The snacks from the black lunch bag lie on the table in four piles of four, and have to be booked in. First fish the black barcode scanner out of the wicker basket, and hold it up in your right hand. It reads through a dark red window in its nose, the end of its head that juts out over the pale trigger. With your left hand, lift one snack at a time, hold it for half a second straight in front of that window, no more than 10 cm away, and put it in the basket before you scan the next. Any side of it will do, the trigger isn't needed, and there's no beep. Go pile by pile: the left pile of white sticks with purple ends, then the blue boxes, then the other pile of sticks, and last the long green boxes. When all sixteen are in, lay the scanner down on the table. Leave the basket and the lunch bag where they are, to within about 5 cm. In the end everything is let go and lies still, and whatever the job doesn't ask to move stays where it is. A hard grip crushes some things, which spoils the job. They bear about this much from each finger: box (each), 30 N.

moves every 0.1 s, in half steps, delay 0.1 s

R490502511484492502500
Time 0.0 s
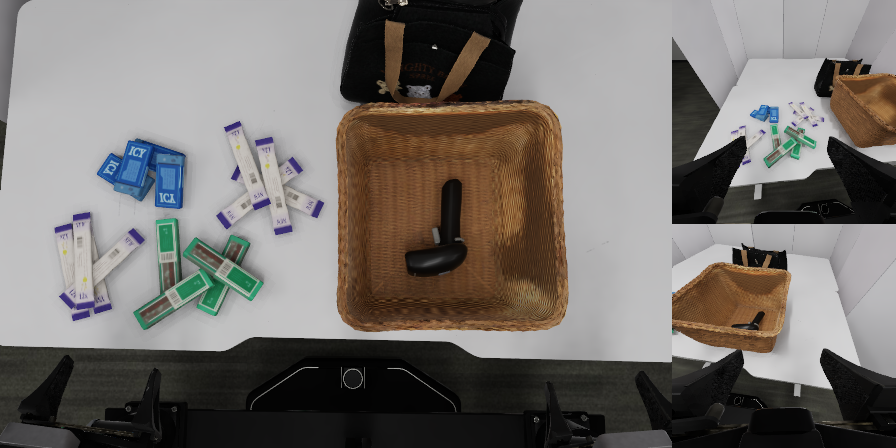C583 R570678227492555583599495513101 L429669231512548587599498487101

R483504521468484504500
R464506546445476504500
R449506567429472504500
R428514597424480501494
R414520617425492496494
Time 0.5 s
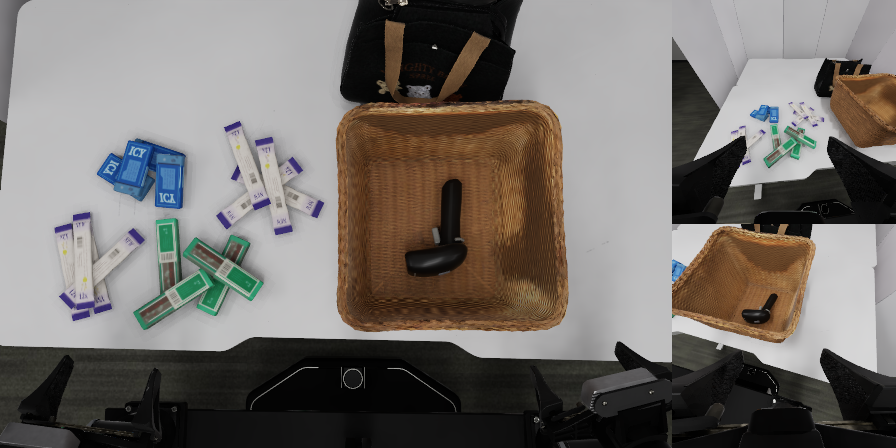C583 R564679234480579558596504528099 L429669231512548587599498487101

R414530633442512490491
R414536640456522489493
R415550637468532489490
R417560637478538487493
R429580625484538487491
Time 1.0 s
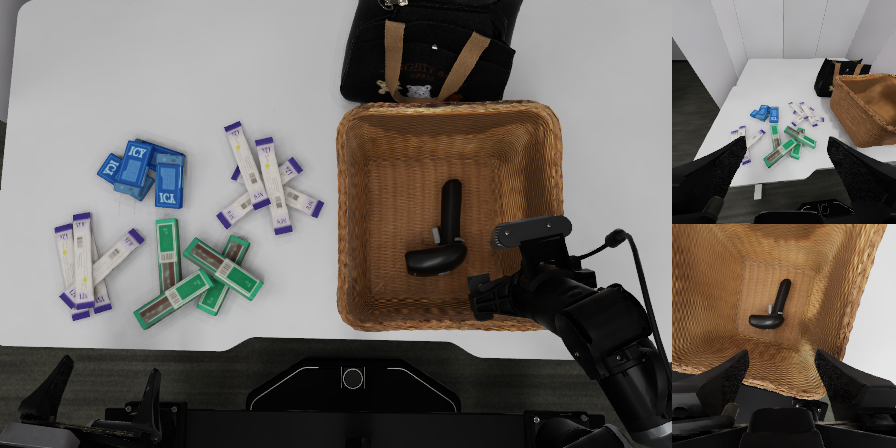C583 R546687261489597522598508516085 L429669231512548587599498487101

R438596615489538488493
R461592580491530490490
R478582553491522490493
R493548529496512493500
R498522517
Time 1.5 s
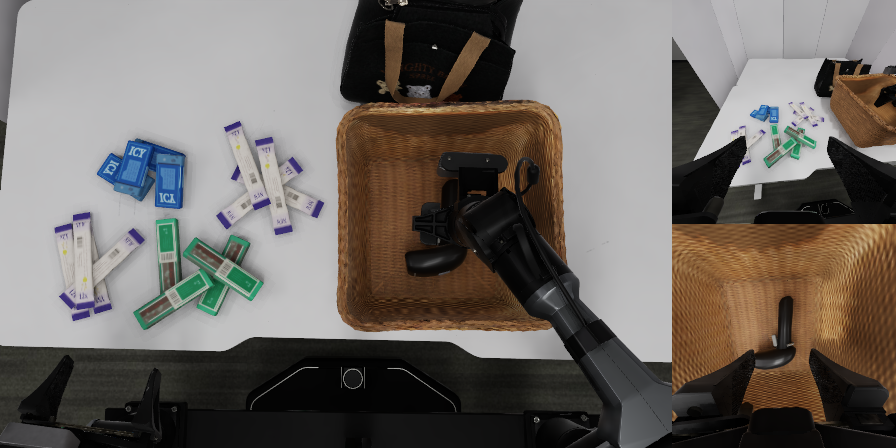C583 R536705278501599514600500494071 L429669231512548587599498487101

R499506511
R498500509
R498502507
R499502504
R499502502
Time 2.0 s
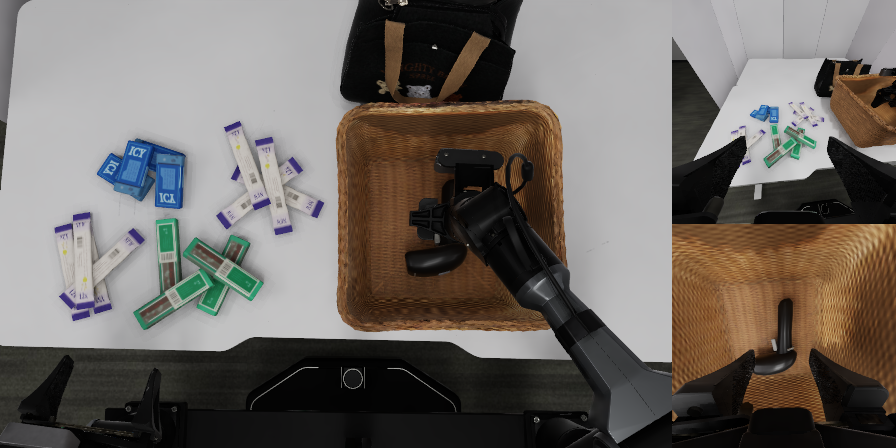C583 R536707279502599514600499493071 L429669231512548587599498487101

hold
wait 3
R501522506503500497500
R501542510507500494500
R503564514513502484495
R508578515517504477495
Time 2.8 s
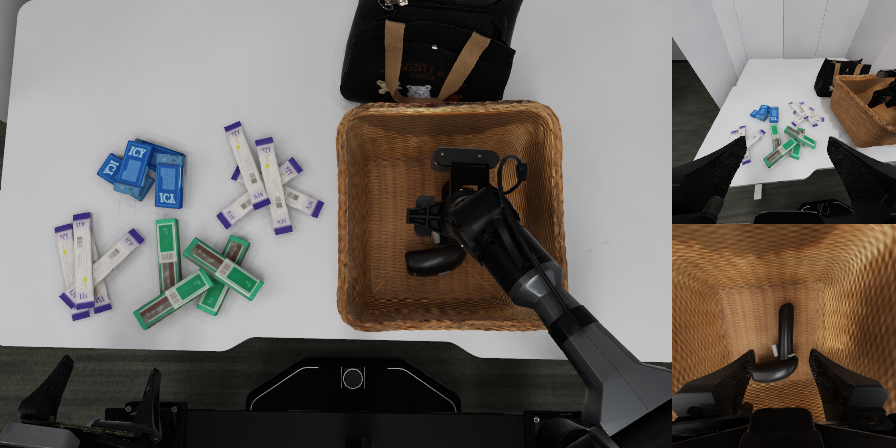C583 R535710281504598517600497493070 L429669231512548587599498487101

R510578516515504478500
R513572517514504482500
R514562515508502490500
R513554511503502495500
R512542507500500498494
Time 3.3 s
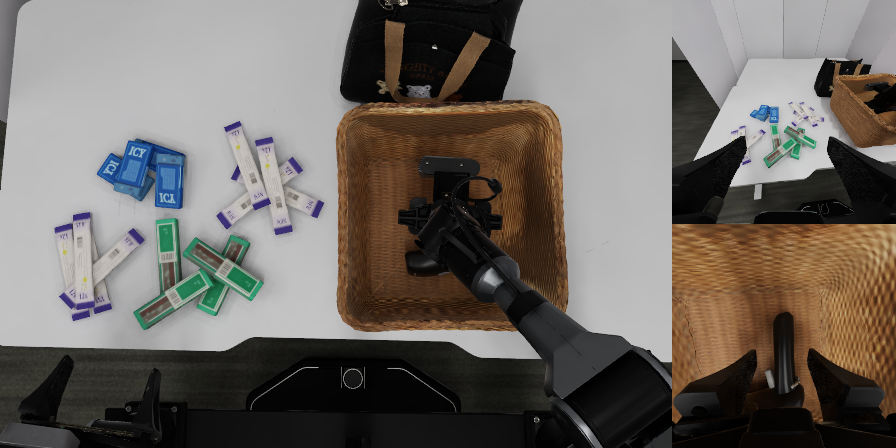C583 R536725285516595526599486491066 L429669231512548587599498487101

R511534503500500498494
R513522501
R512512497
R511506495498502499460
R513506495498502499460
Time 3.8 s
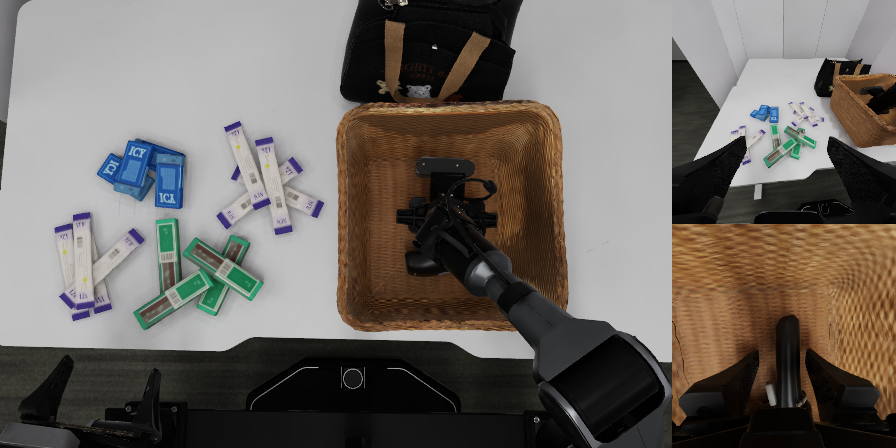C583 R536729286516595527599486492054 L429669231512548587599498487101

R513506495498502499460
R511506493498502499466
R511504493498502499466
R511504493498502499466
R509504496
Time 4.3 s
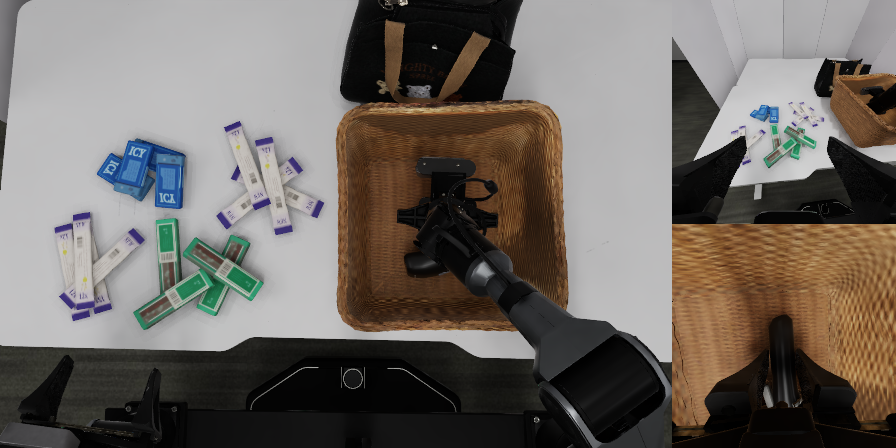C583 R536730286516595528599486492035 L429669231512548587599498487101

R509504496
R507504496
R507504496
R505504497
R505504497
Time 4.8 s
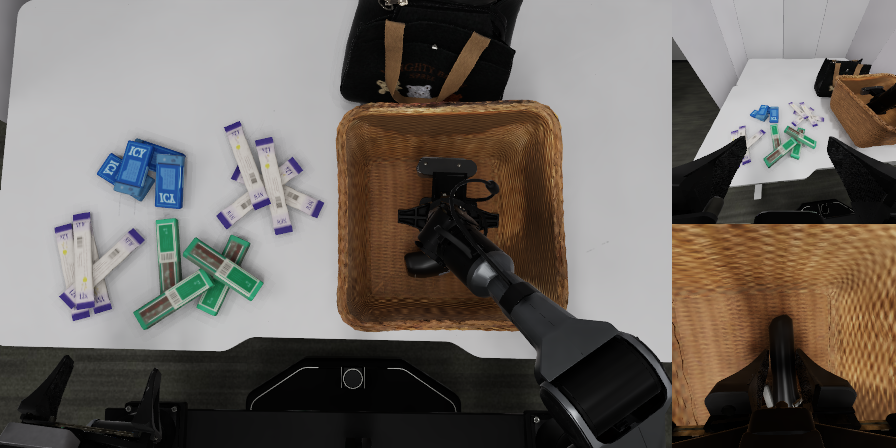C583 R537730286515595528599487491035 L429669231512548587599498487101

R503502497
R503502497
R503502497
R503502497
R503502497
R503502497
R503502497
R503502497
R503502497
R501502498
hold
R501484498501502498490 L488508511490488502500
R501464498 L474516521481476505500
R502428501505500495490 L453532541458464506500
R492392510512494497490 L438542555442458507500
R482352525520488505490 L423552569428460502500
R475328539526484512490 L412558576421466499500
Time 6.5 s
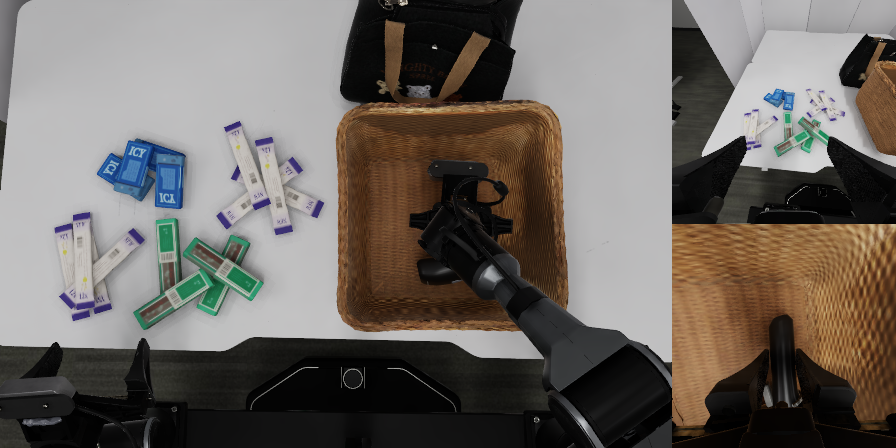C583 R543723283525594523597477489034 L422675238493568573600500509101

R482320542529482515490 L404566586422478495500
R494320543529480517490 L398572592426488492500
R516328546532482519490 L401582596439498487477
R533332549534486518490 L403590597449502486477
R555346552535492514490 L413602588460508488469
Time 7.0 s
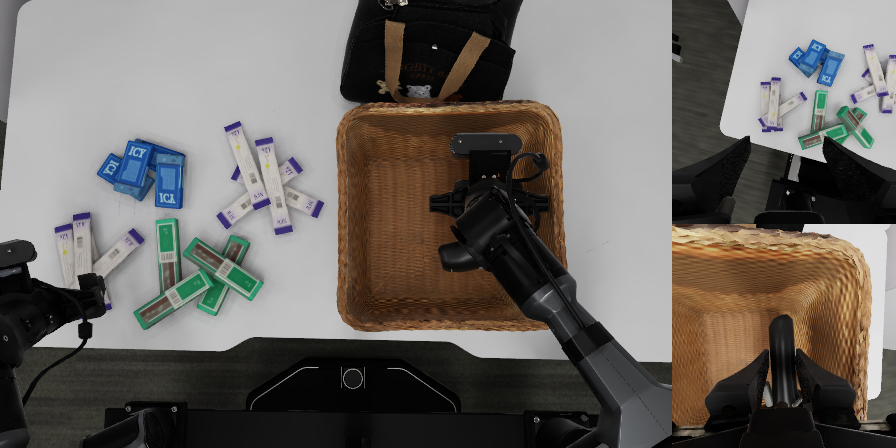C583 R546696288518592533598482495034 L402691256491597523598504521085

R571354552534496512490 L423610579466510488479
R578374548533500508490 L446600555475510490484
R578390546531502507490 L465584534479508491493
R557410539528502505490 L484548517488504495500
R541422533526502504490 L490522509
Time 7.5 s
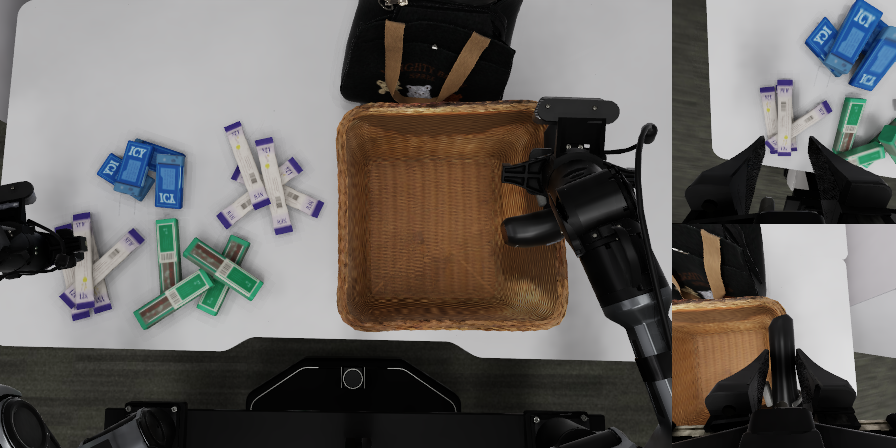C583 R565679295518590540598485489034 L391712267501600500599499516053

R513434528524498504490 L494506508
R496438524524496504490 L493502506
R485440522524494506490 L493502506
R483442523522494507490 L493502506
R483442523524494506490 L495502505
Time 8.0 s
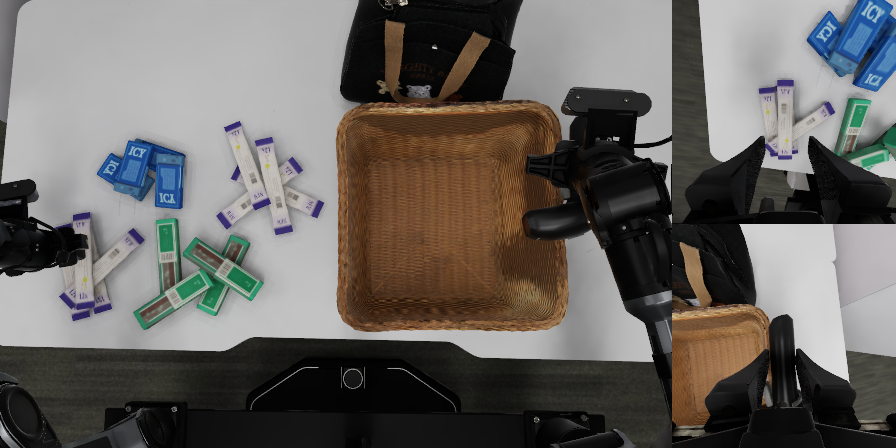C583 R571678296520589540598484487034 L390713268502600499599499515053

R483442523524494504490 L497502503
R486452518519494503490
R489466515515494502490
R492482510509496502490
R495494505
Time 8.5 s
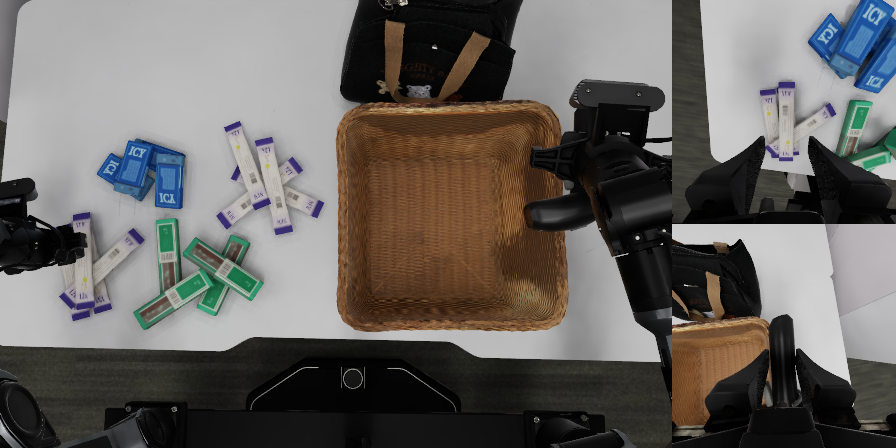C583 R570671298517586548598488487034 L390713268501600499599499515053

hold
hold
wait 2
L500522502
L499544504
L501562504500500500495
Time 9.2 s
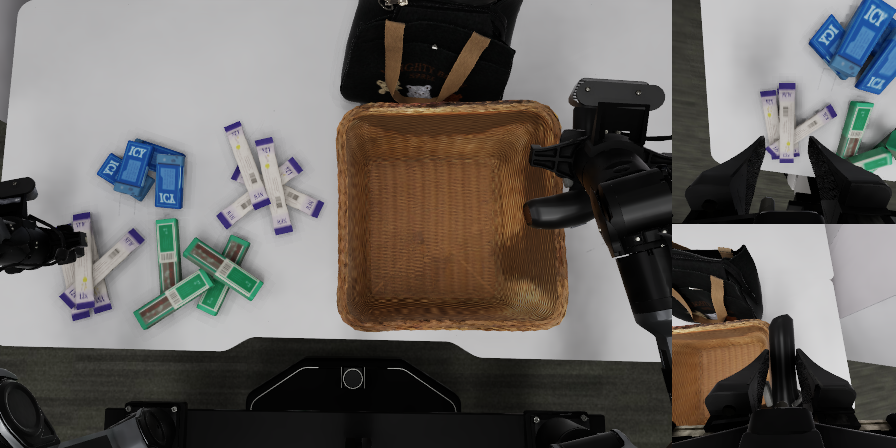C583 R569670298517585550599488488034 L389715269501600500599499515053

L504572501500500500495
L506566499
L506558499
L507544496
L509534496
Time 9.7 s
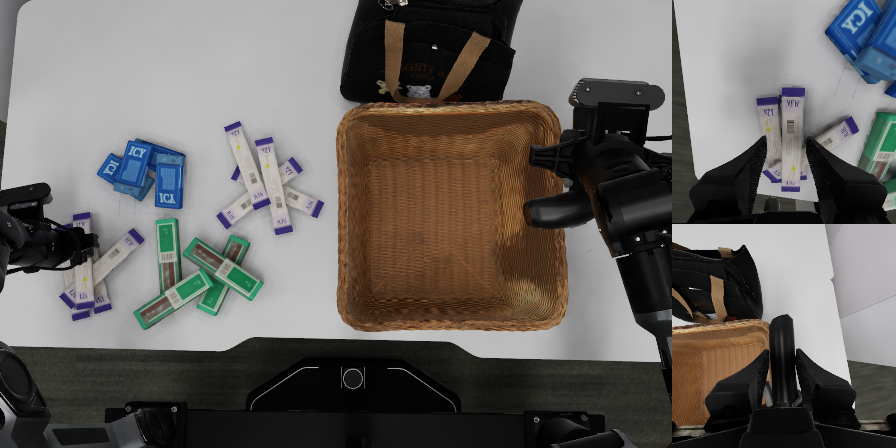C583 R569670299517585550599488488034 L388727270500600500599500516049

L509520496
L511512495
L511506495498500499495
L511506493497500497495
L511506493497500497492
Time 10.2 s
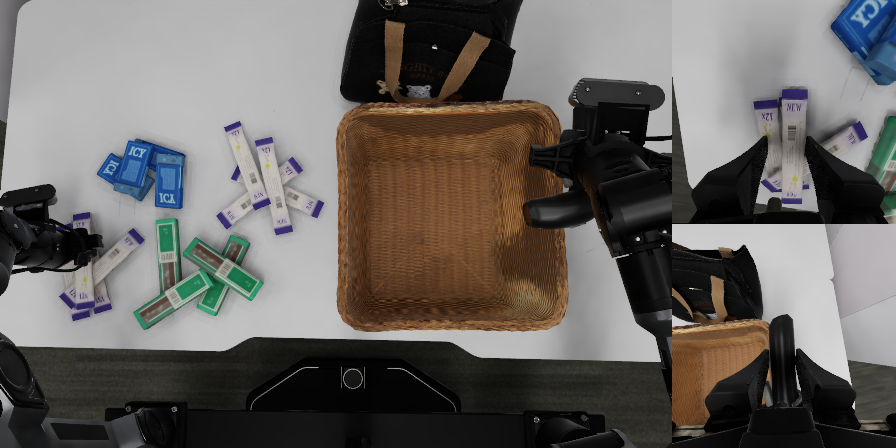C583 R569670298516585550599488488034 L388730270499600501599500516046

L511506493497502497492
L511504493498500499492
L507502496498500499492
L505502497500500498492
L502500500500500500492
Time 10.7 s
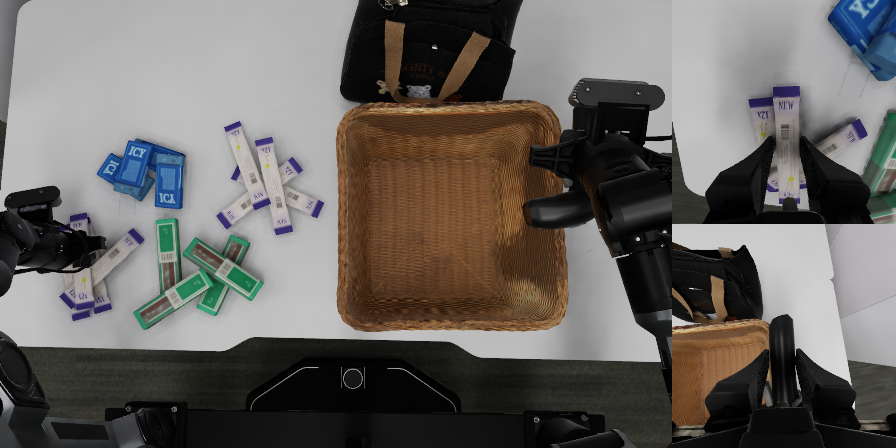C583 R569670298516585550599488488034 L389731269500600500599500515031

L502500500500500500492
L500500500500498500492
L500500500500500500495
L500500500500500500495
L500500500500500500506
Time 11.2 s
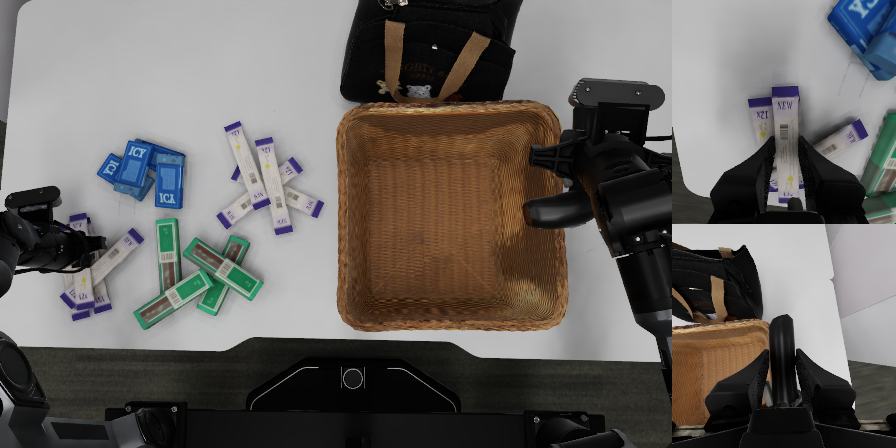C583 R569670298516585550599488488034 L389731269500600500599500515028

hold
hold
hold
L506480500502502501500
L513460501504504501500
L542430504510506499500
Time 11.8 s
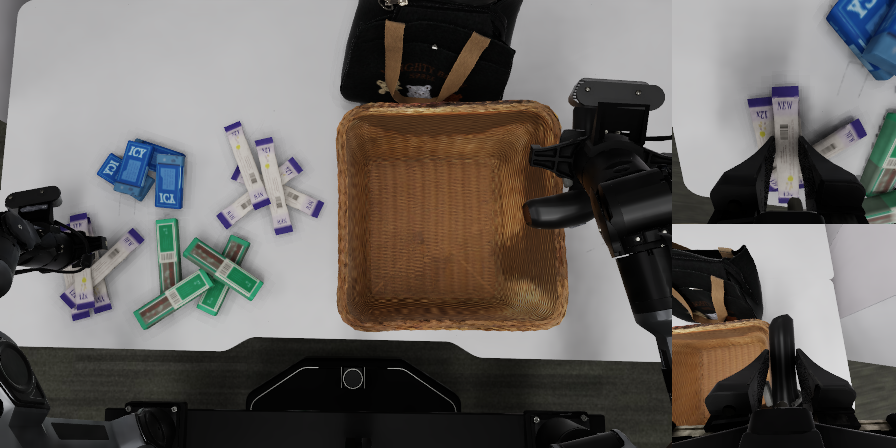C583 R569670298516585550599488488034 L389730269500600500599500514028

L572408506512508499500
L607404508513510495500
L630408506512512491500
L644418507509512485500
L648424506508512482500
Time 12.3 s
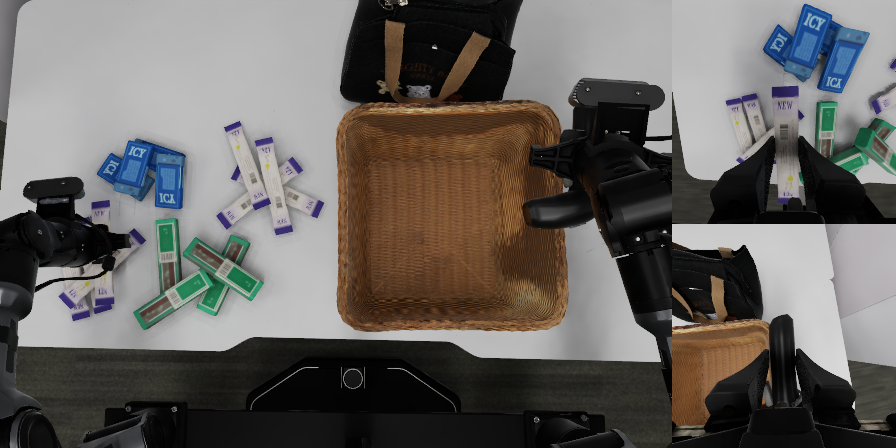C583 R569670298516585550599488488034 L408713271503600508600497505028

L653428509507512480500
L652426515507512480500
L655428516507510478500
L654430514504508476500
L656432514500504475500
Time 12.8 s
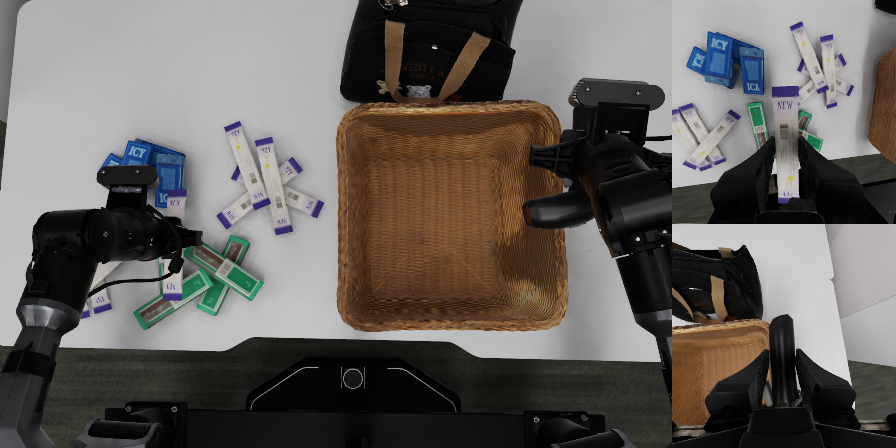C583 R569670298516585550599488488034 L440701273517598510598483494028

L658434513497502474500
L660442513493500473500
L660446511491498473500
L660446511491496473500
L660446511491496473500
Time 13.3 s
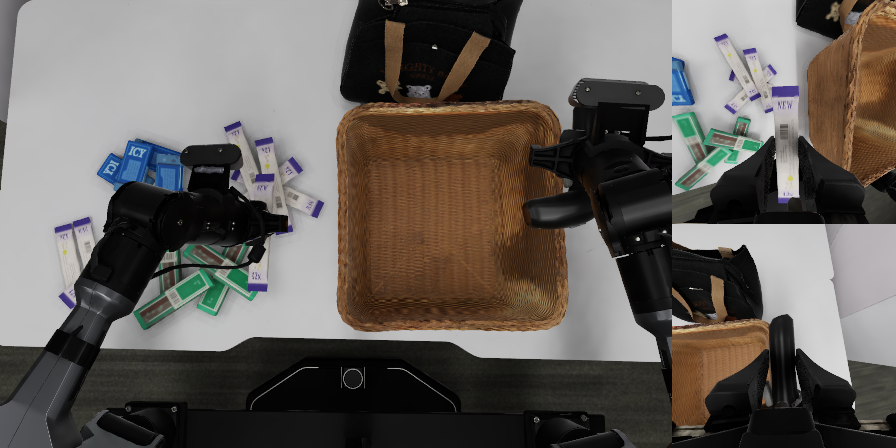C583 R569670298516585550599488488034 L473690276534594507594466492028

L660446511491496473500
L660446511491496473500
L651448511492496475500
L645450510494496475500
L615460508495496479500
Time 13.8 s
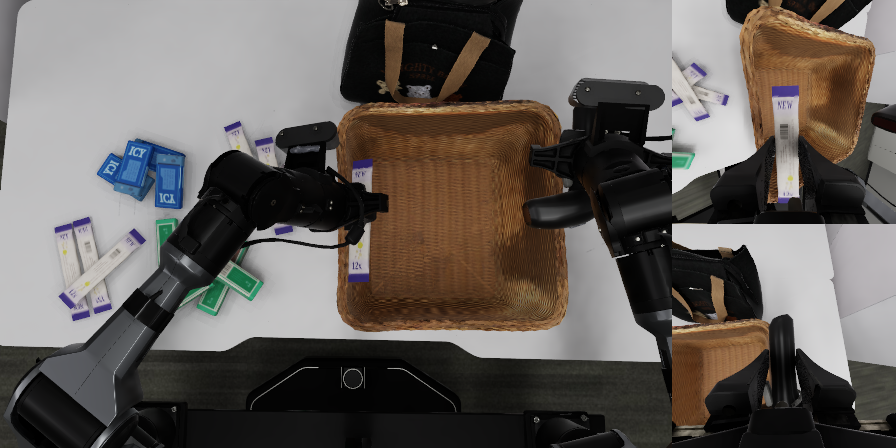C583 R569670298516585550599488488034 L506681279550587502587450496028

L588466506496496483500
L550476504499498490500
L523482502500498494500
L509484502
L505486503
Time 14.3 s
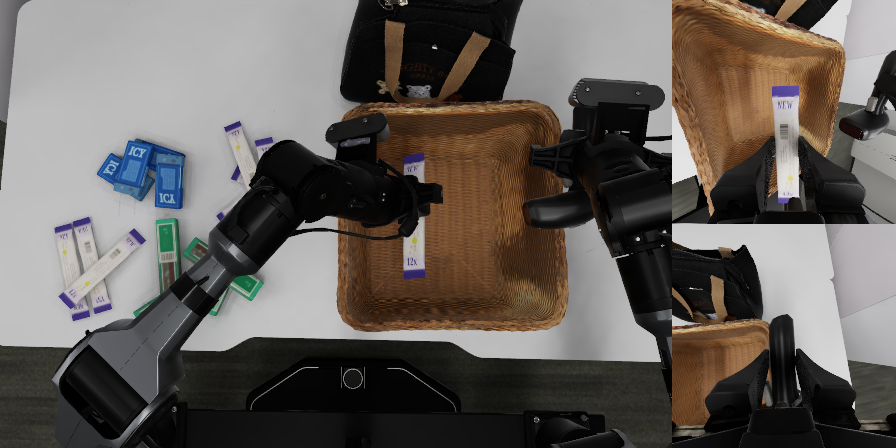C583 R569670298516585550599488488034 L519678279556583501583444499028

L503486503
L503486503
L503488503
L502492501
hold
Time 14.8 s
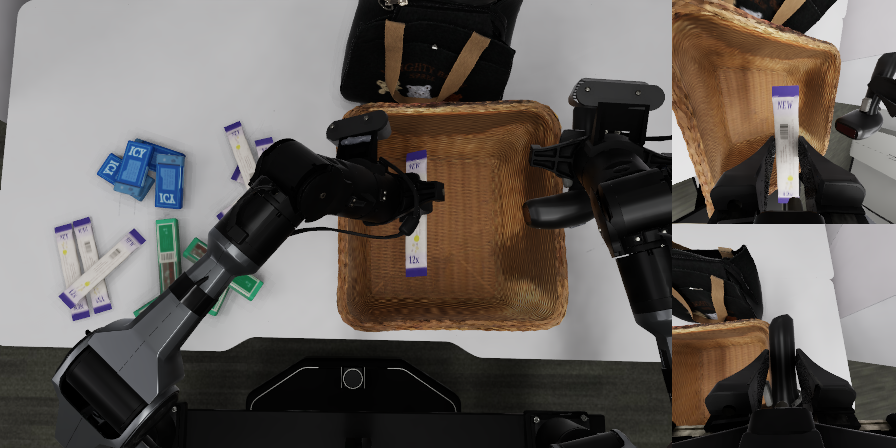C583 R569670298516585550599488488034 L520676280557582502582443499028

hold
hold
L512496499500502498500
L527494499501502496500
L551490499500502492500
L567490497498500490500
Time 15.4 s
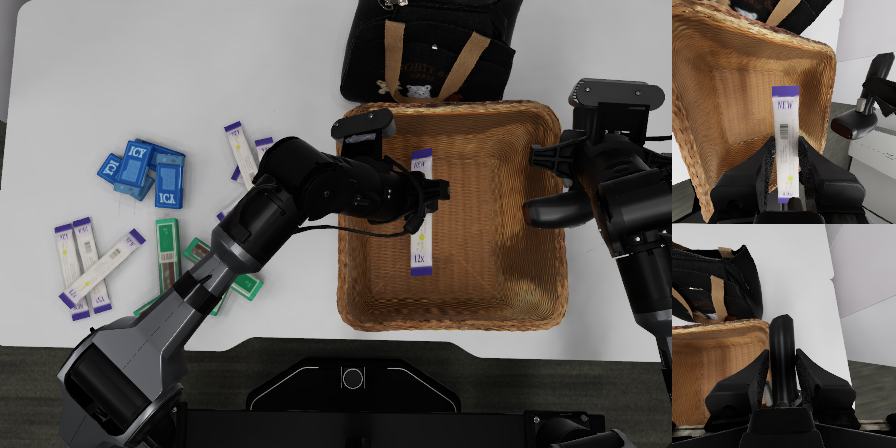C583 R569670298516585550599488488034 L523675280559581502581441498028

L566490500498500490500
L557492498498500490500
L532496498
L516500498
L506500500
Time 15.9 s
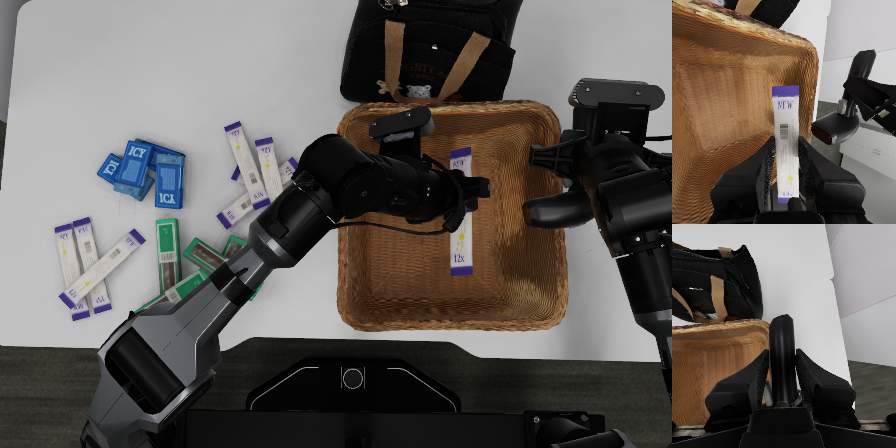C583 R569670298516585550599488488034 L533674280563577501577437499028

hold
hold
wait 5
L504528501497500505500
L508560500495502512500
L518604499492504518500
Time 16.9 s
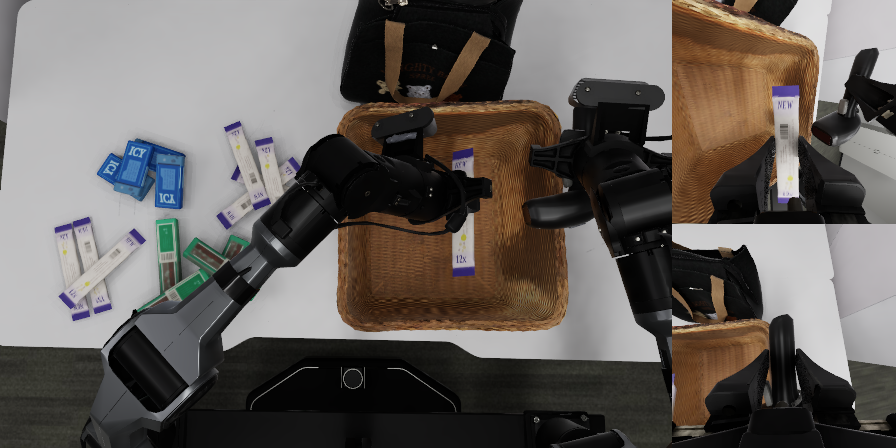C583 R569670298516585550599488488034 L534676280563578500578437500028

L525636500491504523500
L532650504495504522500
L537650509499502521500
L542642512504500516500
L542634512509498510500
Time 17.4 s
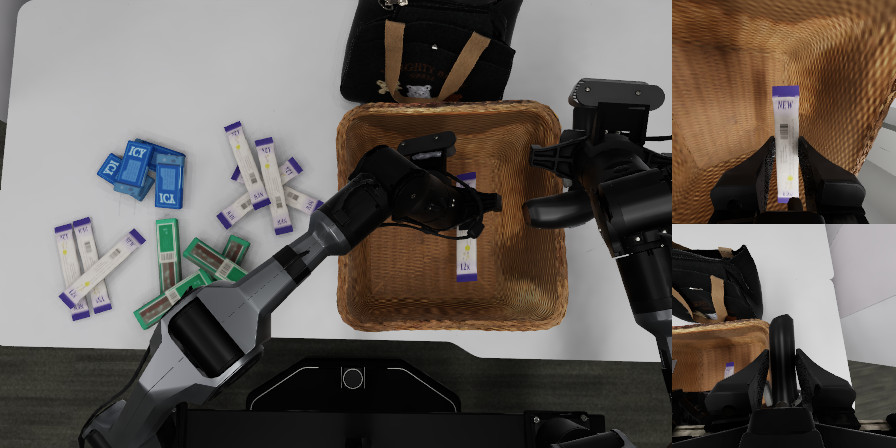C583 R569670298516585550599488488034 L541705279551586492586449501028

L536614511510498506500
L530598513511496503500
L521570511510496499500
L516550513510496498500
L506526509508498498500
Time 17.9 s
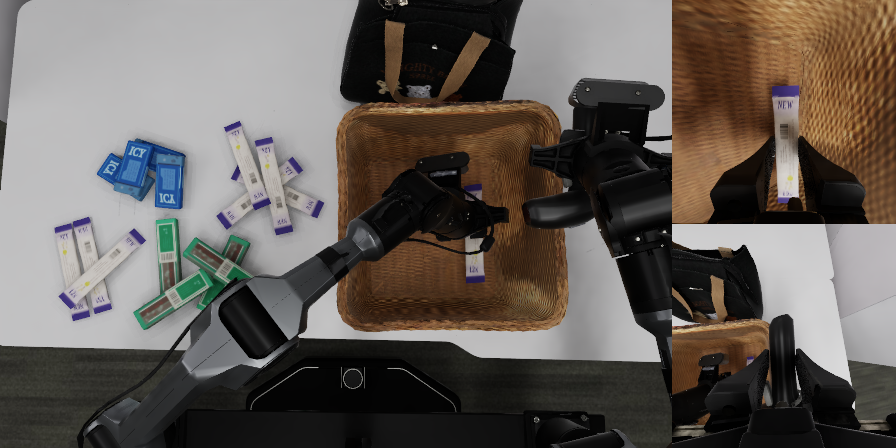C583 R569670298516585550599488488034 L548727279548588497588452500028

L500512506
L495508503503500503516
L494506501503500503516
L494506501503500503509
L494506501
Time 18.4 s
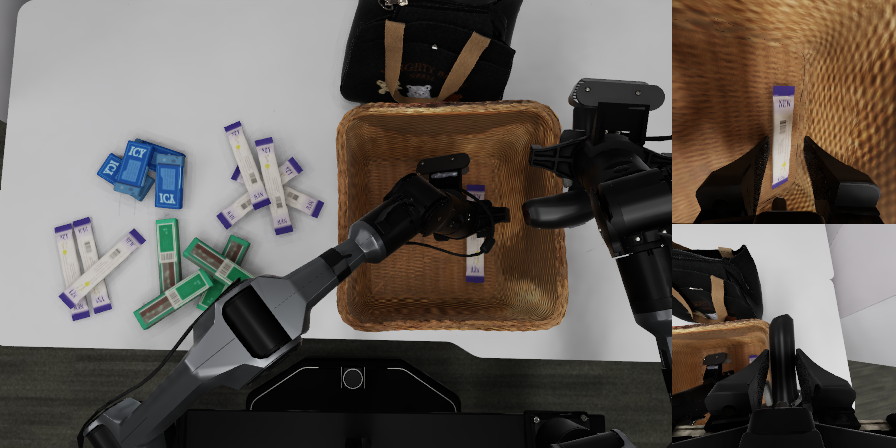C583 R569670298516585550599488488034 L549729280549587499587451500043

L494504501
L496504501
hold
hold
hold
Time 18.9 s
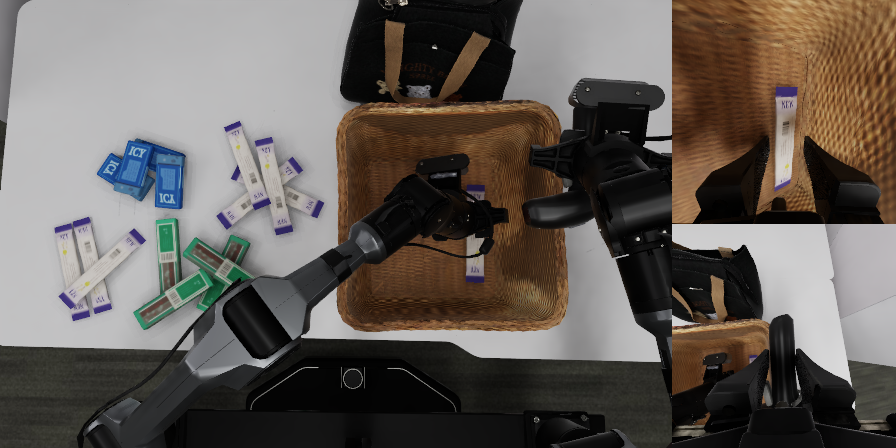C583 R569670298516585550599488488034 L548730280548588500588452500043

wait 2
L491472498501500498500
L483446498
L466400496507502494500
L454362499510502491500
L431348497513502493500
L414348495516504496500
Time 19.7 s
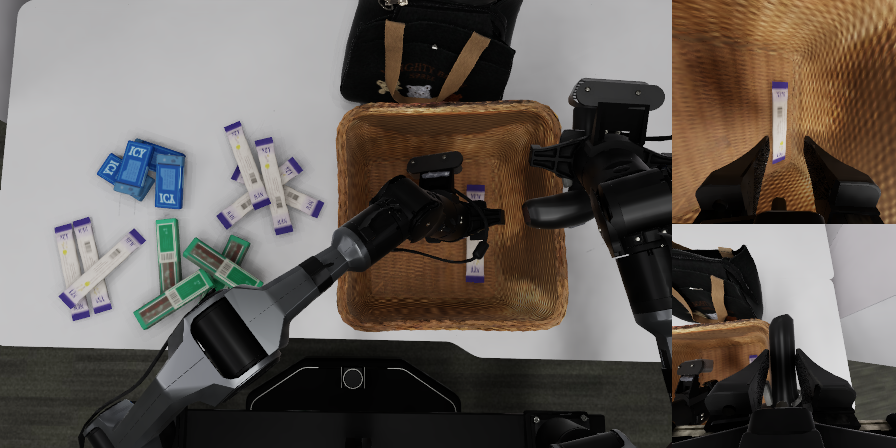C583 R569670298516585550599488488034 L543714279551586503586449498043

L392368488518506499500
L378382484519508503500
L363402481522510505500
L355414481523510509500
L345432482526512512500
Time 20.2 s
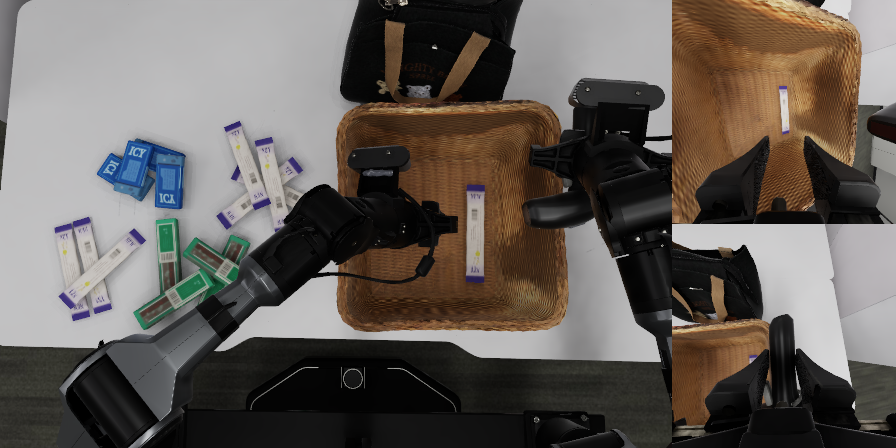C583 R569670298516585550599488488034 L521687275552584512585449488043

L338446481526514514500
L334464480529516517500
L332474479530518521500
L330486479533518525500
L330494481534518528500
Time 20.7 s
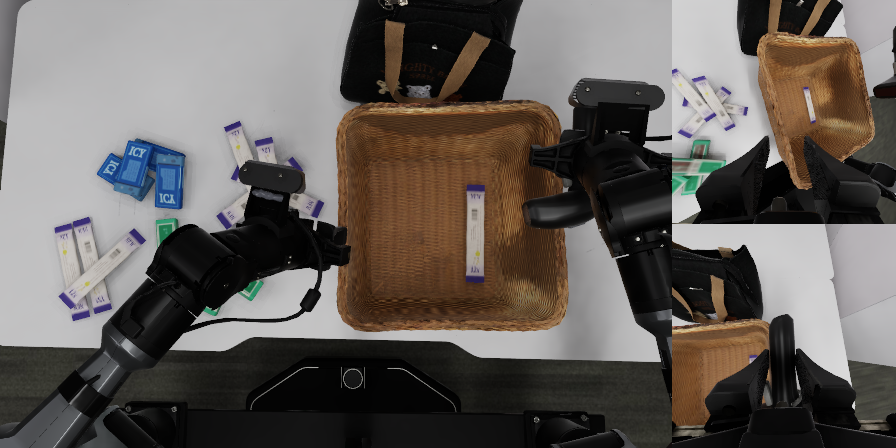C583 R569670298516585550599488488034 L488677271546585525587461471043

L330506481533518533500
L330514481532518537500
L332524481528518544500
L332528481523516550500
L334536480513514552506
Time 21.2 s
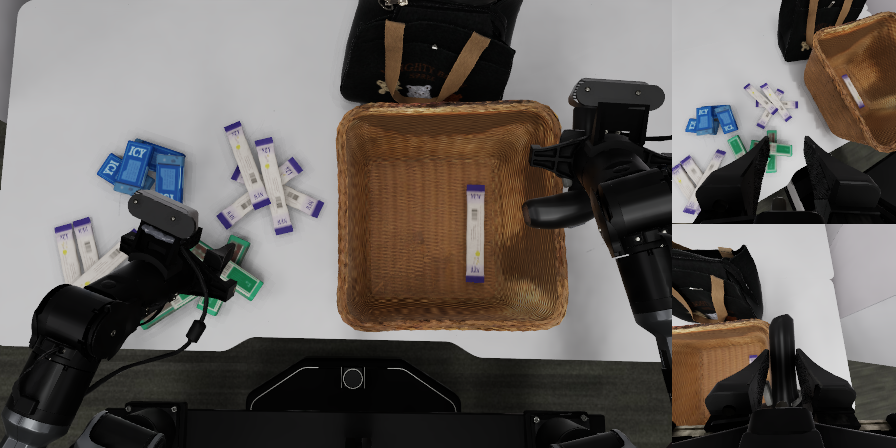C583 R569670298516585550599488488034 L453679268529586542589491456043

L335544478504514555506
L339554477491514552505
L344562478479514549500
L350574478464518538500
L356590477454520530500
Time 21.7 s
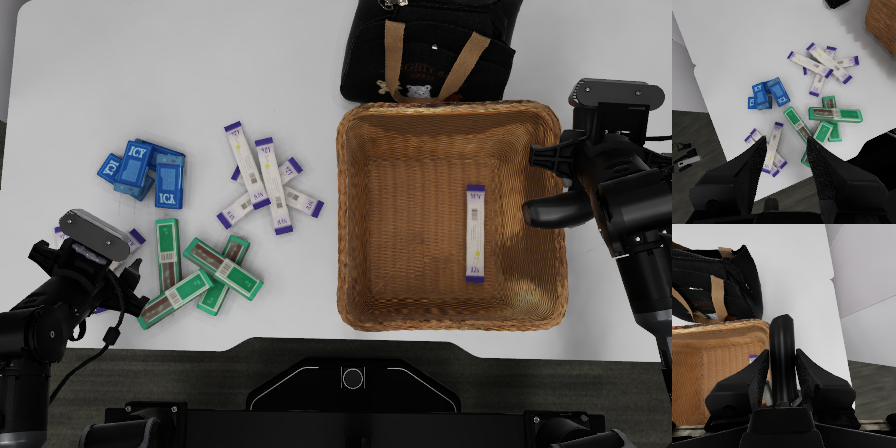C583 R569670298516585550599488488034 L419688265501591541583523448050

L375606478446526514500
L392614482441530503500
L427598490453522493500
L459582492462512489500
L482548494477504491500
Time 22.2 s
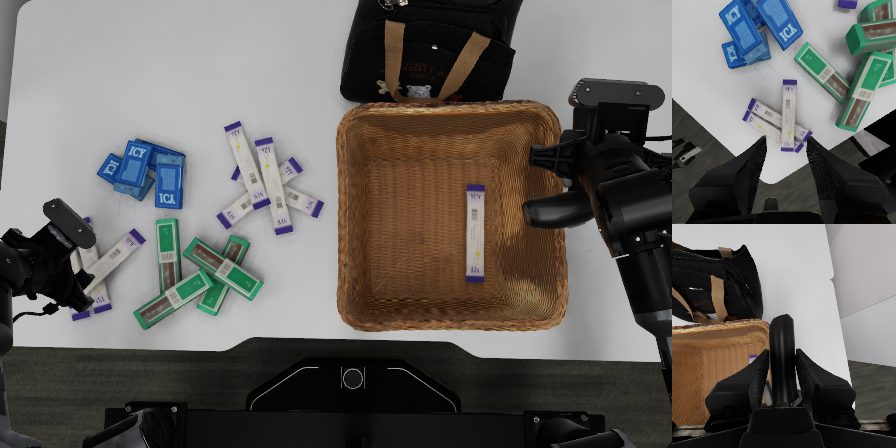C583 R569670298516585550599488488034 L397710262498600507571506430050

L491520498488500495500
L494504500
L496500499
L497502497
L497502497
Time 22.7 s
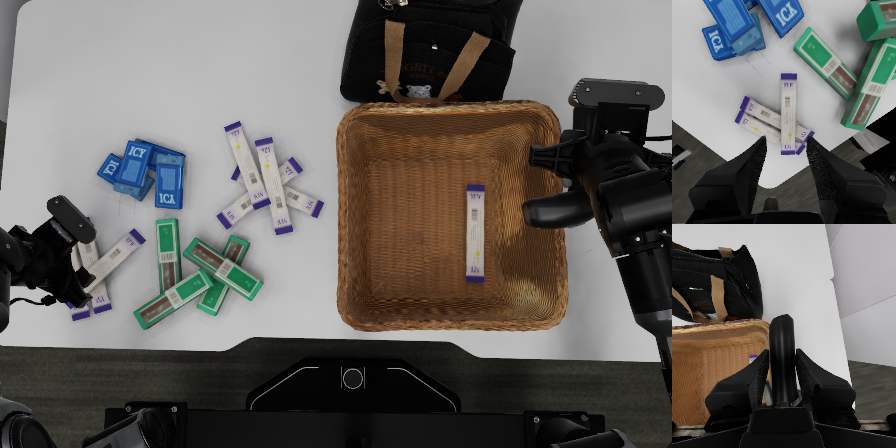C583 R569670298516585550599488488034 L396714262500600501571501430050

L499502496
hold
hold
hold
hold
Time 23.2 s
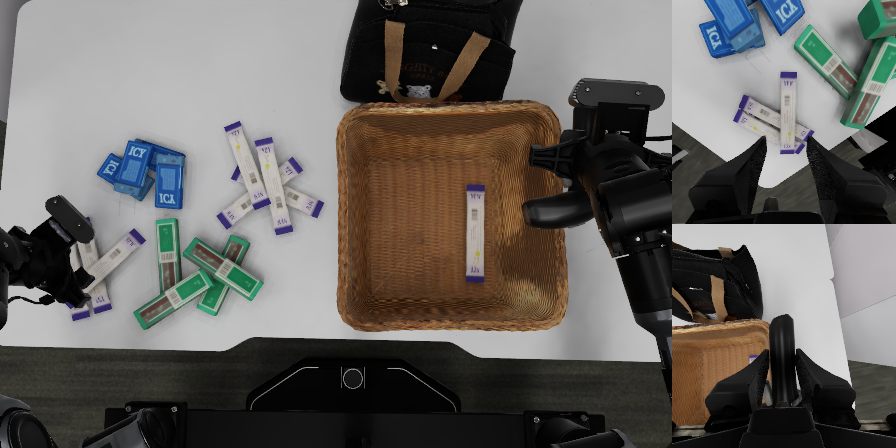C583 R569670298516585550599488488034 L395714262500600500572499430050

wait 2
L499522496
L498544492
L498564492
L499574494
L500566498
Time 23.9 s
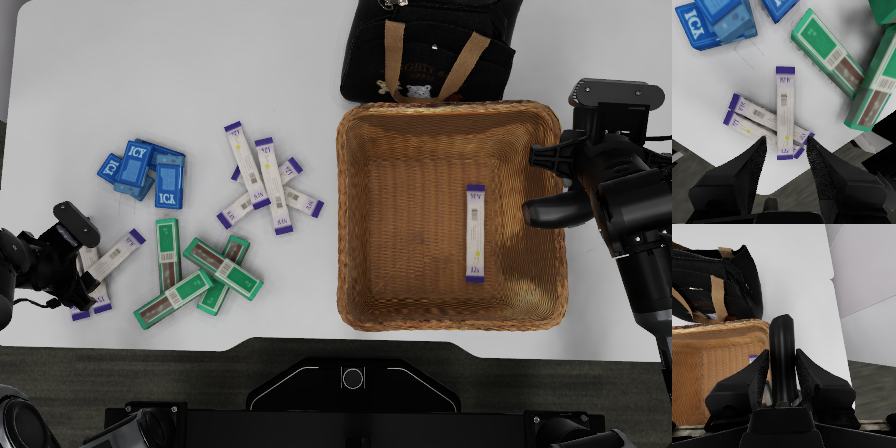C583 R569670298516585550599488488034 L395721260501600498571497430050

L500558500
L500544502
L501534504
L503522503
L505512503
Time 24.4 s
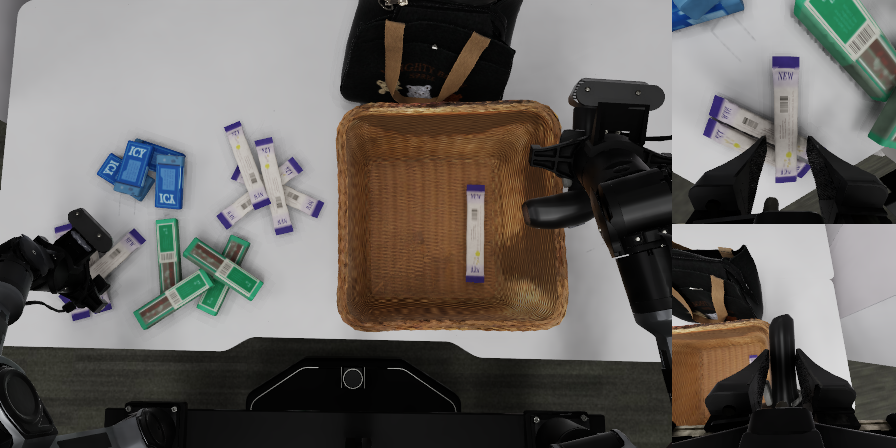C583 R569670298516585550599488488034 L394731260500600498571498429050

L504506501504498499495
L506504500502498500495
L506504500502498500492
L506506499502498500492
L506504499502500500492
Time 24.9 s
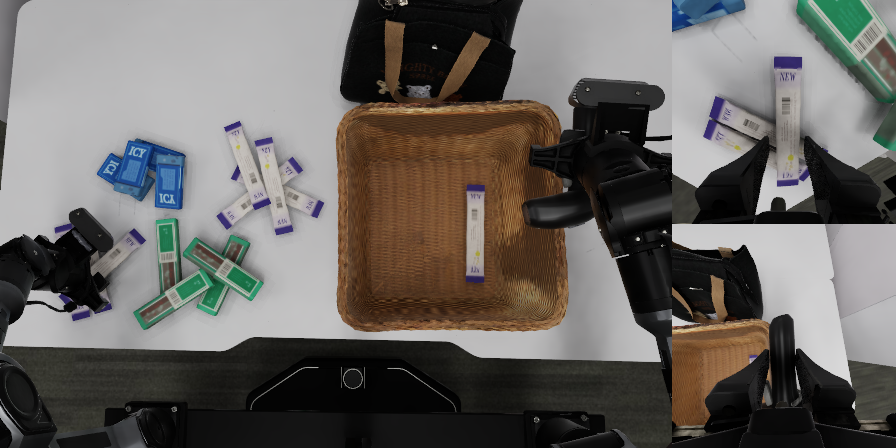C583 R569670298516585550599488488034 L394731260500600499571499429041

L505504497500500498492
L505502495500498498492
L505502495498498499492
L504502493498500499492
L504502493498500499492
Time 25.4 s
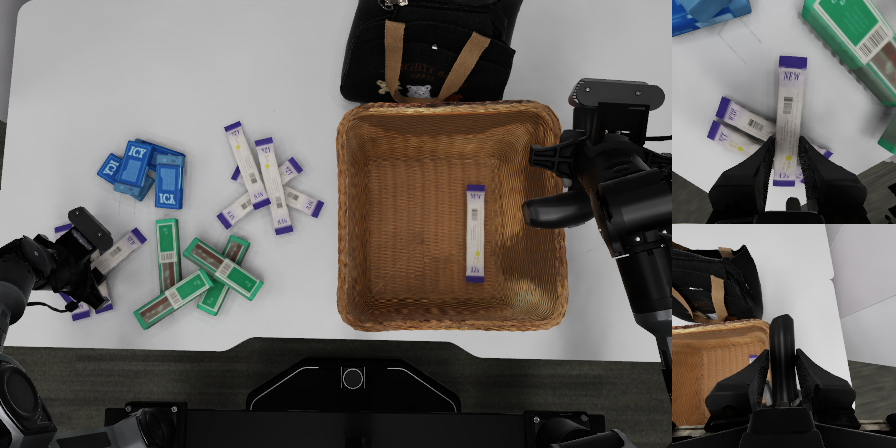C583 R569670298516585550599488488034 L394732261500600501571501430029

L502502493498500499495
L503502495498500499495
L503502495498500499506
L503502495
L503502495
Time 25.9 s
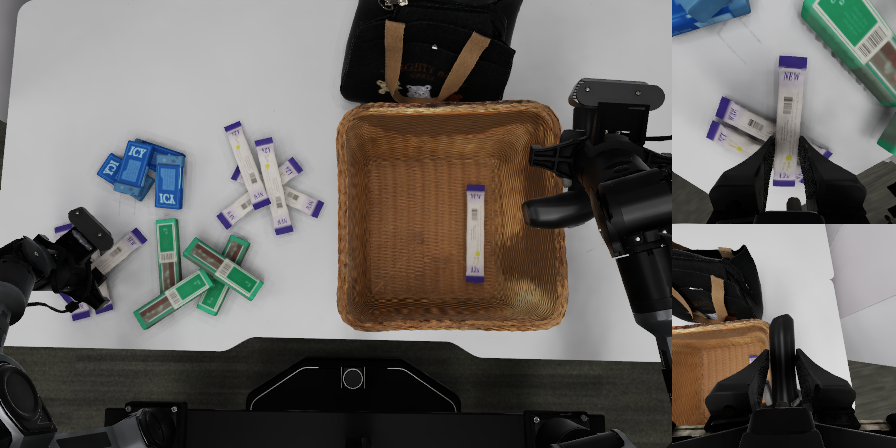C583 R569670298516585550599488488034 L394732261500600501571501430029

L503502495
L501500496
L501500496
hold
L503502497
hold
L508478498502502501500
L512456499507504502500
L543424506515502502500
L565394527526500504500
L599384541531496498500
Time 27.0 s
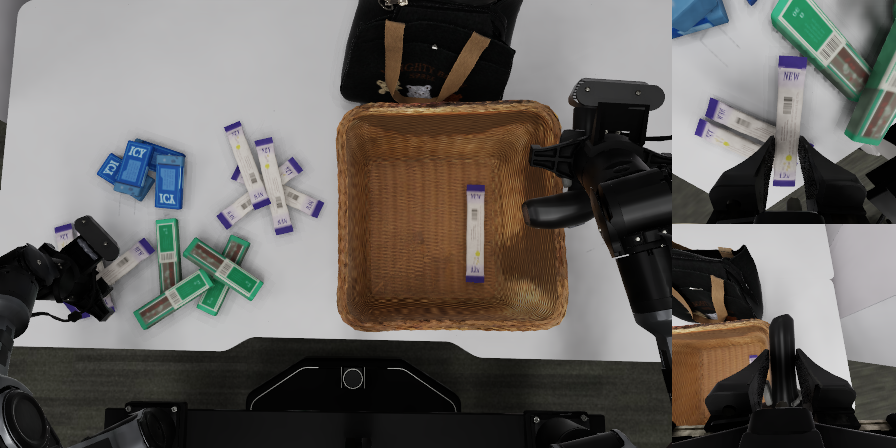C583 R569670298516585550599488488034 L400726257502600499570498429029

L620388542529492493500
L638398541525490483500
L645402543522486480500
L653404548518482475500
L657406549513480472500
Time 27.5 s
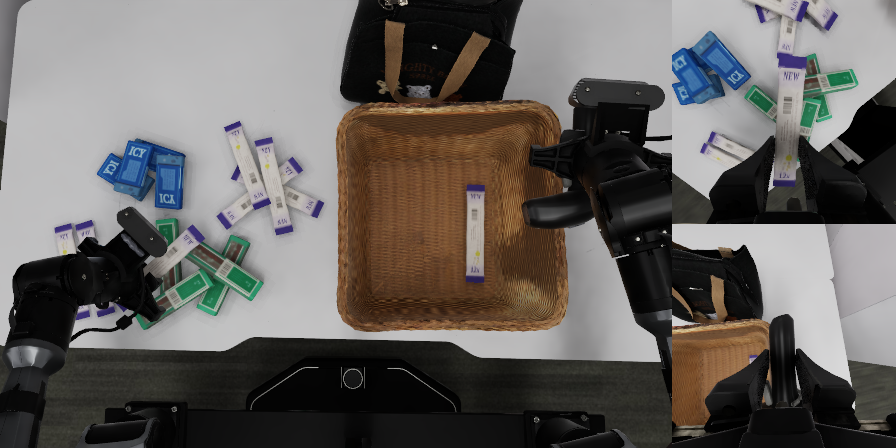C583 R569670298516585550599488488034 L428708259511599507572497431029

L663410547509474469500
L667412546502470468500
L670420543496464468500
L672424543492462469500
L674424542490458468500
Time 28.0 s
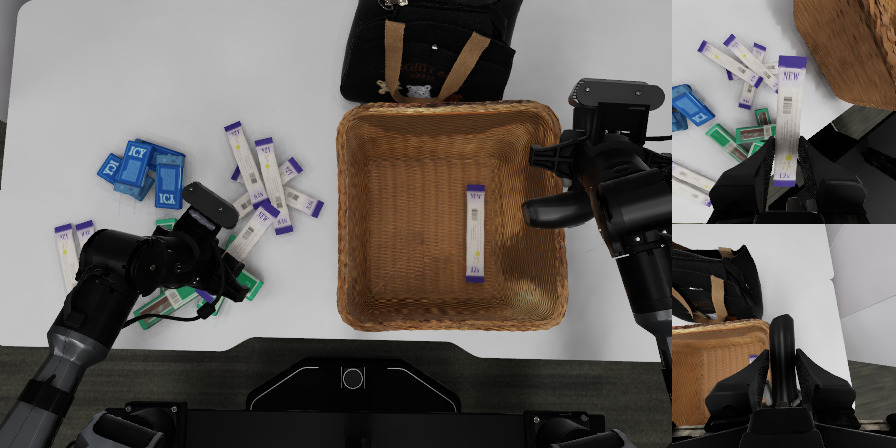C583 R569670298516585550599488488034 L461695263527596504581479444029

L678424541488456468500
L679424539485456467500
L681424538483456467500
L681424538485458467500
L683424536485458465500
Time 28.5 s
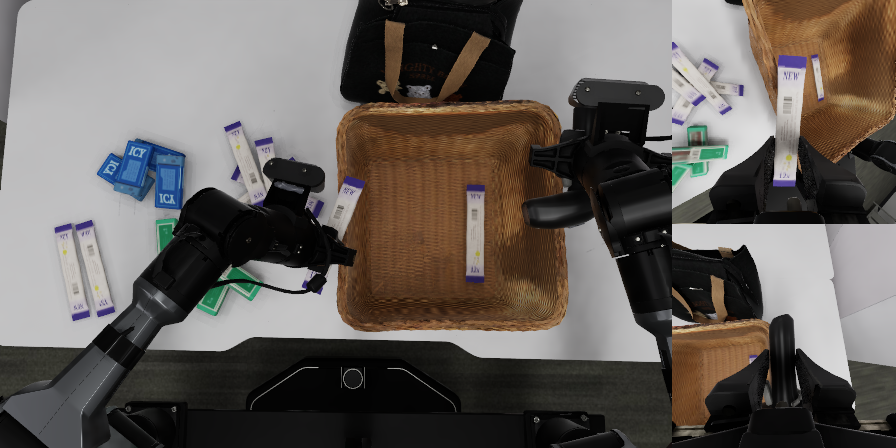C583 R569670298516585550599488488034 L496686268542591497587459473029

L676426534489464464500
L671426533491468463500
L640432530496476468500
L612436527501482471500
L568446524505488478500
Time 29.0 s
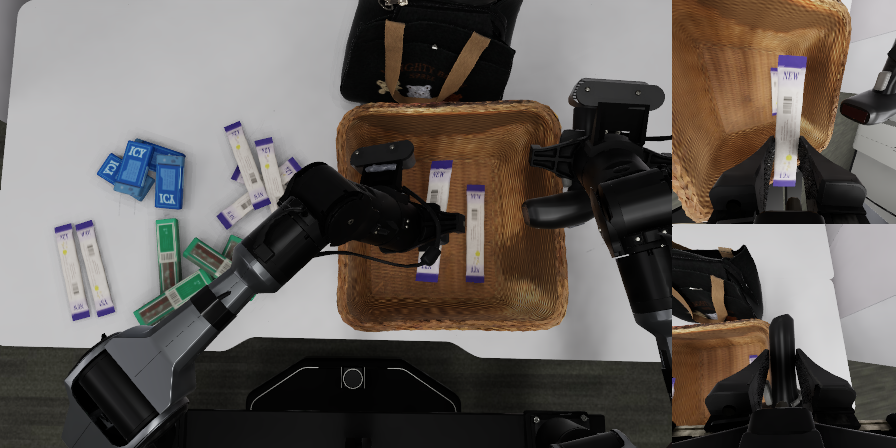C583 R569670298516585550599488488034 L527680271556583495583444498029

L538452519508492483500
L521456517511494487500
L517456516511496487500
L517458518511496487500
L515458519511496487500
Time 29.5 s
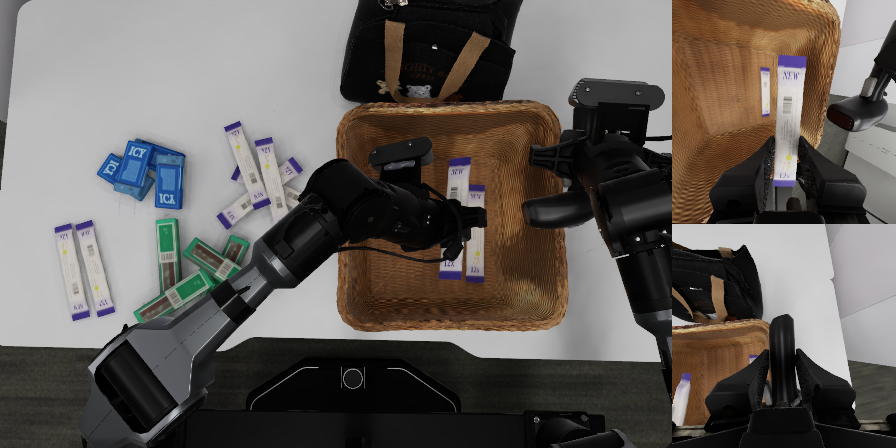C583 R569670298516585550599488488034 L532678272558581495581442501029

L512464515510496489500
L509474512508496492500
L506482509505496495500
L503488505
L499492502
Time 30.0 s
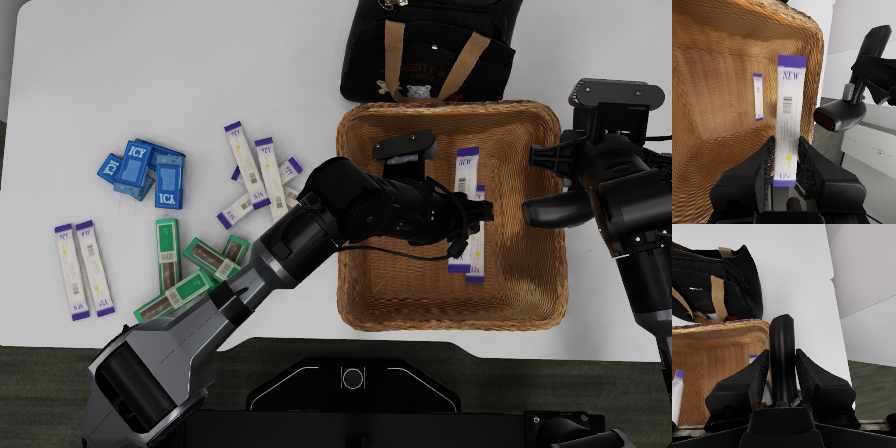C583 R569670298516585550599488488034 L534675273562579499579438500029

L498494500
hold
hold
hold
hold
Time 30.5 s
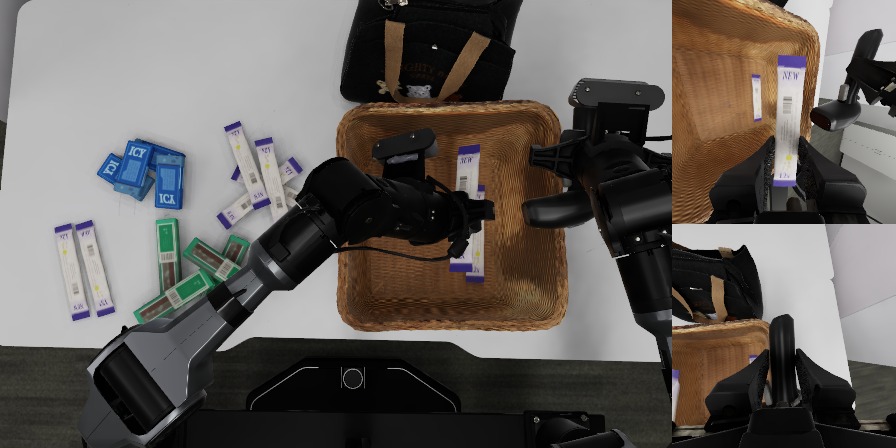C583 R569670298516585550599488488034 L534674274562578500578438500029

L502532501498500507500
L504562501495500514500
L511608501494500526500
L515650502492500535500
L517672504496500540500
L517670504498498540500
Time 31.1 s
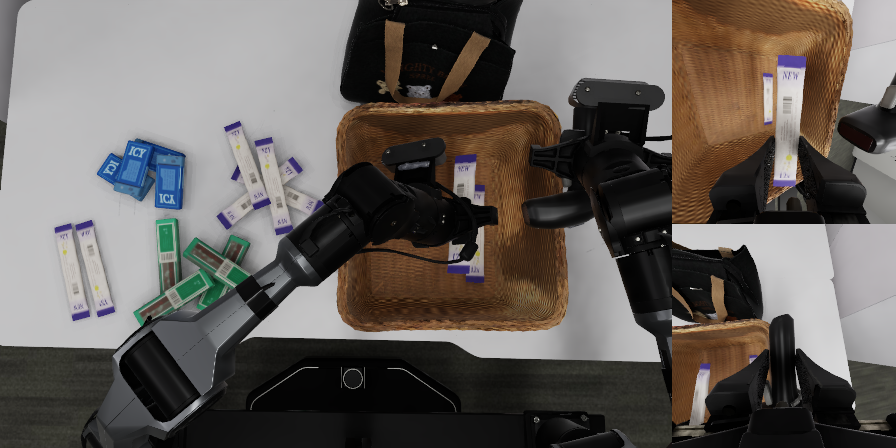C583 R569670298516585550599488488034 L535689274551586498586449500029

L520658505503498536500
L518650506504500532500
L516632504504500526500
L513614503503500520500
L509586504502500514500
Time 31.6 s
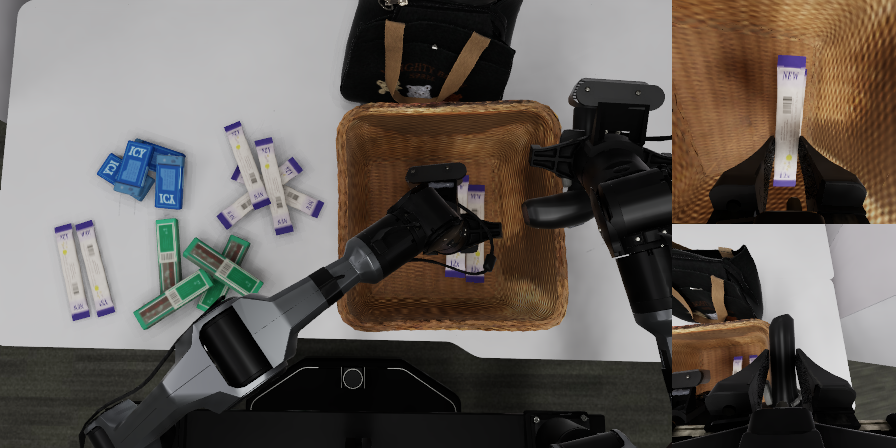C583 R569670298516585550599488488034 L539719273531595500595469499029

L507564502498500509500
L503538503
L499522502
L496514501499500502516
L496514501499500502516
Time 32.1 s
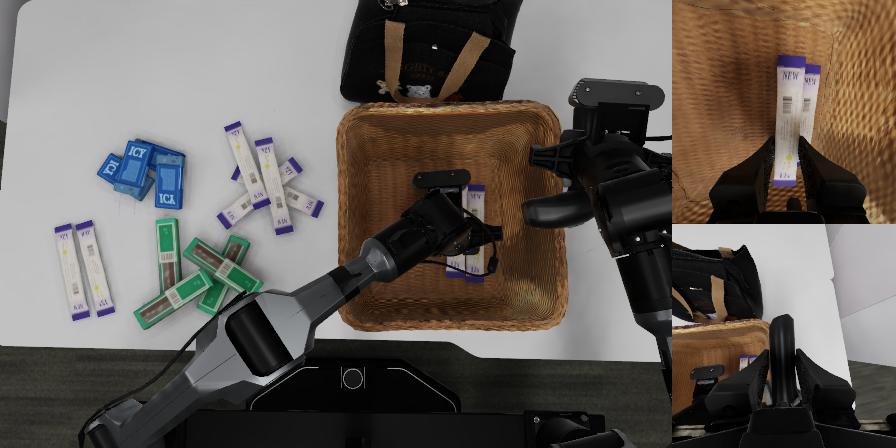C583 R569670298516585550599488488034 L541727274527596500596473499032

L496514501499500502509
L496514499
L496514499
L496512501
L496510501
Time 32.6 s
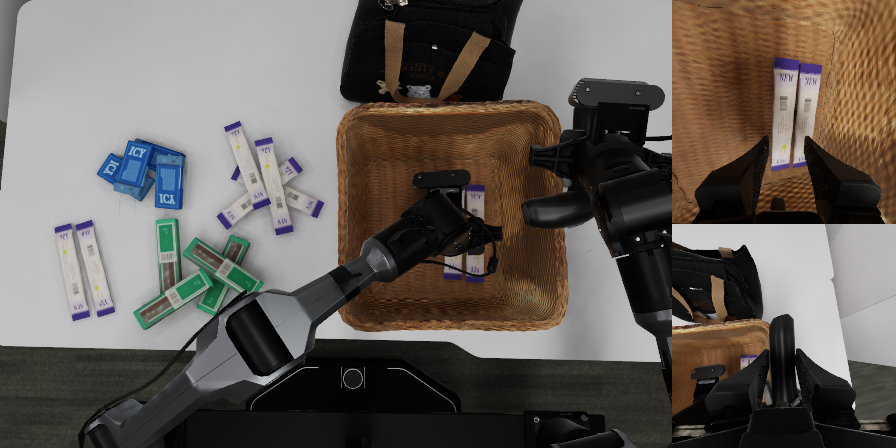C583 R569670298516585550599488488034 L541728274527596500596473499044

L496506501
hold
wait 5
L495472497501500498500
L489442499505500495500
L476394496510508491500
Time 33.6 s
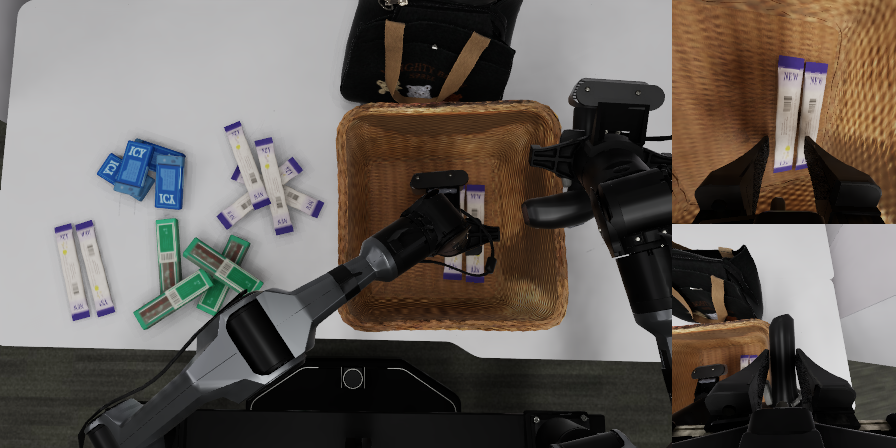C583 R569670298516585550599488488034 L539728273526597499597474500044

L466352496517514485500
L444336492521520484500
L426340486521524486500
L404358481523524492500
L389374477523524494500
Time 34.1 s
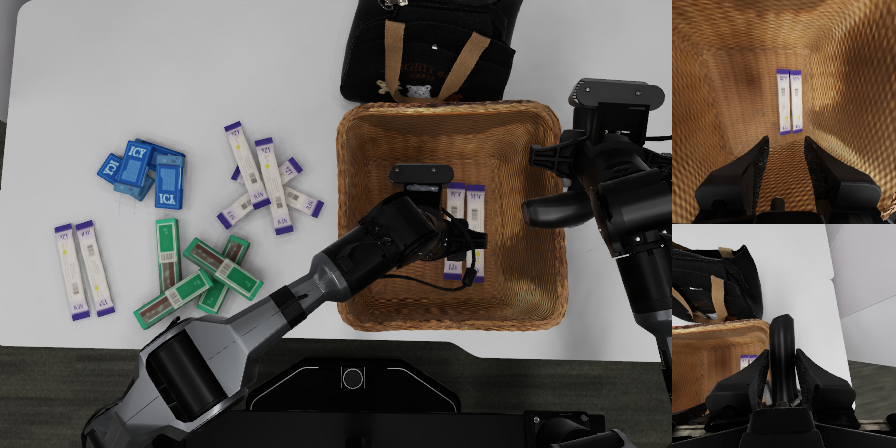C583 R569670298516585550599488488034 L529700271534594506594467487044

L367398474522522498500
L355416475523520500500
L348436477521518503500
L342450480524514504500
L338466481524510506500
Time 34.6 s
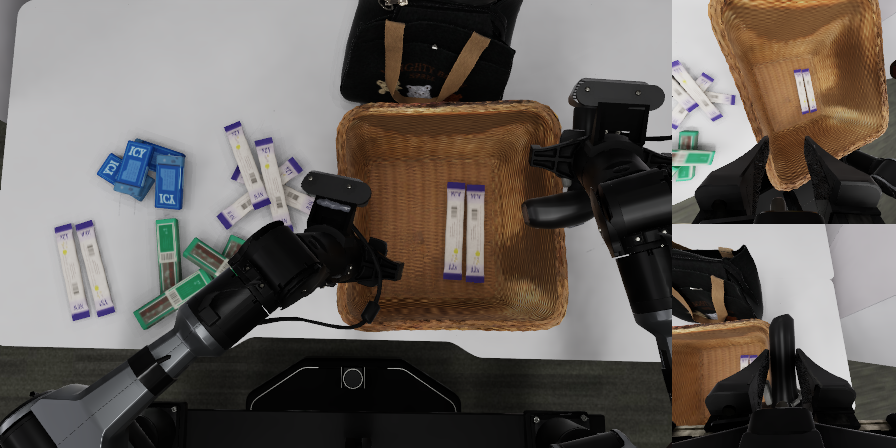C583 R569670298516585550599488488034 L500681265536592514590470470044

L335478482524506506500
L335490484525500508500
L334498487525496510500
L336508488524488513500
L334514489523482517500
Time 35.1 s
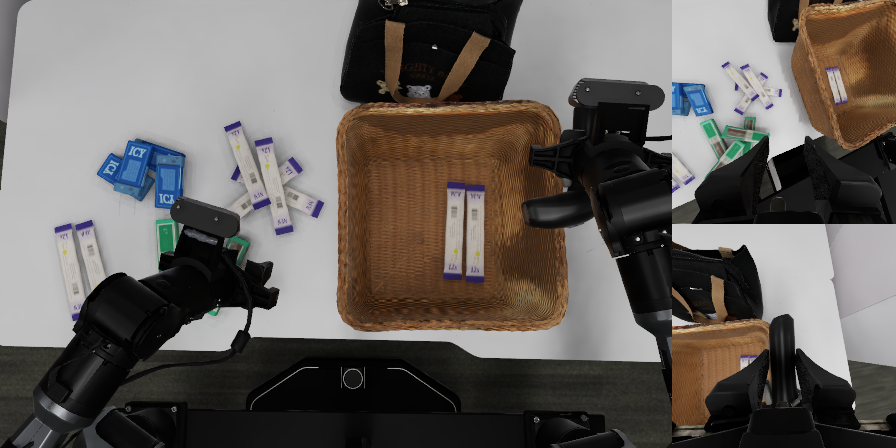C583 R569670298516585550599488488034 L465678262530591528592480467044

L336522490518474520500
L336528490514468523500
L337536492506462523505
L337542492498458525505
L341550493487456520500
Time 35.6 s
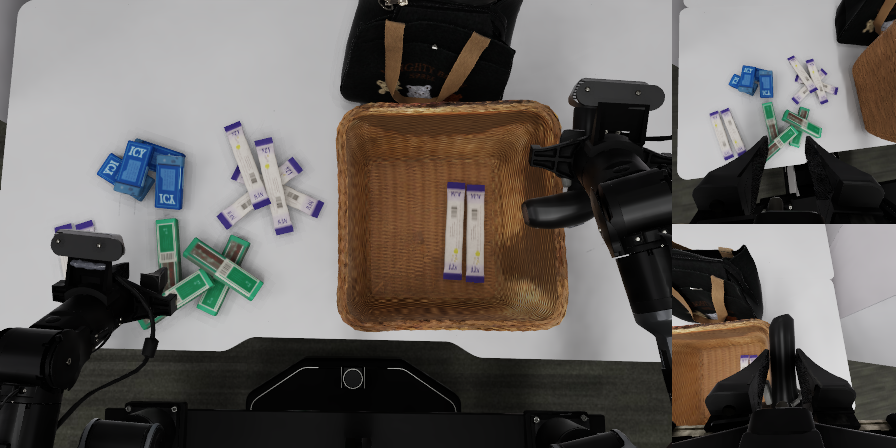C583 R569670298516585550599488488034 L429685259508591540599496489047

L341556493478456518500
L346572494469462508500
L352584492463468501500
L369598496461478491505
L383606501462484487505
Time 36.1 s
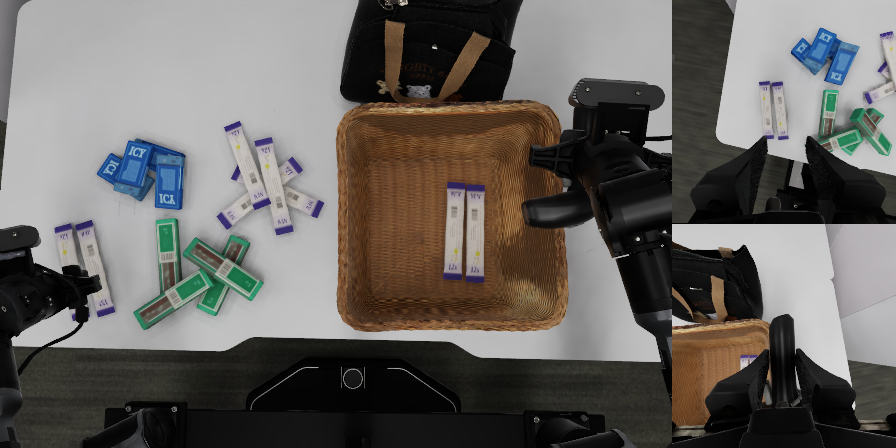C583 R569670298516585550599488488034 L397700257492598519598504520049

L422596503469492485500
L453582504476496486500
L479546505487498491500
L489520505
L493504506
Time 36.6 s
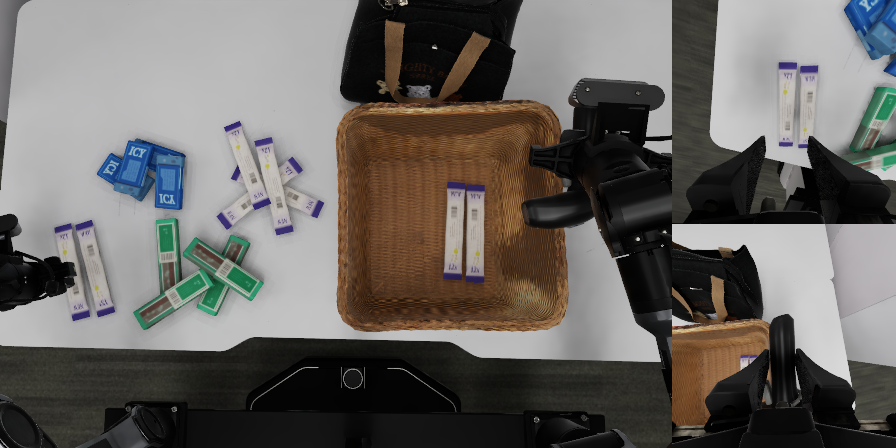C583 R569670298516585550599488488034 L385717257501600500596499526052

L495500505
L495500505
L497500505
L497500505
hold
hold
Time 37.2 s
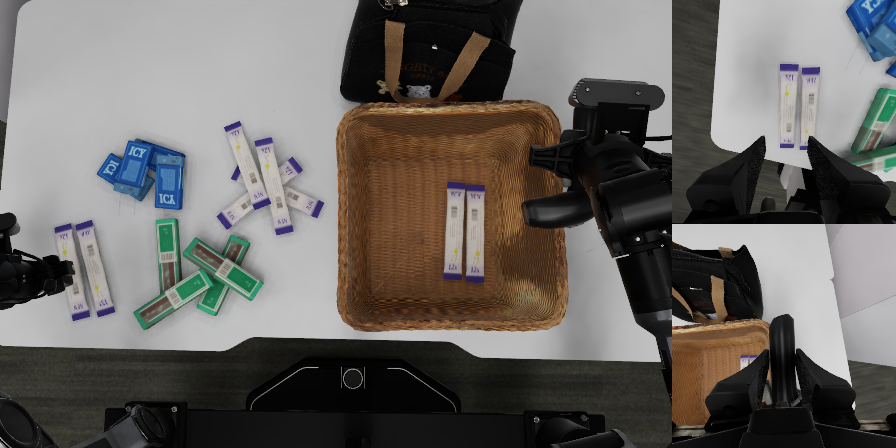C583 R569670298516585550599488488034 L384717257501600500597499526052

hold
hold
L501522498500502500495
L501546496500502500495
L502566493500502500492
L506574490498500500492
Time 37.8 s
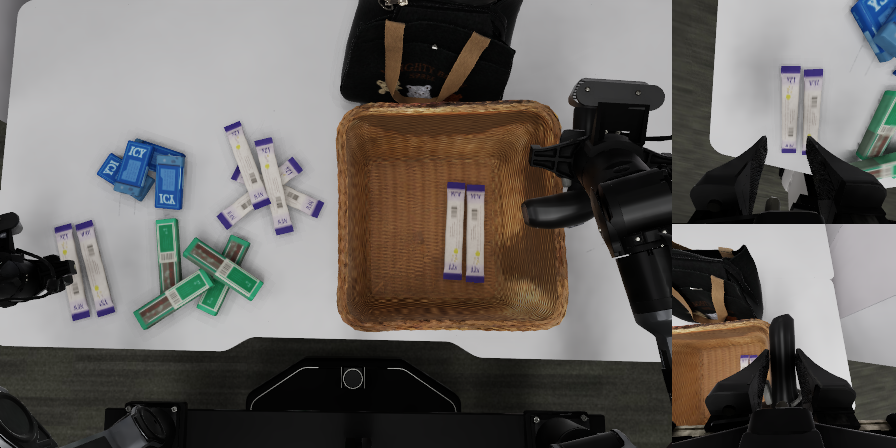C583 R569670298516585550599488488034 L383721258500600500597499525047

L506566492498500500494
L507558494
L505544497
L507536496
L509522496
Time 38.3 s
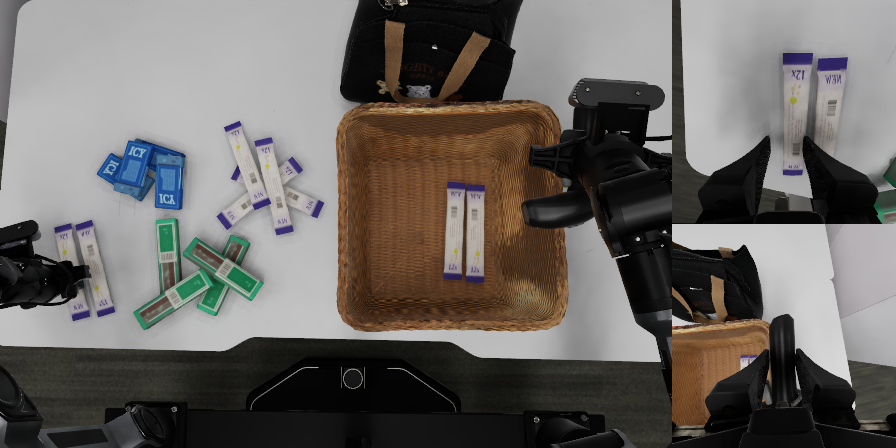C583 R569670298516585550599488488034 L383732257500600500597500525040

L509516496
L509516496500500498495
L509516494500500498495
L507514494500498498492
L507514494500498498492
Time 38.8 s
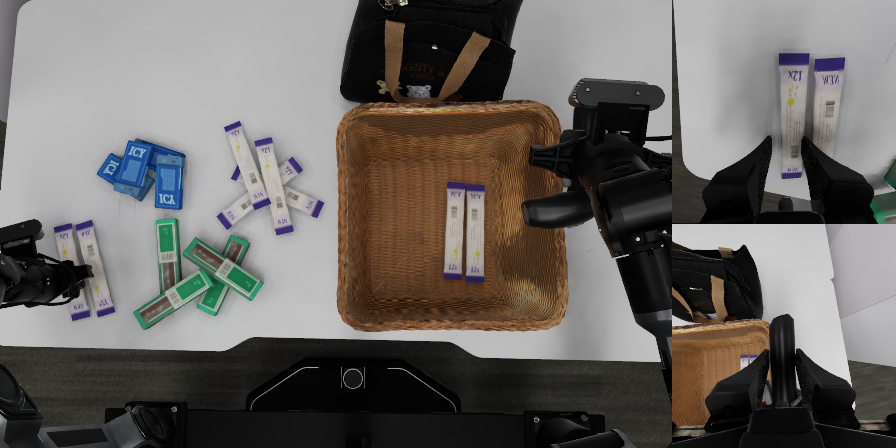C583 R569670298516585550599488488034 L383733257500600500597500524035

L505514495500498498492
L504514493498498499492
L504514493498498499492
L502514491498500499492
L502514491498500500492
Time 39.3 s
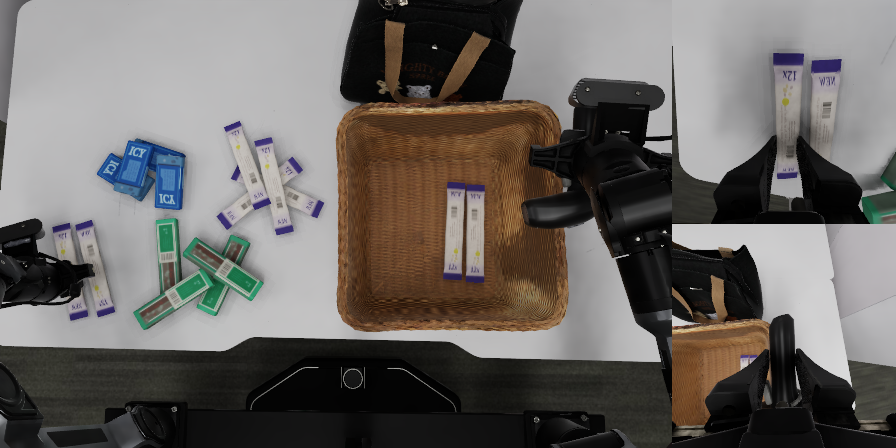C583 R569670298516585550599488488034 L384733258501600501597499524024

L502514491498500500495
L502514491498498499495
L502514491498498499506
L502514491
L502514491
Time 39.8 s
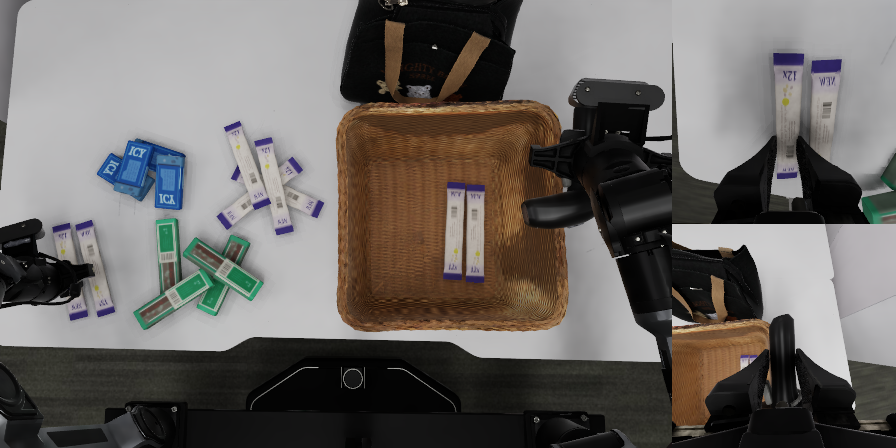C583 R569670298516585550599488488034 L384733258501600501597499524024

L502514491
L502514491
L502514491
L502514491
L502514491
L502514491
L502514491
L502514491
L502514491
L502514491
L508494492500500502500
L513472493503502503500
L544438495509504502500
L574408500513506501500
L616398501513512495500
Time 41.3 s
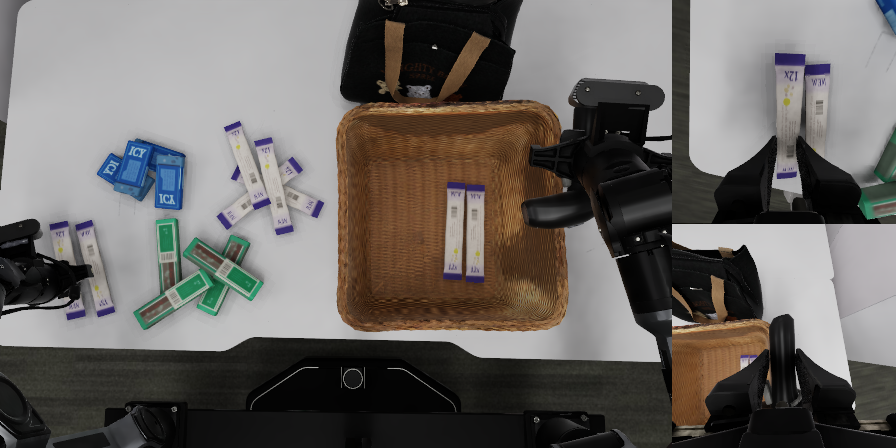C583 R569670298516585550599488488034 L386727258498600505597501523024

L643402501512514491500
L659414501513516484500
L663424502510518481500
L667432501507520478500
L668434503504520474500
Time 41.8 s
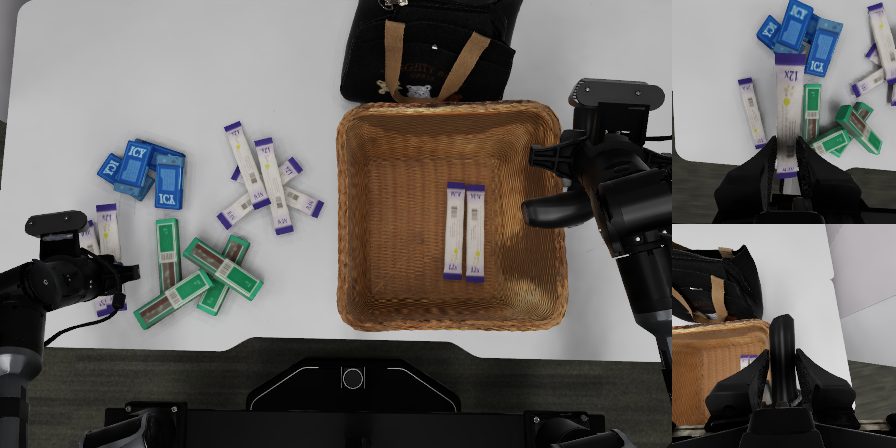C583 R569670298516585550599488488034 L414708261504599516600494507024

L667432507501520473500
L667434507499518471500
L669436506493514473500
L670442504489512472500
L670448502483506473500
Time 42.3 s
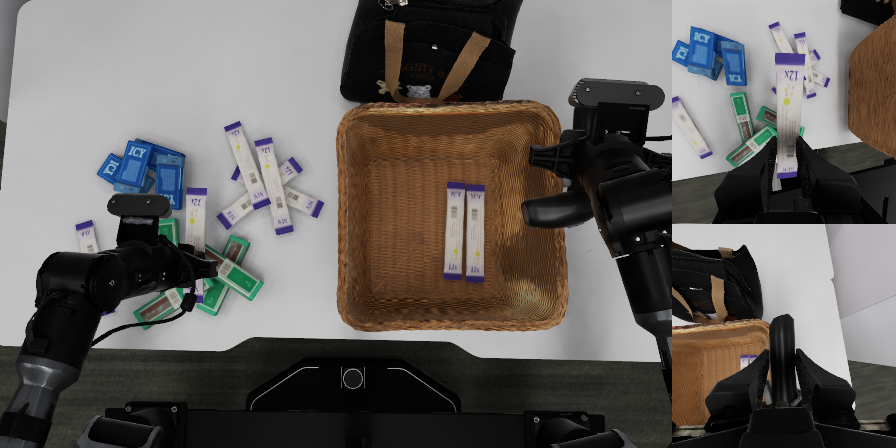C583 R569670298516585550599488488034 L448695265523596515597478491024

L667450501481504474500
L670452502481500476500
L668452503481498476500
L667454501481496476500
L667454501481494476500
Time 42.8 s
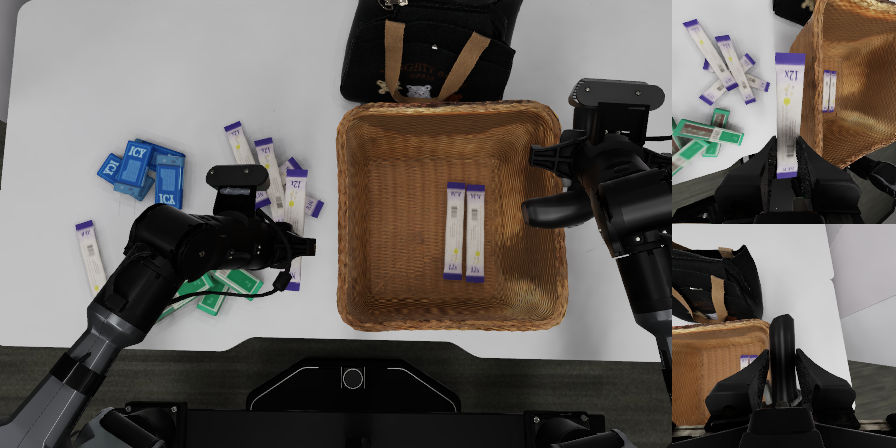C583 R569670298516585550599488488034 L483685269539592506592461491023

L667454501484494477500
L667454501486494477500
L661456498488496476500
L654458498489496474500
L623466496491498480500
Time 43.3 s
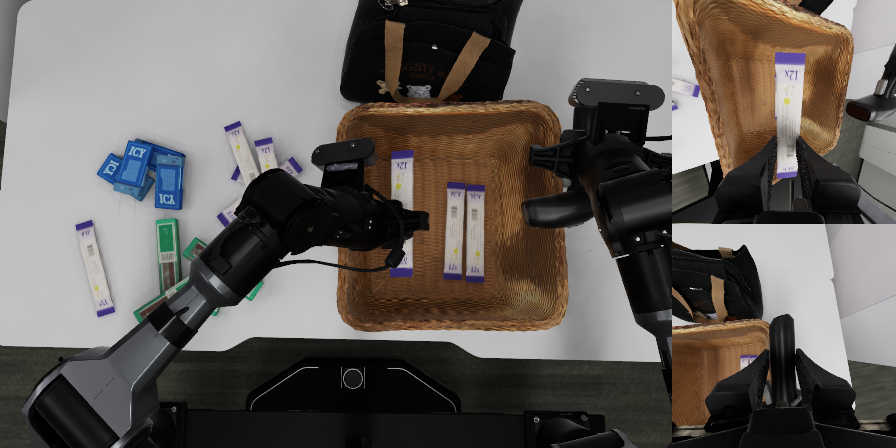C583 R569670298516585550599488488034 L518677273554584502584446497023

L596472494494500483500
L553482491495500489500
L524488488495500495500
L509490485
L505490488
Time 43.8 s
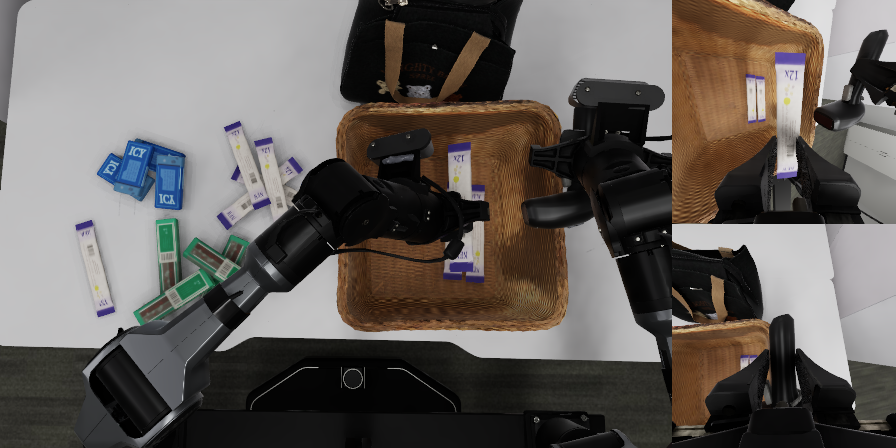C583 R569670298516585550599488488034 L532674274560580501580440500023

L503492487
L502492485
L503494487
L502494491
L501494496
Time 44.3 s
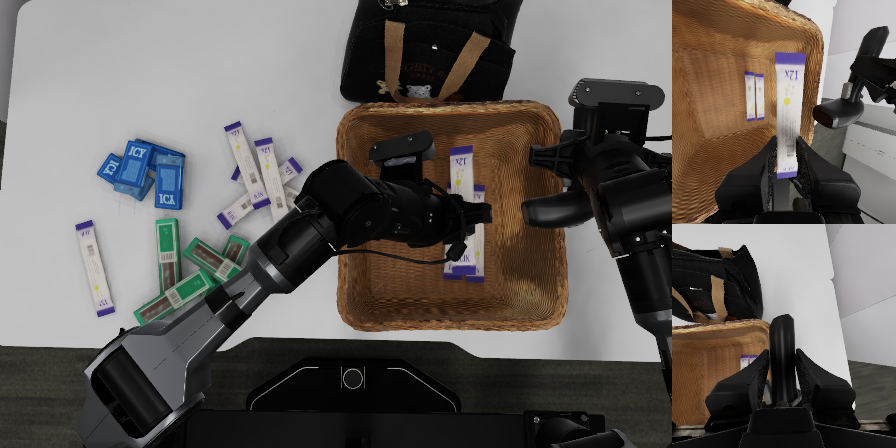C583 R569670298516585550599488488034 L533674273560580500580440500023

L500494500
L500496500
hold
hold
hold
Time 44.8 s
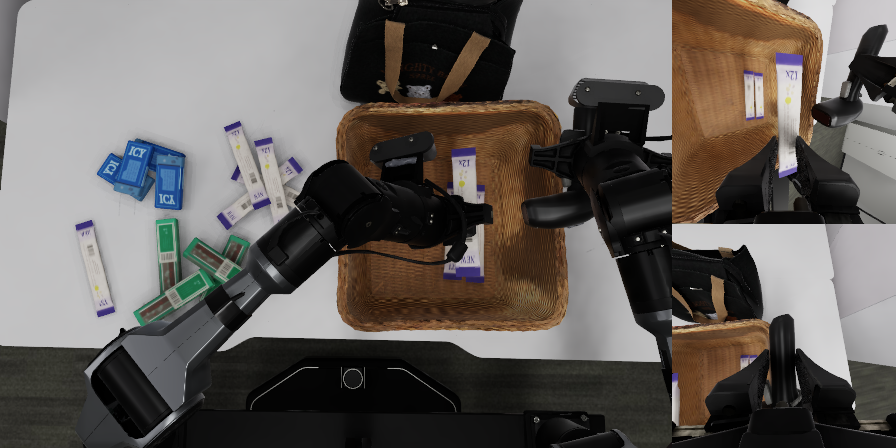C583 R569670298516585550599488488034 L533673272561579499579439500022

L500498500500500500506
hold
L500498500500500500506
hold
L500500500500500500506
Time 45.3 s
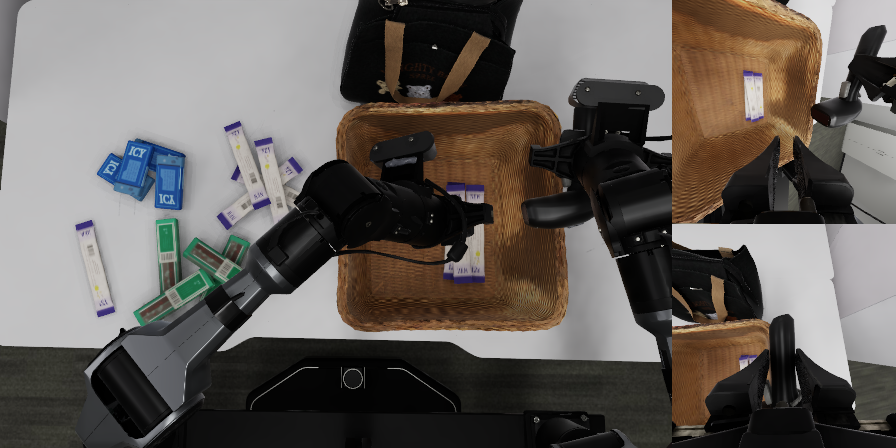C583 R569670298516585550599488488034 L533673272561579500579439500016

hold
L500500500500500500506
hold
L500500500500500500506
hold
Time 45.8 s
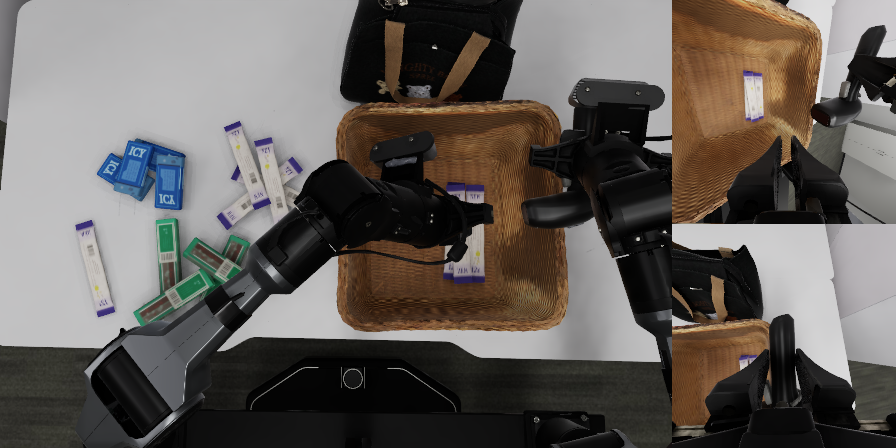C583 R569670298516585550599488488034 L533673272561579500579439500010

L500500500500500500506
hold
hold
hold
hold
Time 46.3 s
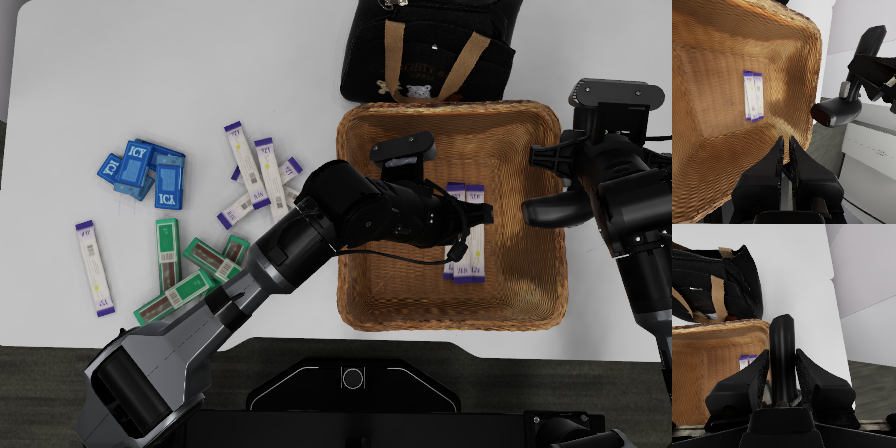C583 R569670298516585550599488488034 L533673272561579500579439500006

L498532500498500509500
L498562500496500517500
L496610501495500530500
L493652504494498543500
L491676504496498550500
L489682505501498553500
L491674506505500550500
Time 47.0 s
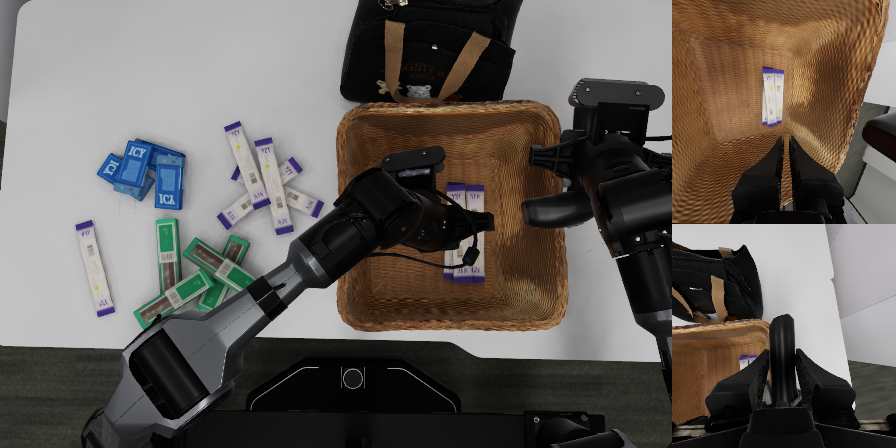C583 R569670298516585550599488488034 L533695272543590497590457502006

L494662508507502546500
L496636509507502537500
L496616507505502530500
L496586507503500520500
L494566508502500514500
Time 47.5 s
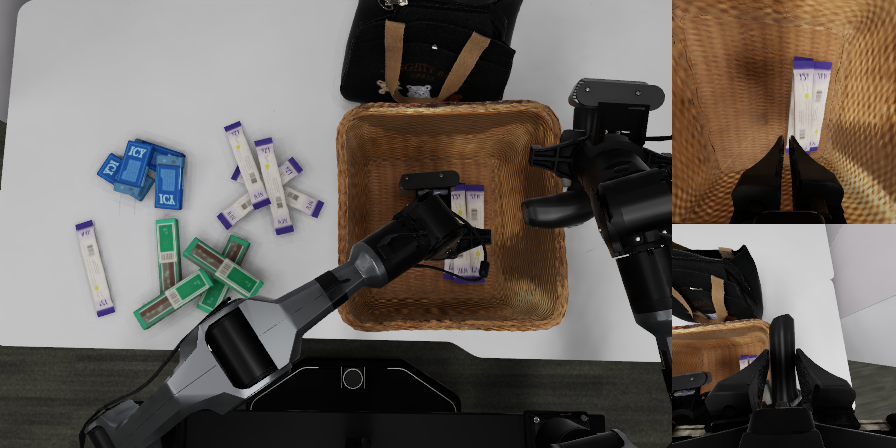C583 R569670298516585550599488488034 L534723272519598499598481500006

L493540506500500508500
L493522506
L493514506501500504533
L495512505503500503533
L493512506503500503519
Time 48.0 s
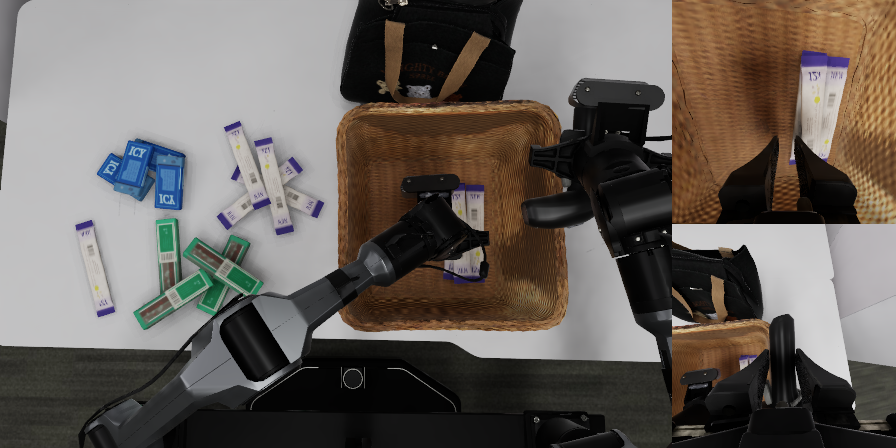C583 R569670298516585550599488488034 L534728272516599499599484500028

L495512503
L494510501
L496508499
L498506499
L498504500
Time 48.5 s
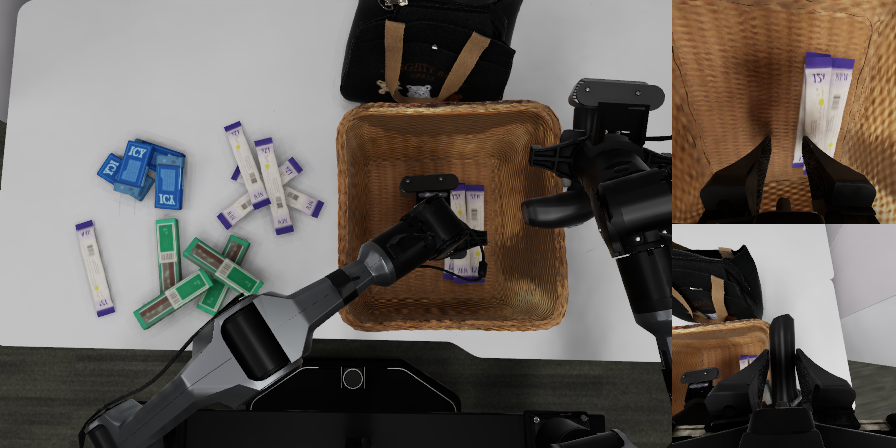C583 R569670298516585550599488488034 L533729272514599500599486500038

hold
hold
hold
hold
L498470500501502498500
L494440500504502493500
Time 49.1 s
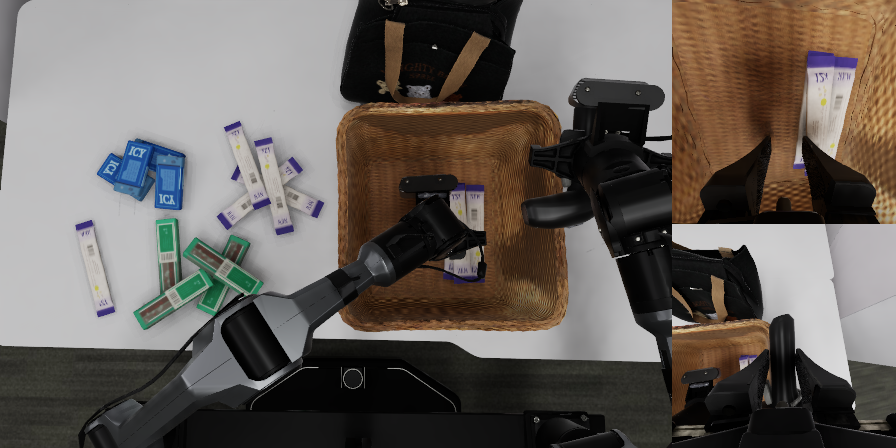C583 R569670298516585550599488488034 L532730272514599500599486500038

L481388499509506487500
L471344499514510482500
L452324500517514479500
L434326500520514481500
L406344497519512485500
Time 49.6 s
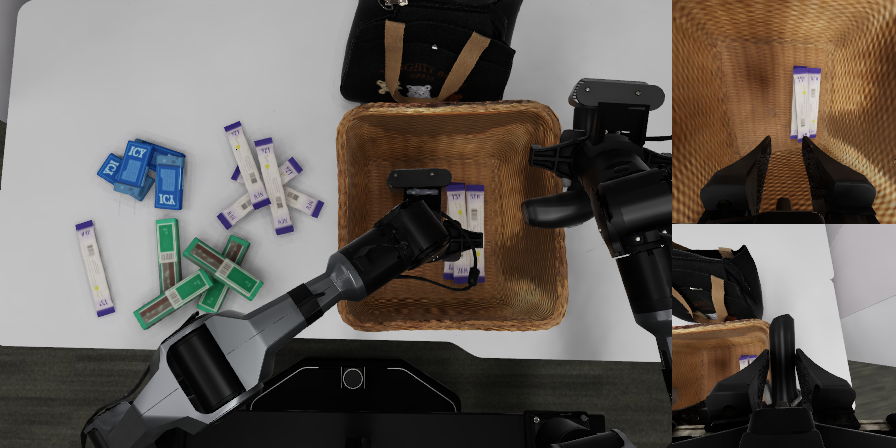C583 R569670298516585550599488488034 L527706271523597506597477494038

L389360493519512487500
L366384493518510491500
L354402494519508493500
L343426492518504497500
L337442492518502499500
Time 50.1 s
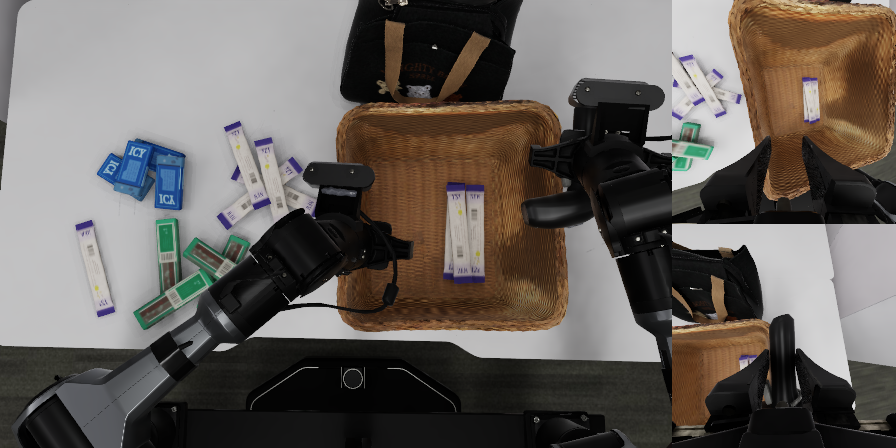C583 R569670298516585550599488488034 L502681270530594516595473485038

L333462491519498503500
L331476494520496505500
L329492494518490508500
L329502494517486510500
L331514492516482513500
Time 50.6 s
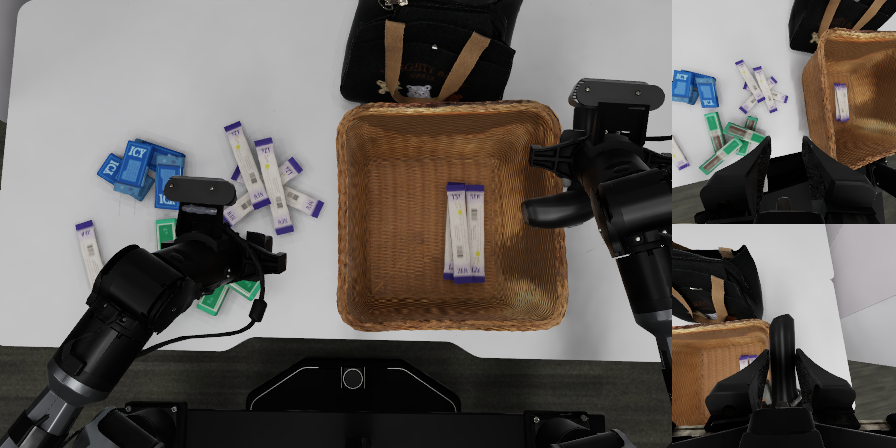C583 R569670298516585550599488488034 L465676268524593528597479487038

L333522491512478515500
L337534492506472517507
L341540491503468518507
L345552492494468516507
L347562491487468516500
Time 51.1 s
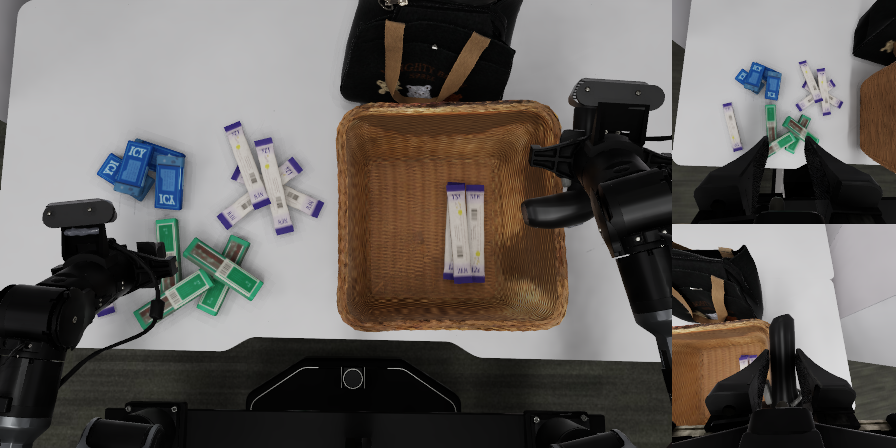C583 R569670298516585550599488488034 L429684266505594534599492507045

L354578494478472510505
L360594494468474504500
L381612495464482497500
L400624497463488491500
L436608500468494488500
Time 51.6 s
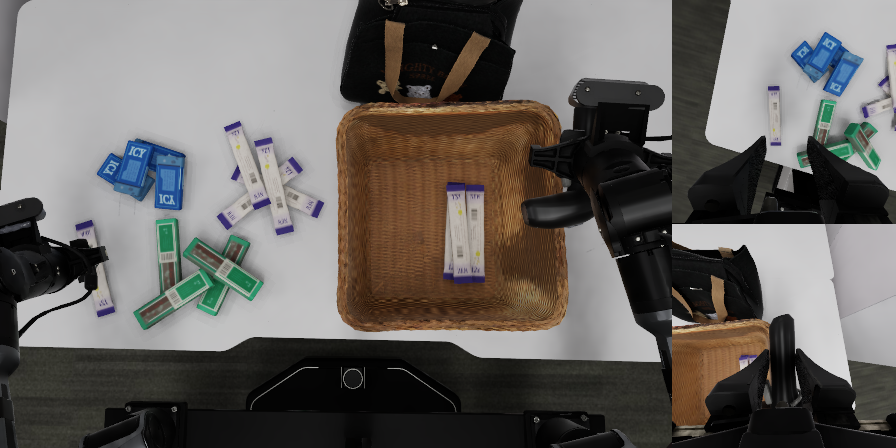C583 R569670298516585550599488488034 L399703264495599513596502527051

L462588504476498487500
L482548509490500492500
L490518511
L496500509
L498496509
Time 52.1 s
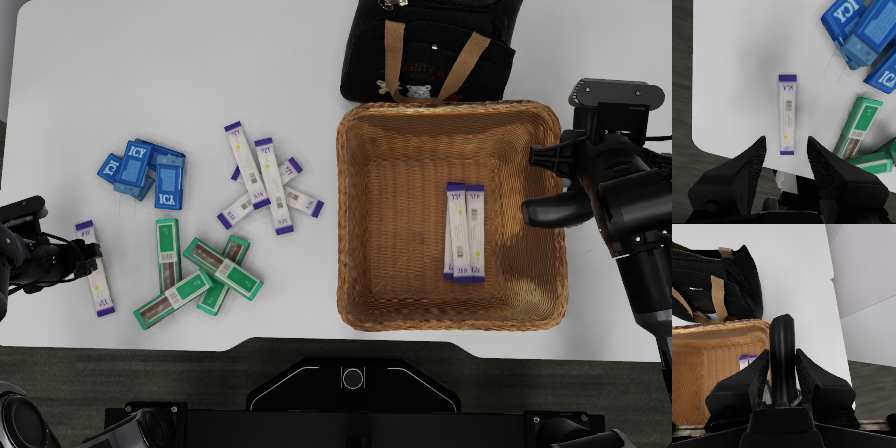C583 R569670298516585550599488488034 L393718263500600498596500528051

L498496509
L498496509
L498498507
L499498504
hold
hold
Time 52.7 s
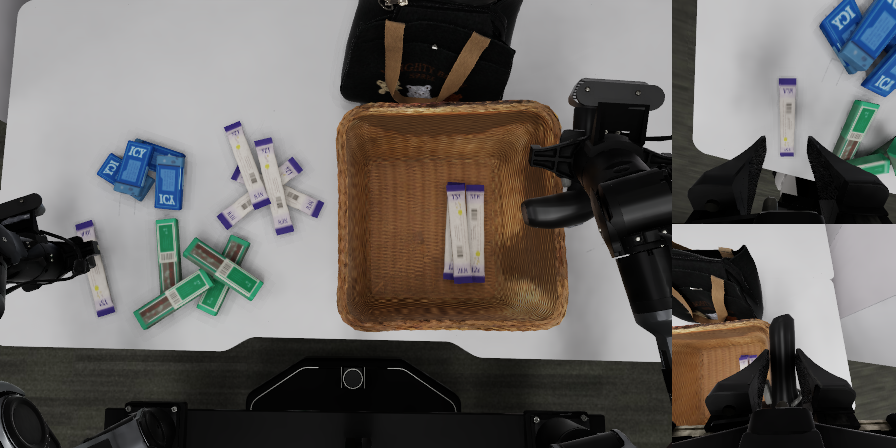C583 R569670298516585550599488488034 L393717264501600500596499529051

hold
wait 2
L502524500
L502546501
L502564501498500500496
L506572499
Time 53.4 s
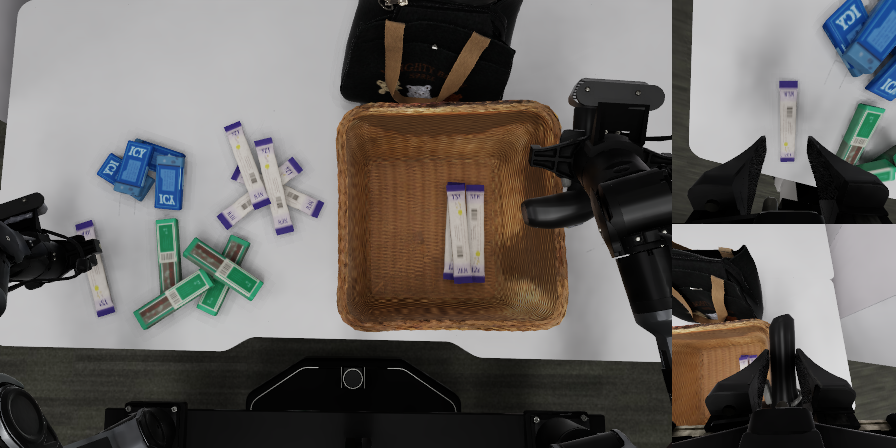C583 R569670298516585550599488488034 L392721265501600500596499529050

L505566497
L505558497
L508544498
L508534498
L507520496
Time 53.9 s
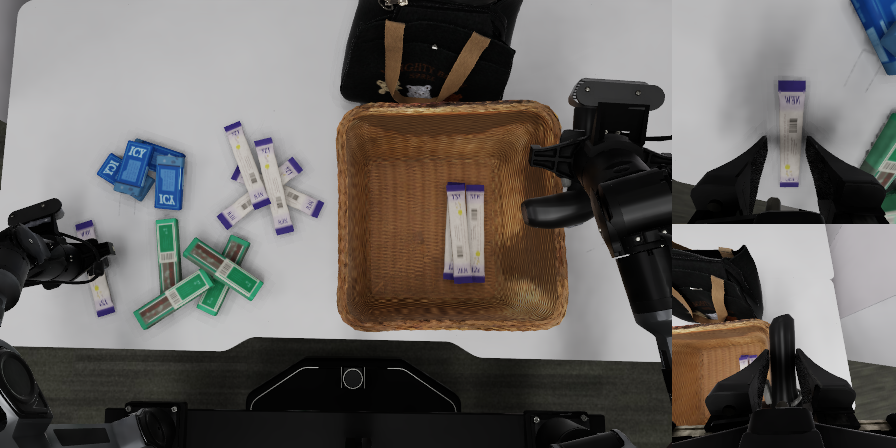C583 R569670298516585550599488488034 L392733265500600499596500529048

L507512496
L507508496500500500495
L507508494500500500495
L509508494500500500492
L509508494500500498492
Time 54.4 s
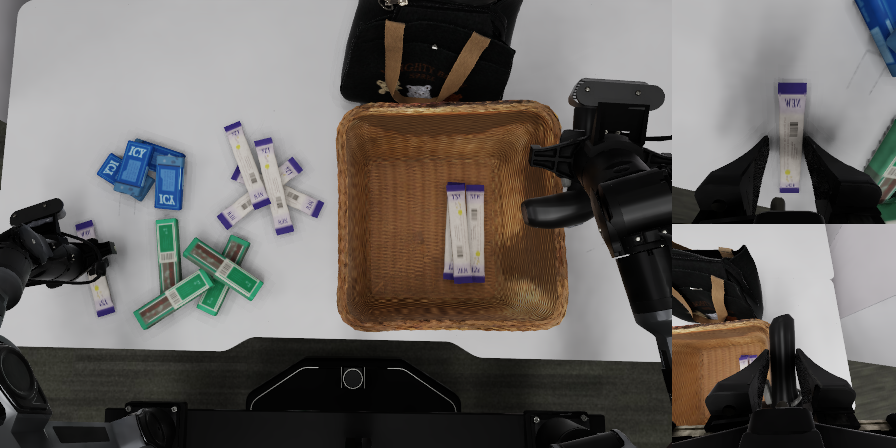C583 R569670298516585550599488488034 L391733265500600500596500529042

L509508494498502499492
L510508491498502499492
L510508491498500499492
L510508491498500499492
L510508491497500497492
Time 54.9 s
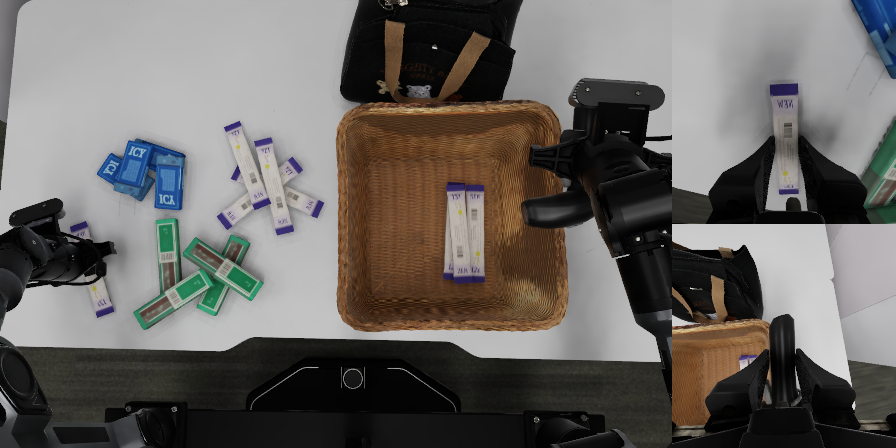C583 R569670298516585550599488488034 L391733266499600502596500529029

L510508491495500497492
L510508491495500497495
L510508491495500497495
L510508491495500497506
L510508491
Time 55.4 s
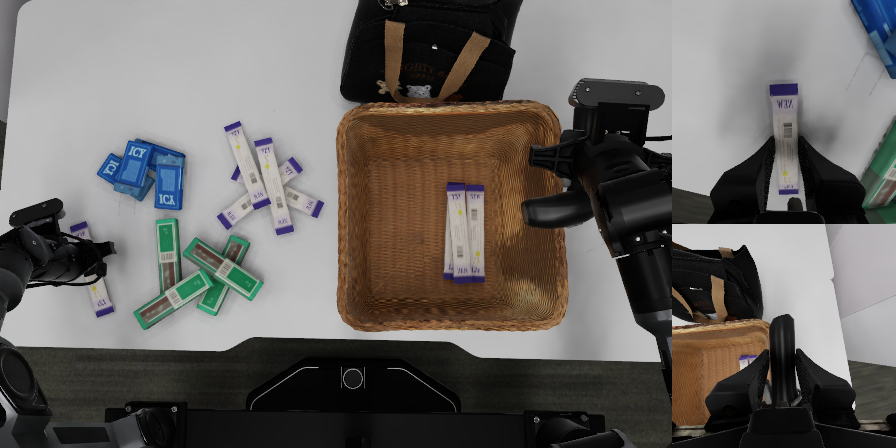C583 R569670298516585550599488488034 L391733266499600502596500529028

L510508491
L510508491
L510508491
L510508491
L510508491
L510508491
L510508491
L510508491
L510508491
L510508491
L510508491
L513486493500502498500
L515466492502502500500
L538428494508502498500
L552392501515502500500
L584378507518506497500
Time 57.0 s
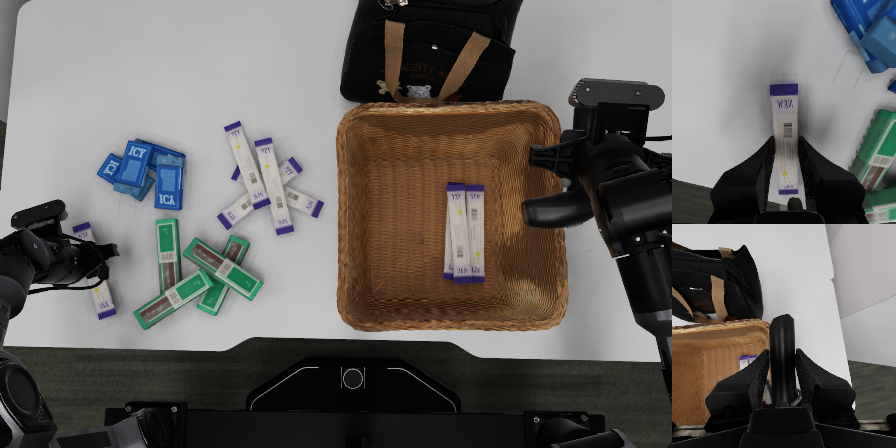C583 R569670298516585550599488488034 L395728265499600504596499528028

L609380507517510494500
L630392506515514486500
L638400508512516482500
L644408513510518481500
L648412514509518479500
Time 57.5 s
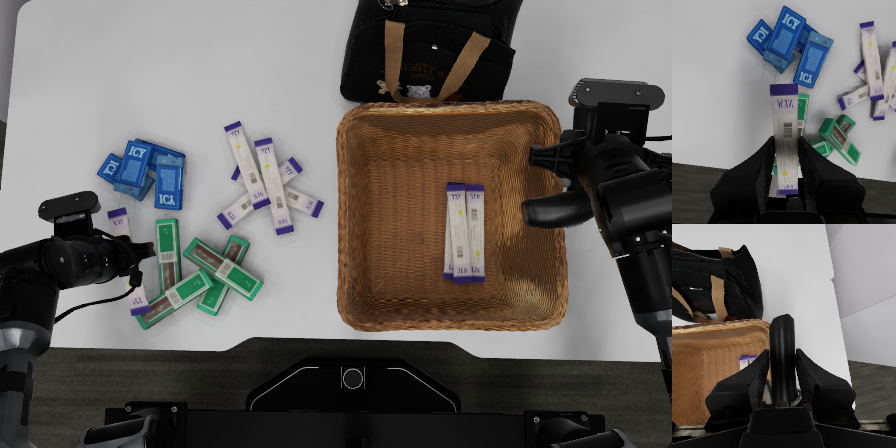C583 R569670298516585550599488488034 L419708267508599514598490517028

L652418513504516476500
L652422513502516475500
L654426514498514476500
L656434514494512477500
L658442511490508478500
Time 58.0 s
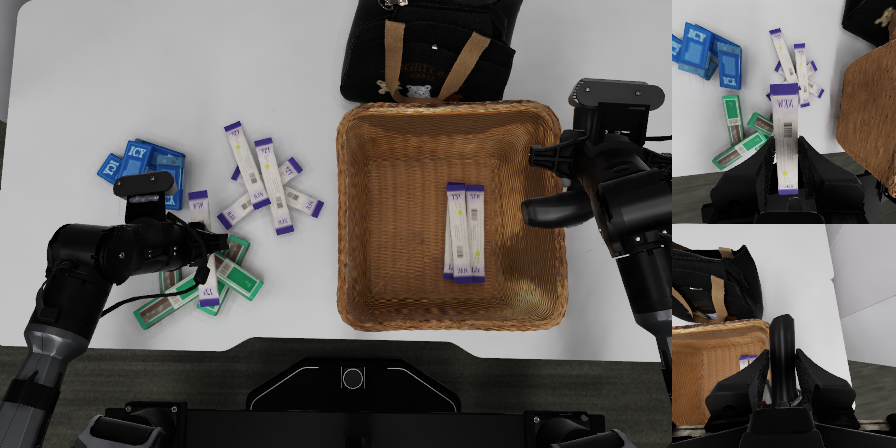C583 R569670298516585550599488488034 L452694271525596513597474503028

L658444511490506478500
L658444511490504476500
L656444512490504476500
L658446511490502478500
L658448511492502477500
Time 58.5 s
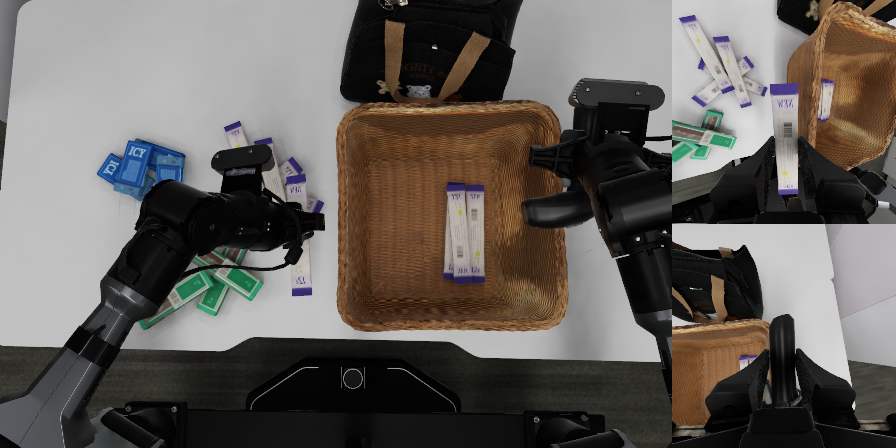C583 R569670298516585550599488488034 L486685274541591505591459500028

L658448511494502477500
L658448513496502474500
L650450513497502474500
L643450511498502476500
L611456507501502479500
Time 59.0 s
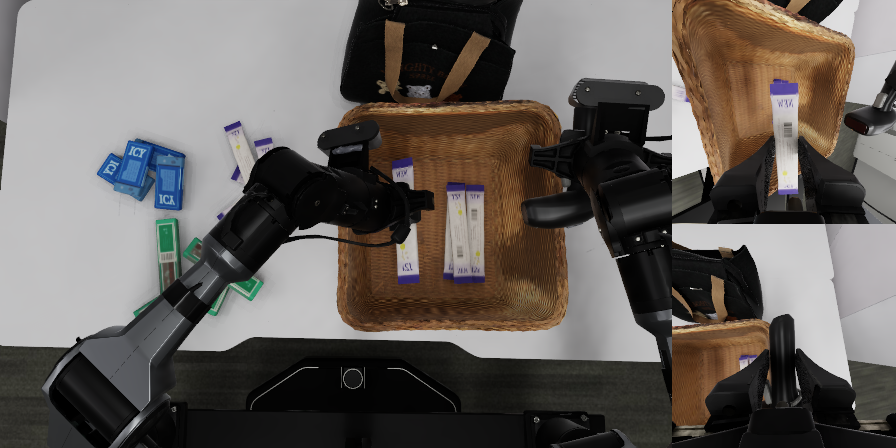C583 R569670298516585550599488488034 L520679278555583500583445500028

L586462505502500483500
L544470503501500489500
L517474504502500493500
L502476501
L498476500
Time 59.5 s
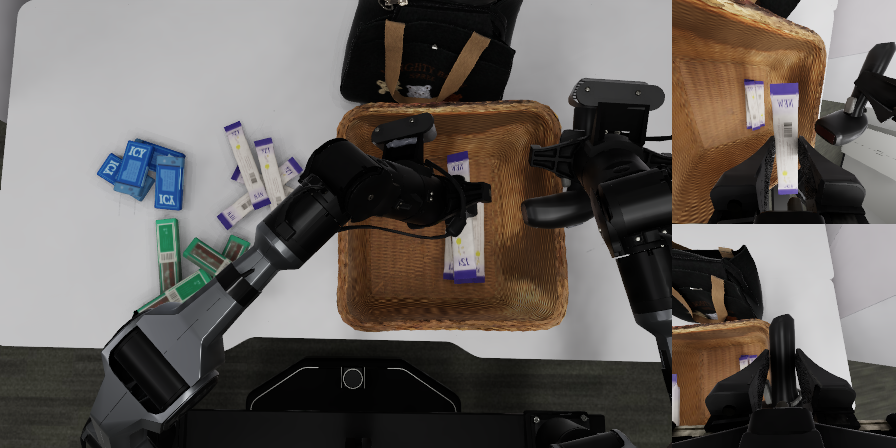C583 R569670298516585550599488488034 L534677279561579499579439500028

L498476500
L498476500
L496478501
L496484499
L496488499
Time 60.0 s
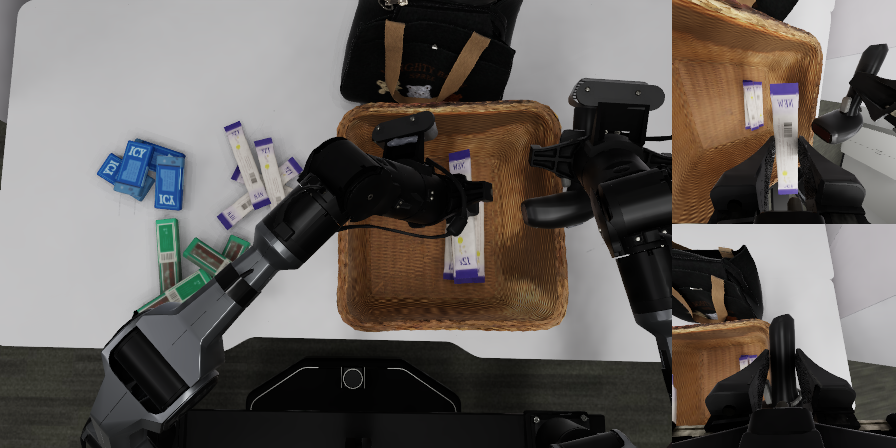C583 R569670298516585550599488488034 L534676279562579500579438500028

L498490500
L498492500
L498494500
L498496500
hold
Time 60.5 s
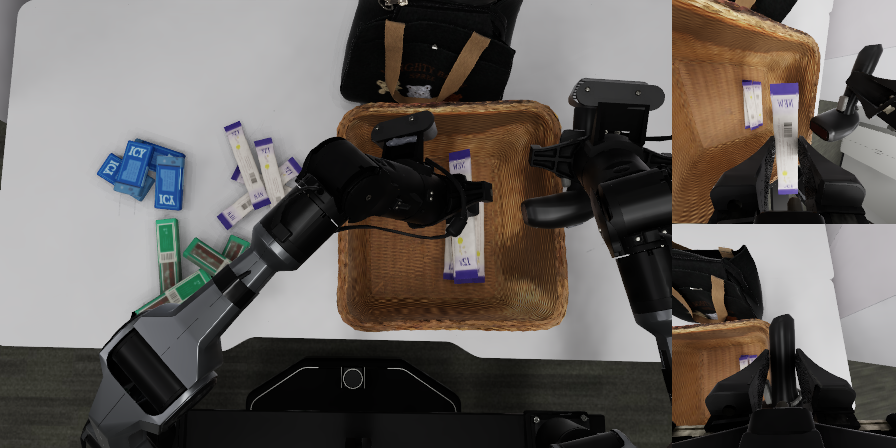C583 R569670298516585550599488488034 L534674279562578500578438500028

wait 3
L496532501499498511500
L494562500499496521500
L484608496502494541500
L480648493506492556500
L474672494512492565500
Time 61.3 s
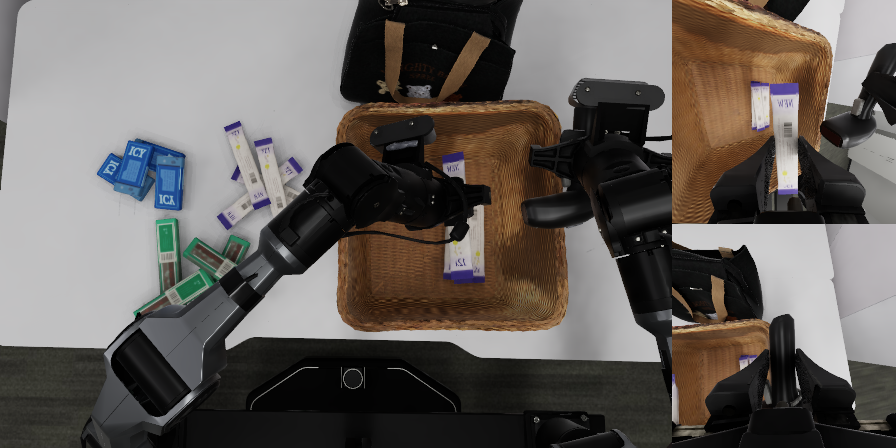C583 R569670298516585550599488488034 L532681279554584503584446501028

L467678498518492570500
L468668504523494564500
L471656507525496560500
L478634510522500546500
L485616512518502537500
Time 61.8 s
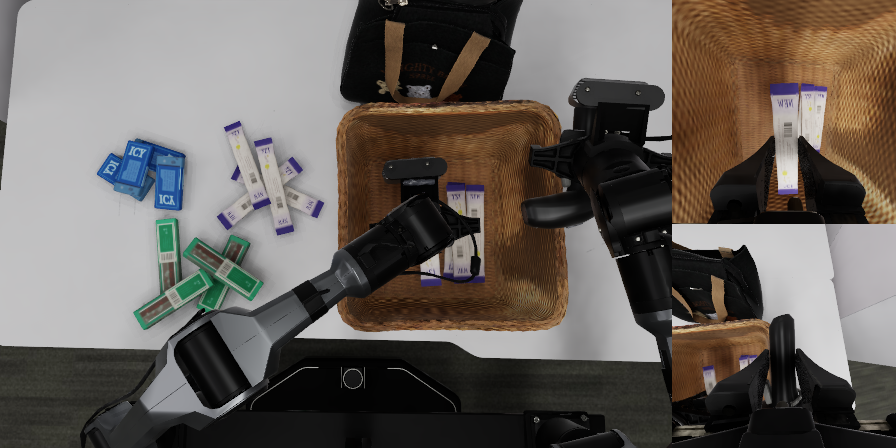C583 R569670298516585550599488488034 L526713277513598515599487501028

L492588510510502522500
L498566509505502513500
L504538507503502505500
L506518507
L505510505504502501516
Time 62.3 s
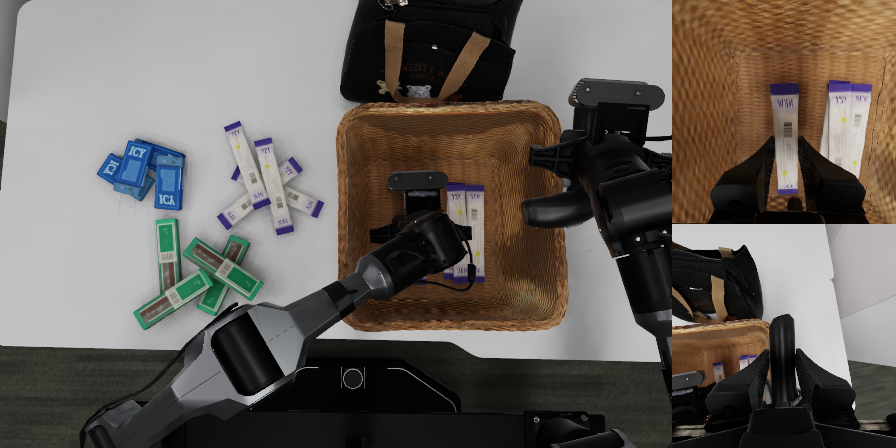C583 R569670298516585550599488488034 L524727278500598518600500500028

L503510505504502501516
L503512505504502501509
L503510503
L502510501
L500510498
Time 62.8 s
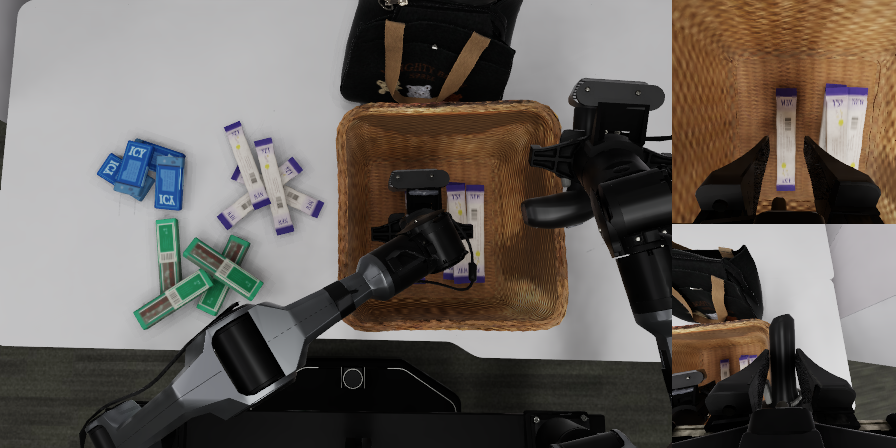C583 R569670298516585550599488488034 L525727279501598520600499500043

L500508498
L500506498
L498504499
hold
hold
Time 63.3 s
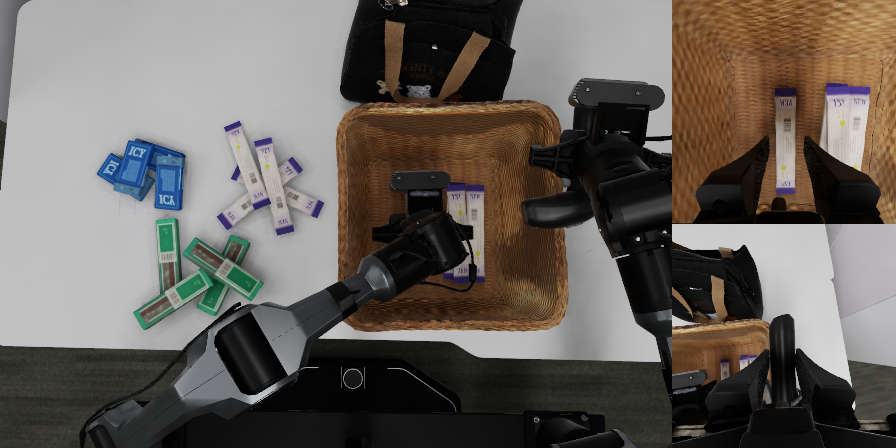C583 R569670298516585550599488488034 L525728279500598520600500500043

hold
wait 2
L501472498503502497500
L500442494504504493500
L502392493511512485500
L507350496515520480500
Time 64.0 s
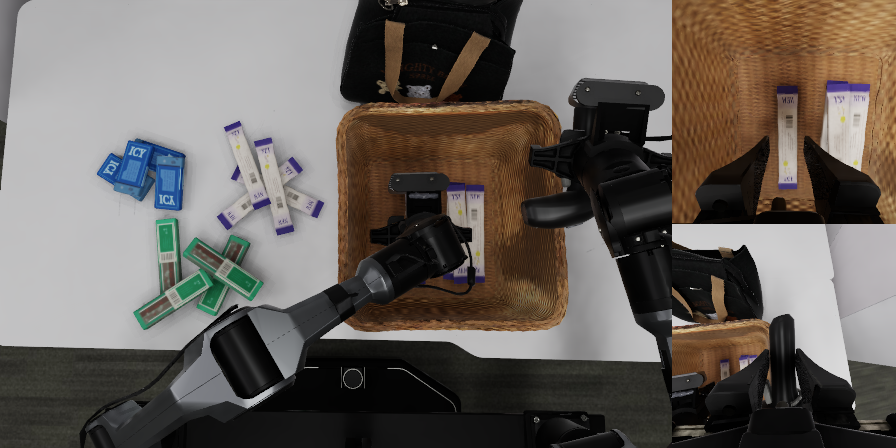C583 R569670298516585550599488488034 L524725278501598521600499499043

L496328501519524477500
L483324504521526478500
L443342510519524485500
L410362519518520491500
L374398526515514500500
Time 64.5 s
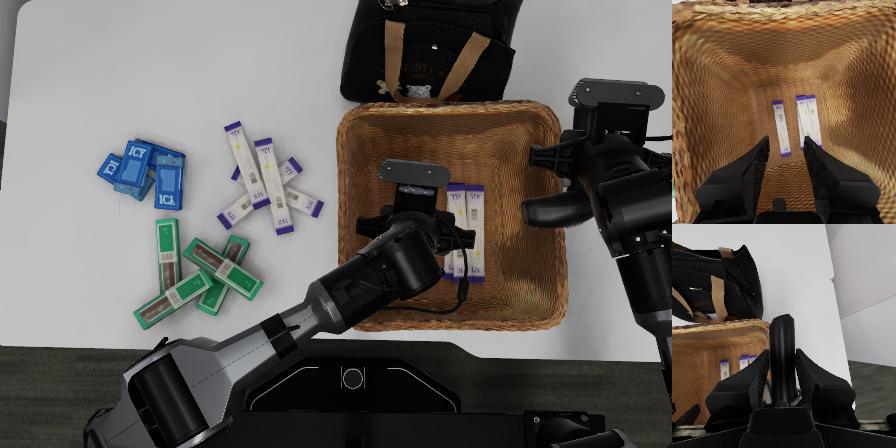C583 R569670298516585550599488488034 L521692278518593532597487482043

L353424531512508505500
L342456530509506510500
L340476528507504511500
L340494528505500513500
L340506526503496514500
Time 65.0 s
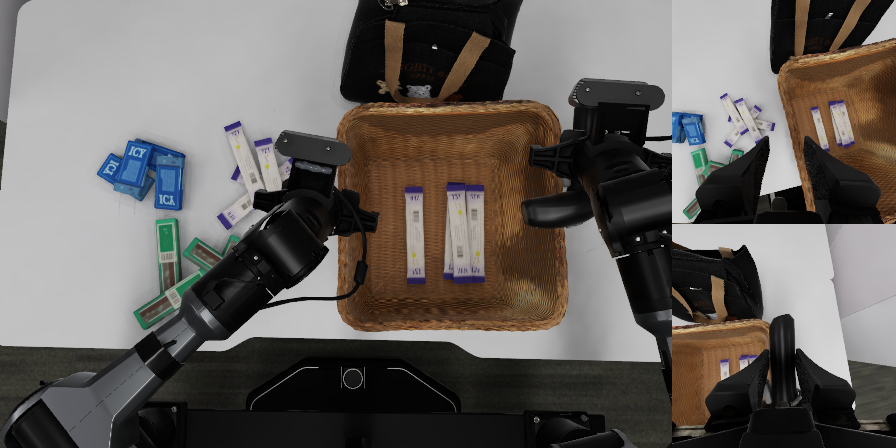C583 R569670298516585550599488488034 L489681284513592538597495477043

L341520526500492515508
L343528525499490513508
L347540524497488513510
L349550524495486512507
L357564522492484510509
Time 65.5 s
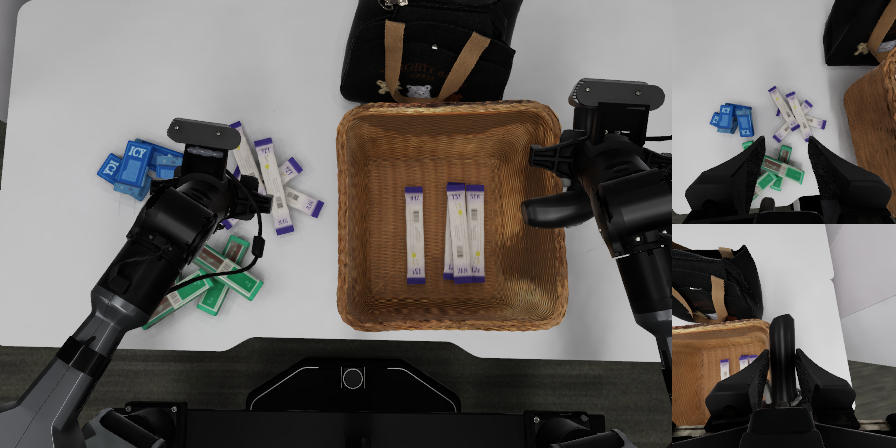C583 R569670298516585550599488488034 L455688290499593536599507484055

L363574521490482509506
L381594520485486508508
L397614518481488507505
L435604510482494503500
L465588507485496500500
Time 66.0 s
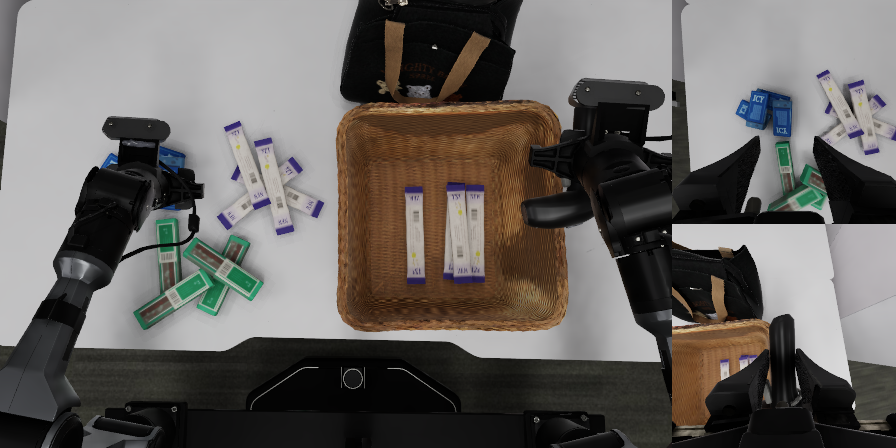C583 R569670298516585550599488488034 L428706293488596526599514494066

L487550505493498498500
L499522504
L502506501
hold
hold
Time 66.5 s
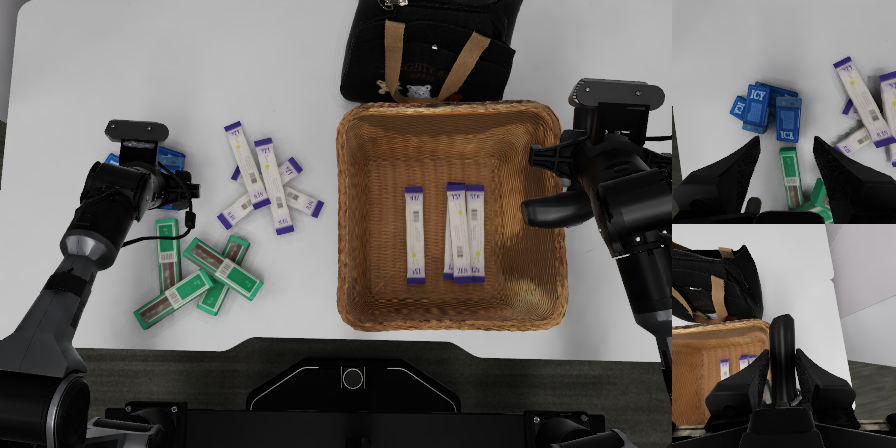C583 R569670298516585550599488488034 L425715294487597522599514494066

hold
hold
hold
hold
hold
hold
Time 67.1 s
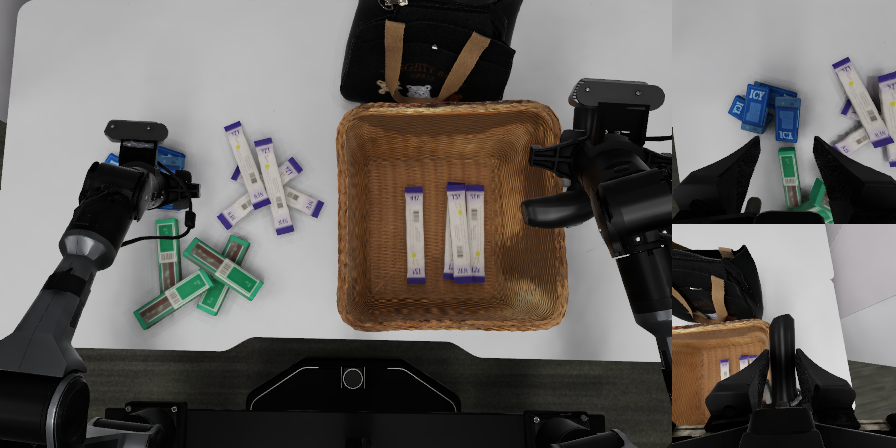C583 R569670298516585550599488488034 L425715294488597521599513495066

hold
L500522506
L499544511502502500500
L498560515502504500495
L494566516502504500495
L494556516502502500493
L492548517
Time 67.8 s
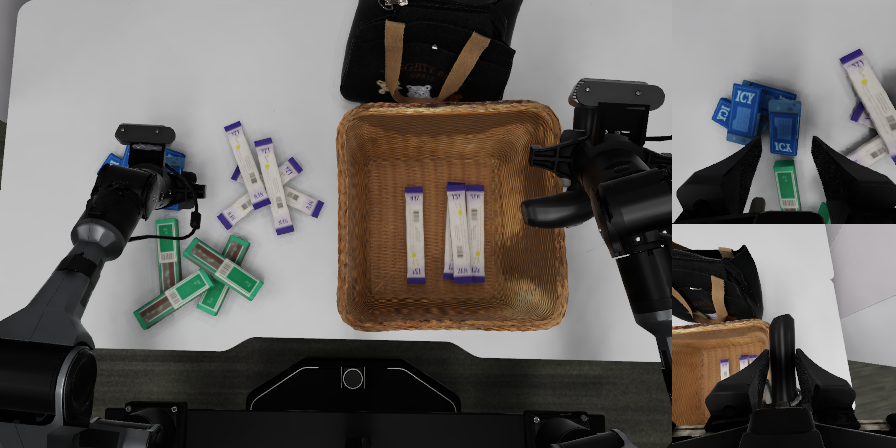C583 R569670298516585550599488488034 L425725296490597521599511494061

L493534514
L495526512
L496514507
L495504505
L497500503502500501495
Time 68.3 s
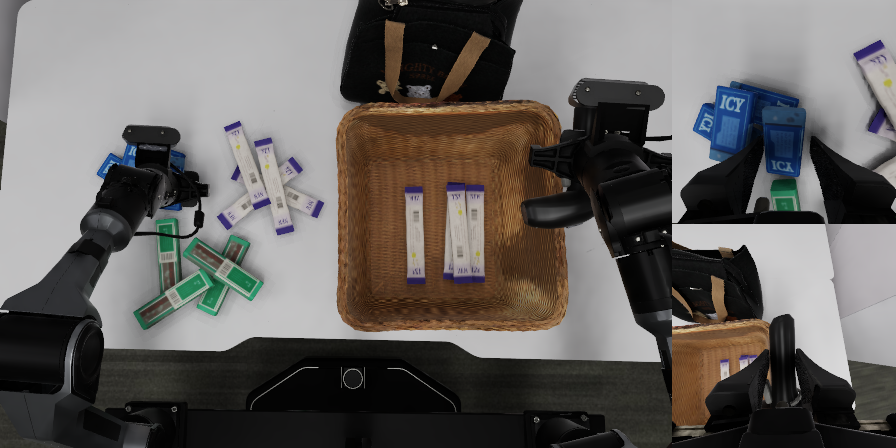C583 R569670298516585550599488488034 L425732298491597522599511493058

L496500501501500504495
L496500501500500502492
L498498500500502502492
L500498500500502502492
L498498500500502502492
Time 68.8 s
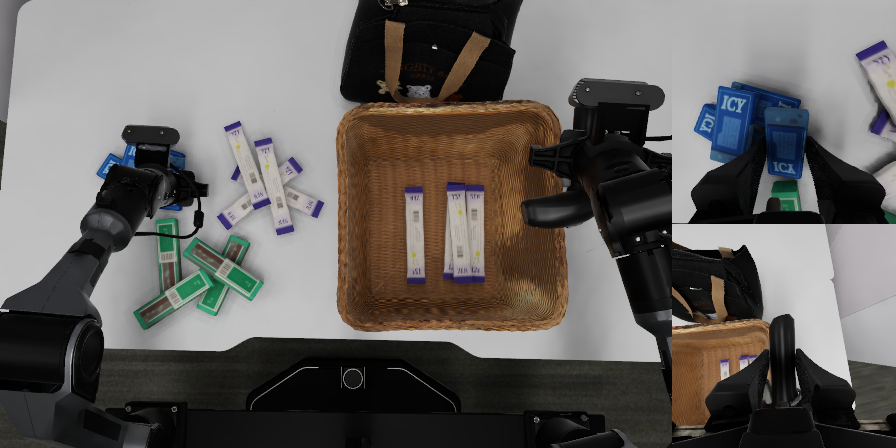C583 R569670298516585550599488488034 L424732298490597522599512493046

L500500500500500500492
L500500500500500500492
L502498500500500500495
L502500500500500500506
hold
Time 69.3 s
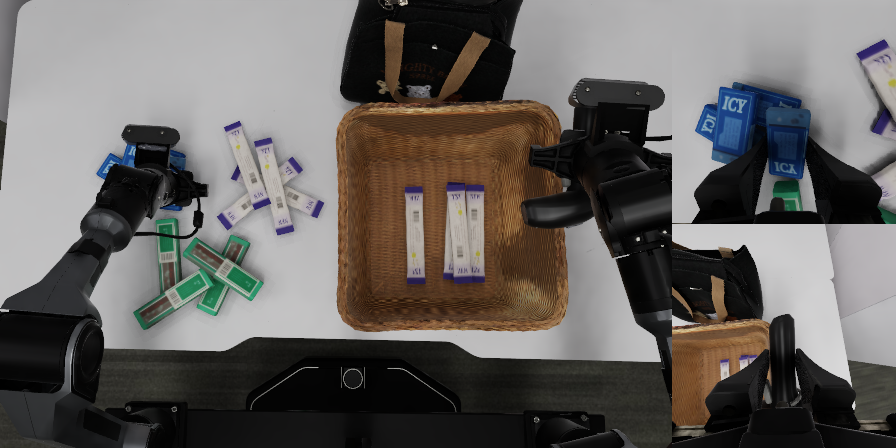C583 R569670298516585550599488488034 L424732298489597522599512493044

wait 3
L501478498
L505458495500502502500
L526420487502500501500
L545388482503496497500
L577372478506494490500
L599366477506494484500
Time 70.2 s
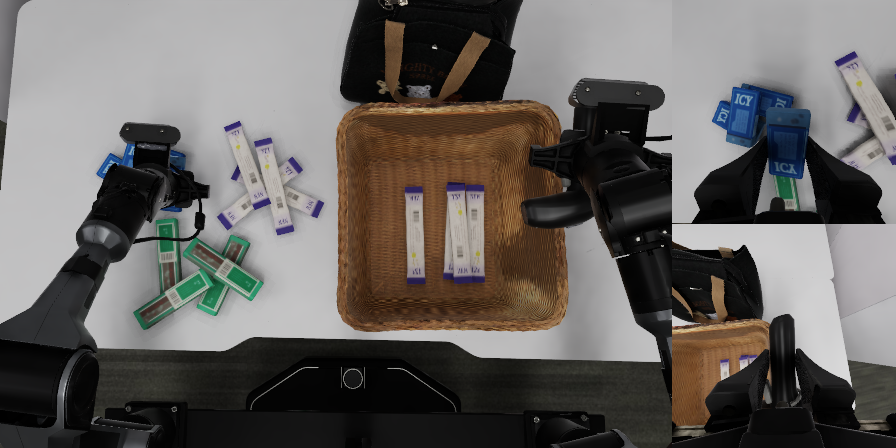C583 R569670298516585550599488488034 L428720296489597523599513493044

L623378471504496476500
L634388468503496472500
L642402466500498469500
L648408466497498466500
L654416465495500464500
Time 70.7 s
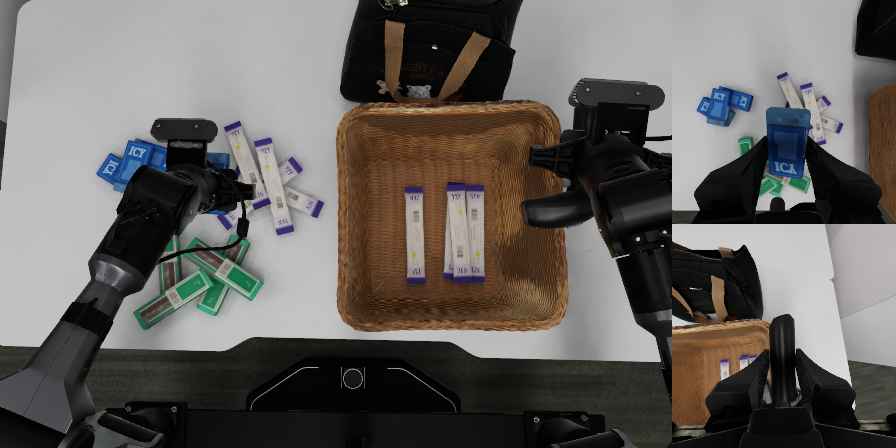C583 R569670298516585550599488488034 L453699291503597526600499495044

L658420464493500463500
L660430463490500461500
L662440465486500462500
L664450464482502463500
L666454462483504465500
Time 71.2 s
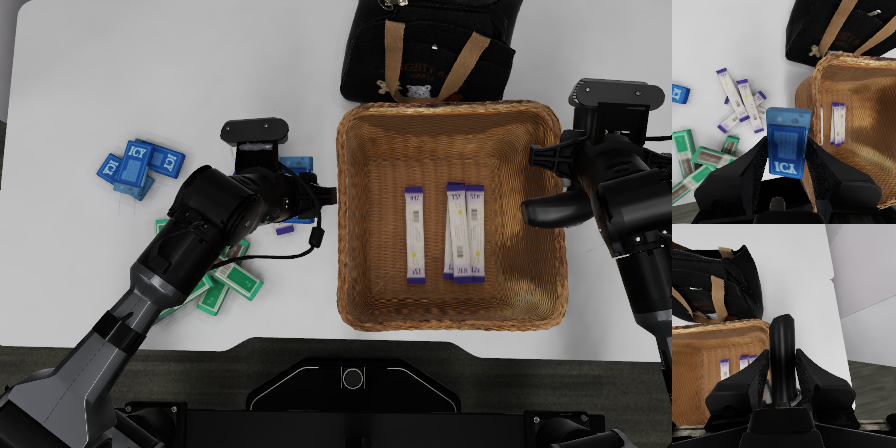C583 R569670298516585550599488488034 L485684285527594522596474495044

L666458462483506465500
L668460461485506467500
L660464463486506469500
L654468465486508470500
L622474469490508476500
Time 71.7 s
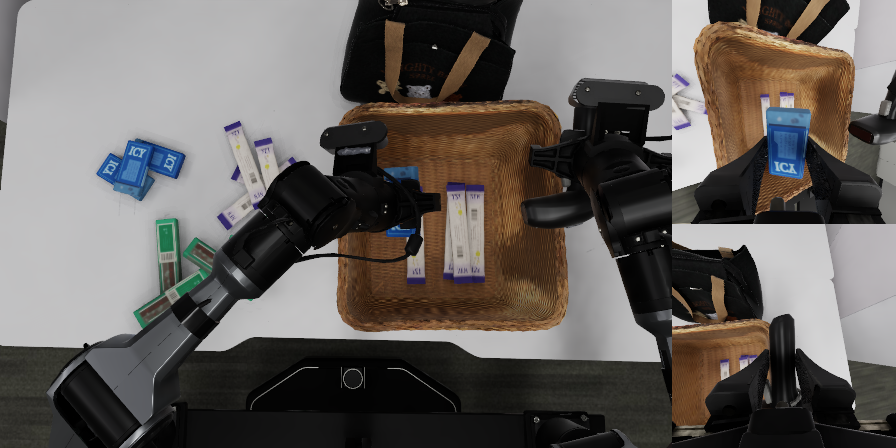C583 R569670298516585550599488488034 L519678280547587513588453496044

L594480474493508481500
L555484482495504489500
L528486489499502494500
L512488491
L506488492
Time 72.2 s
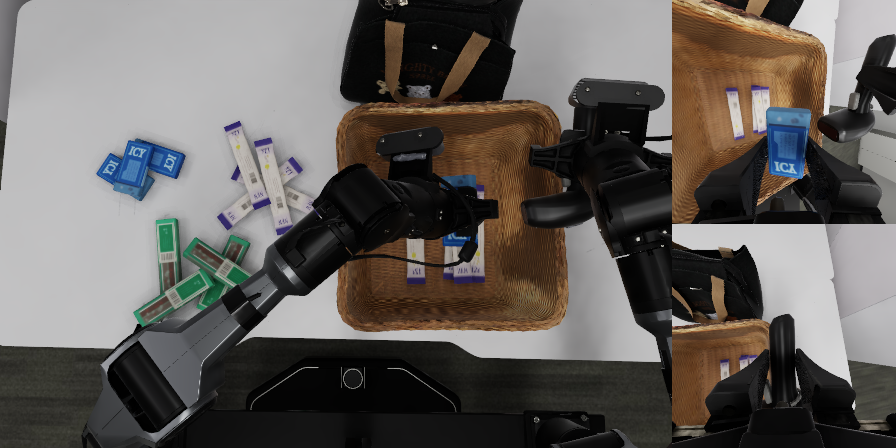C583 R569670298516585550599488488034 L534677277555583509584446496044

L505488495
L505488495
L505490495
L503496495
L503498495
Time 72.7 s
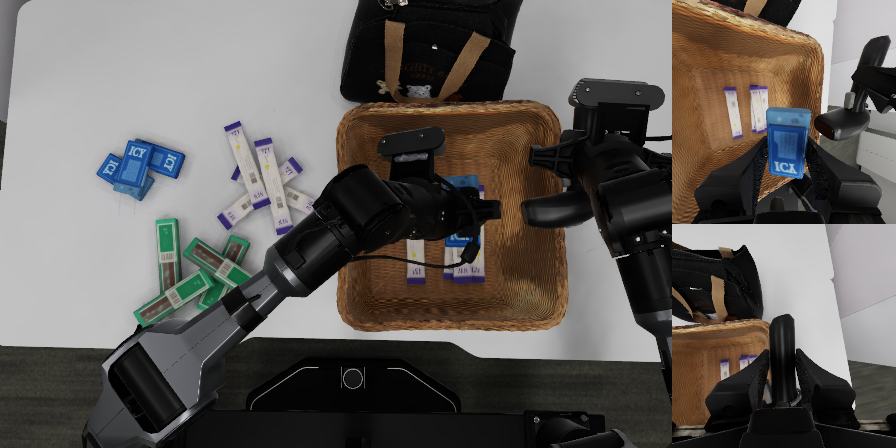C583 R569670298516585550599488488034 L534675277555583509583445496044

hold
hold
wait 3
L494528491496500507500
L488556485491500515500
L493598471486500524500
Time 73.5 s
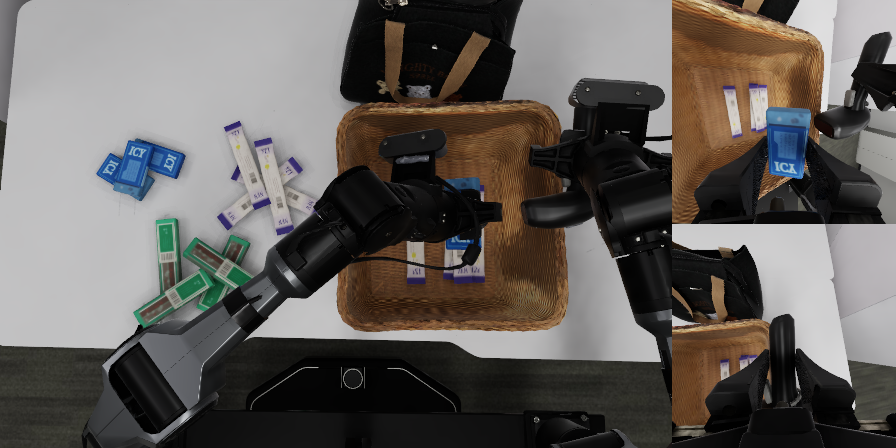C583 R569670298516585550599488488034 L534677275555583508584446496044

L497630464484498533500
L511648464489498536500
L522652465492498535500
L531644476497498530500
L535634485502498522500
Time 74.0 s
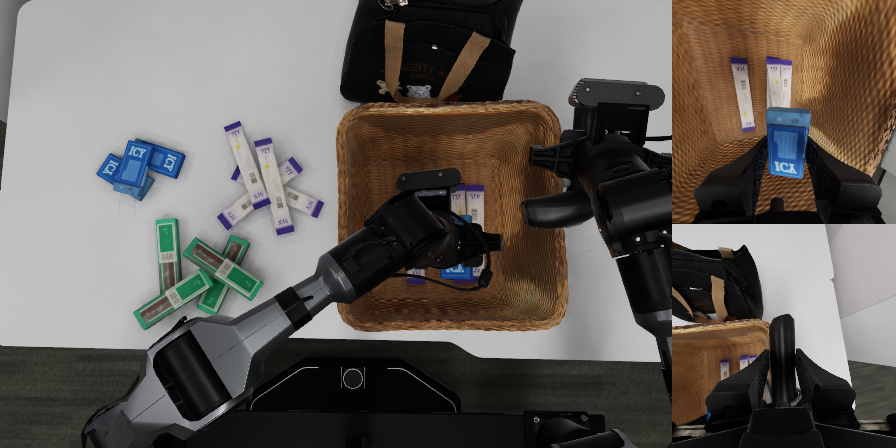C583 R569670298516585550599488488034 L536703267536593498593464499044

L534608497506498515500
L530590505506498509500
L521562509507496504500
L515546511507496502500
L509522512
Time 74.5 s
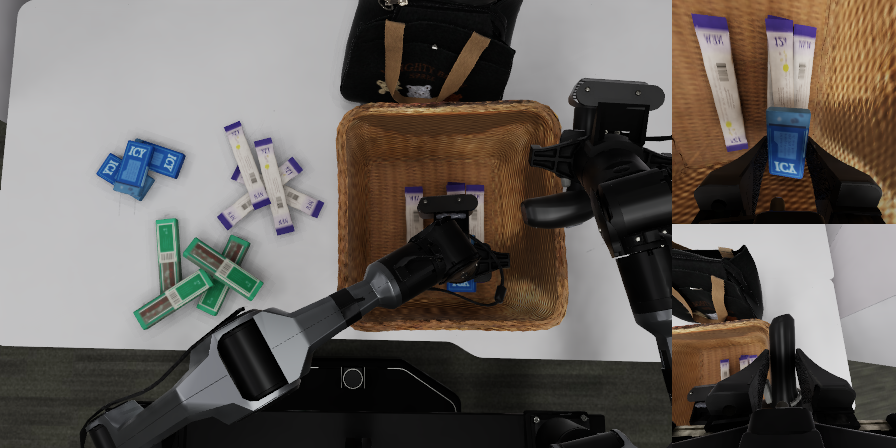C583 R569670298516585550599488488034 L542724263525597497597475499044

L505506513
L503500512503498497516
L503498512503498497516
L501500510504500499509
L501500510
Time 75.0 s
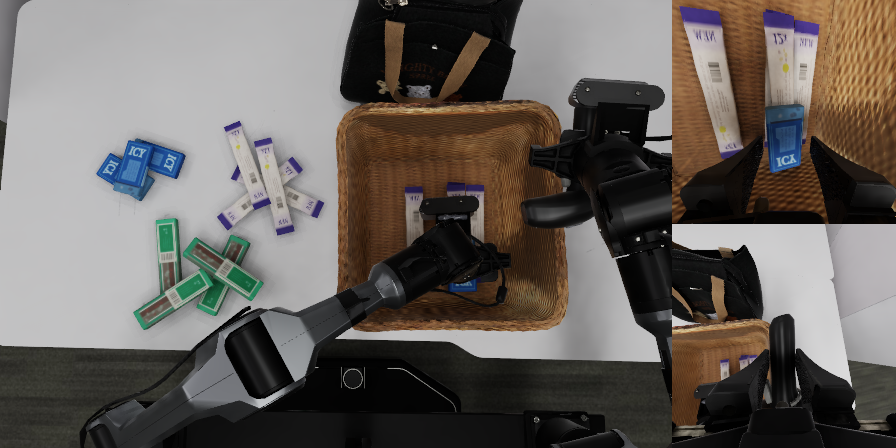C583 R569670298516585550599488488034 L542726264525597498597475500059

L501500510
L500500508
L499502504
L497504503
L497504503
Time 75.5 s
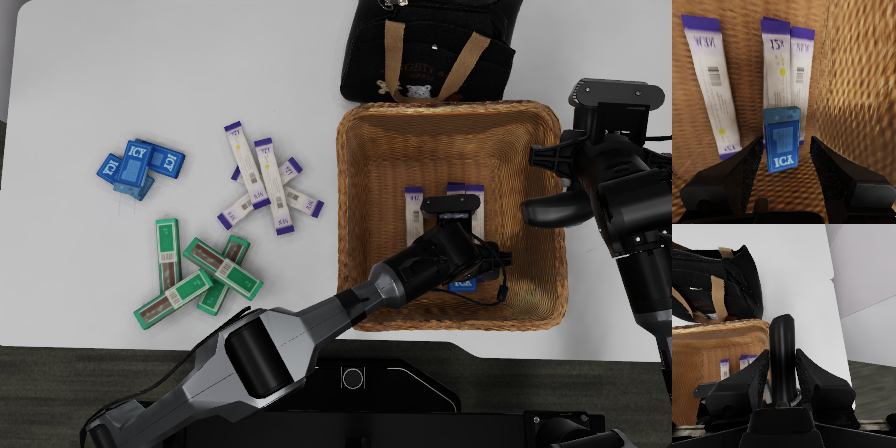C583 R569670298516585550599488488034 L543726265526597499597474499059

L498504500
L498504500
hold
hold
hold
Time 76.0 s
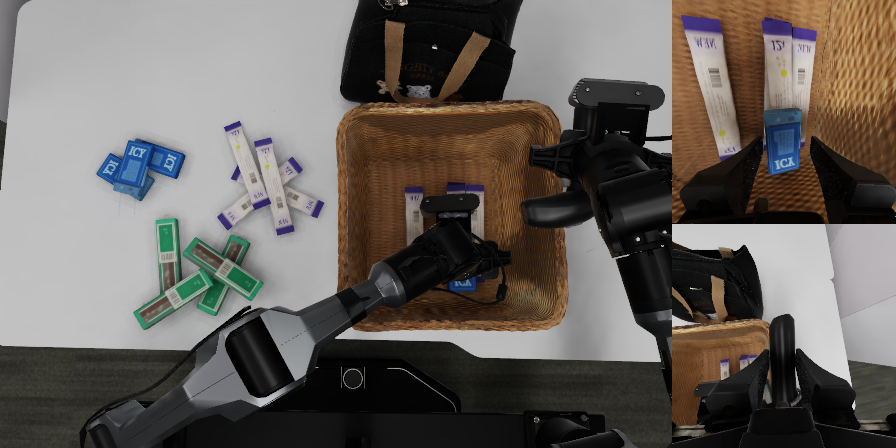C583 R569670298516585550599488488034 L543726265525597499597475499059

hold
L494472500501500498500
L488444501503500495500
L470398504508508492500
L454362507514514488500
L429348514518520489500
L412352518520520491500
L390370524520520497500
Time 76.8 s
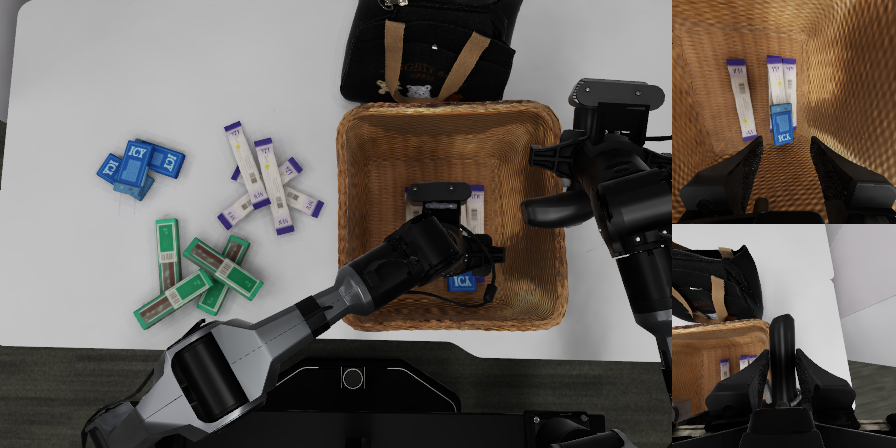C583 R569670298516585550599488488034 L536705267533594505594468491059

L377384529520518499500
L364404533521516503500
L354418535522514507500
L346436537521512509500
L343448538519510512500
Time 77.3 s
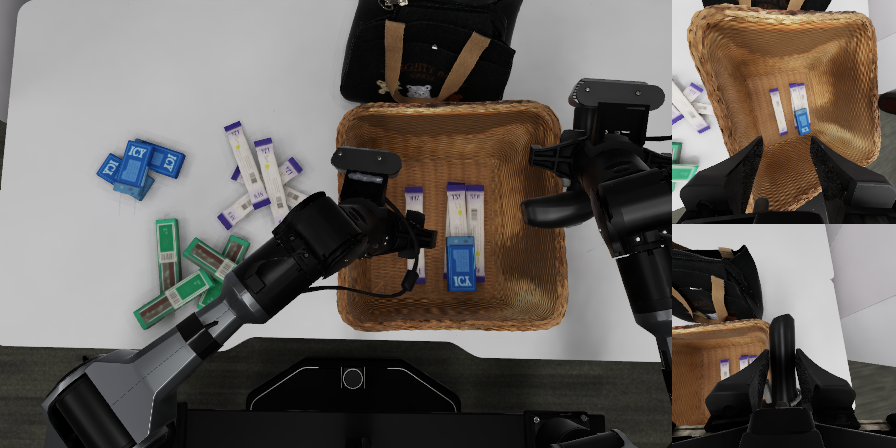C583 R569670298516585550599488488034 L510682275535592516592469477059

L339464539519508516500
L339476539517506518500
L337490540514504521500
L336498538512502522500
L336510538506500523500
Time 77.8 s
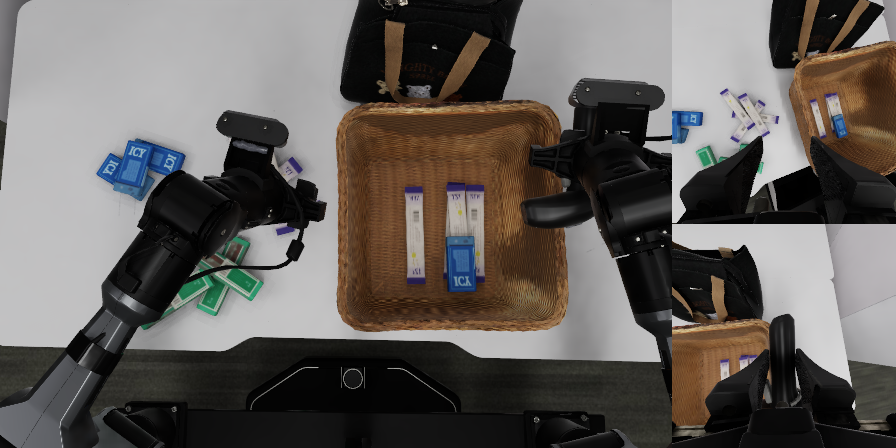C583 R569670298516585550599488488034 L477676286526593527594482472059

L340518537502498524500
L342530536498496523500
L345538533494496524500
L349554532487496522506
L352570534481498521506
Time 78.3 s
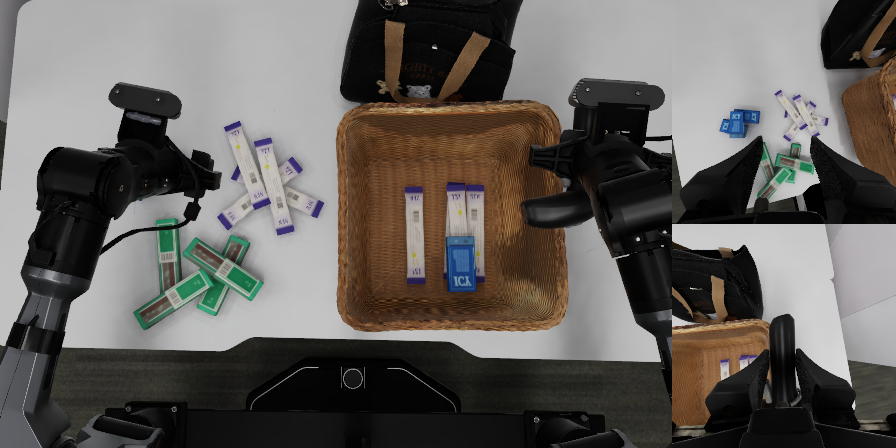C583 R569670298516585550599488488034 L443680296510595530597497476060

L360586534475498517505
L368592534474500513500
L390606528471502507500
L407616524468506504500
L443604512471506501500
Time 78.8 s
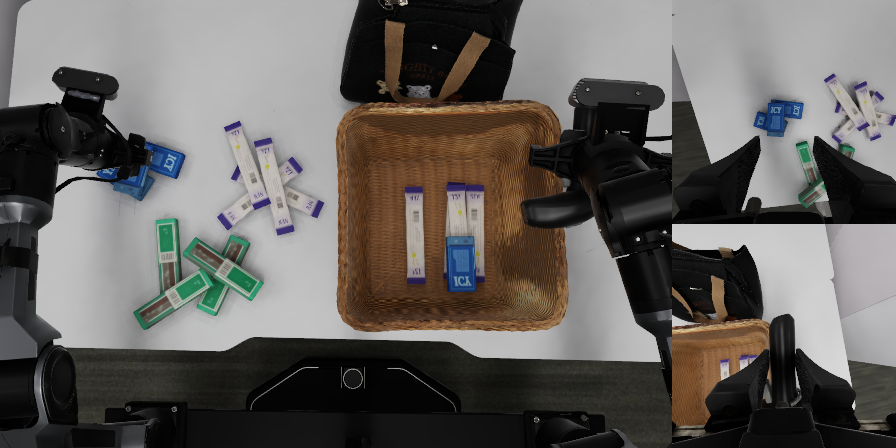C583 R569670298516585550599488488034 L415700304500599514598503478066

L470586504475504500500
L489548499485502500500
L500518498494502500500
hold
L501498498
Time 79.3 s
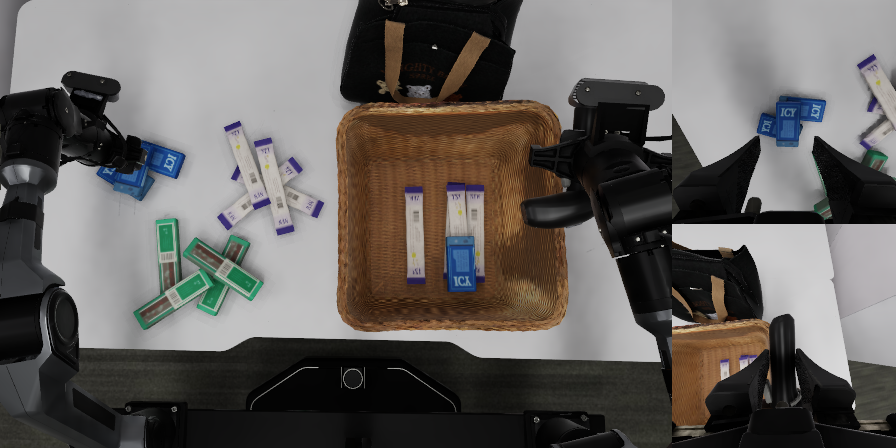C583 R569670298516585550599488488034 L409713305500600502597501476066

L501498498
L501498498
L501498498
L501498496
hold
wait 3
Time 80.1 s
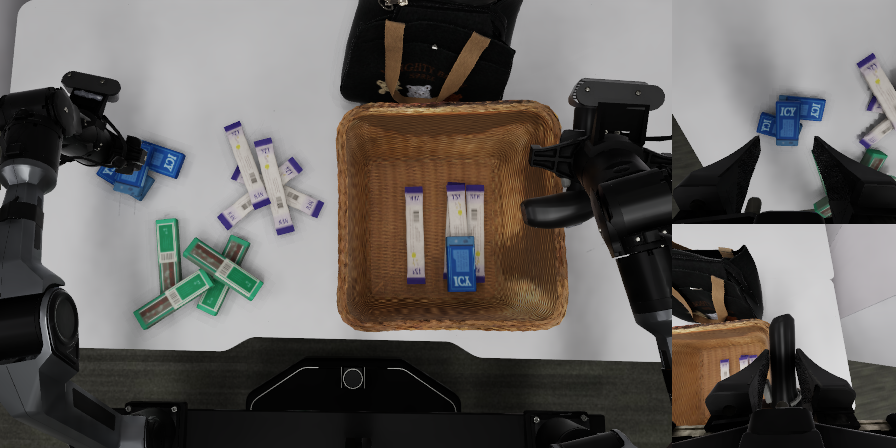C583 R569670298516585550599488488034 L409713305500600502597500476066

hold
L501522498
L501544498498502499500
L501562496496504499495
L500574500498504499495
L500572502
L500564502
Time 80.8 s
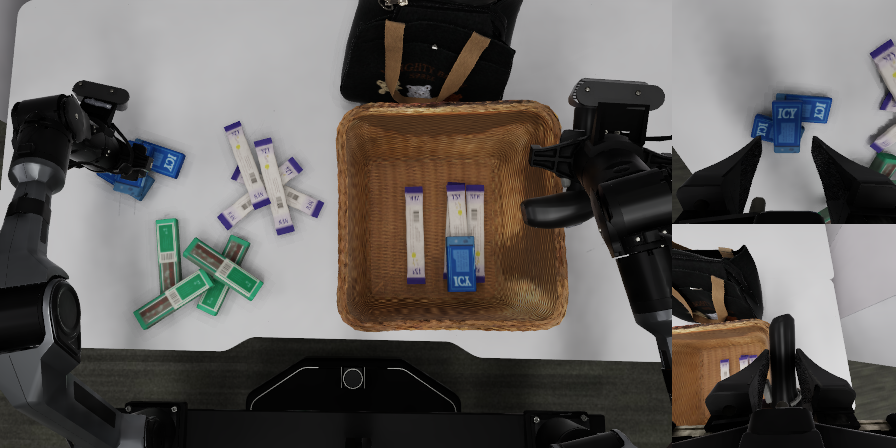C583 R569670298516585550599488488034 L409721303500600499597499474062

L501550504
L501540504
L503526503
L502516501
L502512501500500500495
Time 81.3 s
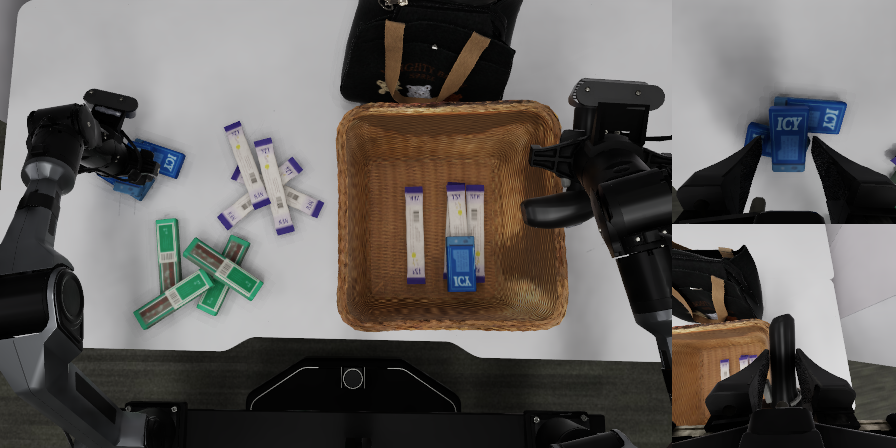C583 R569670298516585550599488488034 L409729304500600499596500474062

L502510501500500500495
L502510501500500500492
L502510501500500500492
L502508501502500500492
L502504501502500500492
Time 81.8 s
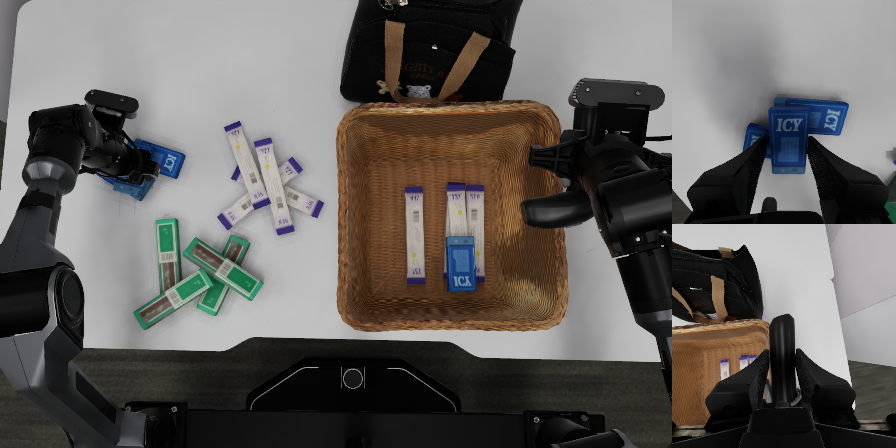C583 R569670298516585550599488488034 L409729304500600499596499474050

L502502500500500500492
L502500500500500500492
L500500500500500500492
L500500500500500500495
L500500498500500500495
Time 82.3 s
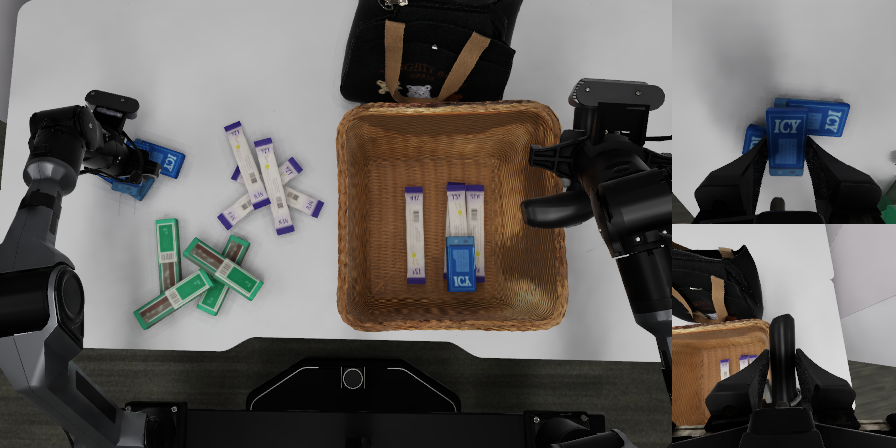C583 R569670298516585550599488488034 L409730304500600499596500474044

L500500500500500500506
hold
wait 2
L503480497502500500500
L508460498506502500500
L531424492510498499500
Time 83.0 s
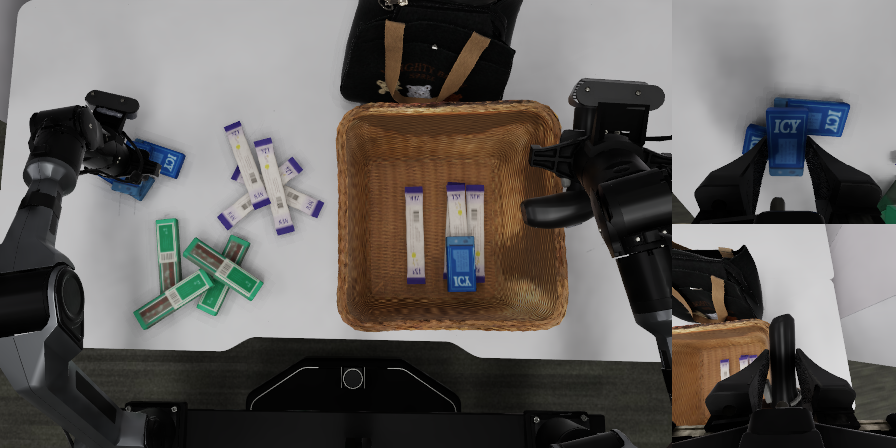C583 R569670298516585550599488488034 L409729303500600500596500474044

L553392491516496498500
L589378484517494494500
L613380473515492488500
L632394466512490482500
L641404464511490479500
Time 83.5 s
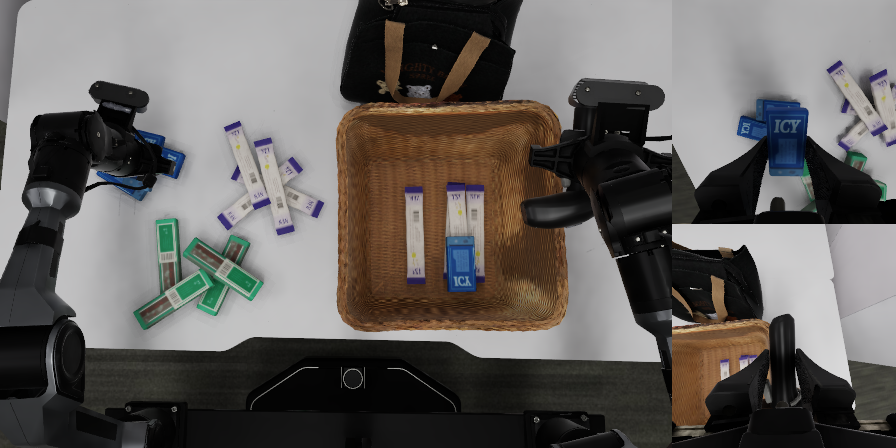C583 R569670298516585550599488488034 L423710302502599511597501475044

L647416462507490478500
L649422460506490476500
L651428460502490475500
L654428463501488473500
L656430464500488469500
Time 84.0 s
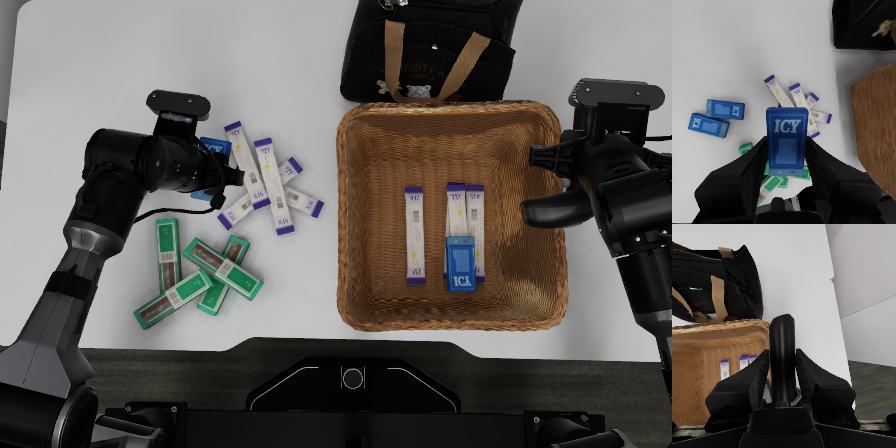C583 R569670298516585550599488488034 L453695295515598515597488479044

L658430464498488469500
L659434461494488468500
L659438461492488469500
L659450461488490470500
L659458461486490470500
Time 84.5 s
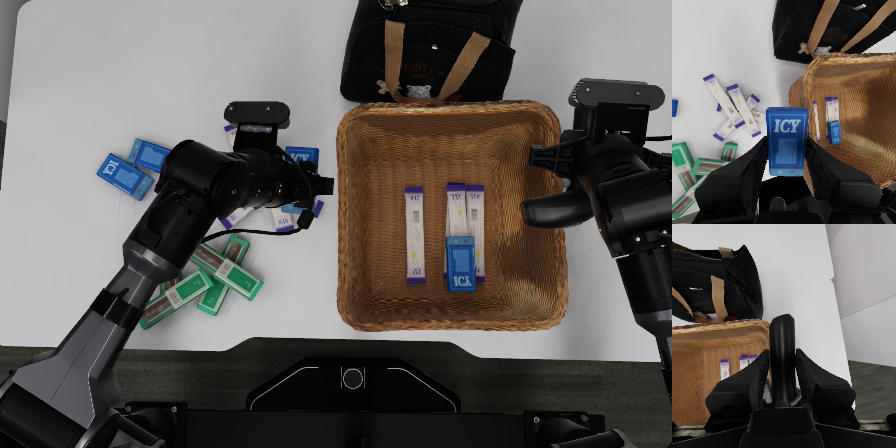C583 R569670298516585550599488488034 L486684288533593516594469486044

L661460461485492473500
L661462461485494473500
L655464460487496474500
L647468462487498474500
L616472468491498480500
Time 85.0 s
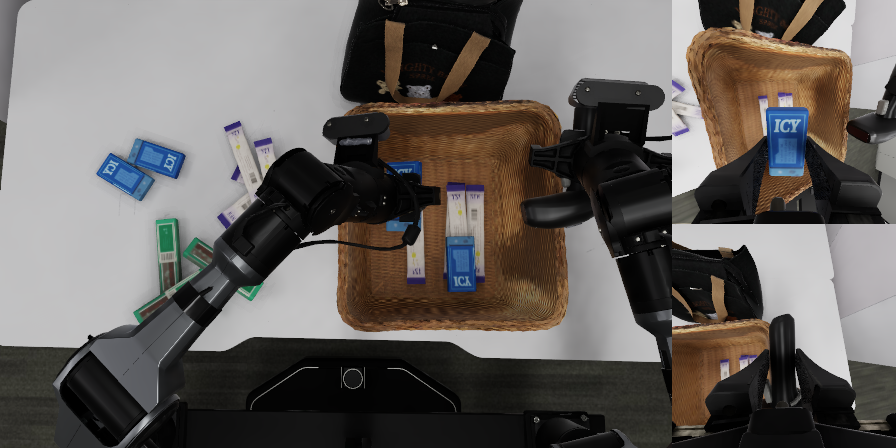C583 R569670298516585550599488488034 L520678281549587511587452493044

L589476475494500483500
L549482483496500491500
L525486492
L509486496
L503486495
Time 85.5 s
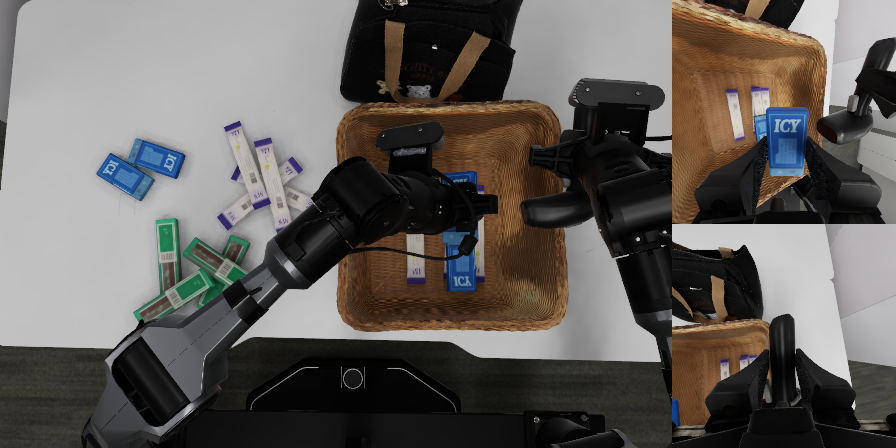C583 R569670298516585550599488488034 L534677278555583508584445495044

L503488495
L503488495
L501488496
L501492496
L501494498
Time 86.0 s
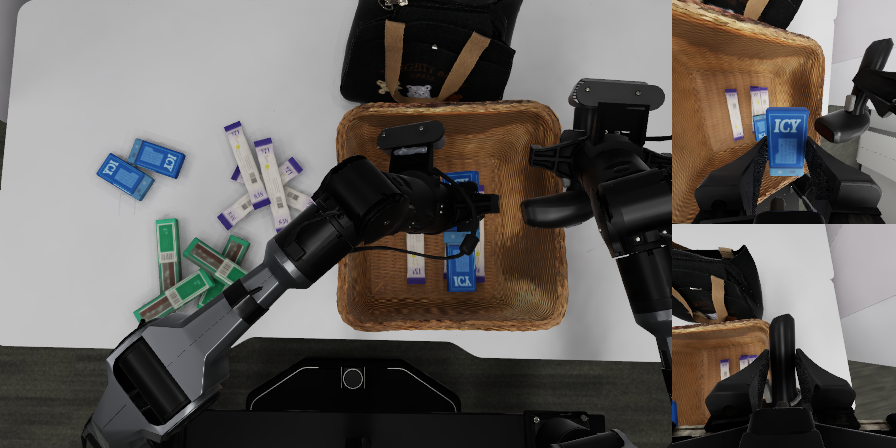C583 R569670298516585550599488488034 L534676278555583508583445495044

L501496498
hold
hold
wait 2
L491526504500498506500
L483554506498496515500
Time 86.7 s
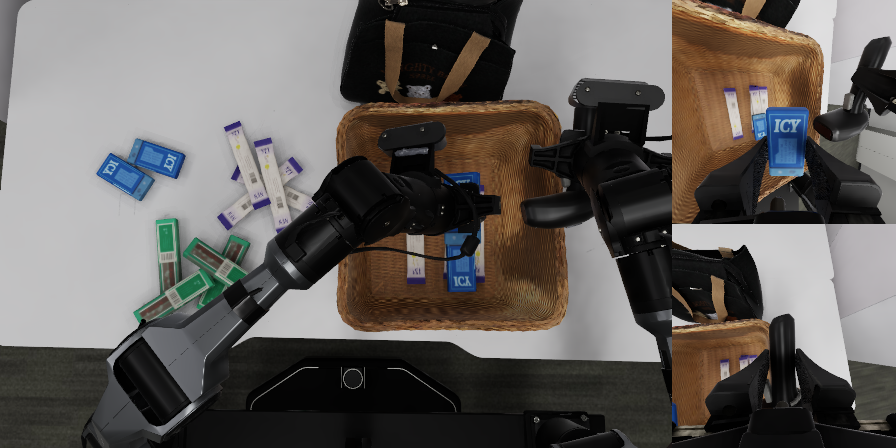C583 R569670298516585550599488488034 L534676278555583507583445495044

L487594520499494527500
L494624534505494534500
L511644545509496537500
L525646549515498535500
L538632550520498528500
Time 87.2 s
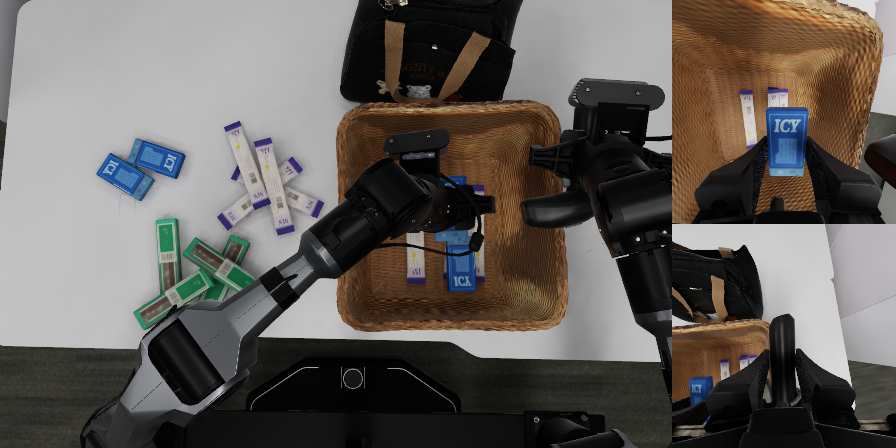C583 R569670298516585550599488488034 L534696281539592508592461497044

L541620549520498522500
L538602544519498516500
L530588538515498511500
L517566527510500508500
L509550520505500505500
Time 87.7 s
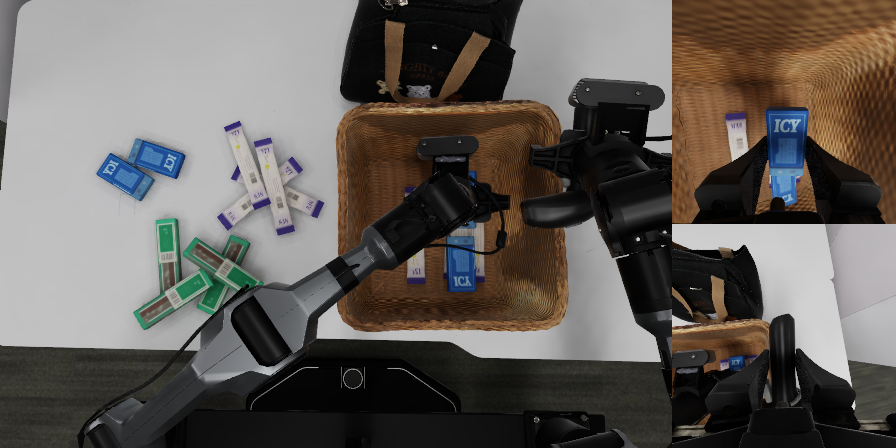C583 R569670298516585550599488488034 L542719288527595517596473495044

L506526515
L501510512
L497504511505500503516
L496504509505500503516
L496506507503500503510
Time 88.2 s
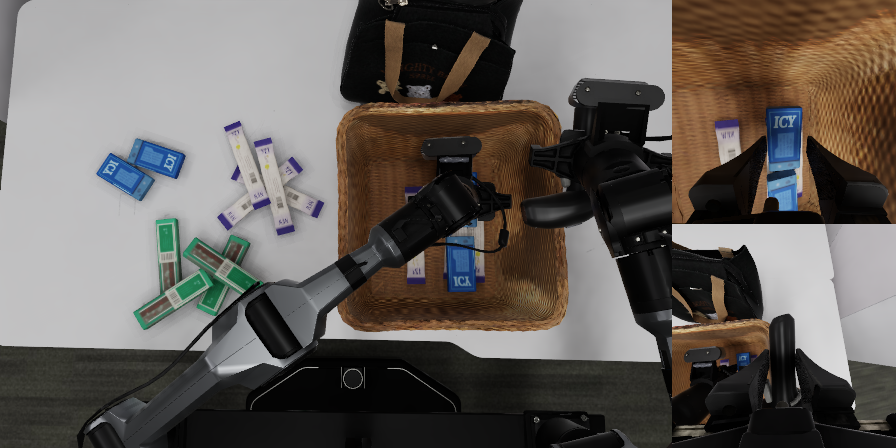C583 R569670298516585550599488488034 L543723289527595518596474494054

L493508506
L495508505
L495506503
L496506501
hold
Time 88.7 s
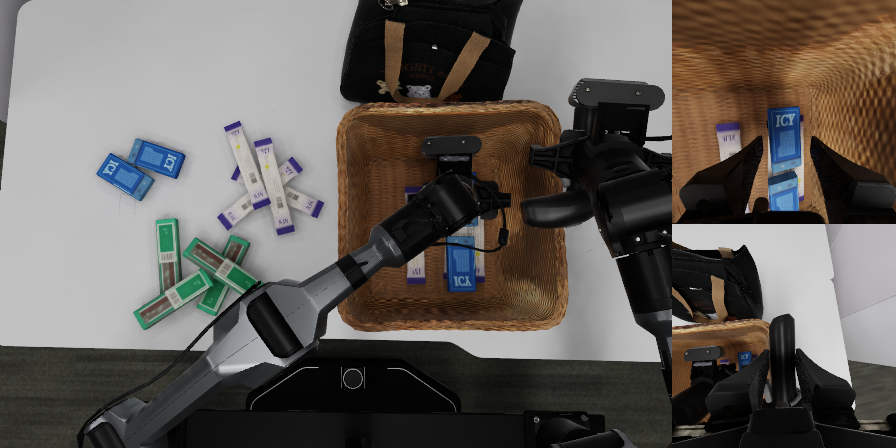C583 R569670298516585550599488488034 L543724290526595519597475494059

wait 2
L493474498501498498500
L486448495
L468402496502494493500
L454362497505492488500
L428350502505486486500
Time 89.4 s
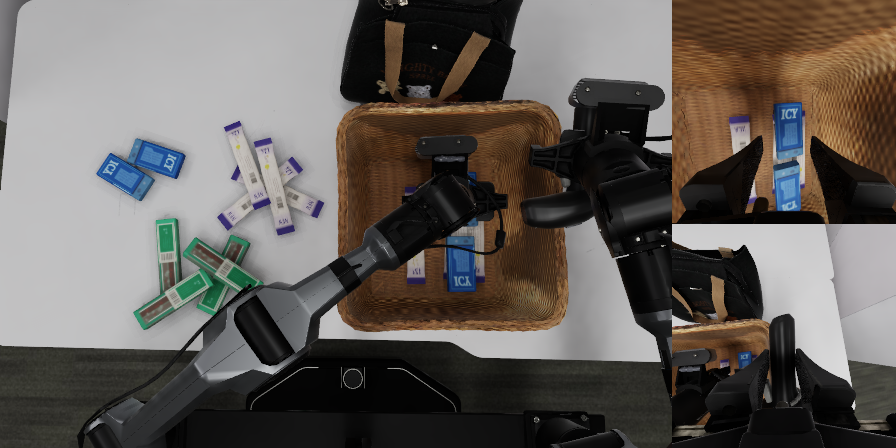C583 R569670298516585550599488488034 L539716289525595519597475495059

L411352506505480486500
L393372511503476487500
L380386516501472487500
L369406519499468488500
L361418521499464490500
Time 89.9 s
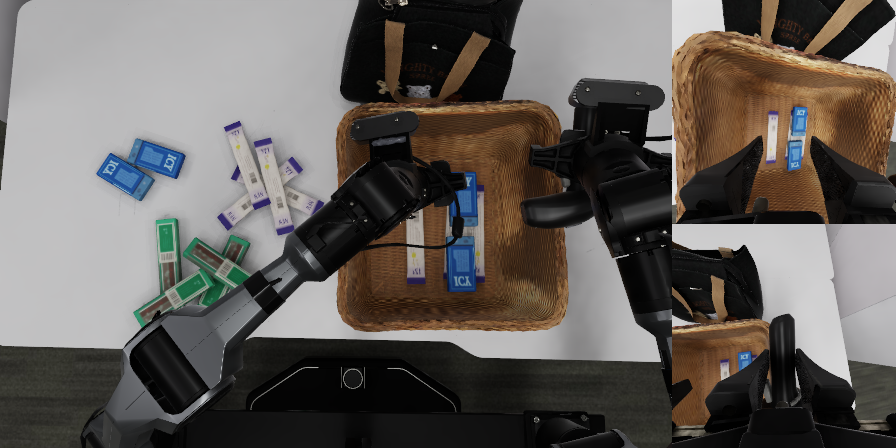C583 R569670298516585550599488488034 L519689290527593525595470508059

L353436521498460490500
L349452522496456491500
L345470523494452493500
L343484525494450493500
L343502525491448496500
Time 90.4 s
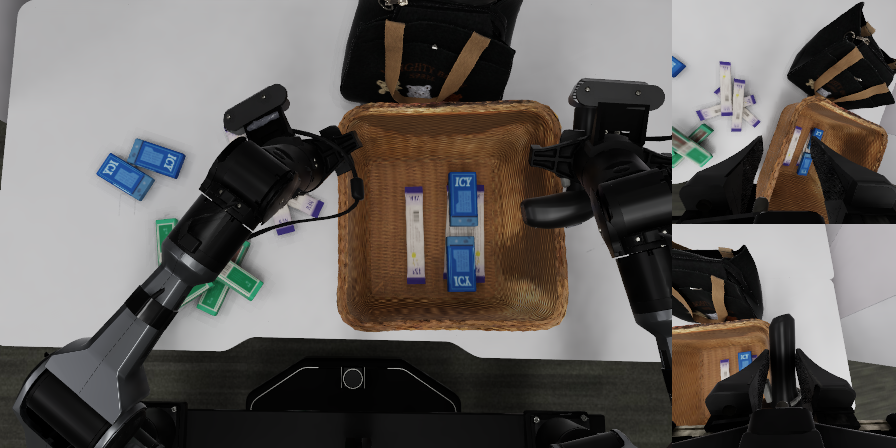C583 R569670298516585550599488488034 L486678296521593531587468537059

L343514525489446497500
L347528524487446497500
L349540524485446498500
L357556522481446499506
L363568522479448499506
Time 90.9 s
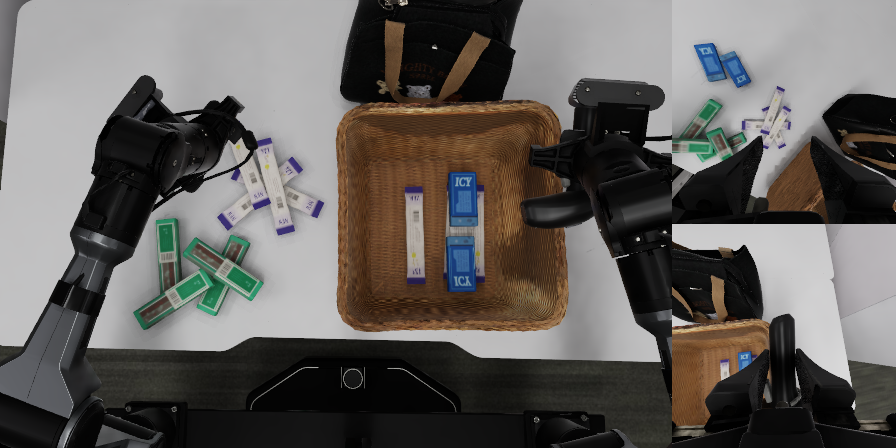C583 R569670298516585550599488488034 L452683302508595529567473570060

L373592522475450498505
L381612518471454499500
L405626514467460498500
L423634513466468496500
L455612509474478496500
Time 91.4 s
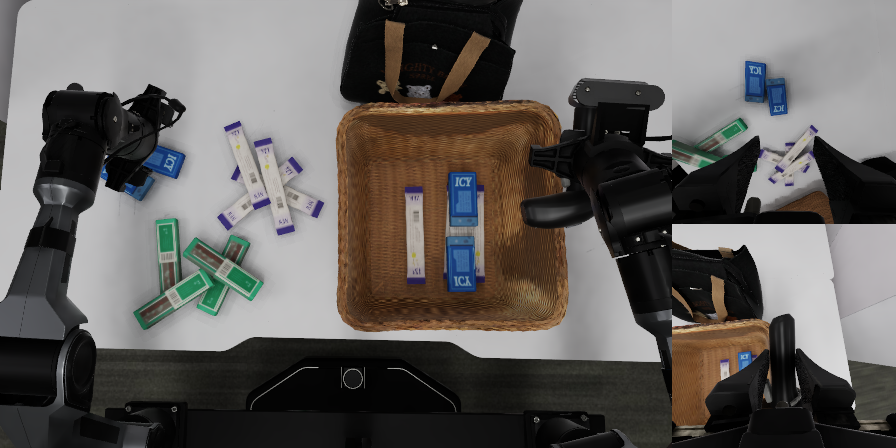C583 R569670298516585550599488488034 L426703307499599511540490591066

L477588508481488497500
L494546508491494496500
L501518506
L503502505
L503500505
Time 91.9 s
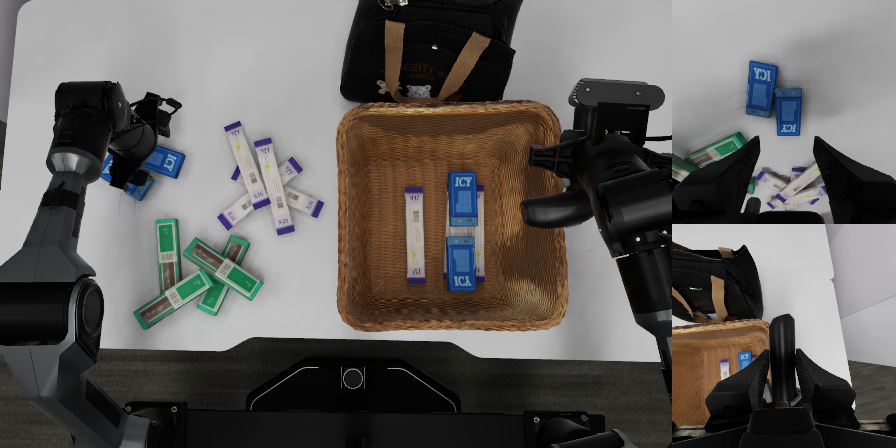C583 R569670298516585550599488488034 L421717307499600499534501594066

L503500505
L503500505
L503500503
hold
hold
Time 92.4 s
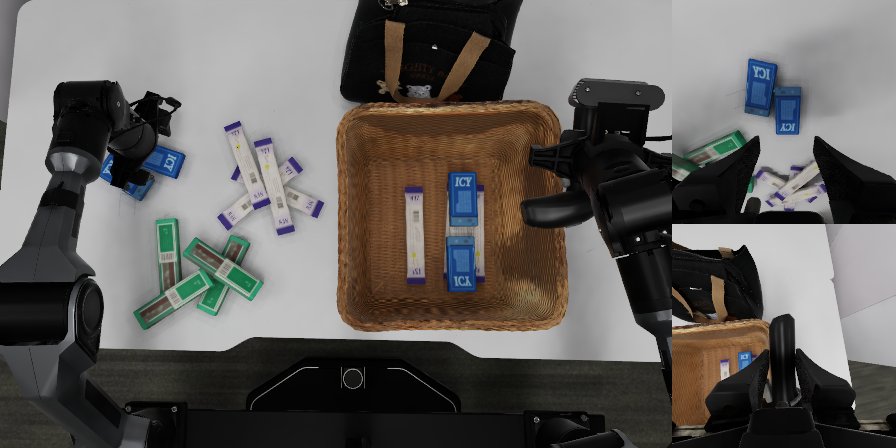C583 R569670298516585550599488488034 L422717307500600499534501594066

hold
L502522501
L505546503
L506564500500500500495
L507574496498500500495
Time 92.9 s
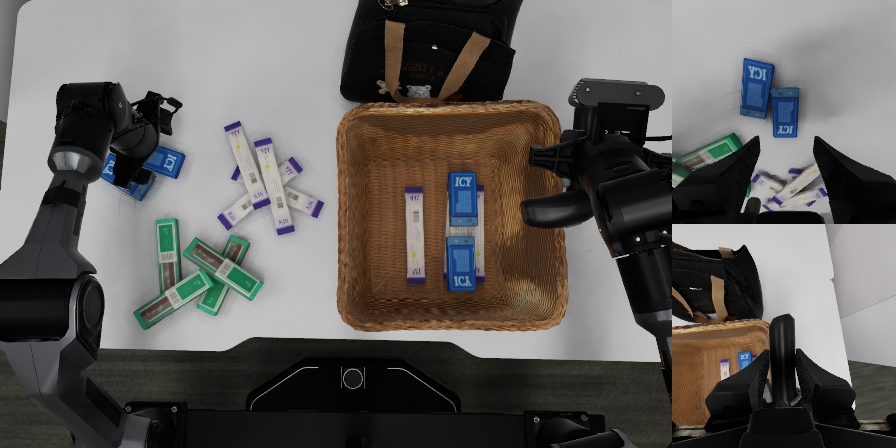C583 R569670298516585550599488488034 L422721308500600500533500594066

L507568494
L505560497
L505546497
L505536497
L505522495
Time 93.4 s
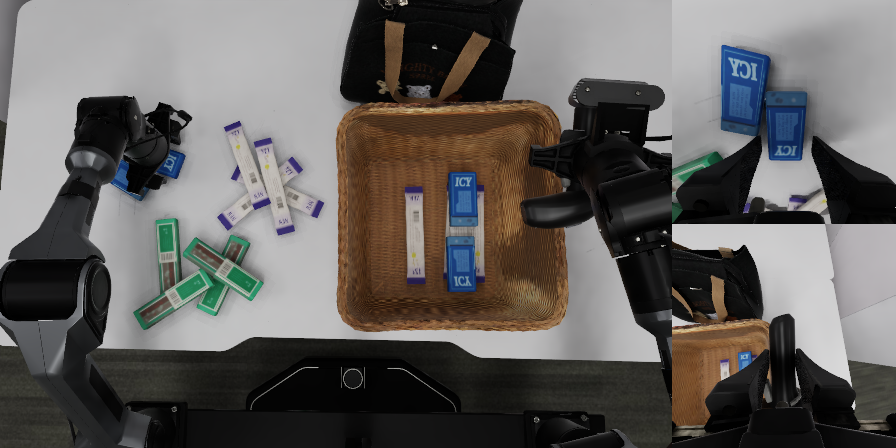C583 R569670298516585550599488488034 L421732308500600500533500594062

L505512495
L506508492498500500495
L506506492498500500495
L506506492498500500492
L506508492498500500492
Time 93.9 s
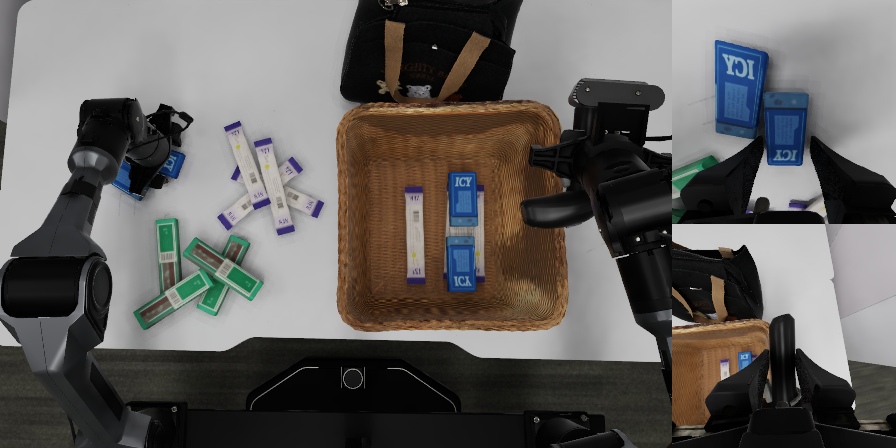C583 R569670298516585550599488488034 L421734308500600500532500595057

L505506495498502500492
L505506497500502500492
L505506497500502500492
L503506497500502500492
L502504500500500500492
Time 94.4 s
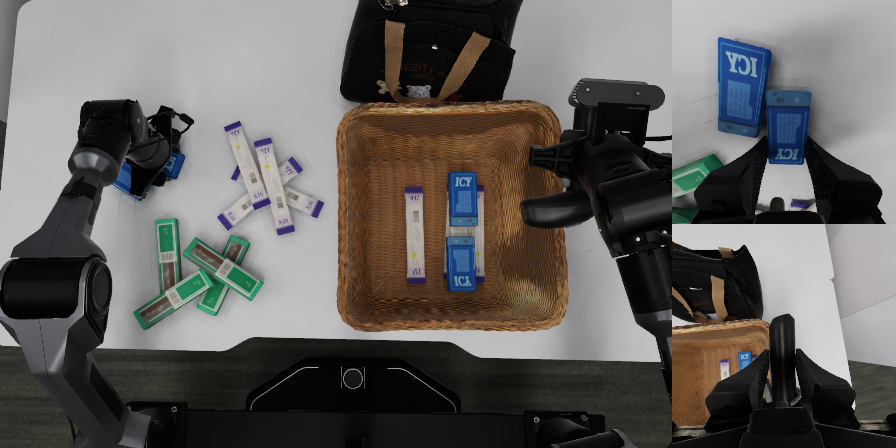C583 R569670298516585550599488488034 L421734308500600500532500595044

L502504501500500500495
L502504501500500500495
L502504500500500500506
L502504500
L502504500
L502504500
L502504500
L502504500
L502504500
L502504500
L502504500
L502504500
L502504500
L502504500
L502504500
L504482499502502500500
L508460498506502499500
L527418491512508497500
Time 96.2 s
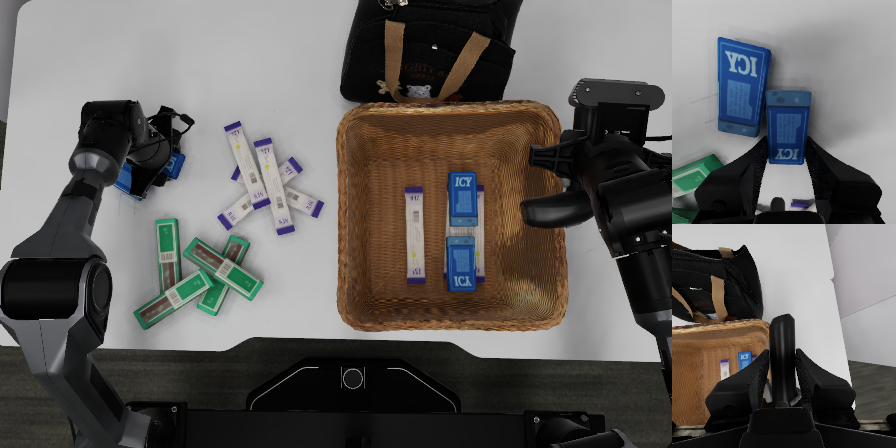C583 R569670298516585550599488488034 L422734307500600500533500594044

L542376487517514496500
L570350482523524492500
L592346470522532490500
L611362457520542489500
L622374450518546489500
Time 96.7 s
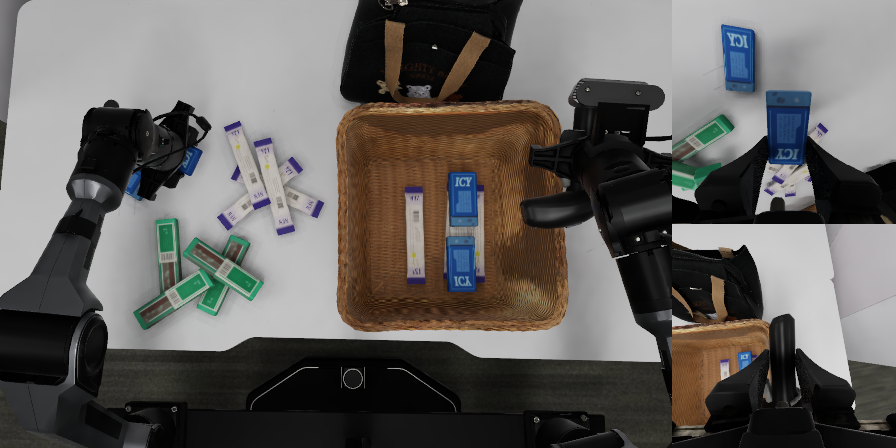C583 R569670298516585550599488488034 L436713305505599513545486588044

L631388446517550487500
L635398445515552486500
L638406444515556486500
L642410443514556484500
L645412446516556483500
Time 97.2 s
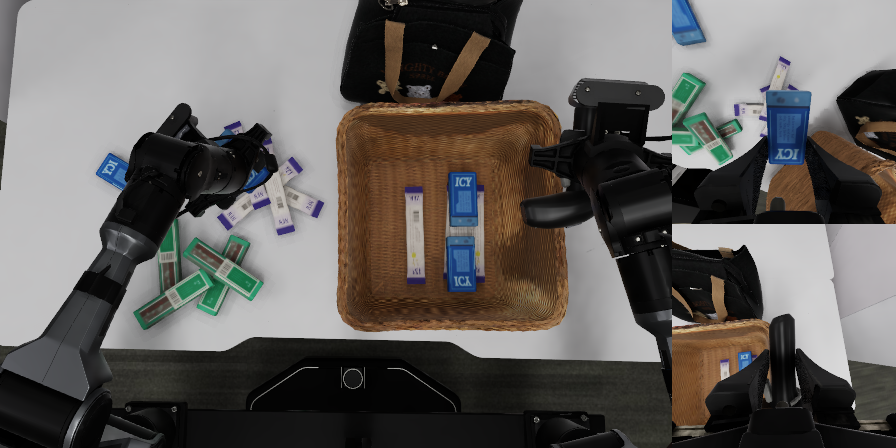C583 R569670298516585550599488488034 L466696294520596518572473564044

L648414448516556481500
L648420448516556481500
L649426445514556482500
L651440445512552482500
L651448445512550482500
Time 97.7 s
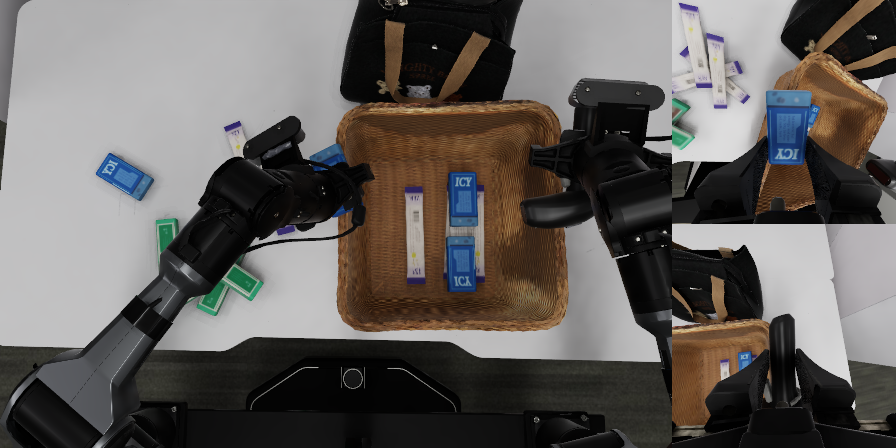C583 R569670298516585550599488488034 L500683283539591516586458529044

L646454448512546482500
L640458452512542482500
L610462464511534485500
L582466473509524487500
L540470488506514492500
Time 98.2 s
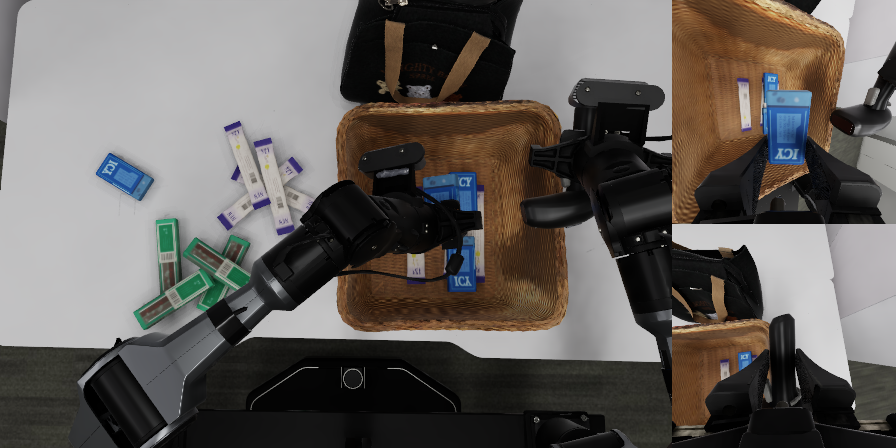C583 R569670298516585550599488488034 L530679273552585508585448501044

L512472497503508495500
L497474505
L493474506
L491474506
L489474507
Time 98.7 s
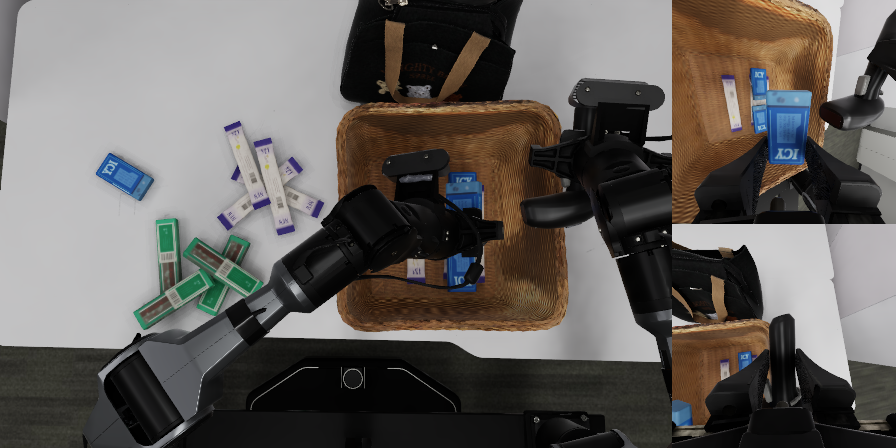C583 R569670298516585550599488488034 L535679271554584506584446497044

L491480506
L493484506
L495486503
L496488501
L498490499
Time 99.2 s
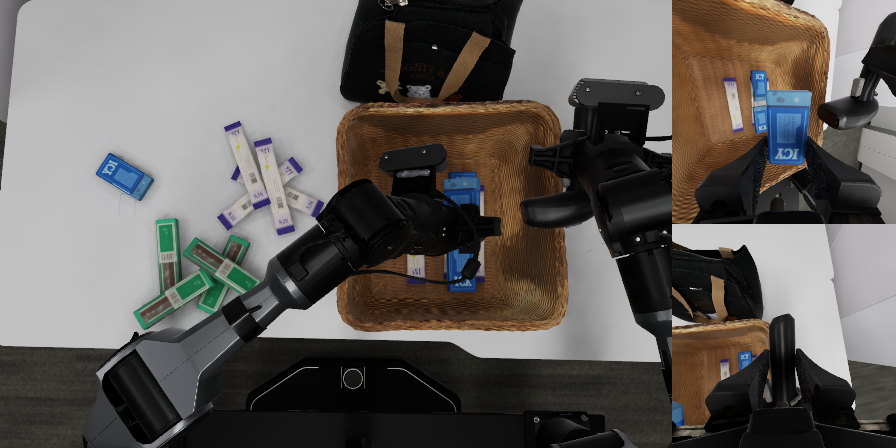C583 R569670298516585550599488488034 L534677272554584506584446496044

L500494500
hold
hold
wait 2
L496530491498500507500
L494556483493500514500
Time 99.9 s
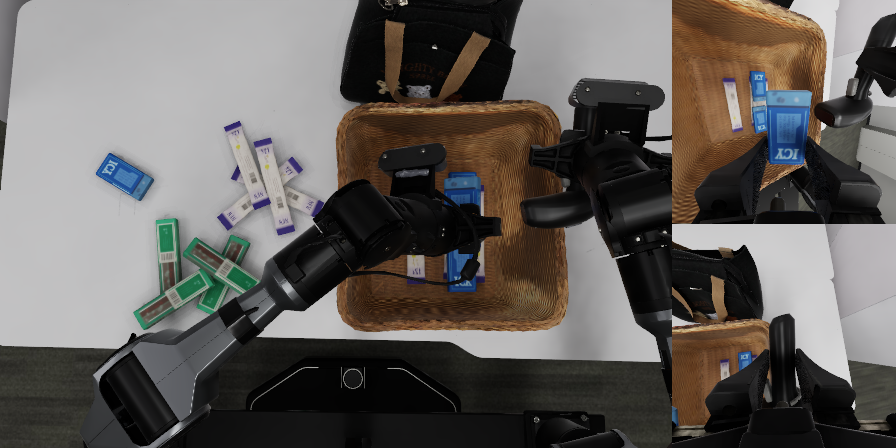C583 R569670298516585550599488488034 L534676272555584506584446496044

L487598472488500526500
L483628465484500535500
L478652462484500541500
L472664464485500545500
L473660466486500543500
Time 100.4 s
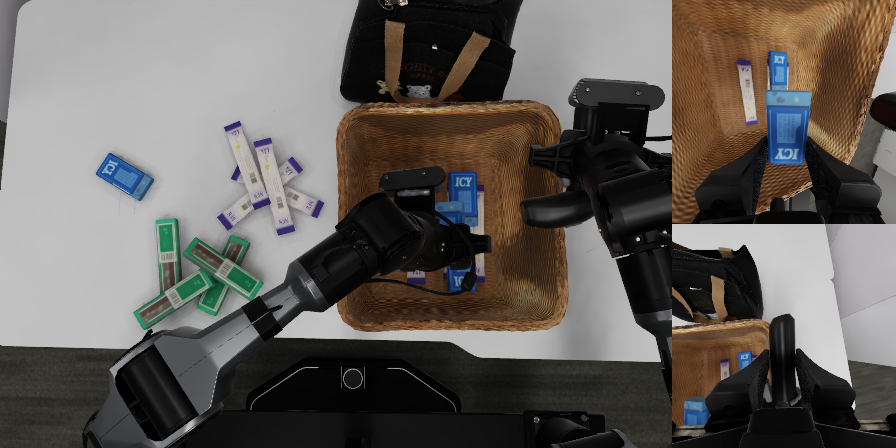C583 R569670298516585550599488488034 L531694266540592498592460499044

L476652471488500540500
L484632477490500534500
L489614482492500527500
L493586487495500520500
L496566493495500514500
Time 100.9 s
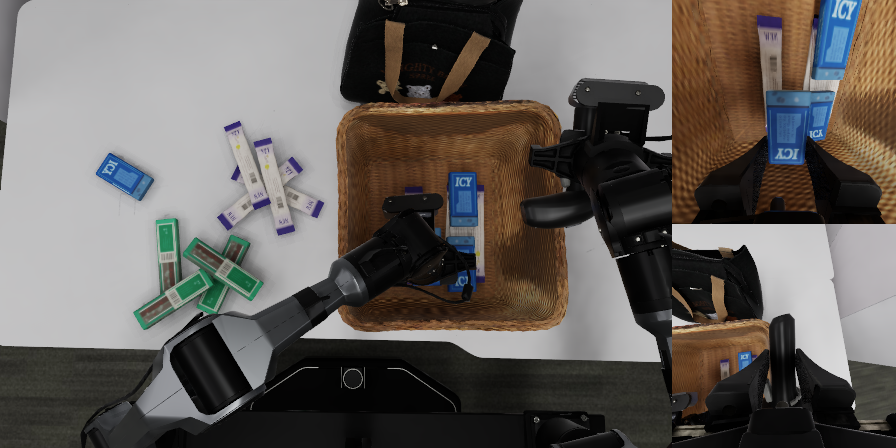C583 R569670298516585550599488488034 L527720261519598490598481501044

L499540496498500509500
L500522498
L498514499501500504516
L498512499501500504516
L498514499501500504509
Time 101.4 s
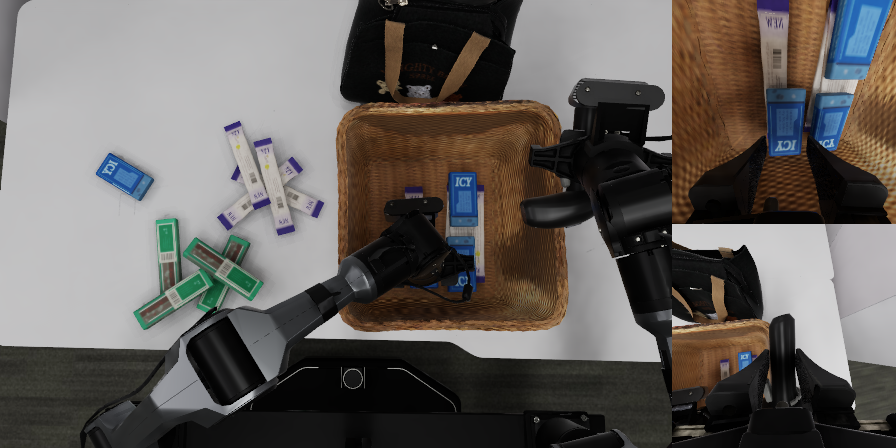C583 R569670298516585550599488488034 L527725261516598488599484501054

L497514497
L497514497
L497510497
L498508499
L500504498
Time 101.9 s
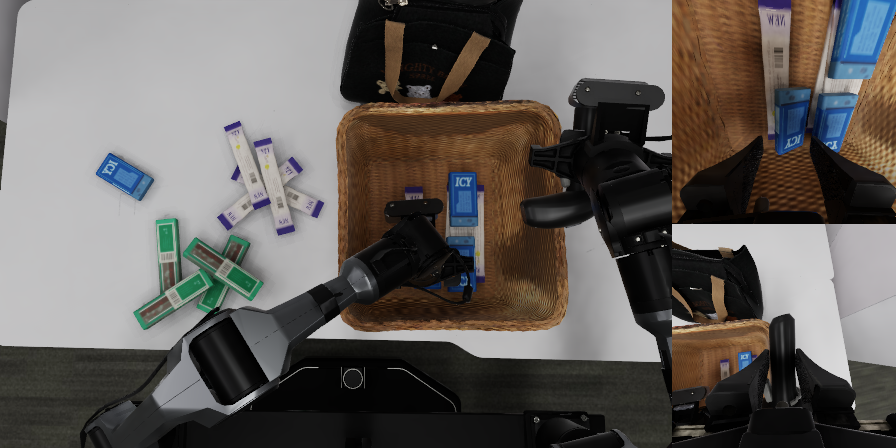C583 R569670298516585550599488488034 L527726260514598489599486501058

L500504500
hold
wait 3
L499472502503500495500
L497442505506500490500
L497394513514500482500
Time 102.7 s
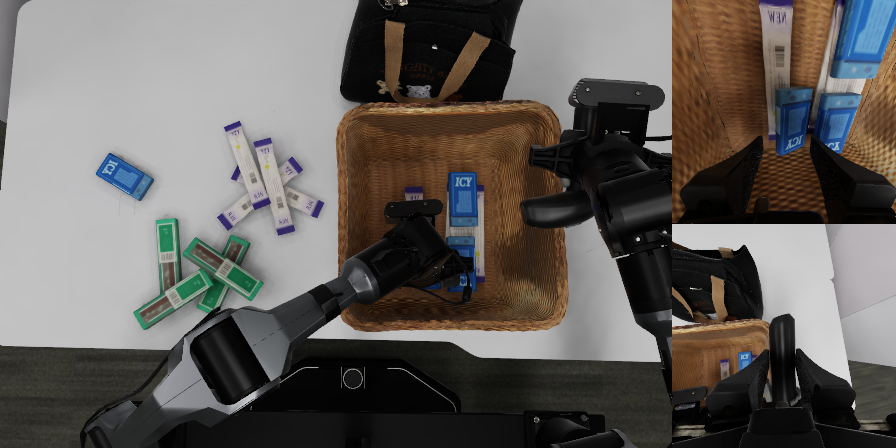C583 R569670298516585550599488488034 L527726260514598489599486501058

L498352523520498474500
L487332536523496469500
L476330545525494469500
L444348557523488476500
L420364566522482480500
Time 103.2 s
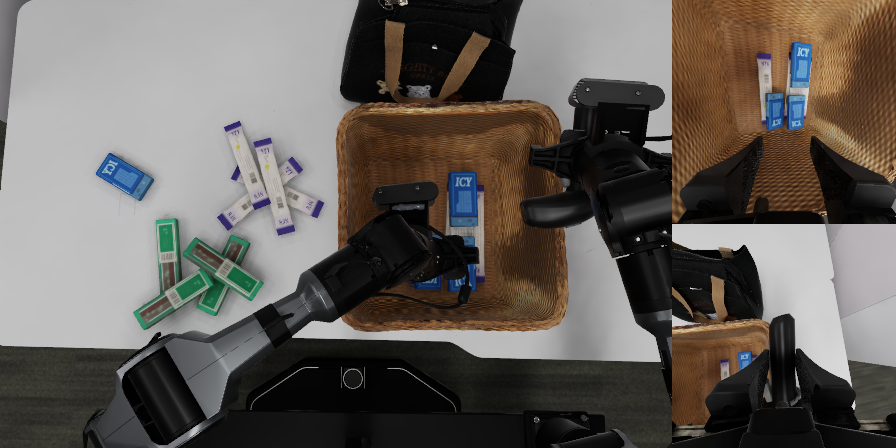C583 R569670298516585550599488488034 L526697265532595503595468501058

L385394568517476487500
L364418568515474494500
L347446564511470501500
L340464559507468504500
L336484552504466507500
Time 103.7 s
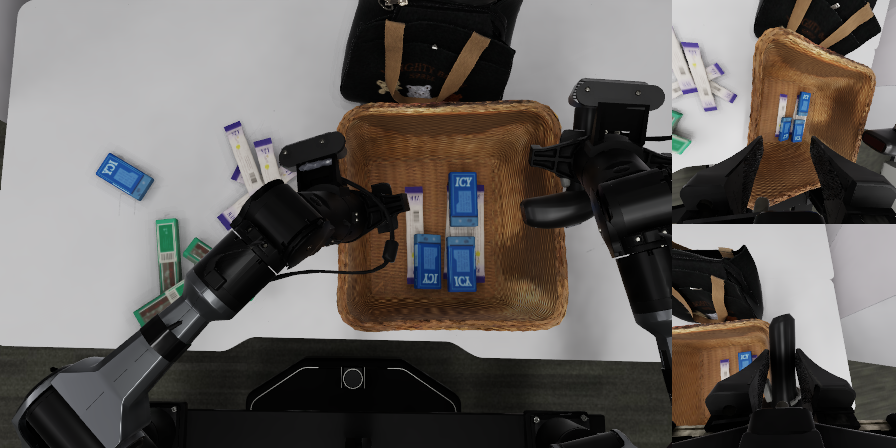C583 R569670298516585550599488488034 L502678280536591520591460515058

L332496547502464510500
L331508543499462513500
L330514539497460513500
L332524537495460514500
L333530532491460513500
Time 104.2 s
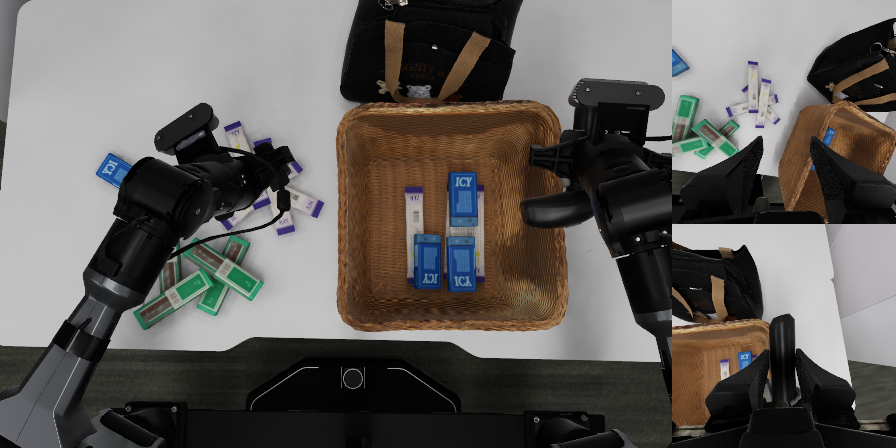C583 R569670298516585550599488488034 L468679291523593528585467541058

L336538527489460513500
L338544527486458512500
L341558524482460511506
L343570524480460509506
L350582520475464508505
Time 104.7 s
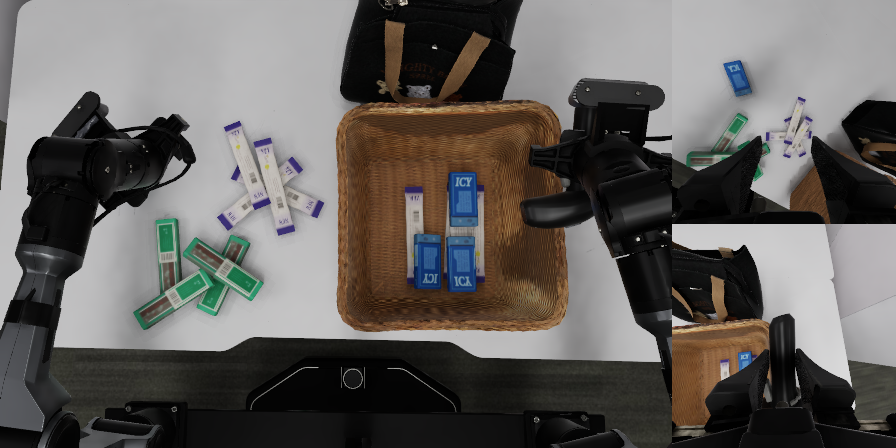C583 R569670298516585550599488488034 L434688298507596525570477568062

L354588519475466506500
L373598518474472504500
L389608516471476501500
L426596511475484500500
L456580505479492499500
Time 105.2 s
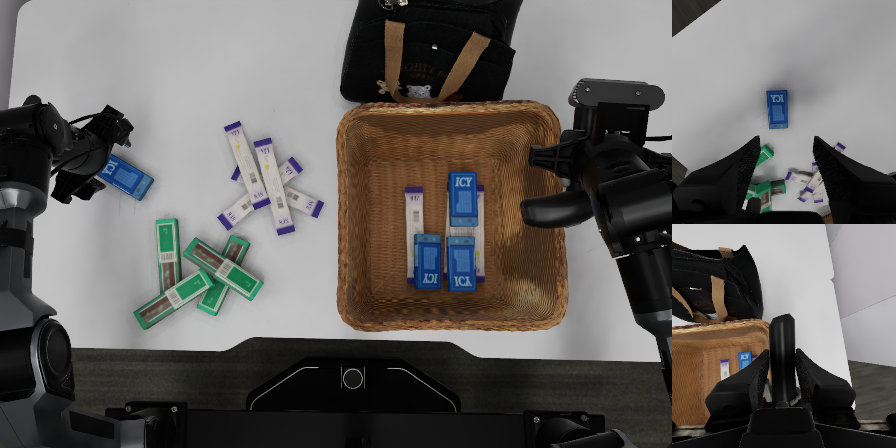C583 R569670298516585550599488488034 L407709302500600507553494585066

L480544501489498499500
L490516502
L492500502
L492496502
L494496501
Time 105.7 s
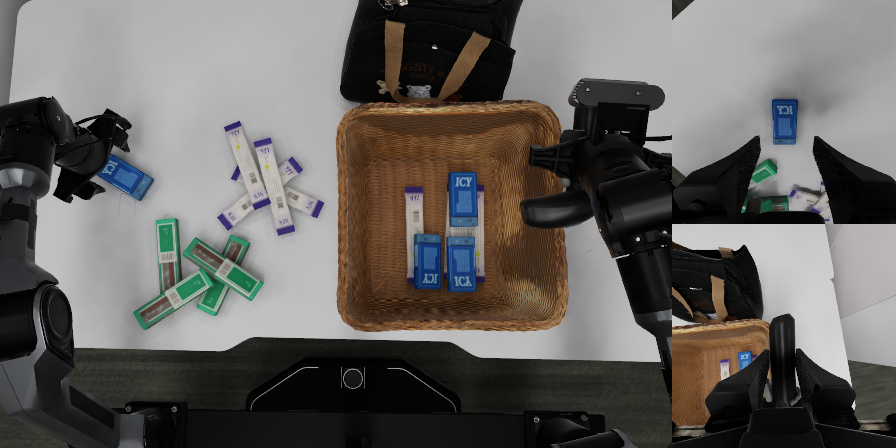C583 R569670298516585550599488488034 L404718302500600500551500586066

L494496501
L496496501
hold
hold
hold
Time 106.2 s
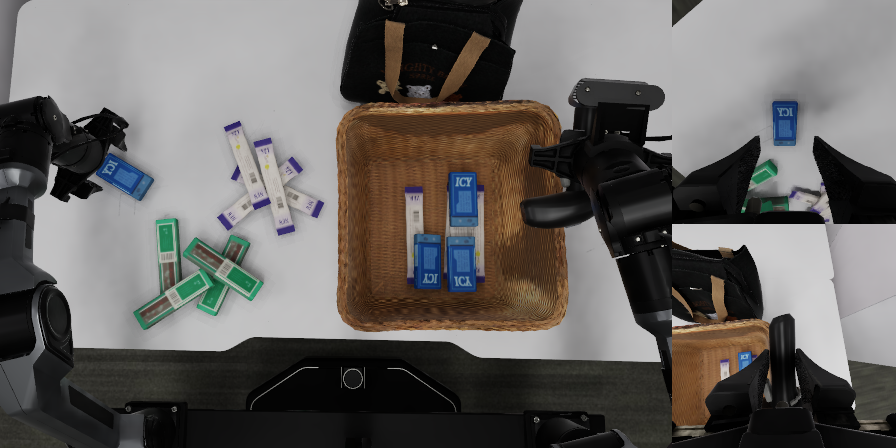C583 R569670298516585550599488488034 L403717303500600501551499586066

hold
L500522498
L497546497
L497566497498500500495
L497576497500502500495
L498568499
L500560500
L500546502
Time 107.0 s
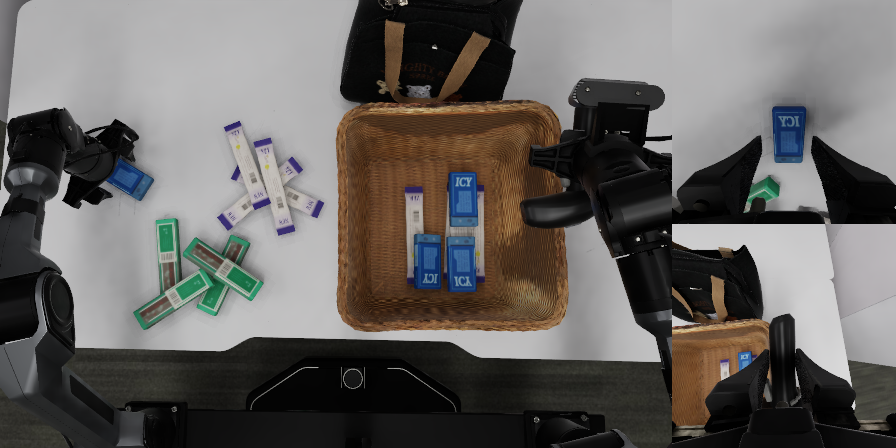C583 R569670298516585550599488488034 L403729302500600499552501585062

L500538502
L500524502
L502514500
L502508500500500500495
L502508500500500500495
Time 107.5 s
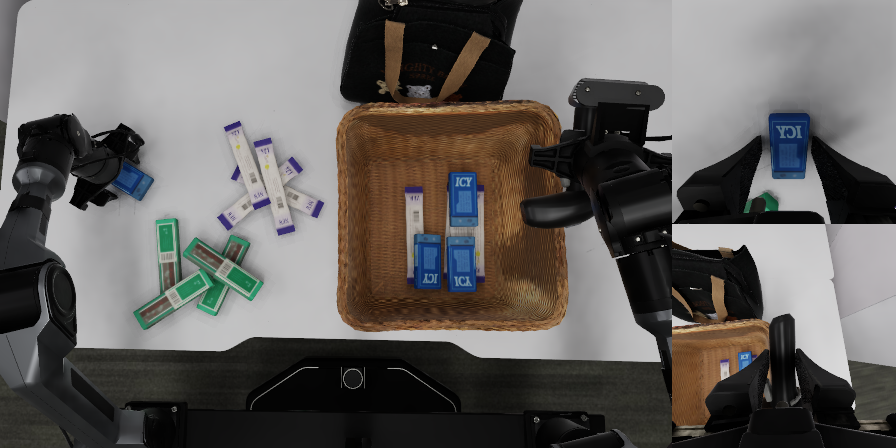C583 R569670298516585550599488488034 L402733302500600499552500585060

L504506499500500500492
L502506500500500500492
L502506500500500500492
L502504500500500500492
L502504500500500500492
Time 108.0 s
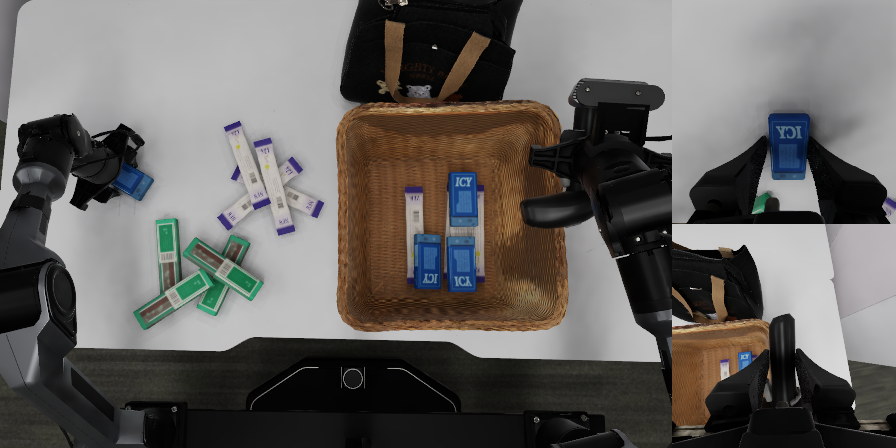C583 R569670298516585550599488488034 L402734302500600499552501585047

L502504500500500500492
L501504498500500500492
L501504498500500500495
L501504498500500500495
L501504498500500500506
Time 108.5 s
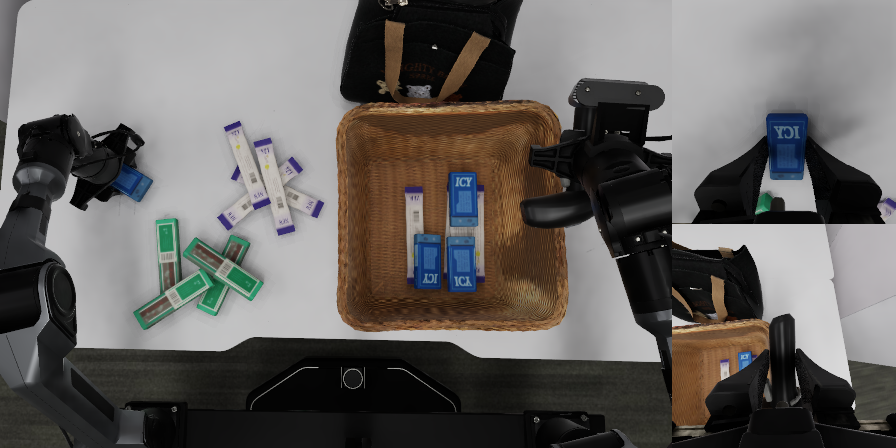C583 R569670298516585550599488488034 L402734302500600500552500585044

L500504498
L500504498
hold
L502504500
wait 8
L503482497502500500500
L505460497504500501500
L531420492510506499500
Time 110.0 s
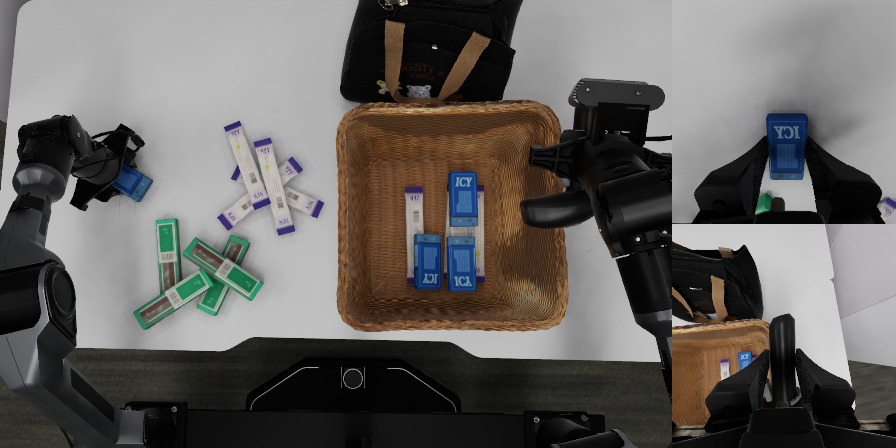C583 R569670298516585550599488488034 L402734302500600500552500585044

L555380490516510498500
L590358489519520495500
L615358483519526493500
L634374474516532490500
L645384469514534488500
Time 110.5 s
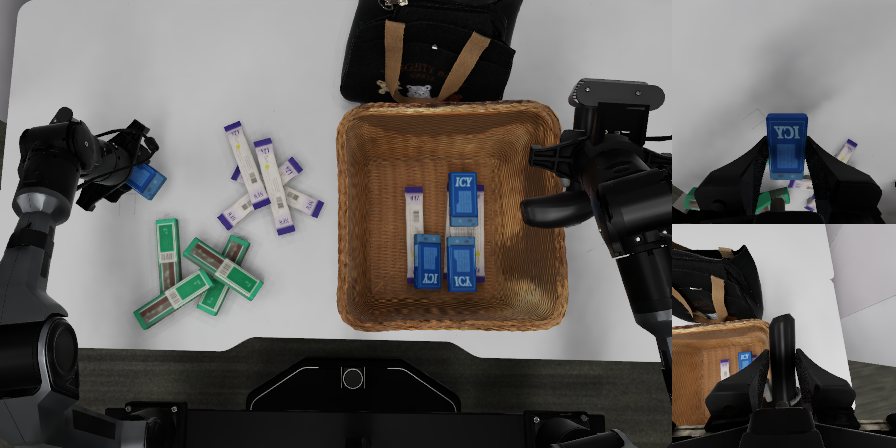C583 R569670298516585550599488488034 L417714300502599511561490578044

L650396466513538486500
L654402465513540484500
L657410462512542482500
L660414463512542482500
L663414467512544482500
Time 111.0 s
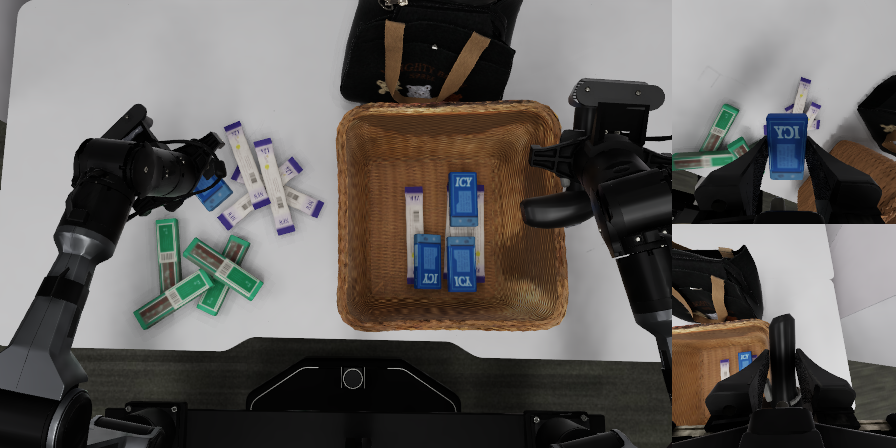C583 R569670298516585550599488488034 L449698294515597517579478557044

L663416467512544481500
L664420464511542479500
L666426464509542479500
L666438464507540480500
L666444462507540480500
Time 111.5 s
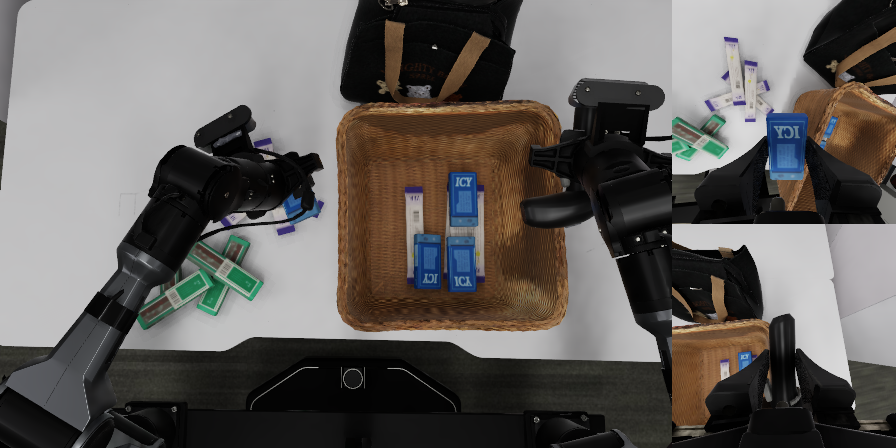C583 R569670298516585550599488488034 L484686288533593516588464529044

L666446462507538480500
L665448460507536478500
L659450461507532478500
L654454463507530480500
L624458468508524482500
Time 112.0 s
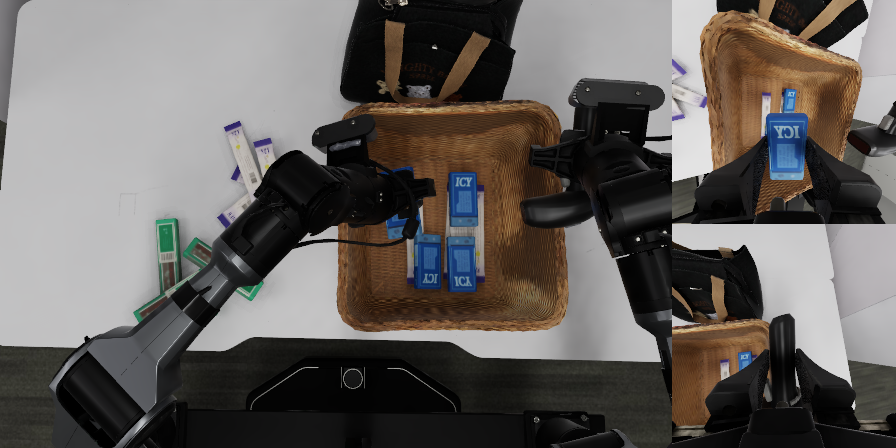C583 R569670298516585550599488488034 L519681282548587511587451506044

L592462472506518484500
L549468481504512491500
L522468490502506493500
L505470495503504495500
L500470494
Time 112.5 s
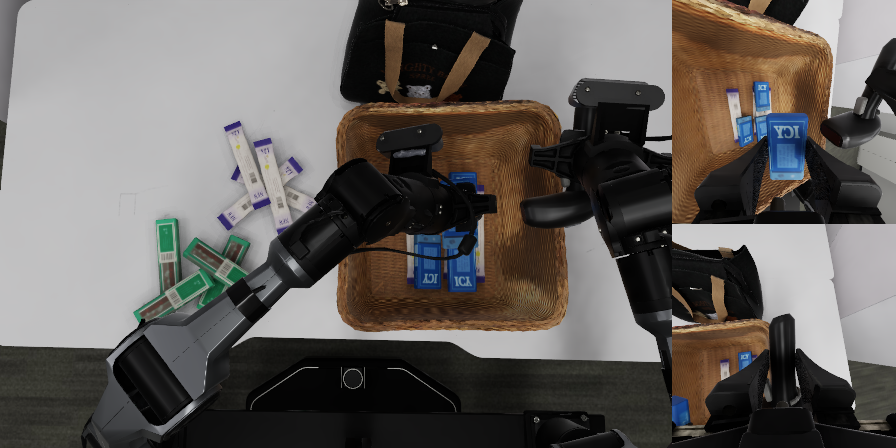C583 R569670298516585550599488488034 L534680279554584508584446497044

L500470494
L500472494
L499476494
L499480496
L499484496
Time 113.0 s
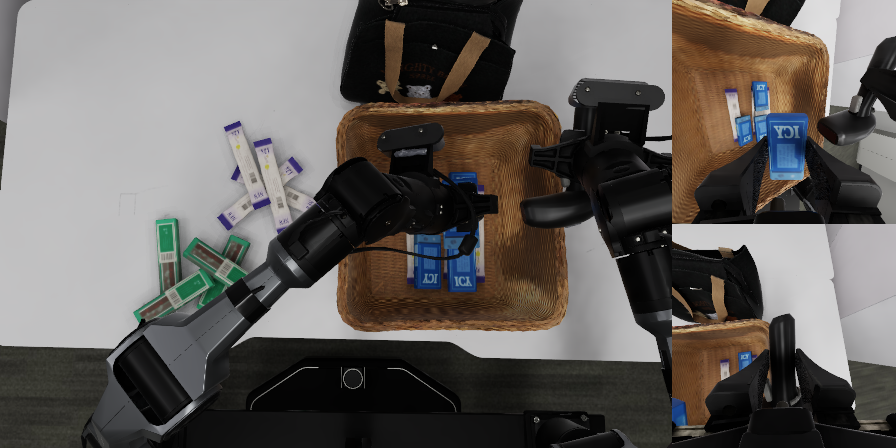C583 R569670298516585550599488488034 L534678278555583508584445496044

L500486498
L500490498
hold
hold
hold
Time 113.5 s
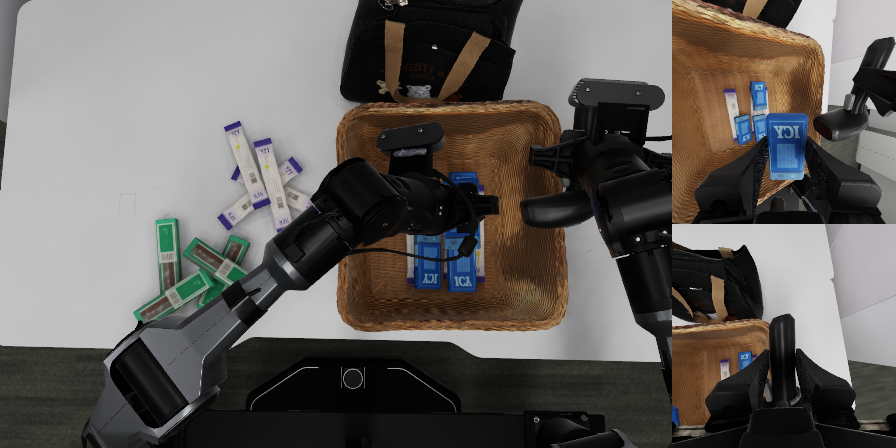C583 R569670298516585550599488488034 L534676278556583508583444495044

hold
L496528507498498507500
L492556517496496516500
L484598527497494528500
L476638537498492540500
L472660542499492546500
L469664541502492547500
L474656536505494544500
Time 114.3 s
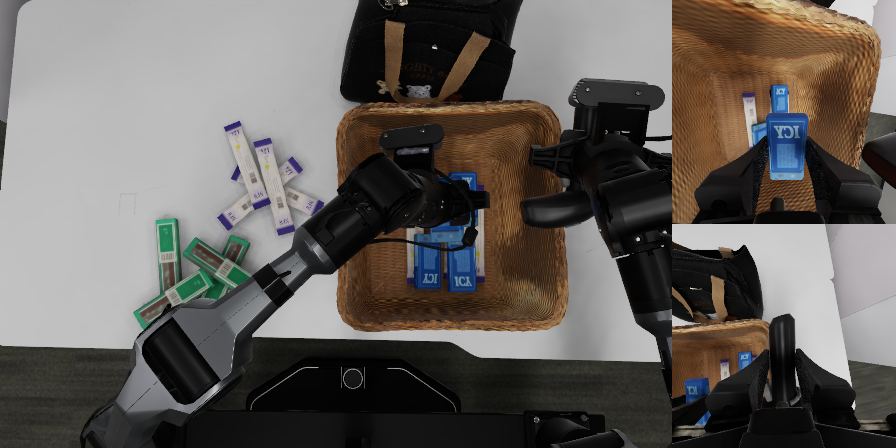C583 R569670298516585550599488488034 L531696282539592508592461497044

L479646532506496540500
L486626524504498532500
L488608519503498526500
L491582513501498518500
L492564510499498513500
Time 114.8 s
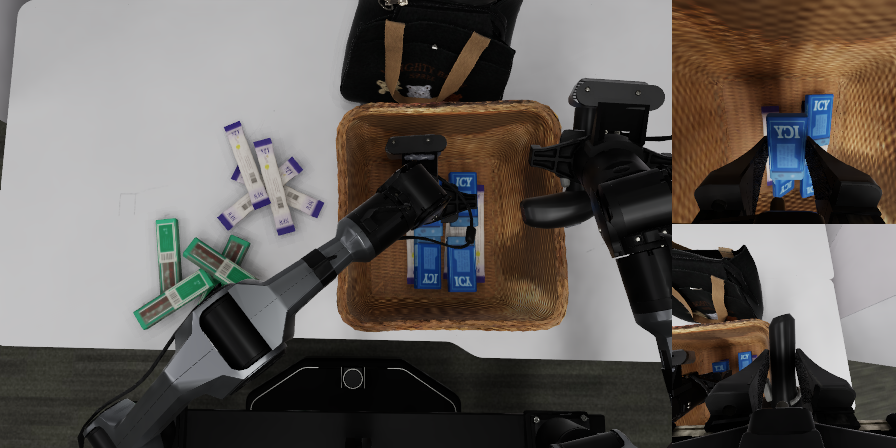C583 R569670298516585550599488488034 L529721287518598510598482497044

L493540506500498508500
L493524506500498506500
L493520504500498506516
L491520504500498506516
L490522502500498506509
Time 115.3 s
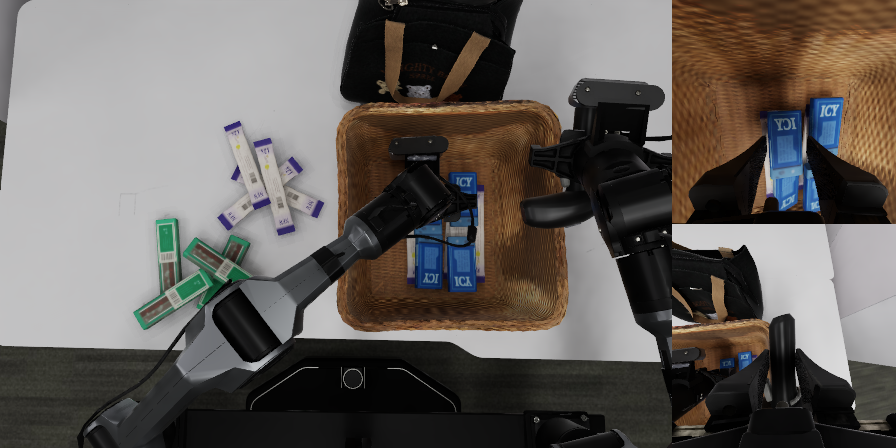C583 R569670298516585550599488488034 L529725288517598510599483497054

L490522501500498506500
L490518501
L492512500
L494510500
L496506499
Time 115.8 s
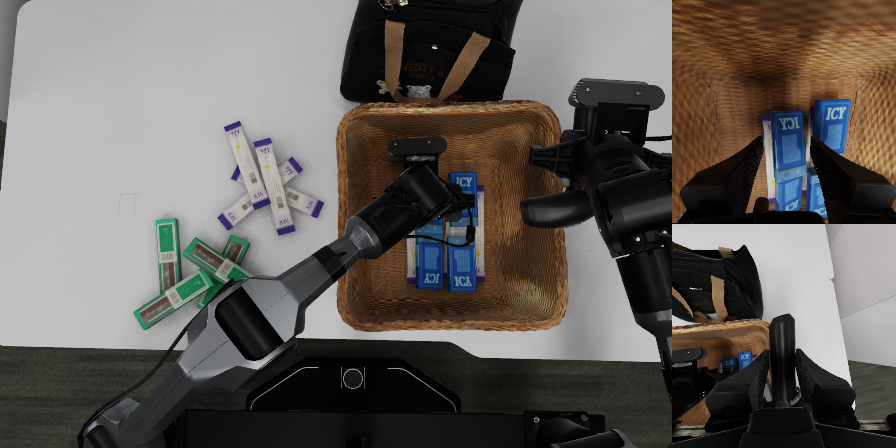C583 R569670298516585550599488488034 L528727288515598510599486498058

L498504499
hold
hold
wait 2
L498468500503500495500
L498438499506502492500
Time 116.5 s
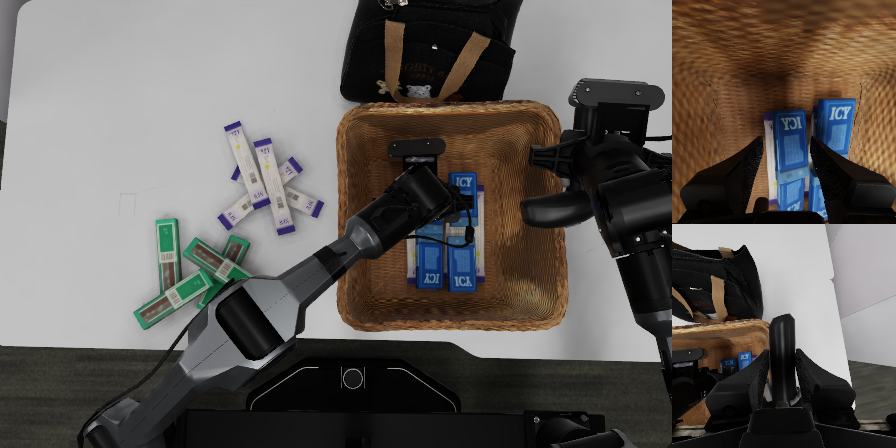C583 R569670298516585550599488488034 L528727287514599510599487498058

L497384503513504484500
L499336511519506477500
L487314522524504473500
L470312528526502473500
L432340540522496480500
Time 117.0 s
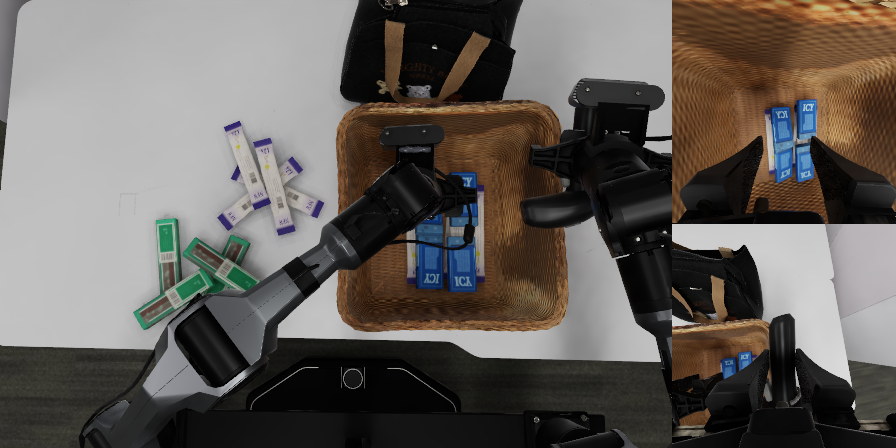C583 R569670298516585550599488488034 L526703289524595519597476495058

L399366550519490485500
L366410557511484495500
L347442557506478500500
L338480554500476506500
L337506550494474510500
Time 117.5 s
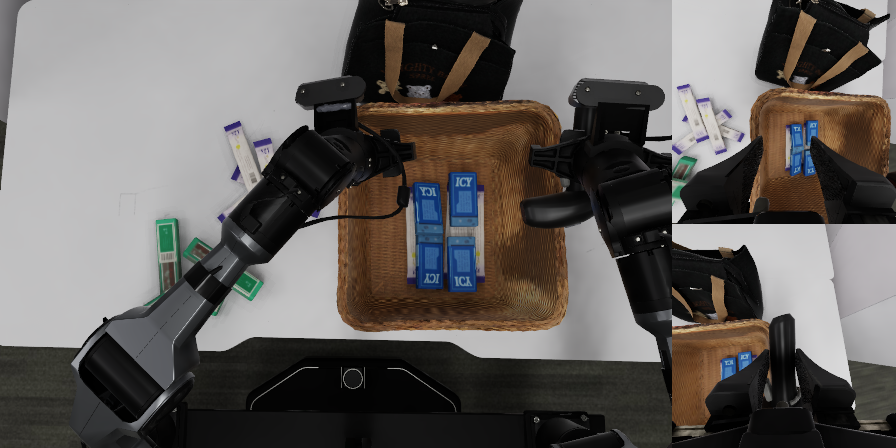C583 R569670298516585550599488488034 L502682300526592530596472503058

L342532544490474511500
L345550540486474510500
L356570535482476511500
L366584534480476509500
L390606530476480510495
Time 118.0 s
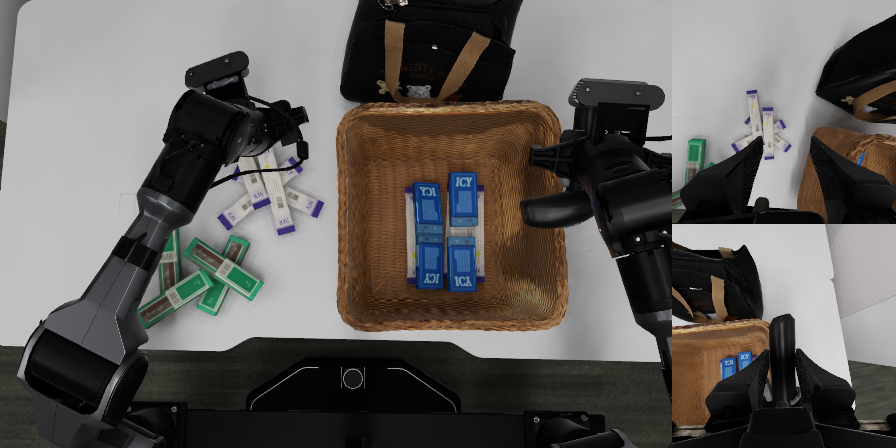C583 R569670298516585550599488488034 L467692309510597524595484526058

L409630525471482509495
L445618518475490506500
L472600511480494503500
L494554510491500498500
L505518511
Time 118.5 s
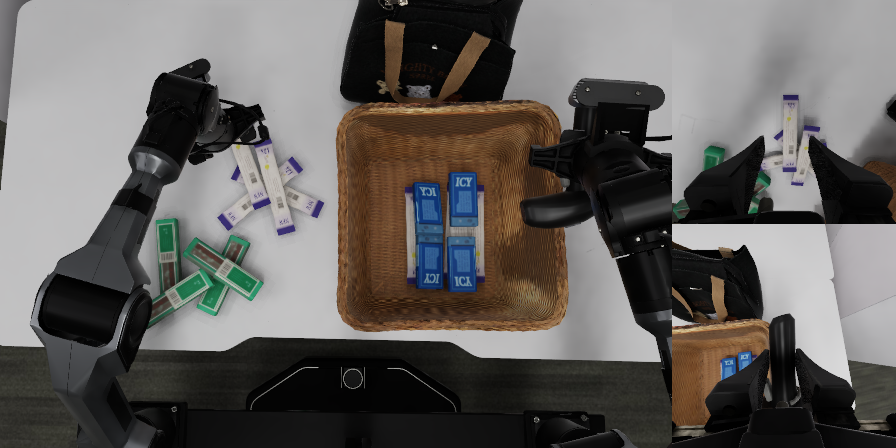C583 R569670298516585550599488488034 L451716311500600505593498538055

L510496514505500495500
L510492514505500497500
L510492514505500497500
L507494513505500497500
L504496509
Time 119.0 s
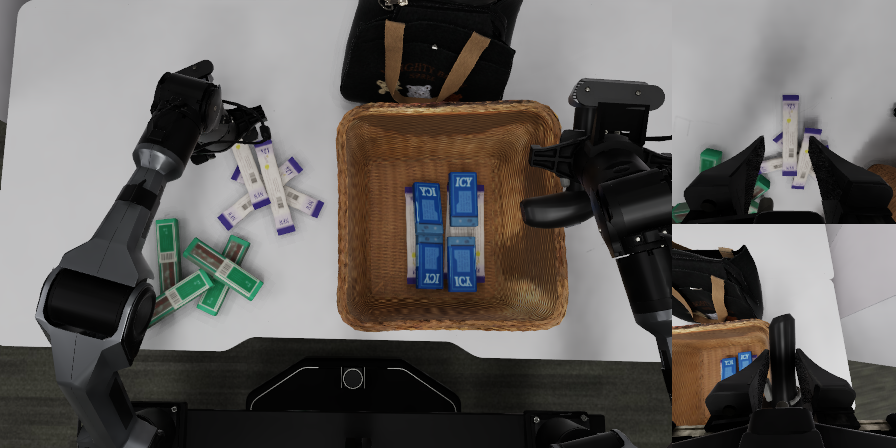C583 R569670298516585550599488488034 L451717312500600505593498537055

L503498505
L503498503
hold
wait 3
L498516515498500500495
L497532530496502501495
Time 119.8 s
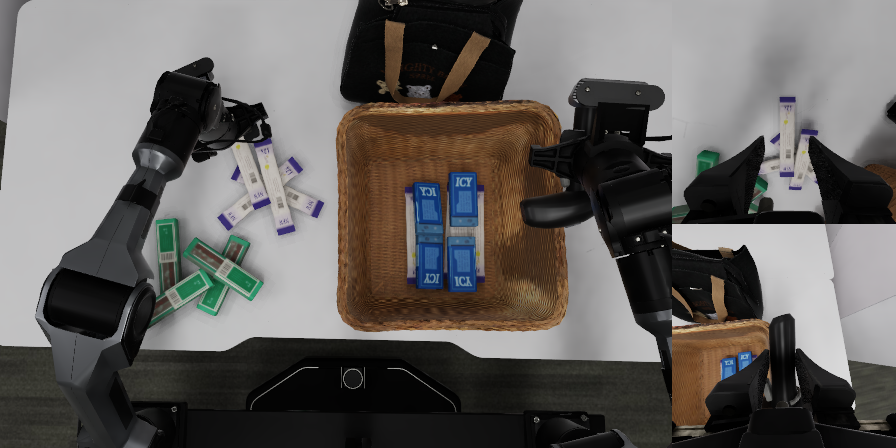C583 R569670298516585550599488488034 L452717313501600506593496537053

L495554528492502502495
L494570516488502503500
L493568504486500503500
L496562499488500503500
L495544497492500502500
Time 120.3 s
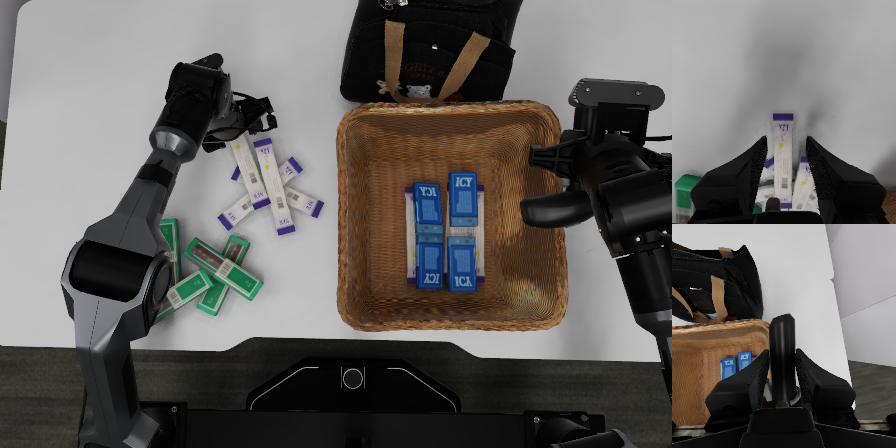C583 R569670298516585550599488488034 L452729318500600502593499537048

L497532497
L498518499
L498508500
L497504497500500500495
L497504497500500500495
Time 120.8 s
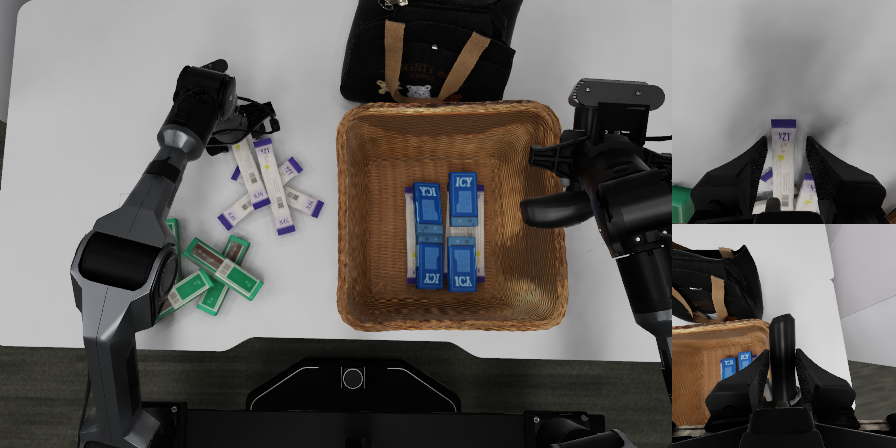C583 R569670298516585550599488488034 L452734318500600500593500537047

L497504497498500500492
L497504495498500500492
L497504495498500500492
L497504495498500500492
L499504496498500500492
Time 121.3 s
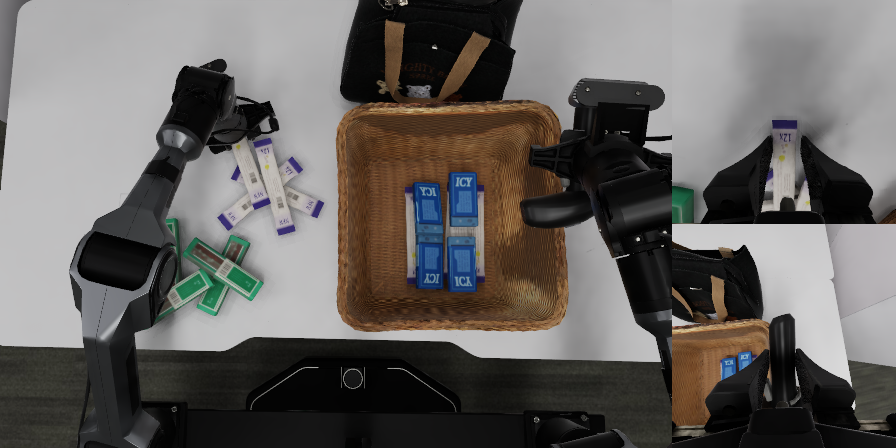C583 R569670298516585550599488488034 L452734318500600500593500537033

L501502496498502500492
L500502498500500500492
L500502498500500500495
L500502498500500500495
L500502498498500500506
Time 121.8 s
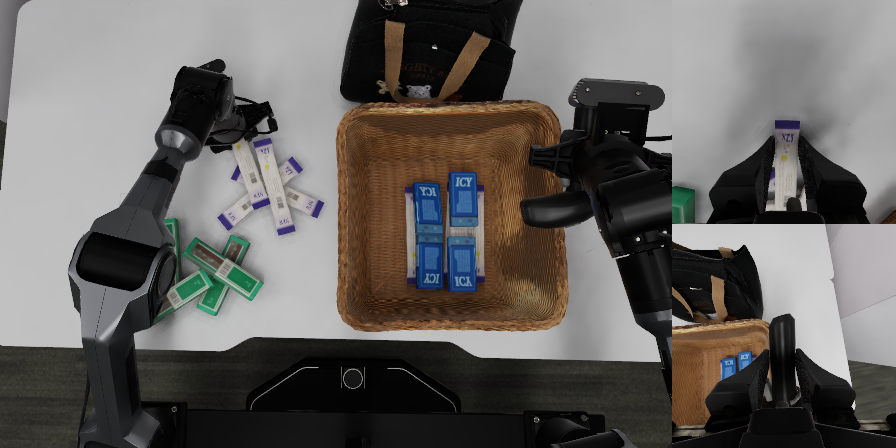C583 R569670298516585550599488488034 L451734318500600500593500537029

hold
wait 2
L501482498502500500500
L501460498506500499500
L511420493513500493500
L519378495519498487500
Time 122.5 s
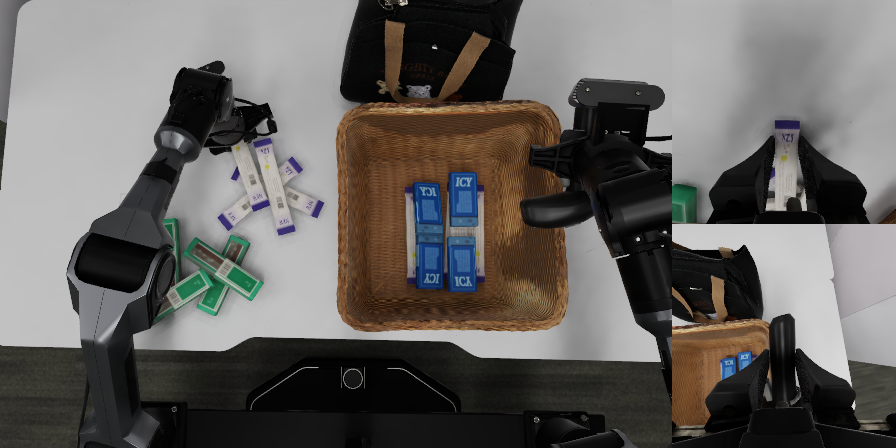C583 R569670298516585550599488488034 L451733316500600500593500537029

L543344491526500479500
L562334482527504475500
L585342470524508471500
L601354460521512470500
L620372451516516467500
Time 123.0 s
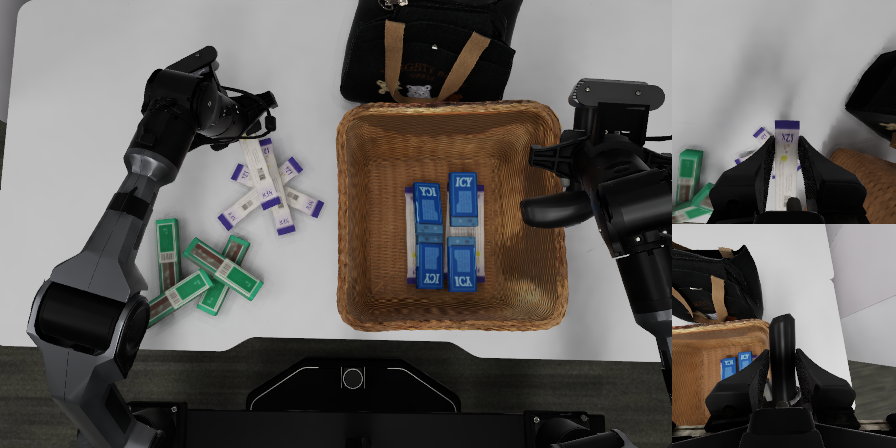C583 R569670298516585550599488488034 L461705314515598515592481535029

L628386445512520468500
L638402442508522467500
L642408443508524465500
L650414447506524466500
L654420448506526466500
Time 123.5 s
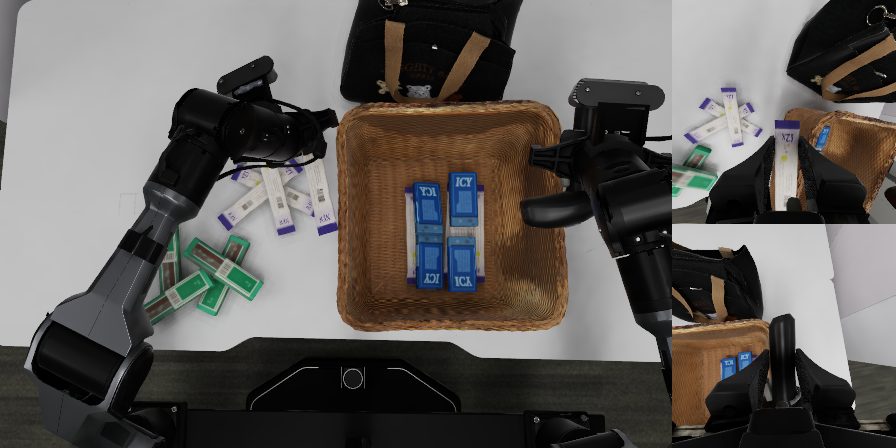C583 R569670298516585550599488488034 L488689303538591515589460521029

L658432449504526466500
L658450447500526469500
L653464453499526471500
L648470456499524473500
L619472465503520479500
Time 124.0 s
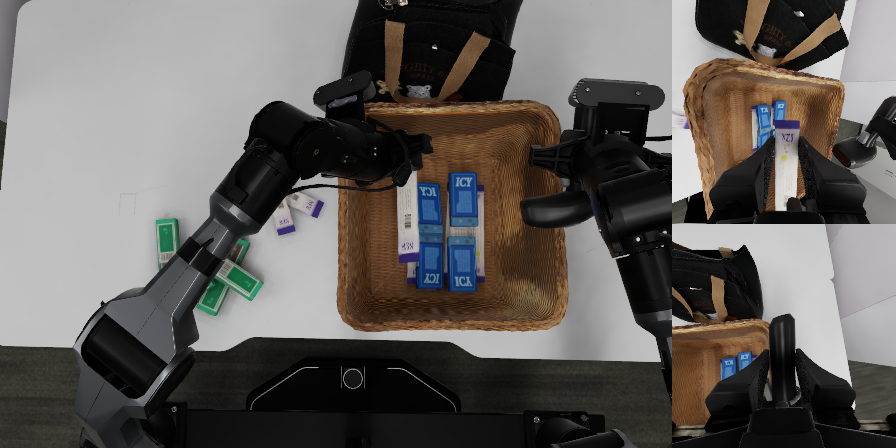C583 R569670298516585550599488488034 L520680293558581507581442504029

L592476472502514483500
L551476483503508489500
L523478492502504493500
L507478496
L504476499
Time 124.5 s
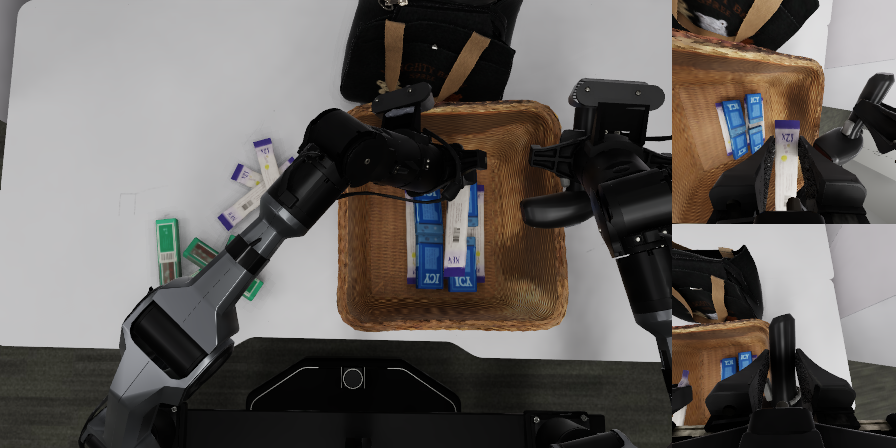C583 R569670298516585550599488488034 L534680289564577502577436498029

L503478497
L503478497
L501482498
L501484498
L501488498
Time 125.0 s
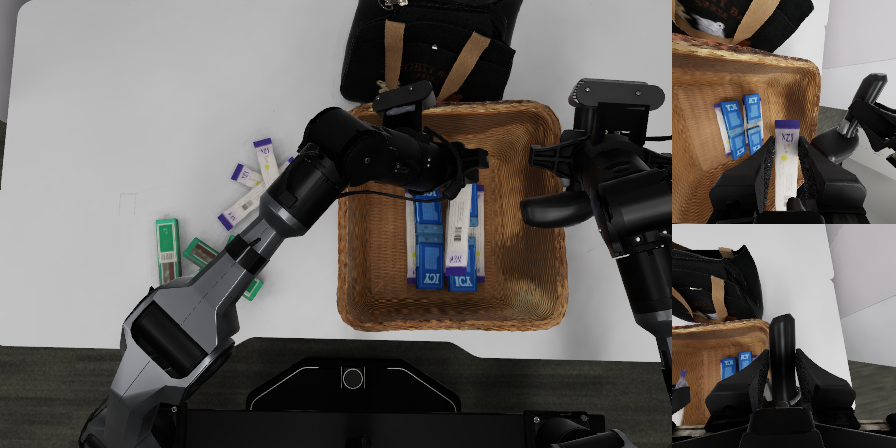C583 R569670298516585550599488488034 L535679290565576503576435497029

L500492498
L500494498
L500494498
L500496498
hold
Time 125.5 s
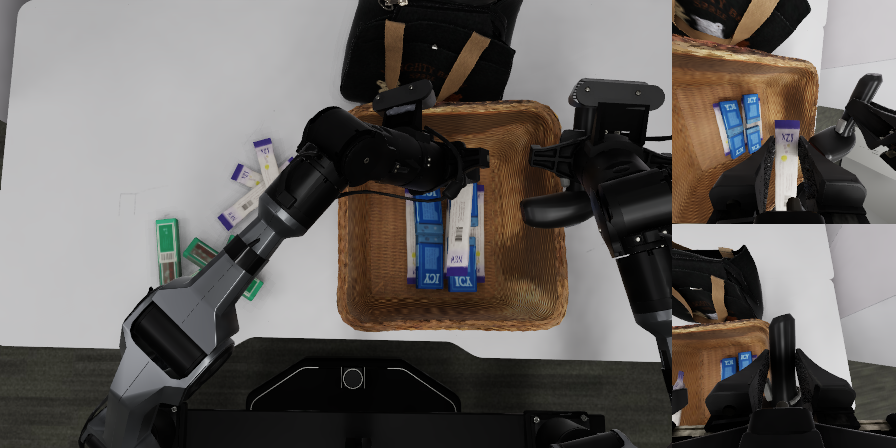C583 R569670298516585550599488488034 L535678289565576503576435497029

hold
hold
hold
hold
hold
hold
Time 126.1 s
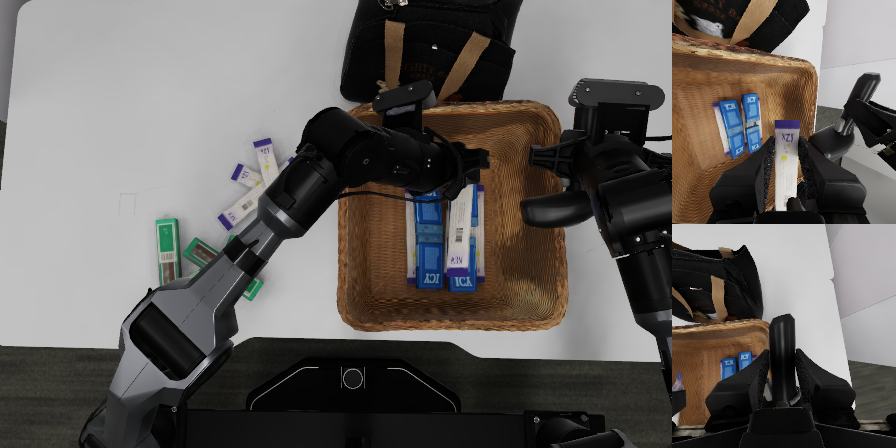C583 R569670298516585550599488488034 L535677289565576503576435497029

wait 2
L485532491497498511500
L469562483494496524500
L477608481498494540500
L489640488506494548500
L528650505519496543500
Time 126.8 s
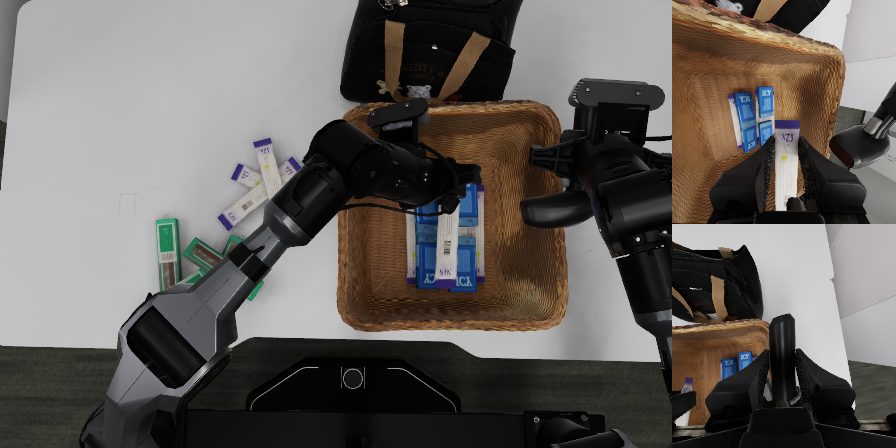C583 R569670298516585550599488488034 L532687285554584501584446500029

L559658520528498536500
L570640530529498524500
L566614533530498513500
L545580532521498503500
L530558528516498498500
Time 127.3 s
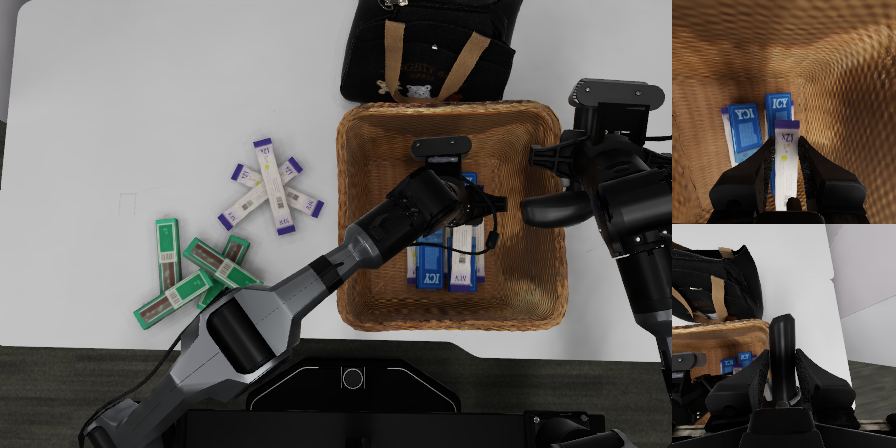C583 R569670298516585550599488488034 L542716286536592513593464494029

L514530523510500498500
L506514517506500499500
L501510512504500501516
L501508512504500501516
L501508512504500501509
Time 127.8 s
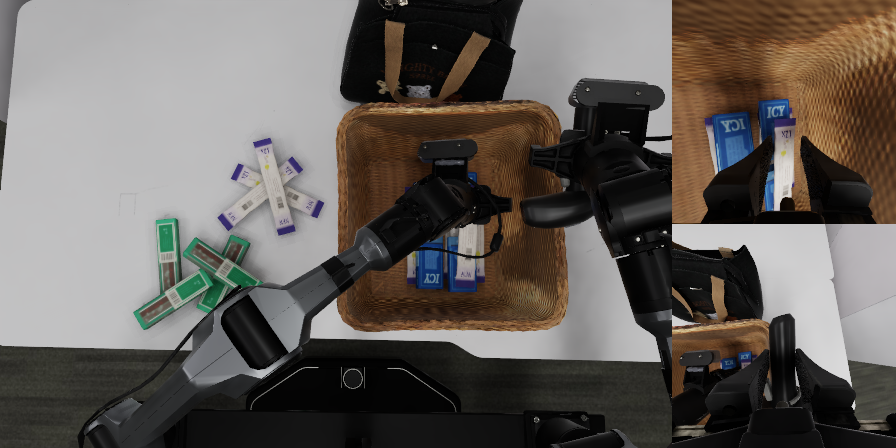C583 R569670298516585550599488488034 L545720287538591517593463493039

L501508512
L499510511
L498508507
L497504505
L497502503
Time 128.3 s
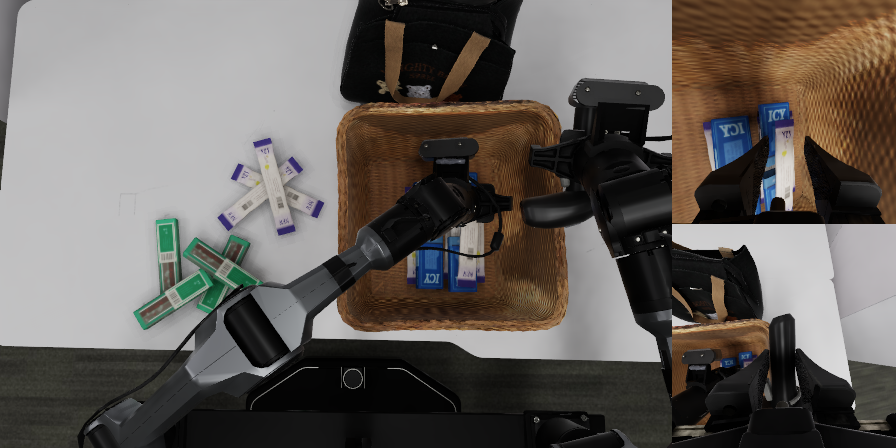C583 R569670298516585550599488488034 L545721289537591518593463492044

hold
hold
L489474497
L480446493
L451400488500498502500
L426364486
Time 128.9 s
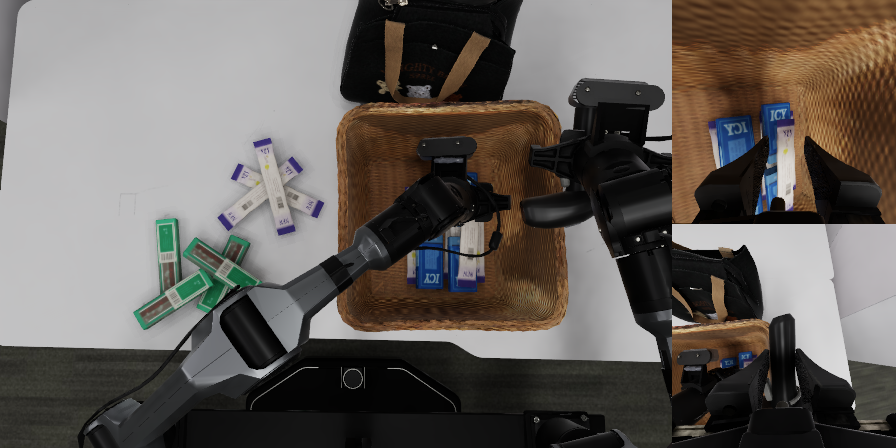C583 R569670298516585550599488488034 L543718288537591518593464492044

L399354484503496503500
L383358485505494503500
L364380485503492505500
L352398488502490508500
L339426493501486510500
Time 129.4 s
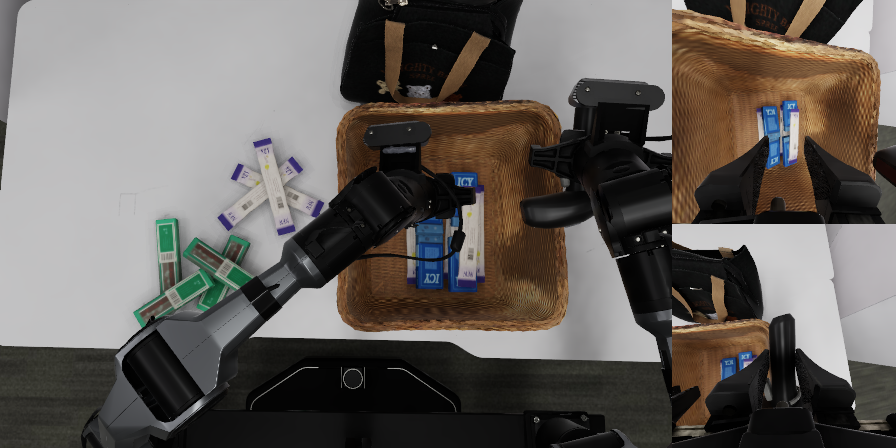C583 R569670298516585550599488488034 L523689286536590523593464496044

L330446496499482513500
L326488499494478518500
L327522501487476522500
L344570503478478526506
L360602501471478530506
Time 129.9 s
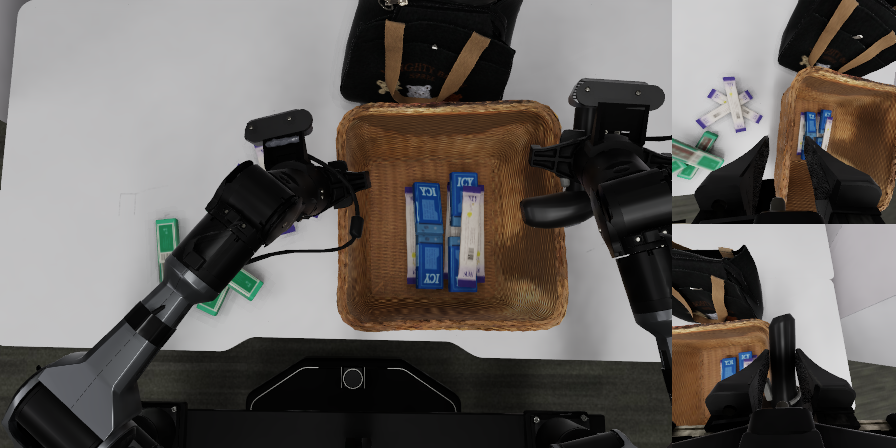C583 R569670298516585550599488488034 L489684288523594525596473512045

L392628499464484530506
L418644496460488529500
L450632492463496524500
L472608488470498518500
L487560489482502511500
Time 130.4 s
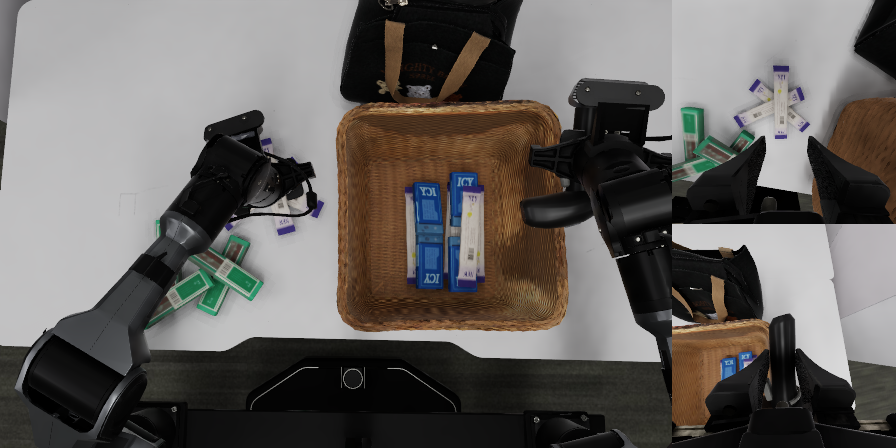C583 R569670298516585550599488488034 L470709290504600506596494527052

L494526491491502506500
L496506493
L496502493
L498502492
L498502492
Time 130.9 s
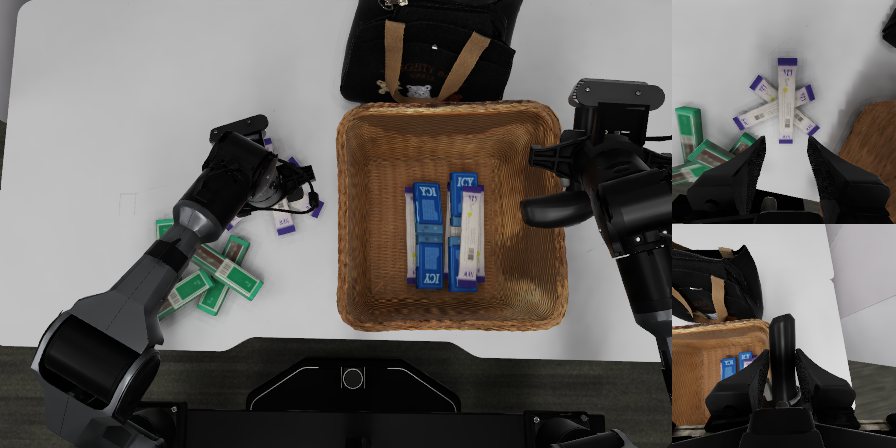C583 R569670298516585550599488488034 L469714290501600501596499526052

L499502494
L499502494
L499502494
L499502496
hold
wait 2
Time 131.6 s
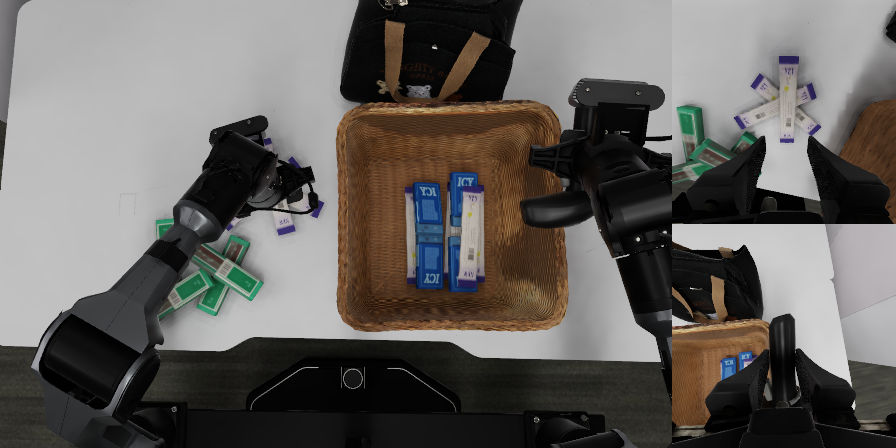C583 R569670298516585550599488488034 L469714289501600500597499526052

hold
L503524495
L505546495
L505564497500500500495
L507570502501500498495
L508564506503500497495
L506554509
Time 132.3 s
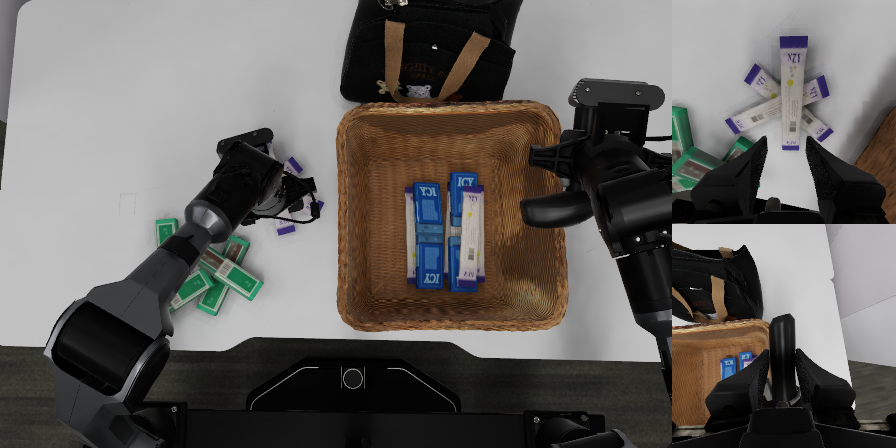C583 R569670298516585550599488488034 L468724287499600497597502525047

L506540509505500497500
L506530509
L504518507
L504508507
L504502507503498497495
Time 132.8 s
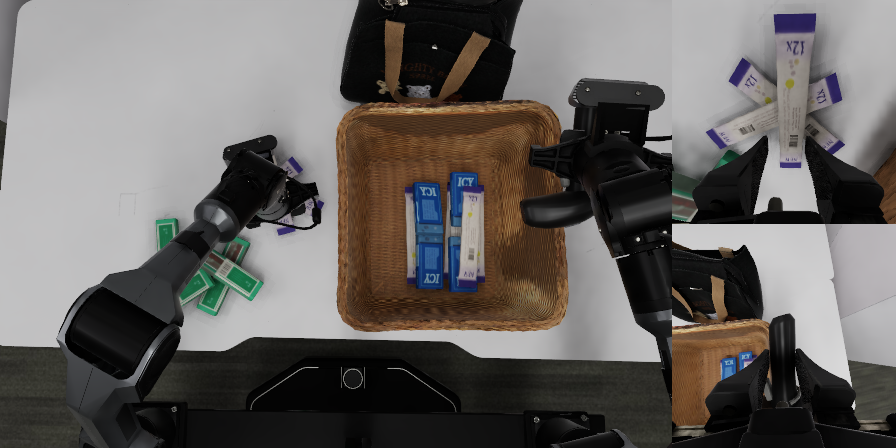C583 R569670298516585550599488488034 L469732287499600498597501525046

L504502507503498497495
L504502507504498499492
L503502505504498499492
L503502503502498500492
L501500504502498500492
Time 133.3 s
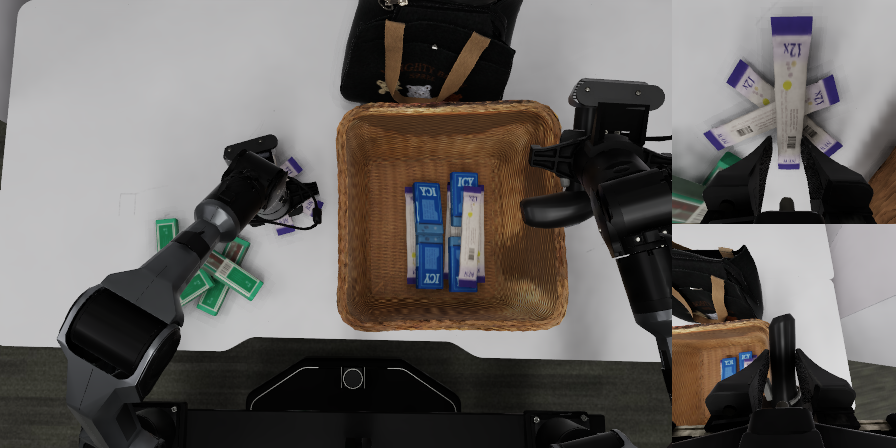C583 R569670298516585550599488488034 L469732288500600499597500525034

L500500502500498500492
L500500500500500500492
L500500500500500500492
L500500500500500500492
L500500500500500500492
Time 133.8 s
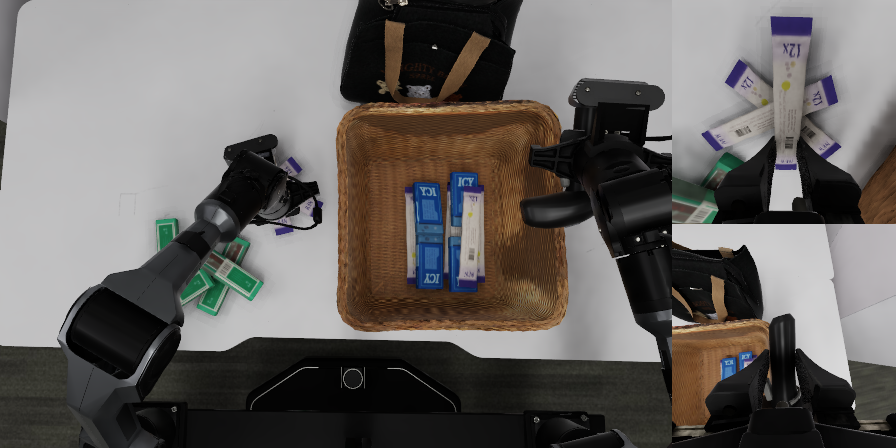C583 R569670298516585550599488488034 L469732288500600499597500525024

L500500500500500500495
L500500500500500500495
L500500500500500500506
hold
hold
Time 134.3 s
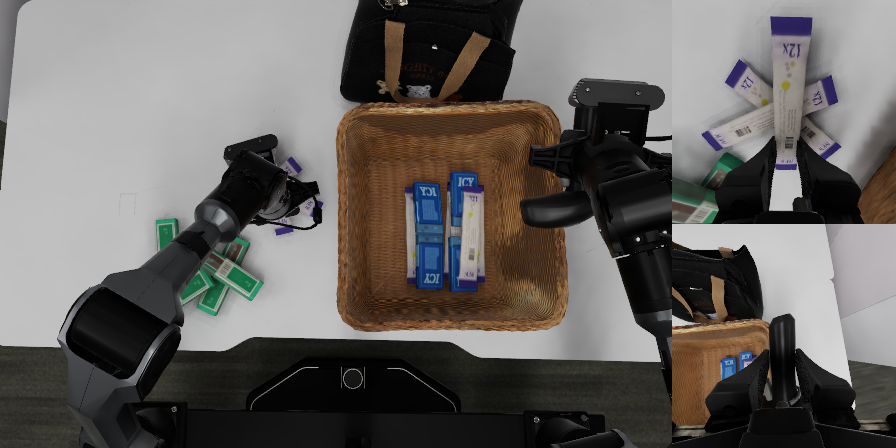C583 R569670298516585550599488488034 L469732288500600499597500525023

hold
L500478500503500497500
L500458500505500497500
L503412497512498489500
L509372496518496481500
L520344489520494474500
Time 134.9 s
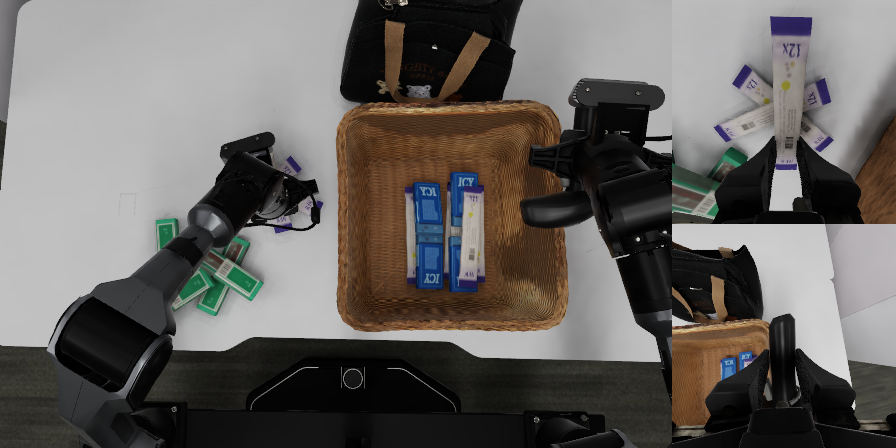C583 R569670298516585550599488488034 L469725288503600504597496525023

L529332482521494468500
L548334471519498462500
L565336465518504458500
L595350459516512457500
L615362456511518456500
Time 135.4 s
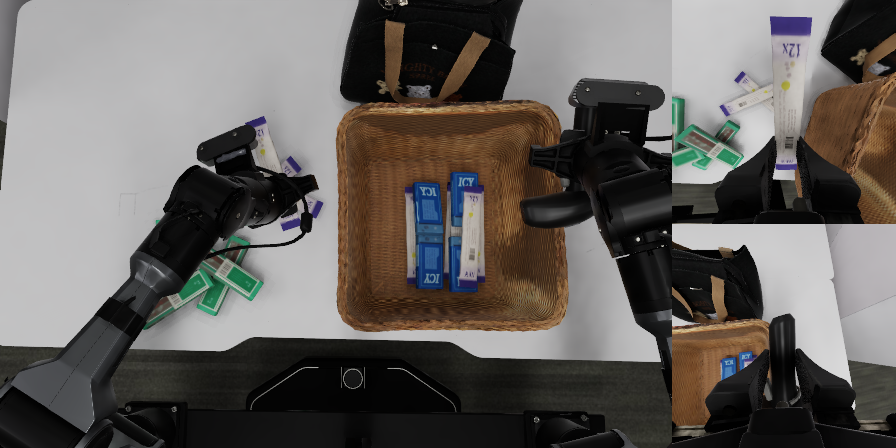C583 R569670298516585550599488488034 L477694285524595519592472526023

L636390451506526459500
L649410445501530463500
L657438445494532468500
L664464448489532472500
L659488451488530476500
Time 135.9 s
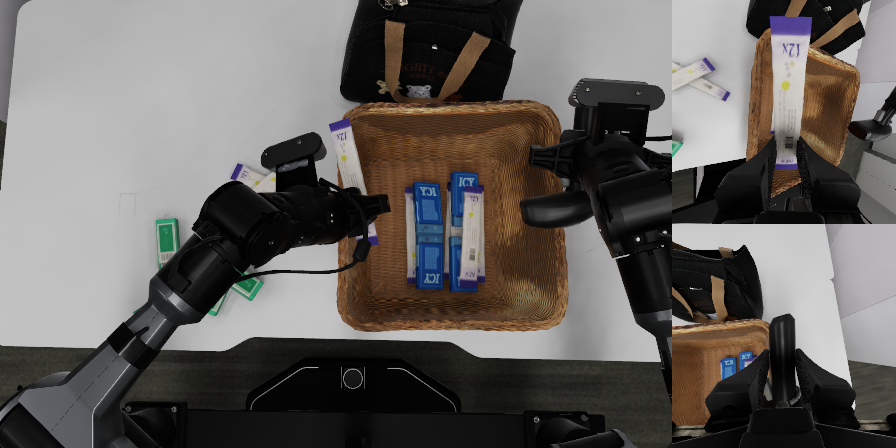C583 R569670298516585550599488488034 L506676277550585515585449510023

L652498455489528480500
L623500463492522484500
L596496471495518487500
L553490482498510490500
L526484489499506494500
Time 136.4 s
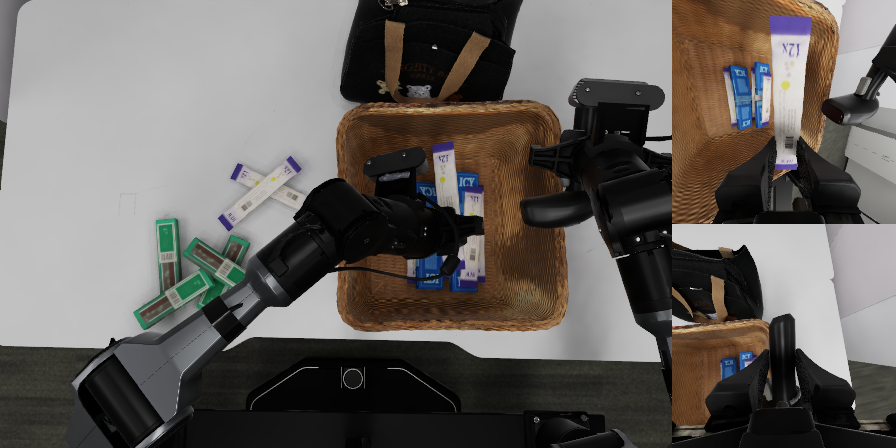C583 R569670298516585550599488488034 L532679270559581501581441502023

L509482494500504494500
L507482494500504494500
L504484493
L504484493
L503486495
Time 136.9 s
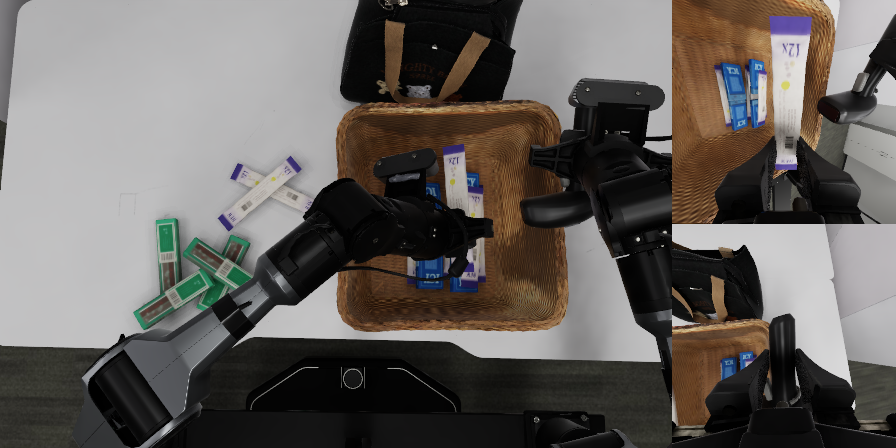C583 R569670298516585550599488488034 L534679269560580500580440501023

L501486498
L500488498
L500490500
L500492500
L500494500
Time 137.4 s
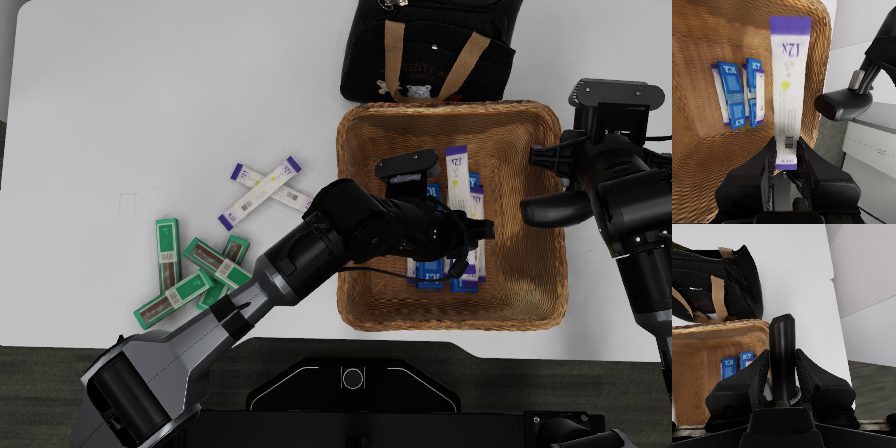C583 R569670298516585550599488488034 L534678269561579499579439500023

hold
hold
hold
hold
hold
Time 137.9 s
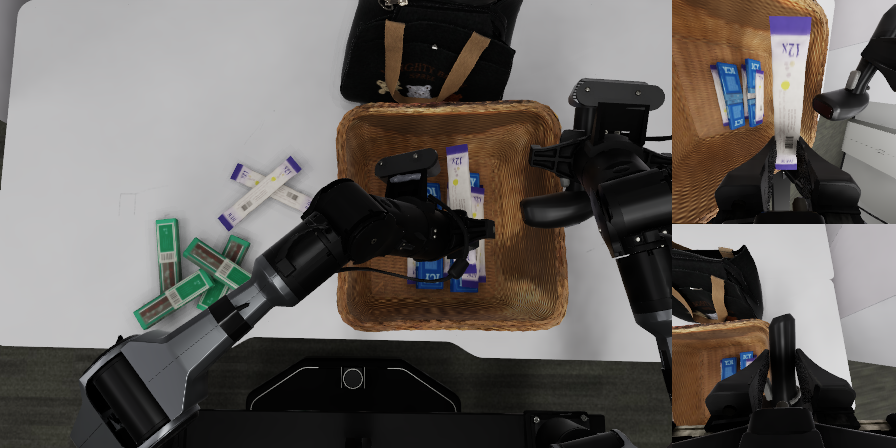C583 R569670298516585550599488488034 L535677269561579500579439500023

L500534500497498511500
L500568502497498519500
L501618506496498532500
L502660508497498544500
L502676508500498548500
L503676505504498547500
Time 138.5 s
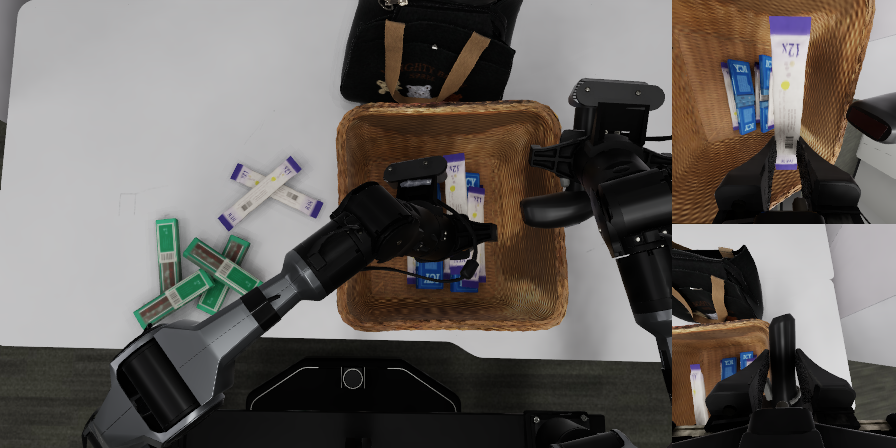C583 R569670298516585550599488488034 L535693269549587499587451500023

L503650505506500538500
L506630507506500532500
L506596507503500520500
L504572507501498512500
L501544506500498508500
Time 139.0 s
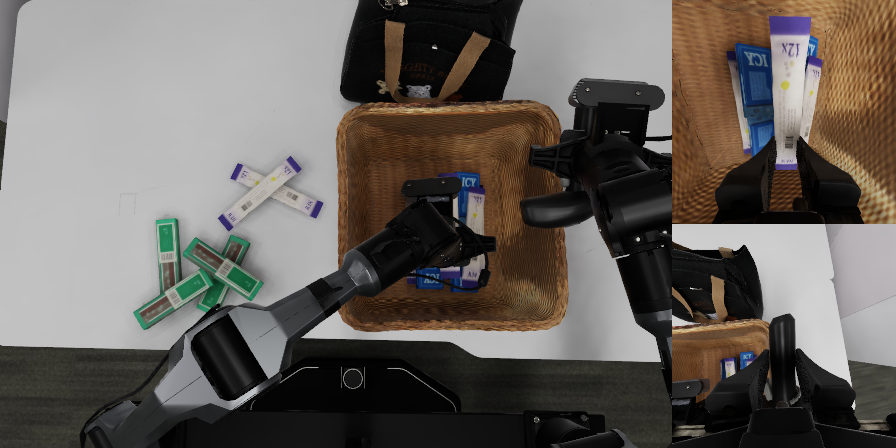C583 R569670298516585550599488488034 L536720269528596499596472499023

L501524506
L500516506503500503516
L497516503501500504516
L496518501501500504509
L496518501
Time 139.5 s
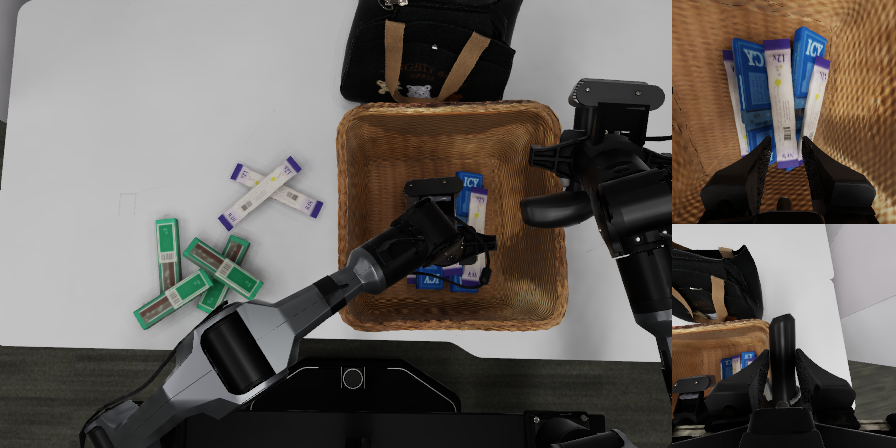C583 R569670298516585550599488488034 L537722270527596499596473500038

L496516501
L498512500
L498508500
L500504500
hold
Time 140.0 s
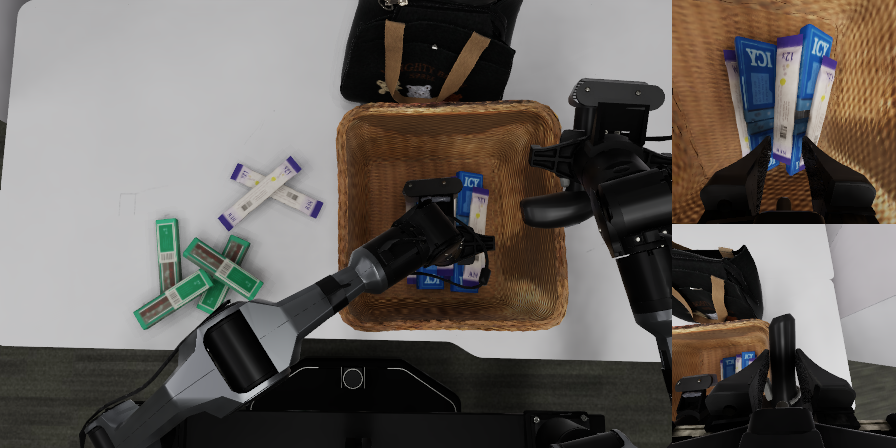C583 R569670298516585550599488488034 L537724270526597499597474499038

hold
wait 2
L494474500501500498500
L490446501505502495500
L474398504516514490500
L462356512525526485500
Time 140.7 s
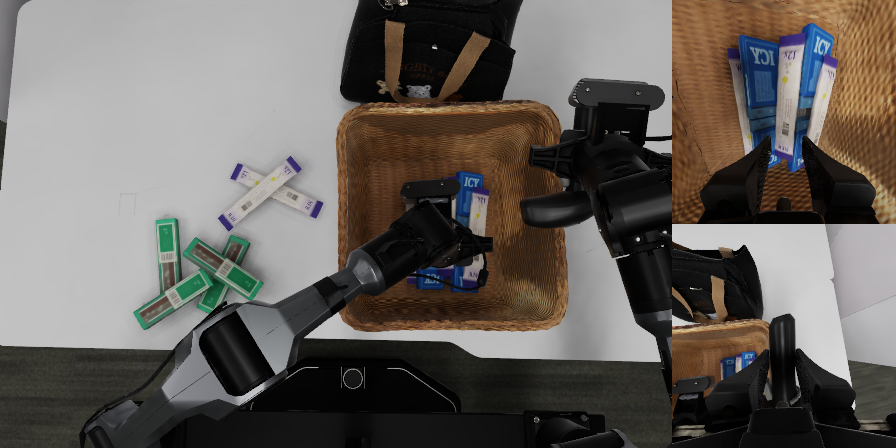C583 R569670298516585550599488488034 L535721269526597500597474499038

L439338522536536487500
L424342532540538488500
L396362539542540495500
L379380545542538502500
L362408550542536510500
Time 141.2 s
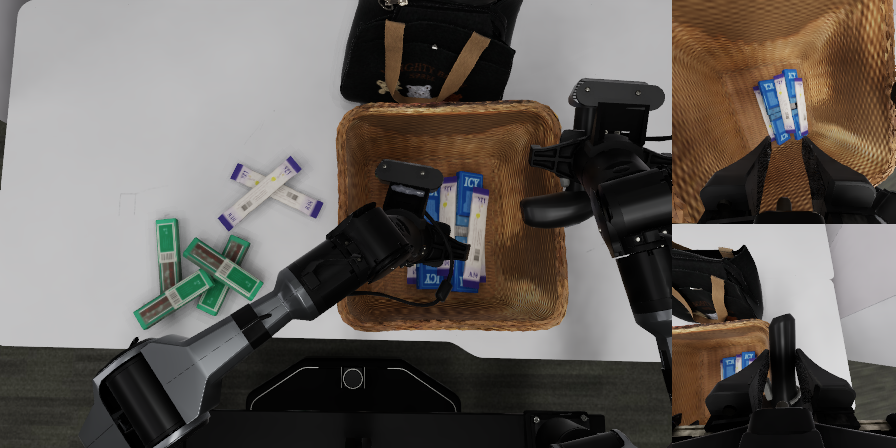C583 R569670298516585550599488488034 L522692273535593514590471469038

L350430551539534517500
L342464551534532527500
L337486550529532532500
L341518547518530537507
L344542544510528541507
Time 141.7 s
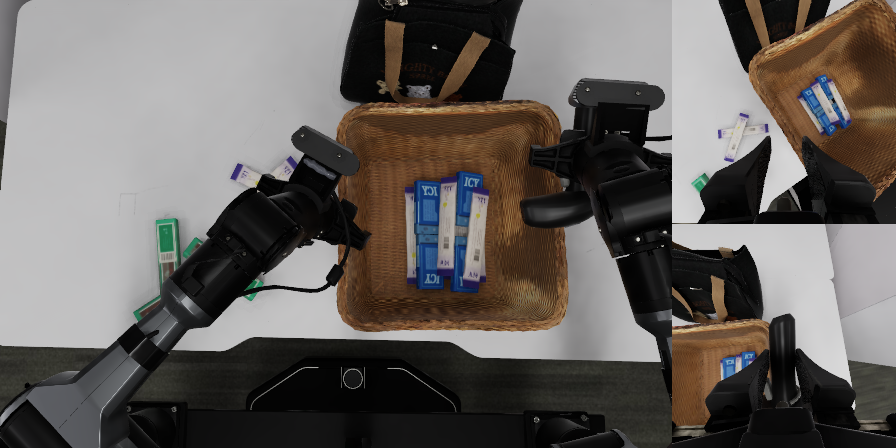C583 R569670298516585550599488488034 L491683282526593527583493444040

L357572538498528542507
L368592534490528542500
L398612528481528538507
L423632522472528536505
L452616512473520525500
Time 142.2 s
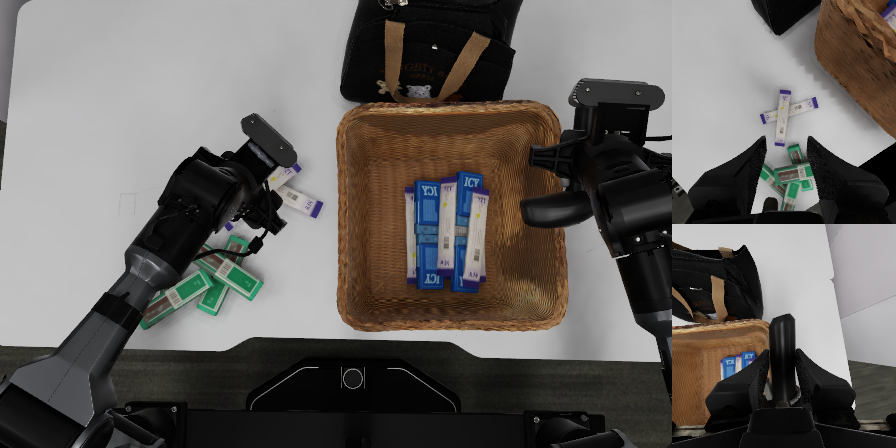C583 R569670298516585550599488488034 L464701289504598519570511429051

L472594505477512516500
L486550503489506507500
L493520504
L497502505
L497500503
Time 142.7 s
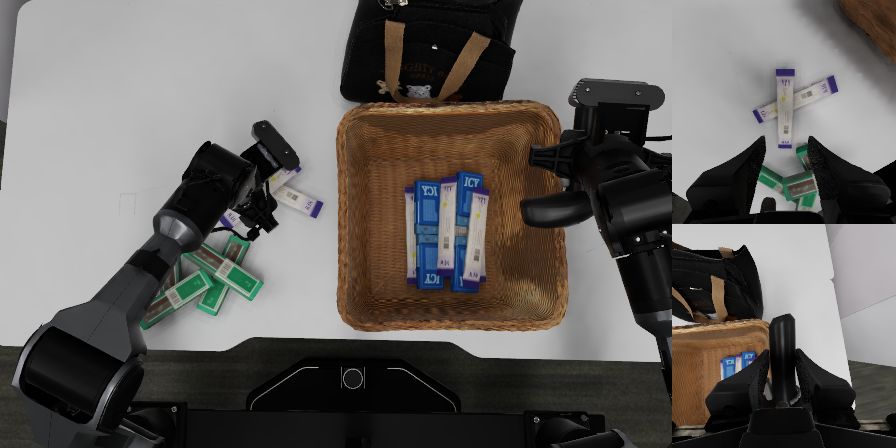C583 R569670298516585550599488488034 L460715290496600507563508423052

L495500503
L497500503
hold
hold
hold
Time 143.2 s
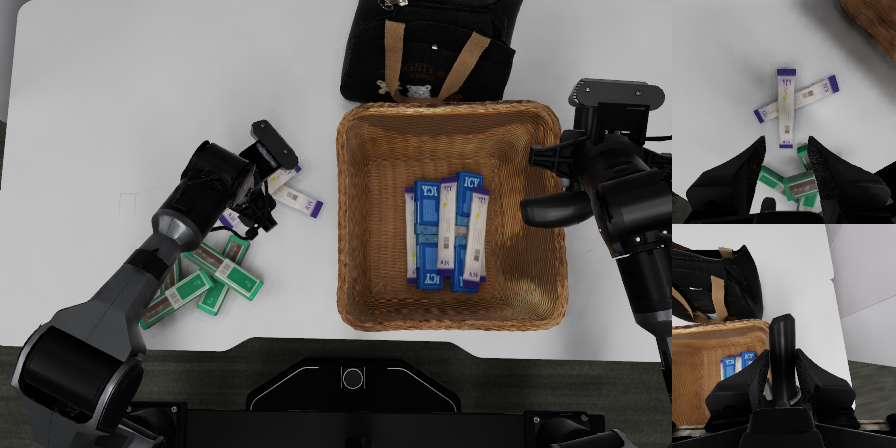C583 R569670298516585550599488488034 L460716290495600507563508423052

L491520498501500498500
L482540494505500495500
L483564496506500490495
L490572501507500488495
L500566506508500490500
L505560505504500493500
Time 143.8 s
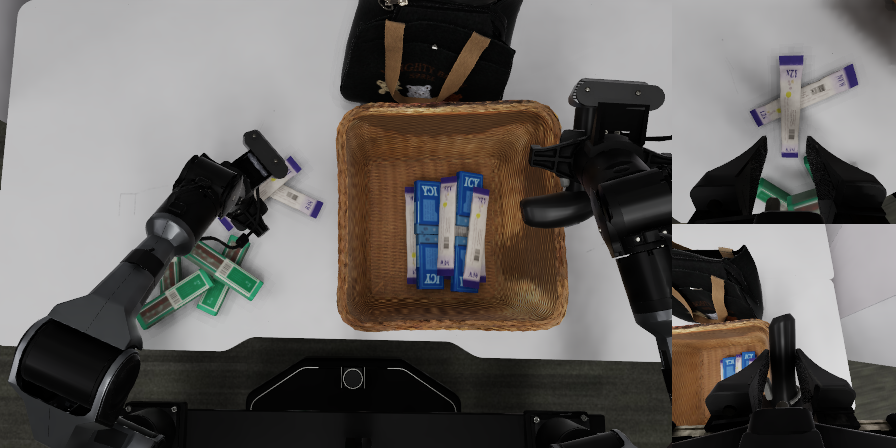C583 R569670298516585550599488488034 L456725290499599511563509423048

L507546502
L505536503
L504522499
L503512497
L503506495498498499495
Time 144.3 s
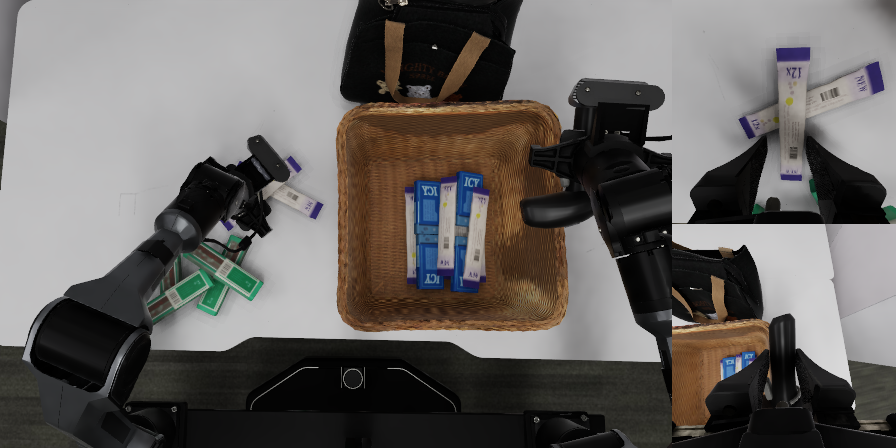C583 R569670298516585550599488488034 L456733291501599513562509422048

L503504495498496499495
L503504495498498499492
L501504496498498499492
L501504496500498500492
L500502498500498500492
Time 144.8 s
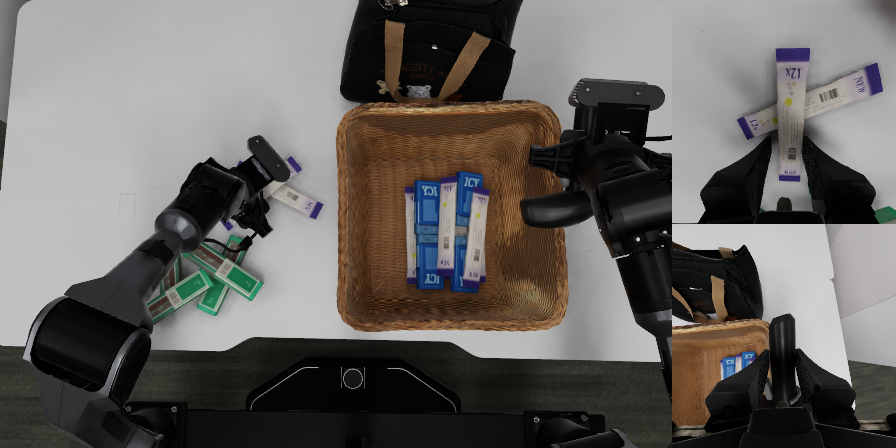C583 R569670298516585550599488488034 L457733291501599512563509423037

L500502498500500500492
L500502498500500500492
L500502498500500500492
L500502498500500500492
L500502498500500500495
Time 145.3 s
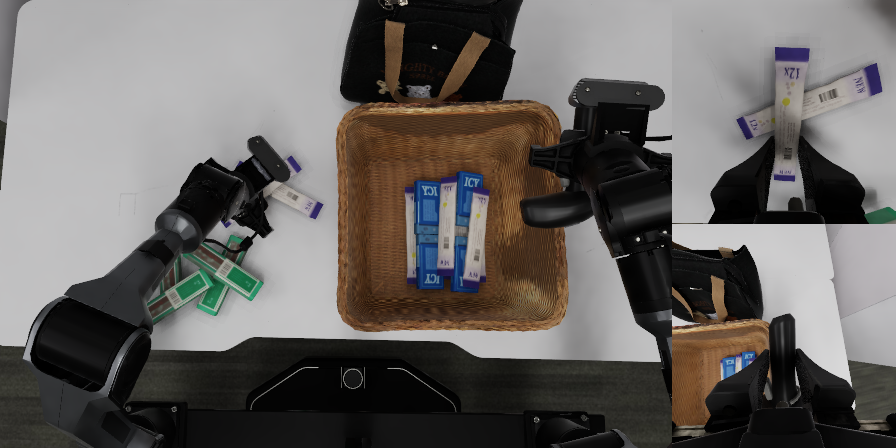C583 R569670298516585550599488488034 L457734291502599512563509423027

L500502498500500500495
L500502498500500500506
hold
hold
hold
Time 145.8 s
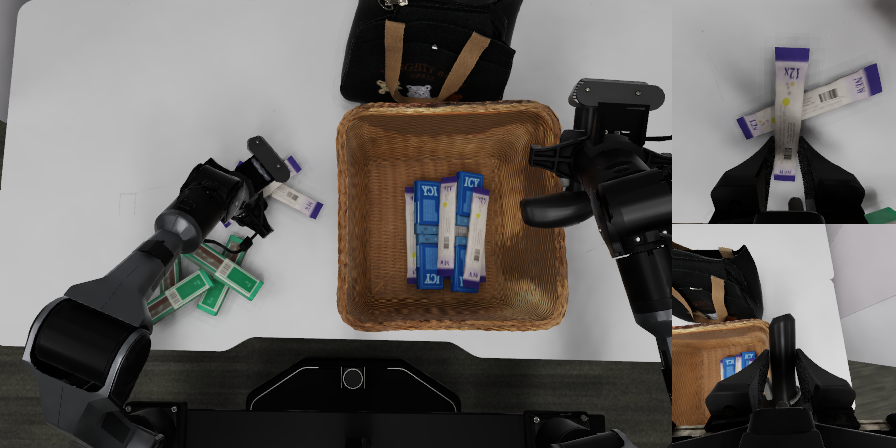C583 R569670298516585550599488488034 L457734291502599513563509423027

L499478496
L501456496
L510410489502488493500
L519364487505474486500
L544334485508460475500
L568322483510452465500
L593328474505450455500
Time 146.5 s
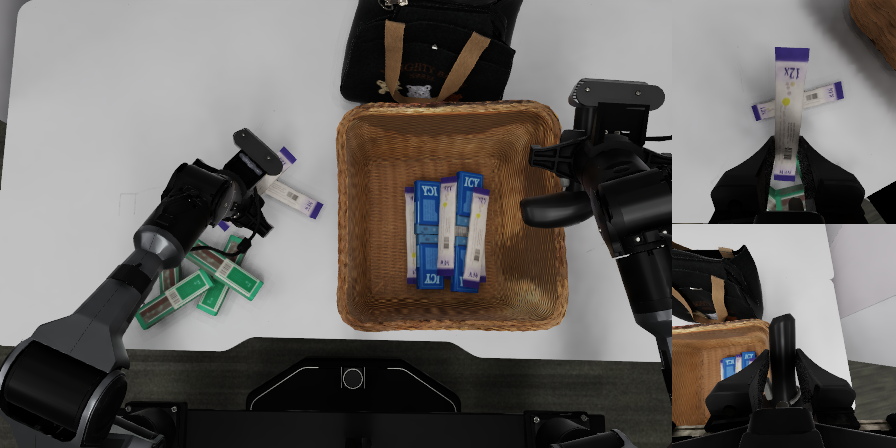C583 R569670298516585550599488488034 L459716289506599515574506433027

L610338470500450451500
L629356465491454449500
L642370460484456446500
L654388457476462448500
L662400455473464449500
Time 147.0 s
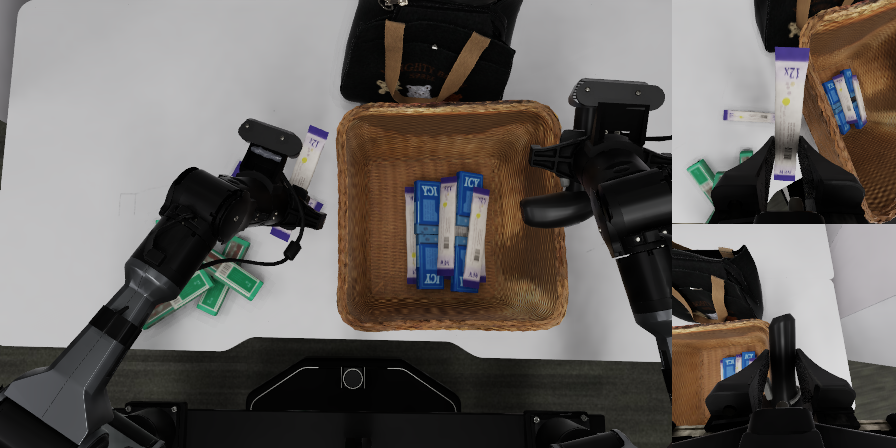C583 R569670298516585550599488488034 L483689284531593518590478462027

L670422455465470453500
L672444454461474458500
L669460457460480465500
L663468459463484468500
L631474464473490476500
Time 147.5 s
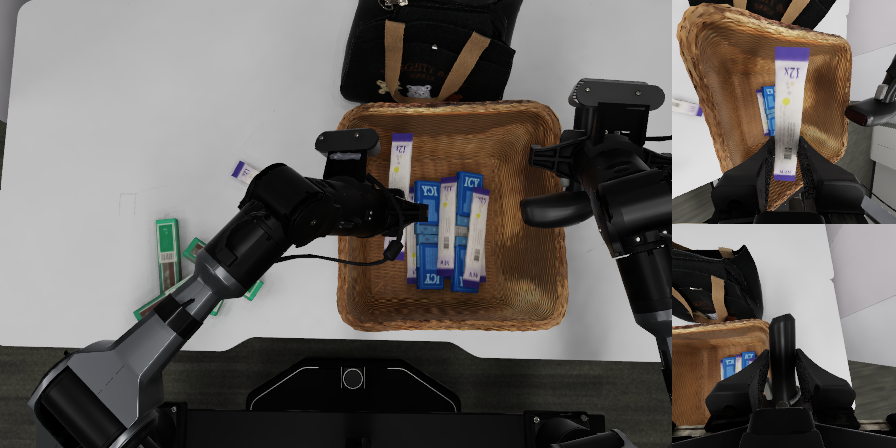C583 R569670298516585550599488488034 L518680277553584507585447491027

L602476470481496482500
L559476479491500488500
L528474487496502493500
L510472491500502494500
L506470492501502496500
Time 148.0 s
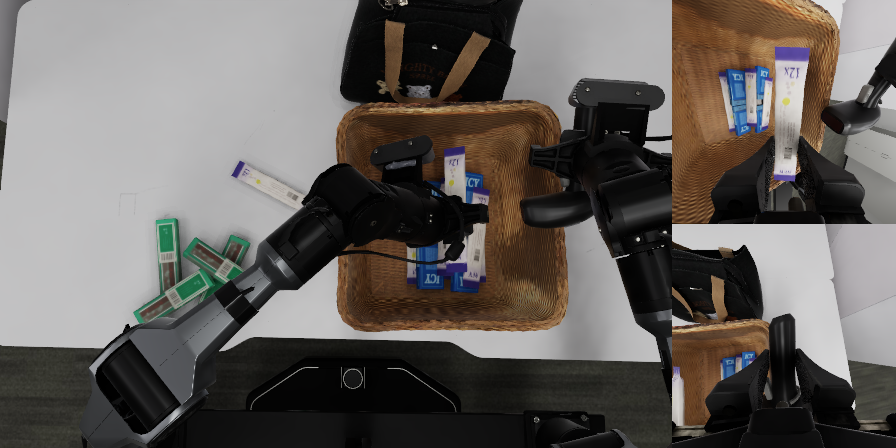C583 R569670298516585550599488488034 L533681274559581500581441501027

L506470492501504496500
L506470492501504496500
L504478493
L502488493
L501492496
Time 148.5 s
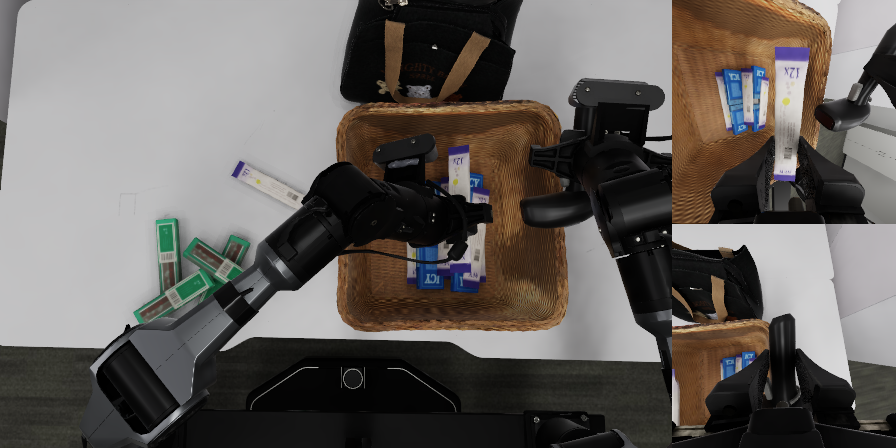C583 R569670298516585550599488488034 L534678273560580500580440501027

L500494498
L498494500
L500496500
L498496500
L498496500
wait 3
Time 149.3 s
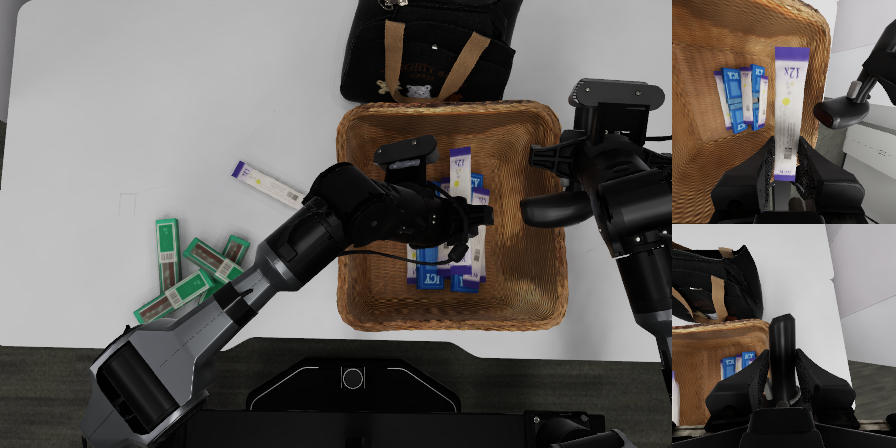C583 R569670298516585550599488488034 L534678273560580499580440500027

hold
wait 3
L499536502498498509500
L497568505496498517500
L491620506498498532500
L486664510497498544500
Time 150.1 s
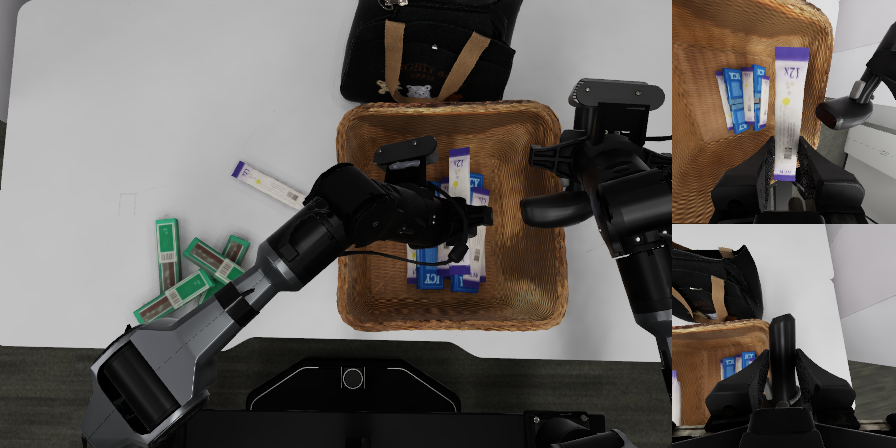C583 R569670298516585550599488488034 L534681273558581499581442500027

L479684507500498549500
L479684507504498547500
L485658506506498538500
L491636506505500530500
L498602507504498517500
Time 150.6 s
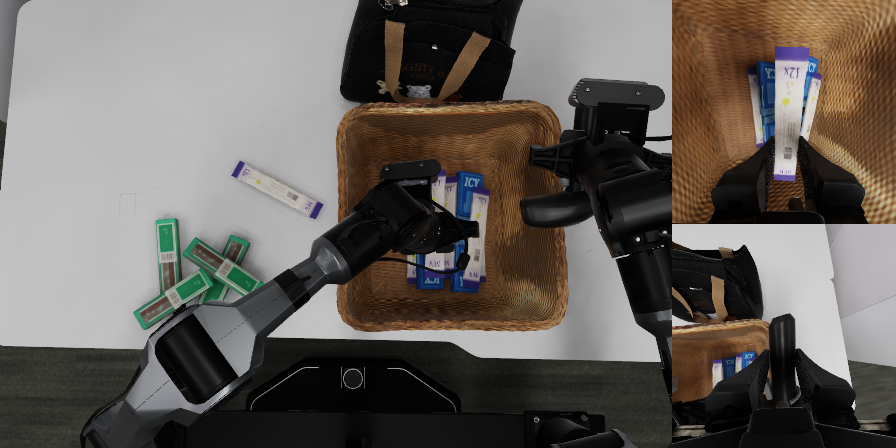C583 R569670298516585550599488488034 L530713273532595498595468499027

L501578506503498512500
L501548506501498506500
L501528504
L501518504503500503516
L501514504502500501516
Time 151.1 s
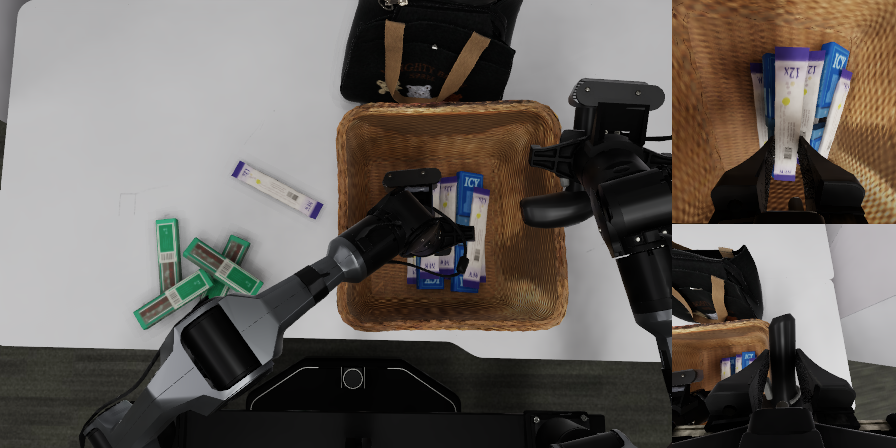C583 R569670298516585550599488488034 L530724273527596498596473500030

L501514504502500501509
L501514504
L499514502
L498512500
L500506500
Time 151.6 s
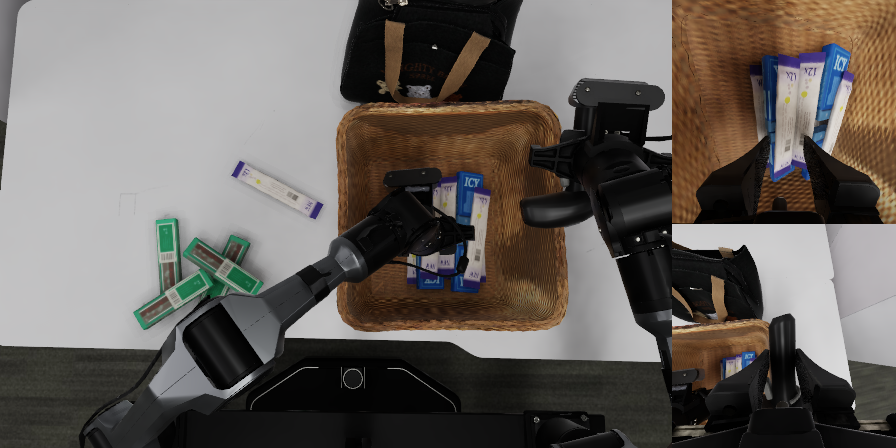C583 R569670298516585550599488488034 L530725274526596499596474499042

hold
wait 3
L496474499501498498500
L494448500
L488398503506492490500
L485356506509488485500
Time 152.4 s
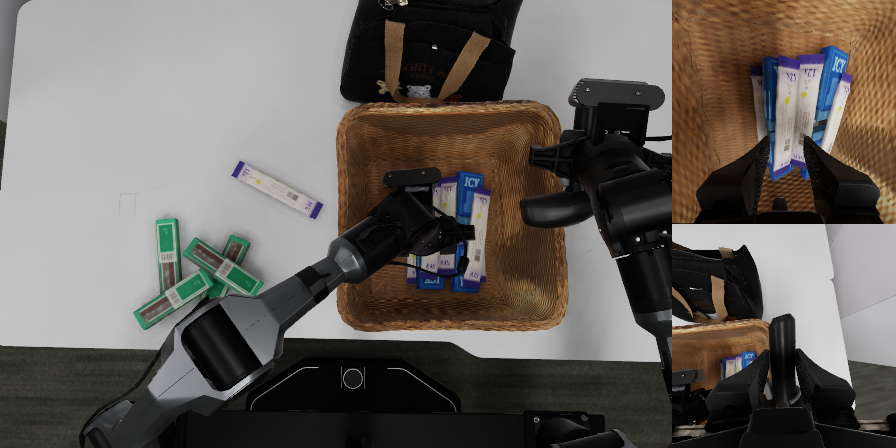C583 R569670298516585550599488488034 L530722274527596501596473500042

L477334514510482481500
L466332519509476479500
L440346532508466482500
L416358542506458484500
L379398551500448492500
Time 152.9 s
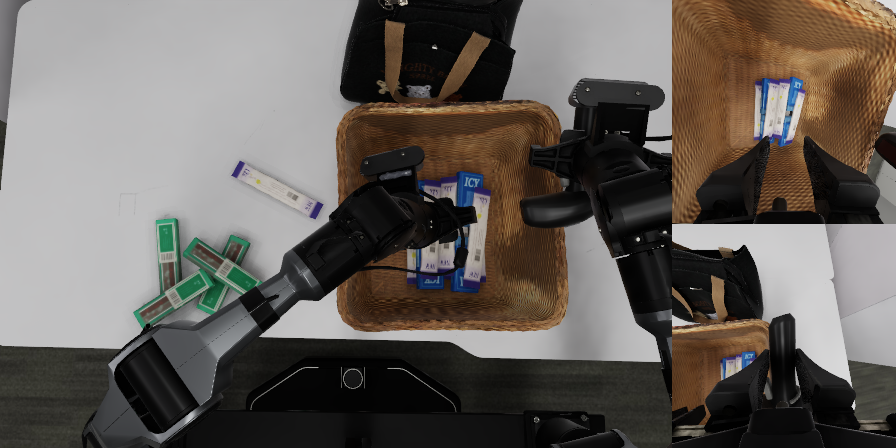C583 R569670298516585550599488488034 L525691277539591512591460512042

L354436552494442500500
L341484549485436508500
L336516546480434511500
L341548541475432515505
L348566537473432517505
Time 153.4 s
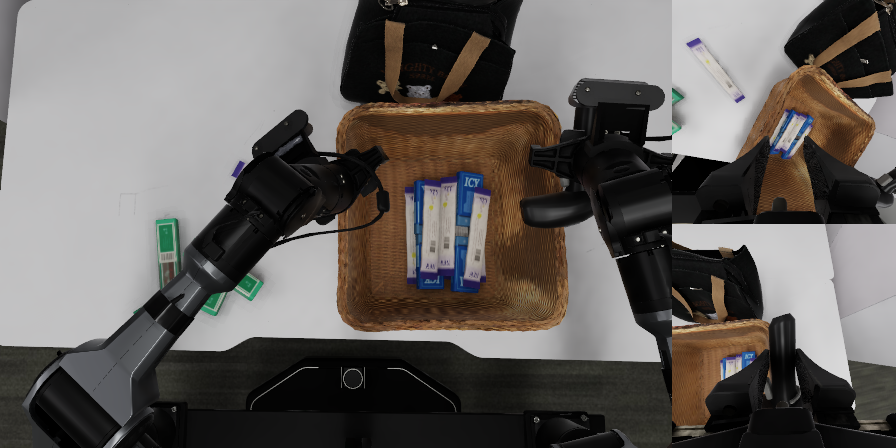C583 R569670298516585550599488488034 L497683289530593522577462551043

L363588531470436520506
L374602526469440522500
L398622520467448523505
L417638513463456524500
L445618504470472520500
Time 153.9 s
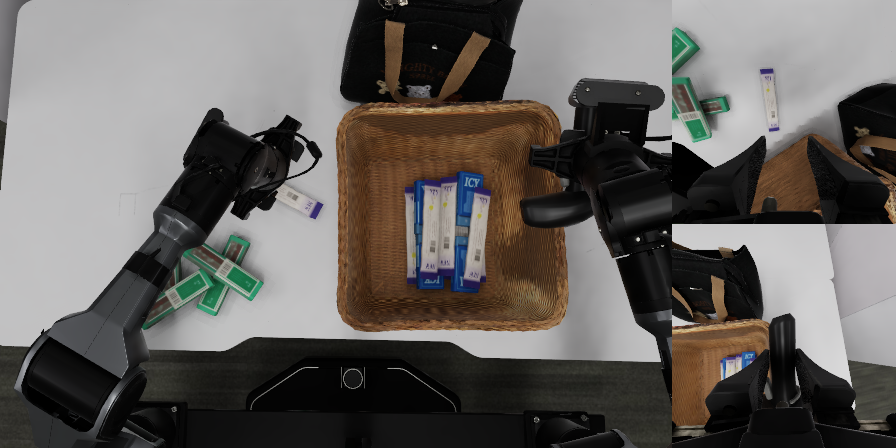C583 R569670298516585550599488488034 L472702297509599513551484584052

L467594498475484515500
L483550496485494508500
L489520499493498504500
L492502500
L494496500
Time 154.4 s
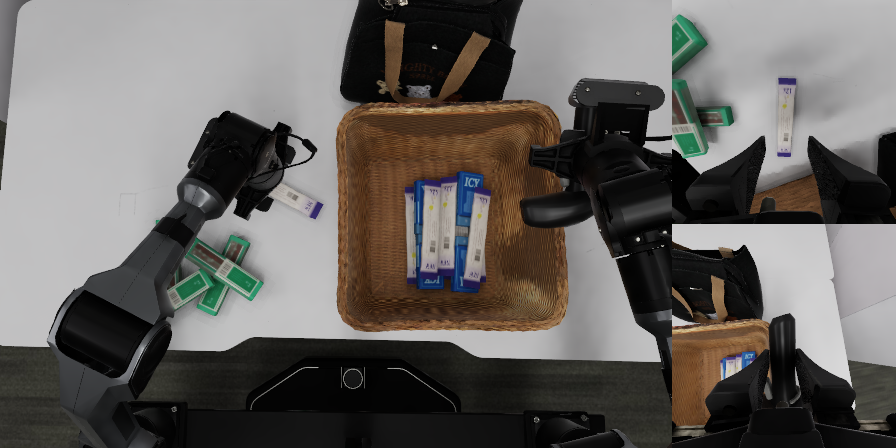C583 R569670298516585550599488488034 L467718296501600501545499590052

L494496500
L492498500
L492498500
L493498498
hold
hold
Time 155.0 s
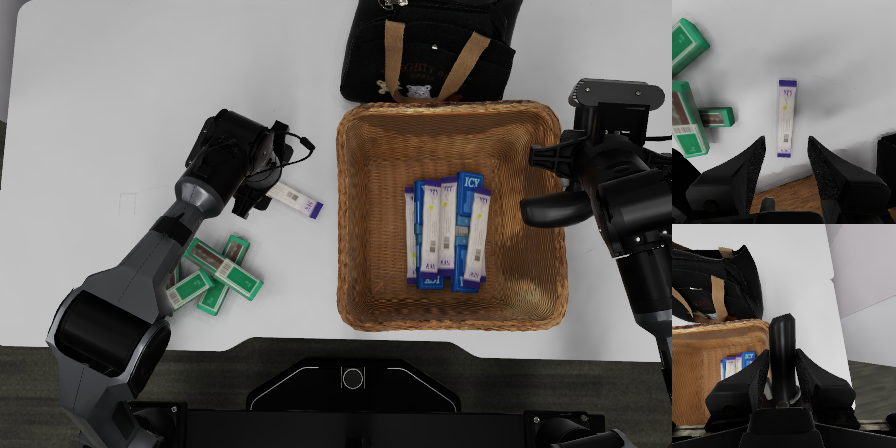C583 R569670298516585550599488488034 L466717297501600500544500590052

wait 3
L502522500
L503546497500504500500
L503566497500508500495
L504578499500510500495
L504572501502506500500
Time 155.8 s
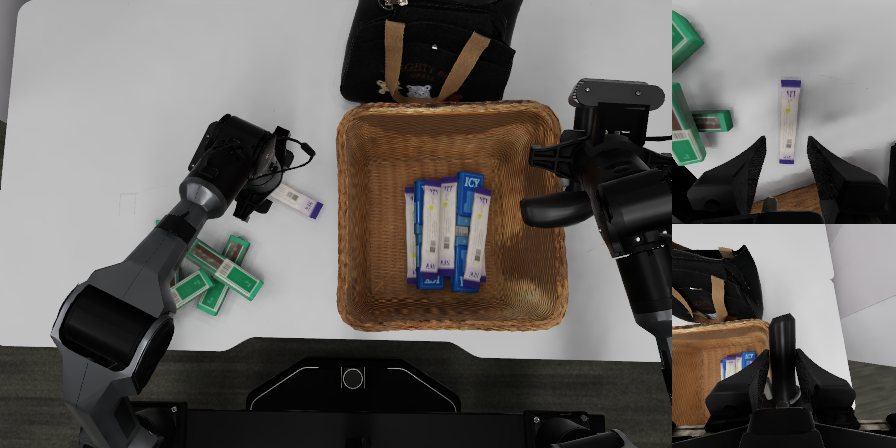C583 R569670298516585550599488488034 L466723296500600499545501589050

L502562501
L502548501
L502540501
L502526501
L502516500
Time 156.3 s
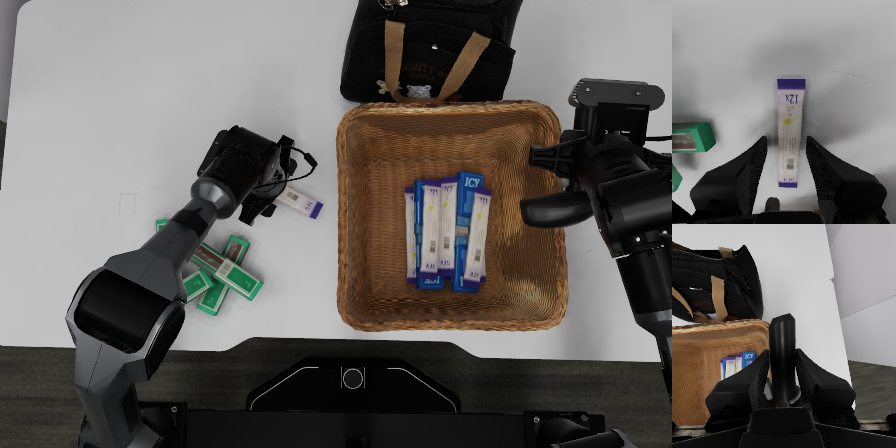C583 R569670298516585550599488488034 L466733296500600499547501588048

L502510500500502500495
L500510498500502500495
L500510498500500500492
L500508500500500500492
L502508500500500500492
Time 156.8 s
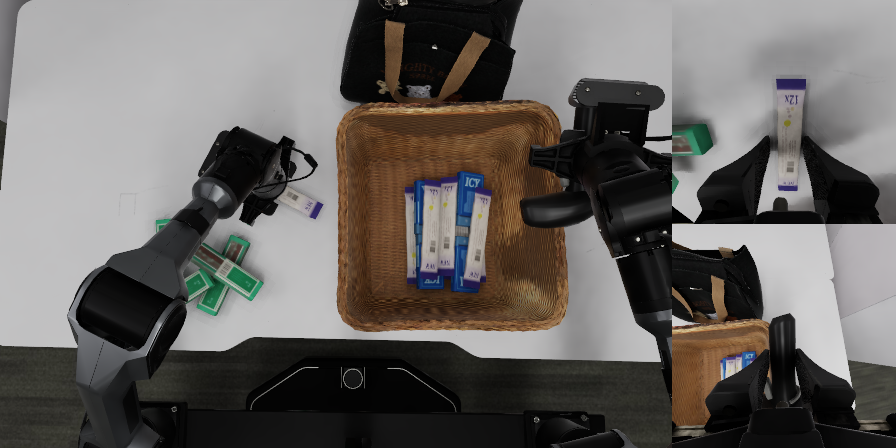C583 R569670298516585550599488488034 L466734296500600499547501588040

L500506500500500500492
L500506500500500500492
L500506500500500500492
L500506500500500500492
L500506500500500500495
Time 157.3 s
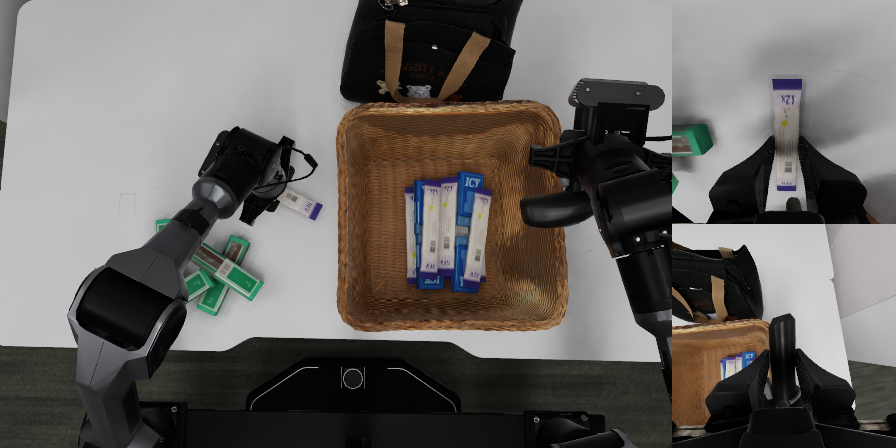C583 R569670298516585550599488488034 L466734296500600499547501588029

L500506500500500500495
L500506500500500500506
L500506500
L500504500
L500504500
L500504500
L500504500
L500504500
L500504500
L500504500
L500504500
L500504500
L500504500
L500504500
L500484500504500499500
L500464498
L501420498511508495500
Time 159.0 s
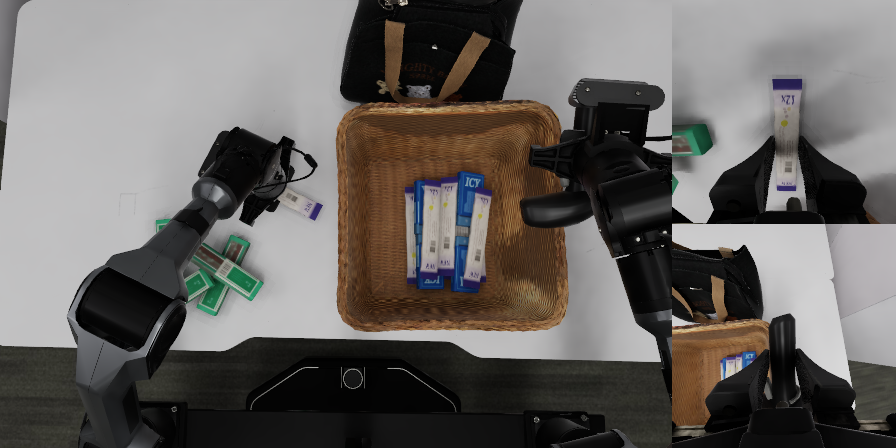C583 R569670298516585550599488488034 L466734296500600500547500588029

L501376496516514492500
L507334496524524488500
L510318489525530485500
L519316477527536485500
L529316470529540482500
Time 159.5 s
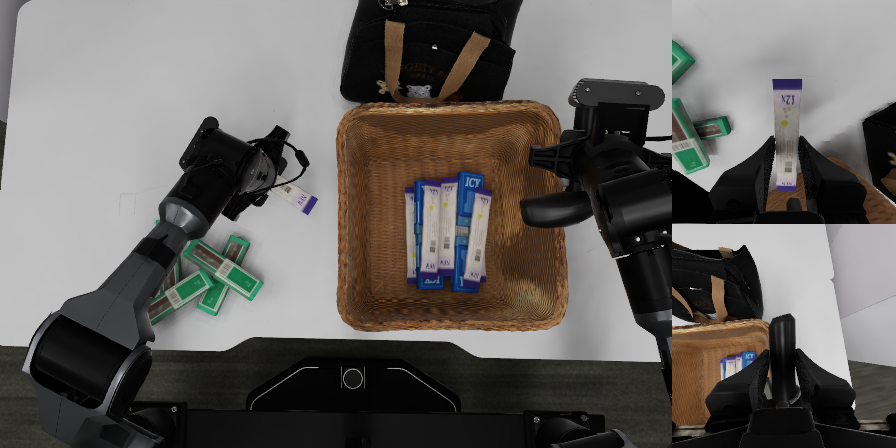C583 R569670298516585550599488488034 L467711297507599514558485580029

L555322463529546478500
L572328459530550474500
L606354452526558473500
L627376447522564472500
L649412444512566474500
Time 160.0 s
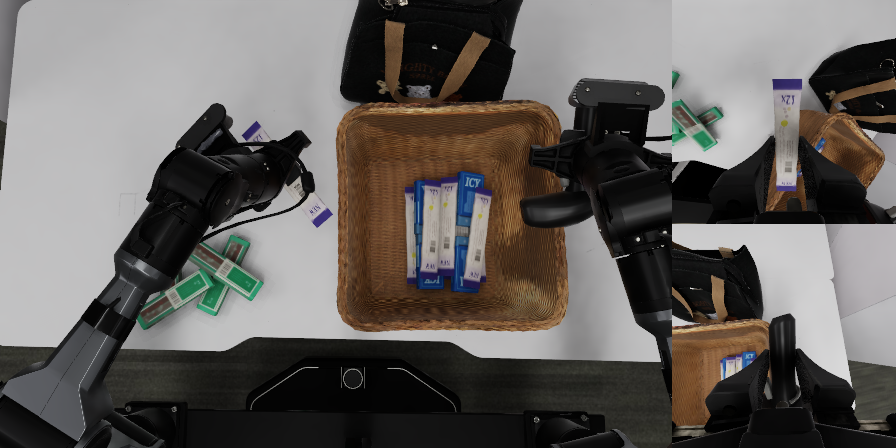C583 R569670298516585550599488488034 L480682292528592527576462552029

L656436442506566476500
L664468446500562477500
L664488448497558478500
L656498450497552478500
L647500452497546478500
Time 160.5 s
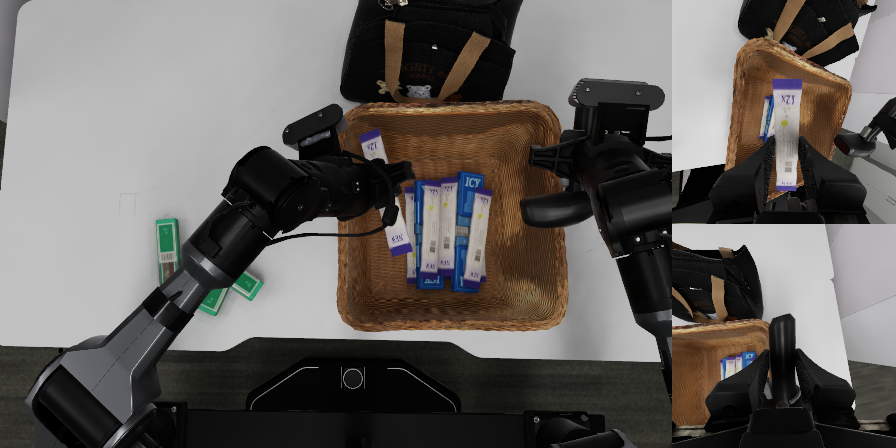C583 R569670298516585550599488488034 L513676284550585513584448516029

L616494460497536480500
L591488469497528482500
L552478476499518488500
L524470481500510492500
L508468483499506494500
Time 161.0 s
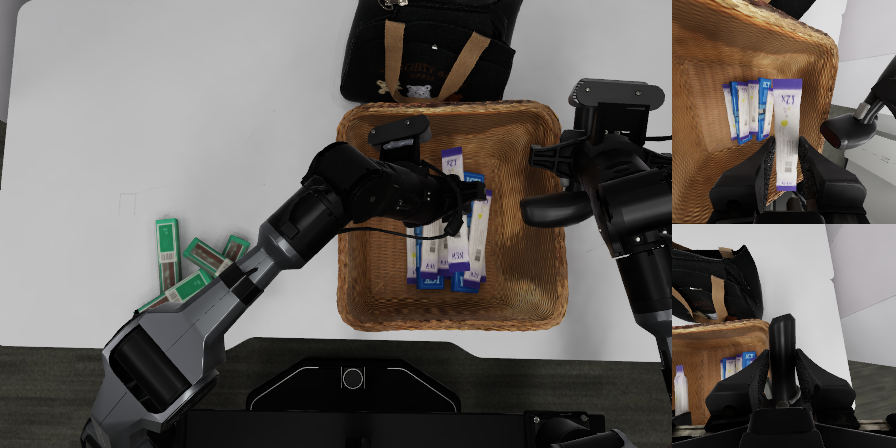C583 R569670298516585550599488488034 L533682280559581501581441502029

L504466483499506494500
L504468483499506494500
L504468483499506494500
L503472487
L502478491
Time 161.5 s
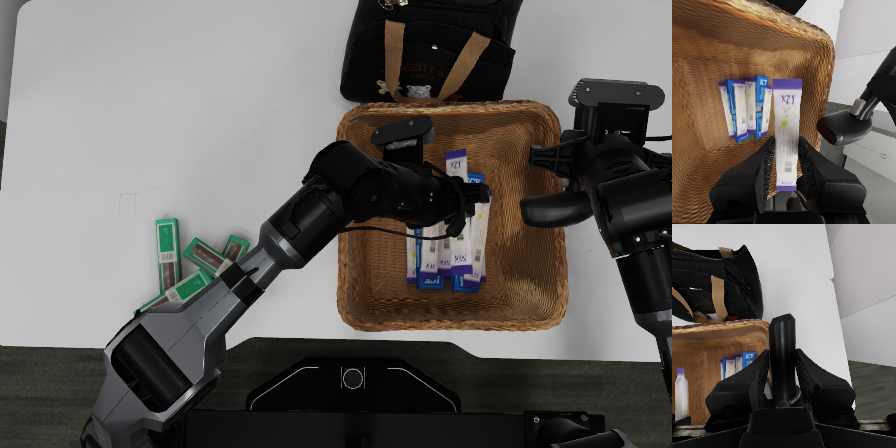C583 R569670298516585550599488488034 L534680279560580499580440501029

L500482494
L499488496
L500492498
hold
hold
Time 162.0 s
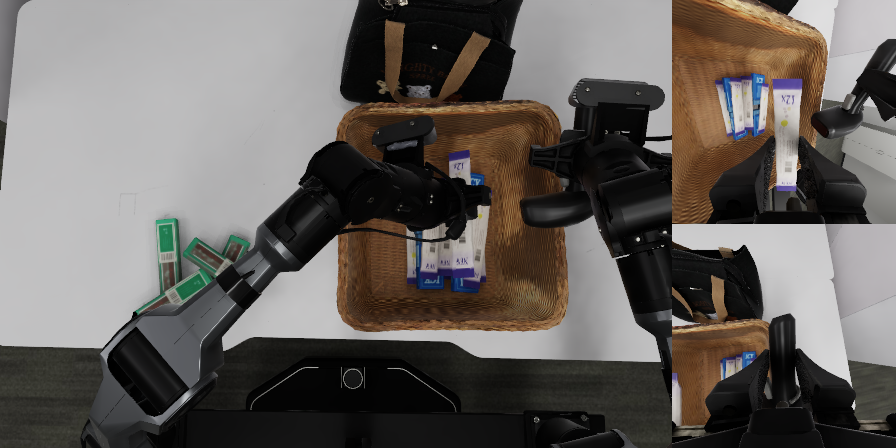C583 R569670298516585550599488488034 L534678278561579499579439500029

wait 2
L468508498500494508500
L438514493498490517500
L434540494498488525500
L443566502497488530500
L485606508501492537500
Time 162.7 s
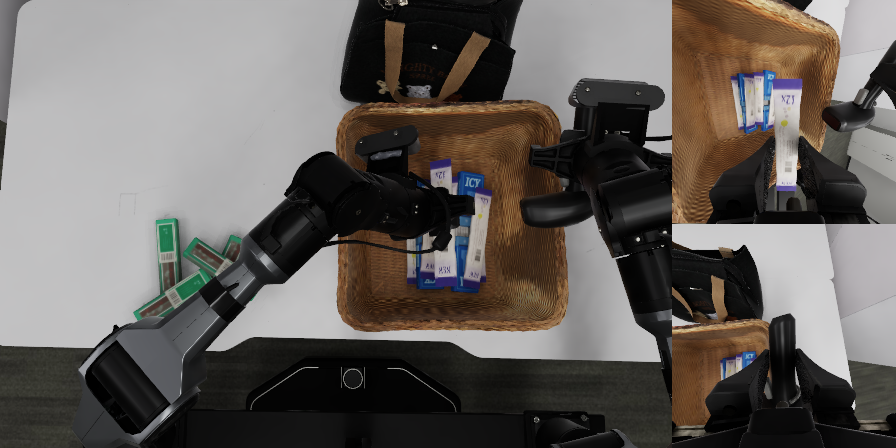C583 R569670298516585550599488488034 L527679275555583500583445502029

L523634509506496542500
L558650510512500540500
L573654512516502537500
L566634516517502527500
L554614519516500521500
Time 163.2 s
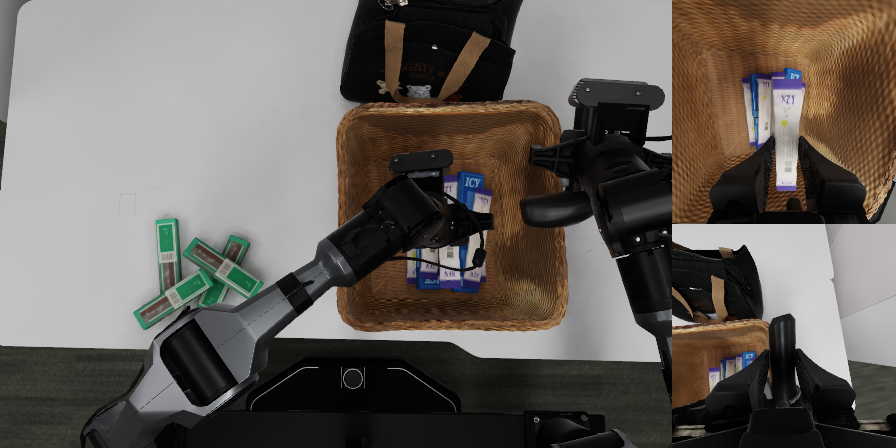C583 R569670298516585550599488488034 L535705275533594504594467499029

L534586518512498514500
L521566519506498509500
L508540515503498505500
L503522512
L498514509502498501516
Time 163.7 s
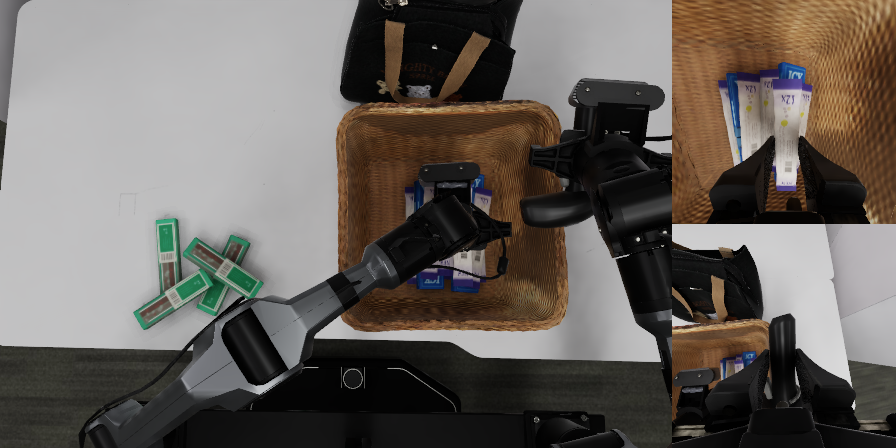C583 R569670298516585550599488488034 L541719276526596508596474496029

L498512509502498501516
L498512509502498501509
L498512509
L498512509
L498510507
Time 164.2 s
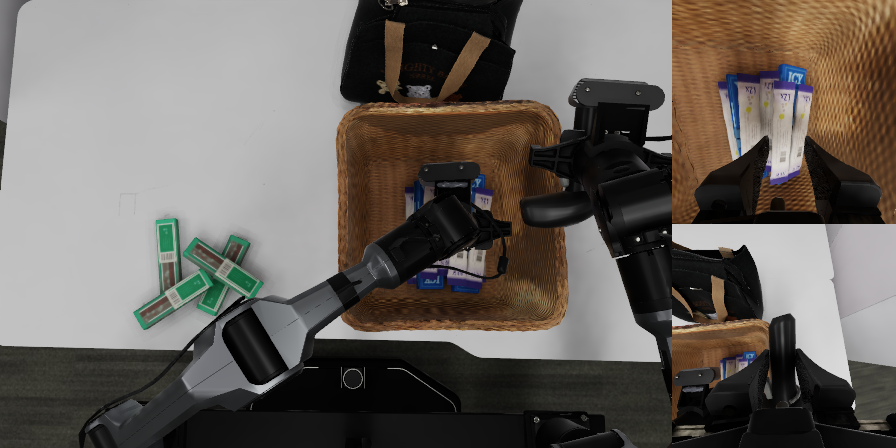C583 R569670298516585550599488488034 L542719277527596509596474496044

L497508505
L497506503
L499502502
hold
hold
hold
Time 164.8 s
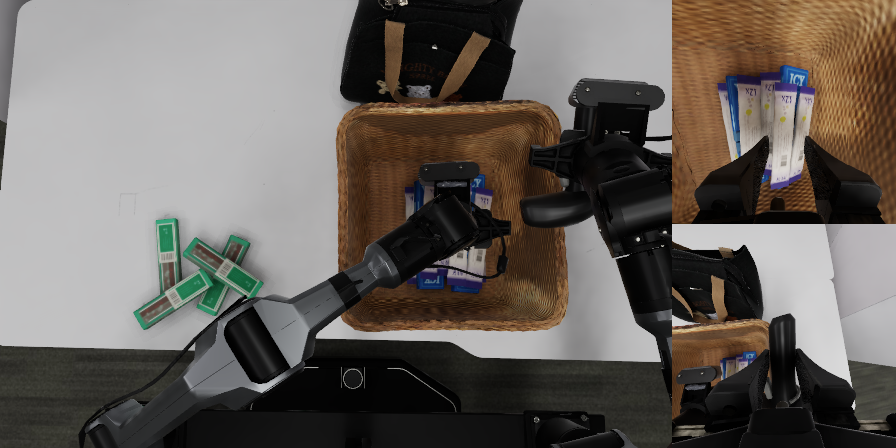C583 R569670298516585550599488488034 L541720277526596509597474497044

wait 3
L492474500502498500500
L484448500503496497500
L457406503505486495500
L434370507506478492500
L409360509506468490500
L393362509504460491500
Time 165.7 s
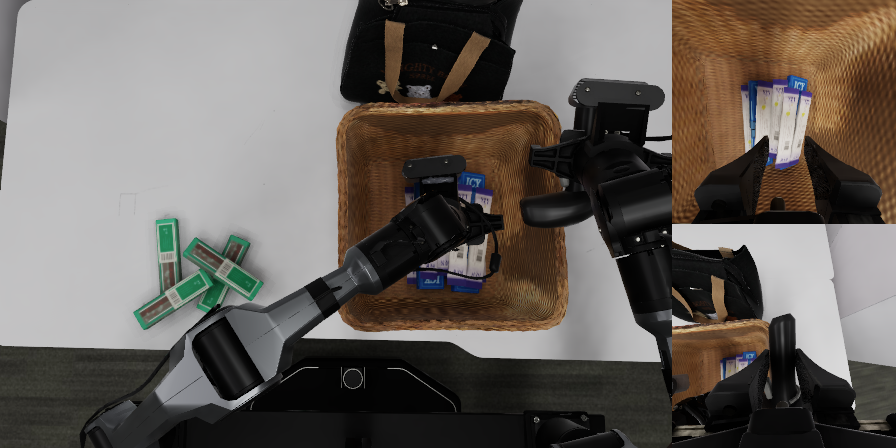C583 R569670298516585550599488488034 L535706278528595514596471504044

L375382503502454493500
L363398498501452496500
L351420489500448498500
L343438482498448500500
L337468476497444503500
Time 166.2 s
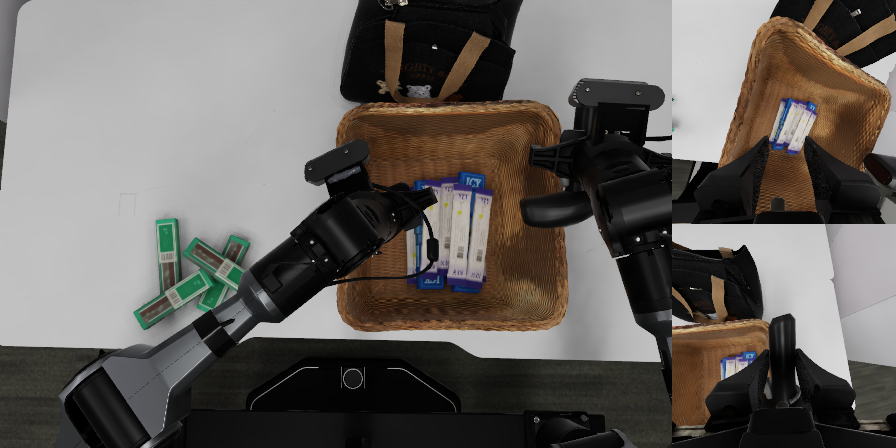C583 R569670298516585550599488488034 L509683279526593526588466534044

L331490469494444508500
L336522463491444513506
L339544460487444516506
L349572458483446523507
L359590457478448528505
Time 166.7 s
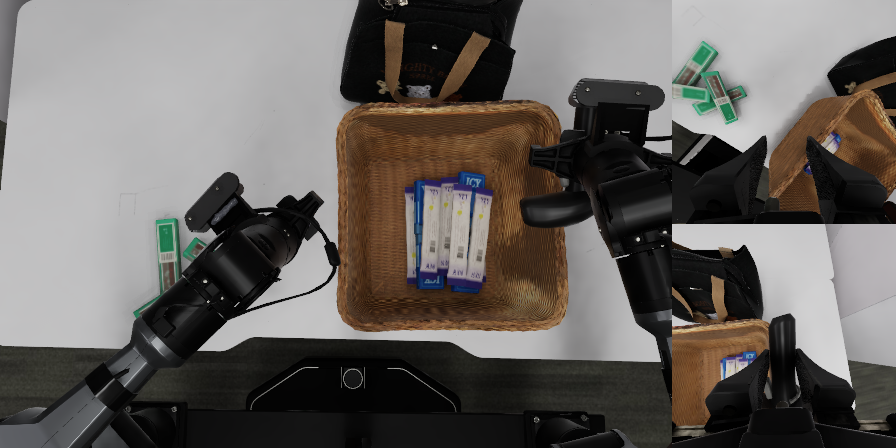C583 R569670298516585550599488488034 L475684273508596528570474567050

L381608462473456534506
L398618464468462537500
L431606474471474532500
L456592480472486528500
L479554489482494517500
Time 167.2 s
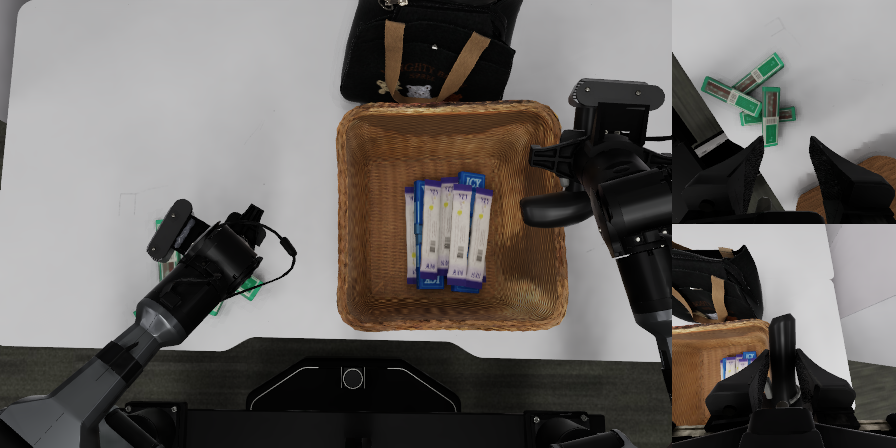C583 R569670298516585550599488488034 L455705267481598509551501586056

L488526493490498509500
L492508494
L494504493
L494504493
L494504493
L494504493
L494504493
L495502495
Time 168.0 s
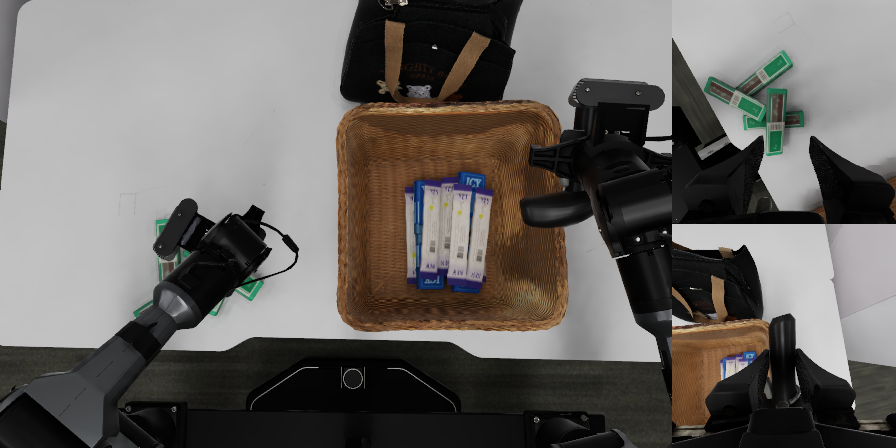C583 R569670298516585550599488488034 L453710267477597504549508587056

L497502497
hold
hold
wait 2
L500518484496502501500
L500534469490504502500
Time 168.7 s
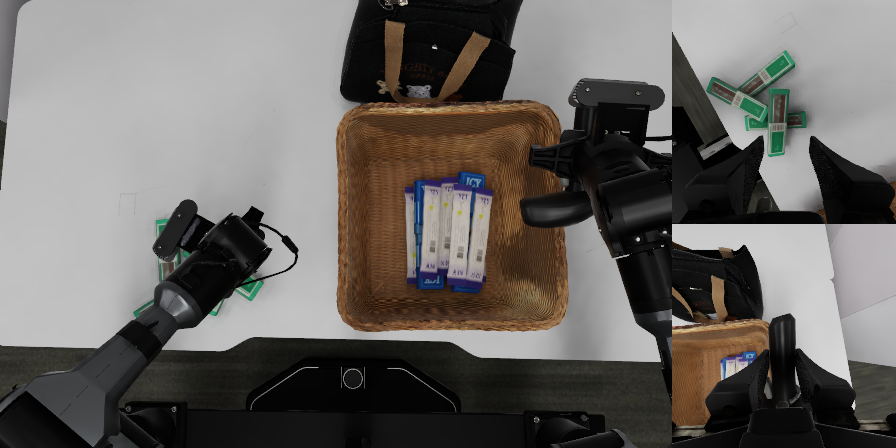C583 R569670298516585550599488488034 L452711266476597503549510587056

L496556468486508502500
L497570478484510500500
L499570488489508497500
L499564494495506495500
L500548500500502494500
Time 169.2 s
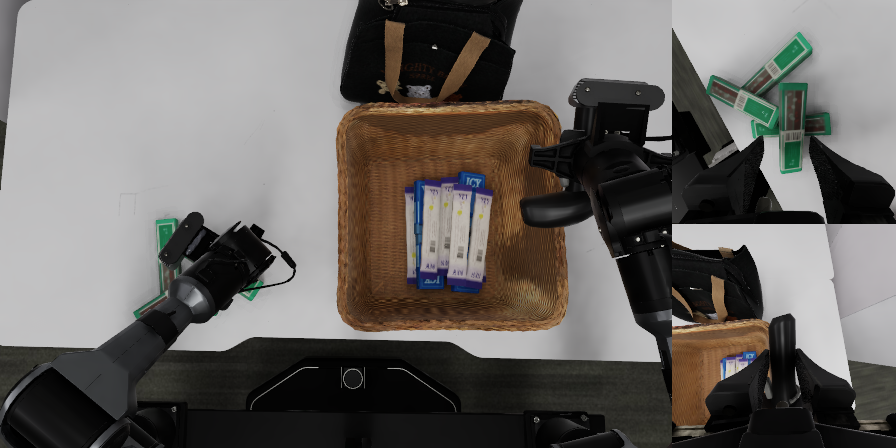C583 R569670298516585550599488488034 L449722260471596494552521583056

L503538503502500493500
L505522505503500495500
L506510507
L506504507503500495495
L506504507503500495495
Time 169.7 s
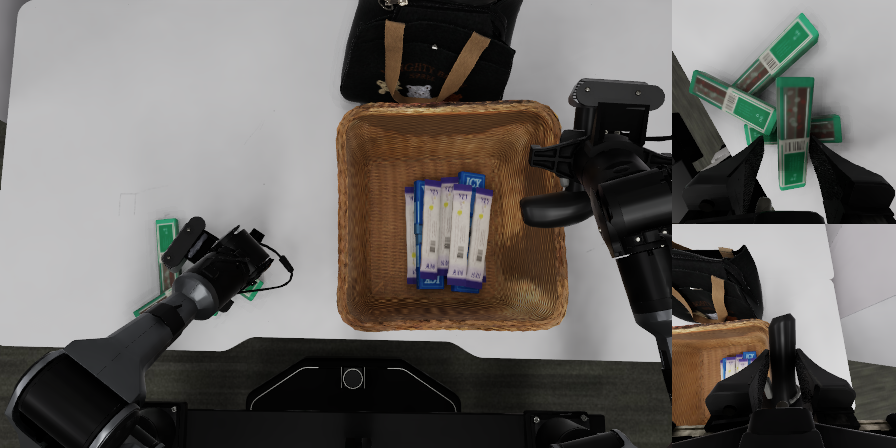C583 R569670298516585550599488488034 L449728260472596494553521582056

L505504505503500495492
L505504503501500498492
L502504501501500498492
L502502500500500500492
L501502498500500500492
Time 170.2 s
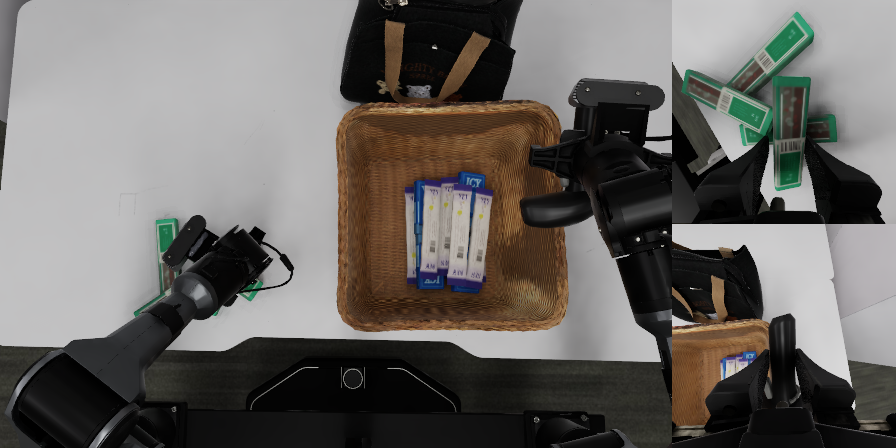C583 R569670298516585550599488488034 L449728261474596495553518583042

L500502498498500500492
L500502498498500500492
L500500498498500500492
L500500498498500500492
L500500498500500500495
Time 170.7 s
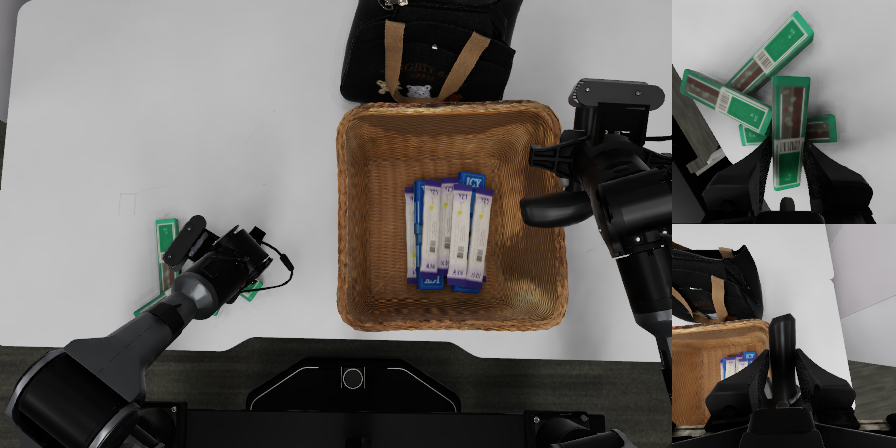C583 R569670298516585550599488488034 L449728261474596495553518583035

L500500498500500500495
L500500498500500500506
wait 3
L504478499505500497500
L509456502511502493500
L524412506520508481500
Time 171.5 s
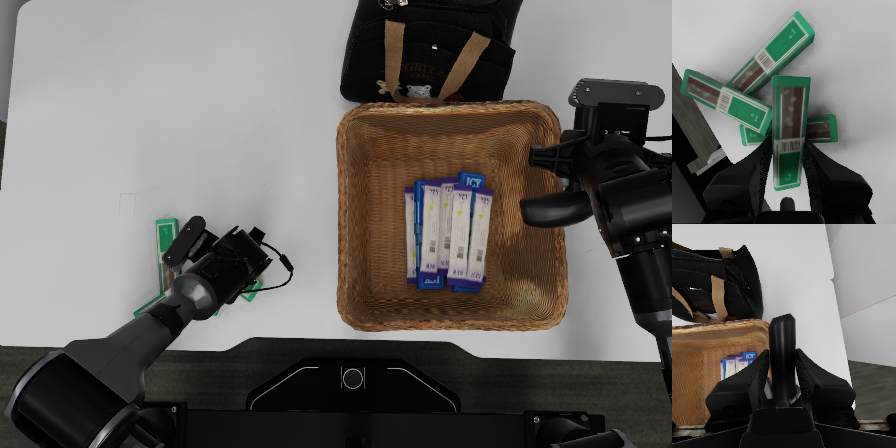C583 R569670298516585550599488488034 L449727260474597496553518583035

L542374512528514470500
L568352516529528460500
L590344520528536456500
L616352526525546454500
L633360526522552455500
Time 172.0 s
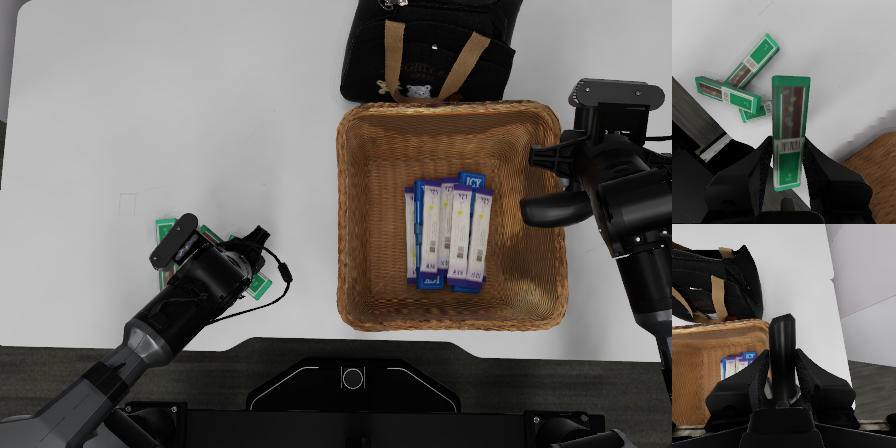C583 R569670298516585550599488488034 L459704263496599513566493575035

L649380526517560461500
L657392526515562463500
L667416525512564468500
L671432524511564470500
L678448525511562470500
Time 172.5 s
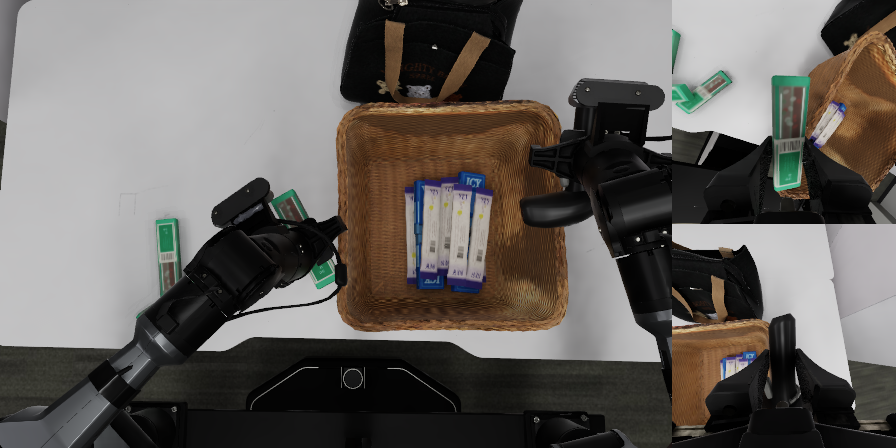C583 R569670298516585550599488488034 L490685268526595516585469542035

L680456524511560470500
L675466522513554472500
L668472519515550471500
L635476513514538476500
L608478510513528478500
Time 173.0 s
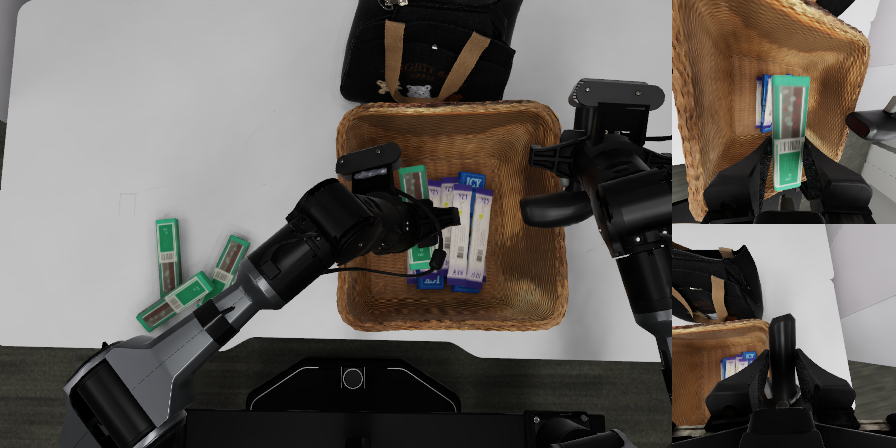C583 R569670298516585550599488488034 L524683274546588507588454507035

L563474505509516485500
L533472502508508490500
L516468500506502492500
L512468499506502492500
L512468499506502492500
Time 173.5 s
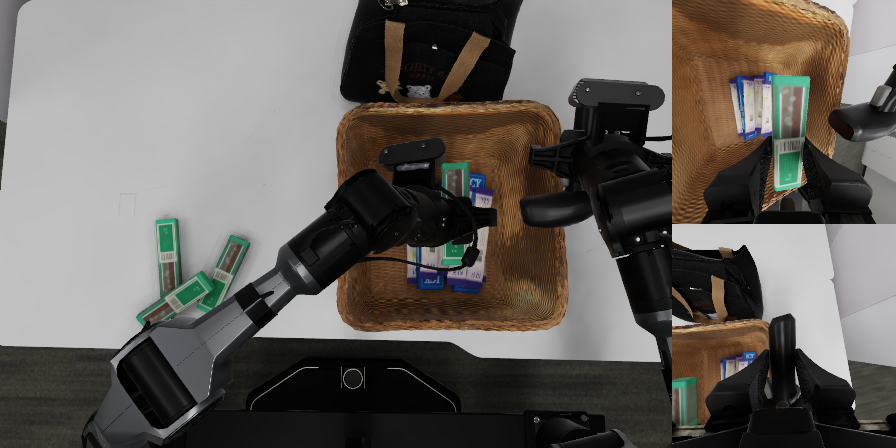C583 R569670298516585550599488488034 L534684274550586505586450498035

L510470499504502493500
L508474500504500493500
L504482501
L502486500
L502488500
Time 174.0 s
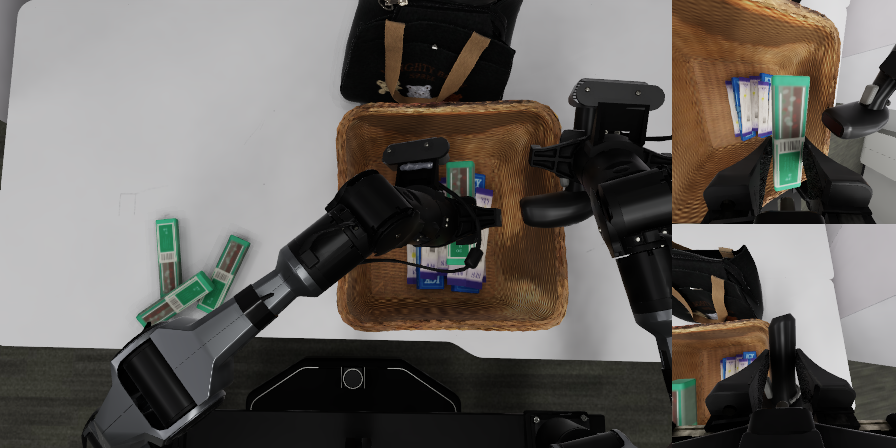C583 R569670298516585550599488488034 L535682274552585506586448497035

L502490501
L502494501
hold
hold
hold
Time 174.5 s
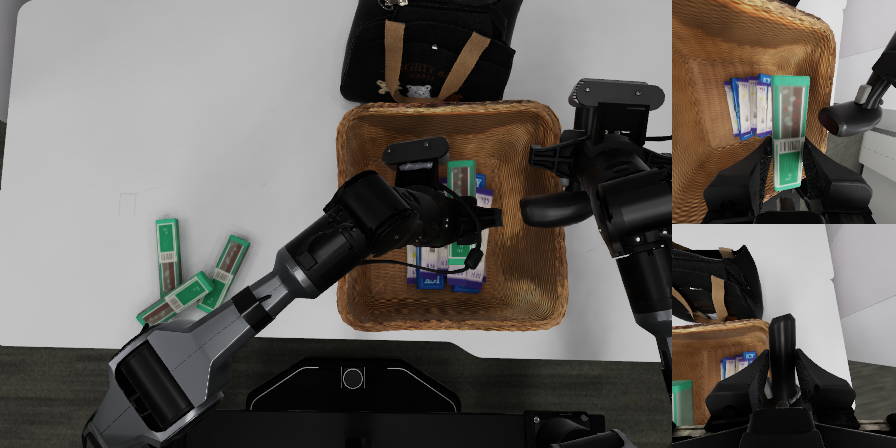C583 R569670298516585550599488488034 L535680274553585506585447497035

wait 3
L491516513493486504500
L480530528487472507500
L480558542478448512500
L479584555473432517500
L493610553474420521500
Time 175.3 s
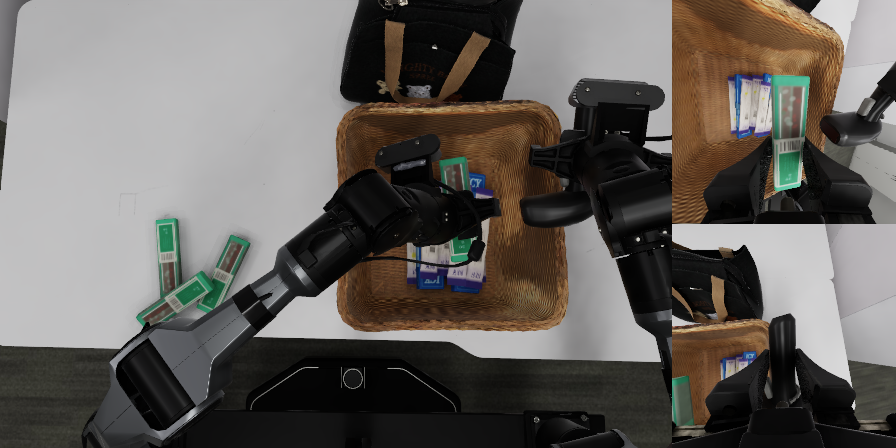C583 R569670298516585550599488488034 L534683277551586508585449514035

L508618548479416522500
L527620534488418518500
L542620518496422516500
L538610513503440512500
L530598513507454511500
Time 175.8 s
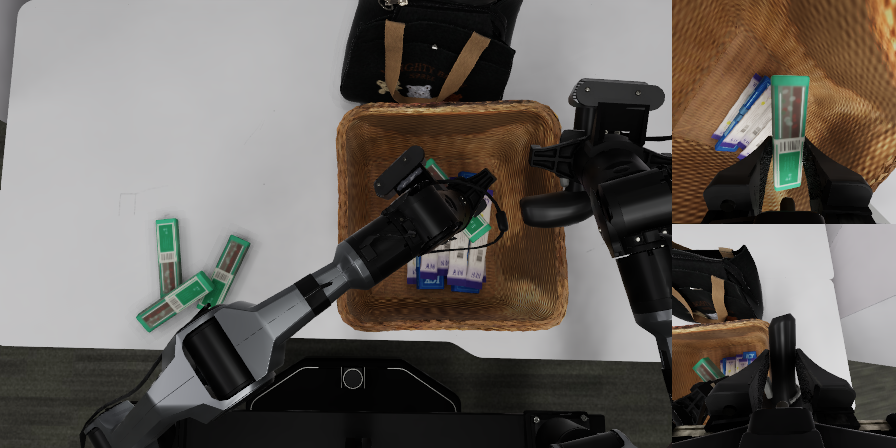C583 R569670298516585550599488488034 L538706283531593521568463563035

L516574514506474509500
L506556517505486505500
L500534515503494503500
L497520511
L492518508501498506516
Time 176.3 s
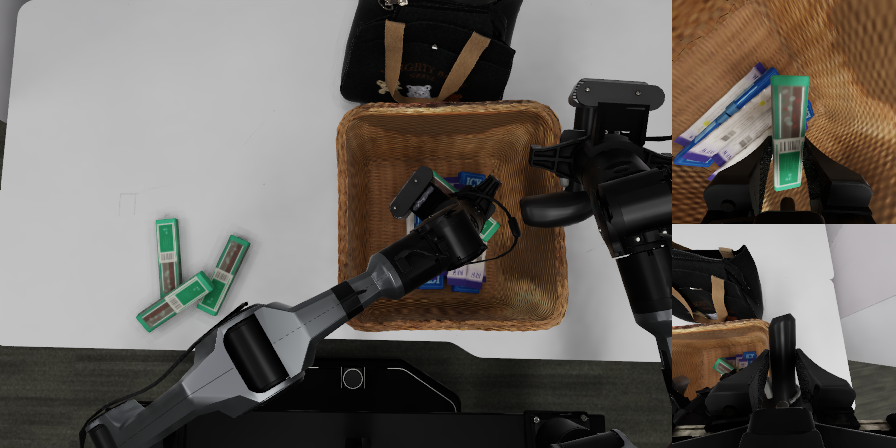C583 R569670298516585550599488488034 L542717284526593527560462571035

L492516508501498506516
L492516508501498506509
L492518508
L491516506
L493512504
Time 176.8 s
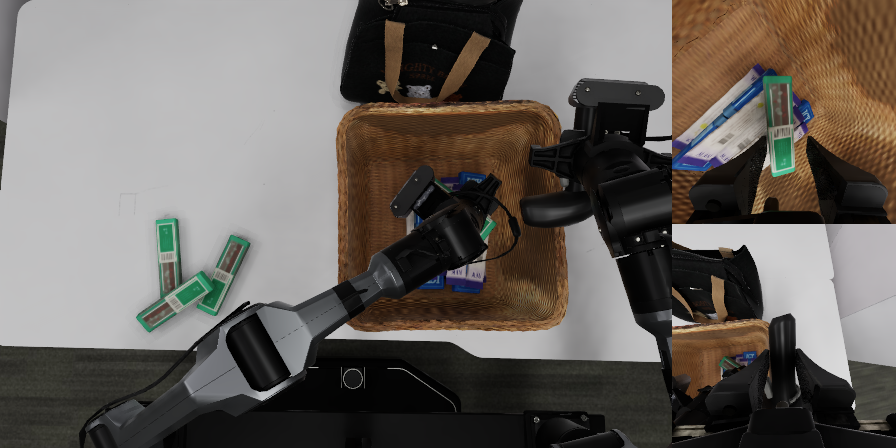C583 R569670298516585550599488488034 L542718285525593528560462571049

L492506502
L494502501
L494500501
hold
hold
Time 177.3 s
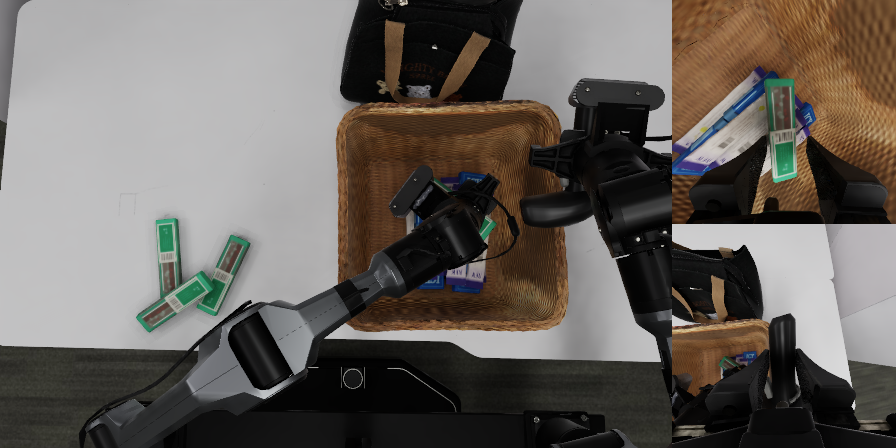C583 R569670298516585550599488488034 L541719285524593528560463571049

hold
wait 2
L495472495501504498500
L486446493503506497500
L462404487510522499500
L441372486515538502500
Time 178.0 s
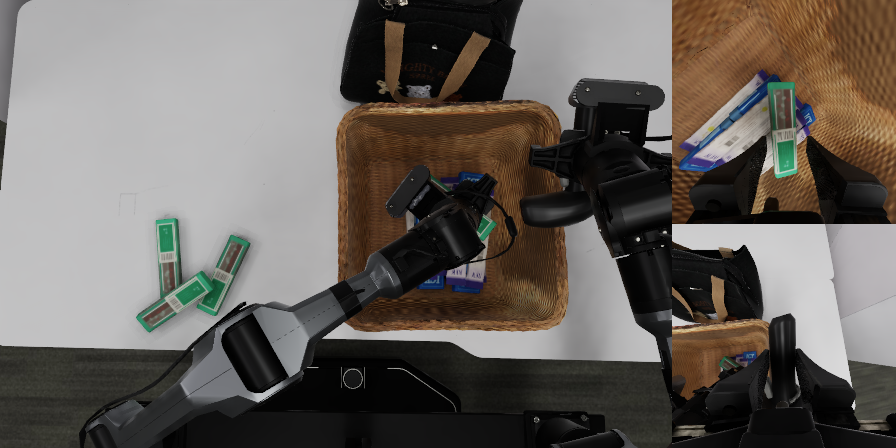C583 R569670298516585550599488488034 L539715285524593529561463570049

L415364482521554509500
L398370479524564513500
L381394469523570519500
L371410463524576523500
L363430456525580527500
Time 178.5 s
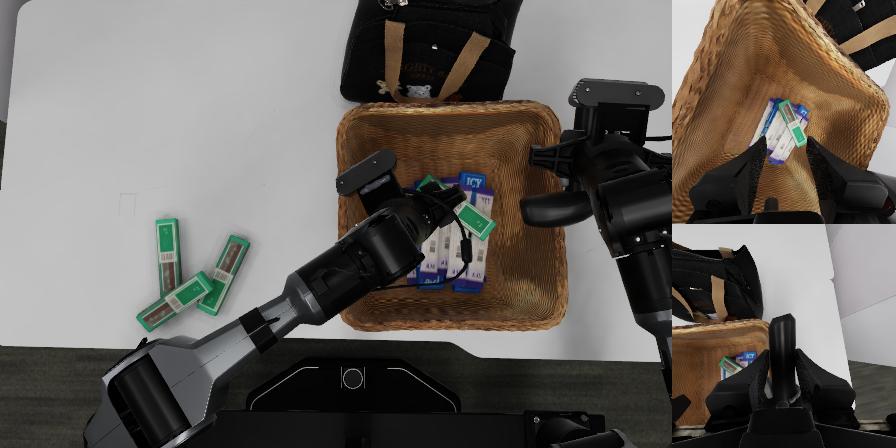C583 R569670298516585550599488488034 L519689281527591532586463535049

L358444452527582526500
L354464446528582528500
L354476444528584528500
L356492444528582530500
L358504443530582529500
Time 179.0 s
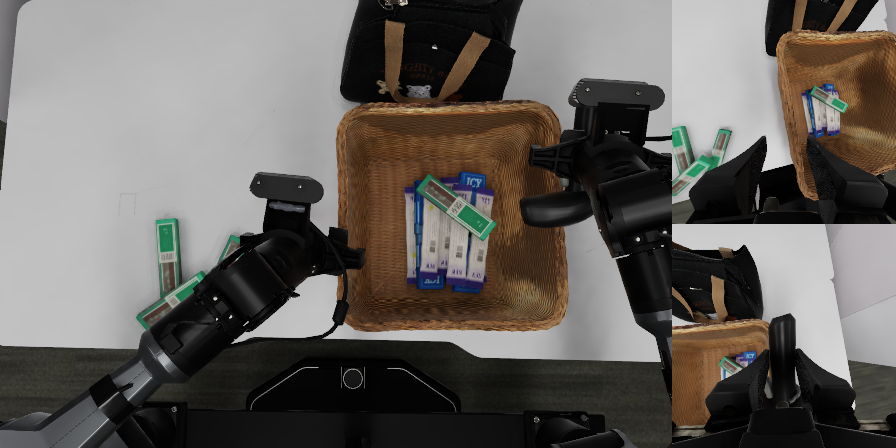C583 R569670298516585550599488488034 L487680270525592532596482477049

L359520441530576529500
L361530442528570530500
L366544443526560530500
L370554444526554530500
L377570445521542532506
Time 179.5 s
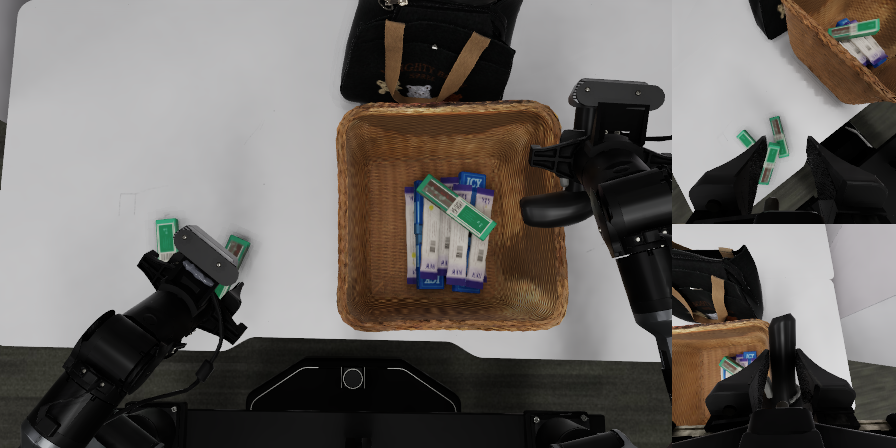C583 R569670298516585550599488488034 L455685257519591536574511433049

L381582448517532533506
L396598456500522531500
L410608463485516529500
L445594477476508519500
L472582487469502510500
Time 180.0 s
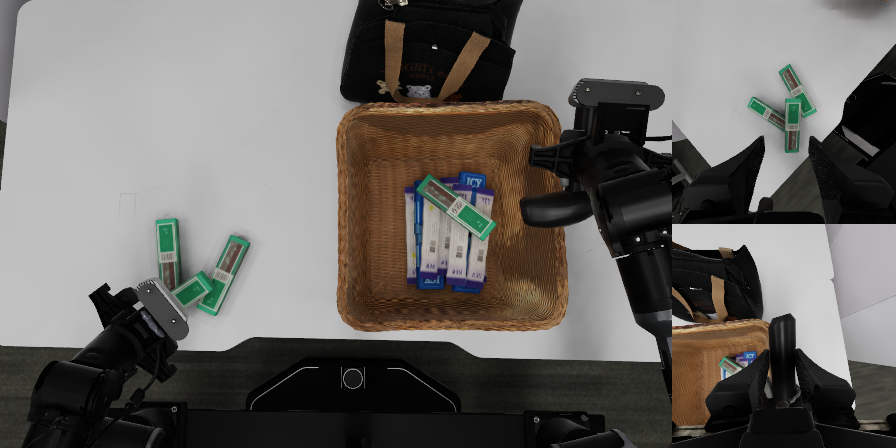C583 R569670298516585550599488488034 L430704246504594534555526421055

L493550498480500503500
L500526502492500500500
L502512501
L504508501
L504508501
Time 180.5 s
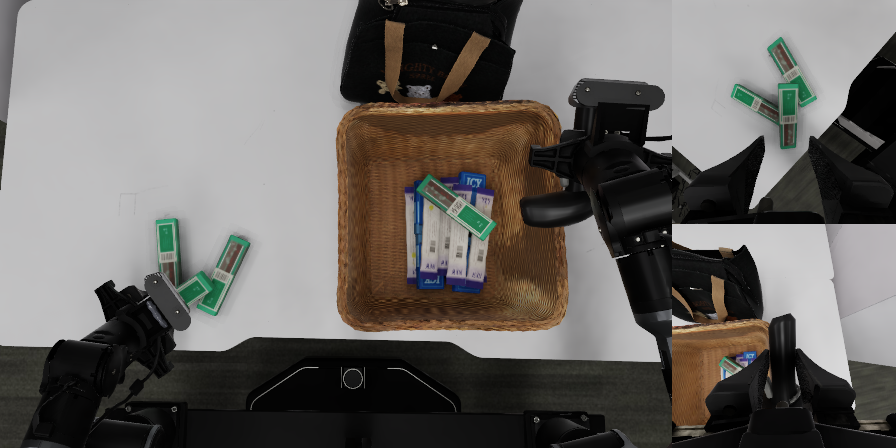C583 R569670298516585550599488488034 L427711245500597524554520418055

L504508499
L502506500
hold
hold
hold
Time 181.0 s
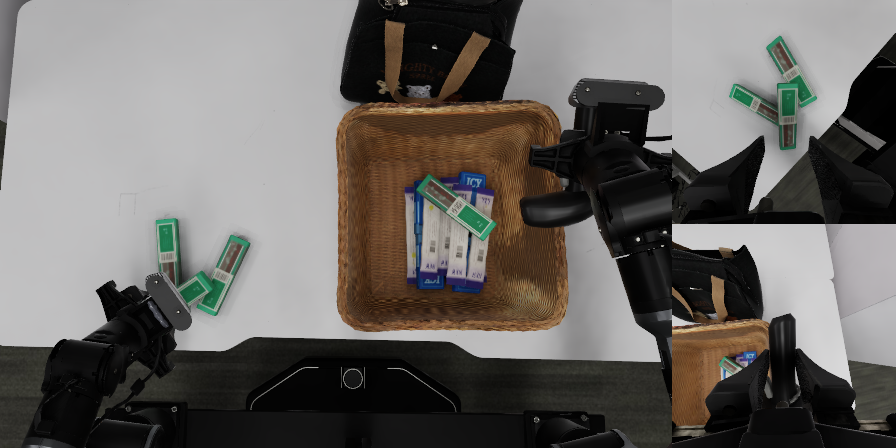C583 R569670298516585550599488488034 L427712245500597524554520418055

hold
L503524503504500499500
L503546505510498499500
L501562512516498500496
L501566518518498499500
L500558523515500500500
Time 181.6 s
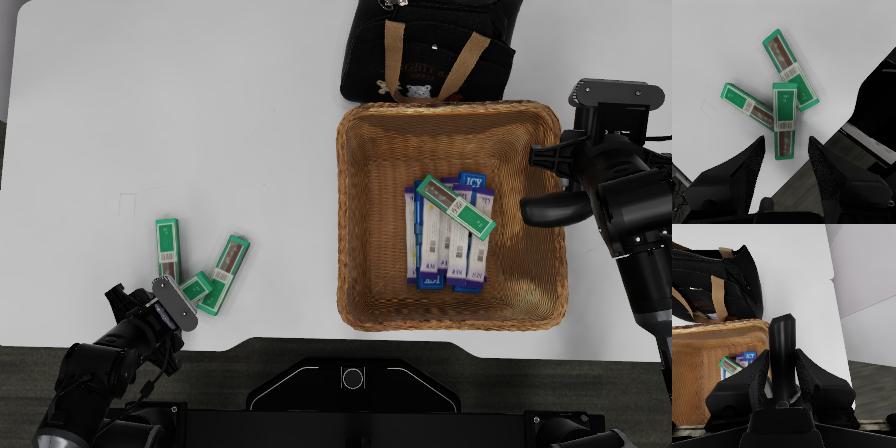C583 R569670298516585550599488488034 L428720245501596527556522420053

L500548525511502501500
L502534522506502500500
L503526518
L501514510
L500506506
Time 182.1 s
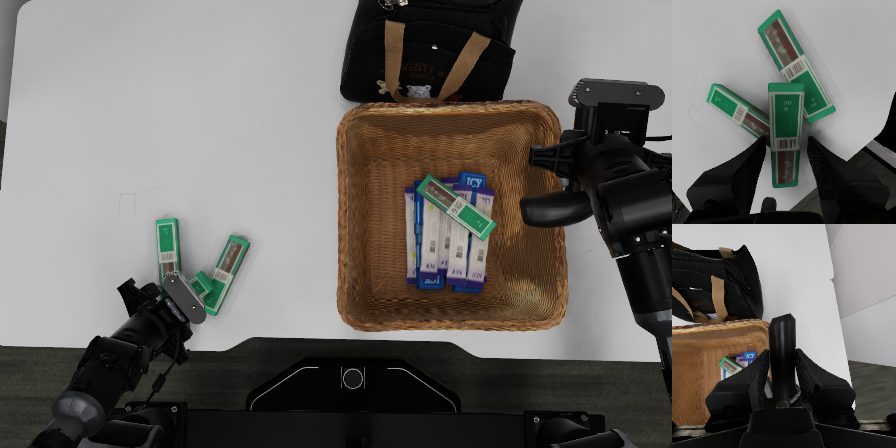C583 R569670298516585550599488488034 L428730249501595531556525421052

L499502502500502502495
L500500500500502502495
L498500500500500502492
L498500500500500500492
L500500500500500500492
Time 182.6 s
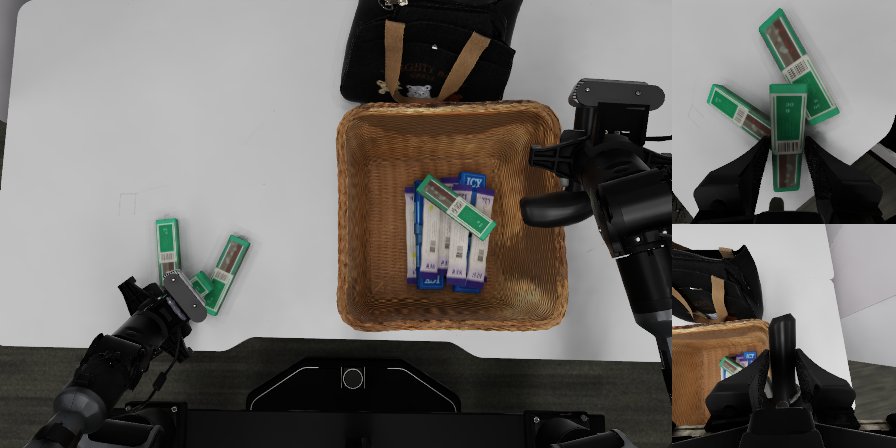C583 R569670298516585550599488488034 L428730249501595532556526421043

L500500498500502500492
L500500498498500500492
L499502496498500500492
L499502496498498500492
L499502496498498500495
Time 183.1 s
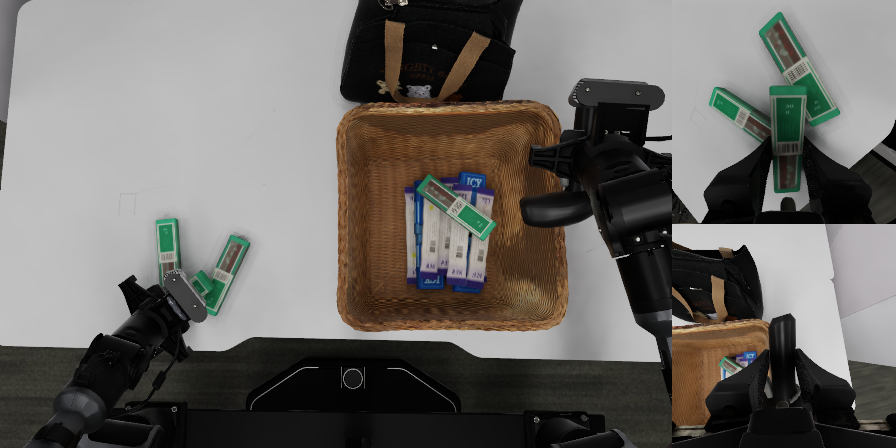C583 R569670298516585550599488488034 L428730250501595533555527421034

L499502496498498500495
L499502496498500500506
hold
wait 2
L501480496505506503500
L502458493511508503500
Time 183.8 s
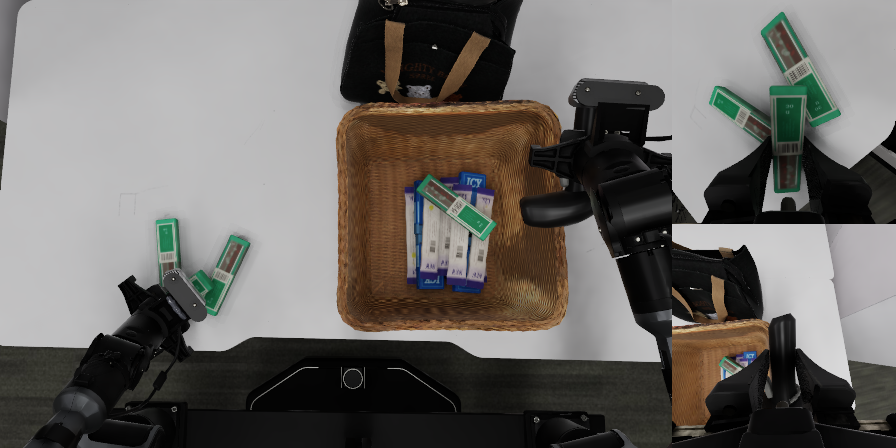C583 R569670298516585550599488488034 L428730250501595533556527421034

L522418497522506497500
L540388502530502488500
L570370515521496476500
L593362524509490469500
L615368531491484465500
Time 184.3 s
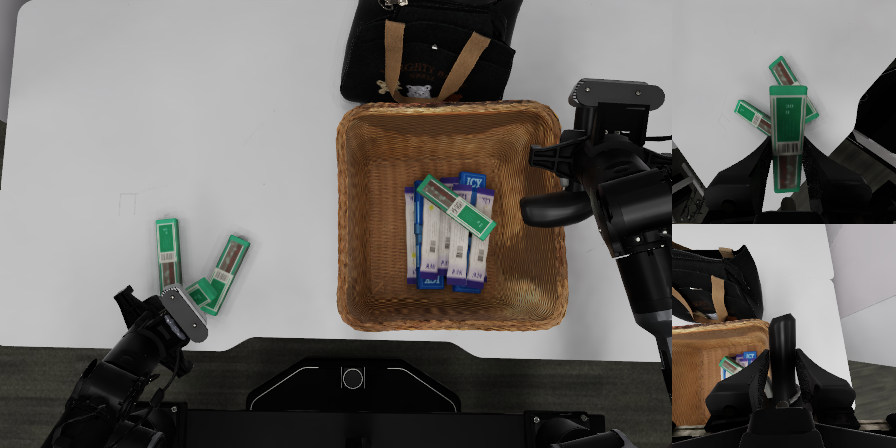C583 R569670298516585550599488488034 L435714248505591541553532422034

L630376531480478464500
L641392534472468464500
L647408535466464465500
L652420538464456466500
L656428539464454466500
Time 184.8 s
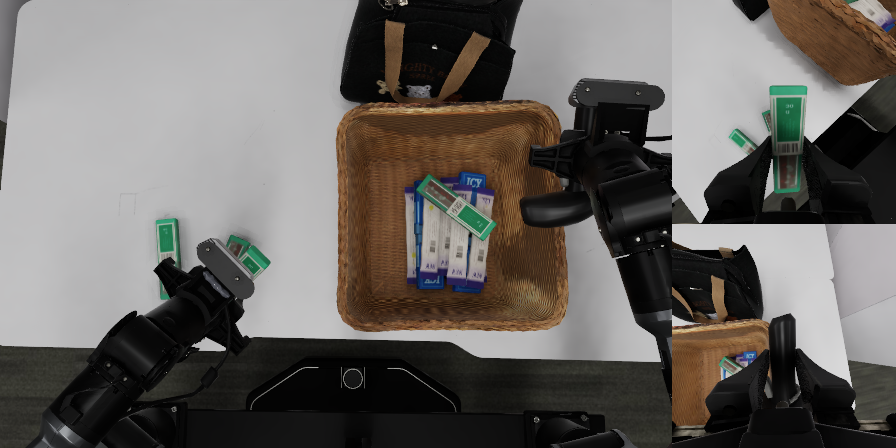C583 R569670298516585550599488488034 L461692255518594527571507429034

L661434541466450465500
L664442543466450463500
L666450542468450463500
L666456542470452462500
L666462544472454464500
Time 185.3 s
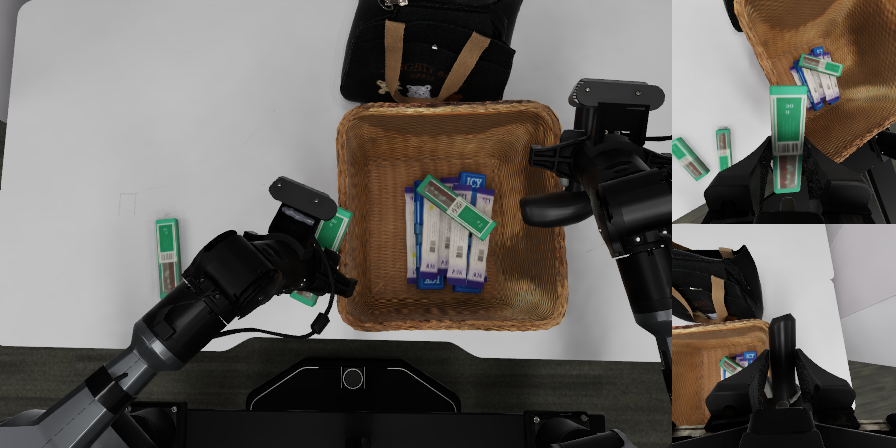C583 R569670298516585550599488488034 L493683265531594512588476459034

L667466546472458464500
L660472544477464465500
L653476541481468466500
L624478532486476470500
L597478525492484475500
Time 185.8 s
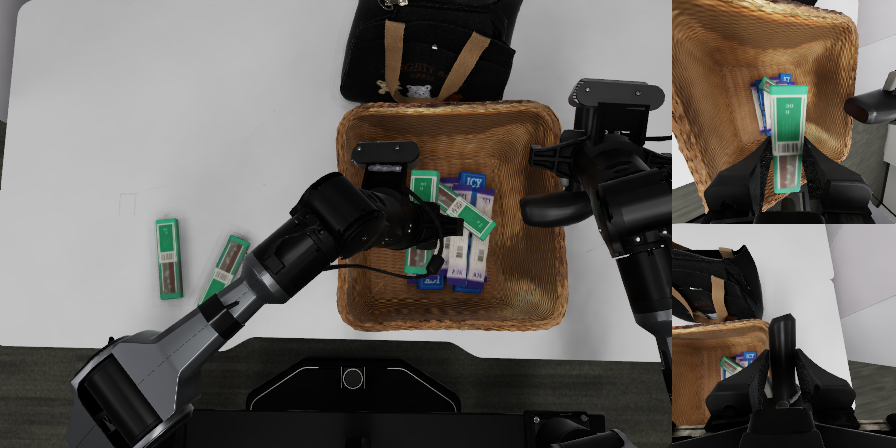C583 R569670298516585550599488488034 L525682274546589506589455490034

L557476514497492482500
L531474507501496487500
L516472504501498489500
L513470503503498489500
L511470503504498491500
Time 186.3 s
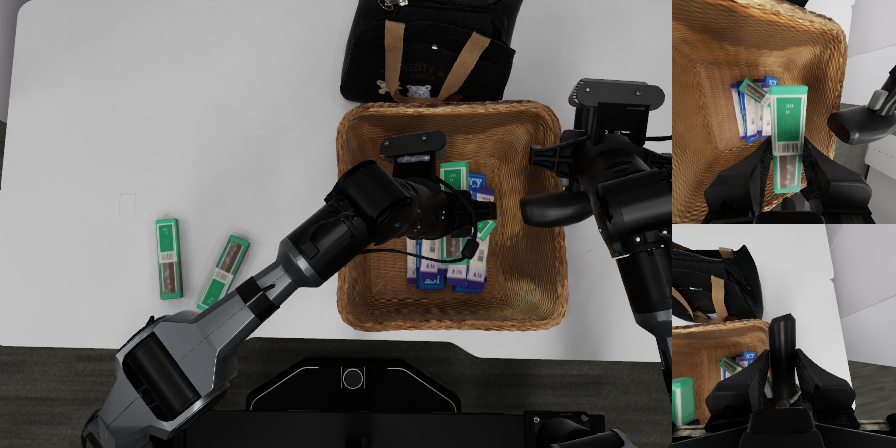C583 R569670298516585550599488488034 L533683277550587505587450496034

L511472503504498491500
L511474503504498491500
L507480502502500493500
L505482503503500495500
L503486503
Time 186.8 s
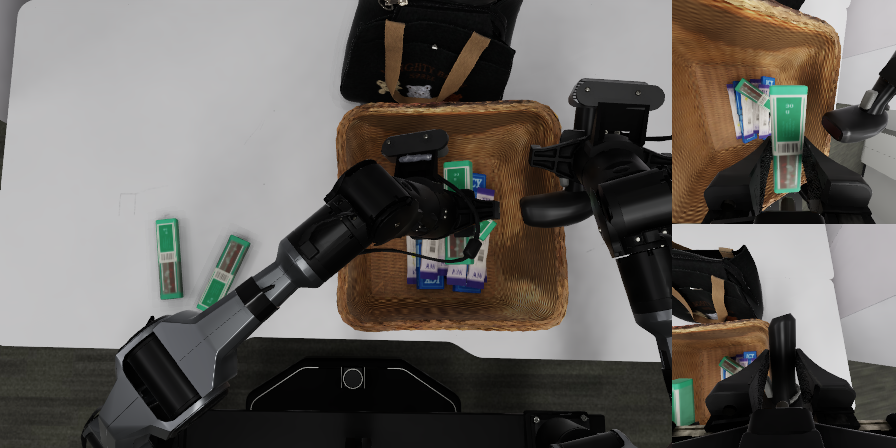C583 R569670298516585550599488488034 L534682277552585505586448496034

L500492502
L500496500
hold
hold
hold
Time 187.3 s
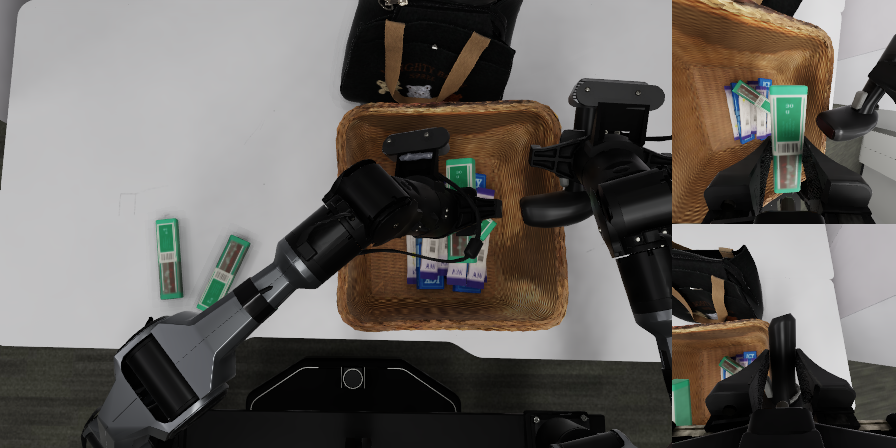C583 R569670298516585550599488488034 L535680277553584506585447496034

hold
L495526495491488506500
L492548492483476513500
L491578490472456520500
L493598489467440525500
L496616491468430527500
L498622492470424528500
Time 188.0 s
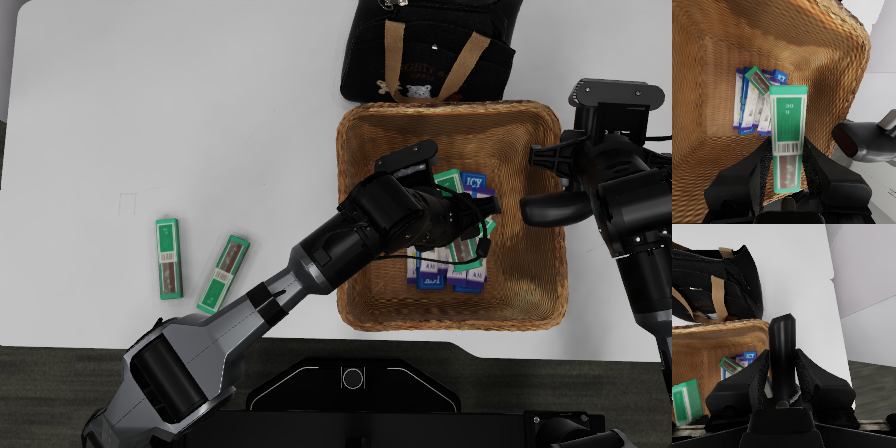C583 R569670298516585550599488488034 L535689275545589506586455525034

L501620498477424524500
L502616500483424521500
L503610503487438516500
L501604506491450513500
L500586506496472509500
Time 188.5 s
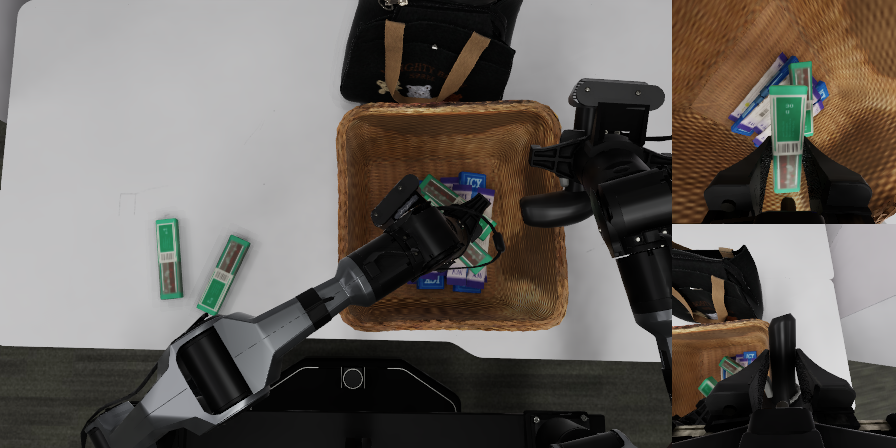C583 R569670298516585550599488488034 L536709273529595511566472570034

L497570505498486509500
L495546503500496508500
L494530501500500506500
L492522502500500506516
L492520502500500506516
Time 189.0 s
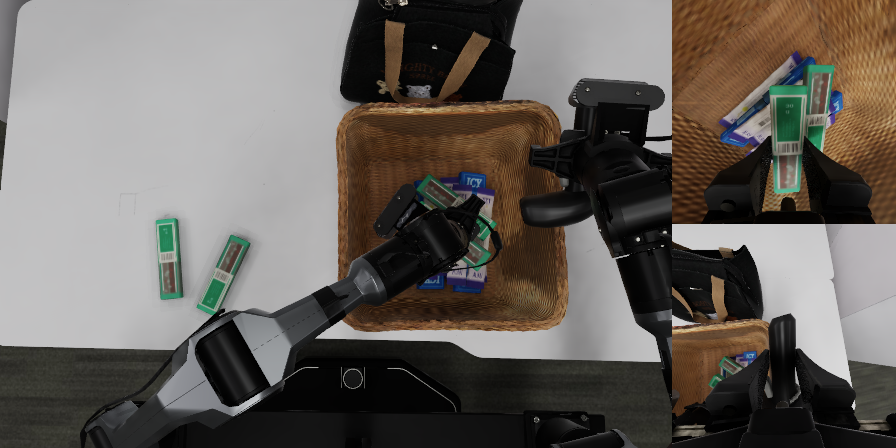C583 R569670298516585550599488488034 L537717274526596513560473576037

L492520500500500506509
L492520500500500506500
L492518500
L494514500
L496508499
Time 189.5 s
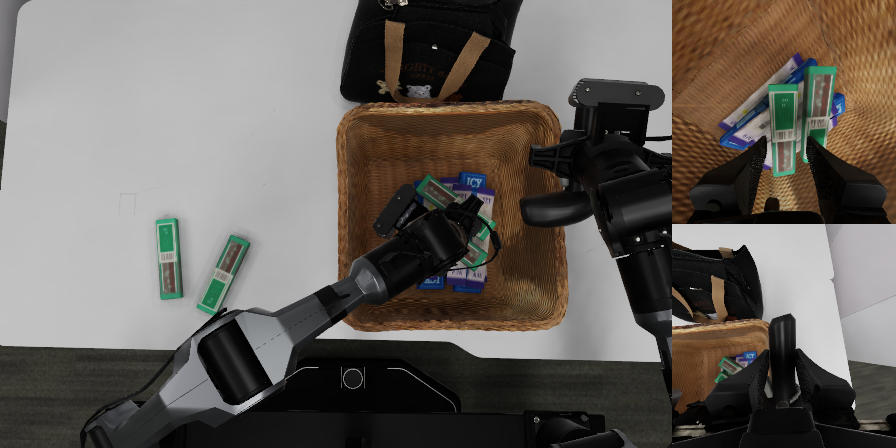C583 R569670298516585550599488488034 L536719274525596513560474576049

L498504499
L498502499
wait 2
L493474496501502498500
L488446495505504495500
L471400493512516491500
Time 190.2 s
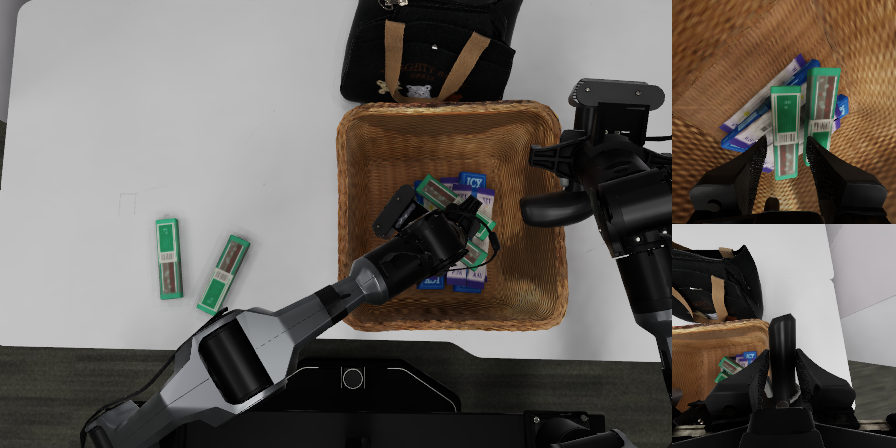C583 R569670298516585550599488488034 L535719274524596513560475576049

L459360492519526487500
L432348493524536490500
L412352496527540493500
L386376496529542499500
L365398497528542503500
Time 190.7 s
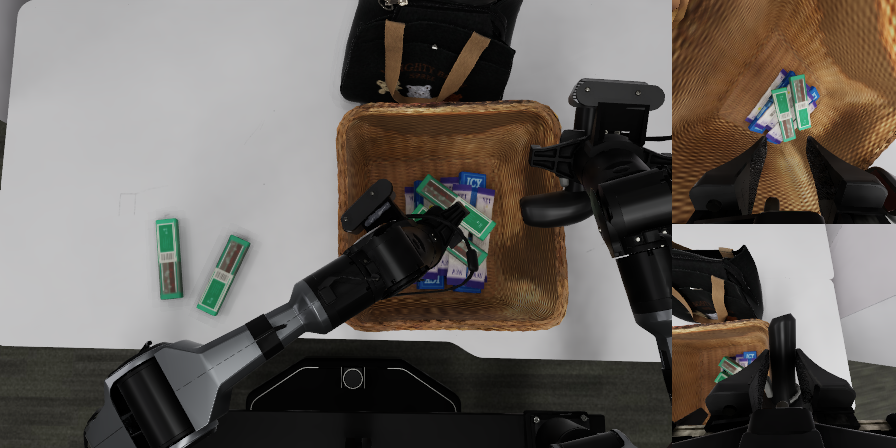C583 R569670298516585550599488488034 L524693271533593519572462558049

L350424495527540508500
L344442494528540512500
L340464495526536514500
L340478495525534516500
L340496495523530519500
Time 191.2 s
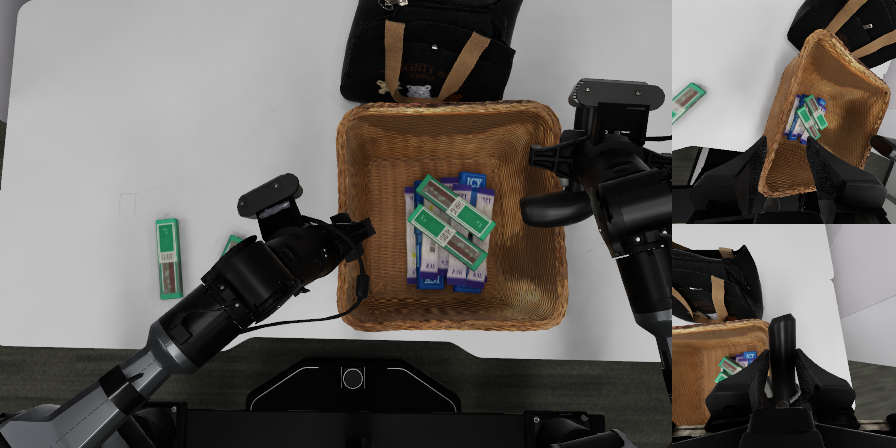C583 R569670298516585550599488488034 L492680270531591527588462529049

L342506495522528521500
L344520496516522523500
L347530498515518525500
L351546499506512525505
L355556500501508527505
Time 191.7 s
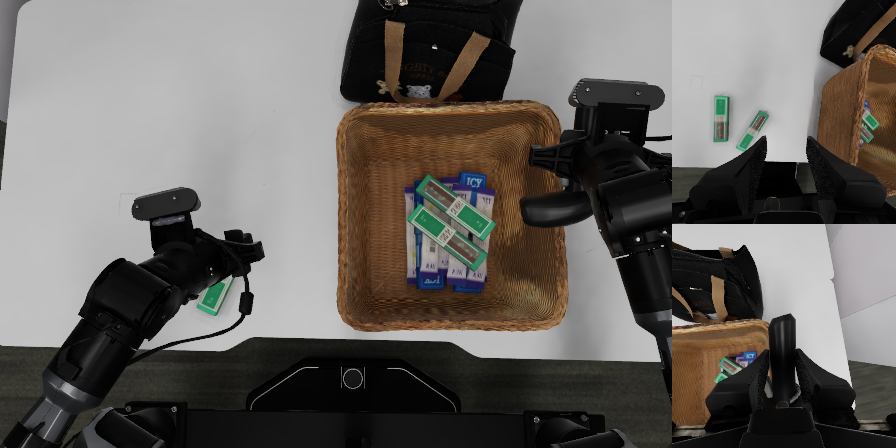C583 R569670298516585550599488488034 L457685268518593531597478512050

L364572500489504523500
L372584500481502521500
L393604500469502516500
L412620502460504512500
L445608502464504505500
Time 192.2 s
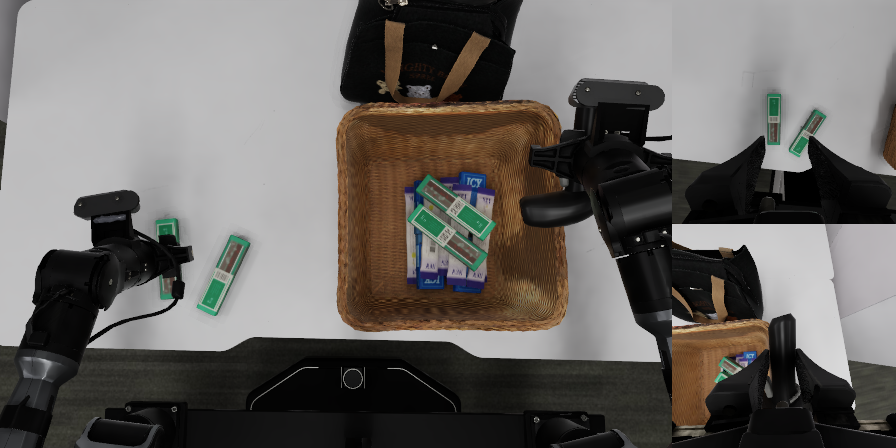C583 R569670298516585550599488488034 L429703267501599516599497512053

L472588503471502501500
L489550505485500500500
L498522507
L499504511
L499500511
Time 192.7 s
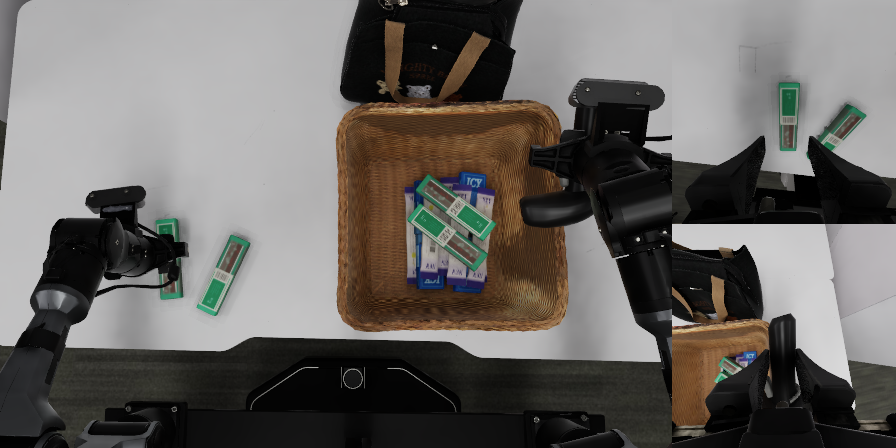C583 R569670298516585550599488488034 L424717266499600498600501510053

L499500511
L499500511
L501500510
L501500506
L501500504
hold
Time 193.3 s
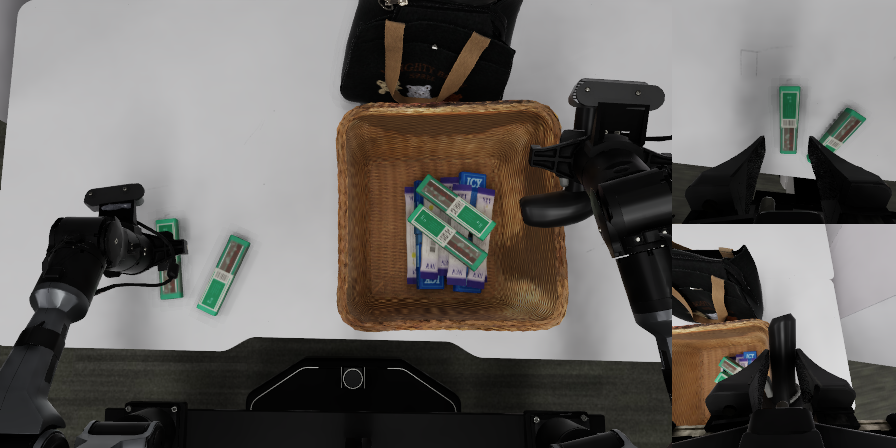C583 R569670298516585550599488488034 L423717267499600499599501510053

hold
hold
hold
L503522503
L503544505
L503562505
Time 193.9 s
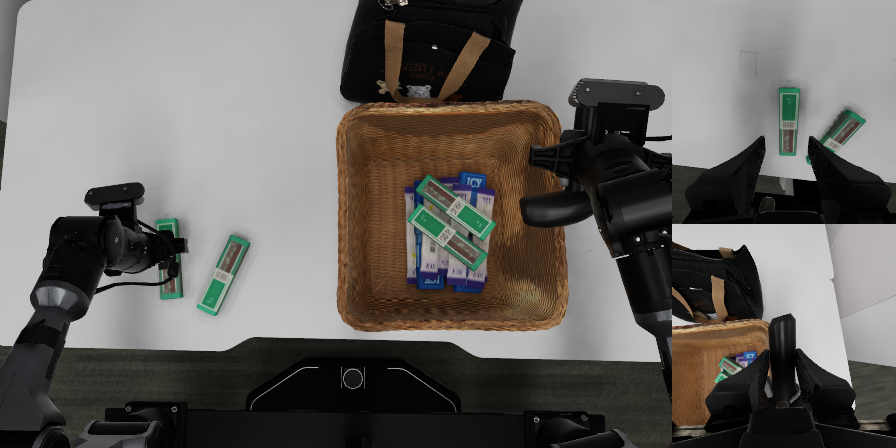C583 R569670298516585550599488488034 L424718268500600500599500511053

L504570499
L503564495
L503556495
L504544493
L504534493
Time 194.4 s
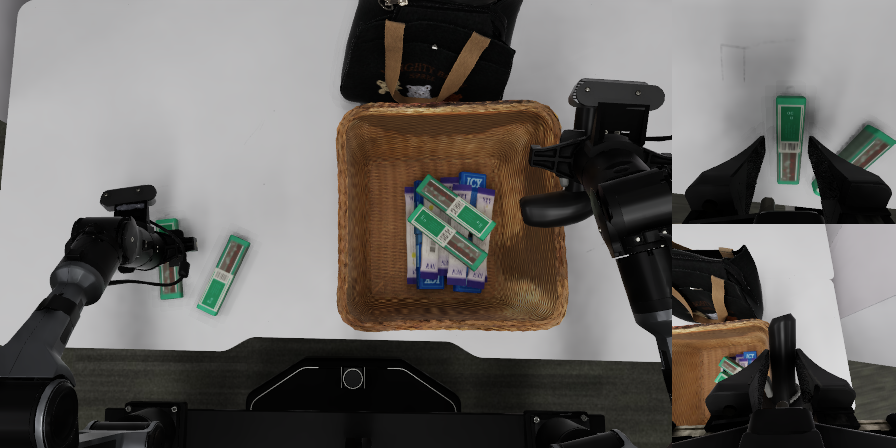C583 R569670298516585550599488488034 L423730269500600500599500511053

L504522491
L504512491
L504506491498502499495
L503504489498502499495
L503504489498502499492
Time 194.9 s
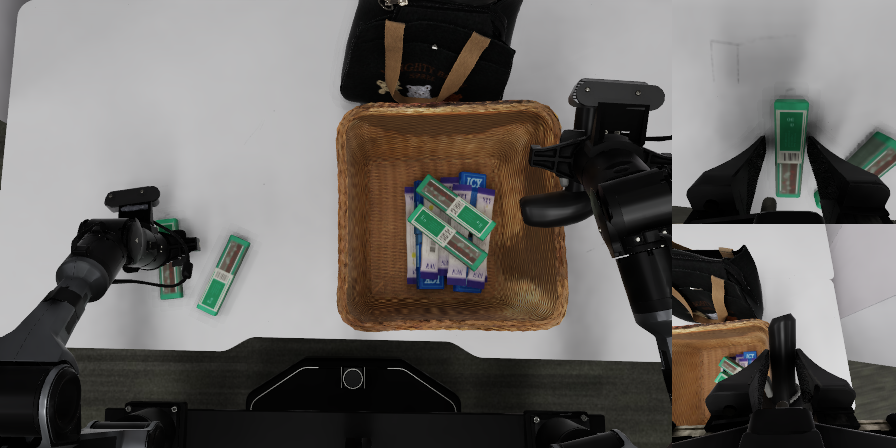C583 R569670298516585550599488488034 L424733270500600501599500511051

L503504489498500500492
L502504491498500500492
L502502493498500500492
L502502493498500500492
L500502494498500500492
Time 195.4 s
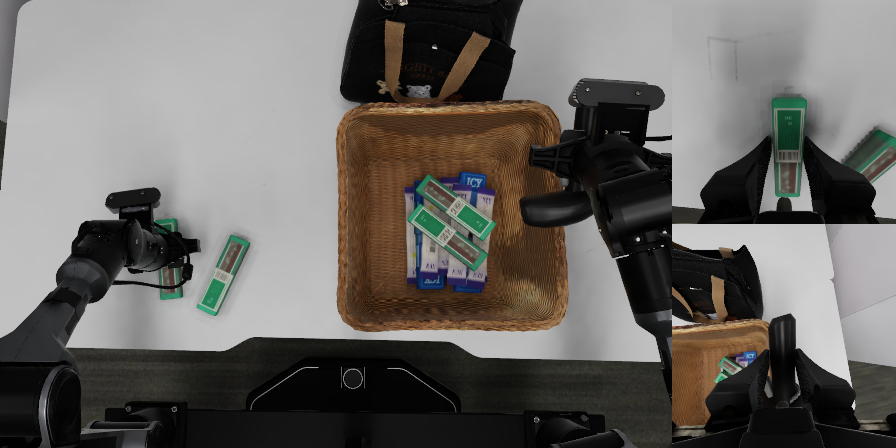C583 R569670298516585550599488488034 L424734269500600501599500511036

L501502496498500500492
L501502496498500500492
L501502496498500500495
L501502496498500500495
L501502496498500500506
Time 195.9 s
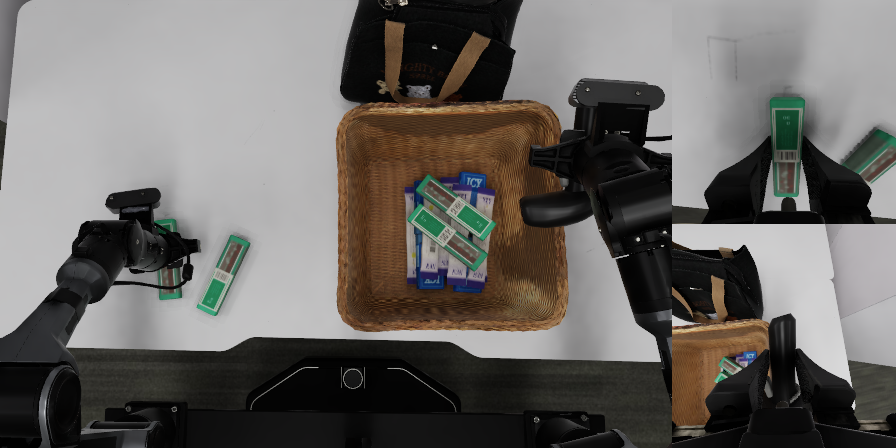C583 R569670298516585550599488488034 L424734269500600501599500511034

L501502496
L501502496
L501502496
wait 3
L501480498502502500500
L503458497504502499500
L521416503512502497500
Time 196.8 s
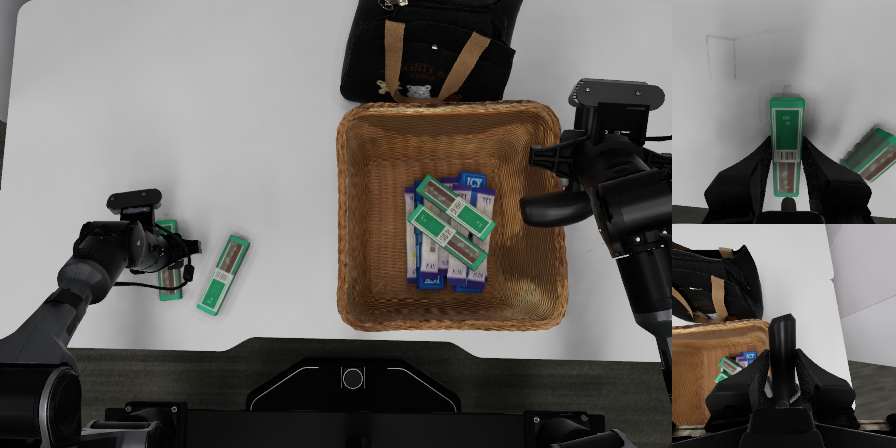C583 R569670298516585550599488488034 L424733268500600500599500510034

L535378514521500495500
L566358522526502489500
L586350528527504485500
L608356528524508480500
L622364527521510476500
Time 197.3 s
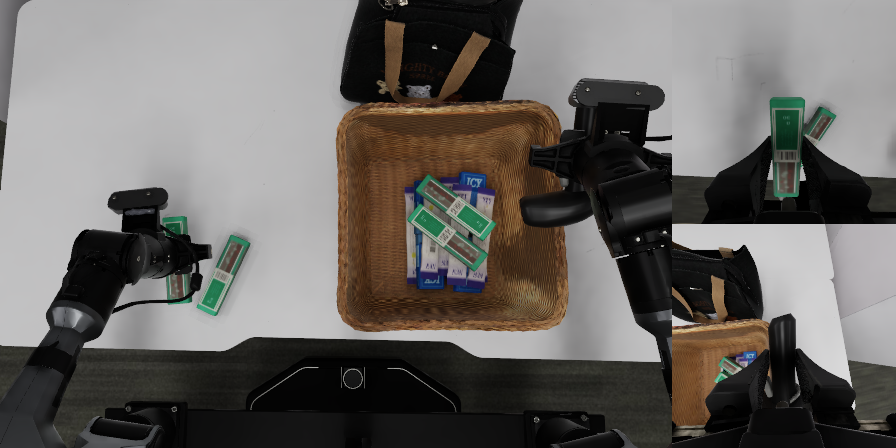C583 R569670298516585550599488488034 L436712268505599509600494506034

L636378525516510475500
L645386525512510474500
L650396524508508473500
L655408525503506472500
L659422524499504473500
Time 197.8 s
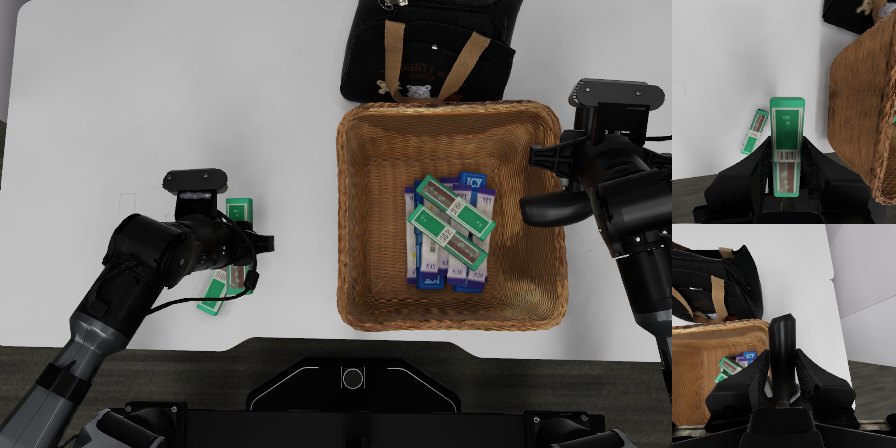C583 R569670298516585550599488488034 L465692271521597513598479496034

L661430523497502472500
L665438522497502472500
L665442522497500472500
L666450522497500472500
L666454522497498472500
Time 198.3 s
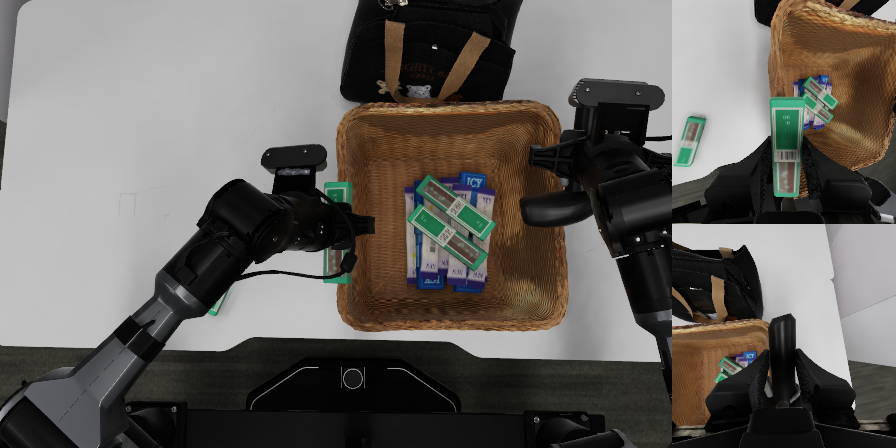C583 R569670298516585550599488488034 L499684274537593508593464495034

L663462523499498473500
L654466521499498473500
L622470518502500477500
L593470518503500479500
L551468514504500484500
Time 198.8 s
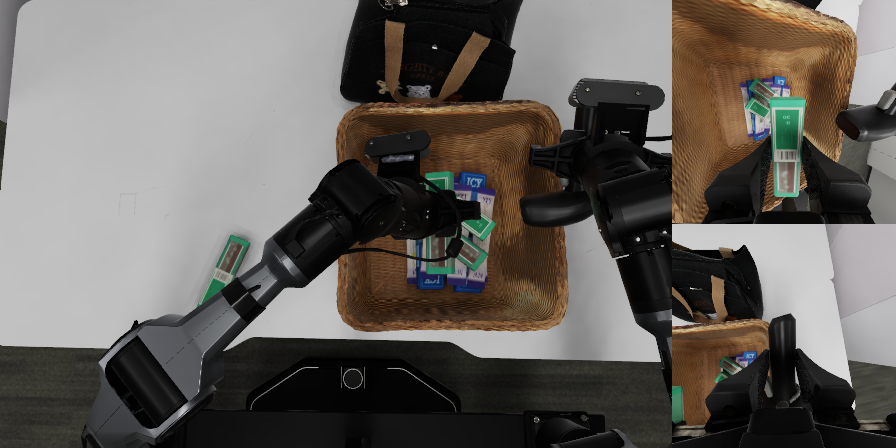C583 R569670298516585550599488488034 L530684277549587504587452497034

L522464513505500488500
L507462513506498492500
L503462512506498492500
L503464512506498492500
L501466512506500492500
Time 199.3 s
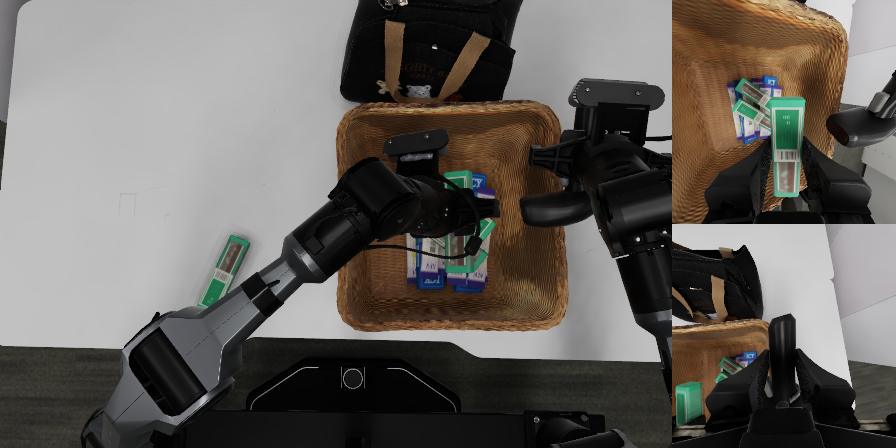C583 R569670298516585550599488488034 L535684277551586504586449497034

L501468510506500492500
L498476509505500495500
L498482507
L498486507
L499490502
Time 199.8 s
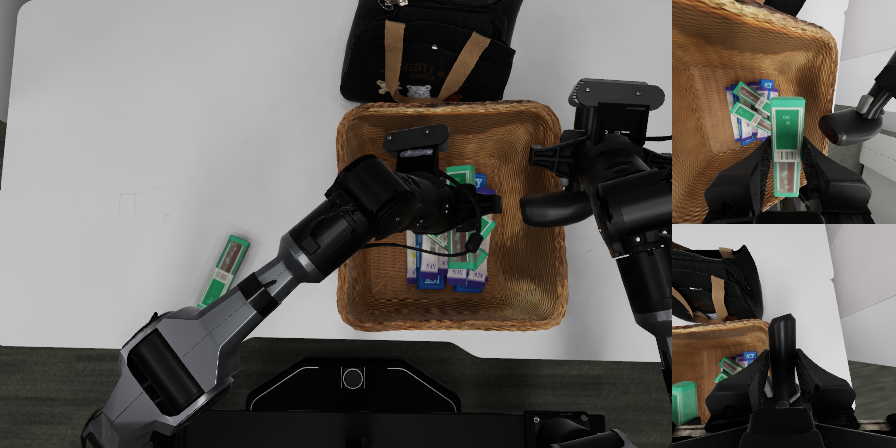C583 R569670298516585550599488488034 L535681278553585506585447497034

L500496500
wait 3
L487524514497494505500
L471546526493490512500
L477582524490490517500
L489612521487492524500
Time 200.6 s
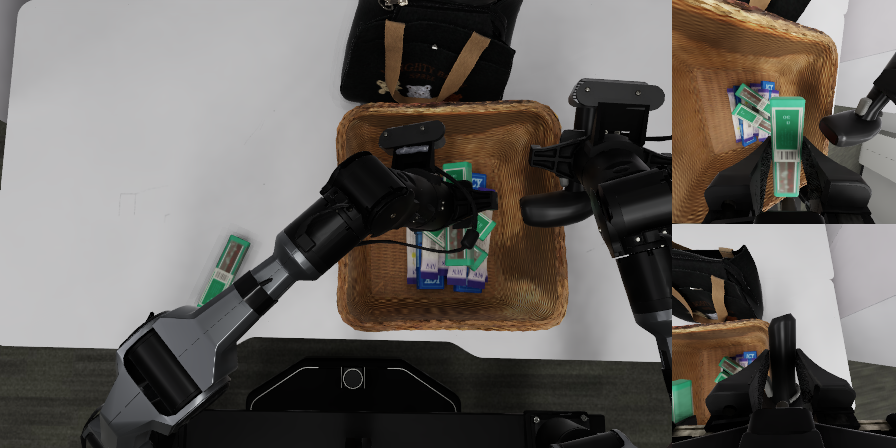C583 R569670298516585550599488488034 L533682280552585506585448498034

L517638502488498526500
L543646483492504525500
L551626475494506518500
L551604475499506513500
L536576487500502508500
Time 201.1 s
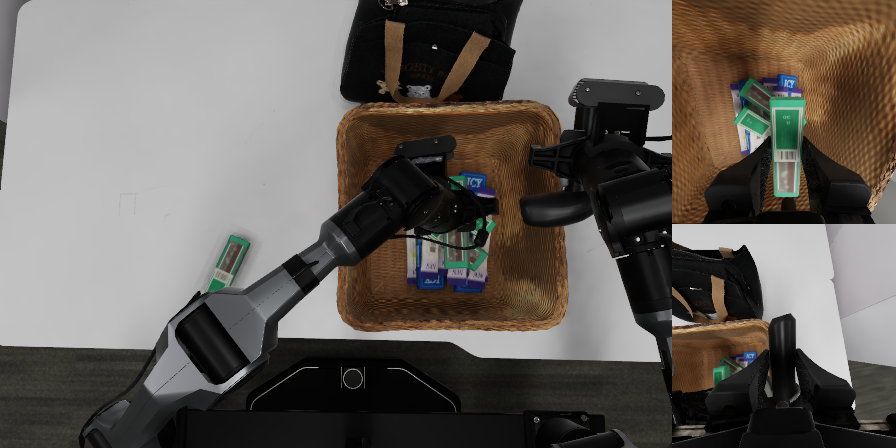C583 R569670298516585550599488488034 L538706279540592499592460500034

L524558498
L513538503
L507524504
L504516501502500501516
L502514501500500502516
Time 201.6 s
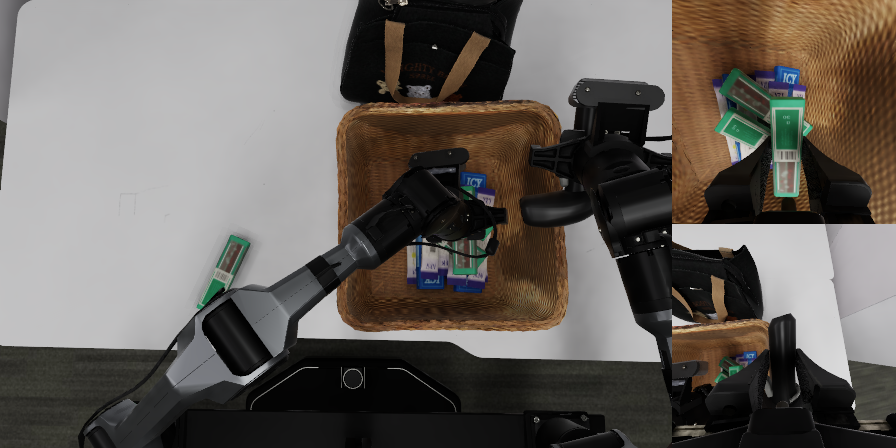C583 R569670298516585550599488488034 L541713278538592499592462500037

L502514501501500504509
L502516500
L499516496
L497514495
L497510497
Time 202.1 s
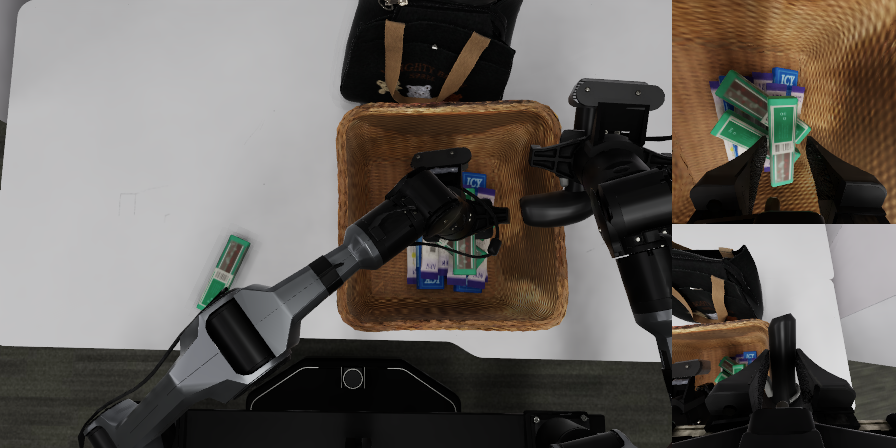C583 R569670298516585550599488488034 L542714278538592500592462499048

L498506499
L498504499
hold
hold
hold
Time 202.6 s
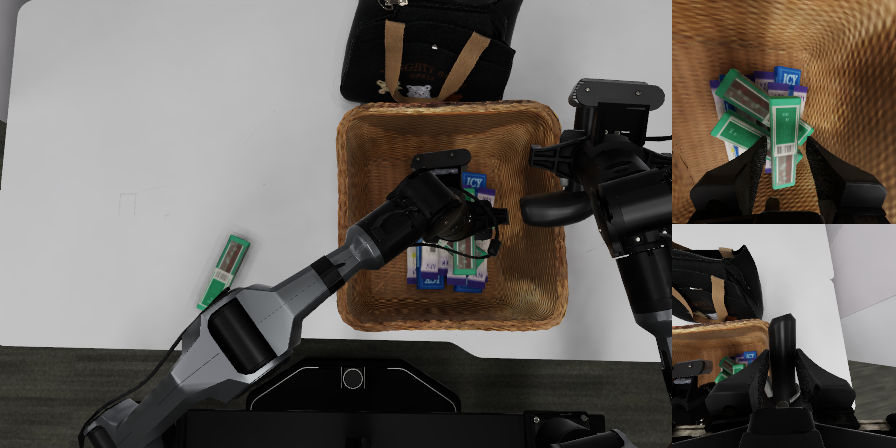C583 R569670298516585550599488488034 L542715278537593499593463499048

hold
hold
hold
L490470502503500497500
L482442503507500494500
L450400507515504492500
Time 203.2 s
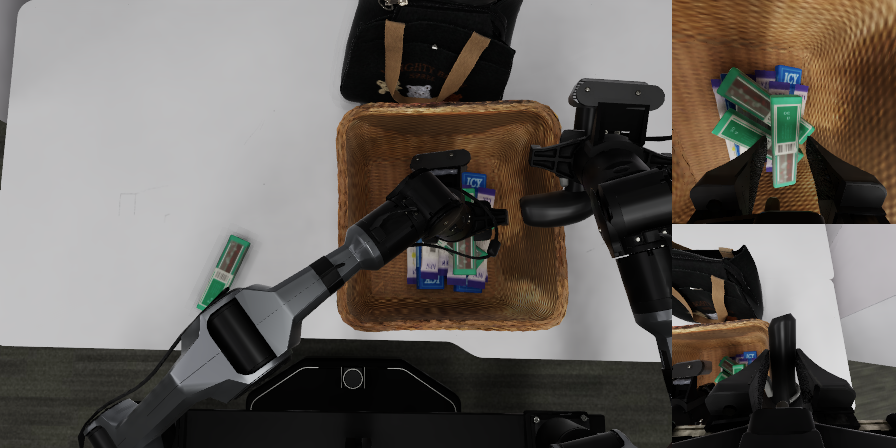C583 R569670298516585550599488488034 L541714277537593499593463499048

L424368511521510493500
L394362515528514495500
L376372515531518498500
L355400506530520505500
L345422498529520509500
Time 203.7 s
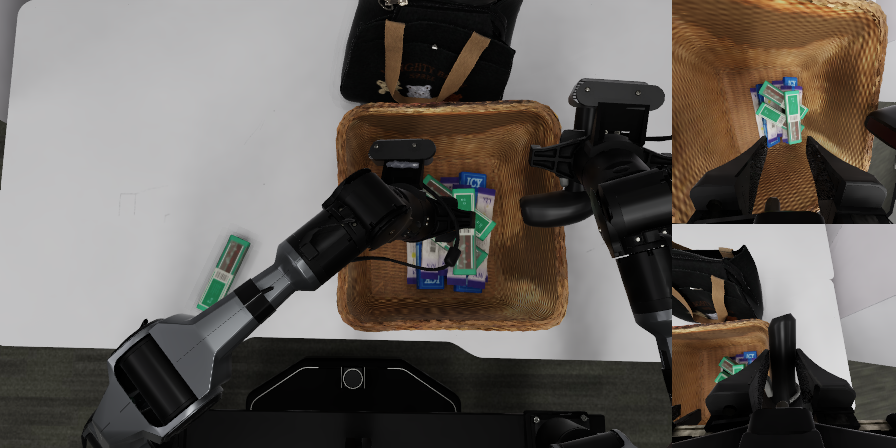C583 R569670298516585550599488488034 L523689277539592508592462487048

L334450489528520513500
L330470481527520516500
L331498475523520519500
L332516471520518522500
L339542469515516525500
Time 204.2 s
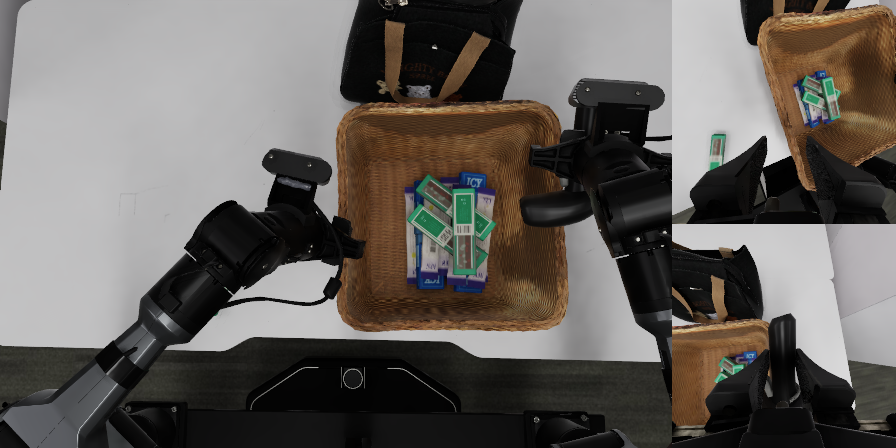C583 R569670298516585550599488488034 L489681272531594517592476469048

L343560466511516526500
L355582467503514528506
L363598465497510530506
L385614469485508529506
L400626474476508527500
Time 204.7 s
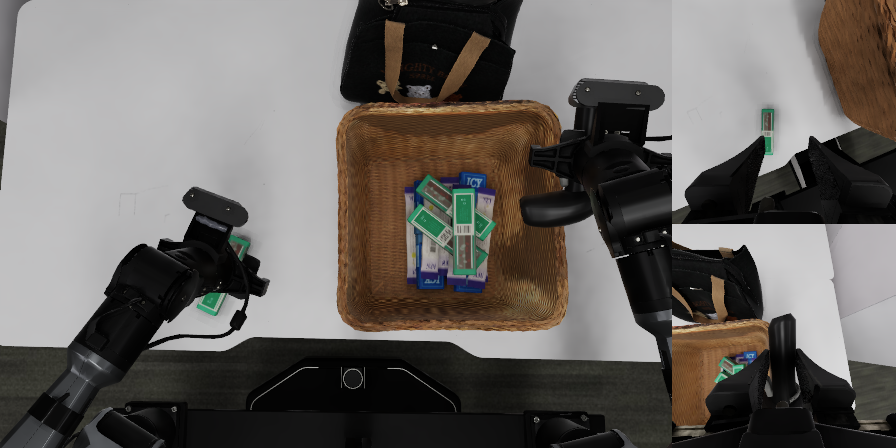C583 R569670298516585550599488488034 L457697263512598515592494461054

L436614485476506520500
L463600493477504514500
L484560500485502508500
L492530502495502503500
L494512501
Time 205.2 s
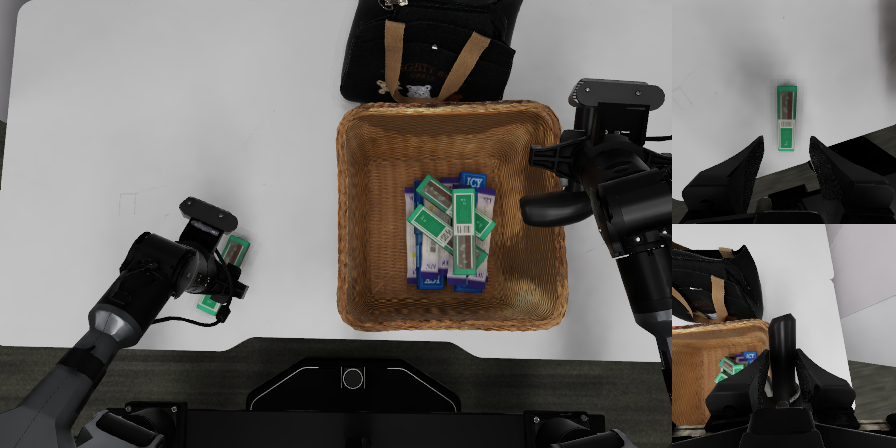C583 R569670298516585550599488488034 L447715260500600499591499459056

L496508501
L496508501
L496508499
L496506499
L498506499
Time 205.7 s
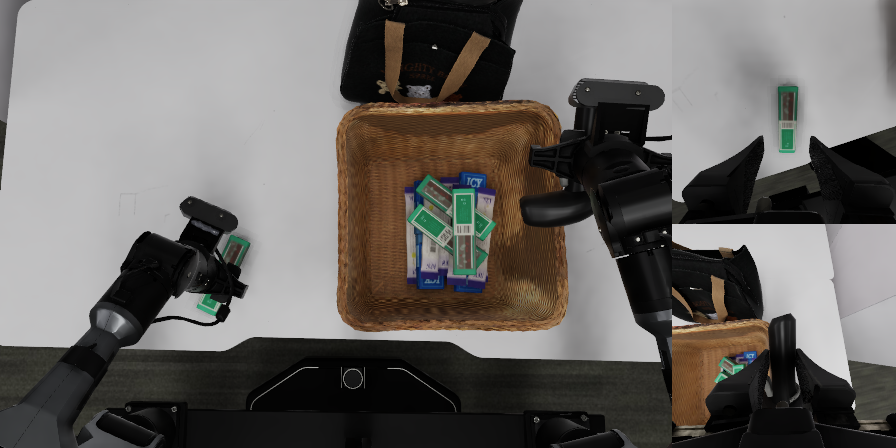C583 R569670298516585550599488488034 L446716260500600500591500458056

hold
hold
hold
hold
L502522501
L505544503
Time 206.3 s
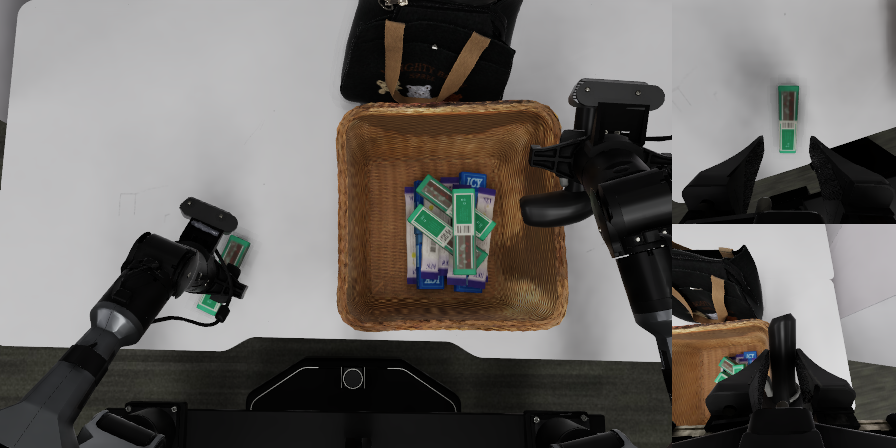C583 R569670298516585550599488488034 L446717260500600499591500458056

L505560503500500500495
L505566505500500500495
L505558505
L505552503
L503538503
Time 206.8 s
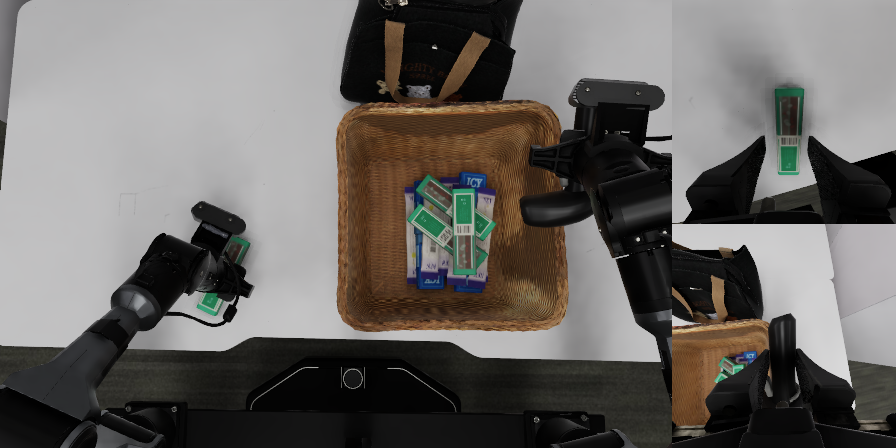C583 R569670298516585550599488488034 L446729261500600498590500457052

L502530501
L502516501
L502506501
L502502501502498500495
L502500501502498500495
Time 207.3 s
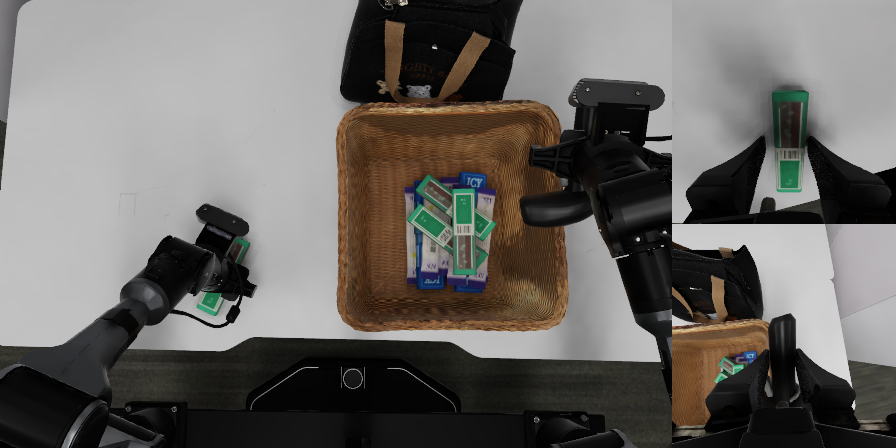C583 R569670298516585550599488488034 L447734261500600499590500457051

L502500500501498498492
L502500500500498498492
L502500500500498498492
L501500498500498500492
L501500498500500500492
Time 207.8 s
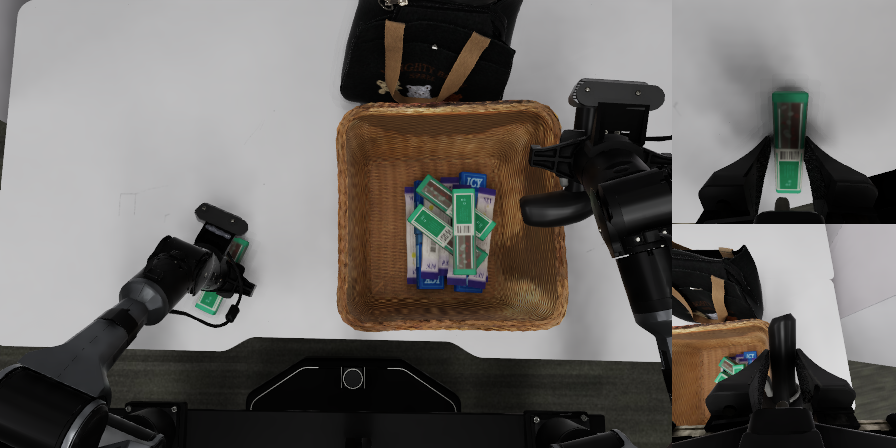C583 R569670298516585550599488488034 L446734261500600500590500457038

L501500498500500500492
L501500498500500500492
L501500498500500500495
L501500498500500500495
L501500498500500500506
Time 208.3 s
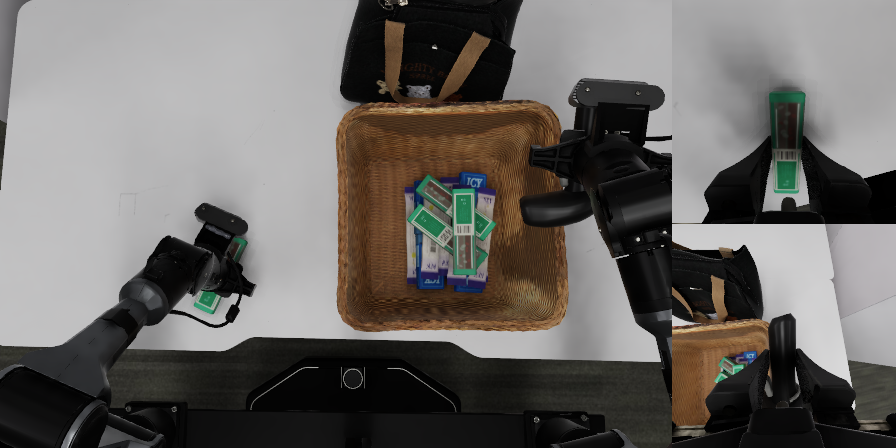C583 R569670298516585550599488488034 L446734261500600500591500458034

hold
hold
hold
hold
hold
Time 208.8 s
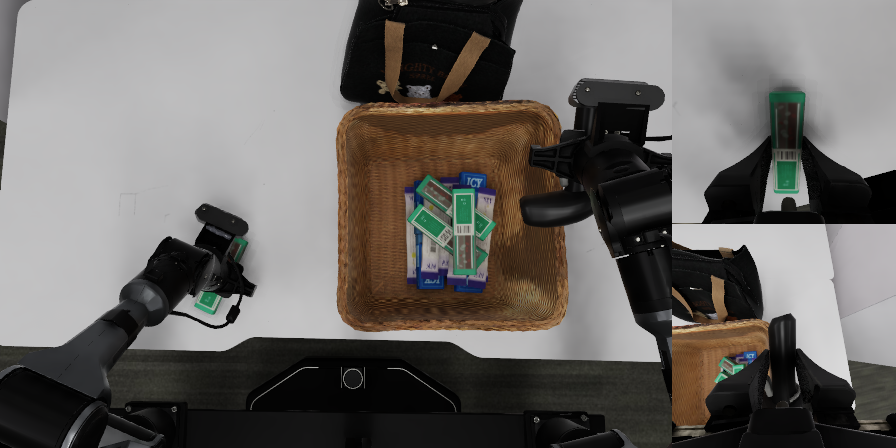C583 R569670298516585550599488488034 L447734261500600500591500458034

L502480500
L502458500504502499500
L512416505509498494500
L520380507515492492500
L543356514519490485500
L563344519520488481500
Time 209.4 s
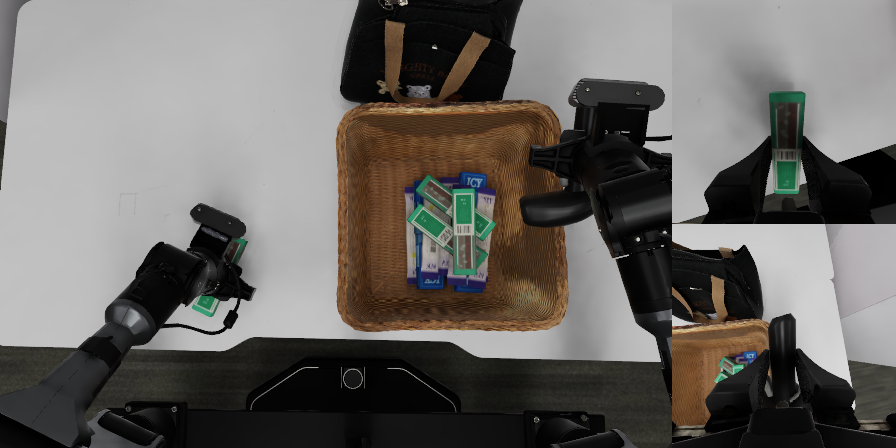C583 R569670298516585550599488488034 L449721261503600505591500458034

L586350523517486477500
L601358524514486474500
L617372524507484471500
L627382528502484468500
L639400528496482468500
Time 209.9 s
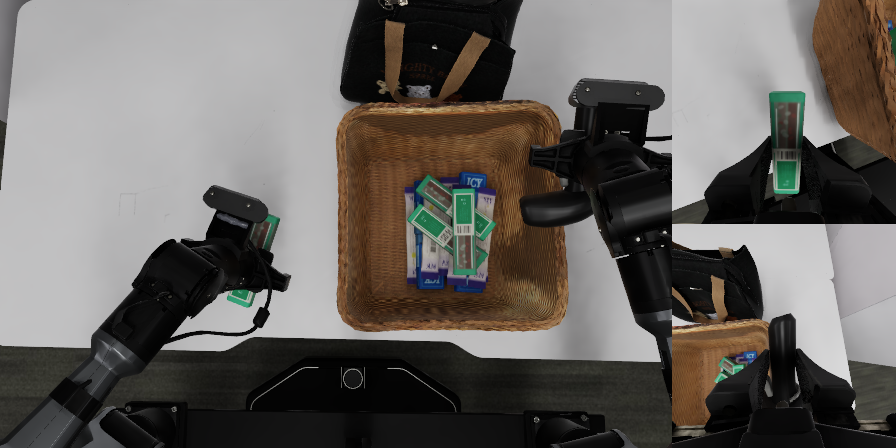C583 R569670298516585550599488488034 L469694265518597516593489465034

L645418527490480469500
L651436527484478469500
L656446528482478470500
L658460530482480470500
L661470531480480470500
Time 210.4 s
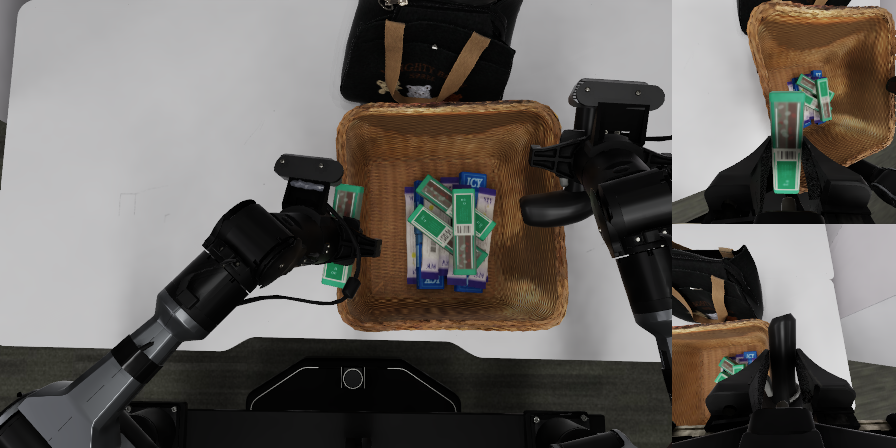C583 R569670298516585550599488488034 L501681272536592513592467480034

L654482529482484470500
L646490529482486471500
L616494524488490478500
L590492520493494481500
L548488510497496488500
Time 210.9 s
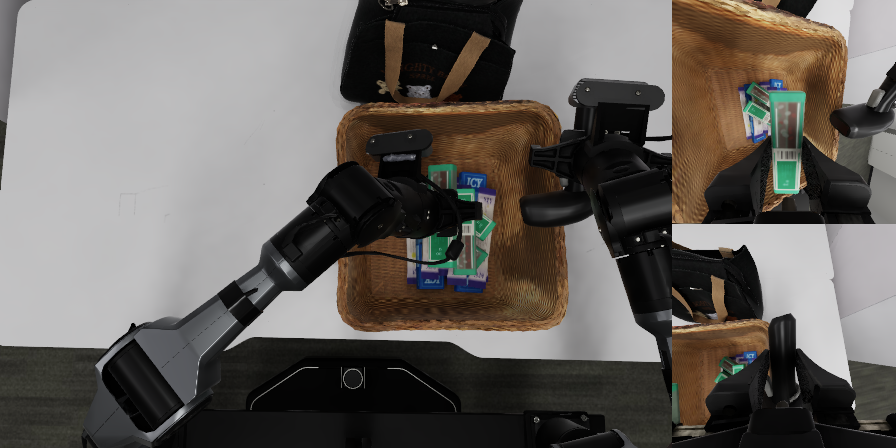C583 R569670298516585550599488488034 L531682277550586507587450495034

L520482507499498494500
L506478507
L500478506
L499480504
L499482504
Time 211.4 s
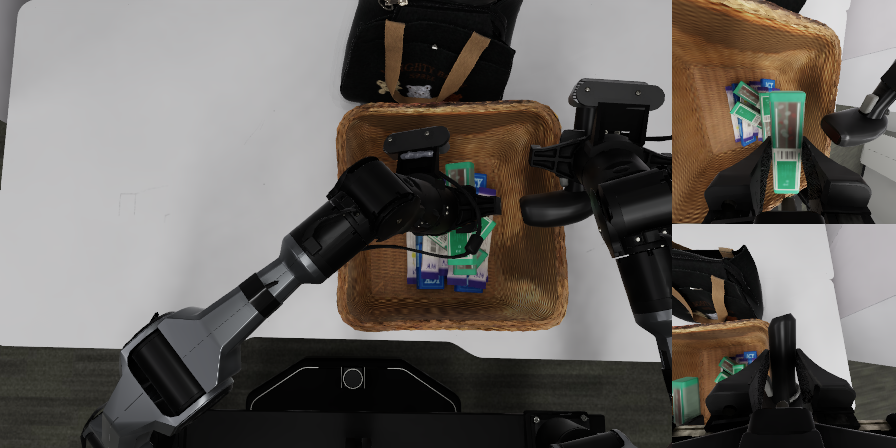C583 R569670298516585550599488488034 L535683278552585506585448497034

L499484504
L497488505
L497494505
L497496505
L499496504
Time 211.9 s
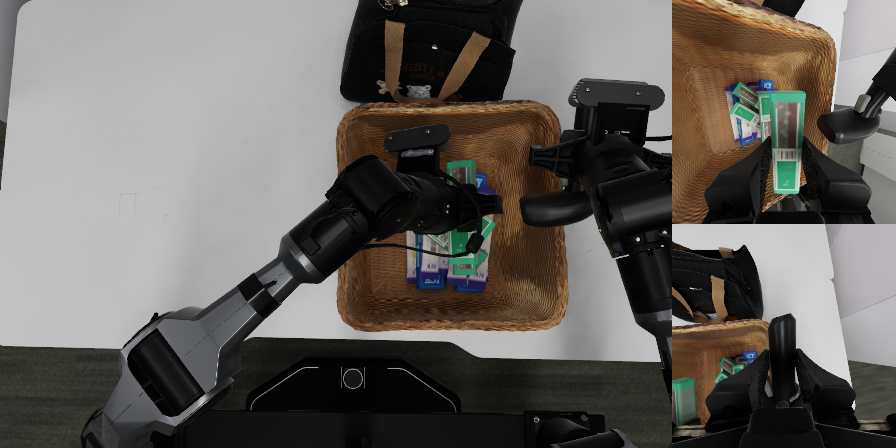C583 R569670298516585550599488488034 L535681278553585506585448496034

L499498502
hold
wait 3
L493534506500498508500
L485568514501496518500
L477614524504496532500
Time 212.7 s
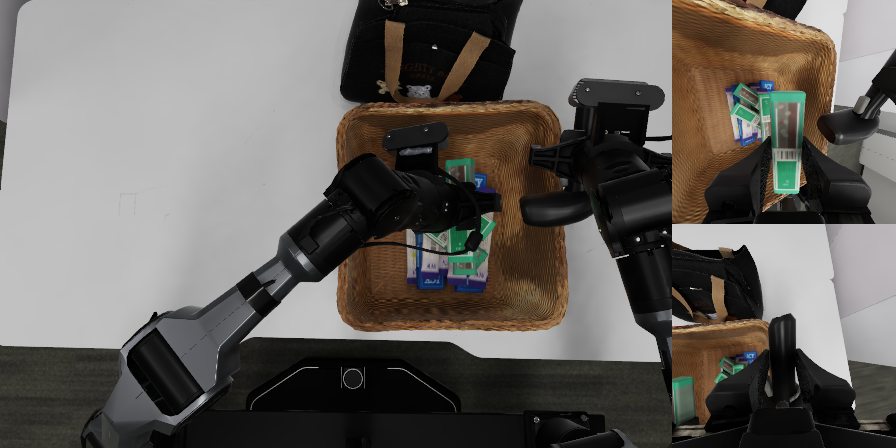C583 R569670298516585550599488488034 L535682279552585506586448497034

L475648533507496544500
L483648529508498541500
L491632521509500535500
L500594515507502521500
L506564509505502511500
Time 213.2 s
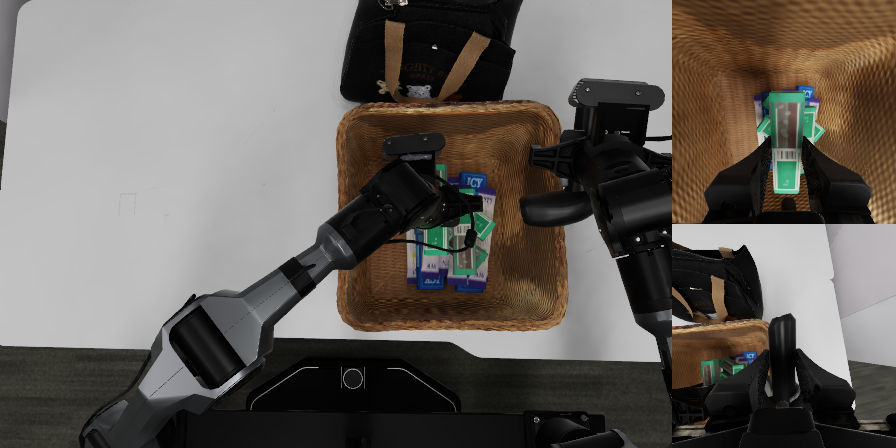C583 R569670298516585550599488488034 L530708283529596508596471498034

L508534506503502505500
L507516504
L507504504504500501516
L505502503506502500516
L505504503504502501509
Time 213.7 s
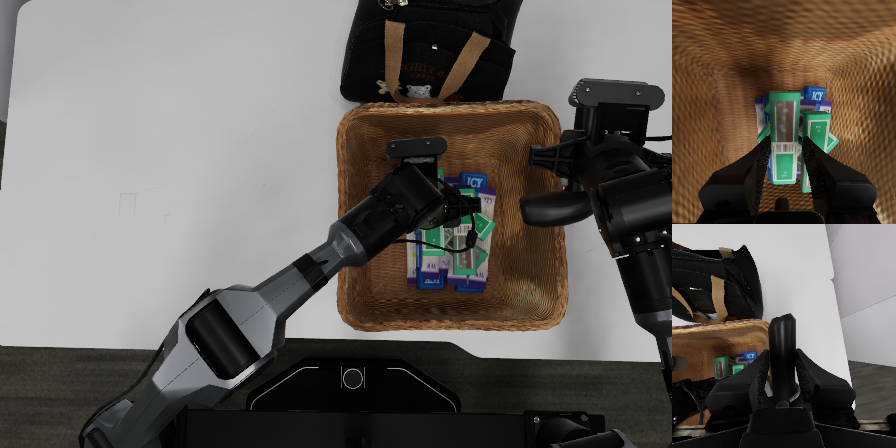C583 R569670298516585550599488488034 L530714284526596508597474498044

L504504501
L502504501
L502504501
hold
hold
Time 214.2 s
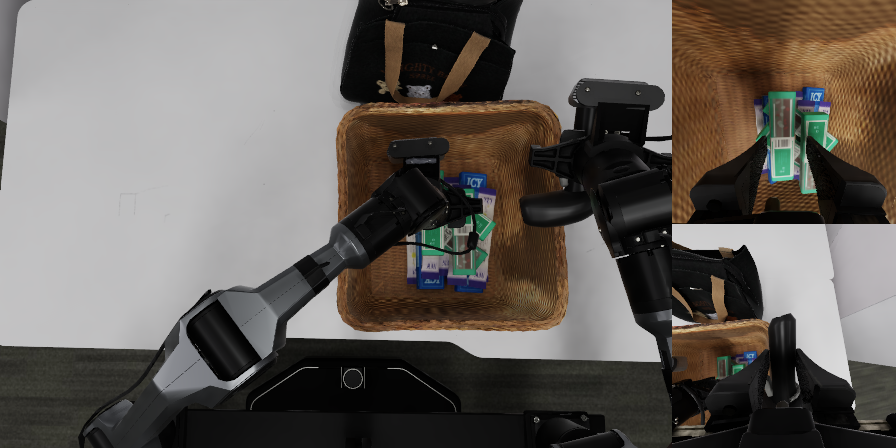C583 R569670298516585550599488488034 L531714284525596509597475497048

hold
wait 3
R518496499500504500490 L495478497501500498500
R538490496502508500490 L491456496503500495500
R575486493502516500490 L479416491501500489500
R601482493504522499490 L469382485500500484500
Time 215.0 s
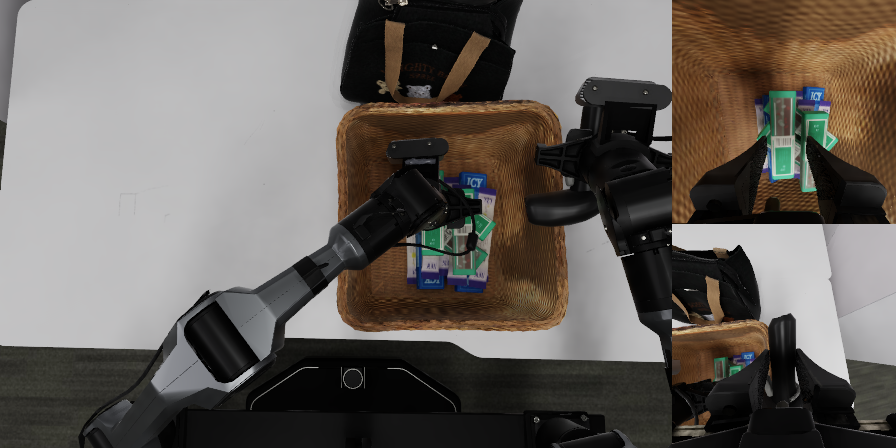C583 R572670298518585549598488485034 L530712284526596510597474497048

R618498493498524499490 L453364479499502480500
R622514494493524498490 L441362470496504476500
R599552501481516499490 L433374465497504478500
R574586508471508501490 L433384463497502478500
R540622512462496504490 L443410469497502482500
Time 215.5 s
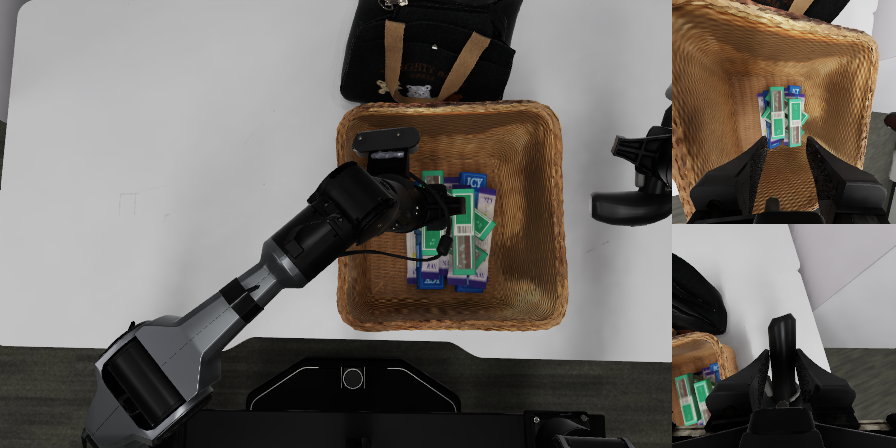C583 R595673297527587541594485471034 L522686280541591511591460495048

R519640512458488506490 L456430472497502486500
R505644511459484508490 L472462480496502493500
R496646509461484510490 L484484486
R494638508465484509490 L489494488
R493630506467486508490 L491498490
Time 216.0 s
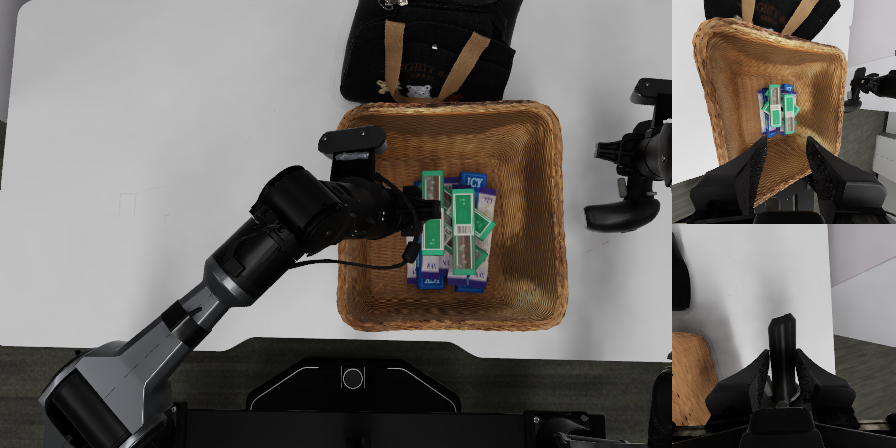C583 R599701299521596517597482483034 L516675277547587512588453495048

R495614503473488509490 L491496490
R497600503477492508490 L492496492
R499580502483494506490 L495496495
R500568502487498505490
R500550502491500504490
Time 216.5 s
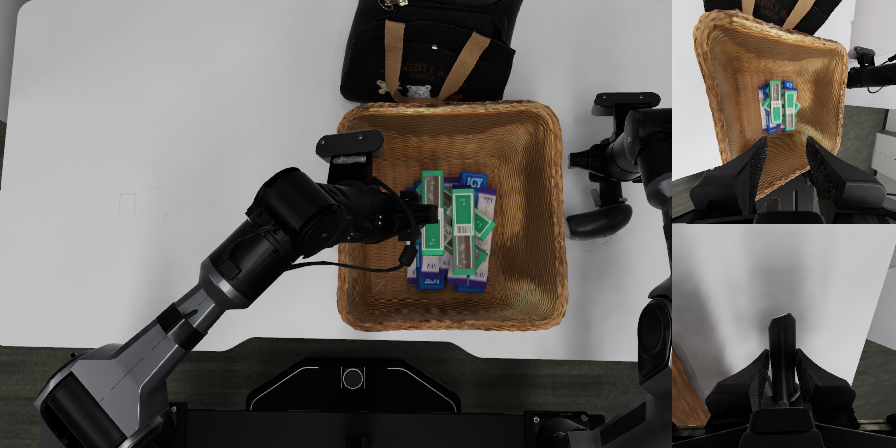C583 R597723300516599501598484494034 L515674276548587510588453495048

R500540500493500504490
R502524500
R501512498
R501506498
R501504498
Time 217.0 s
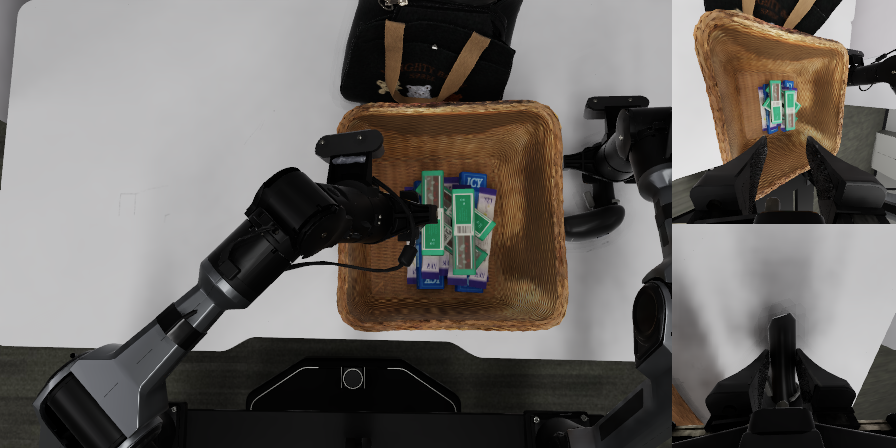C583 R597728300515599498599485495034 L515674276548587510588453495048

R501504498
R501506498
R501506498
R500504498
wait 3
R500500500500500500532
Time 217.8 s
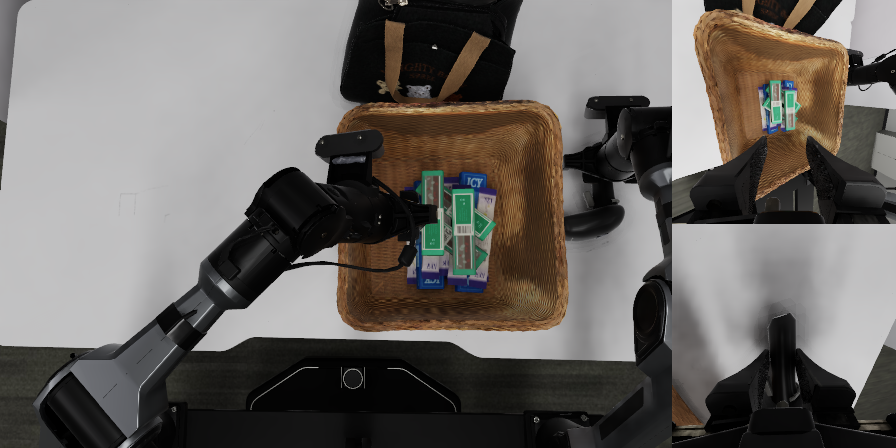C583 R597729300514599497599486495034 L515674276548587510588453495048

R500500498500500500532
R500500498500500500526
R500500498498500500507
hold
hold
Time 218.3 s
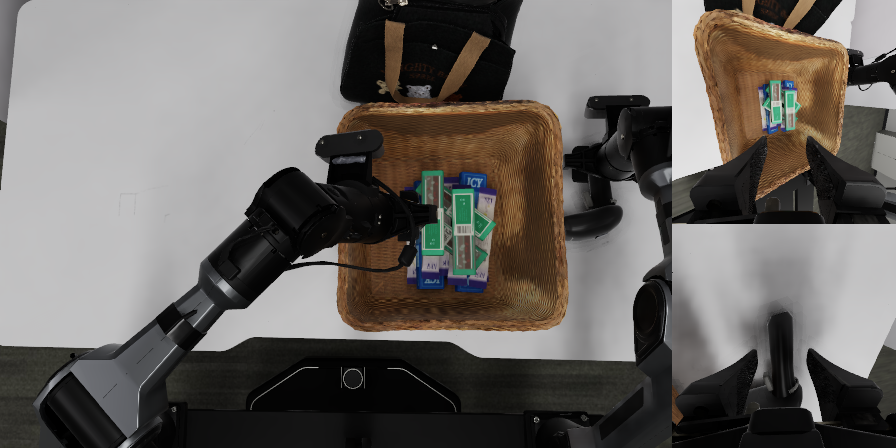C583 R598728300514599498599486495064 L515674276548587510588453495048

R499502496
R497484497
R495464497500500498500
R496430499505500497500
R494400501511500495500
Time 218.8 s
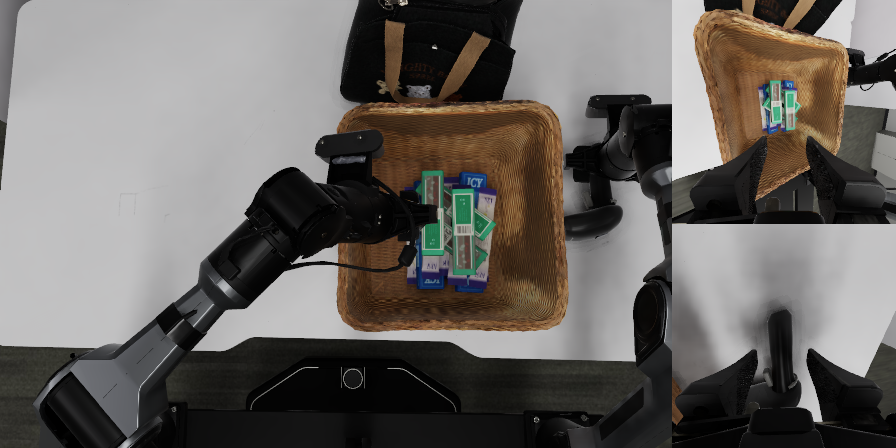C583 R598726300514599496599485494064 L515674276548587510588453495048

R495384505519500495500
R493380504523500494500
R495402503521500495500
R494424501517498496500
R496456501510498498500
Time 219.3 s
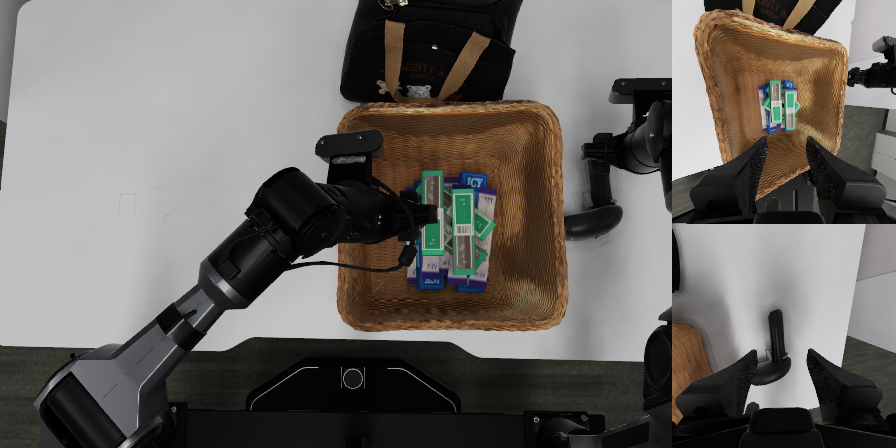C583 R597706301516598508598484492064 L515674276548587510588453495048

R498476500506500499500
R498488500
R498490500
R498490500
R498490500
R498492500
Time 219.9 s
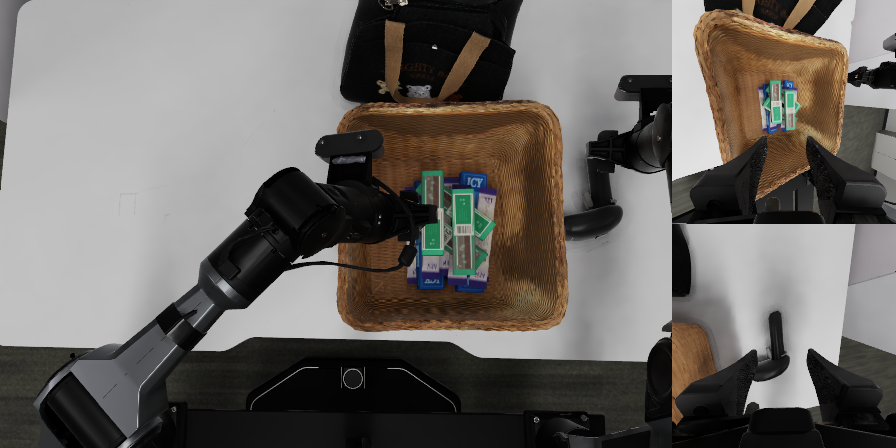C583 R597702301517598511598484492064 L515674276548587510588453495048

R500496500
hold
hold
hold
hold
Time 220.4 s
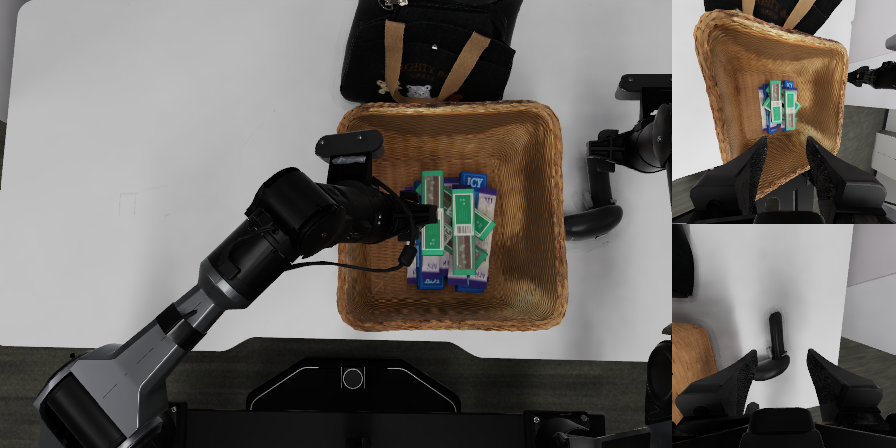C583 R596701301517598512598484492064 L515674276548587510588453495048

hold
hold
hold
hold
hold
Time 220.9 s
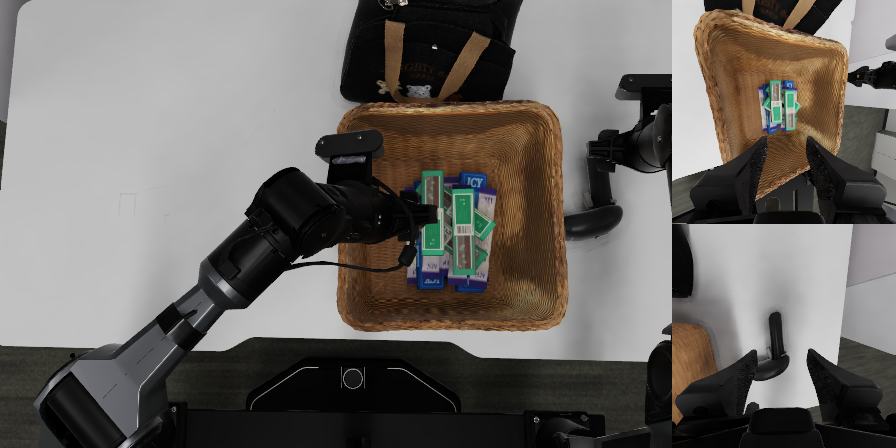C583 R597701301517598512598484492064 L515674276548587510588453495048

hold
hold
hold
hold
hold
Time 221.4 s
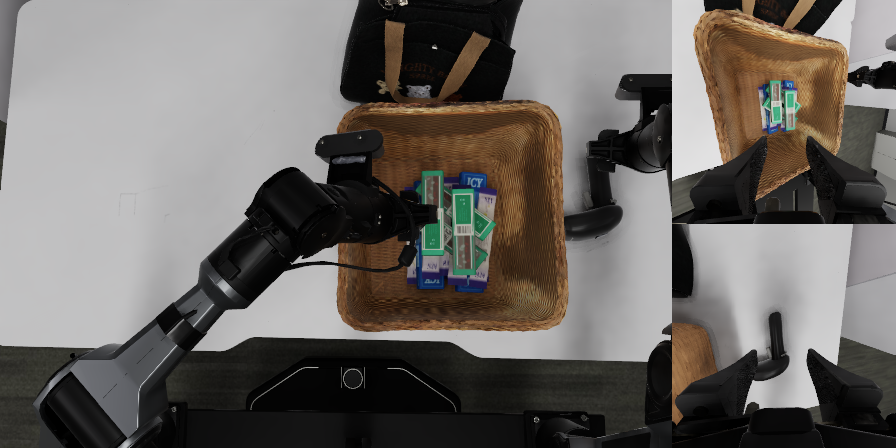C583 R597701301517598512598484492064 L515674276548587510588453495048

done
